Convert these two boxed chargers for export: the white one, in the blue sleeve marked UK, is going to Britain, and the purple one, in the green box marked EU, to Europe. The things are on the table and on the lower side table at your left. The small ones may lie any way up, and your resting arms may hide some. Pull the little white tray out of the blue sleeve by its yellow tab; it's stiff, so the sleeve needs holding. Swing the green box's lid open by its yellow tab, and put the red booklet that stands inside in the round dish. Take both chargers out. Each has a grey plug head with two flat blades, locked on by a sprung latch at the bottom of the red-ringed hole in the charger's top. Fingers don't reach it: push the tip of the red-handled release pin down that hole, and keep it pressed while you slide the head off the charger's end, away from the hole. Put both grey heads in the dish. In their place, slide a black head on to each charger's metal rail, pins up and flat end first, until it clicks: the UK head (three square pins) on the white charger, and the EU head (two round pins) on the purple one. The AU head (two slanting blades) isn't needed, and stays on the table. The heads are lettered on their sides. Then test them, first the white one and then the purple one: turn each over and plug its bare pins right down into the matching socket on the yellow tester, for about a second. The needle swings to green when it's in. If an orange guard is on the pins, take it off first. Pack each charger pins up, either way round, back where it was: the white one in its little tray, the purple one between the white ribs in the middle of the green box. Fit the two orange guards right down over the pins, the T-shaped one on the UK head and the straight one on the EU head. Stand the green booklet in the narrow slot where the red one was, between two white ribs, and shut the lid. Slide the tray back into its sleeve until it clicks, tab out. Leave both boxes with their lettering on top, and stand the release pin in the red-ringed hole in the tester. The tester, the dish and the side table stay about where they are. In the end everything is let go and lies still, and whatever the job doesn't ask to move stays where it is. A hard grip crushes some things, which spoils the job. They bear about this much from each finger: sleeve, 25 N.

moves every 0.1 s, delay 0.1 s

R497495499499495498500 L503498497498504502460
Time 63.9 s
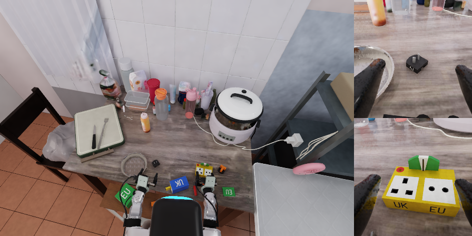C551 R548758356498524597599511499078e543746266 L466753354523520595597503476078e455739265

R494491498498490496500 L507497493495508504460
R488483496496479493500 L514496485490518509471
R482478495494470491500 L520495479486525512490
R478478493493464489500 L524499474483530515500
R476483491492461488500 L528501472481532515500
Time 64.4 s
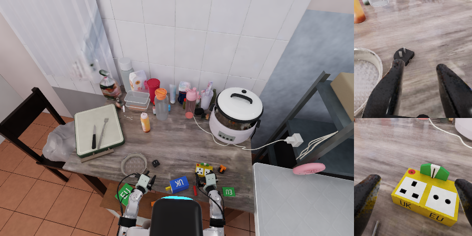C551 R544752355475530592597499526078e553743269 L471751349541536584588510453035e447736267

R477488489491461488500 L527508471480532516500
R479492489490461488500 L526513470479532516500
R481499489489462488500 L523520471480531516500
R482502489490462488500 L520523472481529516500
R483506489490461487500 L513522478485521513500
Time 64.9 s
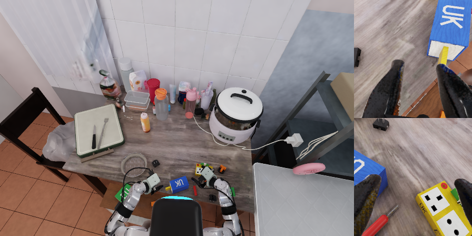C551 R533746351435549558561488578078e568731281 L484754337562567541549508413035e438727279

R486509490491462486500 L506518485489514510500
R489514490491462485500 L500510494494506505500
R490518490491462485500 L496504501498501503500
R490522490491464485500 L495499505
R493525491492466486500 L496497506
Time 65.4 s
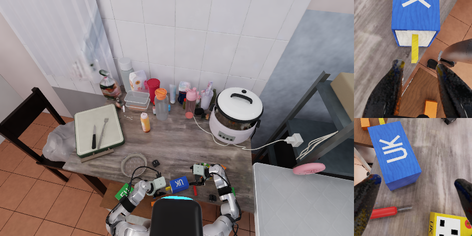C551 R523750346427568505500492600078e564721298 L488760330561577519532498405035e438724286

R497521494494475489500 L496497507
R502516496496482492500 L495497507
R505508499498492496500e489489511 L496497506
R504501501 L497498505
R502496503 L499498503
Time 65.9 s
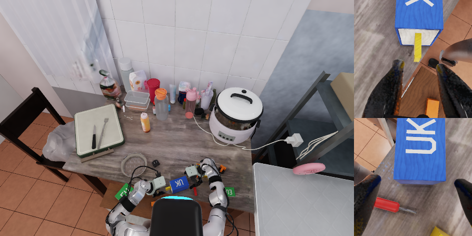C551 R521759343442578477465502594078e553716308 L487760331560577520533499405035e438724286

R500494505501502502500
R500493505501502502500
R499493505502502502500
R499494505501502502500
R499495504
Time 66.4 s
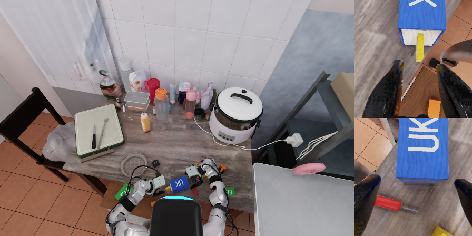C551 R521758343441578477466502594078e553716309 L487760332560577521533500406035e438724286

R500498502
hold
hold
hold
R496506498 L505506501
R492511497 L510511502
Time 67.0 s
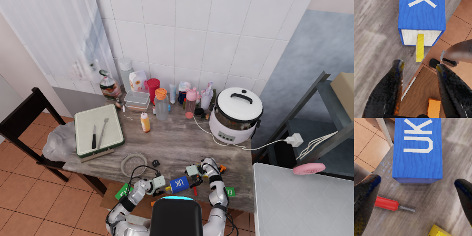C551 R521758344440577478467501594078e553715309 L487760332560577521533500406035e438724286

R490514496 L512515502
R491514496 L512515501
R493513496 L510513500
R494511496 L508511500
R497508497 L506508499
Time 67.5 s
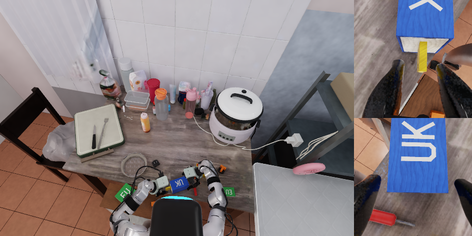C551 R517762342439576478467501595078e552718308 L491764333560577522534500406035e441727288

R497508497 L506507499
R497509497e501498500 L507507499
R497510497e501498500 L508508500
R496508496 L508508500
R498506498 L506506499
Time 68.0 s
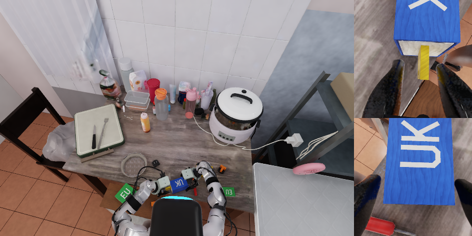C551 R515765342440577478467501594078e551718308 L493767334560577522534500406035e443728288

R498503498 L504504498
R500503498 L503502497
R500502499500500499493 L503501497500502499493
R501502499500500499493 L503501497500502499493
R501502499500500499486 L503501497500501499486
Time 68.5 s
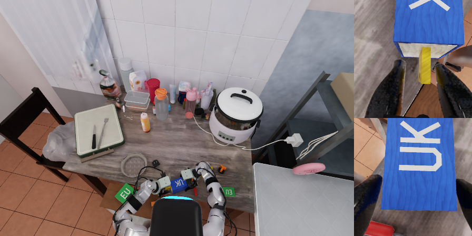C551 R514765341440577478467501594074e551718308 L494768335560577522534501406031e444728288

R502502499500500499486 L502502497499500500486
R501502499500500500486 L501502498499500500486
R501501500500500500486 L501501498500500500489
R500500500500500500486 L500500499500500500492
R500500500500500500493 L500500500500500500494
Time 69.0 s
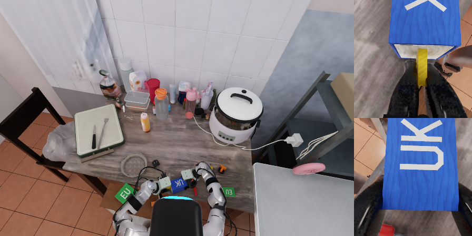C551 R514766341440577478467501594056e551718308 L494768334560577522533500406008e444728288

R500500500500500500493 L500500500500500500495
R500500500500500500493 L500500500500500500495
R500500500
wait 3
L499500499
L497500499
L493500498
L489500497
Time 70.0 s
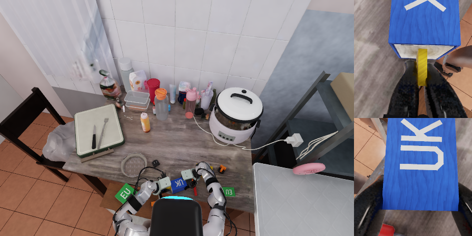C551 R514766341440577478467501594056e551718308 L494768334560577522533501406008e443728288

L483500495
L477500494
R502500501 L472500492
R502500501 L469500491
R502501501 L467500491
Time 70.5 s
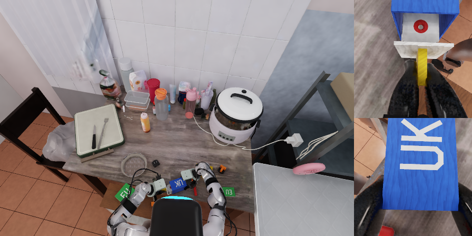C551 R514766341440577478466500594056e551718308 L486768331560577522533501406008e438726283

L466500491
L467499491
L469498492
L474498495
L477497496
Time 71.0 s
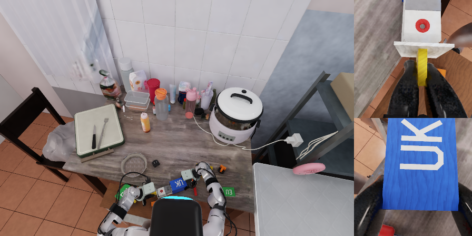C551 R514766341440577478466500594056e551718308 L472769326560577521533500406008e432722275

L480496502
L482495507
L485495515
L486494522501498500493
L487495530
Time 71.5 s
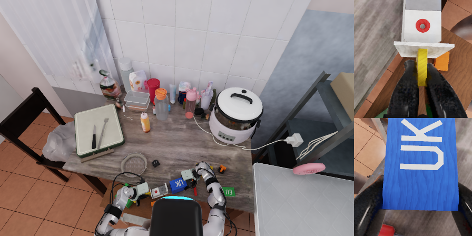C551 R514766341440577478466500594056e551718308 L465769327560577521533500406008e430720275

L489498531
L489501530500498500493
L488502529
L489502524500497500493
L490503519
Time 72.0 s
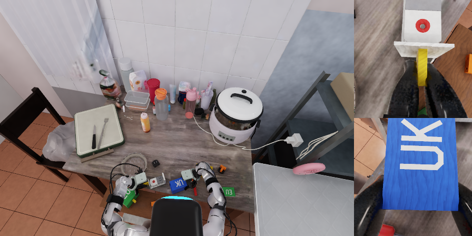C551 R514766341440577478466500594056e551718308 L461768340560577523535501406008e434720285

L493503511
L496501507
L498499503
L498499503
L498499503
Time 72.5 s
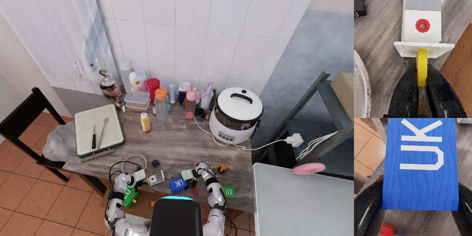C551 R514766341440577478466500594056e551718308 L459769344560577523536500407008e436720290

L498499502
L498499502
L498499502
L498499501
hold
hold
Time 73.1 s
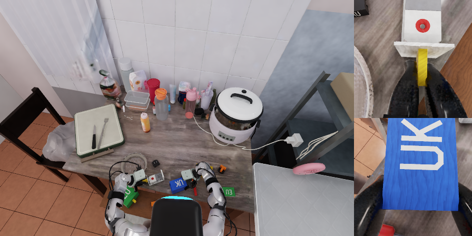C551 R514766341440577478466500594056e551718308 L459769344559577523536500407008e436720290

hold
hold
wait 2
R500497501500501500490 L501500500500500500519
R500495502500502500490 L501500500500500500519
R499488510500511500490 L500500500500500500513
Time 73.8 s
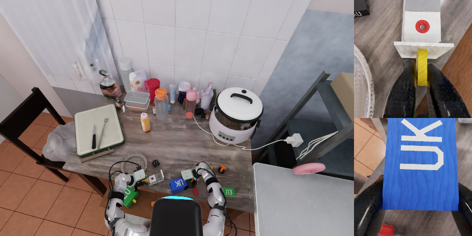C551 R515766341440577479468501595056e551718308 L459769344559577524536501407018e436720290

R498481517499518501490
R493478529499528502490 L498498499
R490478538500536504490 L496496499
R492485544501542504490 L492489497
R493492545501543504490 L488484495
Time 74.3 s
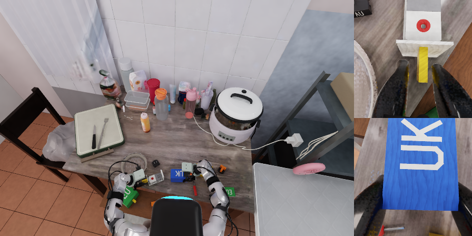C551 R515761354439579505508501600056e553717308 L458768344559577524536501407025e435719289

R493501540500538503490 L486477490500505504500
R495507535500532503490 L487472486501509509500
R498509523500521503490 L490473480503518517509
R499508513501511503490 L493475475503524523509
R497502506501503503490 L494487472504529528505
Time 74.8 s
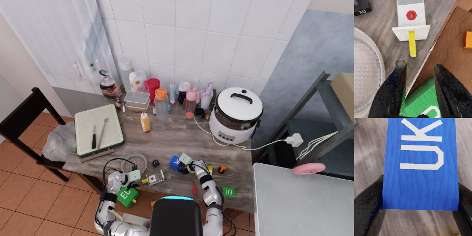C551 R514765368448578534555500584056e546718310 L451757338550585518522507403031e429712285

R496501503 L493498469503530531500
R497501501 L493511469503531532500e492480493
R497500499 L492518470504532532500e494484494
R497500499500499501519 L491529471504530530500
R497500498500499501519 L492536474504529529500
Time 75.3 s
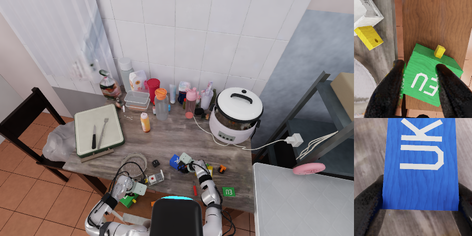C551 R513766369448577536557500582059e544717310 L448758325511599507471510405033e425703281

R495499498500498502512 L492533480503522523500
R495497499 L494528487503516517500
R499493499 L495517493502509510500
R501490498 L497508497501504505500
R507485494 L498503498
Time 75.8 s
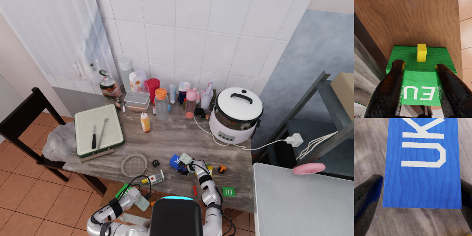C551 R514766369447577536556500583073e546718310 L446768318487599510444501417033e425707281

R509482490 L499503498
R507481490 L499503498
R503482491 L499502499
R501489495 L500502499
R500494497
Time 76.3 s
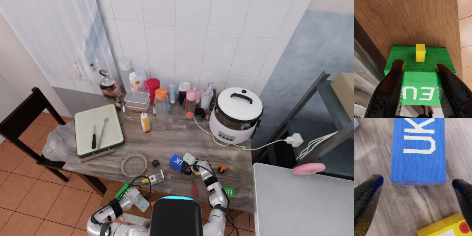C551 R518759366448577536556499583073e553718308 L446769318486598510444501417033e425707280

R499498499
R499498499
hold
hold
hold
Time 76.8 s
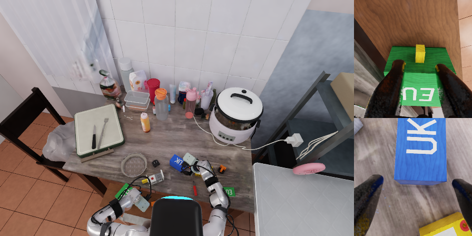C551 R518758365447577535556500583073e554718307 L446769318486598510444500417033e426707280

hold
hold
hold
L499507501
L497513501
L497516501
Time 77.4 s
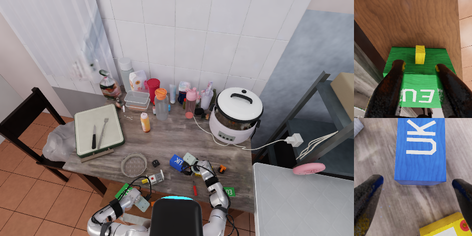C551 R518758365447577535556501583073e554718307 L445770318486598510444500417033e426708280

L497511500
L498509501
L498508501
L499509501
L499508501
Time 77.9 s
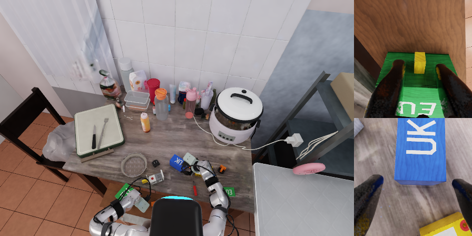C551 R518758365447577535556501583073e554718307 L444775318485598510445500417033e427710281

L499508501
L498507501
L499504501
L500502500
L500500500500500500467
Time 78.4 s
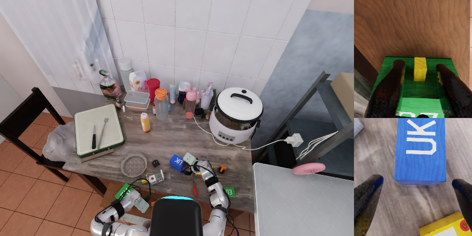C551 R518758365447577535556501583073e554718307 L444778319485598510444500417033e427712281

L500500500500500500467
L500500500500500500481
L500500500500500500489
L500500500500500500489
L500500500500500500489
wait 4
L501500501500498500490
L501500502500496500490
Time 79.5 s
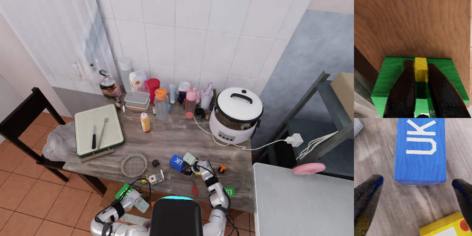C551 R518758365447577535556501583073e554718307 L444778319485598510444500417012e428712281

L502500504500491500490
L502500505500487499490
L502500508501483499490
L501500508501482499490
L500500508501482500490
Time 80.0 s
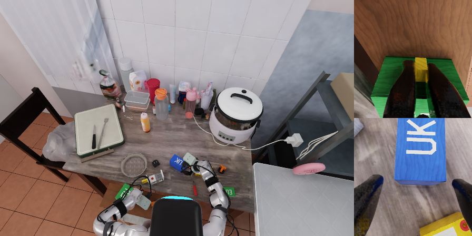C551 R518758365447577535556501583073e554718307 L445778320484598507457500410012e429715282

L499500508500483500490
L499500507500486500490
L498500505501490500490
L498499503501494500490
L498499502501496500490
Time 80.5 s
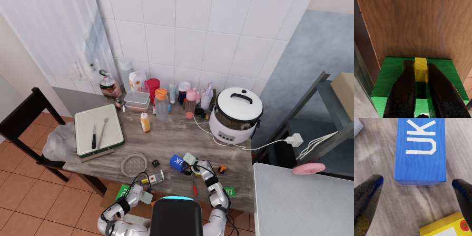C551 R518758365447577535556501583073e554718307 L446778322483598504475500403012e432717285

L498500501500498500514
L498500501500498500513
L499500501500499500510
hold
hold
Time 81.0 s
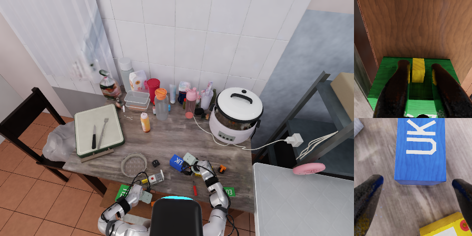C551 R518758365447577535556501583073e554718307 L445779322483598504478500402023e432717285

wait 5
L501496501
L501493500
L505487499500501498500
L509483497500501497500
L523486493501502488483
L535491488501502480483
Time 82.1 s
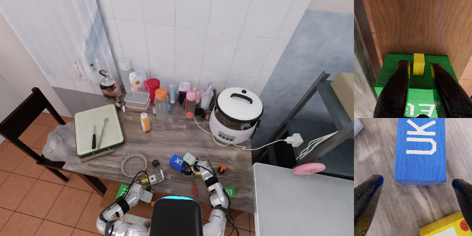C551 R518758365447577535556501583073e554718307 L447774322486599504478501402019e431716284

L549498484502500470492e494501484
L559502483503498463500e497507479
L561500485505493460500
L559496489507488460500
L551488497508483463500
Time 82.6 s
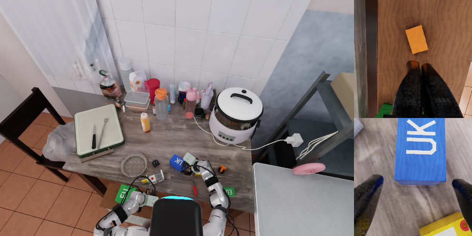C551 R518758365447577535556501583073e554718307 L468775316532594511489515402003e430719275

L543485502508479465500
L531483507508475468500
L522483510508472470500
L510484513508469473500
L501486514507467475500
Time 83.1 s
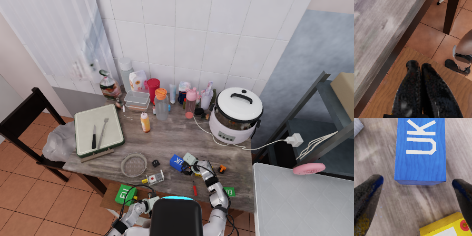C551 R518758365447577535556501583073e554718307 L483771318561567542537522410003e435727260

L488491513506465479500
L480494512505463481500
L470500508503462484500
L464504505502462486500
L457510499501461489500
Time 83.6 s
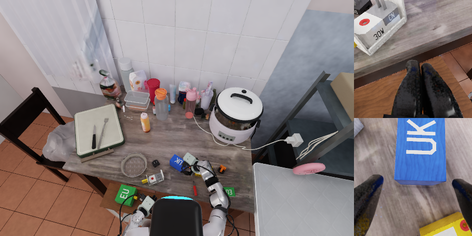C551 R518758365447577535556501583073e554718307 L474770323541547578585512448003e446730246

L453513494501460490500
L451518487500462493500
L452521482499464494500
L463518483498473496500
L475514485498480497500
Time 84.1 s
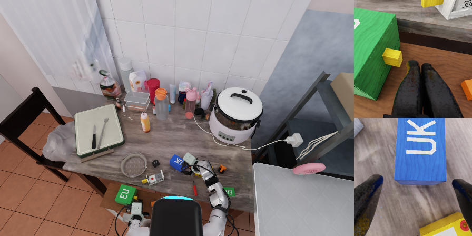C551 R518758365447577535556501583073e554718307 L452777320494544590600502505003e457732240

L489507490499490498500
L499503493500496498500
L504500496
L505500496
L506501496
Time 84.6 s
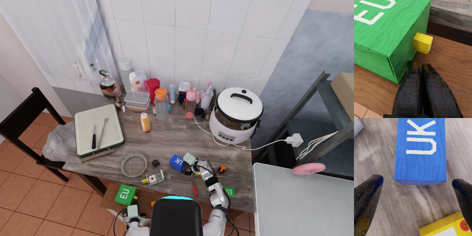C551 R518758365447577535556501583073e554718307 L446780318483545588598502518003e459732240

L506500496
L506500498
L505500499
L503500500
hold
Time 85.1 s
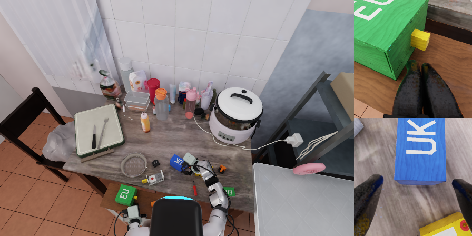C551 R518758365447577535556501583073e554718307 L447780317483545588598501518003e459732240

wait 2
L500501503
L499503506
L498506512
L497509516
L495509514
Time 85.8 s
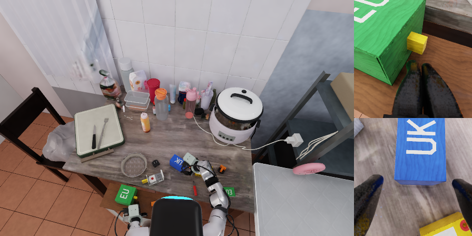C551 R518758365447577535556501583073e554718307 L448781320484544588598500518003e459733241

L494508511
L495500507
L496494504
L495483503
L494475503
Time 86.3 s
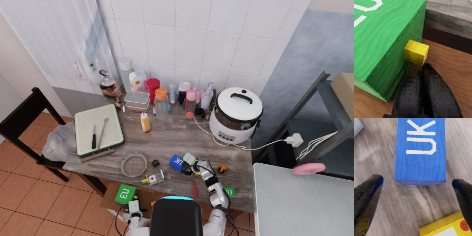C551 R518758365447577535556501583073e554718307 L447781324484546588598499518003e458735245

L490466504
L486461505
L480459507
L476460509
L470465510
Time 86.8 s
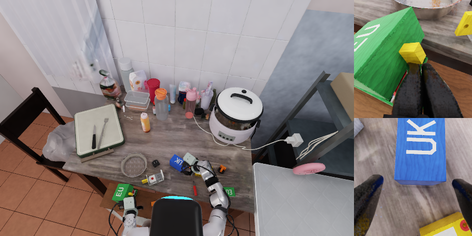C551 R518758365447577535556501583073e554718307 L442767325484546587598500518003e453732242

L465469509
L460474510
L457478511
L456485511
L455490510501497501500
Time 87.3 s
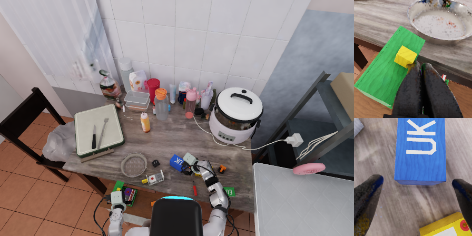C551 R518758365447577535556501583073e554718307 L428756328485546588599500517003e444729245

L461495508501497501500
L466496507501497501500
L474496505501498501500
L480495504501498502500
L486494503502498502500
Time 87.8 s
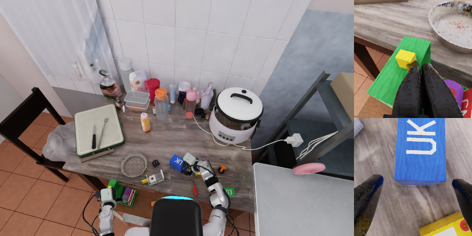C551 R518758365447577535556501583073e554718307 L417757330485547587598499518003e439727250

L490493502502498502500
L491492502502498502500
L492492502502498502500
L492492502502498502500
L492493502
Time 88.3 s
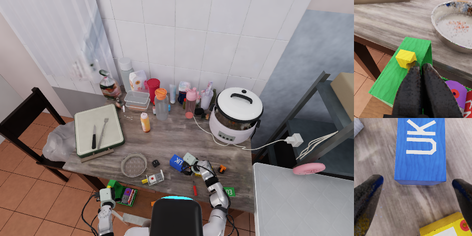C551 R518758365447577535556501583073e554718307 L415757331485547587598499518003e439727250

L494494502
L496496501
L497498501
hold
hold
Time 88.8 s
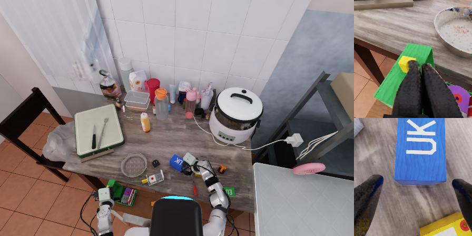C551 R518758365447577535556501583073e554718307 L414755331483545588598500519003e439727250

hold
hold
L503499498
L506498496
L512493490499502501500
L517489486497503502500
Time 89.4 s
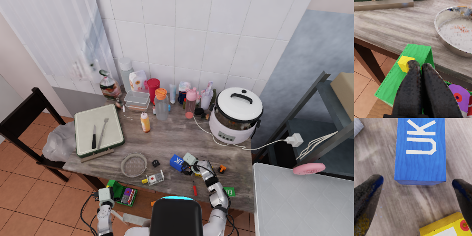C551 R518758365447577535556501583073e554718307 L414754330482545587598501519003e438726249

L520484487493509507540
L520482489489514511540
L519484494484520517540
L519489496480523520540
L518496496478524522529
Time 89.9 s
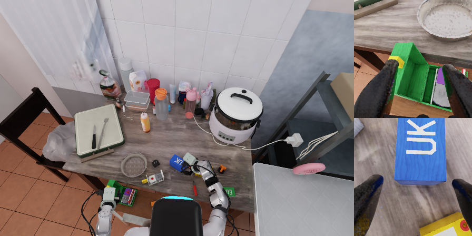C551 R518758365447577535556501583073e554718307 L422747326490557581598521498057e433718247

L517500495477524523513
L517506494477524523500
L516507495477523523500
L515511494477523523500
L513513493476523524500
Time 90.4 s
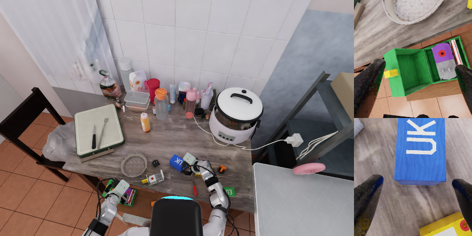C551 R518758365447577535556501583073e554718307 L430745326493579561574545450077e423702260

L512519491475522524500
L511523488474522525500
L508531483472521526500
L504535480471521528500
L503536482472522529500
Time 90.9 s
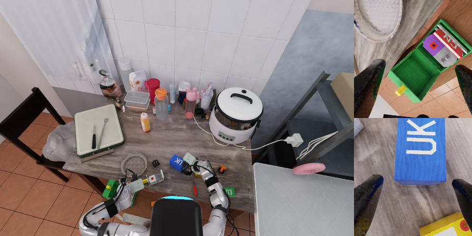C551 R518758365447577535556501583073e554718307 L439749328483591539530542414077e425694282

L502534485473523530500
L500533489476522529500
L499533490478521528500
L497526494484516522500
L496518498489512516500
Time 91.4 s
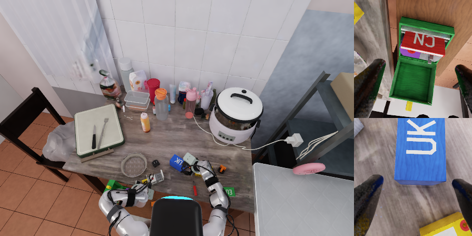C551 R518758365447577535556501583073e554718307 L444762324459590516485510402077e436698301

L495509500495505509500
L498503502498503505500
L498499503
L499499503
L500498504
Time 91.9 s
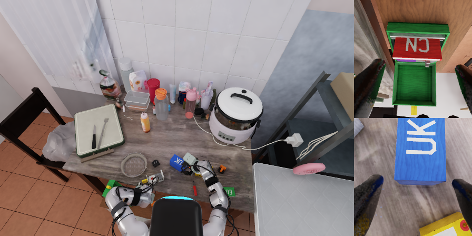C551 R518758365447577535556501583073e554718307 L444766323451587512477500403077e440701305

L500498504
L500499503
hold
hold
hold
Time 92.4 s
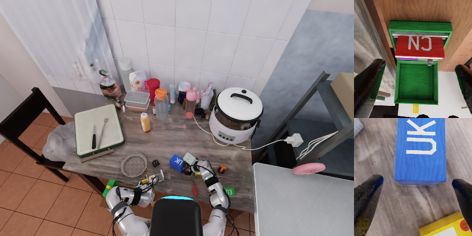C551 R518758365447577535556501583073e554718307 L443766324450586513477501403077e441701305

hold
L496505501500499499500
L493511501
L491514501
L492512502500498499500
L494510503
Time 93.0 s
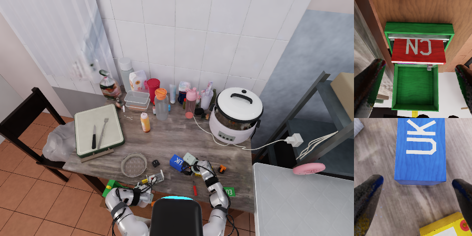C551 R518758365447577535556501583073e554718307 L441769324451586512477500403077e440702304

L494509502
L496506500
L497506499
L497507499
L496508499
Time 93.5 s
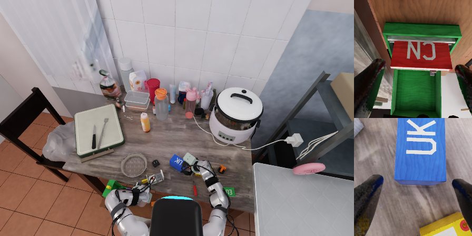C551 R518758365447577535556501583073e554718307 L439772325451586512478501402077e439704303

L497507500
L499505499
L500503499
L500502498499499499460
L500502498499499499460
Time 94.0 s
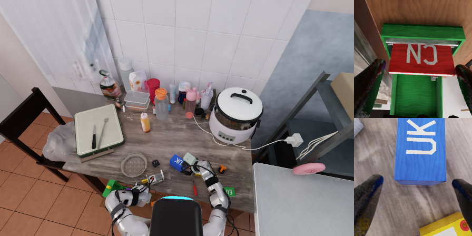C551 R518758365447577535556501583073e554718307 L438774325451586512478501402073e439705303

L501501498499499499460
L500501498500499499460
L500501498500500499460
L501501498
L501501498
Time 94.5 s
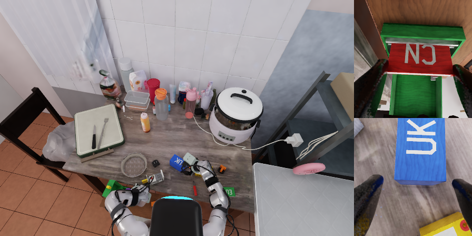C551 R518758365447577535556501583073e554718307 L438774325451586512479501402069e439705303

L501501498
L501501498
L500501499
hold
R505497500501497496493 L500500499
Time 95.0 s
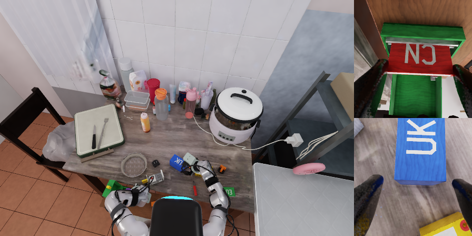C551 R518758365447577535556501583073e554717307 L438774325451586512479502402069e439705302

R511493499501494492493
R522487497502485484500 L500496499
R529484496503479479500 L500493499
R537487494504474474500 L500488500
R541492493503472471500 L499484503
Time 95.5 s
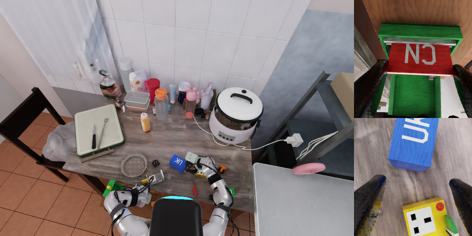C551 R526752365455584530539489591067e557711308 L438773324452587511478500402069e438704302

R544496493503471469500 L498479504
R545498493504471469500 L498477504
R546503493504471469500 L498472507503497500490
R545504494504471469500 L498469509505494498490
R544508495504470469500 L498462517510487491490
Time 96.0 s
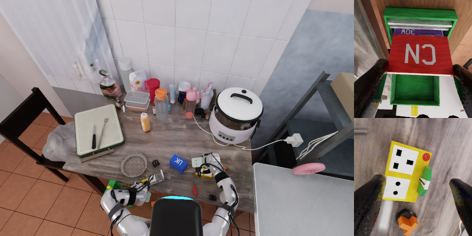C551 R544751363485596523488475596067e562704307 L438765324453587510479500402069e436698302

R546510496504470469500 L500458524514481485490
R545514497504470469500 L502459533517475480490
R544518496503470469500 L505462538520472476490
R542522496503472471500 L503467541522470475490
R541526496503474473500 L502471541522469475490
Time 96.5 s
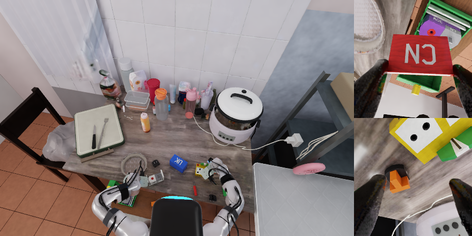C551 R563756361516594531437485577067e567703304 L438750334471594515514520403069e431692296

R533522497502481479500 L501477542522468475490
R525517498502486484500 L499480542523467475490
R515509499501493491500 L499487542523468474490
R510504499500497495500 L498489542523467475490
R507500500 L497494542522467475490
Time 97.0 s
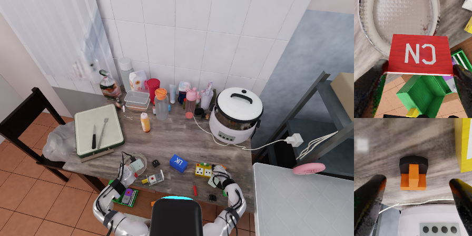C551 R573764361528587540419500558067e569705302 L439747349494593536564531430069e431698295

R506500499 L495498542522467475490
R506500500 L494506541522467475490
R506499500 L493511541522467475490
R505500500 L492519538521470478490
L491525534519472480490
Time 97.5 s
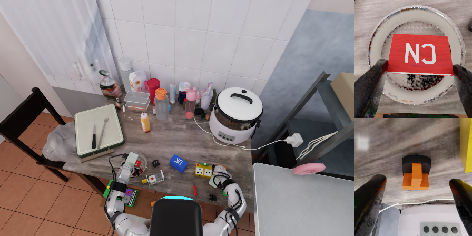C551 R574764360529587540418501558067e569705302 L440756365503579561596514477069e438714297

L491527525514480487490
L491526518510487493490
L492521510505494498490
L497514508503499500490
L499505507503501501490
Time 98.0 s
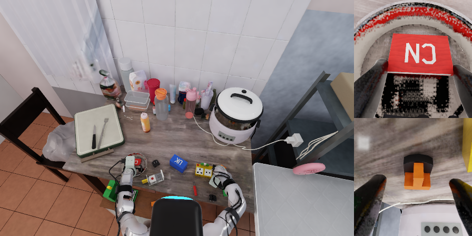C551 R574764360530587540419501558067e569705302 L438771372499569572600499503069e446722299

L501502506
L502499504
L503498503
L504498502499501501514
L503498502499501501509
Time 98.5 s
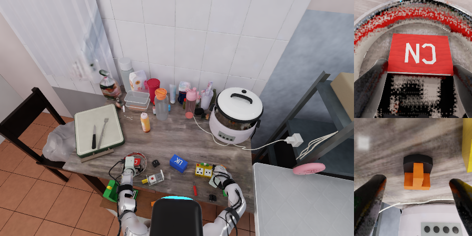C551 R574764360530587540418501558067e569705302 L437772373498567574600499503070e448721300

L504497502499501501508
L503495503
L503494504
L501496503
L499495499
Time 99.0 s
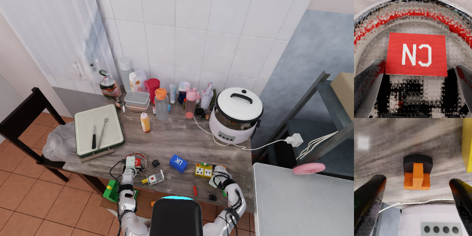C551 R574764361530587540418501558067e569705302 L438772373498568573600500502077e448721300

L499493495
L499487488
L500482484
L501480485
L502481488
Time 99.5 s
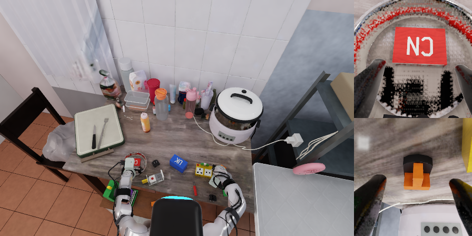C551 R574764361530587540418501558067e569705302 L437769368498569573600502502077e444724294

L500488493
L499494497
L498498499
L496499499
L496500499
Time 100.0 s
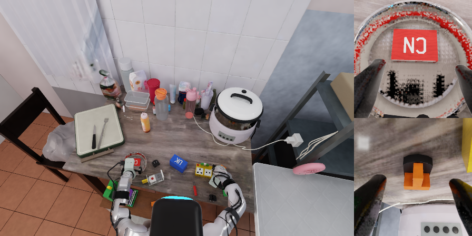C551 R574764361530587540418501558067e569705302 L438765366499568573600501501077e441725291

L496500499
L497500499
L498500499
hold
hold
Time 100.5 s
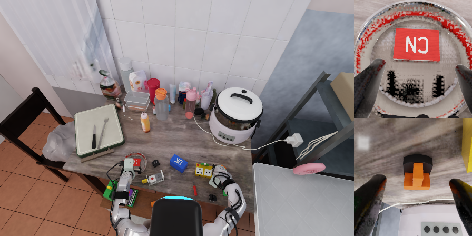C551 R574764361530587540418501558067e568705302 L438765366498568573600500502077e441725291

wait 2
R502505503
R504510506
R507514506500500500500
R509513504
R508511503
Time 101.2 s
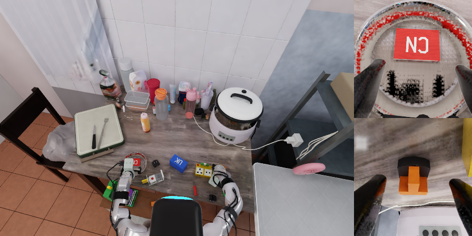C551 R574768363529587541418500558067e566707304 L438765366498568573600500502077e441725291

R507509502
R506506500
R506506500
R505507501
R505509501
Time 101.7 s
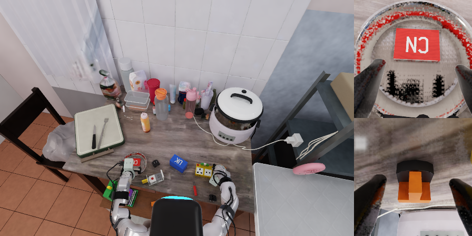C551 R576771365529586541418499558067e562709306 L438765366498568573600500502077e441725291

R507507500
R506504498
R506502497
R504501497500501499460
R504501497499501499460
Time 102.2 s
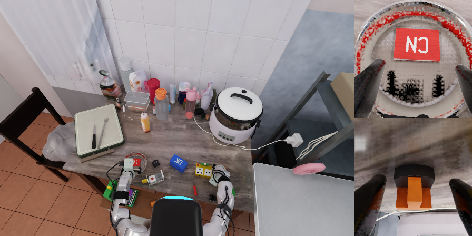C551 R576773366529586541418499558060e558711308 L438765366498568573600500502077e441725291

R501501499500500499460
R501501499499500499462
R500501499500499500462
R500501499500500500462
hold
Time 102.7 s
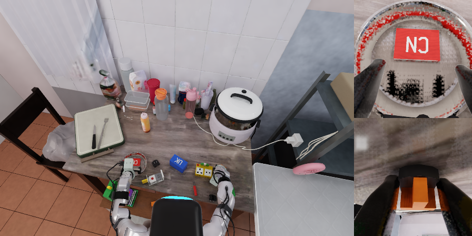C551 R577773365530586541419500558040e559711308 L438765366498568573600500502077e441725291

hold
hold
hold
R500497499
R500494499
R497484498
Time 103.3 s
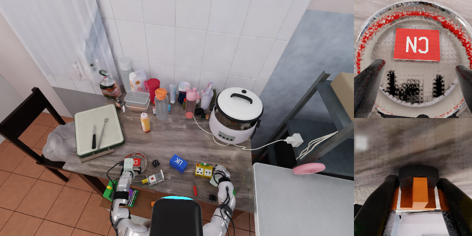C551 R577773365530586541418501558040e560710307 L438765366498568573600500502077e441725291

R494474498
R479466492502498501490
R462464485502496502490
R444465478503494502490
R430467475503492502490
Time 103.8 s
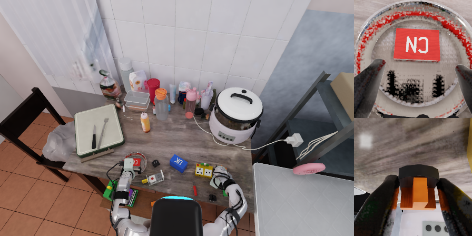C551 R573762358532586540418504557040e569704301 L438765366498568573600500502077e441725291

R422473477504491502490
R422479478504492502490
R421487485505492501490
R423493490505492501490
R426503498505493500490
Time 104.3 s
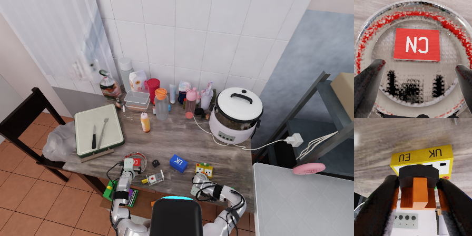C551 R540756346525586545411503545040e566705303 L438765366498568573600500502077e441725291

R431510504505494499490
R440519512505496499490
R452524518505498499490e448510513
R469526517504499500490e461507506
R482526513
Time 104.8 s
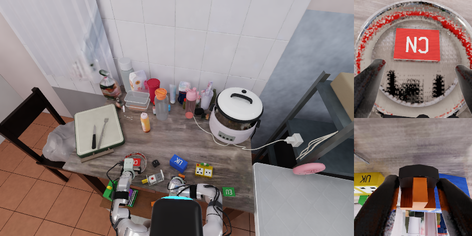C551 R510764346520584551406502534040e544714312 L438765366498568573600500502077e441725291

R495520508
R497514505
R498508503
R497504502
R495501501
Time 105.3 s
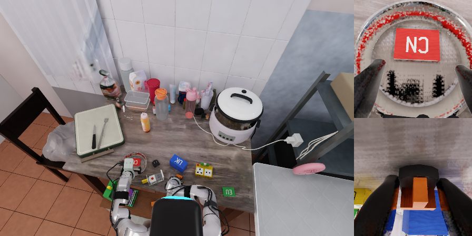C551 R508772349522583551407502536040e538717311 L438765366498568573600500502077e441725291

R495500500
R495500499
R495500499
R495500499
R496500499
R497500499
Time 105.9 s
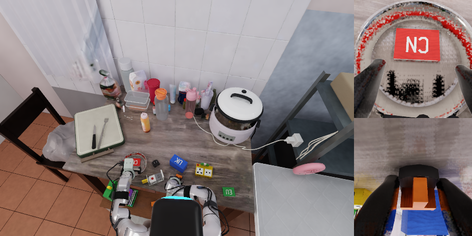C551 R508772349521583552407502536040e538717311 L438765366498568573600500502077e441725291

R497500499
R497500500
hold
hold
hold
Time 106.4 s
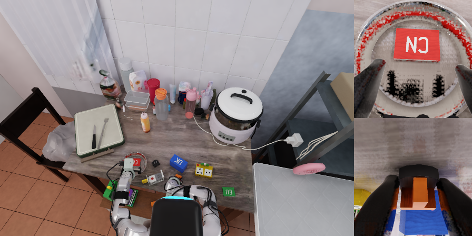C551 R507772349521583552407501536040e537717311 L438765366498568573600500502077e441725291

hold
R500500500500500500520
R500500500500500500520
R501500500500500499516
R502498501
R502498501
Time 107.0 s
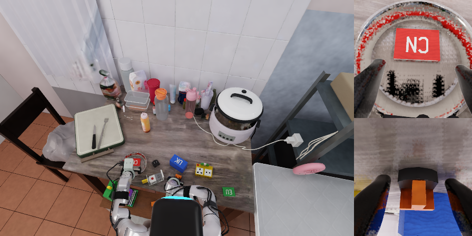C551 R506773349520583552406501535058e537718311 L438765366498568573600500502077e441725291

R501498501
R501499501
R500497499
R499494497
R497487493
R497482490
R503473485497501504500
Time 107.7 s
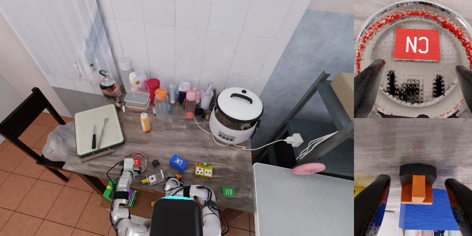C551 R506770347521583551406502535058e539716311 L438765366498568573600500502077e441725291

R510466481494501507500
R526463473489502512508e548468499
R536463467487501516508e561463487
R547471461487501517505
R547479456490497516500
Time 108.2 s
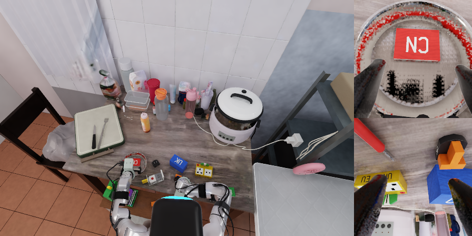C551 R521755339514590541409496541065e557704309 L438765366498568573600500502077e441725291

R549490457494492510500
R552498459497488504500
R548511462497482497500
R547520464496479492500
R534523472495480491500
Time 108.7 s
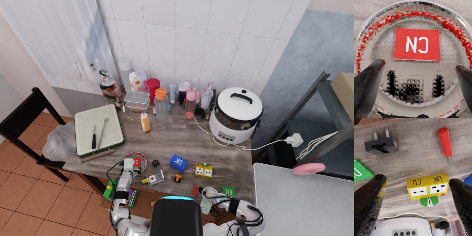C551 R548752323504593535406492533066e580693284 L438765366498568573600500502077e441725291

R527521479495485492500
R515513489496492495500
R509507493497497497500
R504504496
R503503497
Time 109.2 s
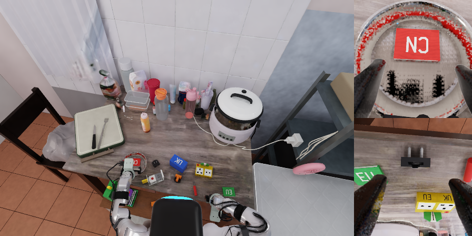C551 R556758318506594533401501516066e582691276 L438765366498568573600500502077e441725291

R503503497
R502503497
R502502497
R501501498
hold
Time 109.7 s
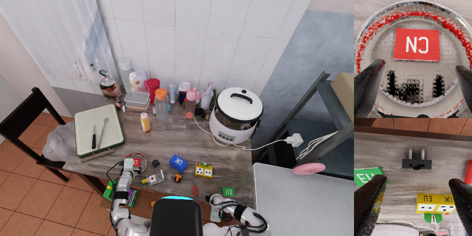C551 R556758317506595532401501516066e582692276 L438765366498568573600500502077e441725291

hold
R501508502
R502514504
R502515507
R502510506
R501508505
R500508505
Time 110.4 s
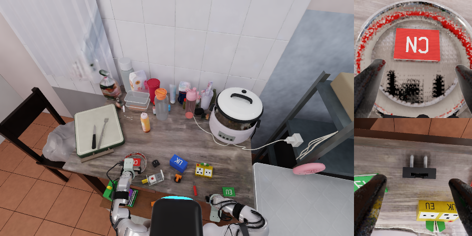C551 R557764318507595531401502516066e582694279 L438765366498568573600500502077e441725291

R500508505
R500508505
R500507504
R500507504
R500504503
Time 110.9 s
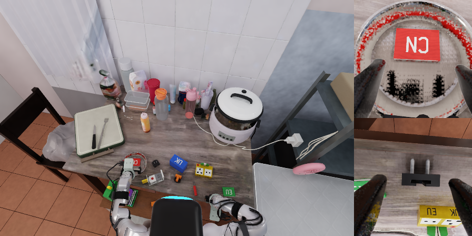C551 R558767320507595531401502517066e581696281 L438765366498568573600500502077e441725291

R500502502
R499500502501501500460
R498500502501501501460
R498499501501500501460
R498499501501500501462
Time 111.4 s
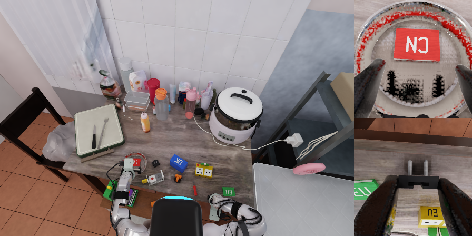C551 R558768320507595531402502517040e581697281 L438765366498568573600500502077e441725291

R499499500500500500462
R499500500500500500462
hold
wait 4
R500497500 L506493501502504500485
R500494500 L512485501503508500485
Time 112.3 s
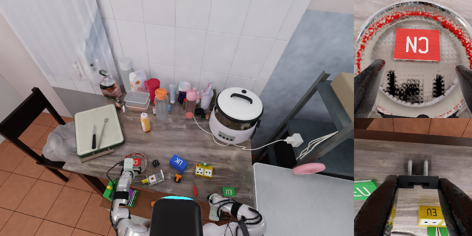C551 R557768320506595532401501517040e581696281 L438764366498568574600501502074e441724290

R499486500500500501490 L526472498507519499492
R498481500499501502490 L539464495509528499500
R490478502495505508490 L550460488512536499500
R482479502491509514490 L557460483513540499500
R472482503486514522490 L559466475514541499500
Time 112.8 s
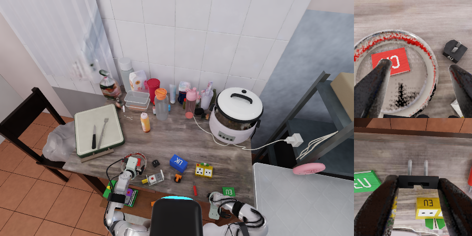C551 R555761321502596529402496520040e581694281 L450751364525559577594503467063e436722286

R464485505483517527490 L559470470515541498500
R459486507481520531490 L557478463515541498500
R459484508481521532490 L555482459515541499500
R459483509482521533490 L554490453515541499500
R458481511482521533490 L552496449515540499500
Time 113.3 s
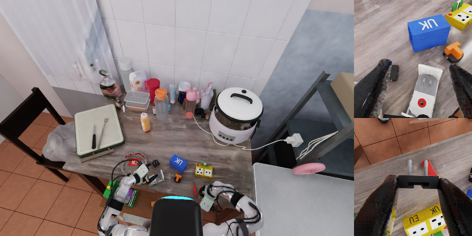C551 R539756321469595505418470549040e579695287 L476741350570543556557513419063e432720280

R457480512482522534490 L547504448514536499500
R457479513482522534490 L543509447513533499500
R458478513483522534490 L531511458509525499500
R458478514483522533490 L522510469506517499500
R461478515484521531490 L511506484503509499500
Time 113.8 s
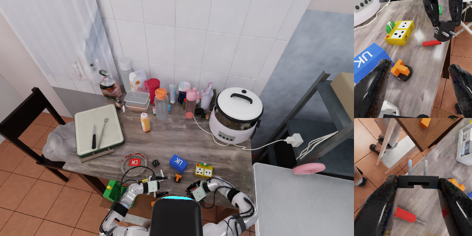C551 R521751323428569494456461581040e577701292 L494743330590535524513530405063e433724278

R463478516485520530490e495521503 L505504492500504500500
R473481514489516523490e496518501 L501502497
R481483513494512517490
R490486511499507509490
R494490507500503506490
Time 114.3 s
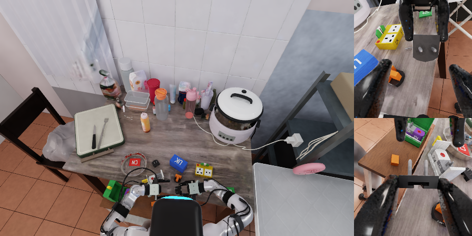C551 R508746326409542502488471595040e575708293 L496744327592536519507531405063e434724277

R498491505501501503490
R499492505501501503490
R500493505
R500493505
R499495503
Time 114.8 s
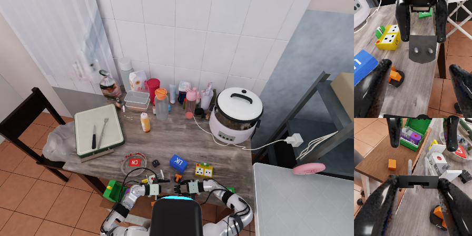C551 R507745327408540503490471595040e575708293 L496744327592535519507531405063e434724277

R499497502
R500498501
hold
hold
hold
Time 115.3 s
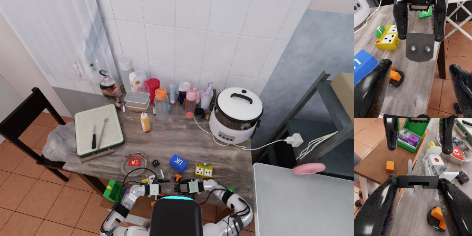C551 R507744328408538503491471595040e575708293 L496745327592535519508530405063e434725277

hold
L506502501501499500500
L512505501
L515507501501499502500
L514505502
L512504502
L510503502
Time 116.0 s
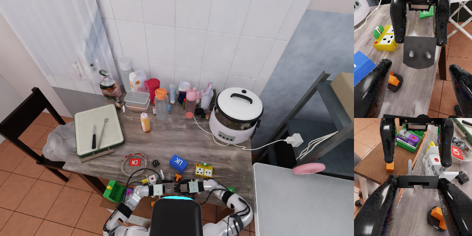C551 R507744328408539503491471595040e575708293 L501747328591536520509530405063e436727278

L507502502
L506502502
L507503502
L508503502
L507502502
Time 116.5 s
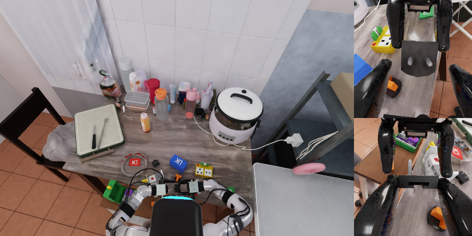C551 R507744328408539503491471595040e575708293 L504748328591536520509530405063e438728280

L504501502
L502500501
L501500501501500500460
L501499501501500500460
L501499501501500500460
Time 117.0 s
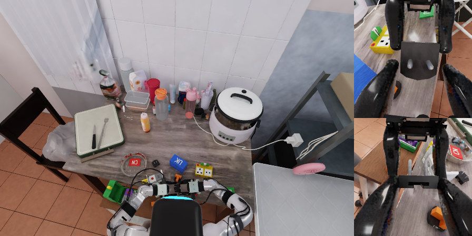C551 R507744328408539503491471595040e575708293 L505748328591536520509530405044e439728280

L501499500501501501462
L501499500501501500462
L501499500501501500462
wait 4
R499500500500500500522
R499500500500500500522
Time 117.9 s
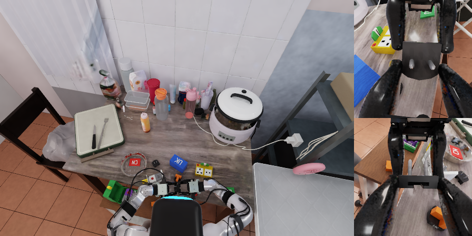C551 R507744328408539504491470595041e575708293 L505748329591536520509531405039e439728281

R500500500500500499517
hold
hold
hold
hold
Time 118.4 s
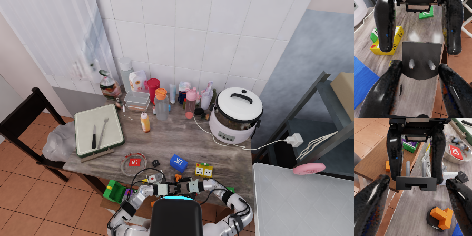C551 R507744328408539504491470595060e575708293 L505748328591536519508531405039e439728281

hold
hold
R503499500
R506498499
R513495499
R517491498
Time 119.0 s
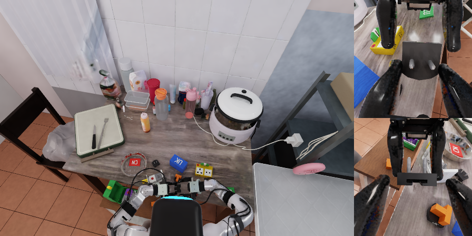C551 R509744328408540504491471595060e576707292 L505748328591536520508531405039e439728280

R521492498503498499500 L495499496497497503490
R524495498505496496500 L490497491494495506490
R522503497511491488479 L478500485487490514490
R519510497516487481479 L469504483482486519490
R516516497521483474489 L457516485479483524490
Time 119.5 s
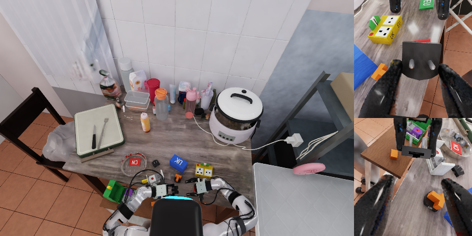C551 R518742327412547501481463591045e578704290 L500748325585547523513523403039e435725278

R516521496524481471500 L450526489479481526490
R515523495525480470500 L442536496480480528490
R515523496525480470500 L439541499481480528490
R515523498525480469500 L437545505484481528490
R515522498526480469500 L436548507485482527490
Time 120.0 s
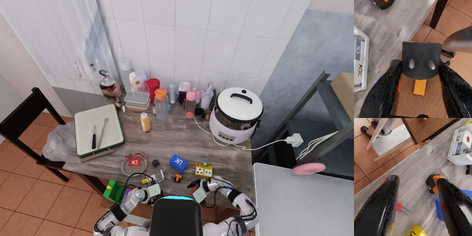C551 R524750325438579503439450562039e578700290 L478760321554581522535502406039e429718278

R516522498526480469500 L442547509488485524490
R516522498526480469500 L450545508490488521490
R515521499526480469500 L466538505493493514490
R515521499526480469500 L477532502496496509490
R513520498525481471500e499519500 L487523501498499505490
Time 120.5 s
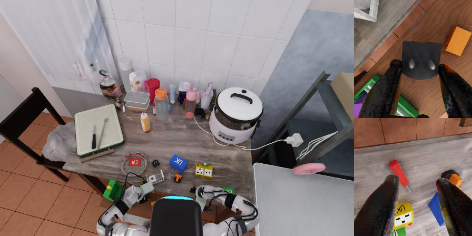C551 R530758324474593525407469519039e578700290 L460777324526595515551499414039e431718282

R513517499524481472500e498523499 L492517501500500503490
R509511502520485479500 L494510501
R506505505516489485500 L494506501
R504504500508494491500 L494505499
R501504498503497496500 L495504499
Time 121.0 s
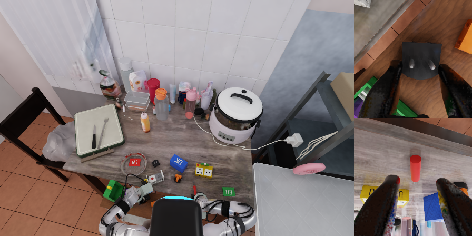C551 R534764325495587549400498492039e577707290 L458782324525596514552500415039e433720282

R500503497 L495503499
R500504496 L495503499
R500504496 L495502499
R500504496 L495502499
R500503497 L496502499
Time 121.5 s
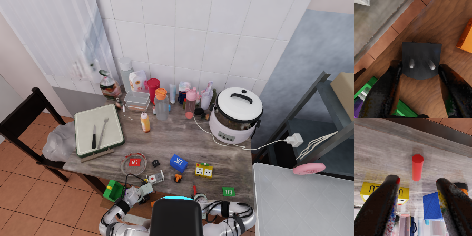C551 R534764324496586551400500491039e577707290 L458783324524596515552500414039e433721282

R499502498 L497501499
L498501499
hold
hold
hold
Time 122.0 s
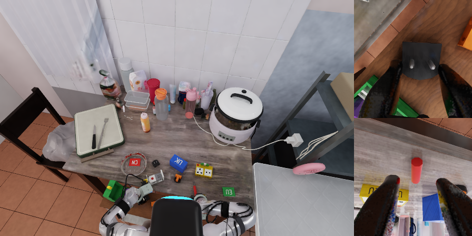C551 R534765324495586550400500490039e577708290 L457783324523596514552500414039e433721282

R500509506 L499500500500499501520
R500518511 L499500500500499501520
R502523515 L499500500500500501516
R503523515
R503515511 L500495500
R504507506 L499490500
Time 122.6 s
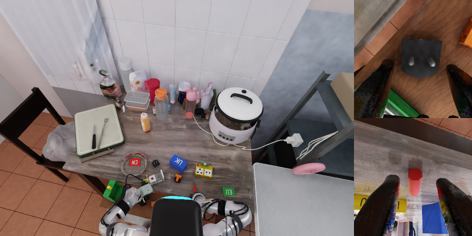C551 R533772328495587550400500490039e575712292 L457783324522597514552501415057e433720282

R503501503 L498485499
L498484499
L498485499
L499489500
L500491500
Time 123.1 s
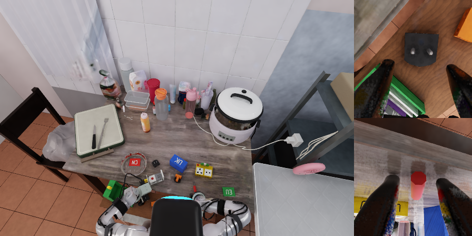C551 R534773329496587550400501491039e574712292 L455778323521597515551502414057e430718281

L499491500
L498491500
L498490500
L499492500
R500500500500499500461 L500494500
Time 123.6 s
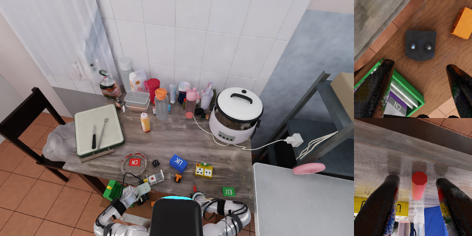C551 R534774329496587550400501491039e574712292 L455775323522597514551502414057e429716281

R500500500500499500461 L500497501
R500500500500500500477 L500498501
R501500500500500500487
R501500500500500500487 L500498501
R501500500500500500487 L499499501
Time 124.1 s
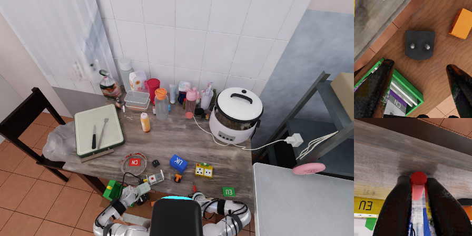C551 R533773329495587550401500490015e574712292 L455774323522596515551501414057e429715281

hold
hold
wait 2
R500496500 L497493503499500500509
R500493500 L494486507499501501509
R500485499499501501490 L492471517499502504500
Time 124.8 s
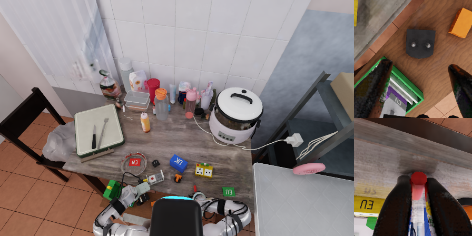C551 R534773329496586550401501490015e575711292 L454772323522597514551501414063e429714282

R499478499498503503490 L492460524498503506500
R501474500495509510490 L502460531495505509500
R502474499491515516490 L510466534493506511500
R505476501486522523490 L525483534492505513500
R504478502484526528490 L534497532492505514500
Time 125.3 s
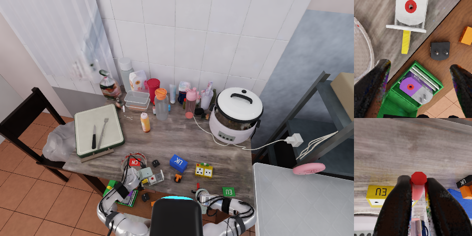C551 R537763330493589545401490504015e578705290 L457754339514598510543503410066e434705297

R506480503483529531490 L539510528494504513500
R506481504483530531490 L536515526496502512500
R506481505483530531490 L526515518498500509500
R506481507484530531490 L516511515500500507500
R507481508484530532490 L504504510502499505500
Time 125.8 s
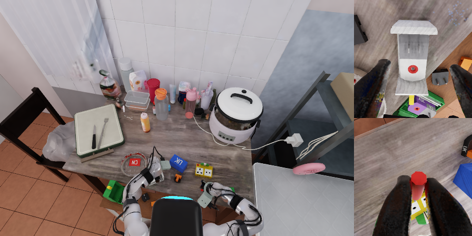C551 R541756331471592528424460551015e580698284 L475759349503600499537498407066e457705312

R508482508484530532490 L501499508502500503500
R508483508484531532490 L499496506503501502500
R509483509484531531490 L500496505502501502500
R510484509484531531490 L501495505502502502500
R511484510485531531490 L500496504502501502500
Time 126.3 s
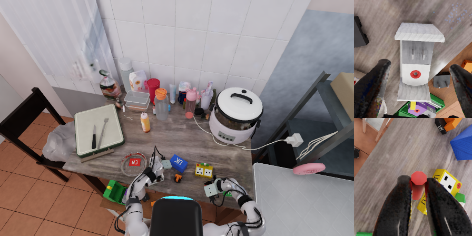C551 R545750333445580523476458587015e581697282 L476760350501600499538499408066e460705313

R512485510485532531490 L501497503
R512487510484532530490 L501498501e501494502
R513490510484531529490 L500498501e501494502
R513492510485530528490
R511494508489523522490
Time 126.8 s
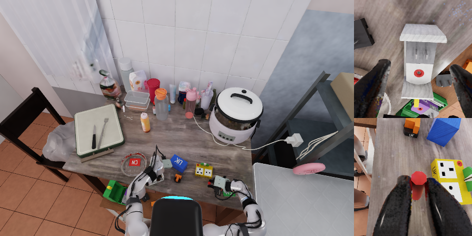C551 R550747336428560535532484593015e582699280 L476759351499600501536501407066e461704314

R509495507492517516490
R506496505496510509490
R504498503498505505490
R502498502500502502490
R502499502
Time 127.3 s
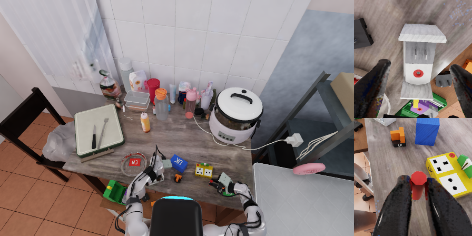C551 R552746338426552543550500587015e582699279 L476759351500600501537501407066e461704314

R501499501
R501499501
R501498502
R501498502
hold
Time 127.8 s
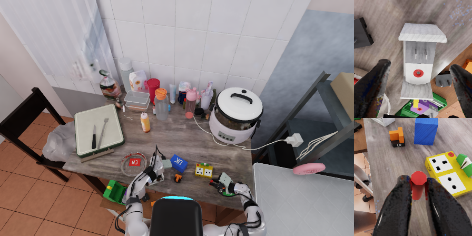C551 R553746338426551543551501586015e582700279 L476759351500600501537501407066e461704314

hold
hold
L500508500
L501515500
L501518498
L501514498
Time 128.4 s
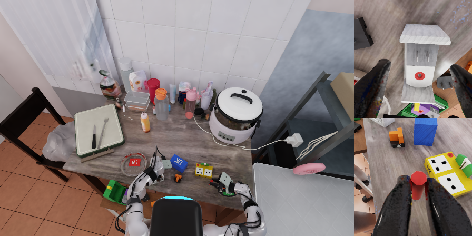C551 R553746339426551544551501586015e582700279 L476762351499600501537502407066e462705314

L501511499
L501511499
L501511498
L500511498
L501511499
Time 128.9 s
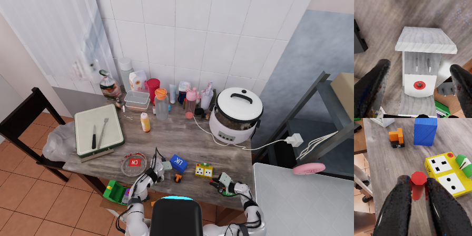C551 R553746339426551544551501586015e582700279 L476766351499600501537502407066e463707313

L501511499
L500508499
L500505498
L501503498499500500460
L501503498499500500460
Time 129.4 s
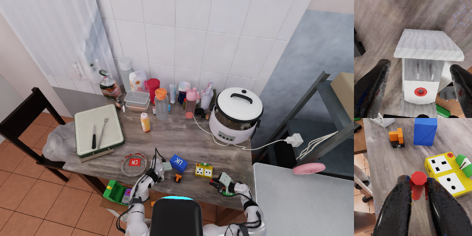C551 R553746339426551544551501586015e582700279 L476769351499600501537502407059e464708313

L501503498499500500460
L500502498499500500461
L500502498499500500461
L500502498499500500461
L500502498
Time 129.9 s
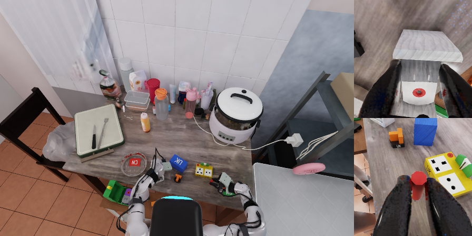C551 R553746339426551544551500586015e582700279 L476769351499600501538501407040e465709313

L500502498
L500502498
L500502499
L500502499
L501502499
L501502498
L501502498
L500502499
L500502499
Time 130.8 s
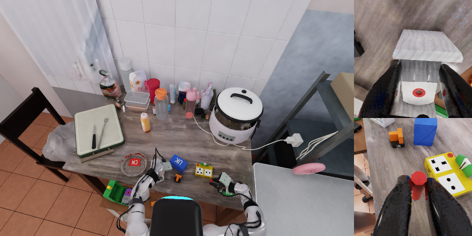C551 R553746339426551544551500586015e582700279 L476769351499600501538501407040e465709313

L500502499
L501502498
L501502498
L500501499
L500500499
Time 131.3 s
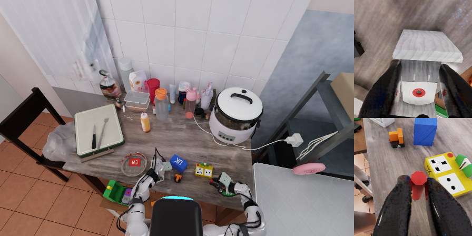C551 R553746339426551544551500586015e582700279 L476769351499600501538501407040e465709313

L500496499
L500493499
L500486499
L499481501
L500476503
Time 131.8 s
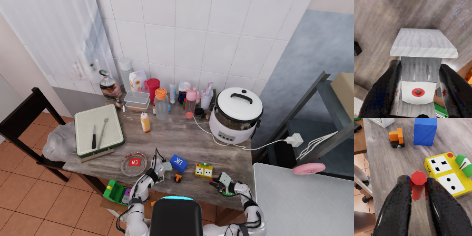C551 R553746339426551544551500586015e582700279 L476767350500600499537500407040e463708313

L501474503
L500473503
L500473503
L501473503
L501473502
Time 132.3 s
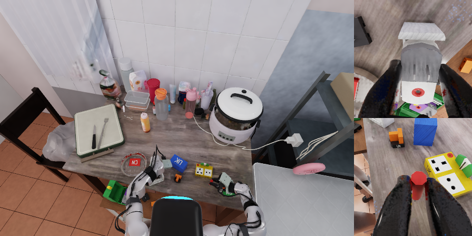C551 R553746339426551544551500586015e582700279 L476758350499600499537500407040e461703314

L501469505503504500490
L502466508505508500490
L507461515509518501490
L511459520512527502490
L515461523514535503490
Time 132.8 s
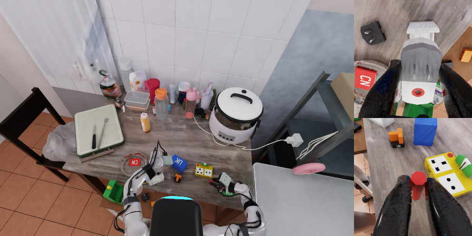C551 R553746339426551544551500586015e582700279 L477745353499600505524505403040e459695315

L517466522514539503490e498475499
L521472517513542503490e498478498
L523478511511542503490
L525486504509543504490
L524488502509543504490
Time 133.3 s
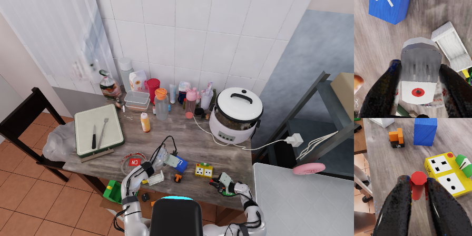C551 R553746339426551544551500586015e582700279 L485735360502598521464521409040e458688314

L522493496507542504490
L521498491506543504490
L517506484504543505490
L514513480502543506490
L507521474499542507490
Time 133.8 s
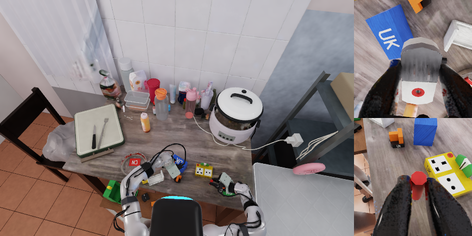C551 R553746339426551544551500586015e582700279 L494737356510597523414520453039e457688314

L503526471497542508490
L497534466494541509490
L491539465493540510490
L487542469493535509490
L486542474493530509490
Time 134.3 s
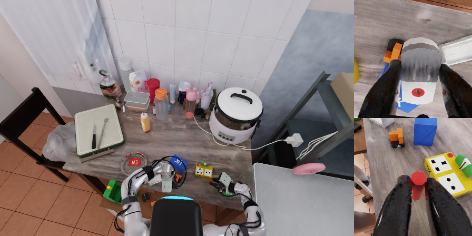C551 R553746339426551544551500586015e582700279 L494754341507599507401506512039e457693314

L488536485496519506490
L491529494498511504490
L495518501500504501490
L499511503
L500505505
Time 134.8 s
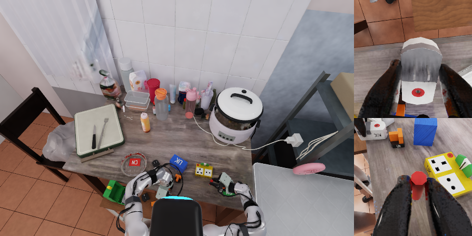C551 R553746339426551544551500586015e582700279 L491769334501600499407501536039e460700314

L501503504
L501501503
L501501502
L501501502
L501501502
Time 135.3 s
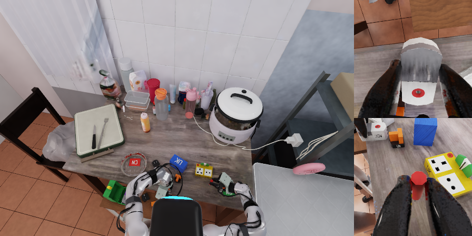C551 R553746339426551544551500586015e582700279 L490769335501600499407501537039e461701314

L501501502
L501501502
L501501502
L501501502
L501501502
L501501502
L501501502
L501501502
L501501502
L501501502501498500519
L501501502501498500519
L501501501501499499516
L501498502
L500498502
L501498502
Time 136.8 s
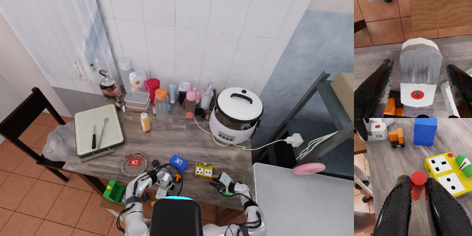C551 R553746339426551544551500586015e582700279 L490770335501600499407501536057e461701314

L501498501
L501495501
L502492501
L501494500
L501496500
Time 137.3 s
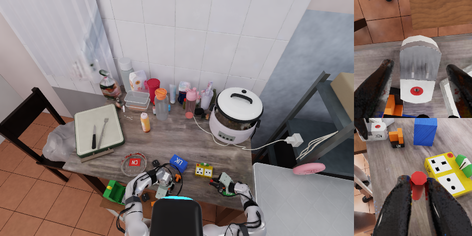C551 R553746339426551544551500586015e582700279 L490769335501600500406501535057e460701314

L501498500
L501498501
L501498501
L501498501
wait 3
L500491500
L500483500
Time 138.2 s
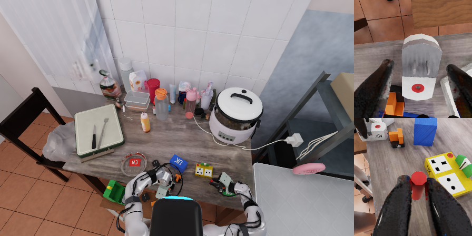C551 R553746339426551544551500586015e582700279 L491768336502600500406502535057e460700314

L500477498498495497500
L501477496496490494500
L502485496497491495500
L504493497498496497500
L504499498
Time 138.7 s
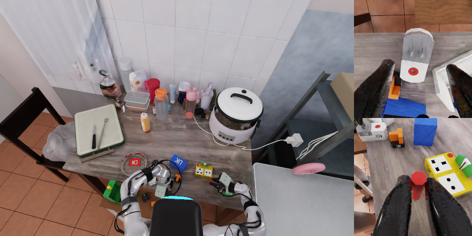C551 R553746339426551544551500586015e582700279 L490760335506600498404506527057e456695314

hold
hold
hold
L501494498497488493509
L501489497494476487509
L501487495492467481500
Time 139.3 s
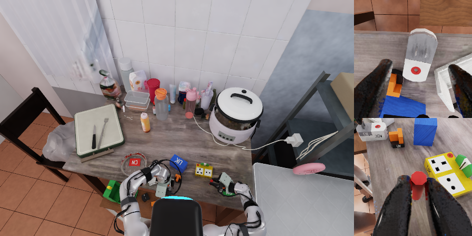C551 R553746339426551544551500586015e582700279 L490758335511599497402511518063e453695313

L503488493491465479500
L504489494491463478500
L506489495491463478500
L505490496491463478500
L504491497492463479500
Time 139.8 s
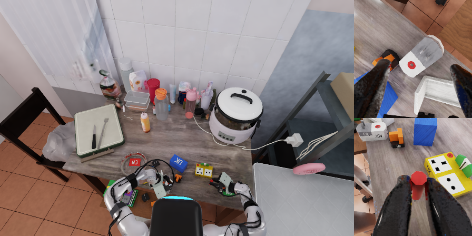C551 R553746339426551544551500586015e582700279 L489754333541591501416538461066e439696304

L504493497492463479500
L504495497492463479500
L502498497492463478500
L501500497492462479500e486512478
L500502498492462479500e488515479
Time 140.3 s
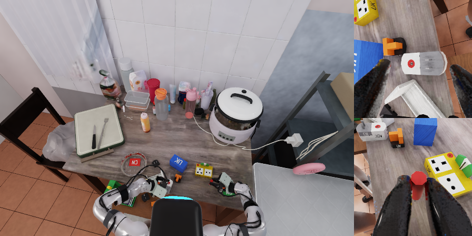C551 R553746339426551544551500586015e582700279 L489753331562575522467550420066e430698294

L500502499492463479500
L498504501493463480500
L498507499492463480500
L498511498492463480500
L498512496492463480500
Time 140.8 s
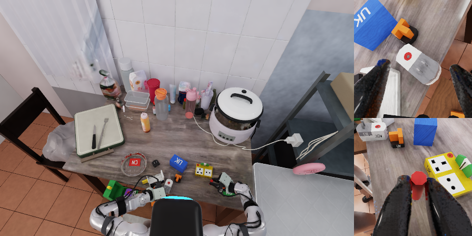C551 R553746339426551544551500586015e582700279 L489756330562559551533540414066e428706286

L497514496492463480500
L496515496492463480500
L496516497493464480500
L494516497493465482500
L496510497496479489500
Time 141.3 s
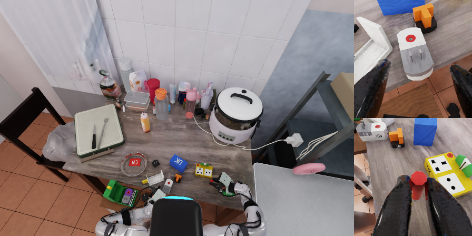C551 R553746339426551544551500586015e582700279 L489764329542551575583512446066e431719279

L497503498498491495500e504509488
L499500497e500503492
L501500495
L503499495
L503500494
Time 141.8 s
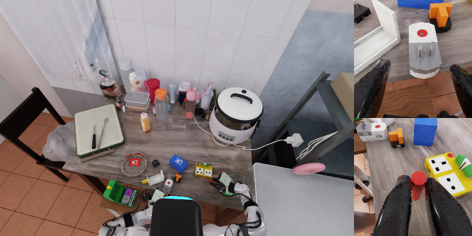C551 R553746339426551544551500586015e582700279 L487765330534550580591505458066e433724275

L503501494
L502501496
L502501497
L501501498
hold
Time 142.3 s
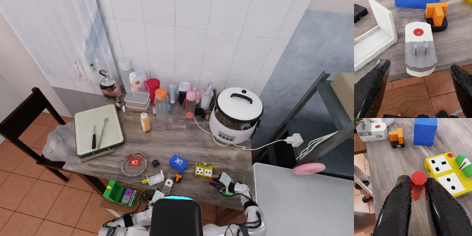C551 R553746339426551544551500586015e582700279 L488765328535550579590505457066e433724275

hold
L499503499499495498500
L499505499498490495500
L498504500499492496500
L497501503500496498500
L497499503
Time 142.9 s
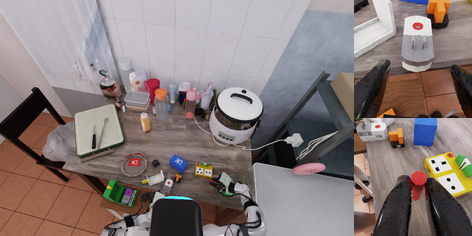C551 R553746339426551544551500586015e582700279 L488767327531550581593500464066e435727273

L497499503
L497499502
L497500502
L498500502
hold
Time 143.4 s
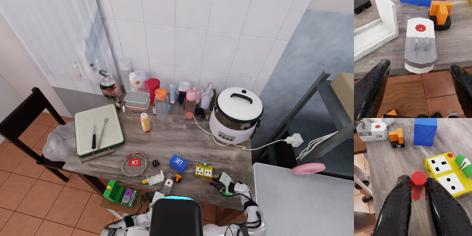C551 R553746339426551544551500586015e582700279 L488767328531550581594500465066e435726273

hold
hold
L504504506
L507507510500501500500
L508508512
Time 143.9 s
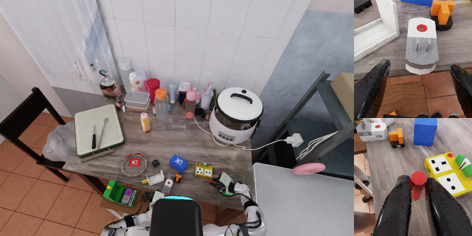C551 R553746339426551544551500586015e582700279 L488767329531550581594500465066e435727273

L505507509
L504505508
L503504507
L504504508
L504504508
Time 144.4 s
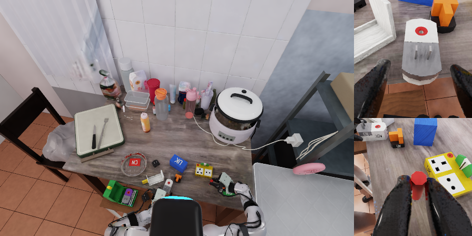C551 R553746339426551544551500586015e582700279 L490770333531550581593500464066e438729276

L505503508
L504502507
L503501505
L502500503
L502498502501501500460
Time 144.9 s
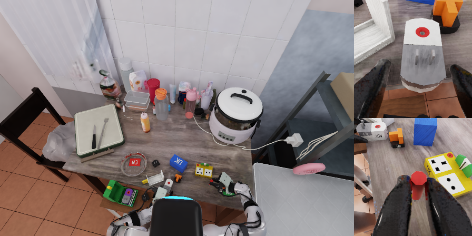C551 R553746339426551544551500586015e582700279 L491772335531551581593500464066e440730277

L503497502501501500460
L503497502501501500460
L502498501500500500461
L502498501500500499461
L502499501500500499461
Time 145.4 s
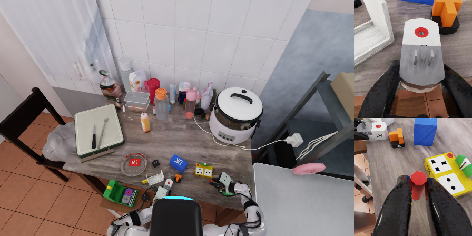C551 R553746339426551544551500586015e582700279 L491772335531551580593501464040e440730278

L501499501
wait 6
L500497500
L500494500
L504485495501503500490
L507479491501506500490
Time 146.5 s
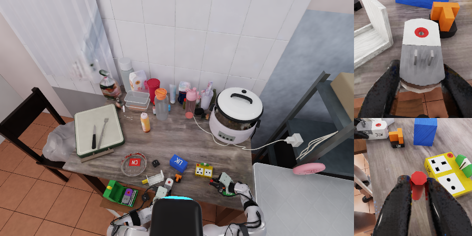C551 R553746339426551544551500586015e582700279 L492770335532550581593500463040e439729278

L520471481502515498490
L531467474502523497490
L544471472502533497490
L550479474502538498490
L551497484500540500490
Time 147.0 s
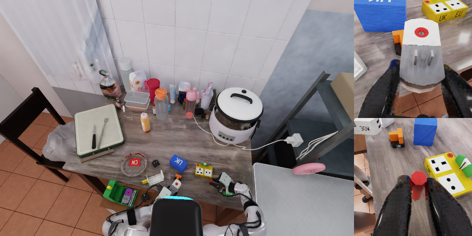C551 R553746339426551544551500586015e582700279 L503757329557544569577500437040e437724283

L550511493499540503490
L544527506498537506490
L537537515498533508490
L524540518498523507490
L514538517499515506490
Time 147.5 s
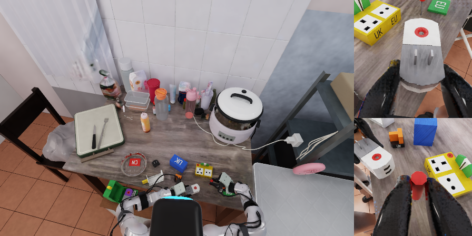C551 R553746339426551544551500586015e582700279 L526762330585547526529500404040e448724298

L503528512499507504490
L499519508500503502490
L498510504
L500505502
L501502500
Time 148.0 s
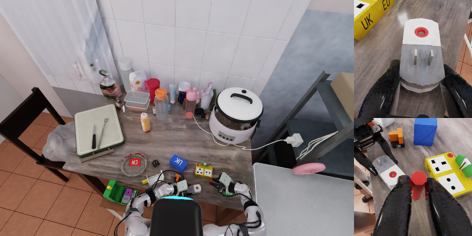C551 R553746339426551544551500586015e582700279 L528772334585550517519500402040e458726301

hold
hold
hold
hold
hold
hold
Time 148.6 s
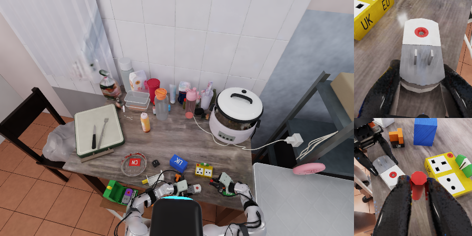C551 R553746339426551544551500586015e582699279 L528772334585550517519500402040e458726301

R491494499500499500490 L499501499500500501519
R483488497500497500490 L499501500500500501519
R465491494499494500490 L500501499500500501516
R454498493499492499490
R457508493499492499490 L498498500
R467515494500493499490 L496497500
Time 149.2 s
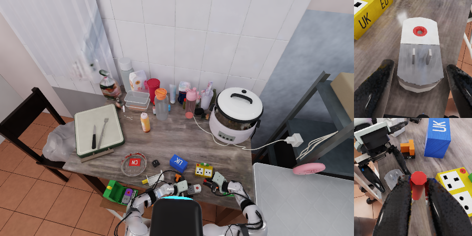C551 R541743337423551538545501589015e582698279 L528772333585550516519500402057e458726301

R483511497500496499490 L490494499
R493507497 L485492499
R498504497 L483484498499500502500
R498503498 L486478497498500504500
R498502498 L491476499497500511500
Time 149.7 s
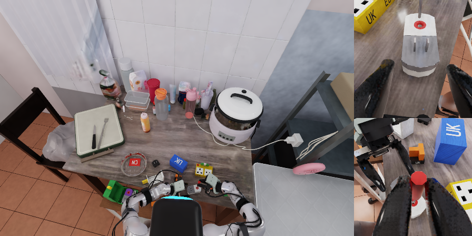C551 R535745336422551536542500591015e581700281 L522769333583553516518501402057e453723301

R498502498 L497476500497500515500
R499502498 L498487499497499516500
L496497499497498515500
L497500501498498509500
L499499502499499504500
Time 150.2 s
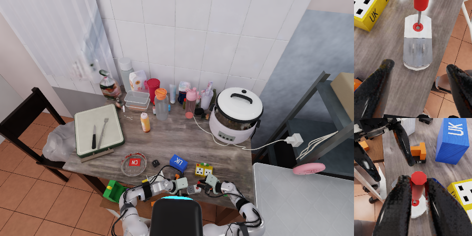C551 R535746336422551535541501591015e581700281 L520763332571569513517501402057e451715306

L499498502
L500497503
L500497504
L500497504
L500497503
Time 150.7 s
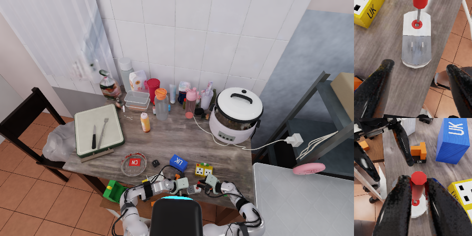C551 R535746336422552535541501591015e581700281 L520763332569571512518500402057e452714307

L500498503
L500498502
hold
hold
hold
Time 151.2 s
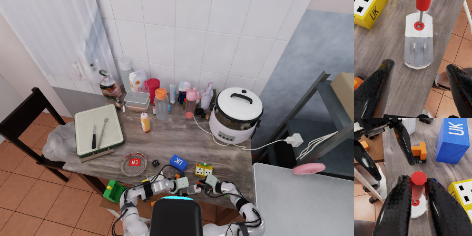C551 R534746336422551535541501591015e581700281 L520763332569571513518500402057e452714307

hold
R500502500 L502503500
R500504500 L505506501
R501508501 L508509501
R502510501500501499490 L509512500
R503508501 L505510500
R503510501 L504509500
R504513500 L504509498
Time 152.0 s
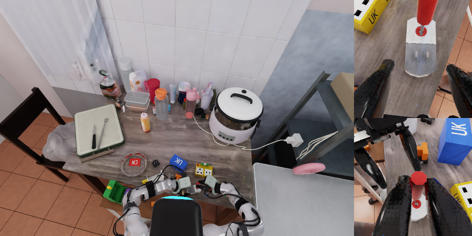C551 R533748336420550535540500592015e581702282 L523765334570570514519501402057e455716307

R504516499498502498490 L505509498
R506517498497502497490 L504509498
R506519497496502497490 L503509498
R507522496495502496490 L504508497
R508524495494502496490 L503508497
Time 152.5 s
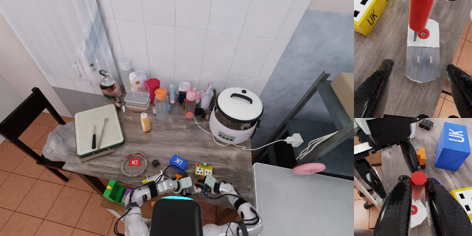C551 R532748337419546536539496592015e581703283 L525767334569570514519501402057e458717308

R508523495493503495490 L502507496
R509523493492503495490 L501505496
R509523490491502495490 L500504496499501500460
R509523490491502495490 L500504496499501500460
R509523490491502495490 L500504496499501500460
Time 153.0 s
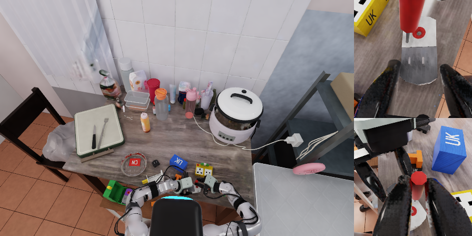C551 R532748338418544538540494592015e580704283 L526768334570570515519501402042e459717307

R509523490491502494490 L500504496499501501461
R509522490491502494490 L500504496499501501461
R509523490491502495490 L500504496499500501461
R509523490491502495490 L499504497
R509522491491502495490 L499504498
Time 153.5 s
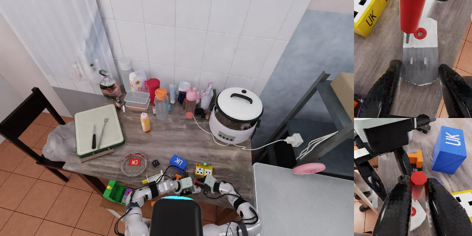C551 R532748338418544538539494592015e580704283 L526768334570570515519501402040e459717307

R509522491491502495490 L499504497
R509522491491502495490 L499503497
R509522491491502495490 L499503497
R509523491491502494490 L499503497
R509522491491502494490 L499503498
R509523491491502494490 L499503498
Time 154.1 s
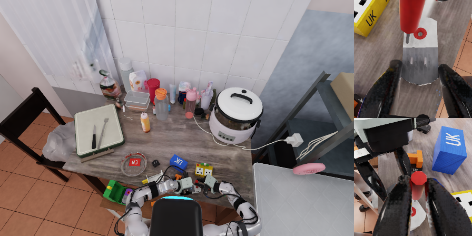C551 R532748338418543538539494592015e580705283 L526768334570570515519502402040e459717307

R509523491490503495490 L499504498
R509522491490503495490 L499503498
R509522491490503495490 L499503498
R509522491490503495490 L499503498
R509522491491503495490 L499503498
R500500500500500500490 L500500500500500500490
hold
R501503499
R502504499
R502502499 L500500500500500500521
R502499499 L500500500500500500521
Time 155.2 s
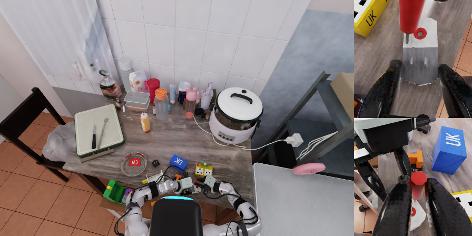C551 R532748338418543538539494592015e580704283 L526768334570570515519502402041e459718307

R502497499 L500500500500500500517
R503495500 L502495504
R502495501 L498493503
R502495502 L495490503
R501495502 L490486500
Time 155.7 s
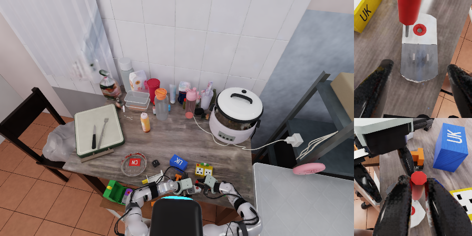C551 R532748338419546537539495592015e581704283 L525768333569571514519501402059e458718307

R501495502 L487484498499500500500
R501496502 L488484498
R502496503 L492486497
R501497502 L497490499
R501498501 L499494501
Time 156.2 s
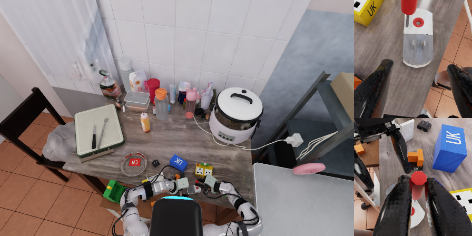C551 R532747338419545537539495592015e581703283 L520764332569572513518500402059e452715307

L501496503
L501496503
L500496503
L500496503
L500497502
L501498502
hold
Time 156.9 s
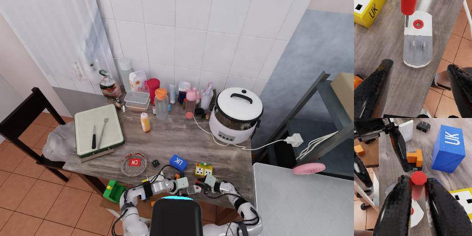C551 R533747338419545538540494592015e581703283 L520763332569571513519500402059e452714307

hold
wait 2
R504499495496500498490
R508499491492501496490 L500499500500499500500
R506500491493500497490
R501502494495500499490
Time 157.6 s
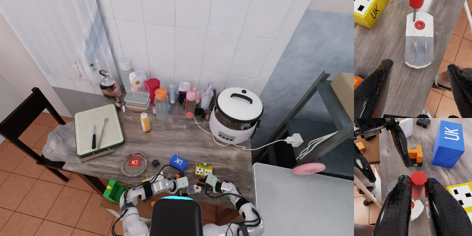C551 R535746337421550536540497591015e581701282 L520762332569571513519500402059e452714307

R499502498
hold
hold
hold
R499503499 L502502500
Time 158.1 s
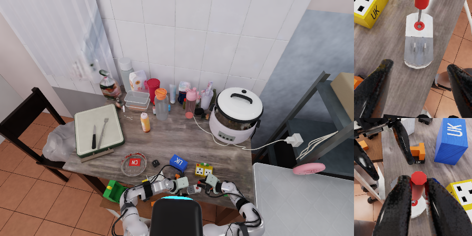C551 R535746336421551535540499591015e581700281 L520762332569571514519500402059e452714307

R499504499499501501490 L504504500
R500507499 L506507501
R500509499 L508509502
R500510500 L508511501
R501510500 L507512501
R501512499 L506510500
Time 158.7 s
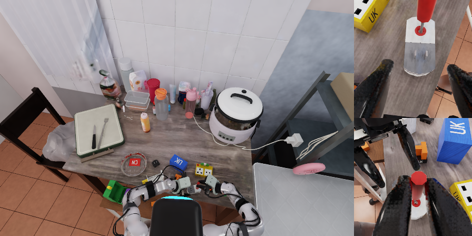C551 R534748336421550535541501591015e581702282 L523765333569571514520500402059e455716307

R501513499 L504509499
R501514498 L503508499
R501510499 L503507499
R501510499 L503507498
R501510499 L502507498
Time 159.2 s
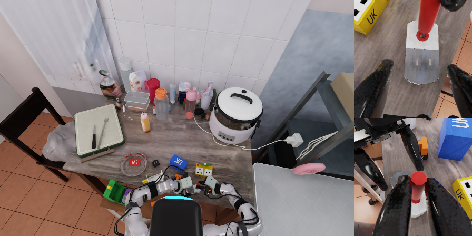C551 R534752336420550535541501591015e581704283 L525767334569571515521500402059e458717308

R501511499 L502506497
R501508499 L501505497
R501507498 L501504497
R501506497 L500504497500501500460
R501506498 L500504497500501500460
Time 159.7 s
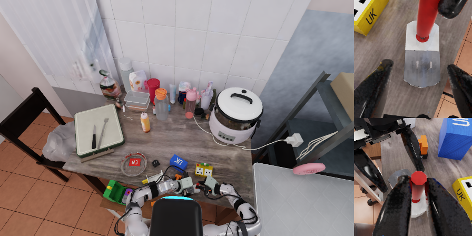C551 R534753336420549535541501591015e580705283 L526768334569571515521500402052e459717307

R501506498 L500504497500501500460
R501506497 L500503497500501501462
R501505497 L499503497499500501462
R500504498 L499503498499500501462
R501503498 L499503497
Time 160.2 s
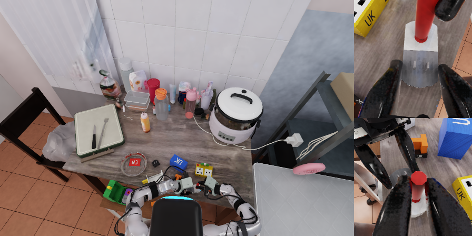C551 R534754336421549536541500591015e580706283 L526768334570570515520501402039e458718307

R501503498 L499503498
R501503498 L499503498
R501503499 L498503498
R500503499 L498503499
R501503499 L499503498
R500502499 L499503498
R500502499 L498503499
R500502499 L498503499
R500502499 L498503499
R500502499 L498503499
R500502499 L498503499
R500502499 L498503499
R500502499 L495503499
R500502499 L493503498
R500502499 L485502496
R500502499 L477503496
R500502499 L477502496
R500502499 L481502497
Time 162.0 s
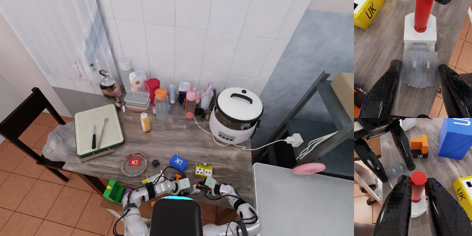C551 R534754336420549535540500592015e580706283 L522768333571569515520501402039e455718306

R501502499 L487502498
R500502499 L492502500
R500502499 L495502501
R500502499 L495502501
L495502501
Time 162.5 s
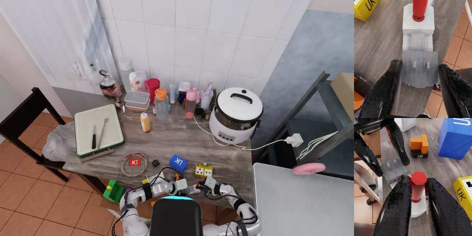C551 R534754336420549535540500592015e580706283 L519768332571569514519500402039e452717305

R500502499 L495502501
R501502499 L496502502
L497502502
L497502501
R500502499 L497501501
R500502499 L497501501
R500502499 L498502501
R500502499 L498501501
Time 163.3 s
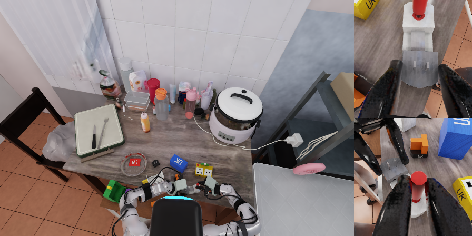C551 R534754336420549535540500592015e580706283 L519768332571570514519500402039e451717305

R501502499 L499501501
hold
R500502499
R500502499
R500502499 L497496500
R500502499 L494492501500499500490
L485480505501494500490
R501502499 L480468510502490498490
R501502499 L479450516504484492490
L475444521505479490490
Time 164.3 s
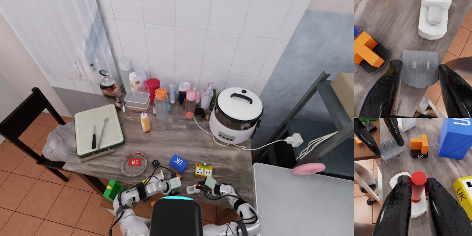C551 R534754336420549535540500592015e580706283 L507765334563575521531501405039e444713303

R500502499 L465447526505474491490
R500502499 L462451529506472490490
R500502499 L458459532506470491490
L455464535506469492490
R501502499 L452473537506468492490
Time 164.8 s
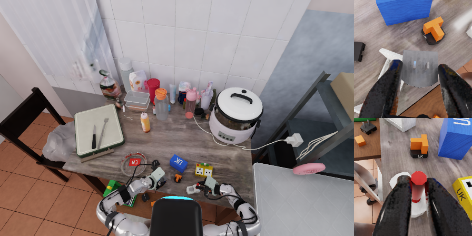C551 R534754336420549535540500592015e580706283 L483751344548573549569503428039e431705294

R501502499 L448481539505466493490e493501488
R500502499 L446491541506466493490e497508493
R500502499 L445496543506466495490
R501502499 L446506542506468495490
R500502499 L449514540505470495490
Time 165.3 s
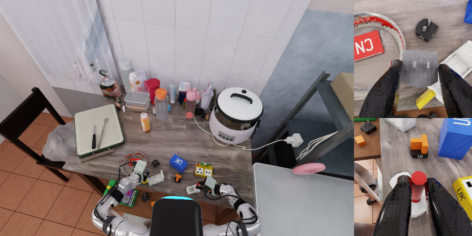C551 R534754336420549535540500592015e580706283 L457753356518573566595503470039e429706290

R500502499 L457521533505475496490
R500502499 L465524528505480498490
R501502499 L480521522506489499490
R501502499 L490518517506494500490
R500502499 L497508515507498500490
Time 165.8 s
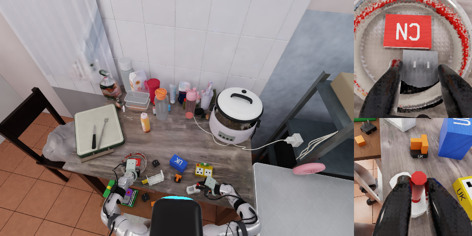C551 R534754336420549535540500592015e580706283 L441768363499574567600501501039e434713293

L502501514507500499490
R500502499 L503494513507500499490
L505492511506501499490
R500502499 L506492509505501499515
L506492509505501499515
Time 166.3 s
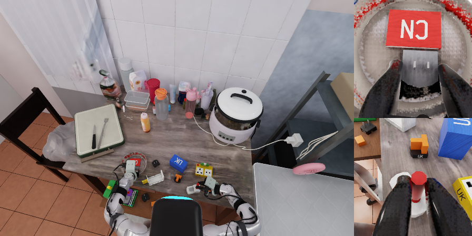C551 R534754336420549535540500592015e580706283 L439771364498573569600501502040e436716294

R501502499 L506492509505501499512
R501502499 L506491509505500498500
L505492508505500499500
R500502499 L504493506504500499500
R500502499 L503494505
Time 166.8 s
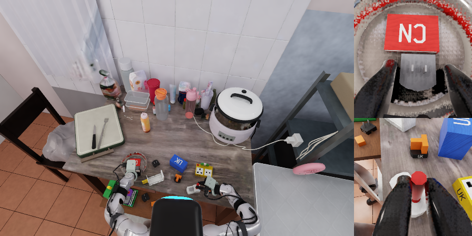C551 R534754336420549535540500592015e580706283 L440771365498571570600501502052e437716294

R500502499 L501495501
R501502499 L500494497
L500489491
R500502499 L498487484
R500502499 L507479480500501499500
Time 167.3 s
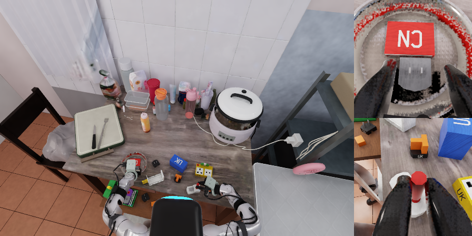C551 R534754336420549535540500592015e580706283 L440767364498569572600501502052e435715292

R501502499 L517472479501503498500
R501502499 L535465480503506498514
R500502499 L548463480505508498514
R500502499 L561467478506510498507e500506494
R501502499 L565471477507511498500e506513499
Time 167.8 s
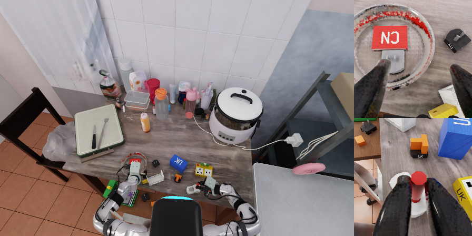C551 R534754336420549535540500592015e580706283 L453754356504566575600500495065e429711287

R501502499 L568478477508511498500
R500502499 L568485476508511499500
R501502499 L570495475508512499500
R500502499 L568501475508512500500
R501502499 L560514477507511501500
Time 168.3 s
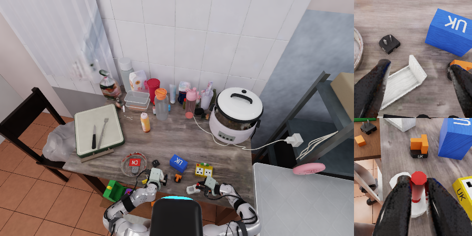C551 R534754336420549535540500592015e580706283 L485747348520556580597497477065e437720289

R501502499 L554524480507510501500
R500502499 L534541487505506502500
R501502499 L521553491503504502500
R501502499 L508548495502502501500
L505536496
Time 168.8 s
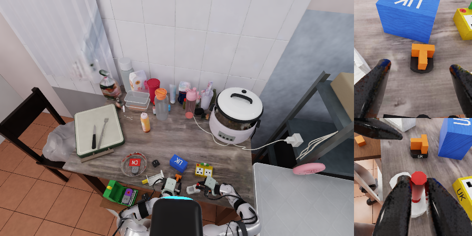C551 R534754336420549535540500592015e580706283 L503761343528551581594500467065e448731289

R500502499 L503519496
R500502499 L503509495
R501502499 L504503494
R501502499 L504503494
R501502499 L504503494
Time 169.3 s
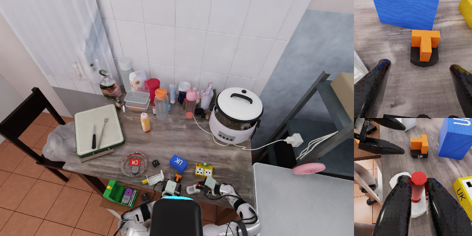C551 R534754336420549535540500592015e580706283 L503767343528549582594501467065e450733286

R500502499 L504503494
R501502499 L503501495
R501502499 L502500497
R500502499 L502500498
R501502499
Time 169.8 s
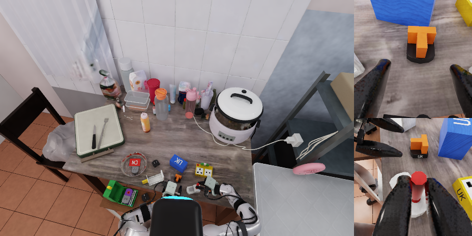C551 R534754336420549535540500592015e580706283 L503768342529550582594500466065e450733286

R501502499
hold
R501502499
R501502499 L503503505
R500502499 L505506510
L505508514
R500502499 L503507514
R501502499 L502505513
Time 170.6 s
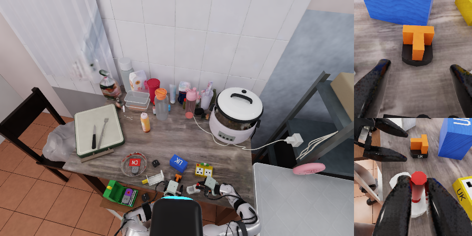C551 R534754336420549535540500592015e580706283 L506771344530551581594500465065e453734287

R501502499 L501503512
R501502499 L501501509
R501502499 L501501509
R501502499 L501500510
R500502499 L502501511
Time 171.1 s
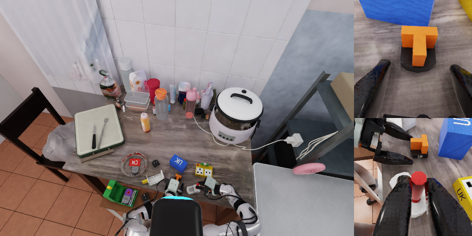C551 R534754336420549535540500592015e580706283 L507773347530551581594500465065e455734289

R500502499 L501500509
R501502499 L500499507
R501502499 L499498505
L500497504501500500460
L500496504501500500460
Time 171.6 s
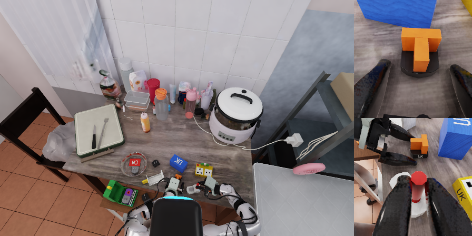C551 R534754336420549535540500592015e580706283 L507774349529551581594500466058e457734290

L500497504501500500460
R501502499 L499498503500500500461
R501502499 L499499502500500500461
L500499501500500500461
R501502499
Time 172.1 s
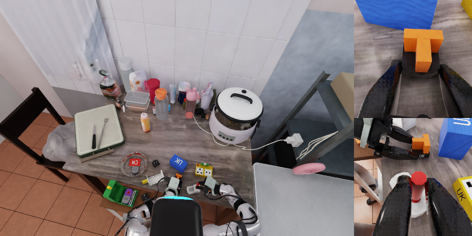C551 R534754336420549535540500592015e580706283 L507773349530550581594500465040e457733290

R500502499
R501502499
R501502499
R501502499
R501502499
hold
R501502499
R501502499
R501502499
R501502499
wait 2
R501502499 L500497500
R500502499 L500494500
R500502499 L500487499
R501502499 L499481499500502500490
R501502499 L502476493500510500490
R501502499 L505474489500518500490
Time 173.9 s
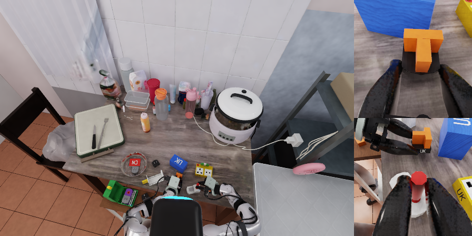C551 R534754336420549535540500592015e580706283 L507768349532550581593500463040e454732291

L510479481499528500490
L514483476499536500490
R500502499 L515492471499540500490
L515499470498541500490
R501502499 L513506472499539500490
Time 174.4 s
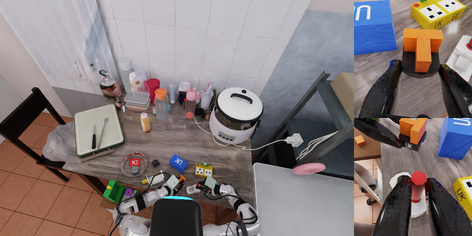C551 R534754336420549535540500592015e580706283 L512760341566551556565500424040e444723295

R501502499 L509512476500537500490
L505518482500529500490
R501502499 L502520488501522501490
R501502499 L501517494501512500490
R501502499 L498513499501505501490
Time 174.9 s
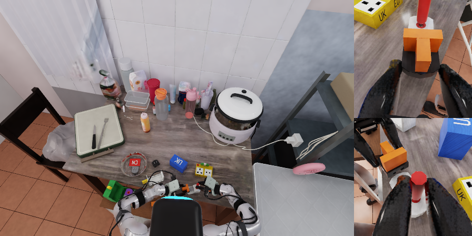C551 R534754336420549535540500592015e580706283 L516766331584550519523498403040e445721298

R501502499 L498507502
R501502499 L497504501
L498502501
R501502499 L498501501
L498501502
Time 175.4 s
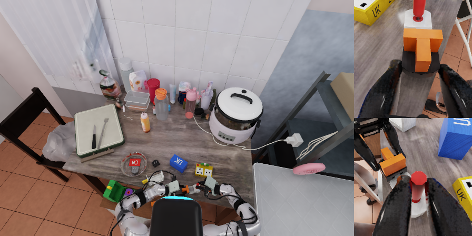C551 R534754336420549535540500592015e580706283 L516768331585551517520499402040e446722298

R501502499 L498501501
R501502499 L498501501
R501502499
R501502499
hold
R501502499
R501502499
R501502499
R501502499 L500502501
R501502499 L500503501
L501504501
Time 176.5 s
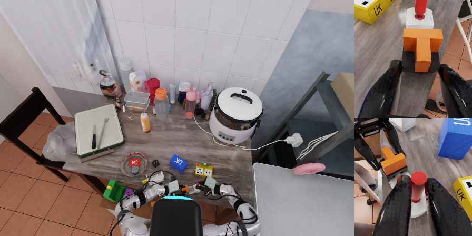C551 R534754336420549535540500592015e580706283 L515768332584551518521499402039e446722298

L504503500500500499490
R501502499 L505502499
R501502499 L504501499
R501502499 L503500499
R501502499 L502500499
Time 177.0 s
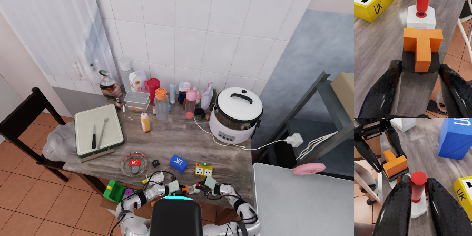C551 R534754336420549535540500592015e580706283 L516769332584551518521499402039e447723298

R501502499 L502500499
R501502499 L502500499
hold
R501502499
R501502499
R501502499
hold
R501502499
R501502499
R501502499
R501502499
L501500500
R501502499 L502500500
R501502499 L504500501
R501502499 L506500502
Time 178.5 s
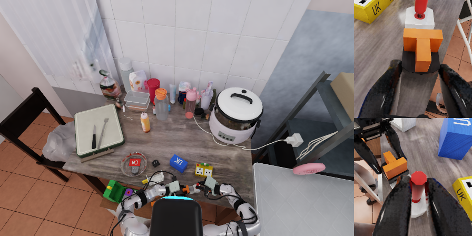C551 R534754336420549535540500592015e580706283 L517769332585550517521499402040e448723298

R501502499 L508500502
R500502499 L509500503
R501502499 L511500503
R501502499 L513500503
R501502499 L512500503
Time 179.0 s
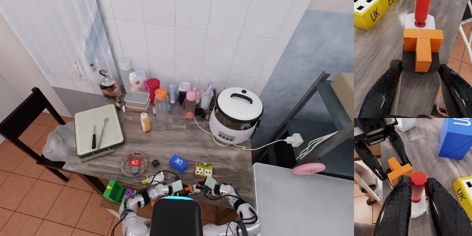C551 R534754336420549535540500592015e580706283 L521769333585550518521499402040e451724299

R501502499 L512500502
R501502499 L509500502
L506500502
R500498498 L505500501
R499494498 L503500500
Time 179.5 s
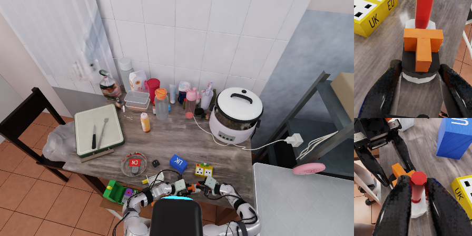C551 R535754337421549536541499591015e580705283 L525769334585550518521500402040e454724301

R499490498 L502500499
R498487499
R498488499
R497489501502499502490
R496490502502498502490 L500499502
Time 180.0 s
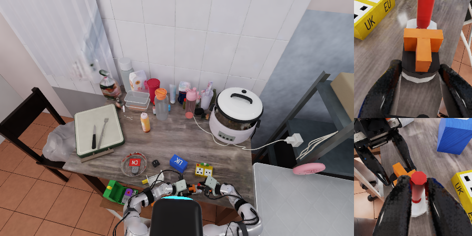C551 R536753336423553536542501591015e581704282 L526769333585550517520499402040e455725301

R496490502502498503490
R496491502502499503490
R496491502502499503490
R496492502502499502490
R496493501502499502490
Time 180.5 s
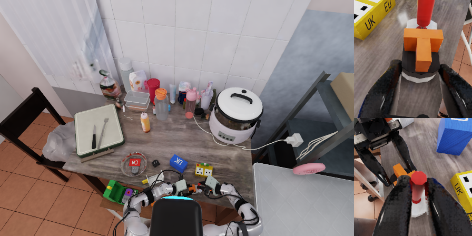C551 R536752336423553535542501591015e581703282 L526769333585551517520499402040e455724301

R497494501
R497495501
R497497500
R497498500
R498498500
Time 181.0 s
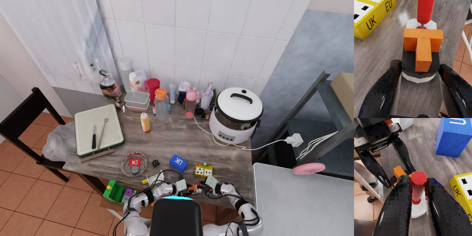C551 R536751336422552536542500591015e581703282 L526769334584551517521499402040e455724301

R498499500
R498499500
R498499500
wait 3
L498500499
L495500499
L494500499
R502501499 L494500498
R503502500 L496500498
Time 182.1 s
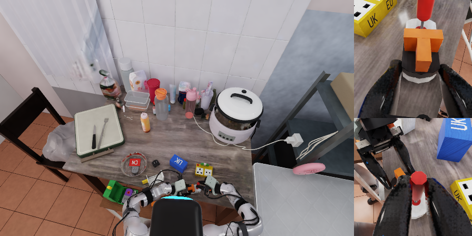C551 R534750336421550535541500591014e581703282 L524769333584551517520499402040e454724301

R504502500 L497500499
R505503501
R504503501
R504502501
R504502501
R504502501
R503502501
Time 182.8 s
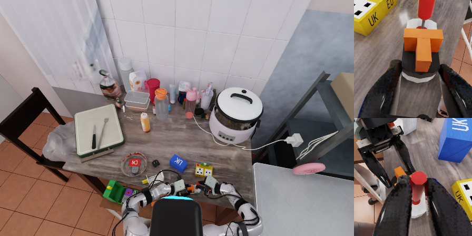C551 R534750336420550535540501592014e581703282 L524769333584551517521500402040e453724300

R503501501
R502501500
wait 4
R501497500
R501492500
R500489500
R500488501 L498502501
R499490502 L497504501500499501519
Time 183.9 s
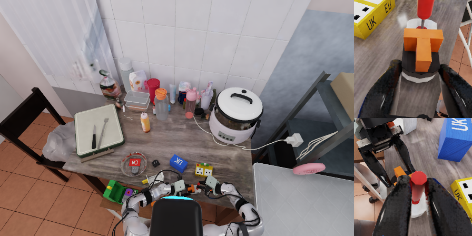C551 R535749335421551534540501591015e581702281 L524768333586549517519499402040e453724300

R499494502 L498503502500499501519
R499496502 L498502501500500501516
R497495502 L503499496
R497495502 L504498496
R497495502 L504498497
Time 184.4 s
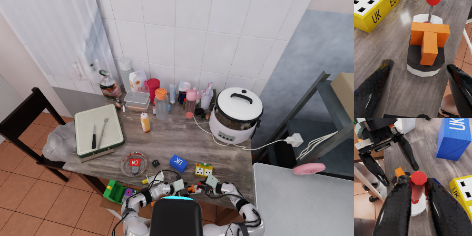C551 R536748335422552535541501591015e581701281 L523770334584551519522500402057e453724300

R497496502 L503498498
R497497502 L502499499
R497498501 L502499499
R498494500 L498498499
R498490500 L494497499
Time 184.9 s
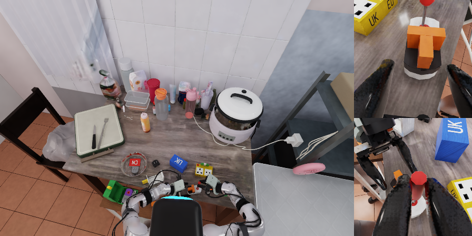C551 R535747336422551536541500591015e581700281 L523769333585550518521499402057e453724300

R499488499 L487493498
R500489499 L482491497
R500493499 L488485497499501500500
R500497499 L497480498499502499500
L507480501499503499506
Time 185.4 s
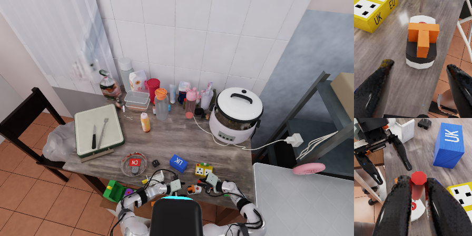C551 R535742336421550536541500591015e582698280 L518765332585550516519501402057e448721300

L512482503500503500506
L509490503
L503496502
L500499502
L500498502
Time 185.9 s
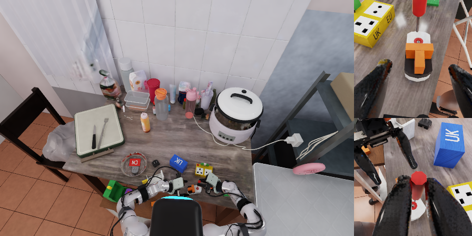C551 R535742336421550535541500591015e582698280 L522760332585551513515501401063e448719302

L499498502
L499498502
L499499502
L499500502
hold
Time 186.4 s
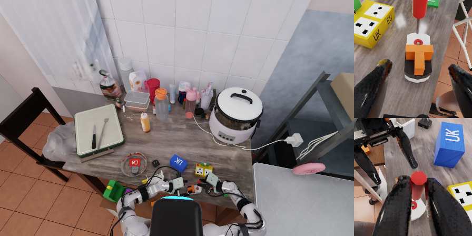C551 R535742336421551535541500591015e582698280 L522760333585550513515501401063e449719302

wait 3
L506503500
L512506500499499500500
L515508501
L513509501
L511509501
L509507500
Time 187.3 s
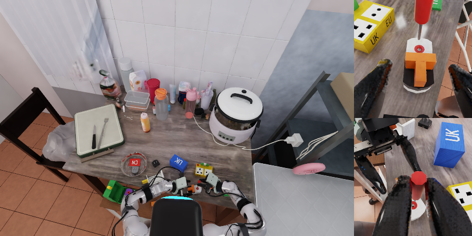C551 R535742336421551535541500591015e582698280 L527762333586550514517499401063e453721303

L506504500
L506504499
L507505499
L509505498
L508504498
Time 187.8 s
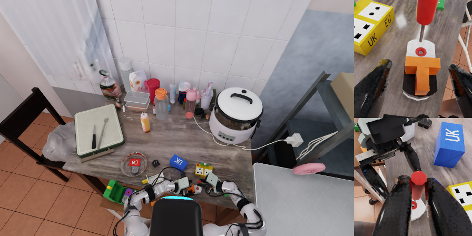C551 R535742336421551535541500591015e582698280 L529764334585550514517499402063e456722303

L505503498
L503502498
L502501498501501500460
L503500497501502500460
L503500497501502500460
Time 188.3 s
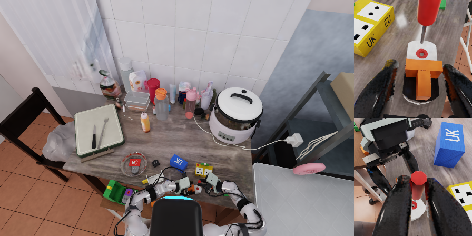C551 R535742336421551535541500591015e582698280 L530765335585550515518499402043e457722303

L502501497501501500464
L502501497501501500464
L501501498500501500464
L501501498
hold
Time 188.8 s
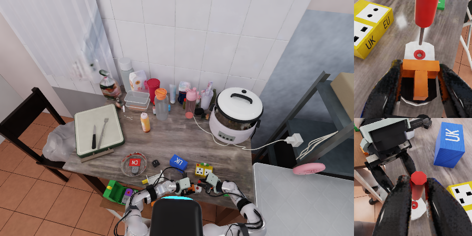C551 R535742336421551535541500591015e582698280 L531765334585550515517500401036e458722304

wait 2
L499499500
L499498500
L500493499
L500488500
L500482501
L501479502
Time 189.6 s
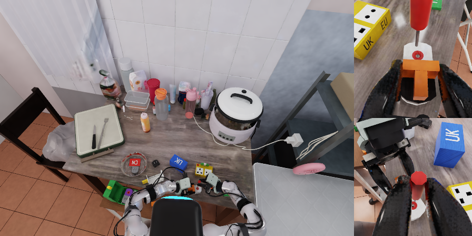C551 R535742336421551535541500591015e582698280 L531763333585551513515500401037e457721304

L501481503
L501484503
L500489503
L500492504
L500495504
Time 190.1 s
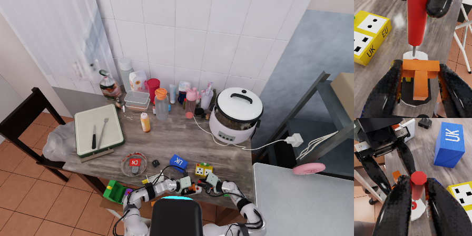C551 R535742336421551535541500591015e582698280 L531758333585551512515499401037e455719305

L500495505
L500495505
L500495504
L500497503
L500498502
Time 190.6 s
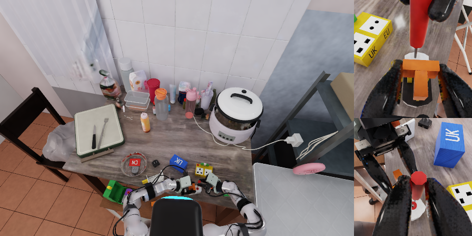C551 R535742336421551535541500591015e582698280 L531757333585551513516499401037e455719305

hold
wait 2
L498496500
L497493500500499499490
L485492495499496496490
L474492490497493493490
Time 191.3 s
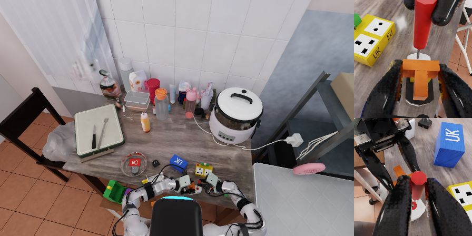C551 R535742336421551535541500591015e582698280 L529756334585550515518500402037e452718304

L456497483496488490490
L448500477497485487490
L441505476499484489490
L441506476501486491490
L441511478503488496490
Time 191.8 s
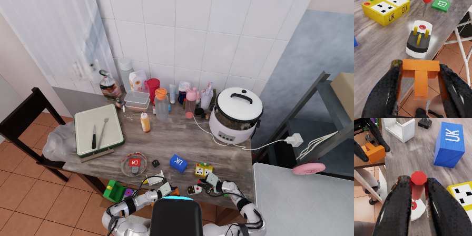C551 R535742336421551535541500591015e582698280 L505759326585542533540491409036e434718287

L440516477503490499490
L439522478503493504490
L437527477502495507490e491494469
L443532478501498508490e497502476
L447534480500500509490
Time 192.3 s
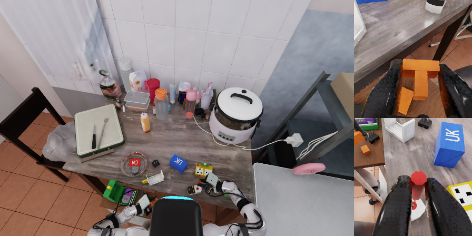C551 R535742336421551535541500591015e582698280 L478768316577543546553495415037e426714271

L464533485500502507490
L475532485498501505490
L487527486497501503490
L492521489497501503490
L495515490498501502490
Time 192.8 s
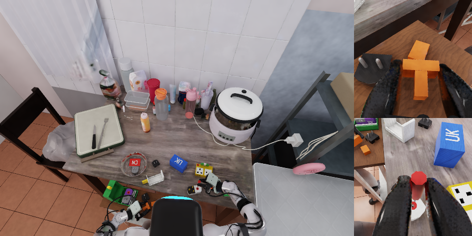C551 R535742336421551535541500591015e582698280 L466779313575547547553500415037e429720268

L497512490497501502490
L497509490497501502490
L498507490497501501490
L498507489497501501490
L499506490497501501490
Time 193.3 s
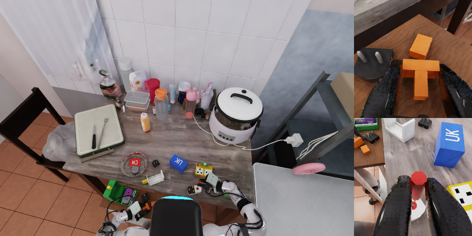C551 R535742336421551535541500591015e582698280 L465781313574548547553501415037e431722268

L499505490497501501490
L499505490497501501490
L498505490497501501490
L498504493
L498503496
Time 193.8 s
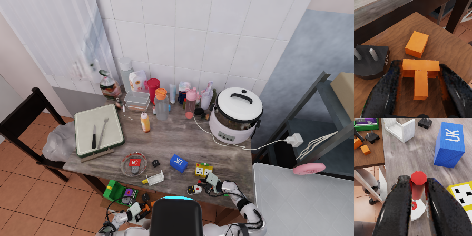C551 R535742336421551535541500591015e582698280 L465782311575549545552500415037e431722268

L499502497
L499501498
hold
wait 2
L501500500500500500519
L500500500500500500519
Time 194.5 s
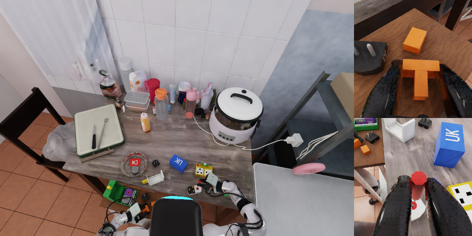C551 R535742336421551535541500591015e582698280 L465782310575549545552499414038e431722268

L500500500500499500516
hold
hold
hold
hold
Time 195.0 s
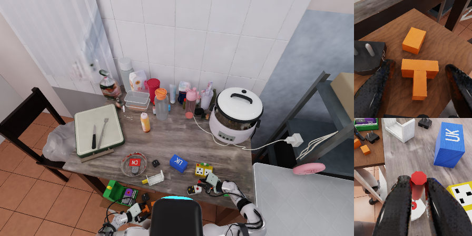C551 R535742336421551535541500591015e582698280 L465782310574549545552499415054e430722268

L498498499
L495497498
L489493495
L485488493
L478478490501495499500
L476469488501491499500
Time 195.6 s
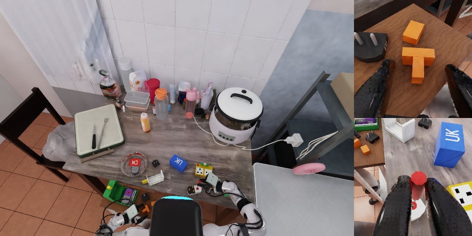C551 R535742336421551535541500591015e582698280 L460780307573551544552499415054e428718266

L470460493502479498500
L468456500503470498500
L464468518504463498500
L462483533504460498500
L462505544503462499500
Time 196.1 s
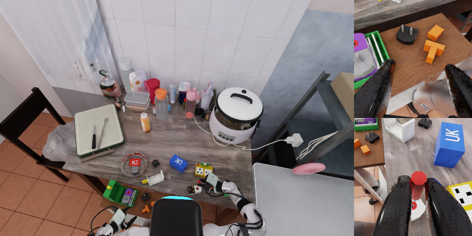C551 R535742336421551535541500591015e582698280 L445767305552551569580499440054e423703259

L462520546501466500500
L471524538500476500500
L477522526498483501500
L486513512498491502500
L492505505499496501500
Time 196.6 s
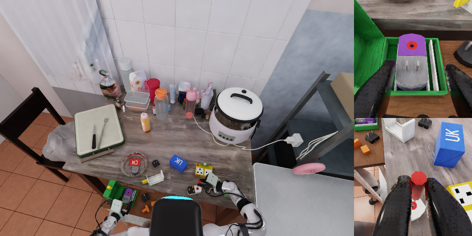C551 R535742336421551535541500591015e582698280 L434774320522550584597499475054e425711261

L496500502
L497499502
L498499503
L498498503
L499499502
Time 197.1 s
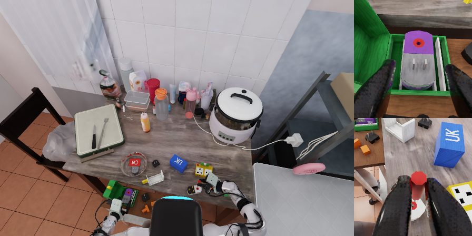C551 R535742336421551535541500591015e582698280 L432774321519551584597500478054e425712262

hold
hold
L502502506
L504505512501501500500
L504508514
L503509510
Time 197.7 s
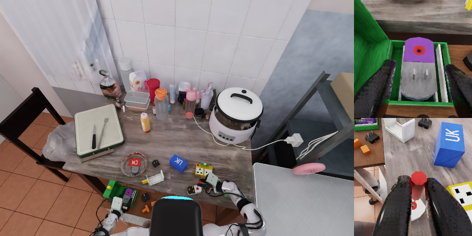C551 R535742336421551535541500591015e582698280 L433775325519549585598499478054e426714263

L502508507
L502507505
L502505503
L502505503
L503505504
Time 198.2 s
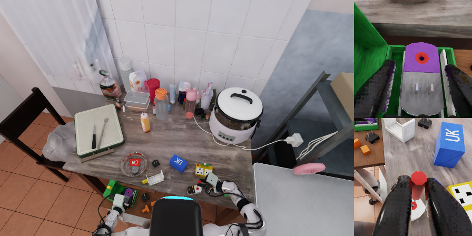C551 R535742336421551535541500591015e582698280 L433777328519549585598500478054e427717265

L503506505
L503506504
L502504502
L502503500
L501502499500501501460
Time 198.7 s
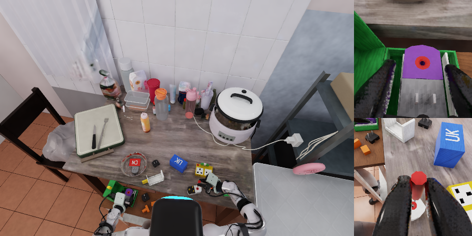C551 R535742336421551535541500591015e582698280 L434779330519550585598500478054e428719267

L501501499500501501460
L502500499500501500460
L501501499500501500461
L501501499500501500461
L501501499500500500461
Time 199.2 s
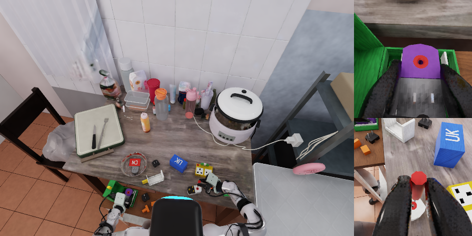C551 R535742336421551535541500591015e582698280 L434779330520549585597500477040e428719267

hold
hold
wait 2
L500500499
L500499499
L500495499
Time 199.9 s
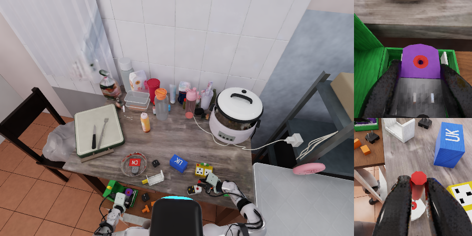C551 R535742336421551535541500591015e582698280 L434779330519549585597500478040e428718267

L500492500
L499486501
L499482503
L499478503
L499475504
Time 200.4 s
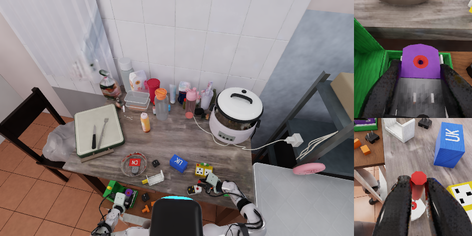C551 R535742336421551535541500591015e582698280 L435776329520551583597500476040e426714266

L504470502502502499490
L511466500502504498490
L530463495502511496490
L547461492502517493490
L563462493502523492490
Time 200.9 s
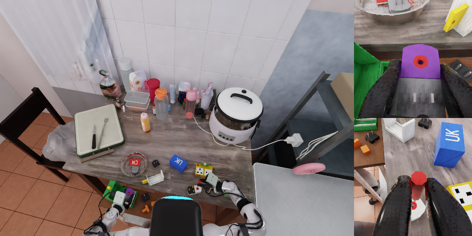C551 R535742336421551535541500591015e582698280 L440764326528552581595497468040e423703265

L572465494503527492490
L578474498503530494490
L579481501503532496490
L578492506502532500490
L576501508501532502490
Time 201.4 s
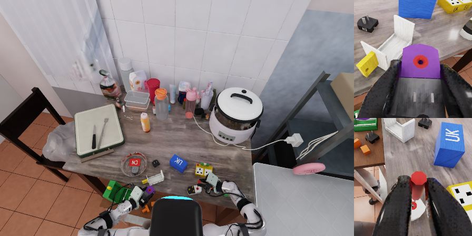C551 R535742336421551535541500591015e582698280 L473752327564545563573491432040e424702272

L571511514502530505490
L565519519502528507490e537541547
L554527523503523508490e544534544
L544529527504519508490
L525529523504512507490
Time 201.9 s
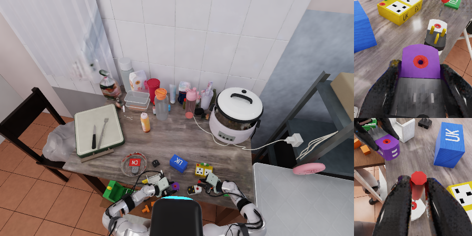C551 R535742336421551535541500591015e582698280 L505759335583547530536495407040e436719290

L514526517503507504490
L505517511503503501490
L504508509503502499490
L502500507503501499490
L501501505
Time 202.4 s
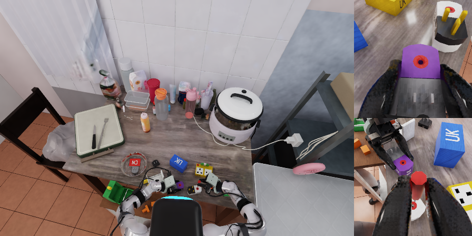C551 R535742336421551535541500591015e582698280 L510769339584550523528498404040e447725296

L500500503
L500500503
L500500502
L500500502
L500500502
L500500502
L500500502
hold
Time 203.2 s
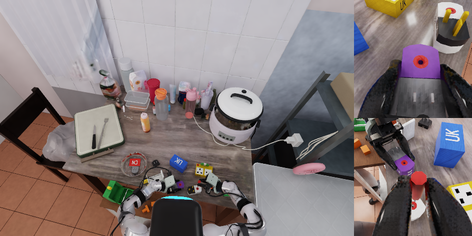C551 R535742336421551535541500591015e582698280 L511769340584549523527499404040e448725297

hold
hold
L500499501501500500519
L500500501501500500519
L500499500501500500515
L503494500501501497500
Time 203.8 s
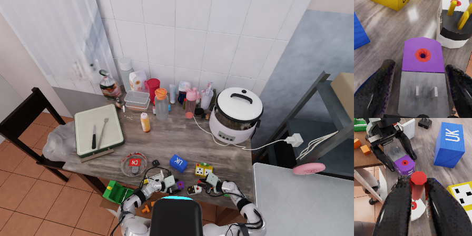C551 R535742336421551535541500591015e582698280 L509771340582552524528499404056e448725297

L504494500
L502496500
L502497501
R492494500500497499490 L501497501
R484489500499495499490
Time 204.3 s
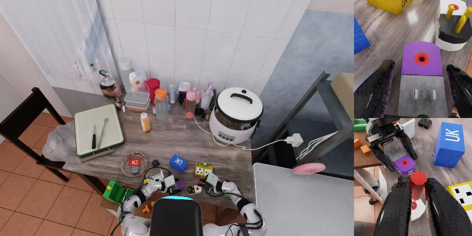C551 R535742336421551535541500591015e582698281 L510770340583550524527500404057e448725297

R464485501499492499490 L499498499
R449486501498490499490 L496497499
R446502506499494500490 L490494498
R452518510 L485492497
R468526511500502501490 L481487495499500504500
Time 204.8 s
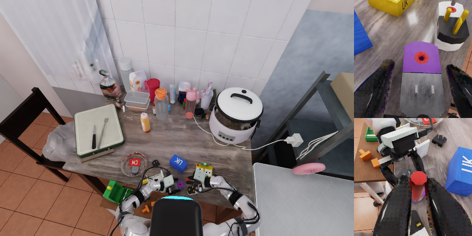C551 R516738337418551526530501595015e579700288 L508768340583550524527500404057e446723296

R484528511501505500490 L479483493498500506500
R497518508501504500490 L478484492496501512500
R498506504 L479485493496501516500
R499501502 L482494494496500517500
R498500500 L484503494496499515500
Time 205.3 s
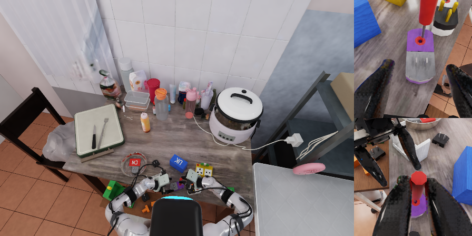C551 R510746340418550529534501594015e575707294 L498761337575562521526501404057e437715296

R498500499 L490506496497499510500
L493504500499499505500
L496502501
L496501502
L496501502
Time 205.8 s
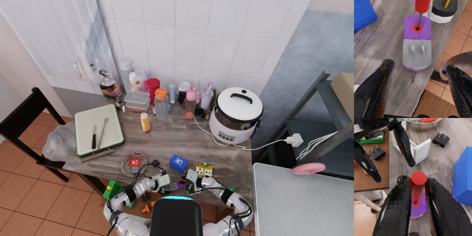C551 R510746340418550529534501594015e575707294 L496762335569570518526500404057e436713296

L497501502
L498501502
L498501501
L498501501
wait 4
R500502501 L503502501
R500504502 L506505501
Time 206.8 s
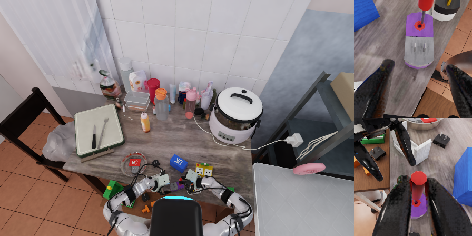C551 R509746340418550529533501594015e575707294 L495763336568571519527500404057e436713296

R501503503 L508506502
R503503502 L509506502
R502502501 L506504502
R502502501 L503502501
R502502501
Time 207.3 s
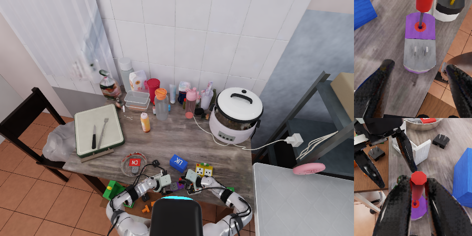C551 R509746340418549529533500594015e574708294 L497765336568571519527500404057e438714297

R502502500 L503499499
L503499499
L503499499
L502499499
L502499500
hold
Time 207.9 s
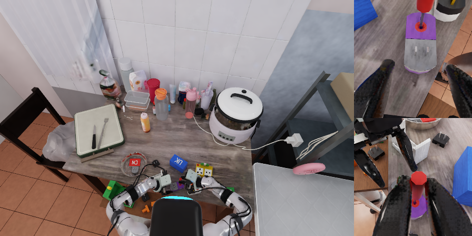C551 R509747341418550529534501594015e574708294 L497765336568571519527500404057e439714298

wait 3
R500502500 L501501500
R500504500 L502502500
R500507501 L503503501
R499509501 L503504502
R499511500 L503504502
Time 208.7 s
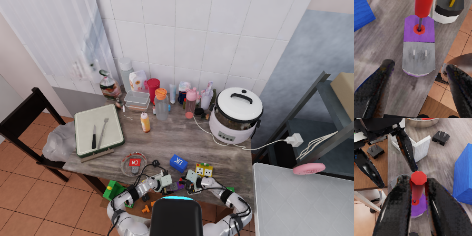C551 R510748341418550529534501594015e574709294 L499766336568571519527500404057e439715298

R499511500 L503504502
R499510501 L502503501
R499506501 L501502501
R499506501 L502503501
R499507500 L503504501
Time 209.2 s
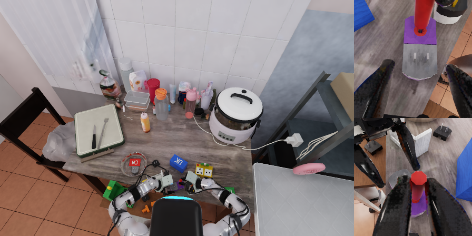C551 R510752341418550529534500594015e573711294 L500767337568571519527500404057e441716298

R499507500 L503503501
R500506499 L502503501
R500504499 L502503501
R500504499 L501502501
R500504499
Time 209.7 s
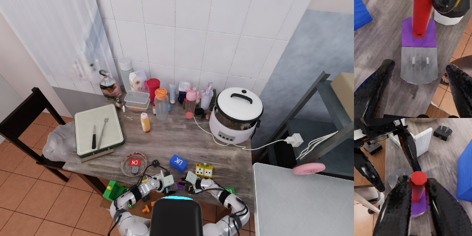C551 R510754341418549529534500594015e573712294 L501769337568571519527500404057e442717299

R500504499 L500500500500499500460
R500503499 L500500501500499500460
R500503499 L500500500500499500460
R500503499 L500500500500500500461
R500503499 L500500500500500500461
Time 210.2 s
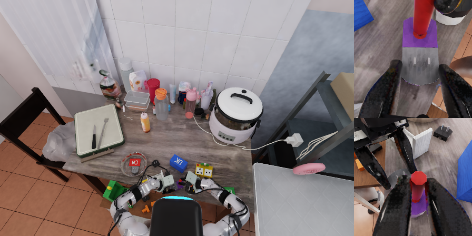C551 R509754341418549529534500594015e573712294 L501769337568571520527500404040e442717299

R500503499 L500500500500500500461
R500503499
R500502498
R500502498
R500503499
R500503499
R500503499
R500502498
R500502498
R500502499
R500502499
R500502499
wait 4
L499500499
L497500499
L492500497
L488501497
L484500496
L482500495
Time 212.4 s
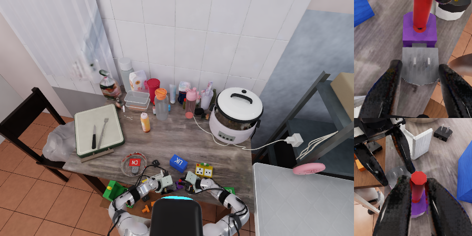C551 R509754341418548529533500594015e573712294 L498769337568571520528501404040e440716298

L484500496
R501502499 L488500497
L493500498
L496500499
hold
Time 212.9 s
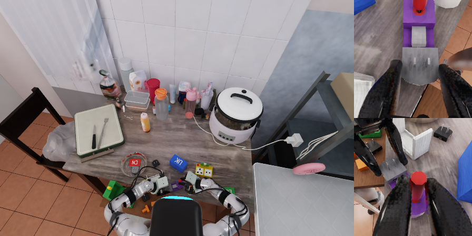C551 R509754341418548529533500594015e573712294 L494769335568571520527500404040e437715295

L498500501
L498501500
hold
hold
hold
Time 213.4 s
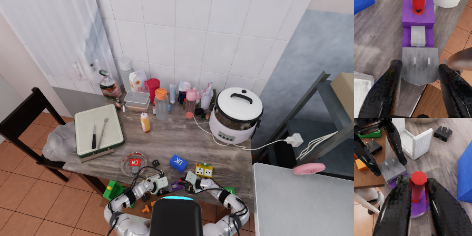C551 R509754341418548529533500594015e573712294 L493769335568570520527500404040e436715295

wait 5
L498495500
L497489500
L496470499
L498453499500499499490
L492446508500492499490
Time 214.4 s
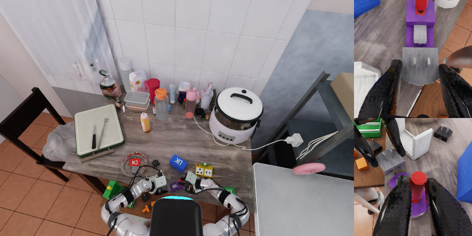C551 R509754341418548529533500594015e573712294 L490763335567572521528501404040e434711294

L488447515499486498490
L473462531499474498490
L461475542499465498490
L452489551500458498490
L447497554500455498490
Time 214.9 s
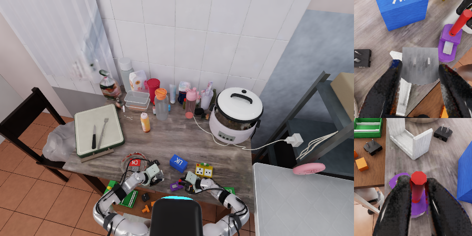C551 R509754341418548529533500594015e573712294 L479746347556571542559501419040e430702293

L446508555500455498490
L446514554500456498490
L446524551500458499490
L447529549500459499490e532522523
L457534539501468500490e535520522
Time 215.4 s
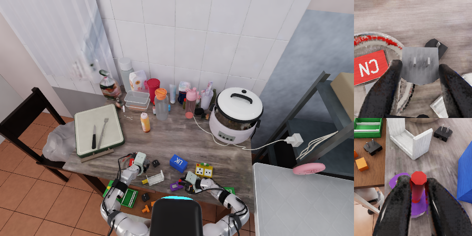C551 R509754341418548529533500594015e573712294 L456754369520571567596499472040e436708298

L462534530501475502490
L474529517501486503490
L484525508501493503490
L491517503501498503490
L497510503501501503490
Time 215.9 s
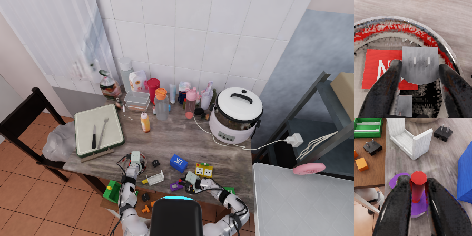C551 R509754341418548529533500594015e573712294 L446769377501571570600498501040e450714306

L498503503501502503490
L499500503501502503490
L500497503501502503514
L502497502500502503510
L503497502500502502508
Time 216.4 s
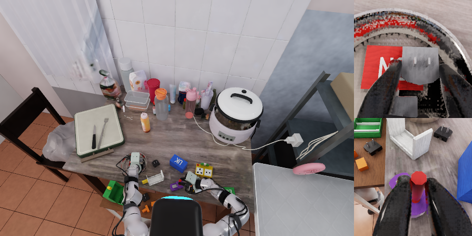C551 R509754341418548529533500594015e573712294 L445771377500571571600498502045e455714308

L503497502
hold
hold
L500497499
L500494497
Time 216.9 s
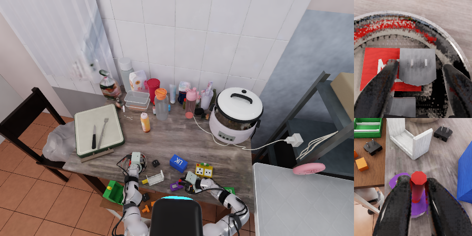C551 R509754341418548529533500594015e573712294 L445770378499571571600500501049e453714307

L502488490
L506484486
L501475478501506498500
L497469473502511497500
L489469460502522498500
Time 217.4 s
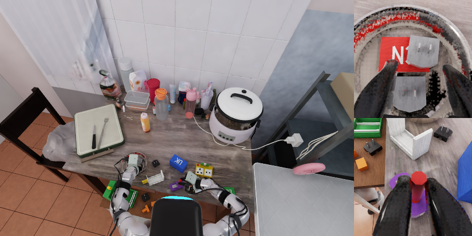C551 R509754341418548529533500594015e573712294 L441765370499572570600503498049e439714298

L490472451502532497500
L497484443502539497500
L509493441503544497500
L522507443504543497500
L527518444504541499500
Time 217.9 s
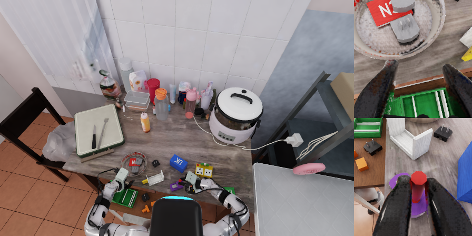C551 R509754341418548529533500594015e573712294 L437762343535573558586499450049e425705279

L534528451504535499500
L535534457503530500500
L528530469502521500500
L518524477501514501500e506519494
L507513488501506501500
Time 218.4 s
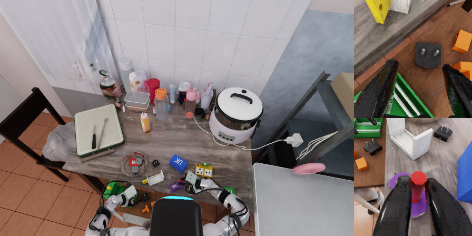C551 R509754341418548529533500594015e573712294 L452774324560571538554499416049e425710273

L500504495
L496498502
L497499501
L497499501
L497498501
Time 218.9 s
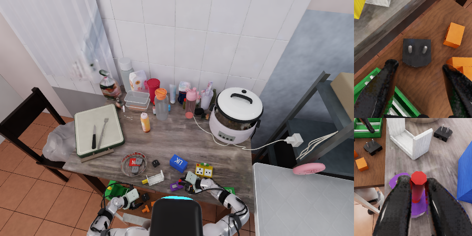C551 R509754341418548529533500594015e573712294 L454777322561571535550500413049e426713272

L498499501
hold
hold
hold
hold
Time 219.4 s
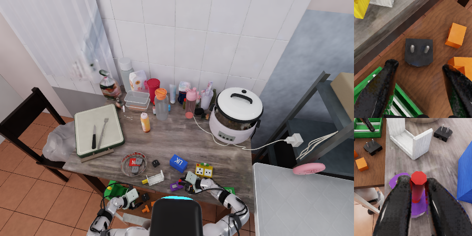C551 R509754341418548529533500594015e573712294 L454776322561571536551500414049e426713272

L504504502
L508509504
L510512506
L508512504
L506511502
L505509502
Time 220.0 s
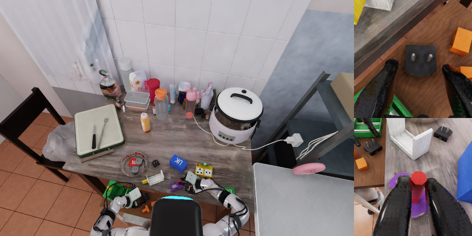C551 R509754341418548529533500594015e573712294 L457780324561570537551501414049e428716273

L504506501
L504505501
L505506501
L507507502
L506506501
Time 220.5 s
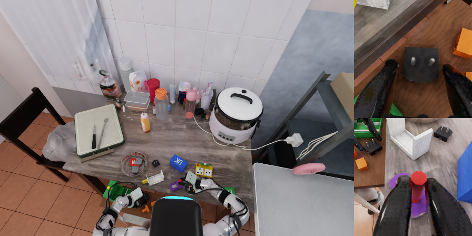C551 R509754341418548529533500594015e573712294 L459782325561570537552501414049e429718275

L503504500
L502502500
L502502500499501499460
L503501500499501499460
L502501499499501499462
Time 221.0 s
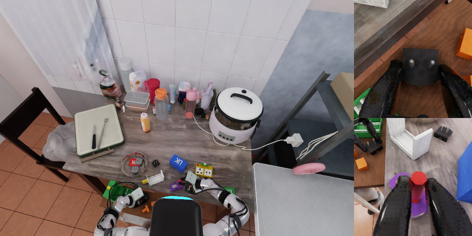C551 R509754341418548529533500594015e573712294 L459783326560571537552501414039e430720275

L502501498499501500462
L502501499499500500462
L502501499
hold
hold
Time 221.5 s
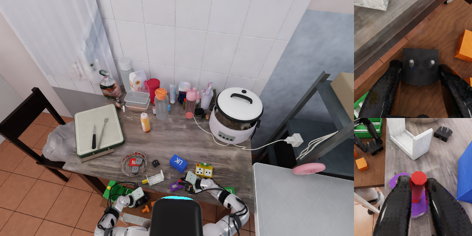C551 R509754341418548529533500594015e573712294 L460783326561571537551501414039e430720276

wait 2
L500498499
L499495499
L500486498
L500478500
L509466498502501499490
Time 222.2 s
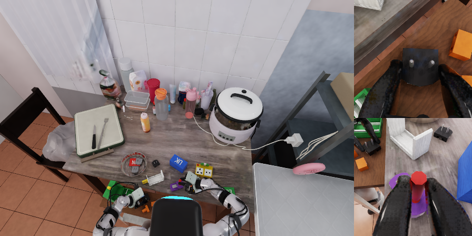C551 R509754341418548529533500594015e573712294 L460781324561572534551498414039e429717275

L517458497502502498490
L531452496502504497490
L543451496502506496490
L553460504502509497490
L557468513502510499490
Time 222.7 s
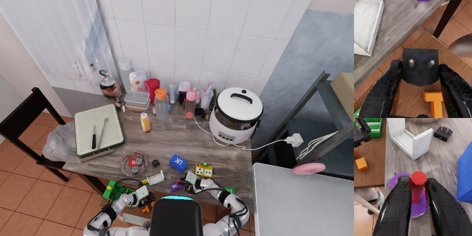C551 R509754341418548529533500594015e573712294 L471764322564570530545497411039e425708275

L552489523502510501490
L544507525500509503490
L527520525501506504490
L514524523501504504490
L504519516502502503490
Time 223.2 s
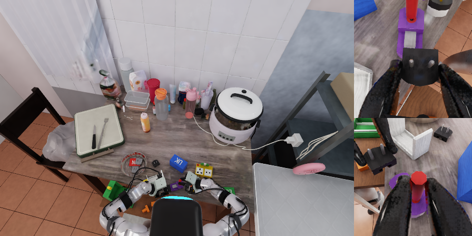C551 R509754341418548529533500594015e573712294 L492763332568570521532498405039e433716290

L502510512503501501490
L500502508504500500490
L502496507504500499490
L501495505503500499490
L501495505
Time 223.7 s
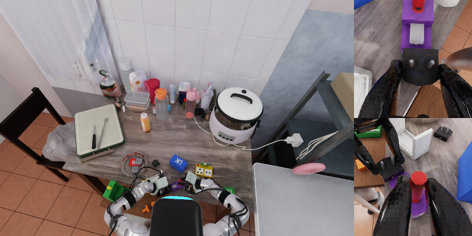C551 R509754341418548529533500594015e573712294 L493768334567572520530498405039e437718292

L502495505
L501495505
L501496505
L501496504
L501497504
L501498502
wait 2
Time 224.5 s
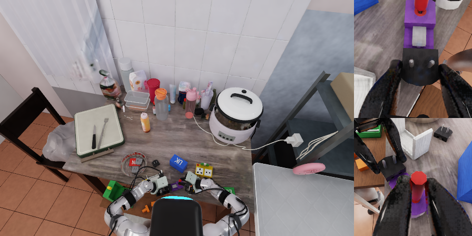C551 R509754341418548529533500594015e573712294 L493767335567571521530500405039e437718292

hold
L501500501
L501502501
L502503501
L502504501
L502503500
L502503499
L502503498
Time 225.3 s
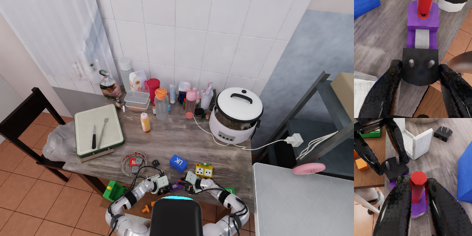C551 R509754341418548529533500594015e573712294 L494768336568570522531500405039e438719293

L501503498
L500503498
L499502498
L499502498
L499502498
hold
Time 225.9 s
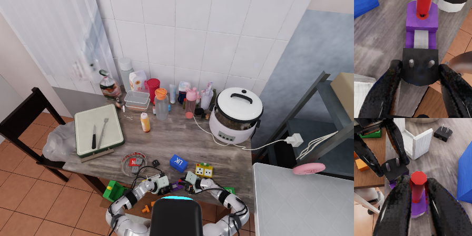C551 R509754341418548529533500594015e573712294 L494768336568570522530500405039e438719293

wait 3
L500500500
L501501500
L502501500
L504501501
L507501502
L509500502
L512500503
L514500504
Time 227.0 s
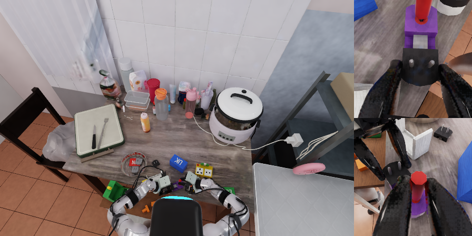C551 R509754341418548529533500594015e573712294 L497768336568571521530500405039e439720294

L514500504
L514500504
L511500503
L508500503
R501497499 L506500502
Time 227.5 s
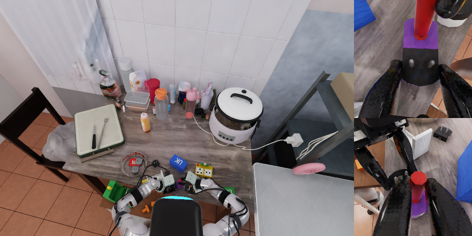C551 R509754341418548530534499594015e573712294 L501768338567571521530500405039e443721297

R500493499 L505500501
R500490498 L505500499
R499486499 L504500499
R498487499 L503500500
R497488500
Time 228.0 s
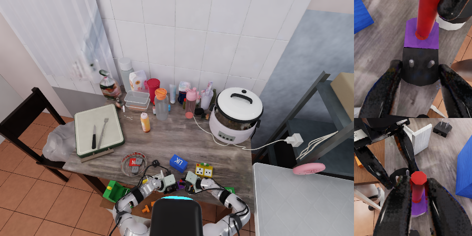C551 R511753341420552530535500594015e574711294 L503768338568571521530499405039e444721297

R496488501502499503490 L500500502
R495488501502499503490 L499500502
R495488501502499503490 L499500502
R496488502502499503490
R496490502502499503490
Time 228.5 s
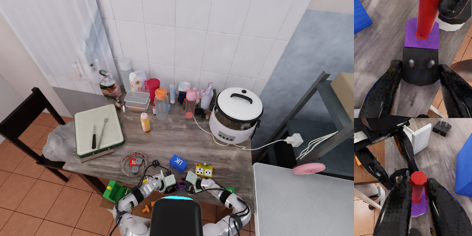C551 R511753340420553530535500594015e574710294 L503768338568571521530499405039e444721297

R496492501502499502490
R496493501
R496495500
R497497500
R497497500
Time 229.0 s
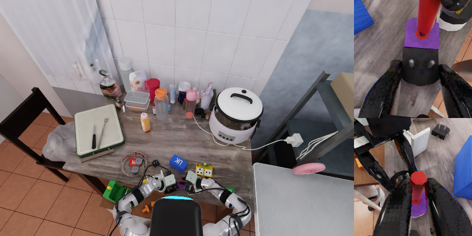C551 R510751341420551530535499594015e574710294 L503768338567571521530500405039e444721297

R497497500
R498498500
R498498500
R498499500
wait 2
L502500500
L503500500500501500490
L504500500500502500490
L505500500
L505500499
L504500499
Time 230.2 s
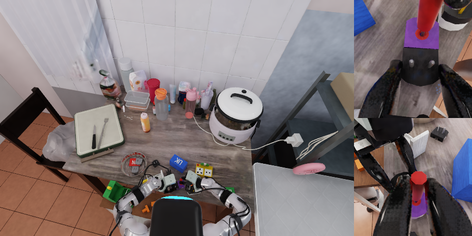C551 R510751341420551531535499594014e574710294 L503768339567571521530500404039e444721298

L504500499
L504500498
L504500498
L504500498
L504500498
L504500498
L504500498
L504500499
L504500498
L504500498
L504500498
L504500498
L504500498
L504500497
L504500497
L503500496
L503500496
L500500495
L497500495
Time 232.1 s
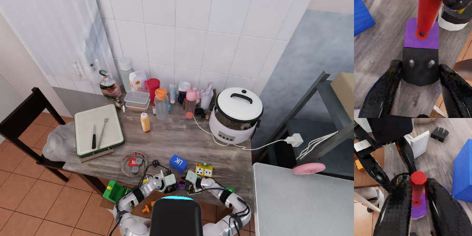C551 R510751341419551531535499594014e574710294 L503768338567571521530501404039e444721298

L494500495
R502500501 L493500496
R503500502 L494500496
R504501503 L495500497
R505502504 L497500498
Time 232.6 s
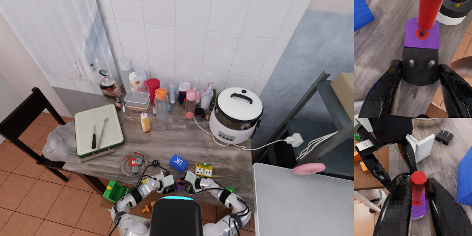C551 R508750340418550528532500595014e574710294 L501768337567571521529501404039e442720296

R505502504 L498500498
R505502504 L498500498
R505502503 L498500498
R504502503 L498500498
R504501502
R503501502
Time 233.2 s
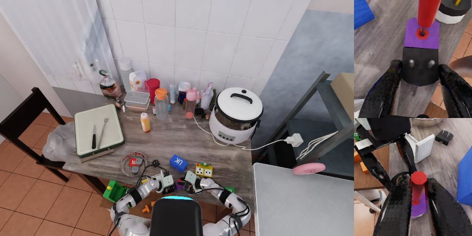C551 R508750340418549528533500595015e574710294 L500768337568571521529501404039e442720296

R503501501
R503501501
R502501501
R502501501
R502501501
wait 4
R500496501
R500492500
R500488500
R499485501
R498487502 L499502501500500501519
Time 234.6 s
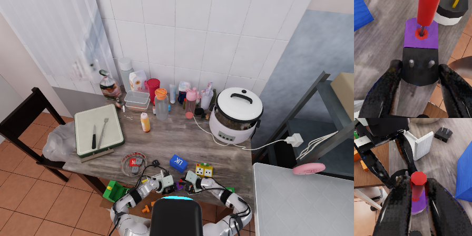C551 R510749340419552529534501594015e574709294 L501768337568570520528500404039e442720296

R497490502 L499502500500500501519
R496492502502499502490 L500502500500500501516
R490491499501496504490 L504498499
R490491499501496504490 L505498498
R492493499501497503490 L504498498
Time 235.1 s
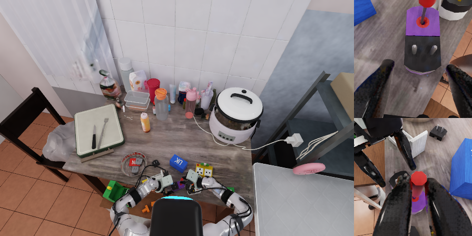C551 R511748341421553531536499593015e575708294 L499769337567572521530500404057e442720296

R494495498501498503490 L503499499
R496497498
R497498498
R499498498 L498497500
R499496499 L494494499
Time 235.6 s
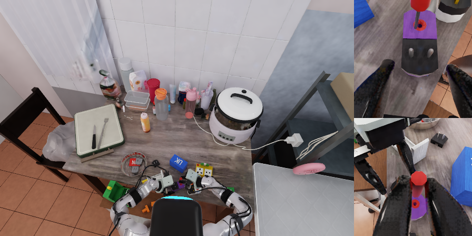C551 R510746341419550530534499594015e575707294 L500768337567571521529501404057e441720296

R503493503500502499490 L488487497
R509490508501504498490 L484483496
R521491520504511498490 L485483496
R531494531505516498490 L488485496
R543498545505524498490 L493490498
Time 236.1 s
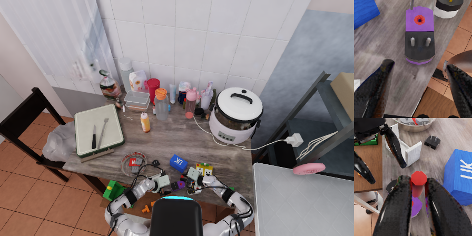C551 R513743344421550535539497592015e575706294 L495763335567571521528502404057e437717294

R552500553504530499490 L497495499
R554502554501533501490 L499498500
R552503552498532503490 L498499501
R543507541496527503490 L498499501
R537510532496522502490 L497499501
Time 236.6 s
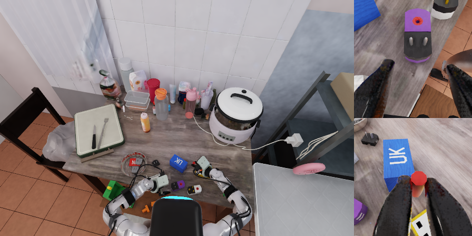C551 R531744366442549565573496568015e574707295 L494761335568571521528501404057e435715293

R523509519497513501490 L498500501
R514508510499507500490
R508504504
R505501502
R504500502
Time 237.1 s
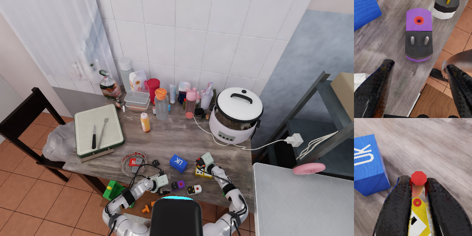C551 R538747372451550571583500556015e572710297 L493761335567571521529501404057e435715293

R503500501
R504500501
R503500501
R503500501
R503500501
R502500501
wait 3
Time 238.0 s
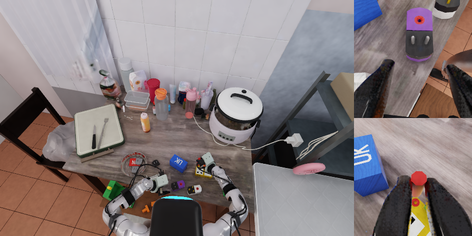C551 R538747372452550572583500556015e571709298 L493761335567571521529501404057e435715293

hold
R501501500498500499490
R501502500496500498490
R501503500494500497490
R500505499493500496490
R498506497494499498490
R498506497496499499490
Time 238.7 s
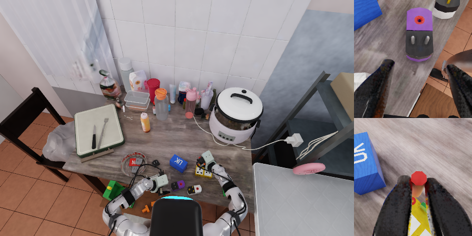C551 R539747373455555570584499555015e571708299 L493761335567571521529501404057e435715293

R498504498
R498503499
R498502499
R498502499
R498501499
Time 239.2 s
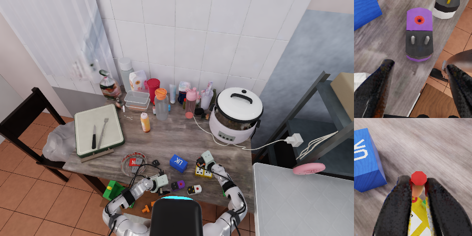C551 R539748373455557569583500555015e570708299 L493761335567571521529501404057e435715293

R499501499
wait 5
R500502499
R499503499
R499504499
R498505499
R499505499
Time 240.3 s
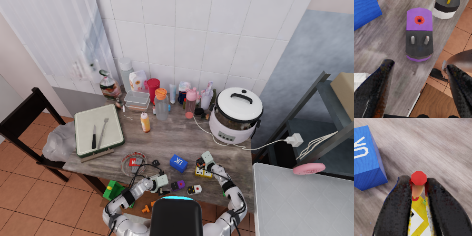C551 R539749372454557568583500555015e570708299 L493761335567571521529501404057e435715293

R500504500
R500503500
R500502500
hold
hold
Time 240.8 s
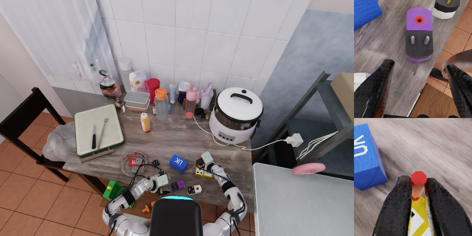C551 R539750372455557568583500555015e570709299 L493761335567571521529501404057e436716293

R500505500 L506494500500501498509
R500510500 L513488501500501496509
R500512500 L531480501501502492505
R500512500 L546476502502503490500
R500507500 L557486499503505488500
R500503500 L561498497503505488500
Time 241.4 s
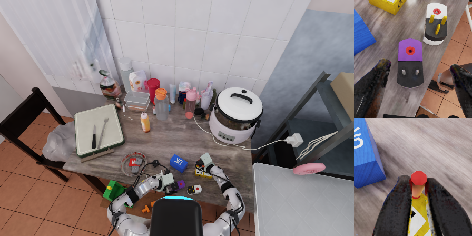C551 R539754372455557568583500555015e569711299 L506755335575563519525499403066e441718296

L556516496503505490500
L549526495504504492500
R500500500500500500519 L533527497504503495500
R500500500500500500519 L522523496504503497500
R500501500500500500514 L509514498503502499500
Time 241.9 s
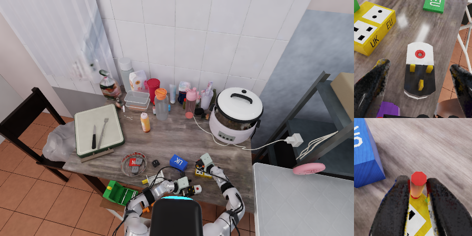C551 R539755372455557569583500555025e569711299 L529762334585550516520498402066e456727299

L505506497
R502498497 L502502497
R504496493 L502501496
R507491487 L502500496
R509486483 L502500496
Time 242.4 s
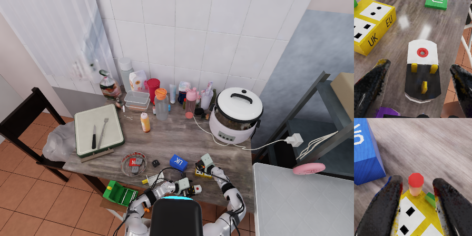C551 R540754371455557568583499556032e570711298 L530765334585549517520500402066e458728298

R507484484 L503500496
R503485487 L502499498
R500491493
R499495497
R499497500
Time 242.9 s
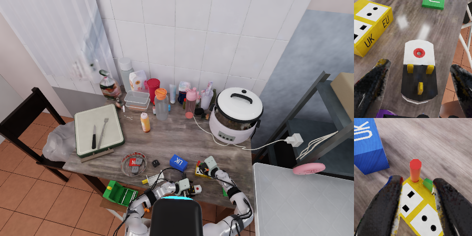C551 R543750365454558568583499556032e575707293 L530765333585549516518500402066e458728298

R501497500
R501497501
R501497501
R501498500
hold
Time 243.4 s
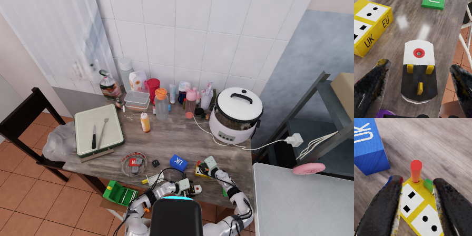C551 R543749365454557568583500556032e575707293 L530765333585549516518500402066e458728298

hold
hold
hold
L507504501
L513507502
L514509503
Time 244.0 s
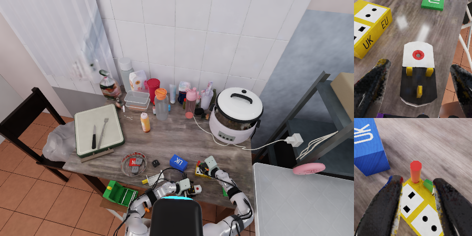C551 R543749365454557568583500556032e576707293 L532765333586549516518500402066e459728299

L508508503
L506507502
L506506502
L507505502
L506506502
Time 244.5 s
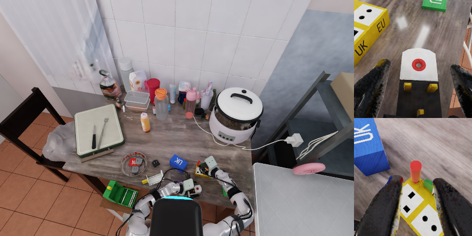C551 R543749365454557568583500556032e576707293 L536768334586549516518500402066e465728299

L506505501
L506505501
L504504501
L501503500
L500501500500500501460
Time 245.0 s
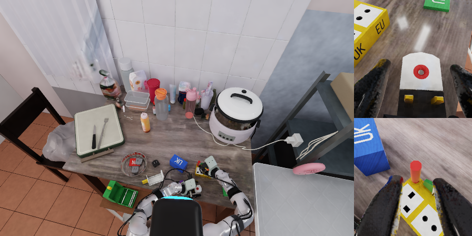C551 R543749365454557568583500556032e576707293 L539769335585549517519500402066e468728300

L500500499500501500460
L500501499500501501460
L500501499500500500461
L499501500500500500461
L500501499500500500461
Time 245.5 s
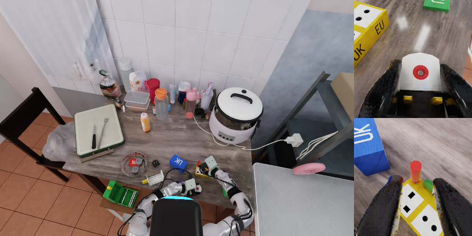C551 R543749365454557568583500556032e576707293 L539769335585549516518501402040e468728300

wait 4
L500498500
L499496500
L500486500
L501477500
L502461500
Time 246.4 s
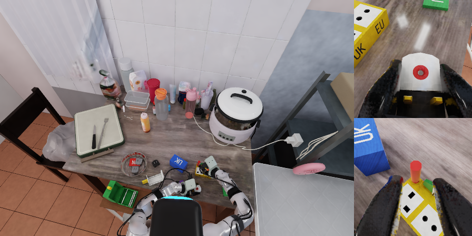C551 R543749365454557568583500556032e576707293 L538768334585551516518501402040e466728300

L502448502
L497436500499501493490
L491432499497501489490
R494496495501496504530 L480430498495502480490
R489492489502492508530 L472429497493503473490
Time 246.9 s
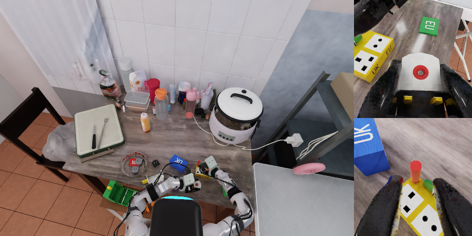C551 R543749365454557568583500556039e576707292 L535747334588546514517497402040e458724302

R476482477506484518516 L462431497492504466490
R466473468508478525500 L458431497492505462490
R459465462510474531500 L457433499494504462490
R456460459512472533500 L457437499494503464490
R457460457512472534500 L466449500496502472490e492506486
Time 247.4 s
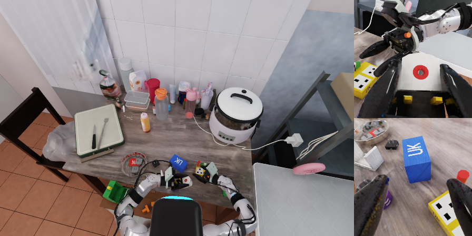C551 R532742352423533554561520576062e578709287 L518723331600502506506477403040e445724294

R457460456512472535500 L475461502498501480490e497504491
R459462457511472534500 L486476503500500489490
R463465458510474532500 L492487502500500494490
R473474468508480524500 L495493502
R481481476505485517500 L496495502
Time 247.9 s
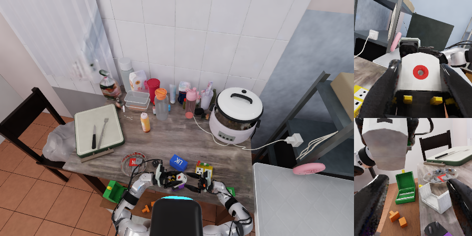C551 R515727333403482518513528595062e576717286 L511713331598481504499474404040e443726291

R491490487503492509500 L497495502
R496496493501497505500 L497494502
R498499496 L498495502
R498499497 L499497501
R498499498
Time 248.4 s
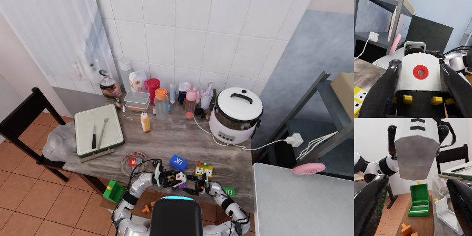C551 R512723329405472509502525597062e574720286 L510712331598480505499473404040e443726290

R498499498
R498500498
R499500498
hold
hold
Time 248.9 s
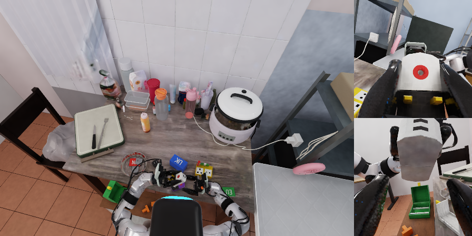C551 R511723328405470508501525597062e574720286 L510711331598479505499474404040e443726290

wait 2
R492499501
R486496501499500499500
R484495501
R487497500
R489499501
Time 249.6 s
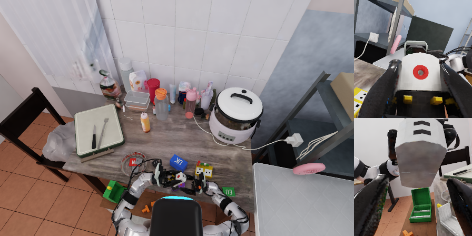C551 R508721329405470509501526596062e573720287 L510711331598479505499474404040e443726290

R490499501
R490499500
R491498500
R490498500
R490498501
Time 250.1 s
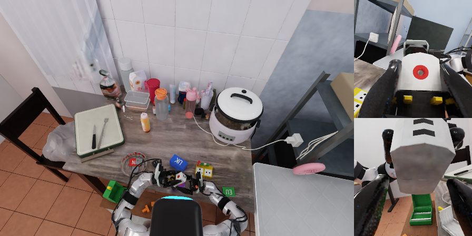C551 R504720329405470510501527596062e572721289 L510711331598479505499474404040e443726290

R493499500
R497500500
R498501499500499499460
R498501500500499499460
R498500500500499499460
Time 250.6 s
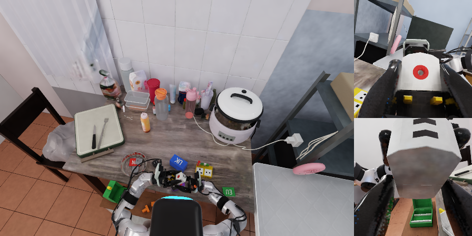C551 R502720329405470509501527596044e572721289 L510711331598479505499474404040e443726290

R499501500500499499461
R499501500500500499461
R499501500500500499461
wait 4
L500500500500500501521
L500500500500500500521
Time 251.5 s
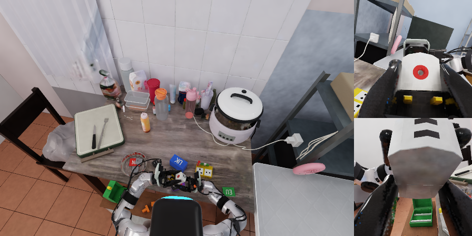C551 R502720329405471509501527596040e572721290 L510711331598479505499474403041e443726290

L500500500500500500517
R501496500 L500502501
R501496500 L499502501
R501496500 L499502501
R501498501 L499502500
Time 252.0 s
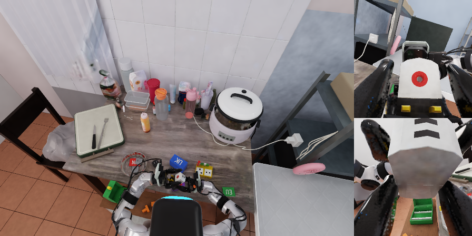C551 R502721329404472508501527596040e572721290 L510711331598479504499474403059e443726291

hold
hold
L497501500
L494502500
L488502500
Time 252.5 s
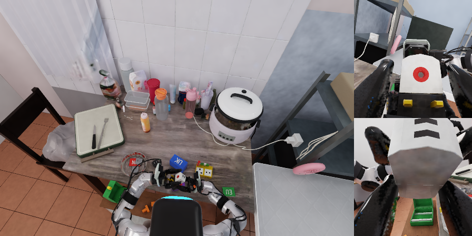C551 R502720329405471508500527596040e572721290 L510711331598479505499474403059e442726290

L483503501
R503503498504499497490 L479502502
R504506495508497494490 L477502501
R507514491517494486490 L480501501
R509520488523492480490 L484500501
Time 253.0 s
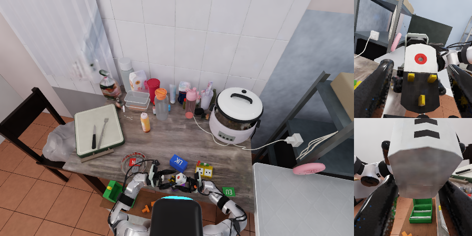C551 R503721328404474505499521598040e572720290 L503714331598480504499474404059e439725288

R511527488528490475490 L490499501
R511532488529489473490 L495499502
R513537491530488471490 L497499502
R515539494530488470490 L498499501
R518540499530488470490 L498498501
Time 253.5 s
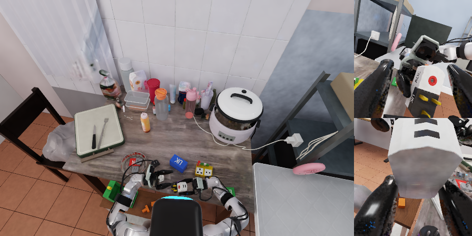C551 R507733323402511485483481597040e573716291 L500714331598479504499474404059e438725286

R520540503530488470490 L499498501
R523539509529488470490 L499498501
R525538513529488469490
R527535518528489469490
R529532522528489469490
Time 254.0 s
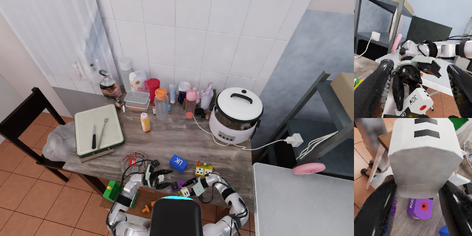C551 R516748326421559484451454574040e572713295 L499714331598479505499474403059e438725286

R530527527527490469490
R532524531527490468490
R533517535527491467490
R534512538527491467490
R533504542527492466490e493496509
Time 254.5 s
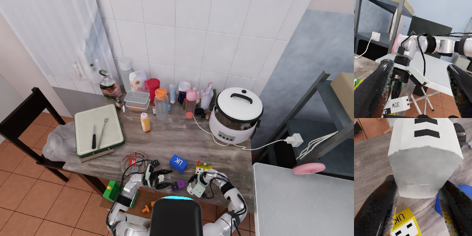C551 R528758338457590506420459543040e570710299 L499713331598479505499474403059e438724286

R531498544526492466490e492497510
R528489546526494467490
R527482547526495468490
R520487537521497474490
R515493528516498479490
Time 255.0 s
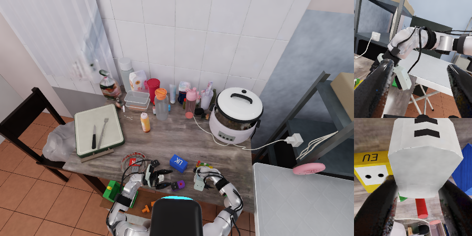C551 R539757355497593538403489521040e567708303 L499713331598479505499474403059e438724286

R509499517510499487490
R506501511506500493490
R505499508504501497490
R504499506503501498490
R504498505503501499490
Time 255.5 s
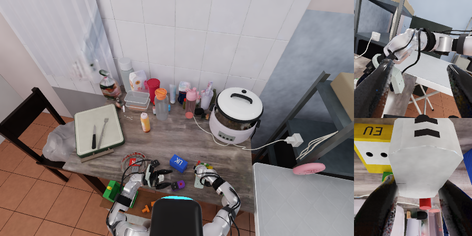C551 R541758360509588547402500518040e564709305 L499713331598479505499474403059e438724286

R503498504
R503497504
R503496505
R503497504
R502497503
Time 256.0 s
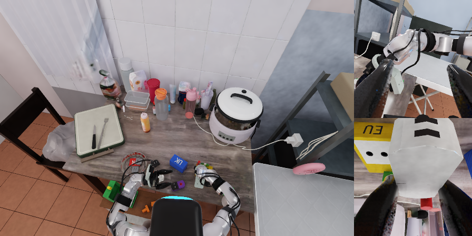C551 R541758361509587548402500518040e564709305 L499713331598479505499474403059e438724286

R502498502
R501499501
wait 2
R500501500
R500502500
R500505500
R500509500
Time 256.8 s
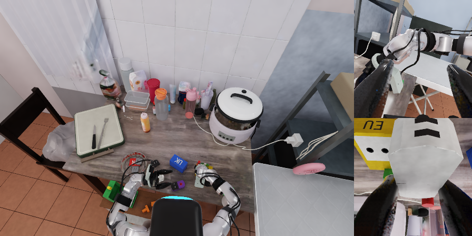C551 R541757361510586549402500519040e564709305 L499713331598479505499474403059e438724286

R499514500
R498517499
R498517498
R499517496
R499509498
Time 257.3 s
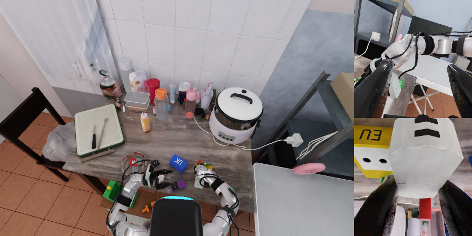C551 R541762362509586550402500519040e564711305 L499713331598479505499474403059e438724286

R500506498
R500504498
R500504497
R500504497
R499504498
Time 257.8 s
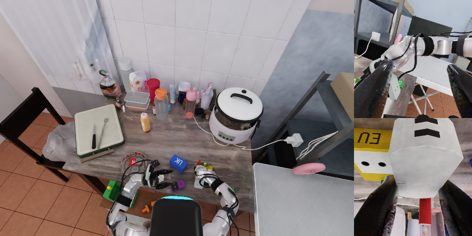C551 R541763362509586550402500519040e563711305 L499713331598479505499474403059e438724286

R499503498
R499503498
R499502498
R500502498
R500502498
R500502498
R500502498
R500502498
R500501499
R500501499
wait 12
R500499499
R500498499
R500495500
R500492500
R500488500
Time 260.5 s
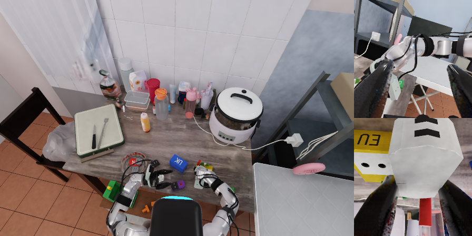C551 R541763361509587549402500518040e563711305 L499713331598479505499474403059e438724286

R499484502
R498480505
R498476507503501501490
R498476507504501501490
R498478507504501501490
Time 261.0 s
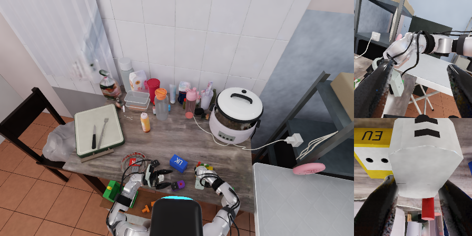C551 R542760359511588546402503517040e564710305 L499713331598479505499474403059e438724286

R498482508504501502490
R497485508504501502490
R497487508504502502490
R498487508505502502490
R497487509505502502490
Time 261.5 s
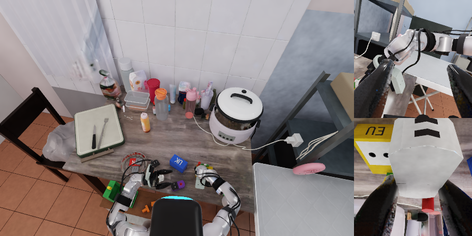C551 R542758359511588546402503517040e564708305 L499713331598479505499474403059e438724286

R497487509505501502490
R498490507503501501490
R498494504
R499497502
hold
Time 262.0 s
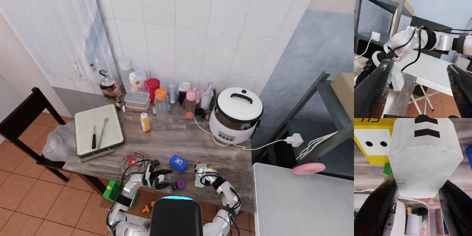C551 R541755361510587549402502518040e564708305 L499713331598479505499474403059e438724286

hold
hold
R500497500 L498508497507500505500
R500494500 L496515495514499510500
R499487499499500502490 L493529491525499518500
R498482497498501503490 L491539487532499523500
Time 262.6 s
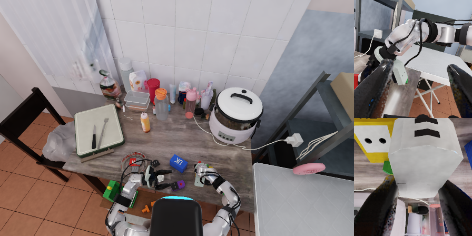C551 R541754362510587549402501519040e564707305 L498716330599486504502484401059e437724285

R492481491493504510490 L492536488530499522500
R486484486489506516490 L494529490525500518500
R479489480483509525490 L497516494514501510500
R476492477479512530490 L499509496506501504500
R472493476477513534490 L500504497
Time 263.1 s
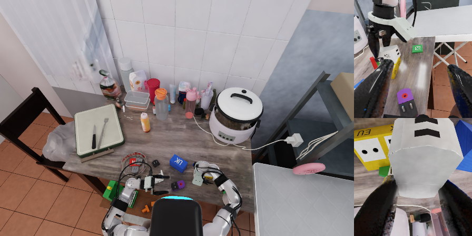C551 R536747357495594535406484529040e565704305 L495728327599511504502520402059e435724281

R471494475476513535490 L500504498
R470494475476514536490 L500504498
R468492475476514536490 L500504498
R469490476477514536490 L500503499
R471489476477514535490
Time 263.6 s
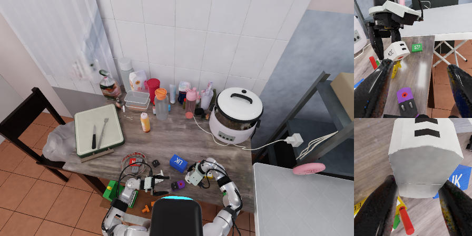C551 R524745346452588505431459559040e566708303 L495728326599512504501520402059e435724281

R470488476477513536490
R468486477478513536490
R469485478478514536490
R470485478478514536490
R472485479479513534490
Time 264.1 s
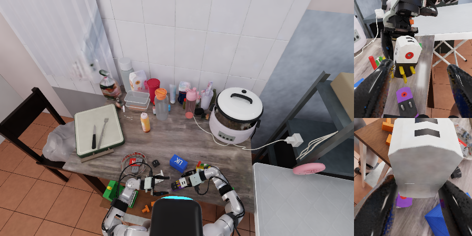C551 R512742335415552494470461587040e569716296 L495729326599512504501520402059e435724281

R473484481481512533490
R478486485486509525490
R484488488490506519490
R491492493495503511490
R495495495498501506490
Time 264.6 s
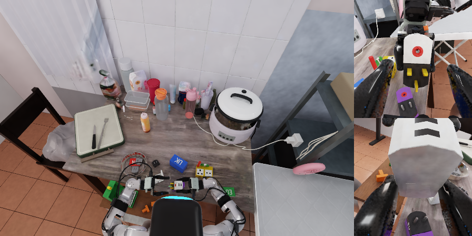C551 R504738329402518500496479598040e570724289 L495729326599512504501520402059e435724281

R497496497500500503490
R497497496
R498497497
R498498497
R499498497
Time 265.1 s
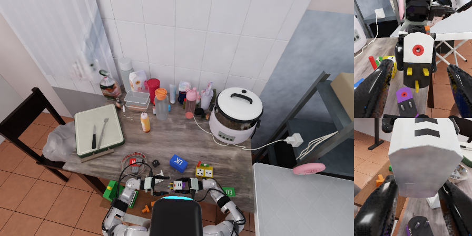C551 R503737328401515501498480598040e570724288 L495729326599512504501520402059e435724281

R499499498
hold
hold
hold
L506500500
L513501499
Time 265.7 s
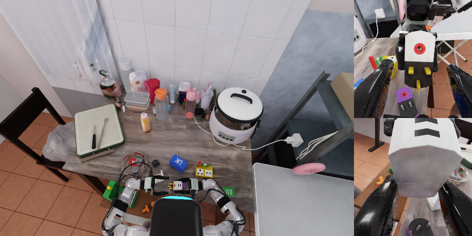C551 R503737328401514501498480598040e570724288 L495729326599512504501520402059e435724281

L517502499
L516501500
L513501501
L510500500
L507500500
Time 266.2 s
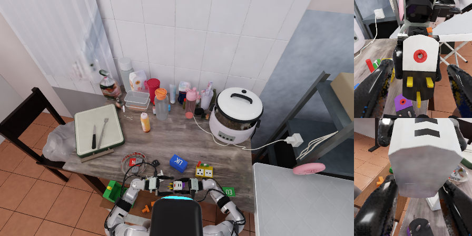C551 R503737328401514501498480598040e570724288 L501730326599512504501520402059e437725282

L507500500
L508499500
L509499500
L508499500
L505499500
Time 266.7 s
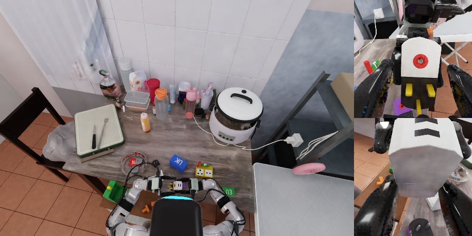C551 R503737328401514501498480598040e570724288 L504730326599512504502519402059e438726283

L503499500
L502498500501500500460
L502498500501500500460
L502498500501500500460
L501499500501500500461
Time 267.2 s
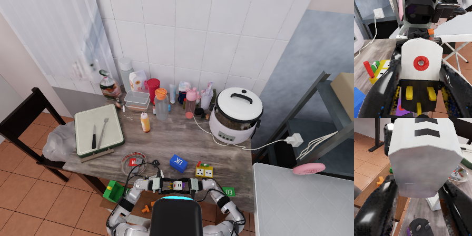C551 R503737328401514500498480598040e570724288 L505730326599512504502520402040e438726283

L501499500501500500461
L501499500501500500461
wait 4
R500500500499500500521
R500500500499500500521
R500500500500500500517
hold
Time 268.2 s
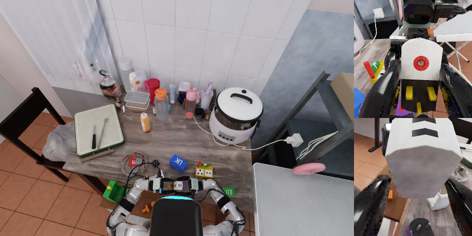C551 R503737328401514501498480598059e570724288 L505730326599512504502521402040e438726284

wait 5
R503500499
R506500499
R512499499
R517497500
R523496501 L497504502497498505490
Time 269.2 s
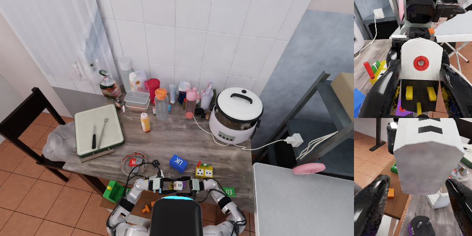C551 R505737327401515500497479598059e571724287 L505730326599512504502520402040e438726284

R525496501 L493509504495497510490
R521496501 L485520509489494521490
R517496502 L480528513485492528490
R510497502 L475535514481490535490
R506499502 L473539514480488537490
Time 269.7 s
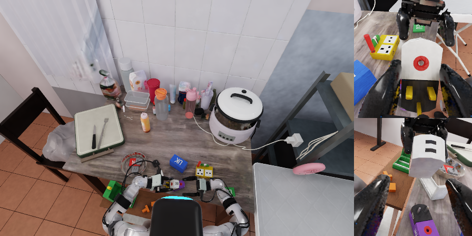C551 R513736327401514500497479598059e574722285 L499736330592538508505509401040e435720287

R504499501 L470542514479487539490
R504500502 L467544514478487540490
R503499502 L464545515478486541490
R503500502 L463544514479486540490
L467542510483488534490
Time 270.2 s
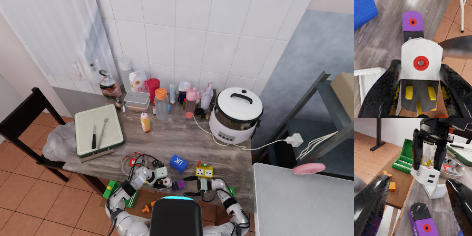C551 R513735327401514500497479598059e574722285 L489751336557582501522485404040e439710300

L470538508487490528490
L478527506493494517490
L484518505498496510490
L490508505500498505490
L495504504501499503490
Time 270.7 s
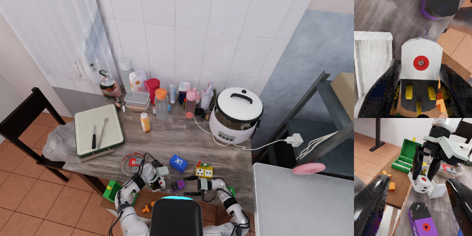C551 R514735328401514501498480598059e574722285 L481763338534594491536478409040e447709307

L495502503
L495500504
L495500503
L495500503
L496500503
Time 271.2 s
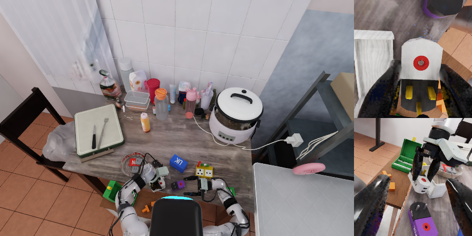C551 R514736328401514501498480598059e574722285 L481764338533594491536478409040e447709307

L497500502
L498499502
L499499501
hold
hold
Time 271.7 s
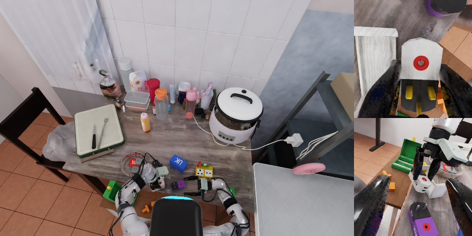C551 R514736328401514501498480598059e574722285 L480764338531595491537480409040e448709307

hold
L499500503
L498500506
L496501512
L496502515
L495503517
L493503518
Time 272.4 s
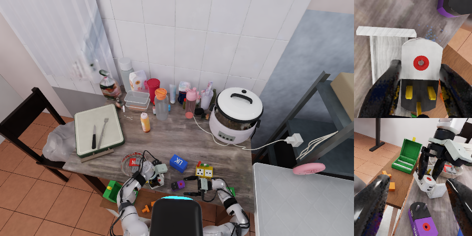C551 R514736328401514501498480598059e574722285 L478764343531595492537480409040e450708309

L493504516
L493506514
L494508510
L495508506
L497507503
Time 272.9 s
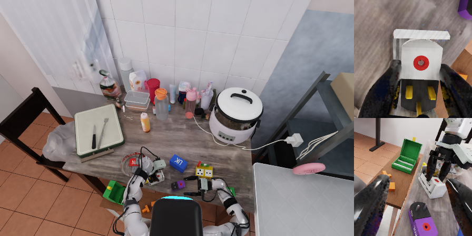C551 R514736328401514501498480598059e574722285 L476766349532594492537480410040e457708312

L498505501
L499503500
hold
hold
hold
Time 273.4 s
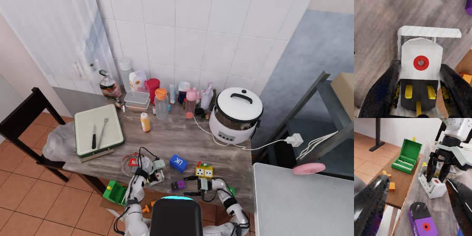C551 R514736328401514501498480598059e574722285 L475767350532594492538480410040e459708312

hold
hold
hold
hold
L501499501
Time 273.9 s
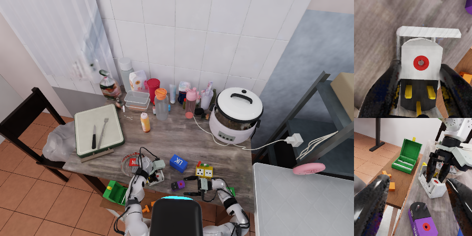C551 R514736328401514501498480598059e574722285 L475768350531595492537480409040e459708312

L500499502
L499500503499500501490
L497501503
L495501503
L493501502
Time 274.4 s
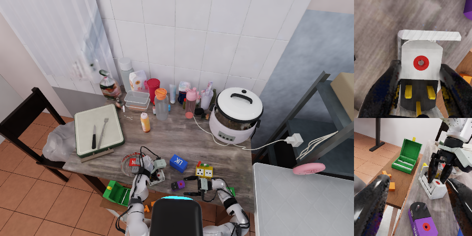C551 R514736328401514501498480598059e574722285 L476767351531595491536479409040e464708313

L496501501
L497500501
L498500501501499501490
L499501500
L499501500504499502490
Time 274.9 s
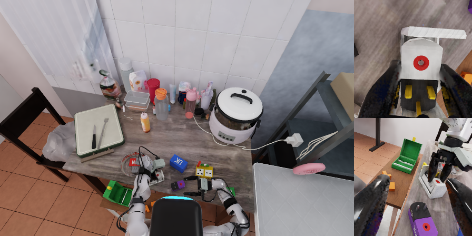C551 R514736328401514501498480598059e574722285 L475767351531595491537480409040e465707313

L499502499506499503490e466504494
L502502497507500503490
L510503495506502501490
L505504497506500501490
L503504497506499501490
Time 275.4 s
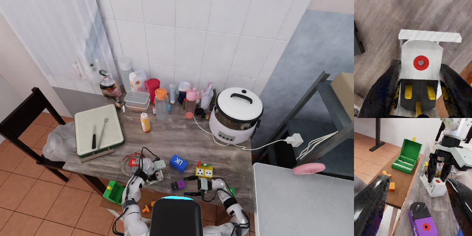C551 R514735328401514501498480598059e574722285 L474768351525597501538491408040e455708311

L503502498505499501490
L502501499504499500490
L502501499
hold
hold
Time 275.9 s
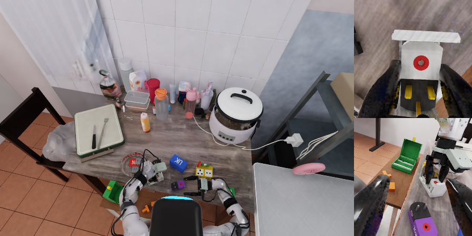C551 R514735328401514501498480598059e574722285 L474769351523597506537497407040e452710309

hold
hold
hold
hold
hold
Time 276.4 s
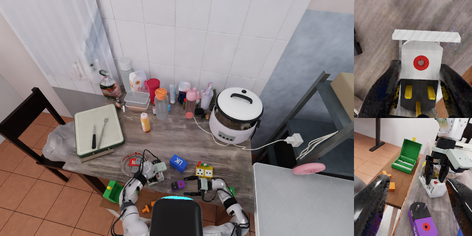C551 R514735328401514501498480598059e574721285 L475769351524597507538497408040e451710309

R506500501498504498500 L499500500500500500519
R512501502496508496500 L499500500500500500519
R524500505491517493500 L499500500500500500516
R532500507488524491500
R540500509486530489500 L499497500
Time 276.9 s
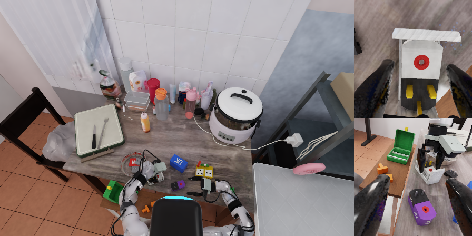C551 R521737329404523514511487598059e578716280 L475769350524597507538497408057e451710309

R543499510486532488500 L499494500
R542498511486532488500 L498487499
R540498511487530489500 L497481499
R529499508490523493500 L503471498501501499500
R522500506493517495500 L511465496502502497500
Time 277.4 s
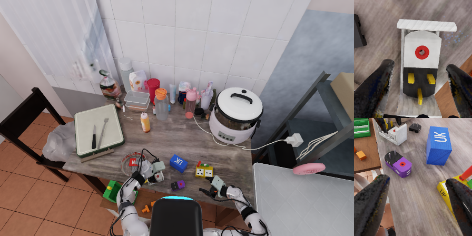C551 R541738333426548548554499584059e583697271 L473765350524597507539497408058e449708308

R511500504496509498500 L530464490504503493508
R506501502498505499500 L545466485506504490508
R502501501 L559481481507505488505
L564495480507504487500
L561514481505504487500
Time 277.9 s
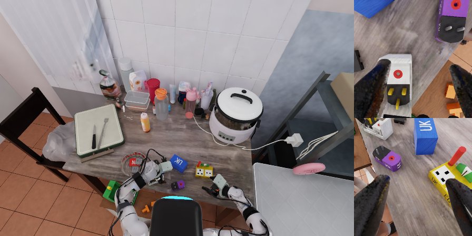C551 R545738334433552553563501578059e583692270 L489753345536593512533499406065e448707308

L551523487505502489500
L536524493504501493500
L524518498504500496500
L511510501503500498500
L505505499
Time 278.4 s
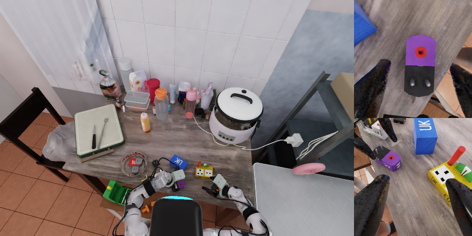C551 R545738334434553553563501577059e583692270 L508763340547587515531499405065e456718306

L502501500
L502500499
L502500499
L502500499
L502500499
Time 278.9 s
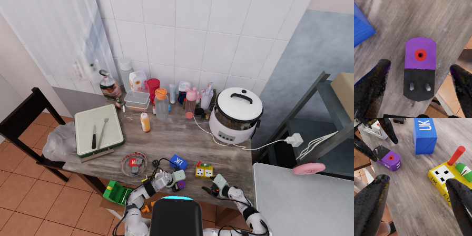C551 R545738334434553553563501577059e583692270 L508763340548586515531500405065e457719306

L502500499
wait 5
L503505501
L506511502
L507515503
L505514503
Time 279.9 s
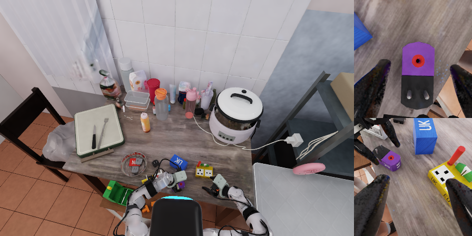C551 R545738334434553553563501577059e583692270 L511765340549586515530500405065e458720306

L503512503
L502510502
L501507501
L502507501
L502507501
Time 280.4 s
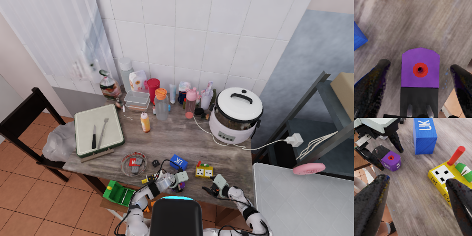C551 R545738334434553553563501577059e583692270 L512769341548586516530500405065e461721306

L502508501
L502507501
L500505501
L499503500
L499502500499499501460
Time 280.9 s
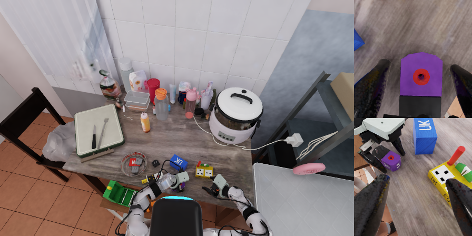C551 R545738334434553553563501577059e583692270 L514772341548586516530500405065e463722306

L499501500499499501460
L499501500499500501460
L499500500500500501461
L499500500500500501461
L499500500500500501461
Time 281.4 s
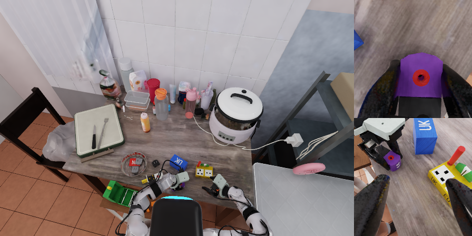C551 R545738334434553553563501577059e583692270 L514772341548586515531500405040e463722306

hold
hold
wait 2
L500497500
L500494500
L500485499501500498490
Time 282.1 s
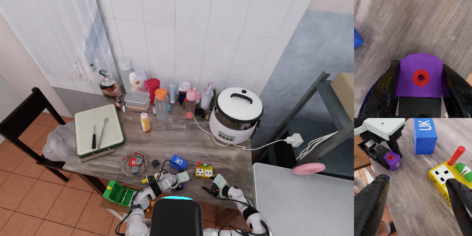C551 R545738334434553553563501577059e583692270 L513772341547587515531500405040e463721306

L501475499502501496490
L500462496506505488490
L498453493509508482490
R492498500503495501500 L497443488513512472490
R485497499505490503500 L499436483517516465490
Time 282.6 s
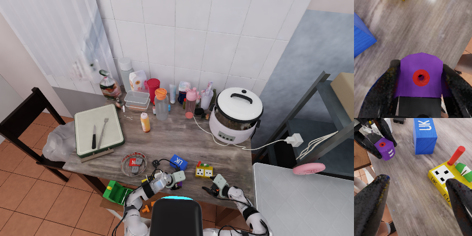C551 R545738335434552553563501577059e583693270 L510760339557580518526503404040e453720303

R468493498511480506500 L498430483520517461490
R456489498516473508500 L499425483522518460490
R447488497519467510500 L497426485522517462490
R445490495520464510500 L493431485521516464490
R446493493519465509500 L493446489516512472490
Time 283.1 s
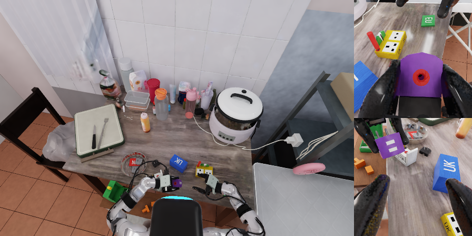C551 R527732334411531534533490594059e582707276 L508735331592536515508519402040e438722289

R449494493518467508500 L492460493512508479490
R462497493513475505500 L495476496507504488490
R473499495510481503500 L497487499503501494490
R486500496505490501500 L498494500501499497490
R492500497502495501500 L498496500
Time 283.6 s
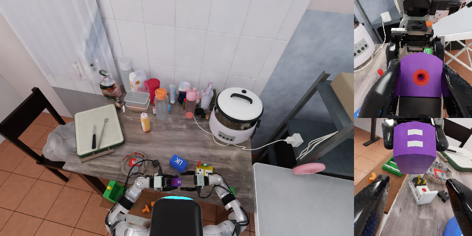C551 R509729332401516502497471596059e573720289 L506724329599514509504531405040e437724286

R496500497 L498496500
R496499497 L498495500
R496499497 L499496500
R496499497 L499498500
R497498497
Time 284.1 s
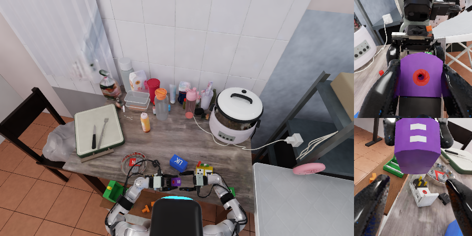C551 R508730332401516500495470595059e572721290 L506723329599512510506531405040e437724285

R498498498
R498498499
hold
hold
hold
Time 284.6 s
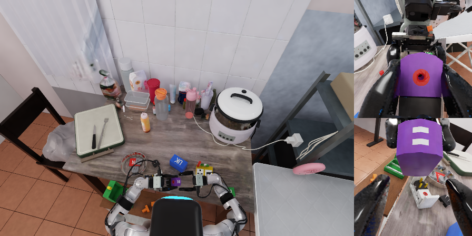C551 R507729331401515499494469595059e571721290 L506723329599512510506531405040e437724285

hold
R494501500
R487502500
R484503500
R486503500
R489503501
R490503501
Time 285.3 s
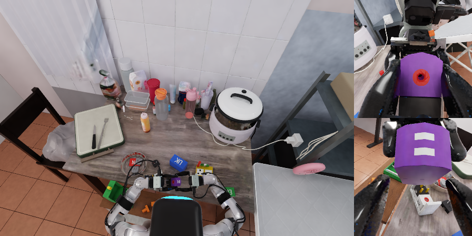C551 R502730331401515498494469595059e570722292 L506723329599512510506531405040e437724285

R494502501
R494502501
R494502501
R492502501
R493502501
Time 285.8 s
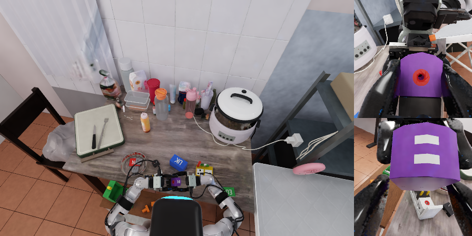C551 R499730331401515498494469595059e568723293 L506723329599512510506531405040e437724285

R496501501
hold
R500501501501500499460
R500501500501500499460
R500501500500500500460
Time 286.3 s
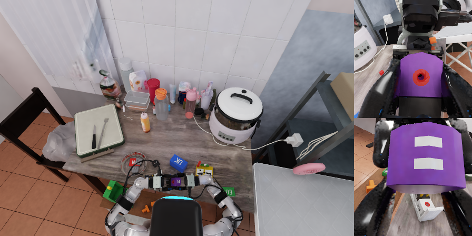C551 R498731331401515498494469595043e568723293 L506723329599512510506531405040e437724285

R500501500500500500461
R500500500500500500461
R500501500500500500461
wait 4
L500500500500500500521
L500500500500500500521
L500500500500501500517
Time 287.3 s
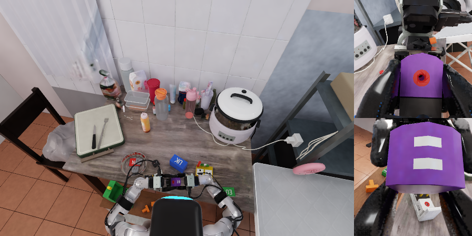C551 R497731331401516498494469595040e568723293 L506723329599512510506531405050e437724285

R500498501
R500498501
hold
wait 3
L498500500
L495500500
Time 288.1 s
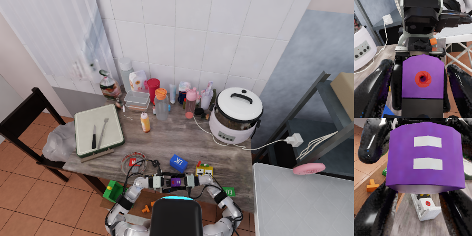C551 R497731331401516498493469595040e568723293 L506723329599512509505531405059e437724285

L488499499
L482498500
R505501502503499496490 L478498499
R509504504506498491490 L476497499
R520510509513496482490 L479497500
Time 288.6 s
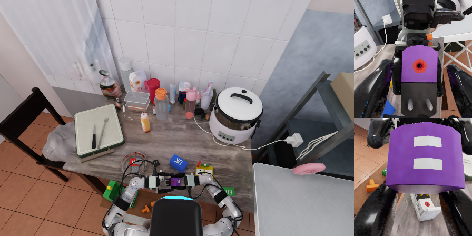C551 R498731331402517498492468594040e568722294 L500722328599512509504531405059e435723283

R528515512518495475490 L484497500
R535519514522494469490 L491499501
R538521514524493466490 L495500501
R540523515524493465490 L497501501
R541522516524493464490 L498501500
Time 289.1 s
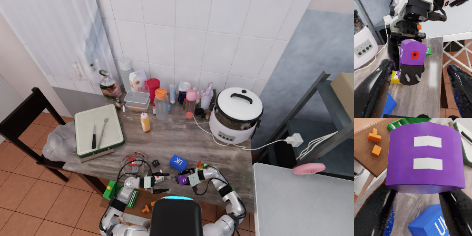C551 R510735337415553501467447578040e570714297 L495721328599511509505531405059e433721281

R542522517524493464490 L498501500
R543521517525493464490 L498501500
R544521517525493464490
R543519518525493464490
R542517518525493465490
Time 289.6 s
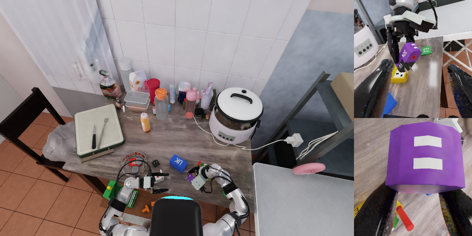C551 R527743345450584521432447551040e573708297 L495721328599512509505531405059e433721281

R543516519525493464490
R544514519526493464490
R544514519526493464490
R543513519526493465490
R541511519525493466490
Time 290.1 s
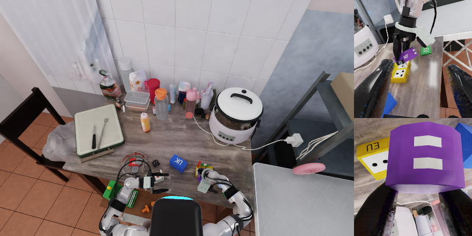C551 R543750352489585551407474524040e575707293 L495721328599512509505531405059e433721281

R534511516521495472490
R528512514517496478490
R518510509511498486490
R510508506506499492490
R507504503503501496490
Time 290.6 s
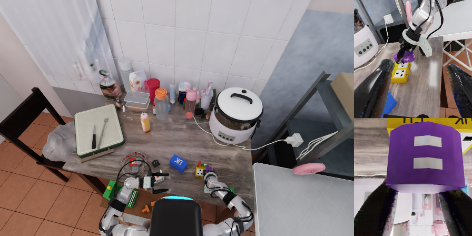C551 R553756358508571570401498513040e576711290 L495721328599512509505531405059e433721281

R507502502502501497490
R507501501
R506500501
R506500501
R506500501
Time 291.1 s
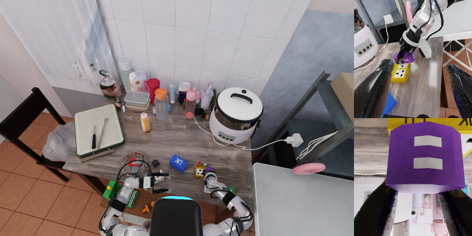C551 R554757358509570571401499513040e576711290 L495721328599512509505531405059e433721281

R505500501
R504500500
R502500500
hold
hold
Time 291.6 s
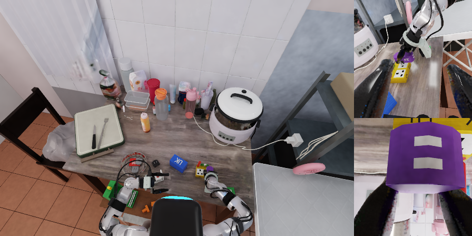C551 R555757358511569572401501514040e576712290 L495721328599512509505531405059e433721281

hold
R500501500
hold
R500504499
R499506499
R499508500
R498510501
R499512500
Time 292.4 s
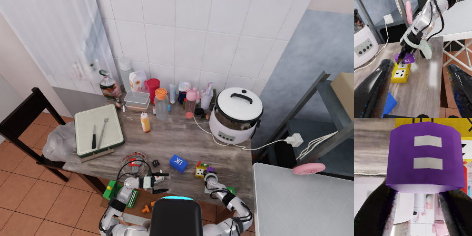C551 R555759358511569572401501514040e575713290 L495721328599512509505531405059e433721281

R499513500
R499510500
R499508500
R499505500
R499503500
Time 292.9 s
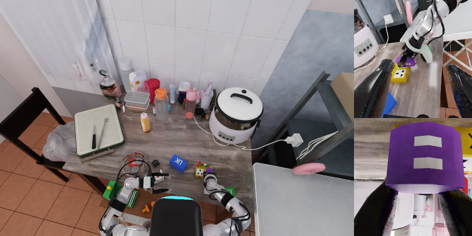C551 R555763358511568572401501514040e575715290 L495721328599512509505531405059e433721281

R499502500
R499502499
R499502499
R499502499
R499502499
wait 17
R499500500
R499499500
R499496500
R499493501
R498489501
R499485502
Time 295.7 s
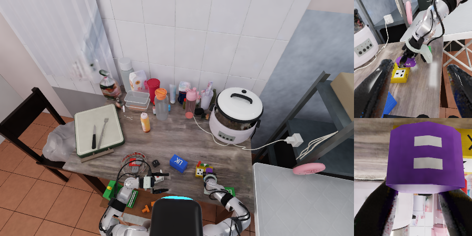C551 R555763358511569572401502513040e574715291 L495721328599512509505531405059e433721281

R500481503
R500479504
R500479504
R500480504
R500485503
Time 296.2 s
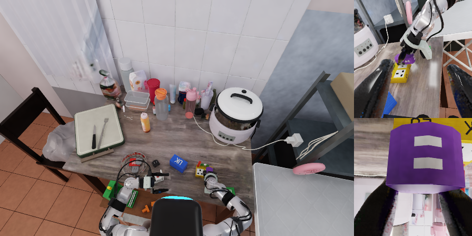C551 R554759358511570571401502513040e575712291 L495721328599512509505531405059e433721281

R500488504
R500490504
R501491504
R501490504
R501490504
R500493503
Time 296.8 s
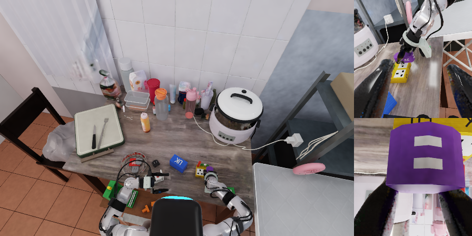C551 R554757358511569571401502513040e576711291 L495721328599512509505531405059e433721281

R500496502
R500498501
hold
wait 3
R501496500 L501502501495499499500
R501492500 L502505502490499499500
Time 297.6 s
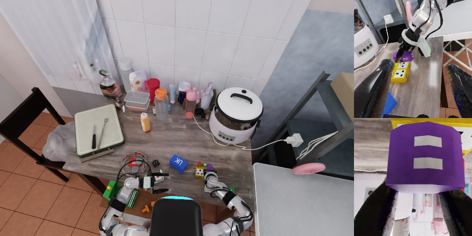C551 R554755359510569572401501513040e576711291 L495721328599512509505531405059e433721281

R498484500501499503490 L504510504478498497500
R495479498501498505490 L507515505469498495500
R485475496505496514490 L509518506461497494500
R476474494508494523490 L509519507458497493500
R466475492513492533490 L509520507457498493500
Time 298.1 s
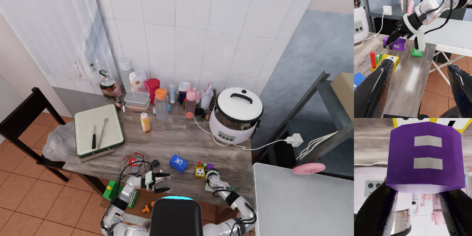C551 R553747358503567575401491511040e578707288 L497726330599508510511492401059e434722283

R461475492516490539490 L510521507457498493500
R458476492518490543490 L510521506456498494500
R459476493519490543490 L510521505456498494500
R461478493519490543490 L509519505458498494500
R462481492519490543490 L509518505461498494500
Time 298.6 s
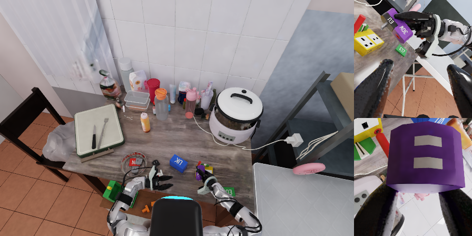C551 R536739353459539582424436492040e580710279 L500735333599503512511433427059e439724288

R463486491518491542490 L507514503470499495500
R467491490517492541490 L506510501478500496500
R469496489516491539490 L504505500488500498500
R469503487514491537490 L503501499495501499500
R476507488510492528490 L503499499
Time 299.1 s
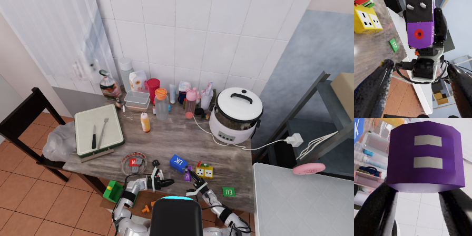C551 R520733349440481578481409463040e574726277 L502740335599501514508411456059e443725291

R482509489506494520490 L503498499
R490508492502496510490 L503498499
R492505493500497506490 L503498499
R494504494499497502490 L503498499
R494503495499497502490 L502499499
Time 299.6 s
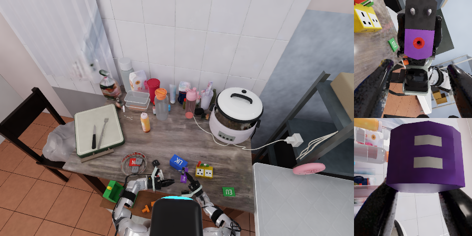C551 R516734347443462573502411455040e566734278 L502740335599501514507410456059e443725292

R493503495499497502490
R494503495499497502490
R495502496
R497502497
R498501499
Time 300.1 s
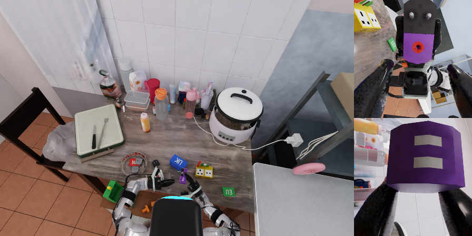C551 R515735346442462572504410456040e566734278 L503739335599501513507410456059e443725292

hold
hold
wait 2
L508501501
L514501503500499499500
L515501503
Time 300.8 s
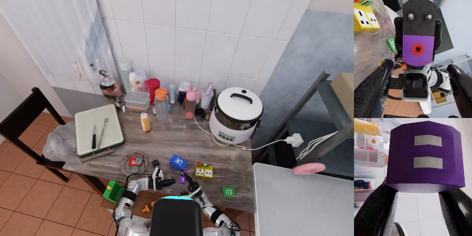C551 R514735346442462572505410456040e566734278 L504739335599500513506410456059e444726292

L509502504
L507502503
L507501502
L508501502
L508501502
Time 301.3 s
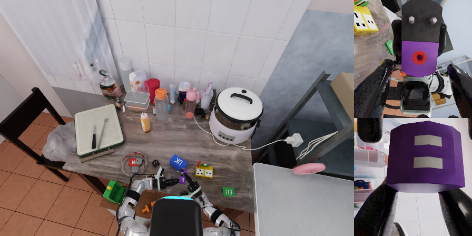C551 R514735346442462572505410456040e566734278 L509740336599500514506410457059e447727293

L508500502
L507501502
L504501502
L502501501
L500501501500499500460
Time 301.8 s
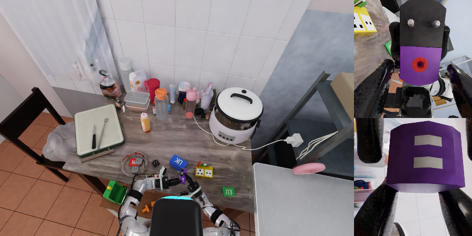C551 R514735346442462572505410456040e566734278 L512740336599500514506410456059e449728294

L500500501500499500460
L500500500500499500460
L500500500500500500461
L500500500500500500461
L500500500500500500461
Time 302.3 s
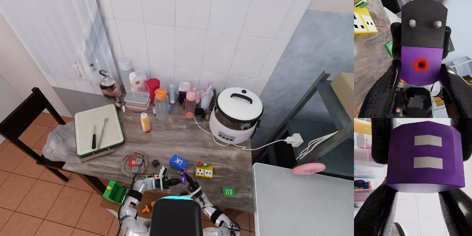C551 R514735346442462572505410456040e566734278 L512740336599500514507410456040e449728294

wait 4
R500500500500500500521
R500500500500500500521
R500500500500500500517
hold
hold
hold
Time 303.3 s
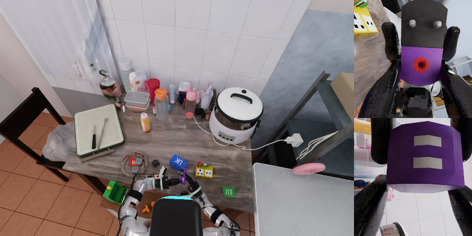C551 R514735346442462572505410456059e566734278 L512740336599500514507410456040e448728294

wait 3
R502501498
R504502495
R507505491
R510506487
R512507485 L490498499500499503490
R514508483 L480496498500499507490
R512506486 L458492496500497515490
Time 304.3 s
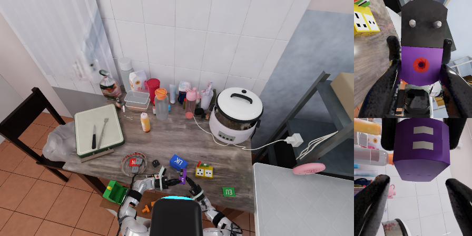C551 R518738341442462572505410457059e568734275 L510740336599504515510410457040e446726293

R509504489 L443490494501496521490
R505502494 L431492490501495527490
R503501497 L429495489501495530490
R502501498 L426502489501494534490
R502501498 L425507489501493536490
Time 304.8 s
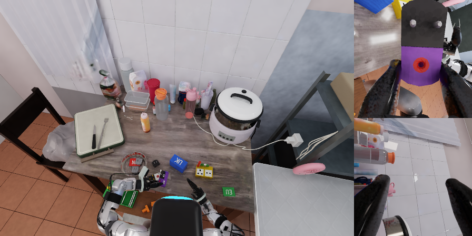C551 R521739338442461572506410456059e569733272 L482740332588543521548422459040e430714285

R502501499 L426515489501492539490
R502501499 L425522490502492542490
L430529490503492543490
L431534491503492545490
L440540493504492545490e499510489
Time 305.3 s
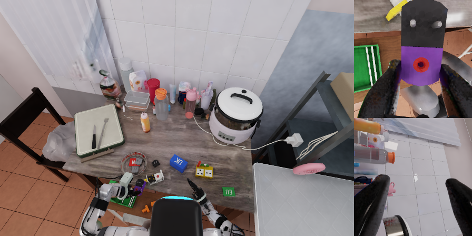C551 R521739338442461572506410456059e569733272 L450751323545586525587464468040e423701275

L445545494504492545490e503525493
L458546494503493537490
L465543493502494531490
L477532494501496520490
L483520497500497512490
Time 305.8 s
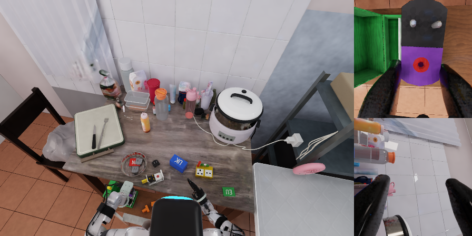C551 R521739338442462572505410456059e569733272 L436770320495596529596512475040e425711273

L486508499500498507490
L489503499500499504490
L491500500501499503490
L491500500500499503490
L490500499500499504490
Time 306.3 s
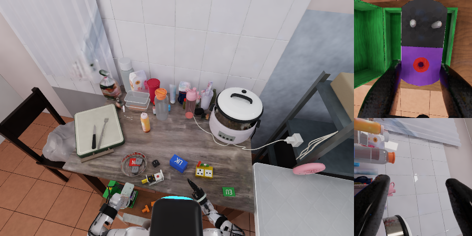C551 R521739338442462572505410456059e569733272 L434774319491595529596517476040e426713273

L490500499500499504490
L492500499500499503490
L495500500
L497500500
hold
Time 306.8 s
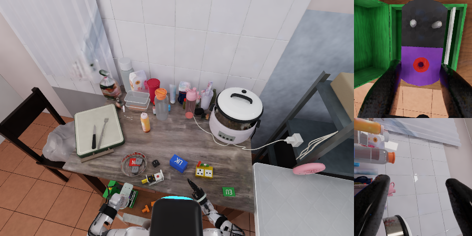C551 R521739338442462572505410456059e569733272 L432774319488595529595519476040e426713272

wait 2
L500501500
L500502500
L500504500
L502507500
L503509500
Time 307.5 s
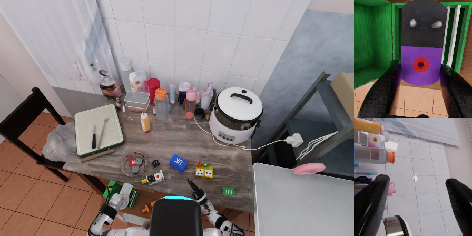C551 R521739338442462572505410456059e569733272 L431774319486595529595521477040e426713272

L503510501500501500490
L502508501
L503506500
L503504500
L503502501
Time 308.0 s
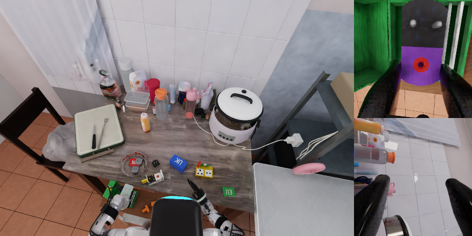C551 R521739338442462572505410456059e569733272 L431778319486595529595522476040e427715273

L503502501
L503501500
L503501500
L503500500
L502500500
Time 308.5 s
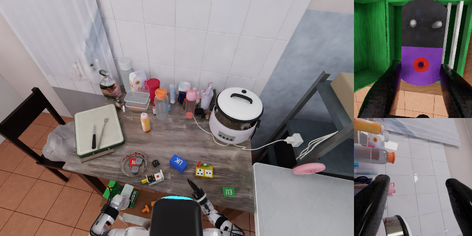C551 R521739338442462572505410456059e569733272 L431778319486595529595521476040e427715273

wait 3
L501500500
L502500500
L503500500
L503500499
L503499499
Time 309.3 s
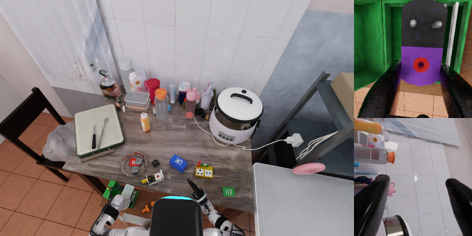C551 R521739338442462572505410456059e569733272 L432778319486595529595521476040e427715273

L502499500
hold
hold
L501501499499500498490
L500501499
L500501499499500495490
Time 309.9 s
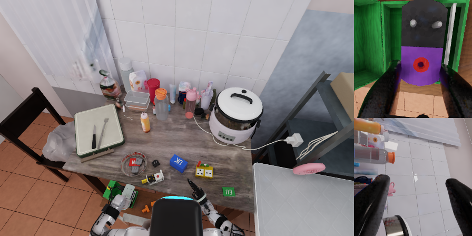C551 R521739338442462572505410456059e569733272 L433778319487595529595521476040e427715273

L498501500499500494490
L497502501498500493490
L497503501498500493490
L497503500498500493490
L497502501498500494490
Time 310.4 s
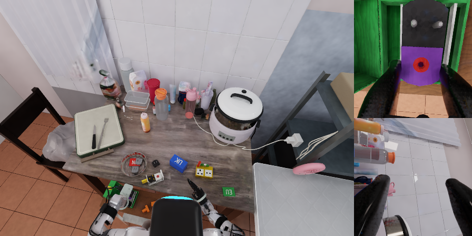C551 R521739338442462572505410456059e569733272 L433779319497596527597510476040e426714273

L497502501498500495490
L497501501499500497490
L497501500
L497500500
L497500500
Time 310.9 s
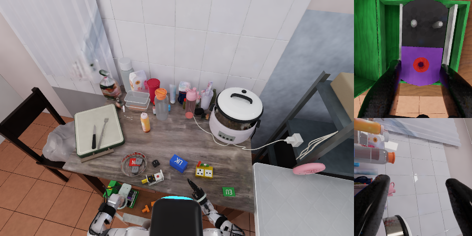C551 R521739338442462572505410456059e569733272 L433779319503597525597503476040e426713274

L497500500
L497500500
L498500500
hold
hold
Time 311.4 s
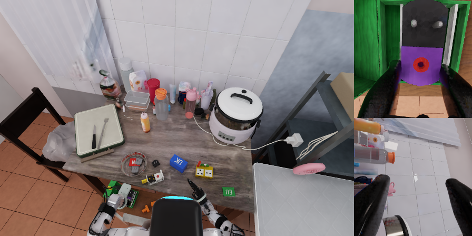C551 R521739338442462572505410456059e569733272 L433779319504597525597503476040e426713274

L499500500500500500514
L499500500500500500510
L499500500500500500508
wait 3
L501497499
L500495498
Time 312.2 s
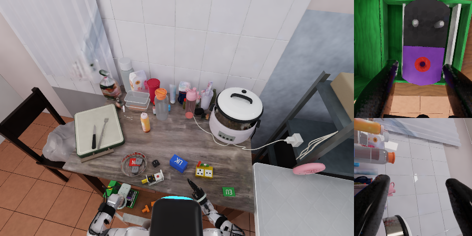C551 R521739338442462572505410456059e569733272 L432779319503597525597504476049e426712273

L501488496
L500482495
L506477493501504498500
L512475492502508497500
L526478491505518494514
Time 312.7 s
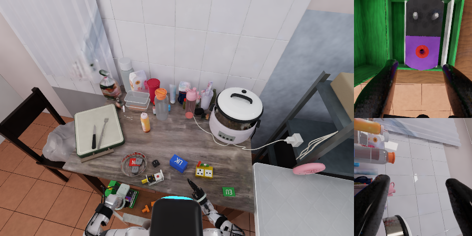C551 R521739338442462572505410456059e569733272 L432773316503597525596504473049e424708271

L537482490507526492514
L546491490510533490508
L550498490511537490500
L549508488511537490500
L545516485509536491500
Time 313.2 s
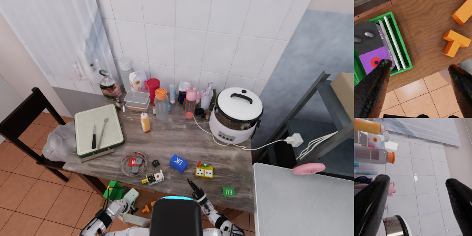C551 R521739338442462572505410456059e569733272 L448769312526592530576499436063e422702266

L535518486506527493500
L525516489504520496500
L513510492502510498500
L506505495500504499500
L503502496
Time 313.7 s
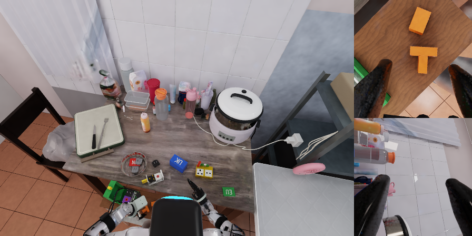C551 R521739338442462572505410456059e569733272 L459774309541587526551502414063e423707266

L503502496
L503501497
L503501497
L502501497
L501501498
hold
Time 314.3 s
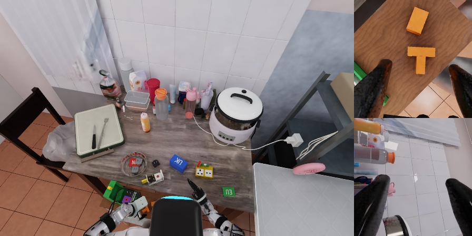C551 R521739338442462572505410456059e569733272 L460774308542587526551501414063e423707266

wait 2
L504505501
L507511502
L506514504500501500500
L503514504
L502512503
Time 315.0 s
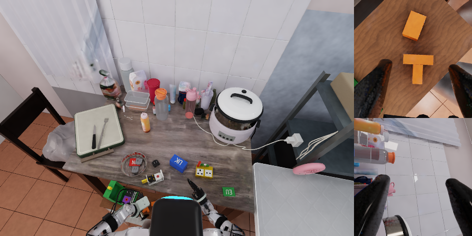C551 R521739338442462572505410456059e569733272 L463778309543586525551500414063e425711266

L503509502
L501506502
L502505503
L502505504
L503506504
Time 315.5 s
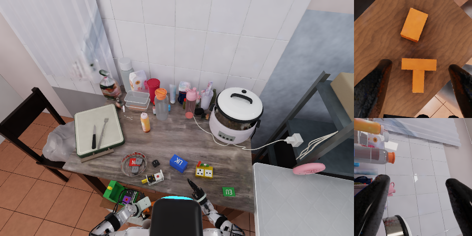C551 R521739338442462572505410456059e569733272 L464782309543587525551499414063e426714267

L502506503
L501504502
hold
L500500502501500500460
L501499502501500500460
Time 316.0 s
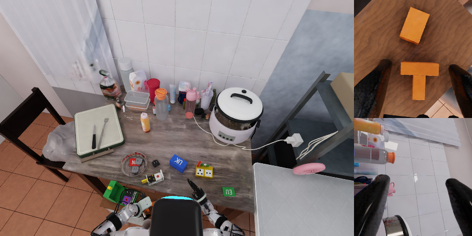C551 R521739338442462572505410456059e569733272 L465784310543587525551499414056e427716268

L501499502501500500460
L500499501500500500464
L500499501500500500464
L500499501500500500464
hold
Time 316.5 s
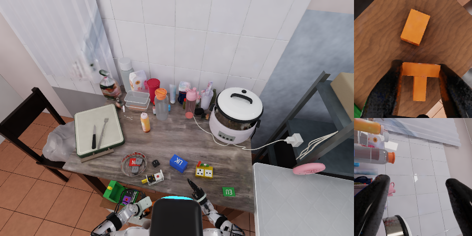C551 R521739338442462572505410456059e569733272 L465783310543587525551500414037e427716268

hold
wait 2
L500497500
L500494500
L500485501
L499478502
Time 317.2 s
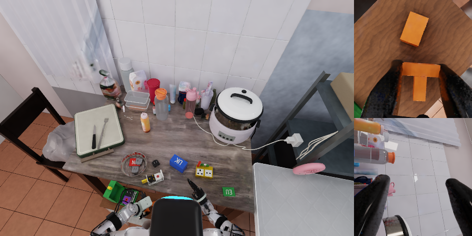C551 R521739338442462572505410456059e569733272 L465782310543587525550500414037e427715269

L501466510500500500490
L504458517500501500490
L507452529500503499490
L509449536499503499490
L509455546499503500490
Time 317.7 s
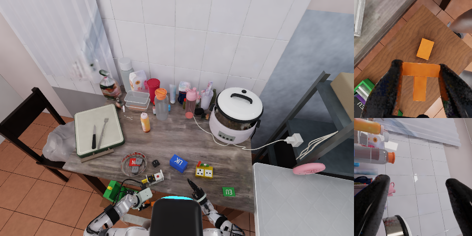C551 R521739338442461572505410456059e569733272 L466765319544586525547502412037e425708275

L508463550497503501490
L506482553497503501490
L504497553497502502490
L500513544498501502490
L498519535499501502490
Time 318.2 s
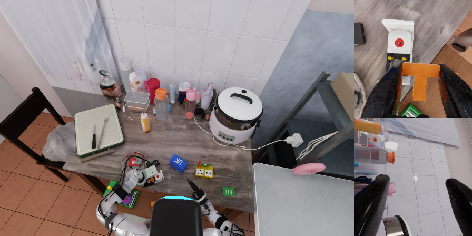C551 R521739338442461572505410456059e569733272 L472752342547586521540500408037e432706294

L496518520
L497511512
L498503506
L500500504
L500498503
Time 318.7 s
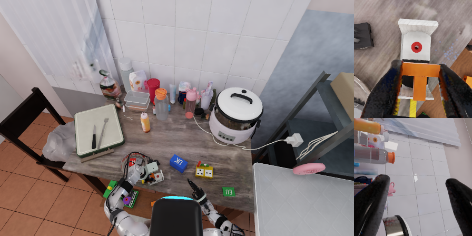C551 R521739338442461572505410456059e569733272 L471759348546587519539499408037e437709299

L500498504
L500498504
L500498504
L500497503
L501497502
L501497502
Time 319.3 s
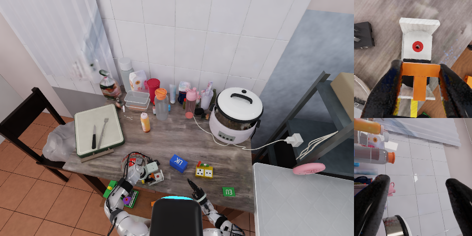C551 R521739338442461572505410456059e569733272 L471759349545587519539500408037e437709299

L500498502
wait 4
L500500500
L500501500
L500503500
L500505500
L500509500
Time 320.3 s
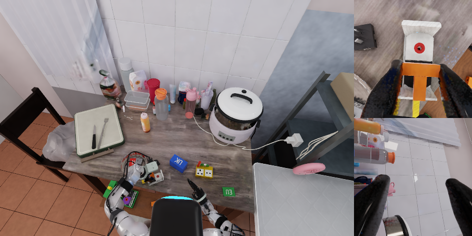C551 R521739338442461572505410456059e569733272 L471758349546587520539500408037e437709300

L499512499
L498515498
L498517497
L498518496
L497518495497499502490
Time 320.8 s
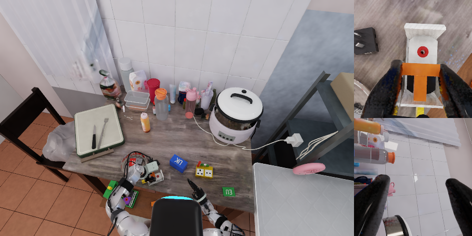C551 R521739338442461572505410456059e569733272 L472760351547585522538502408037e438710300

L496517493496499503490
L496516491496499503490
L495515490496499503490
L495515491496499503490
L494516490495498503490
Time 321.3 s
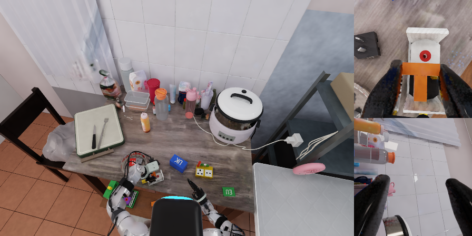C551 R521739338442461572505410456059e569733272 L473760352548585523537504407037e439711300

L494516490495498503490
L495515490495498503490
L494515490495498503490
L494516490495498503490
L494516490495498503490
L494515490495498503490
L494515490495498503490
L494516490495498503490
L494514490495498503490
L494513491495498502490
L495510492496499502490
L496507493497499502490
L497503494497499501490
L498500496498500501490
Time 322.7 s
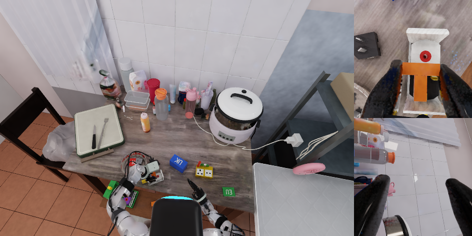C551 R521739338442461572505410456059e569733272 L473761352547585523538504407037e439711300

L498497498
L500494500500500500490
L500493500501500498490
L500493499
L498495496500500496490
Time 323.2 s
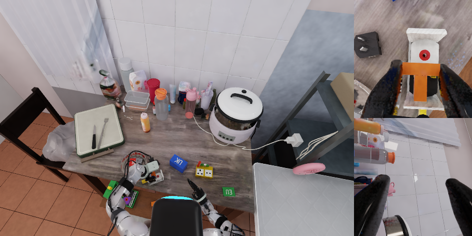C551 R521739338442461572505410456059e569733272 L473758352547585523538504407037e438710300

L496498492498500495490
L496500492498499494490
L498500493498499495490
L499502495499499497490
L499503497
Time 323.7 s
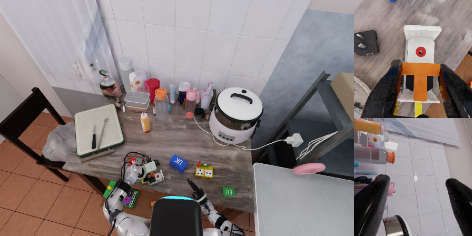C551 R521739338442461572505410456059e569733272 L471758350552582523539501408037e436710298

L499503498
L499503498
L499503498
L499503498
L499503498
L499503498
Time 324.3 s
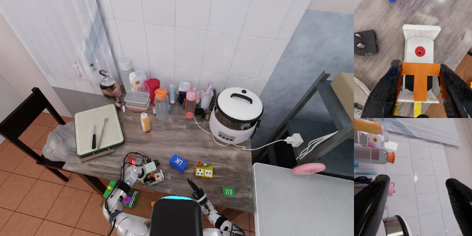C551 R521739338442461572505410456059e569733272 L471758350553582523539501408037e436710297

L500502499
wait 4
L500501499
hold
L500502499
L500503499
L500503499
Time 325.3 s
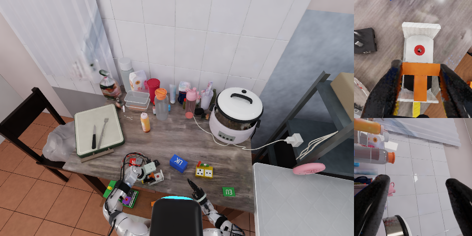C551 R521739338442461572505410456059e569733272 L471759349553582523539500408037e436711297

L500503500
L499502500
hold
hold
hold
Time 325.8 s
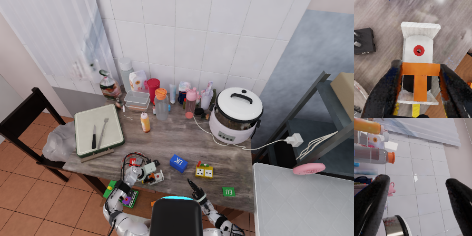C551 R521739338442461572505410456059e569733272 L471760349553582523539500408037e436711297

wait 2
L499501500
hold
L499502500
L499503500
L500504501
L501504501
L501503500
L500502500
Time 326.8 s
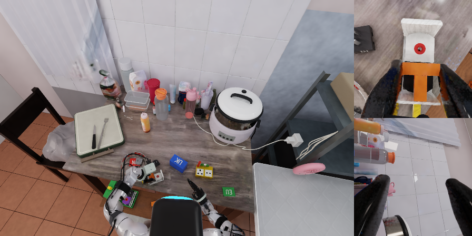C551 R521739338442461572505410456059e569733272 L471761349553582523539500408037e436712297

hold
hold
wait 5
L500502500
L500504500
L500507500
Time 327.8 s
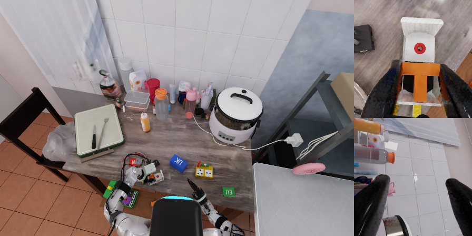C551 R521739338442461572505410456059e569733272 L471762349553582523539500408037e437712297

L501509500
L500508500
L500507500
L500503501
L500502500
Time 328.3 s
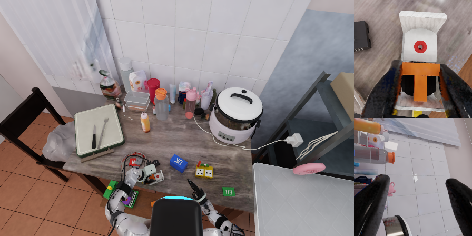C551 R521739338442461572505410456059e569733272 L471765349553581523539500408037e437713297

L500502499
L500502499
L500502499
L500502499
L500502499
L500502499
L500502499
L500502500
L500502500
L500502499
L500502499
R500502503494501501518 L500502499500500500519
R500504506489502503518 L500502499500500500519
R500506512478503508509 L500502499499500500516
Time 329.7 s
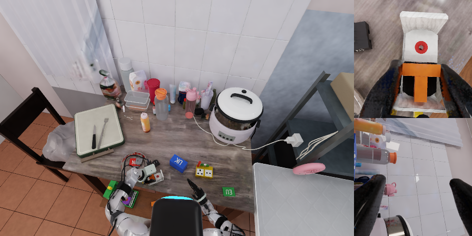C551 R521740338443464574505409460072e569733272 L471765349553582523539500408046e437714297

R500508517470504511500 L500498501
R499510520463505514500 L499495501
R499511521460505515500 L498493501
R499511521459506516500 L494487499
R499511522459506515500 L491482498
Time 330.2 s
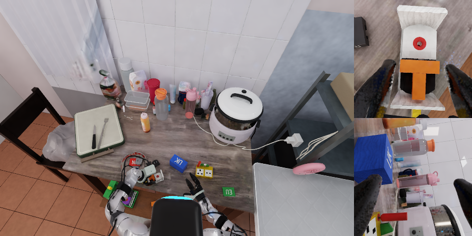C551 R521745346452498587518402508077e570731273 L470765348552582522539500408055e437713296

R499511521459506515500 L488473497
R499512520458506515500 L486469495501500497500
R500513519457506516500 L478470492501500495479
R500514519457507516500 L473473490502501494479
R502517518457507515500 L472491490503501493489
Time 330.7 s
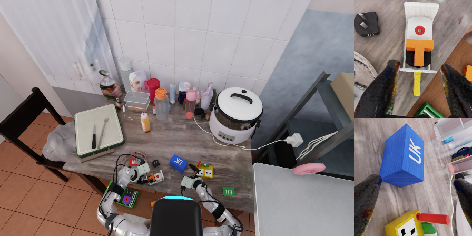C551 R519750356454543578539431561077e566731284 L462755345553582522539499408040e431708292

R503518517456507514500 L473506492504501493500
R503517516458507514500 L480515495504501495500
R502515515459507514500 L485515499504501497500
R502512511468506511500 L493509501
R503511507476504507500 L495503501
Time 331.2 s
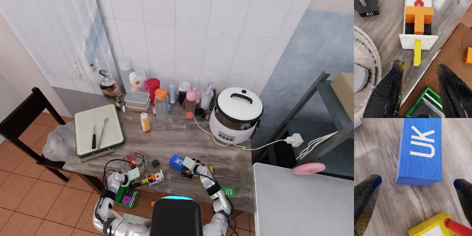C551 R519755364449573546553485583077e558723302 L453759341559577524538500407035e429709287

R501507502487502504500 L497500500
R500502501495501502500
R498498500
R497496501
R497495502
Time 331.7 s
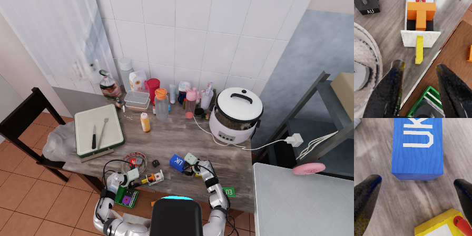C551 R520759365448578535557501582077e554719307 L452760341559577524538500407035e429710287

R496495502
R497496502
R498498501
R499498501
hold
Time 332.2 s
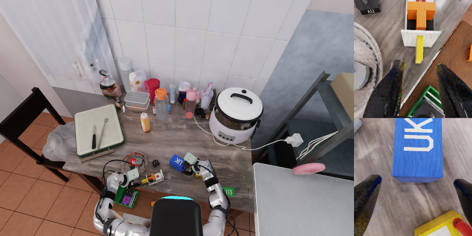C551 R519758365447577535557501582077e553719307 L452760342559577525538501407035e429710287

hold
hold
hold
R496506502 L504505502
R492511505 L509510503
R491513507 L511514504
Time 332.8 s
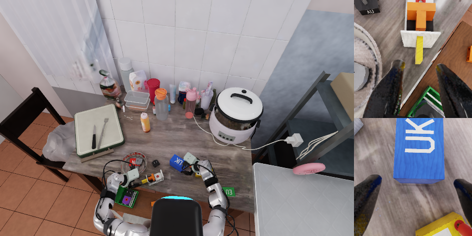C551 R518758365446577534556502583077e552719307 L453761342560576525538500408035e429710287

R495512508 L510514504
R498511507 L508512503
R499510506 L507509503
R500507504 L505506502
R499506504 L505506502
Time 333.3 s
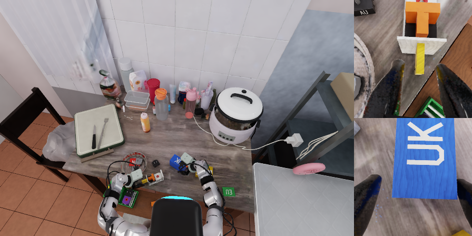C551 R514763367446577534556503583077e547719309 L456765343560576525539500408035e432713289

R499506504 L505507502
R498507505 L507507502
R499507504 L506507502
R500505503 L505504502
R502503502 L503502501
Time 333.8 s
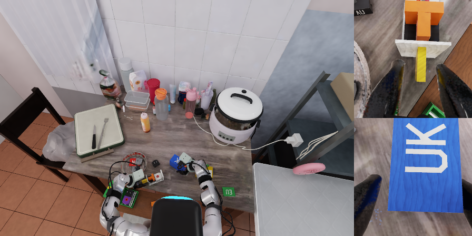C551 R512765369446577534556503583077e544718310 L458768344560576525539500408035e433715290

R502501501501499499493 L502501501500501501493
R501500501501499499493 L503501500500501501493
R501500501501499499486 L503501500500501501486
R502501501501500498486 L503501500500501501486
R501500501501499499486 L501501500500501501487
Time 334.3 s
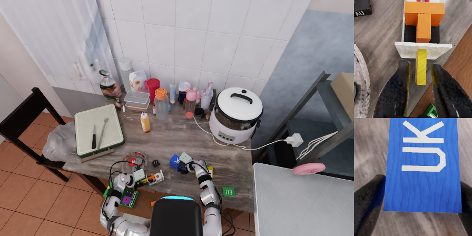C551 R513766369446577535556503582062e543718310 L458768344559577525538500408020e433715291

R500500500501499499486 L501500500500501500490
R500500500500500500486 L501500500500500500492
R500500500500500500493 L501500500500500500494
R501501499500500500493 L501500500500500500495
R501501500500500500493 L500500500500500500495
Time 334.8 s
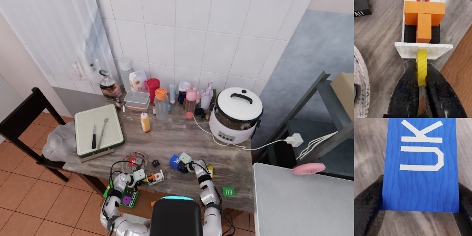C551 R513766369446577535556501583056e543718310 L459768344559577525538500408008e433715291

L500500500500500500495
hold
hold
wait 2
R500498499 L500499500500501500493
R500496498 L500499499500502500493
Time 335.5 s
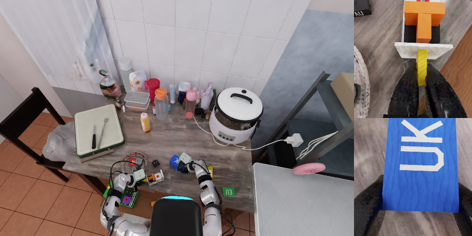C551 R513766369446577535556502583056e544718310 L459768344559577525538500408008e434715291

R499489491500492500490 L501498499500506500493
R498484485500485500490 L502497498500509500493
R495483473500473500490 L503497498500512499493
R492486464500466500490 L503498498501513499493
R492495460501462501490 L502498498501513500493
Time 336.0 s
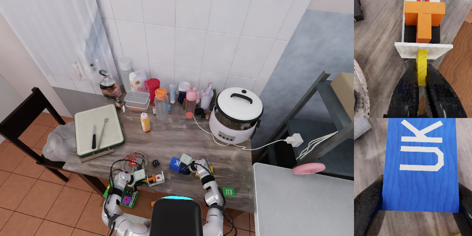C551 R513761363441577523538502592056e548718309 L460768343562577517527499404008e435715293

R491504460501461501490 L501499497500513500493
R492510468501469501490 L501499497500510500493
R494514477501477500490 L500499498500507500493
R494512486500487501490 L499499499501504500493
R495510493500494501490
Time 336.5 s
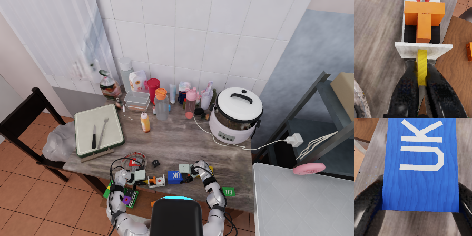C551 R510764349437577494492501600056e550719308 L460768342564577507513499401008e439715297

R497506498
R498504499 L501498501
R499502499 L501498501
hold
hold
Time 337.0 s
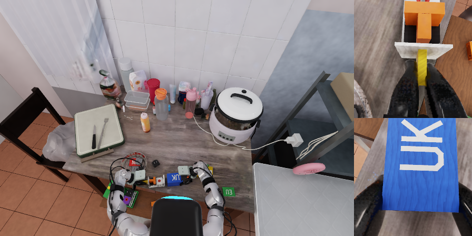C551 R509766348437577492488501599056e549720308 L460768342564577507511500401008e439715297

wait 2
L501500500
L502500500
L505500500
L506500500
L506501500
L506502500
L506503500
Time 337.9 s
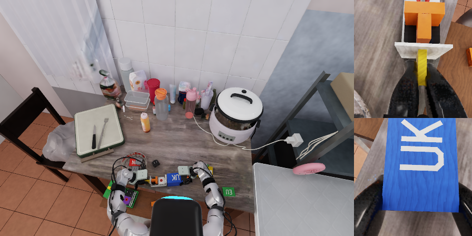C551 R509766348436577492489501599056e549720308 L463767343565576507510501401008e439715297

L507503499
L508502499
L509501499
L507501500
L505501500
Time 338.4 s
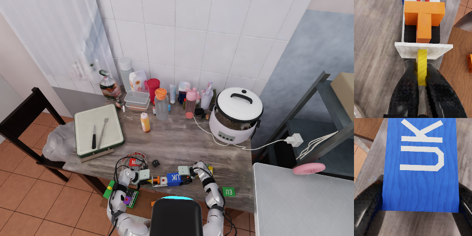C551 R509766348436577492489501599056e549720308 L466767343564577507511500401008e439715297

L502501500
hold
hold
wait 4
L503500500
L506500500
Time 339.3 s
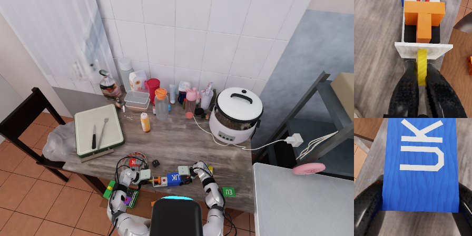C551 R509766348436577492489501599056e549720308 L467767343564576507511500401008e439715297

L514501501
L520501502
L526501502
L528500502
L529499502
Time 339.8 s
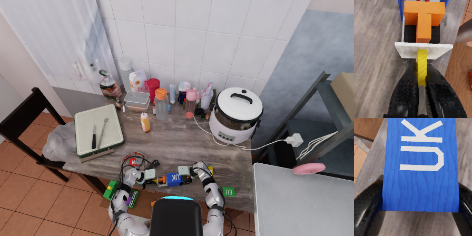C551 R509766348436577492489501599056e549720308 L475768344565576507511500401008e441716298

L529499502
L525500503
L522500502
L517500502
L516500501
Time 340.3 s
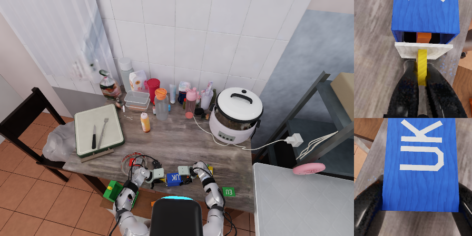C551 R509766348436577492489501599056e549720308 L486768345564576507512500401008e444717300

L515500501
L511500500
L508500500
L508499500
L507499501
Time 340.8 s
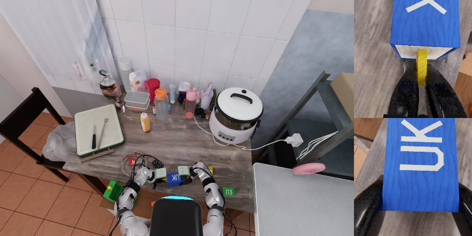C551 R509766348436577492489501599056e549720308 L488768346563577507512499401008e445718301

L507500501
L507500501
L507500501
L506500501
L507499501
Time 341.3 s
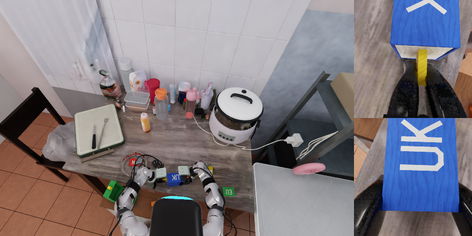C551 R509766348436577492489501599056e549720308 L488768346563577507512499401008e446718301

L507499501
L507499501
L507499500
L506500501
L507499500
L505500500
L503499500
R500500500500500500519 L502499500
R500500500500500500519 L499500500
R501499501500500500512 L499500499500501500519
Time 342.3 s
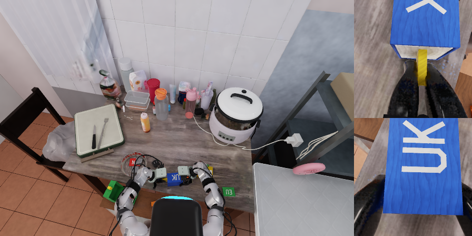C551 R509766348436577492489502599067e549720308 L488768346564577508512500401008e446718301

R502498503 L499500499500501500519
R502498503 L499500499500500501513
R501497502
R500498501
R500498501 L498501500
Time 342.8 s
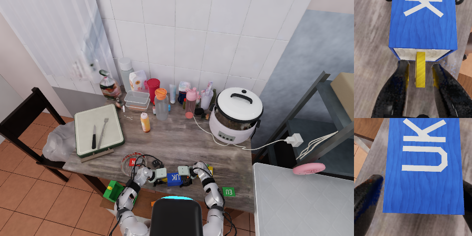C551 R509766348436577491489502599073e549720308 L489767346564576508511501401025e445718301

L498501500
R503497501
R505495501
R508489501 L497498500
R511484502 L496496500
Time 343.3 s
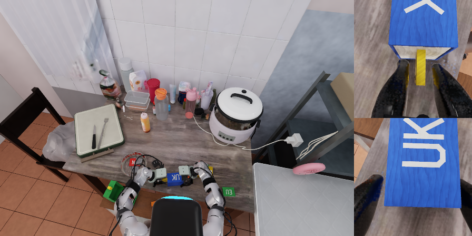C551 R511765348437577492489502599073e550719308 L488767346563577508511500401025e445717301

R518480500500505500500 L492489499
R524479497499510500500 L490484498
R534482491498521500505 L482477495502505501500
R539485487497529500505 L476474492504509503500
R545488486498536499500e543494460 L471475485508518509534
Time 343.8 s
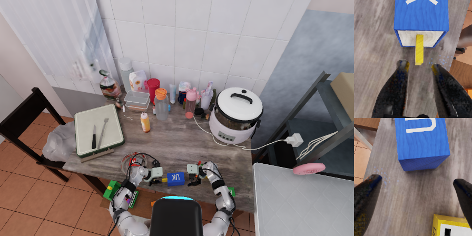C551 R524759347439579501507504600077e562718302 L481762345561579507509502400025e440713299

R547490487499539499500e536492459 L470477479512526513534
R549495485498541499500 L472485474515532518520
R549496486498541499500 L476493471515534520500
R553497488499542498500 L483501471515535520500
R556498489499542497500 L486506471516536520500
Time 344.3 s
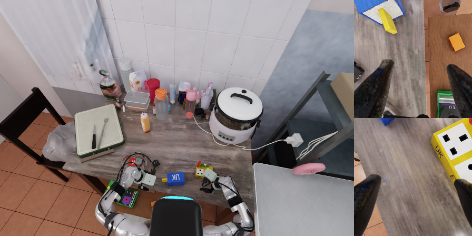C551 R548759340454583531563506577078e577717284 L468754335541591501467516407058e431704293

R558501489499542496500 L492512472516536521500
R561503488499543496500 L496517472517535521500
R559507487499541496500 L503524473517535521500
R557509486498539496500 L507528474517534521500
R547509488498530497500 L514533477516532520500
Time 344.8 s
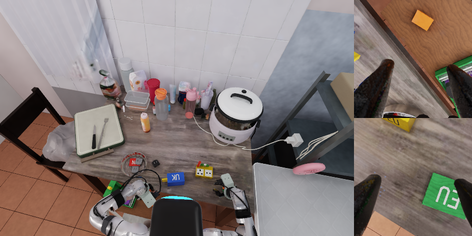C551 R572762335484586549597504525078e578721273 L466760322512599508419515443058e428703289

R536509488498523497500 L518537477516530519500
R522506491498513497500 L516531483512523514500
R512504493498507498500 L512524488509516511500
R509503495498503498500 L504513494505508506500
R507503496e503496496 L500507496502503503500
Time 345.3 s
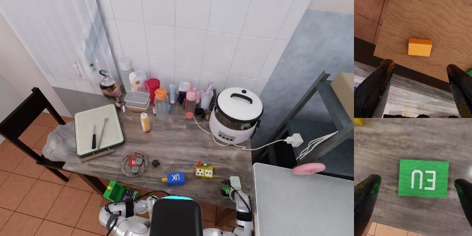C551 R581764333497587550600502502078e576725272 L473773315497597525402502478058e433714291

R506502496 L498503497
R503502496 L499503496
R501503497 L500503496
R502502498 L501503496
R502501499 L501501498
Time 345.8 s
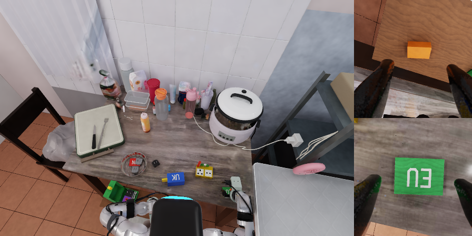C551 R583764332499587549600501500078e576724271 L473774315495596526402501480058e433715290

hold
hold
hold
hold
hold
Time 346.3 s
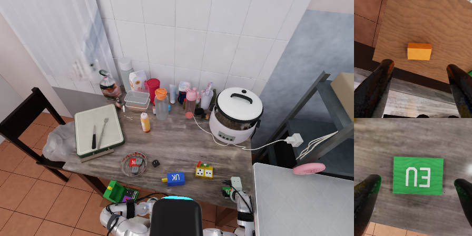C551 R583765332499587549600501500078e577724271 L473774315495597526402501480058e434716290

R500506503 L500507501
R501511506 L499513502
R501514508 L498516504
R501514508 L498515504
R500512507 L499512504
R500509506 L499510503
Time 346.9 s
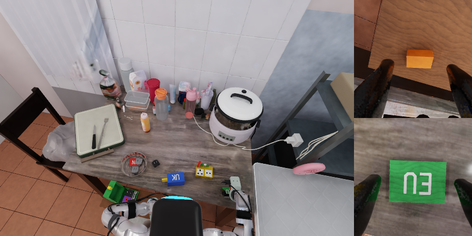C551 R584769334500587549600501500078e576725273 L473779315495597525402501479058e435717290

R499506504 L499506502
R499506505 L499506502
R499506506 L499507502
R499507506 L499509502
R499506505 L499507502
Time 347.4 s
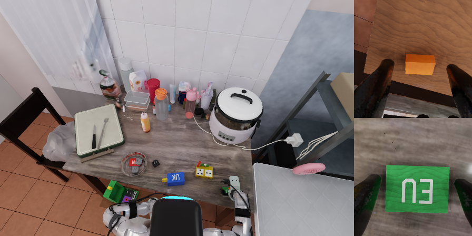C551 R584772336500587549600501499078e575725274 L473782316495597525402500479058e436719290

R499503503 L500504501
R499501502
R498500502501500500460 L500501500500501500460
R498500502501500500460 L500501500500501500460
R498500502501500500460 L500500500500501500460
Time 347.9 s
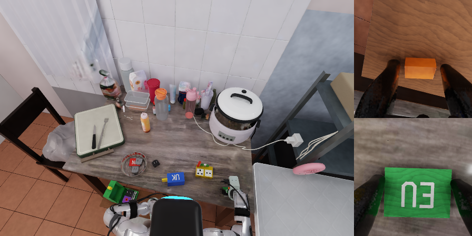C551 R584773336500587549600500499070e575726275 L473784317495597525402500480038e436719291

R498500501500499500460 L499500501500500500468
R499500501500499500460 L499500501500500500468
L499500501500500500468
hold
hold
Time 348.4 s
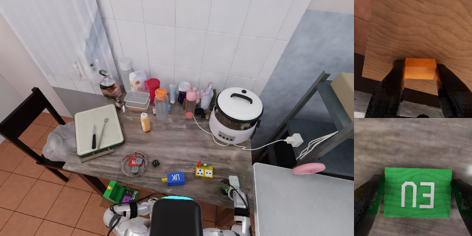C551 R584773337500587549600500500070e575726275 L473784317495597525402500480032e436719291

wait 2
L500497501
L500493500
L499484501500498499490
L500477501500497497490
L496473504500490489490
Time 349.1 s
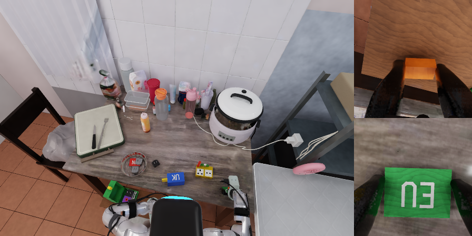C551 R584773337500587549600500500070e575726275 L472781316495597525402500480032e434717290

L494473505500484482490
L490477507499476474490
L491480508499472469490
L488481511500470467490
L489481513500469466490
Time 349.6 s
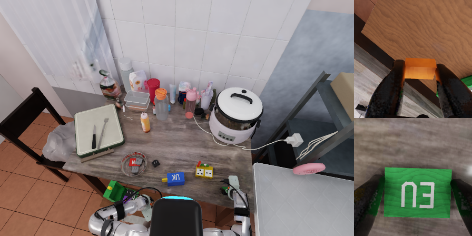C551 R584773337500587549600500500070e575726275 L465773317517595525418528450032e426706282

L487483514500469466490
L486484514500469466490
L484485514500468467490
L483485514500468467490
L481486514500468467490
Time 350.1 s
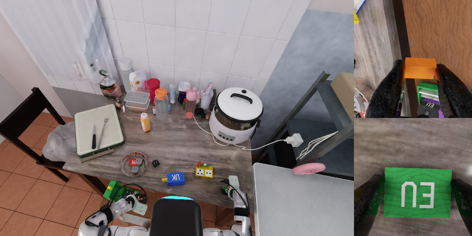C551 R584773337500587549600500500070e575726275 L458768320545579540472556422032e423698274

L480487514500468467490
L479488515500468468490
L479488514499468467490
L477489514500468468490
L475490513500468468490
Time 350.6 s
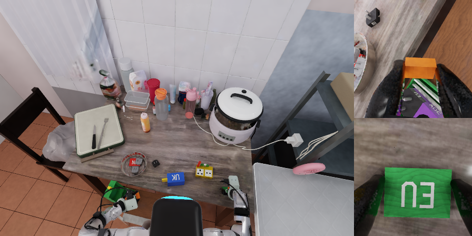C551 R584773337500587549600500500070e575726275 L450764324553555564538552424032e423702269

L474492513500468468490
L473493513500468468490
L473495512499468469490
L473498511499469470490
L477503508499475476490e509520488
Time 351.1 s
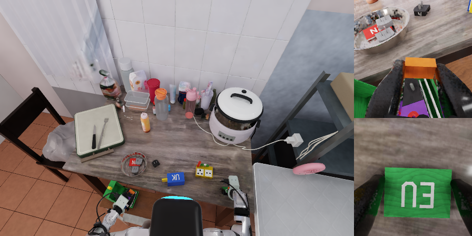C551 R584773337500587549600500500070e575726275 L441763328537533587587519455032e425712265

L480508506500480481490
L486509504500488490490
L490509502500494496490
L494505500
L496502500
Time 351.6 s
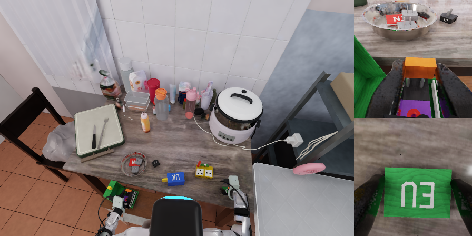C551 R584773337500587549600500500070e575726275 L437767330524526594597499476032e429719262

L497499500
L498499500
L498499500
L498499500
hold
hold
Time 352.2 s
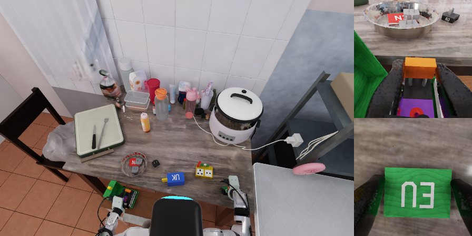C551 R584773337500587549600500500070e575726275 L436767330523526594597499476032e429720262

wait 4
L499502499
L499503499
L499503500
L500502501
hold
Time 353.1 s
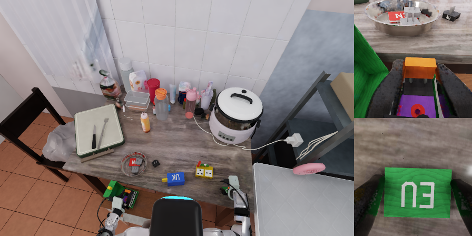C551 R584773337500587549600500500070e575726275 L435768330523526594597499477032e430720262

hold
hold
hold
hold
hold
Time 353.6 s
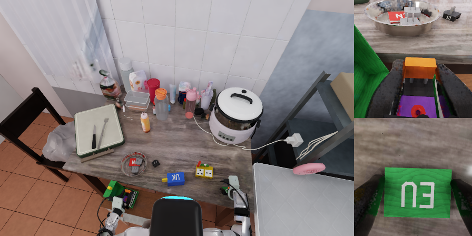C551 R584773337500587549600500500070e575726275 L435768330523526594597499477032e430721262

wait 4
L500501500
L500502500
L501503499
L500503499
L500503500
L500504500
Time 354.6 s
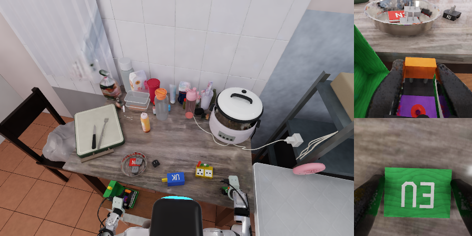C551 R584773337500587549600500500070e575726275 L436769330523526594597499477032e430721263

L500503500
L500502499
hold
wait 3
L500503500
L500505500
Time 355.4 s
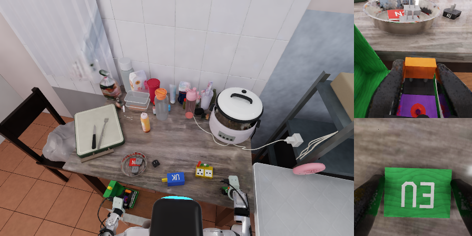C551 R584773337500587549600500500070e575726275 L436770330523526594597499476032e431723263

L499508500
L499509500
L498508500
L498505500
L498503500
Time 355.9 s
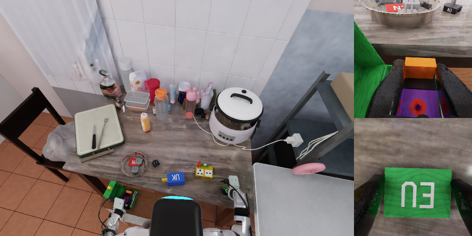C551 R584773337500587549600500500070e575726275 L436773330524526594597499476032e434725264

L498502499
L498502499
L498502499
L498502499
L498502499
L498502499
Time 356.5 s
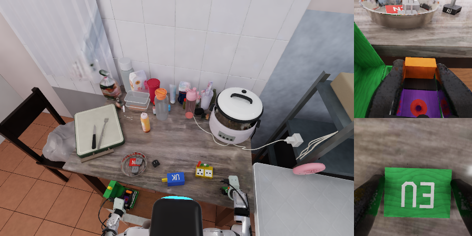C551 R584773337500587549600500500070e575726275 L436773330524525594597499476032e434726264

L499502499
L499502499
L499502499
L499502499
hold
R499497500 L500502499
R500494500 L500502500
R497484501501499501490 L500503500
R495475502503499501490 L500503500
R481464506508493501490 L500502500499500501519
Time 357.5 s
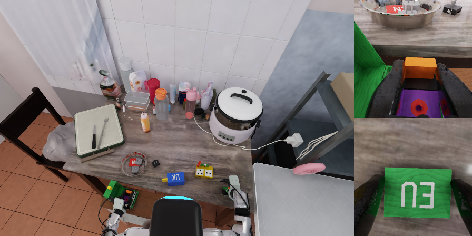C551 R584771336500587548600500501070e575725275 L436773330524524594597499476032e434726264

R469458508512489501490 L500502500499500501519
R453455512519482501490 L501501500499500500516
R442454514523477501490 L504495502503502500500
R433457515526473502490 L503495499
R429458517529472502490 L500495496
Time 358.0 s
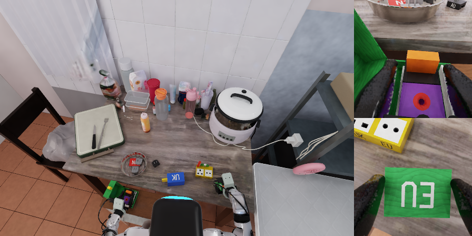C551 R567754339486575565597498523070e575726271 L435775330522527594597499477051e434726264

R425465517530471502490 L498495489
R422471516530470502490 L496493484
R422479516531469501490 L500485484500500498500
R421485515531469501490 L506478487499501497500
R424495513530470501490 L523467498497502492477
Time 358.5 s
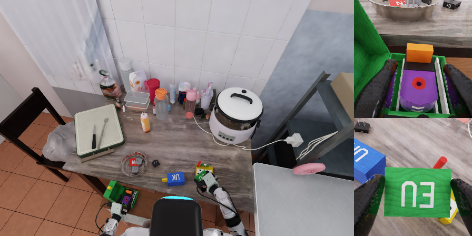C551 R535741346451541577579483559070e572730270 L434771323523527593597499477051e431722260

R429503511528471500490 L538462506495504487477
R445508506521477500490 L552457514492507483488
R459509503515483500490 L558458517489508481500
R477506499508491500490 L561460519487511481500
R487501499504495500490 L564462520487514481500
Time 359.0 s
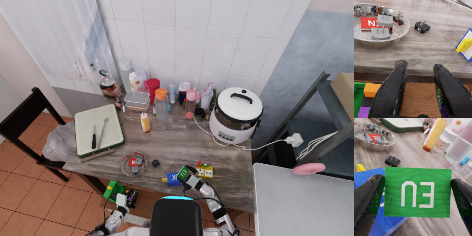C551 R511743350427516566557462573069e564736277 L451754328536531588593479469029e423706263

R493498498 L565466521486519483500
R495497499 L566470519485523486500
R495496499 L567477518485527491500
R495496499 L567483517484530494500e517520547
R496497499 L563494516485531499500
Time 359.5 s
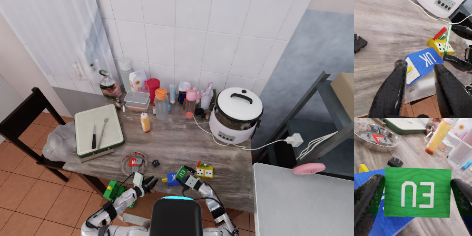C551 R510743350425516565555460573069e563737278 L480739340569534564571453448029e424703278

R497498499 L556501516486530503500
R498498500 L539505513490523505500
R499498500 L524510508493516506500
L509506505497508504500
L504499504500503501500
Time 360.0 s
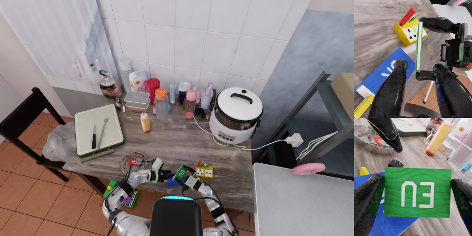C551 R509743350425515564555460573069e563737278 L500740346586543528550444434029e436708299

L502494503
L504491502
L504491502
L505491502502501498500
L504491503
L503493502
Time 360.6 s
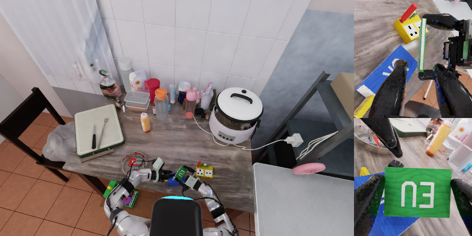C551 R509743350425515564555460574069e563737278 L501741347586544527550444434029e437708300

L501495501
L501498501
hold
hold
hold
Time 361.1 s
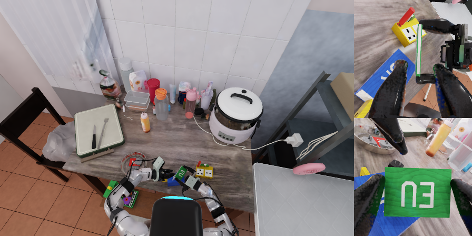C551 R509743350425515564555460574069e563737278 L501739347586543527549444433029e438708300

hold
L507503502
L513506503
L513508504
L507509504
L506507503
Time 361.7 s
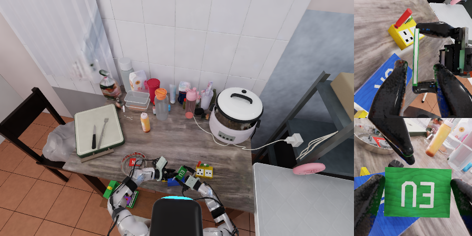C551 R509743350425515564555460574069e563737278 L505740348587542526548443433029e440709302

L506507503
L507506503
L506506503
L506506502
L506506502
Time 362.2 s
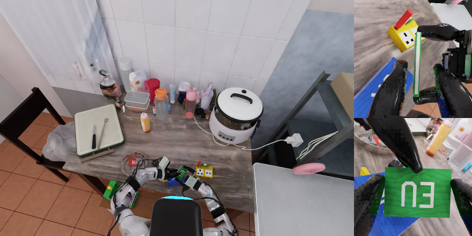C551 R509743350425515564555460574069e563737278 L509742349587542527548443433029e443711304

L503505502
L501504501
L500503500500500501471
L500502500500500500471
L500502500500500501486
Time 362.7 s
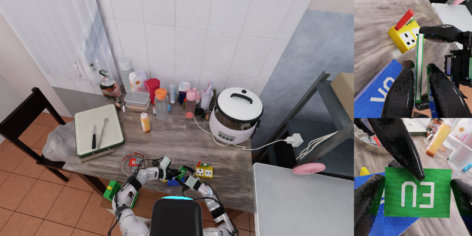C551 R509743350425515564555460574069e563737278 L510743350586543527549443434010e444711304

L501501499500501500495
hold
hold
hold
hold
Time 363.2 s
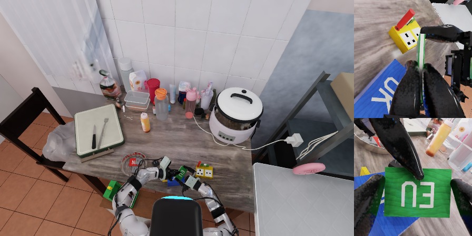C551 R509743350425515564555460574069e563737278 L510743350586543527549443434006e444711304

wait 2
R499500500500500501514
R500500500500500500510
R499500500500500500508
L498500501
L498500501
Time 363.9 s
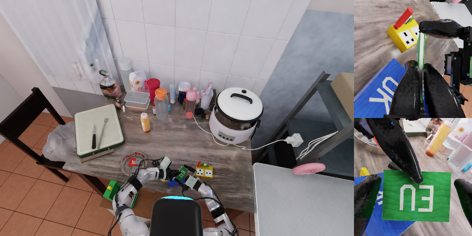C551 R509743350425515564555460573078e563737278 L510744349587543526548443433006e444711304

hold
L498500501
hold
R502500498
R504499496
R509498491
R513496489
R515494486 L492497495499497501495
R516493485 L485495490498495502495
R514493487 L469493478497490504495
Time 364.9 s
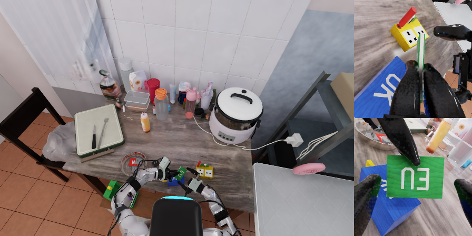C551 R514743346425516564554460574078e566736274 L507744349585544529551444435006e442710302

R511493491 L457493470496486505495
R506494495 L447496466496484508495
R503496498 L446497468496484510495
R502498499 L442504472498485514495e475472454
R502499499 L440509475498485516495e483468458
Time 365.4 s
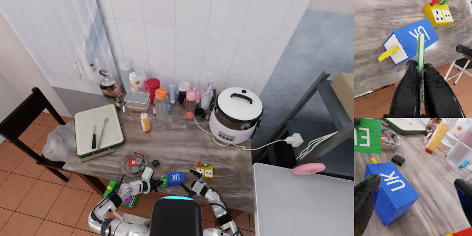C551 R517742343425515564555460573078e568734270 L482746335567560543574450455006e426702284

R502499499 L438512480500487520495
R502499499 L435513486501489524495
L436521489501492526495
L436527492500493528495
L447531496499495525495
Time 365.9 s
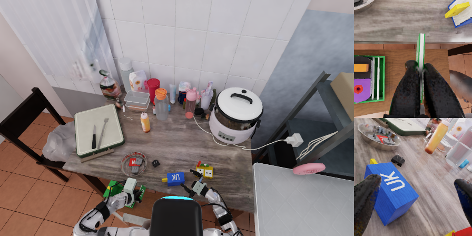C551 R517741343425515564555460573078e568734270 L454753325534580550593478472006e423688272

L454535496497496522495
L471529495497498514495
L481522495497499508495
L489513495498499505495
L493508495498499503495
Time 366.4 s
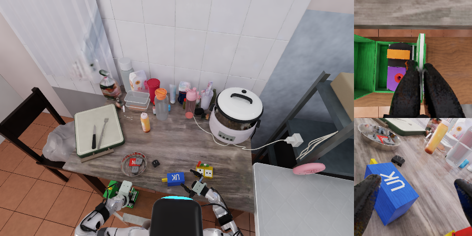C551 R517741342425515564555460573078e568734270 L441763324514585550597498475006e422693271

L495505495
L496505495
L496505495
L496505495
L497504496
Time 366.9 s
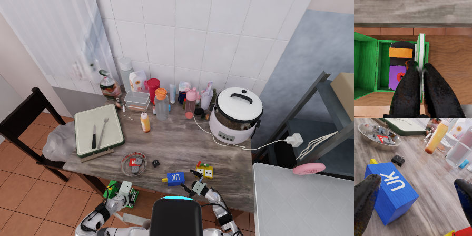C551 R517741342425515564555460573078e568734270 L441764324513586550597500476006e422694271

L498503497
L499502498
hold
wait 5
L501502500
L501503500
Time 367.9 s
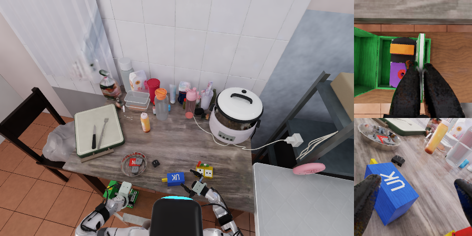C551 R517741342425515564555460573078e568734270 L440765323512586549597500476006e422694271

L500505500500501499495
L500505501
L501507501
L501508502
L500508503
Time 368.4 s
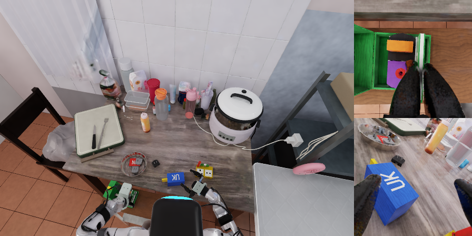C551 R517741342425515564555460573078e568734270 L440768322513587548597499476006e422696271

L499507503
L500505502
L501502503
L501500503
L501499503
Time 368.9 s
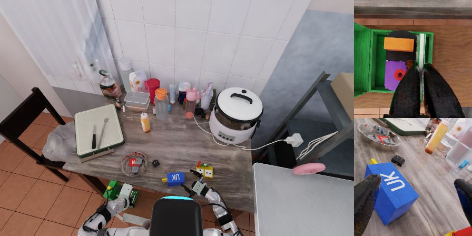C551 R517741342425515564555460573078e568734270 L440771322513587548597499476006e422699271

L501498503
L502498503
L501498503
L501499502
hold
hold
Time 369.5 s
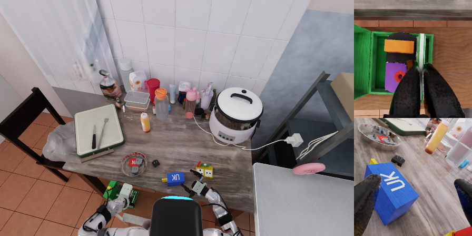C551 R517741342425515564555460573078e568734270 L440771323513587548597499476006e422700271

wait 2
L501500499
L502499499
L503499499
L503500498
L501500498
L501501498
L501502498
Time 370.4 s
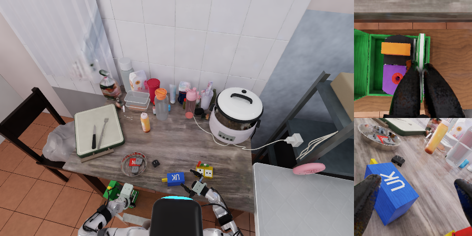C551 R517741342425515564555460573078e568734270 L441771323513586549597499475006e422700271

L500502498
L500504498
L500505498
L500507498
L500507499
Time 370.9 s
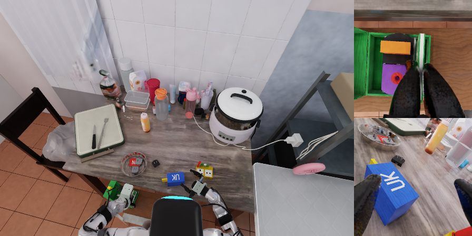C551 R517741342425515564555460573078e568734270 L441772323513586549597499476006e422701271

L500506499
L500504500
L500502500
hold
hold
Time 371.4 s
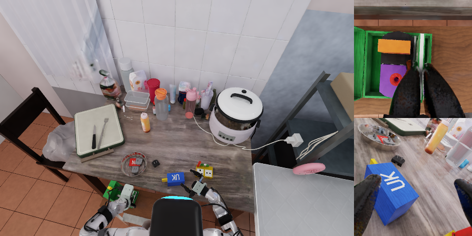C551 R517741342425515564555460573078e568734270 L441774323513586549597499476006e423702272

hold
L500501499500500500519
L500501499500500500519
L500501499500500500513
hold
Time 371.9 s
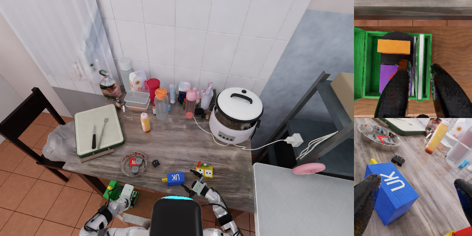C551 R517741342425515564555460573078e568734270 L441774323513586549597499475022e423702271

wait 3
L500498498
L499495497
L498488494
L498482493
L497474500502501499500
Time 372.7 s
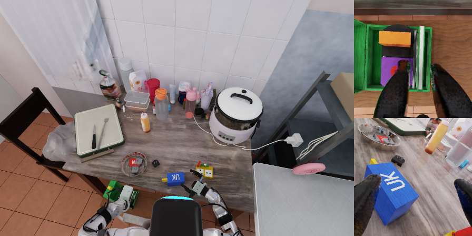C551 R517741342425515564555460573078e568734270 L440772320513587548597500475023e422699271

L497468508504502499500
L491462524507504498540
L488459536509506497540
L479457546511509498540
L470456548511512501521
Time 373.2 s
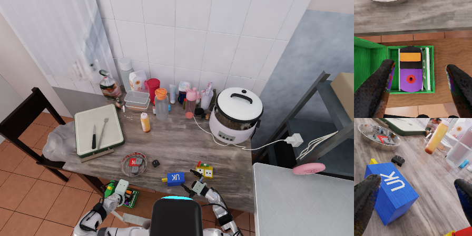C551 R517741342425515564555460573078e568734270 L437758328518583553595500468063e422689271

L457463534508515504509
L448470519504517505500
L444487493498517506500
L445500474494516506500
L454513458491511506500
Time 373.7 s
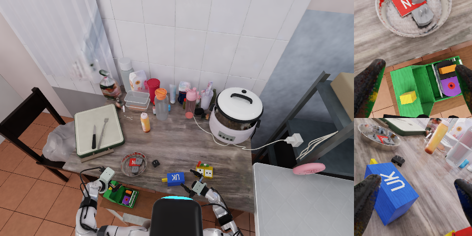C551 R517741342425515564555460573078e568734270 L419747336530580552584504446077e423691274

L464519453490508504500
L477516462492505502500
L483509476496503502500
L490504488
L494500495
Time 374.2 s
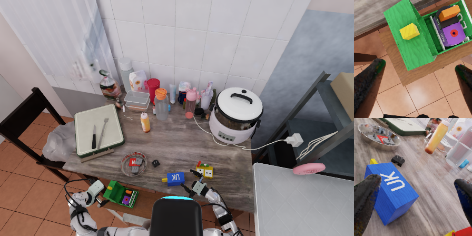C551 R517741342425515564555460573078e568734270 L408754319533586538577499436077e422695272

L496498499
L497498500
L497498501
L497498500
L497497500
L498498501
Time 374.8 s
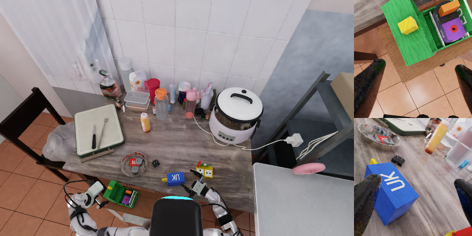C551 R517741342425515564555460573078e568734270 L407754318532587538577499436077e422695272

L498498501
hold
hold
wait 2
L502505502
L504509504
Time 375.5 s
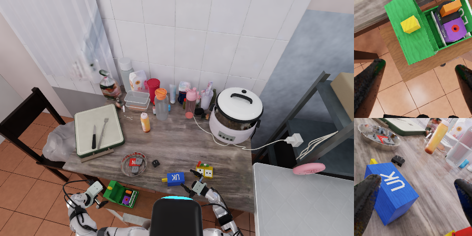C551 R517741342425515564555460573078e568734270 L407754319532587538577500436077e422695272

L507520508
L509529510
L510531510
L509529508
L510521504
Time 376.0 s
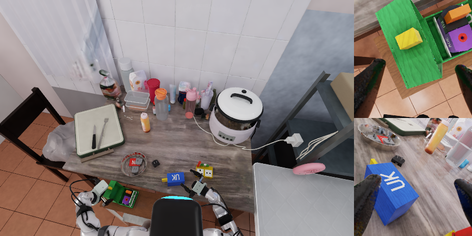C551 R517741342425515564555460573078e568734270 L411763324533586539577500436077e423702275

L511514502
L514503499
L515496497
L521489495
L528485496
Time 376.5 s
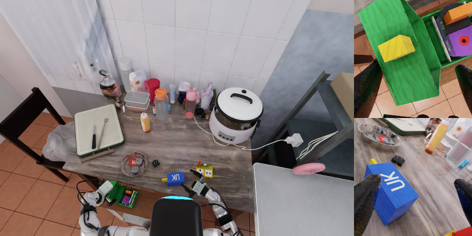C551 R517741342425515564555460573078e568734270 L414766323529588538578501437077e423701274

L537485494
L542485493501501497500
L547490492501501497500
L549495491501501496500
L548504490501501497500
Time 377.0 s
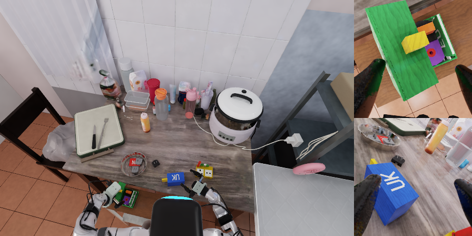C551 R517741342425515564555460573078e568734270 L428760320529588538578502437077e422689271

L546509489
L541515489
L537520489
L528520491
L521518492
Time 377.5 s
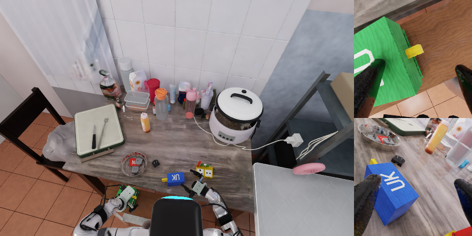C551 R517741342425515564555460573078e568734270 L445765317531587539578500438077e422691270

L514513494
L510509496
L507504498
L506502498
L505501497
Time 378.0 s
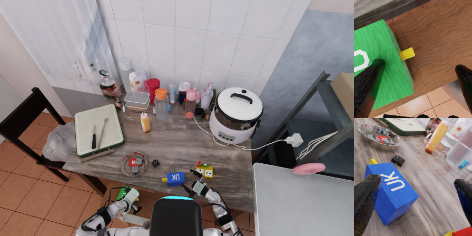C551 R517741342425515564555460573078e568734270 L449769316530587539578501438077e422696270

L505501497
L505501498
L505501498
L505501497
L504501498
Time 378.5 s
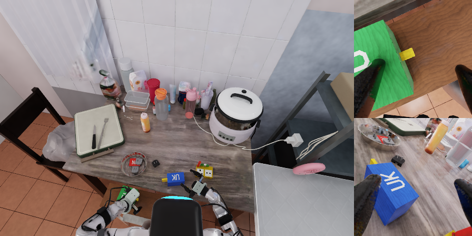C551 R517741342425515564555460573078e568734270 L449770316530587540578502437077e422696270

L503501498
L502501498
L501501498
L501501498
L501501499
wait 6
L500495498
L499490496
L497479495
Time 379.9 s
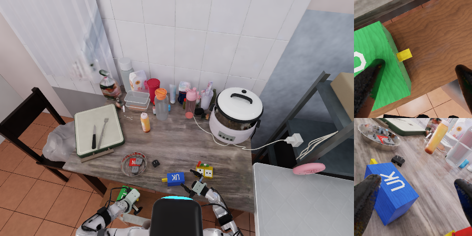C551 R517741342425515564555460573078e568734270 L450769314531587538577500436078e422694270

L494468500
L496461503504500499500
L499461503504499498500
L501468505504499498500
L501476504503499498500
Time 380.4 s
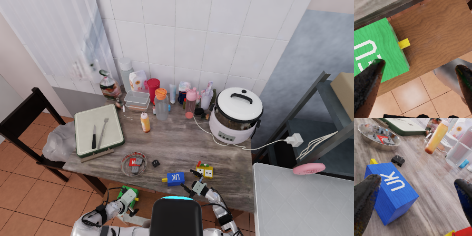C551 R517741342425515564555460573078e568734270 L447757311531588536577500436078e426678272

L499488503
L497494504
L497497505
L496498505502499502500
L496498505502499502500
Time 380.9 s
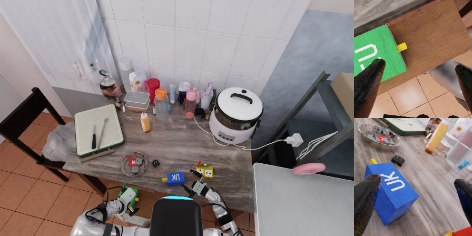C551 R517741342425515564555460573078e568734270 L448753311533587537577498436078e429672273

L496498504
L498498503
L499499502
hold
hold
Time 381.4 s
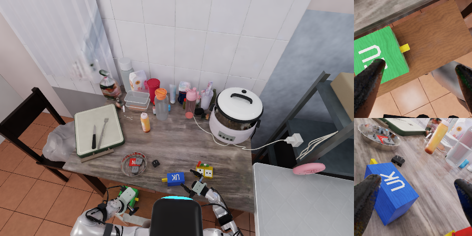C551 R517741342425515564555460573078e568734270 L448752311532587538577499436078e429671274

hold
hold
hold
hold
hold
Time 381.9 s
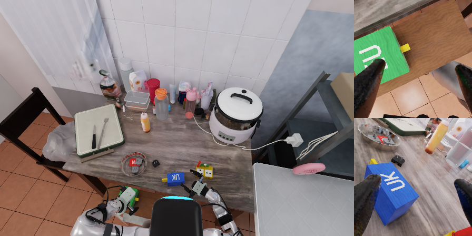C551 R517741342425515564555460573078e568734270 L448752311532587538577500436078e429671274

hold
hold
hold
hold
hold
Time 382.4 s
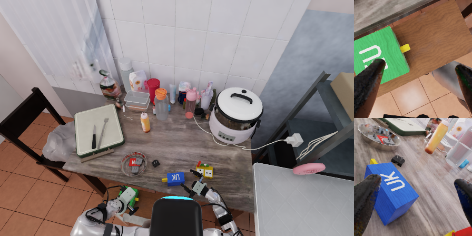C551 R517741342425515564555460573078e568734270 L448752312532587538577500436078e429671274

hold
hold
hold
hold
hold
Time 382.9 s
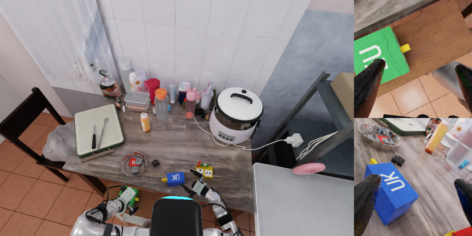C551 R517741342425515564555460573078e568734270 L448752312532587538577500436078e429671274

done
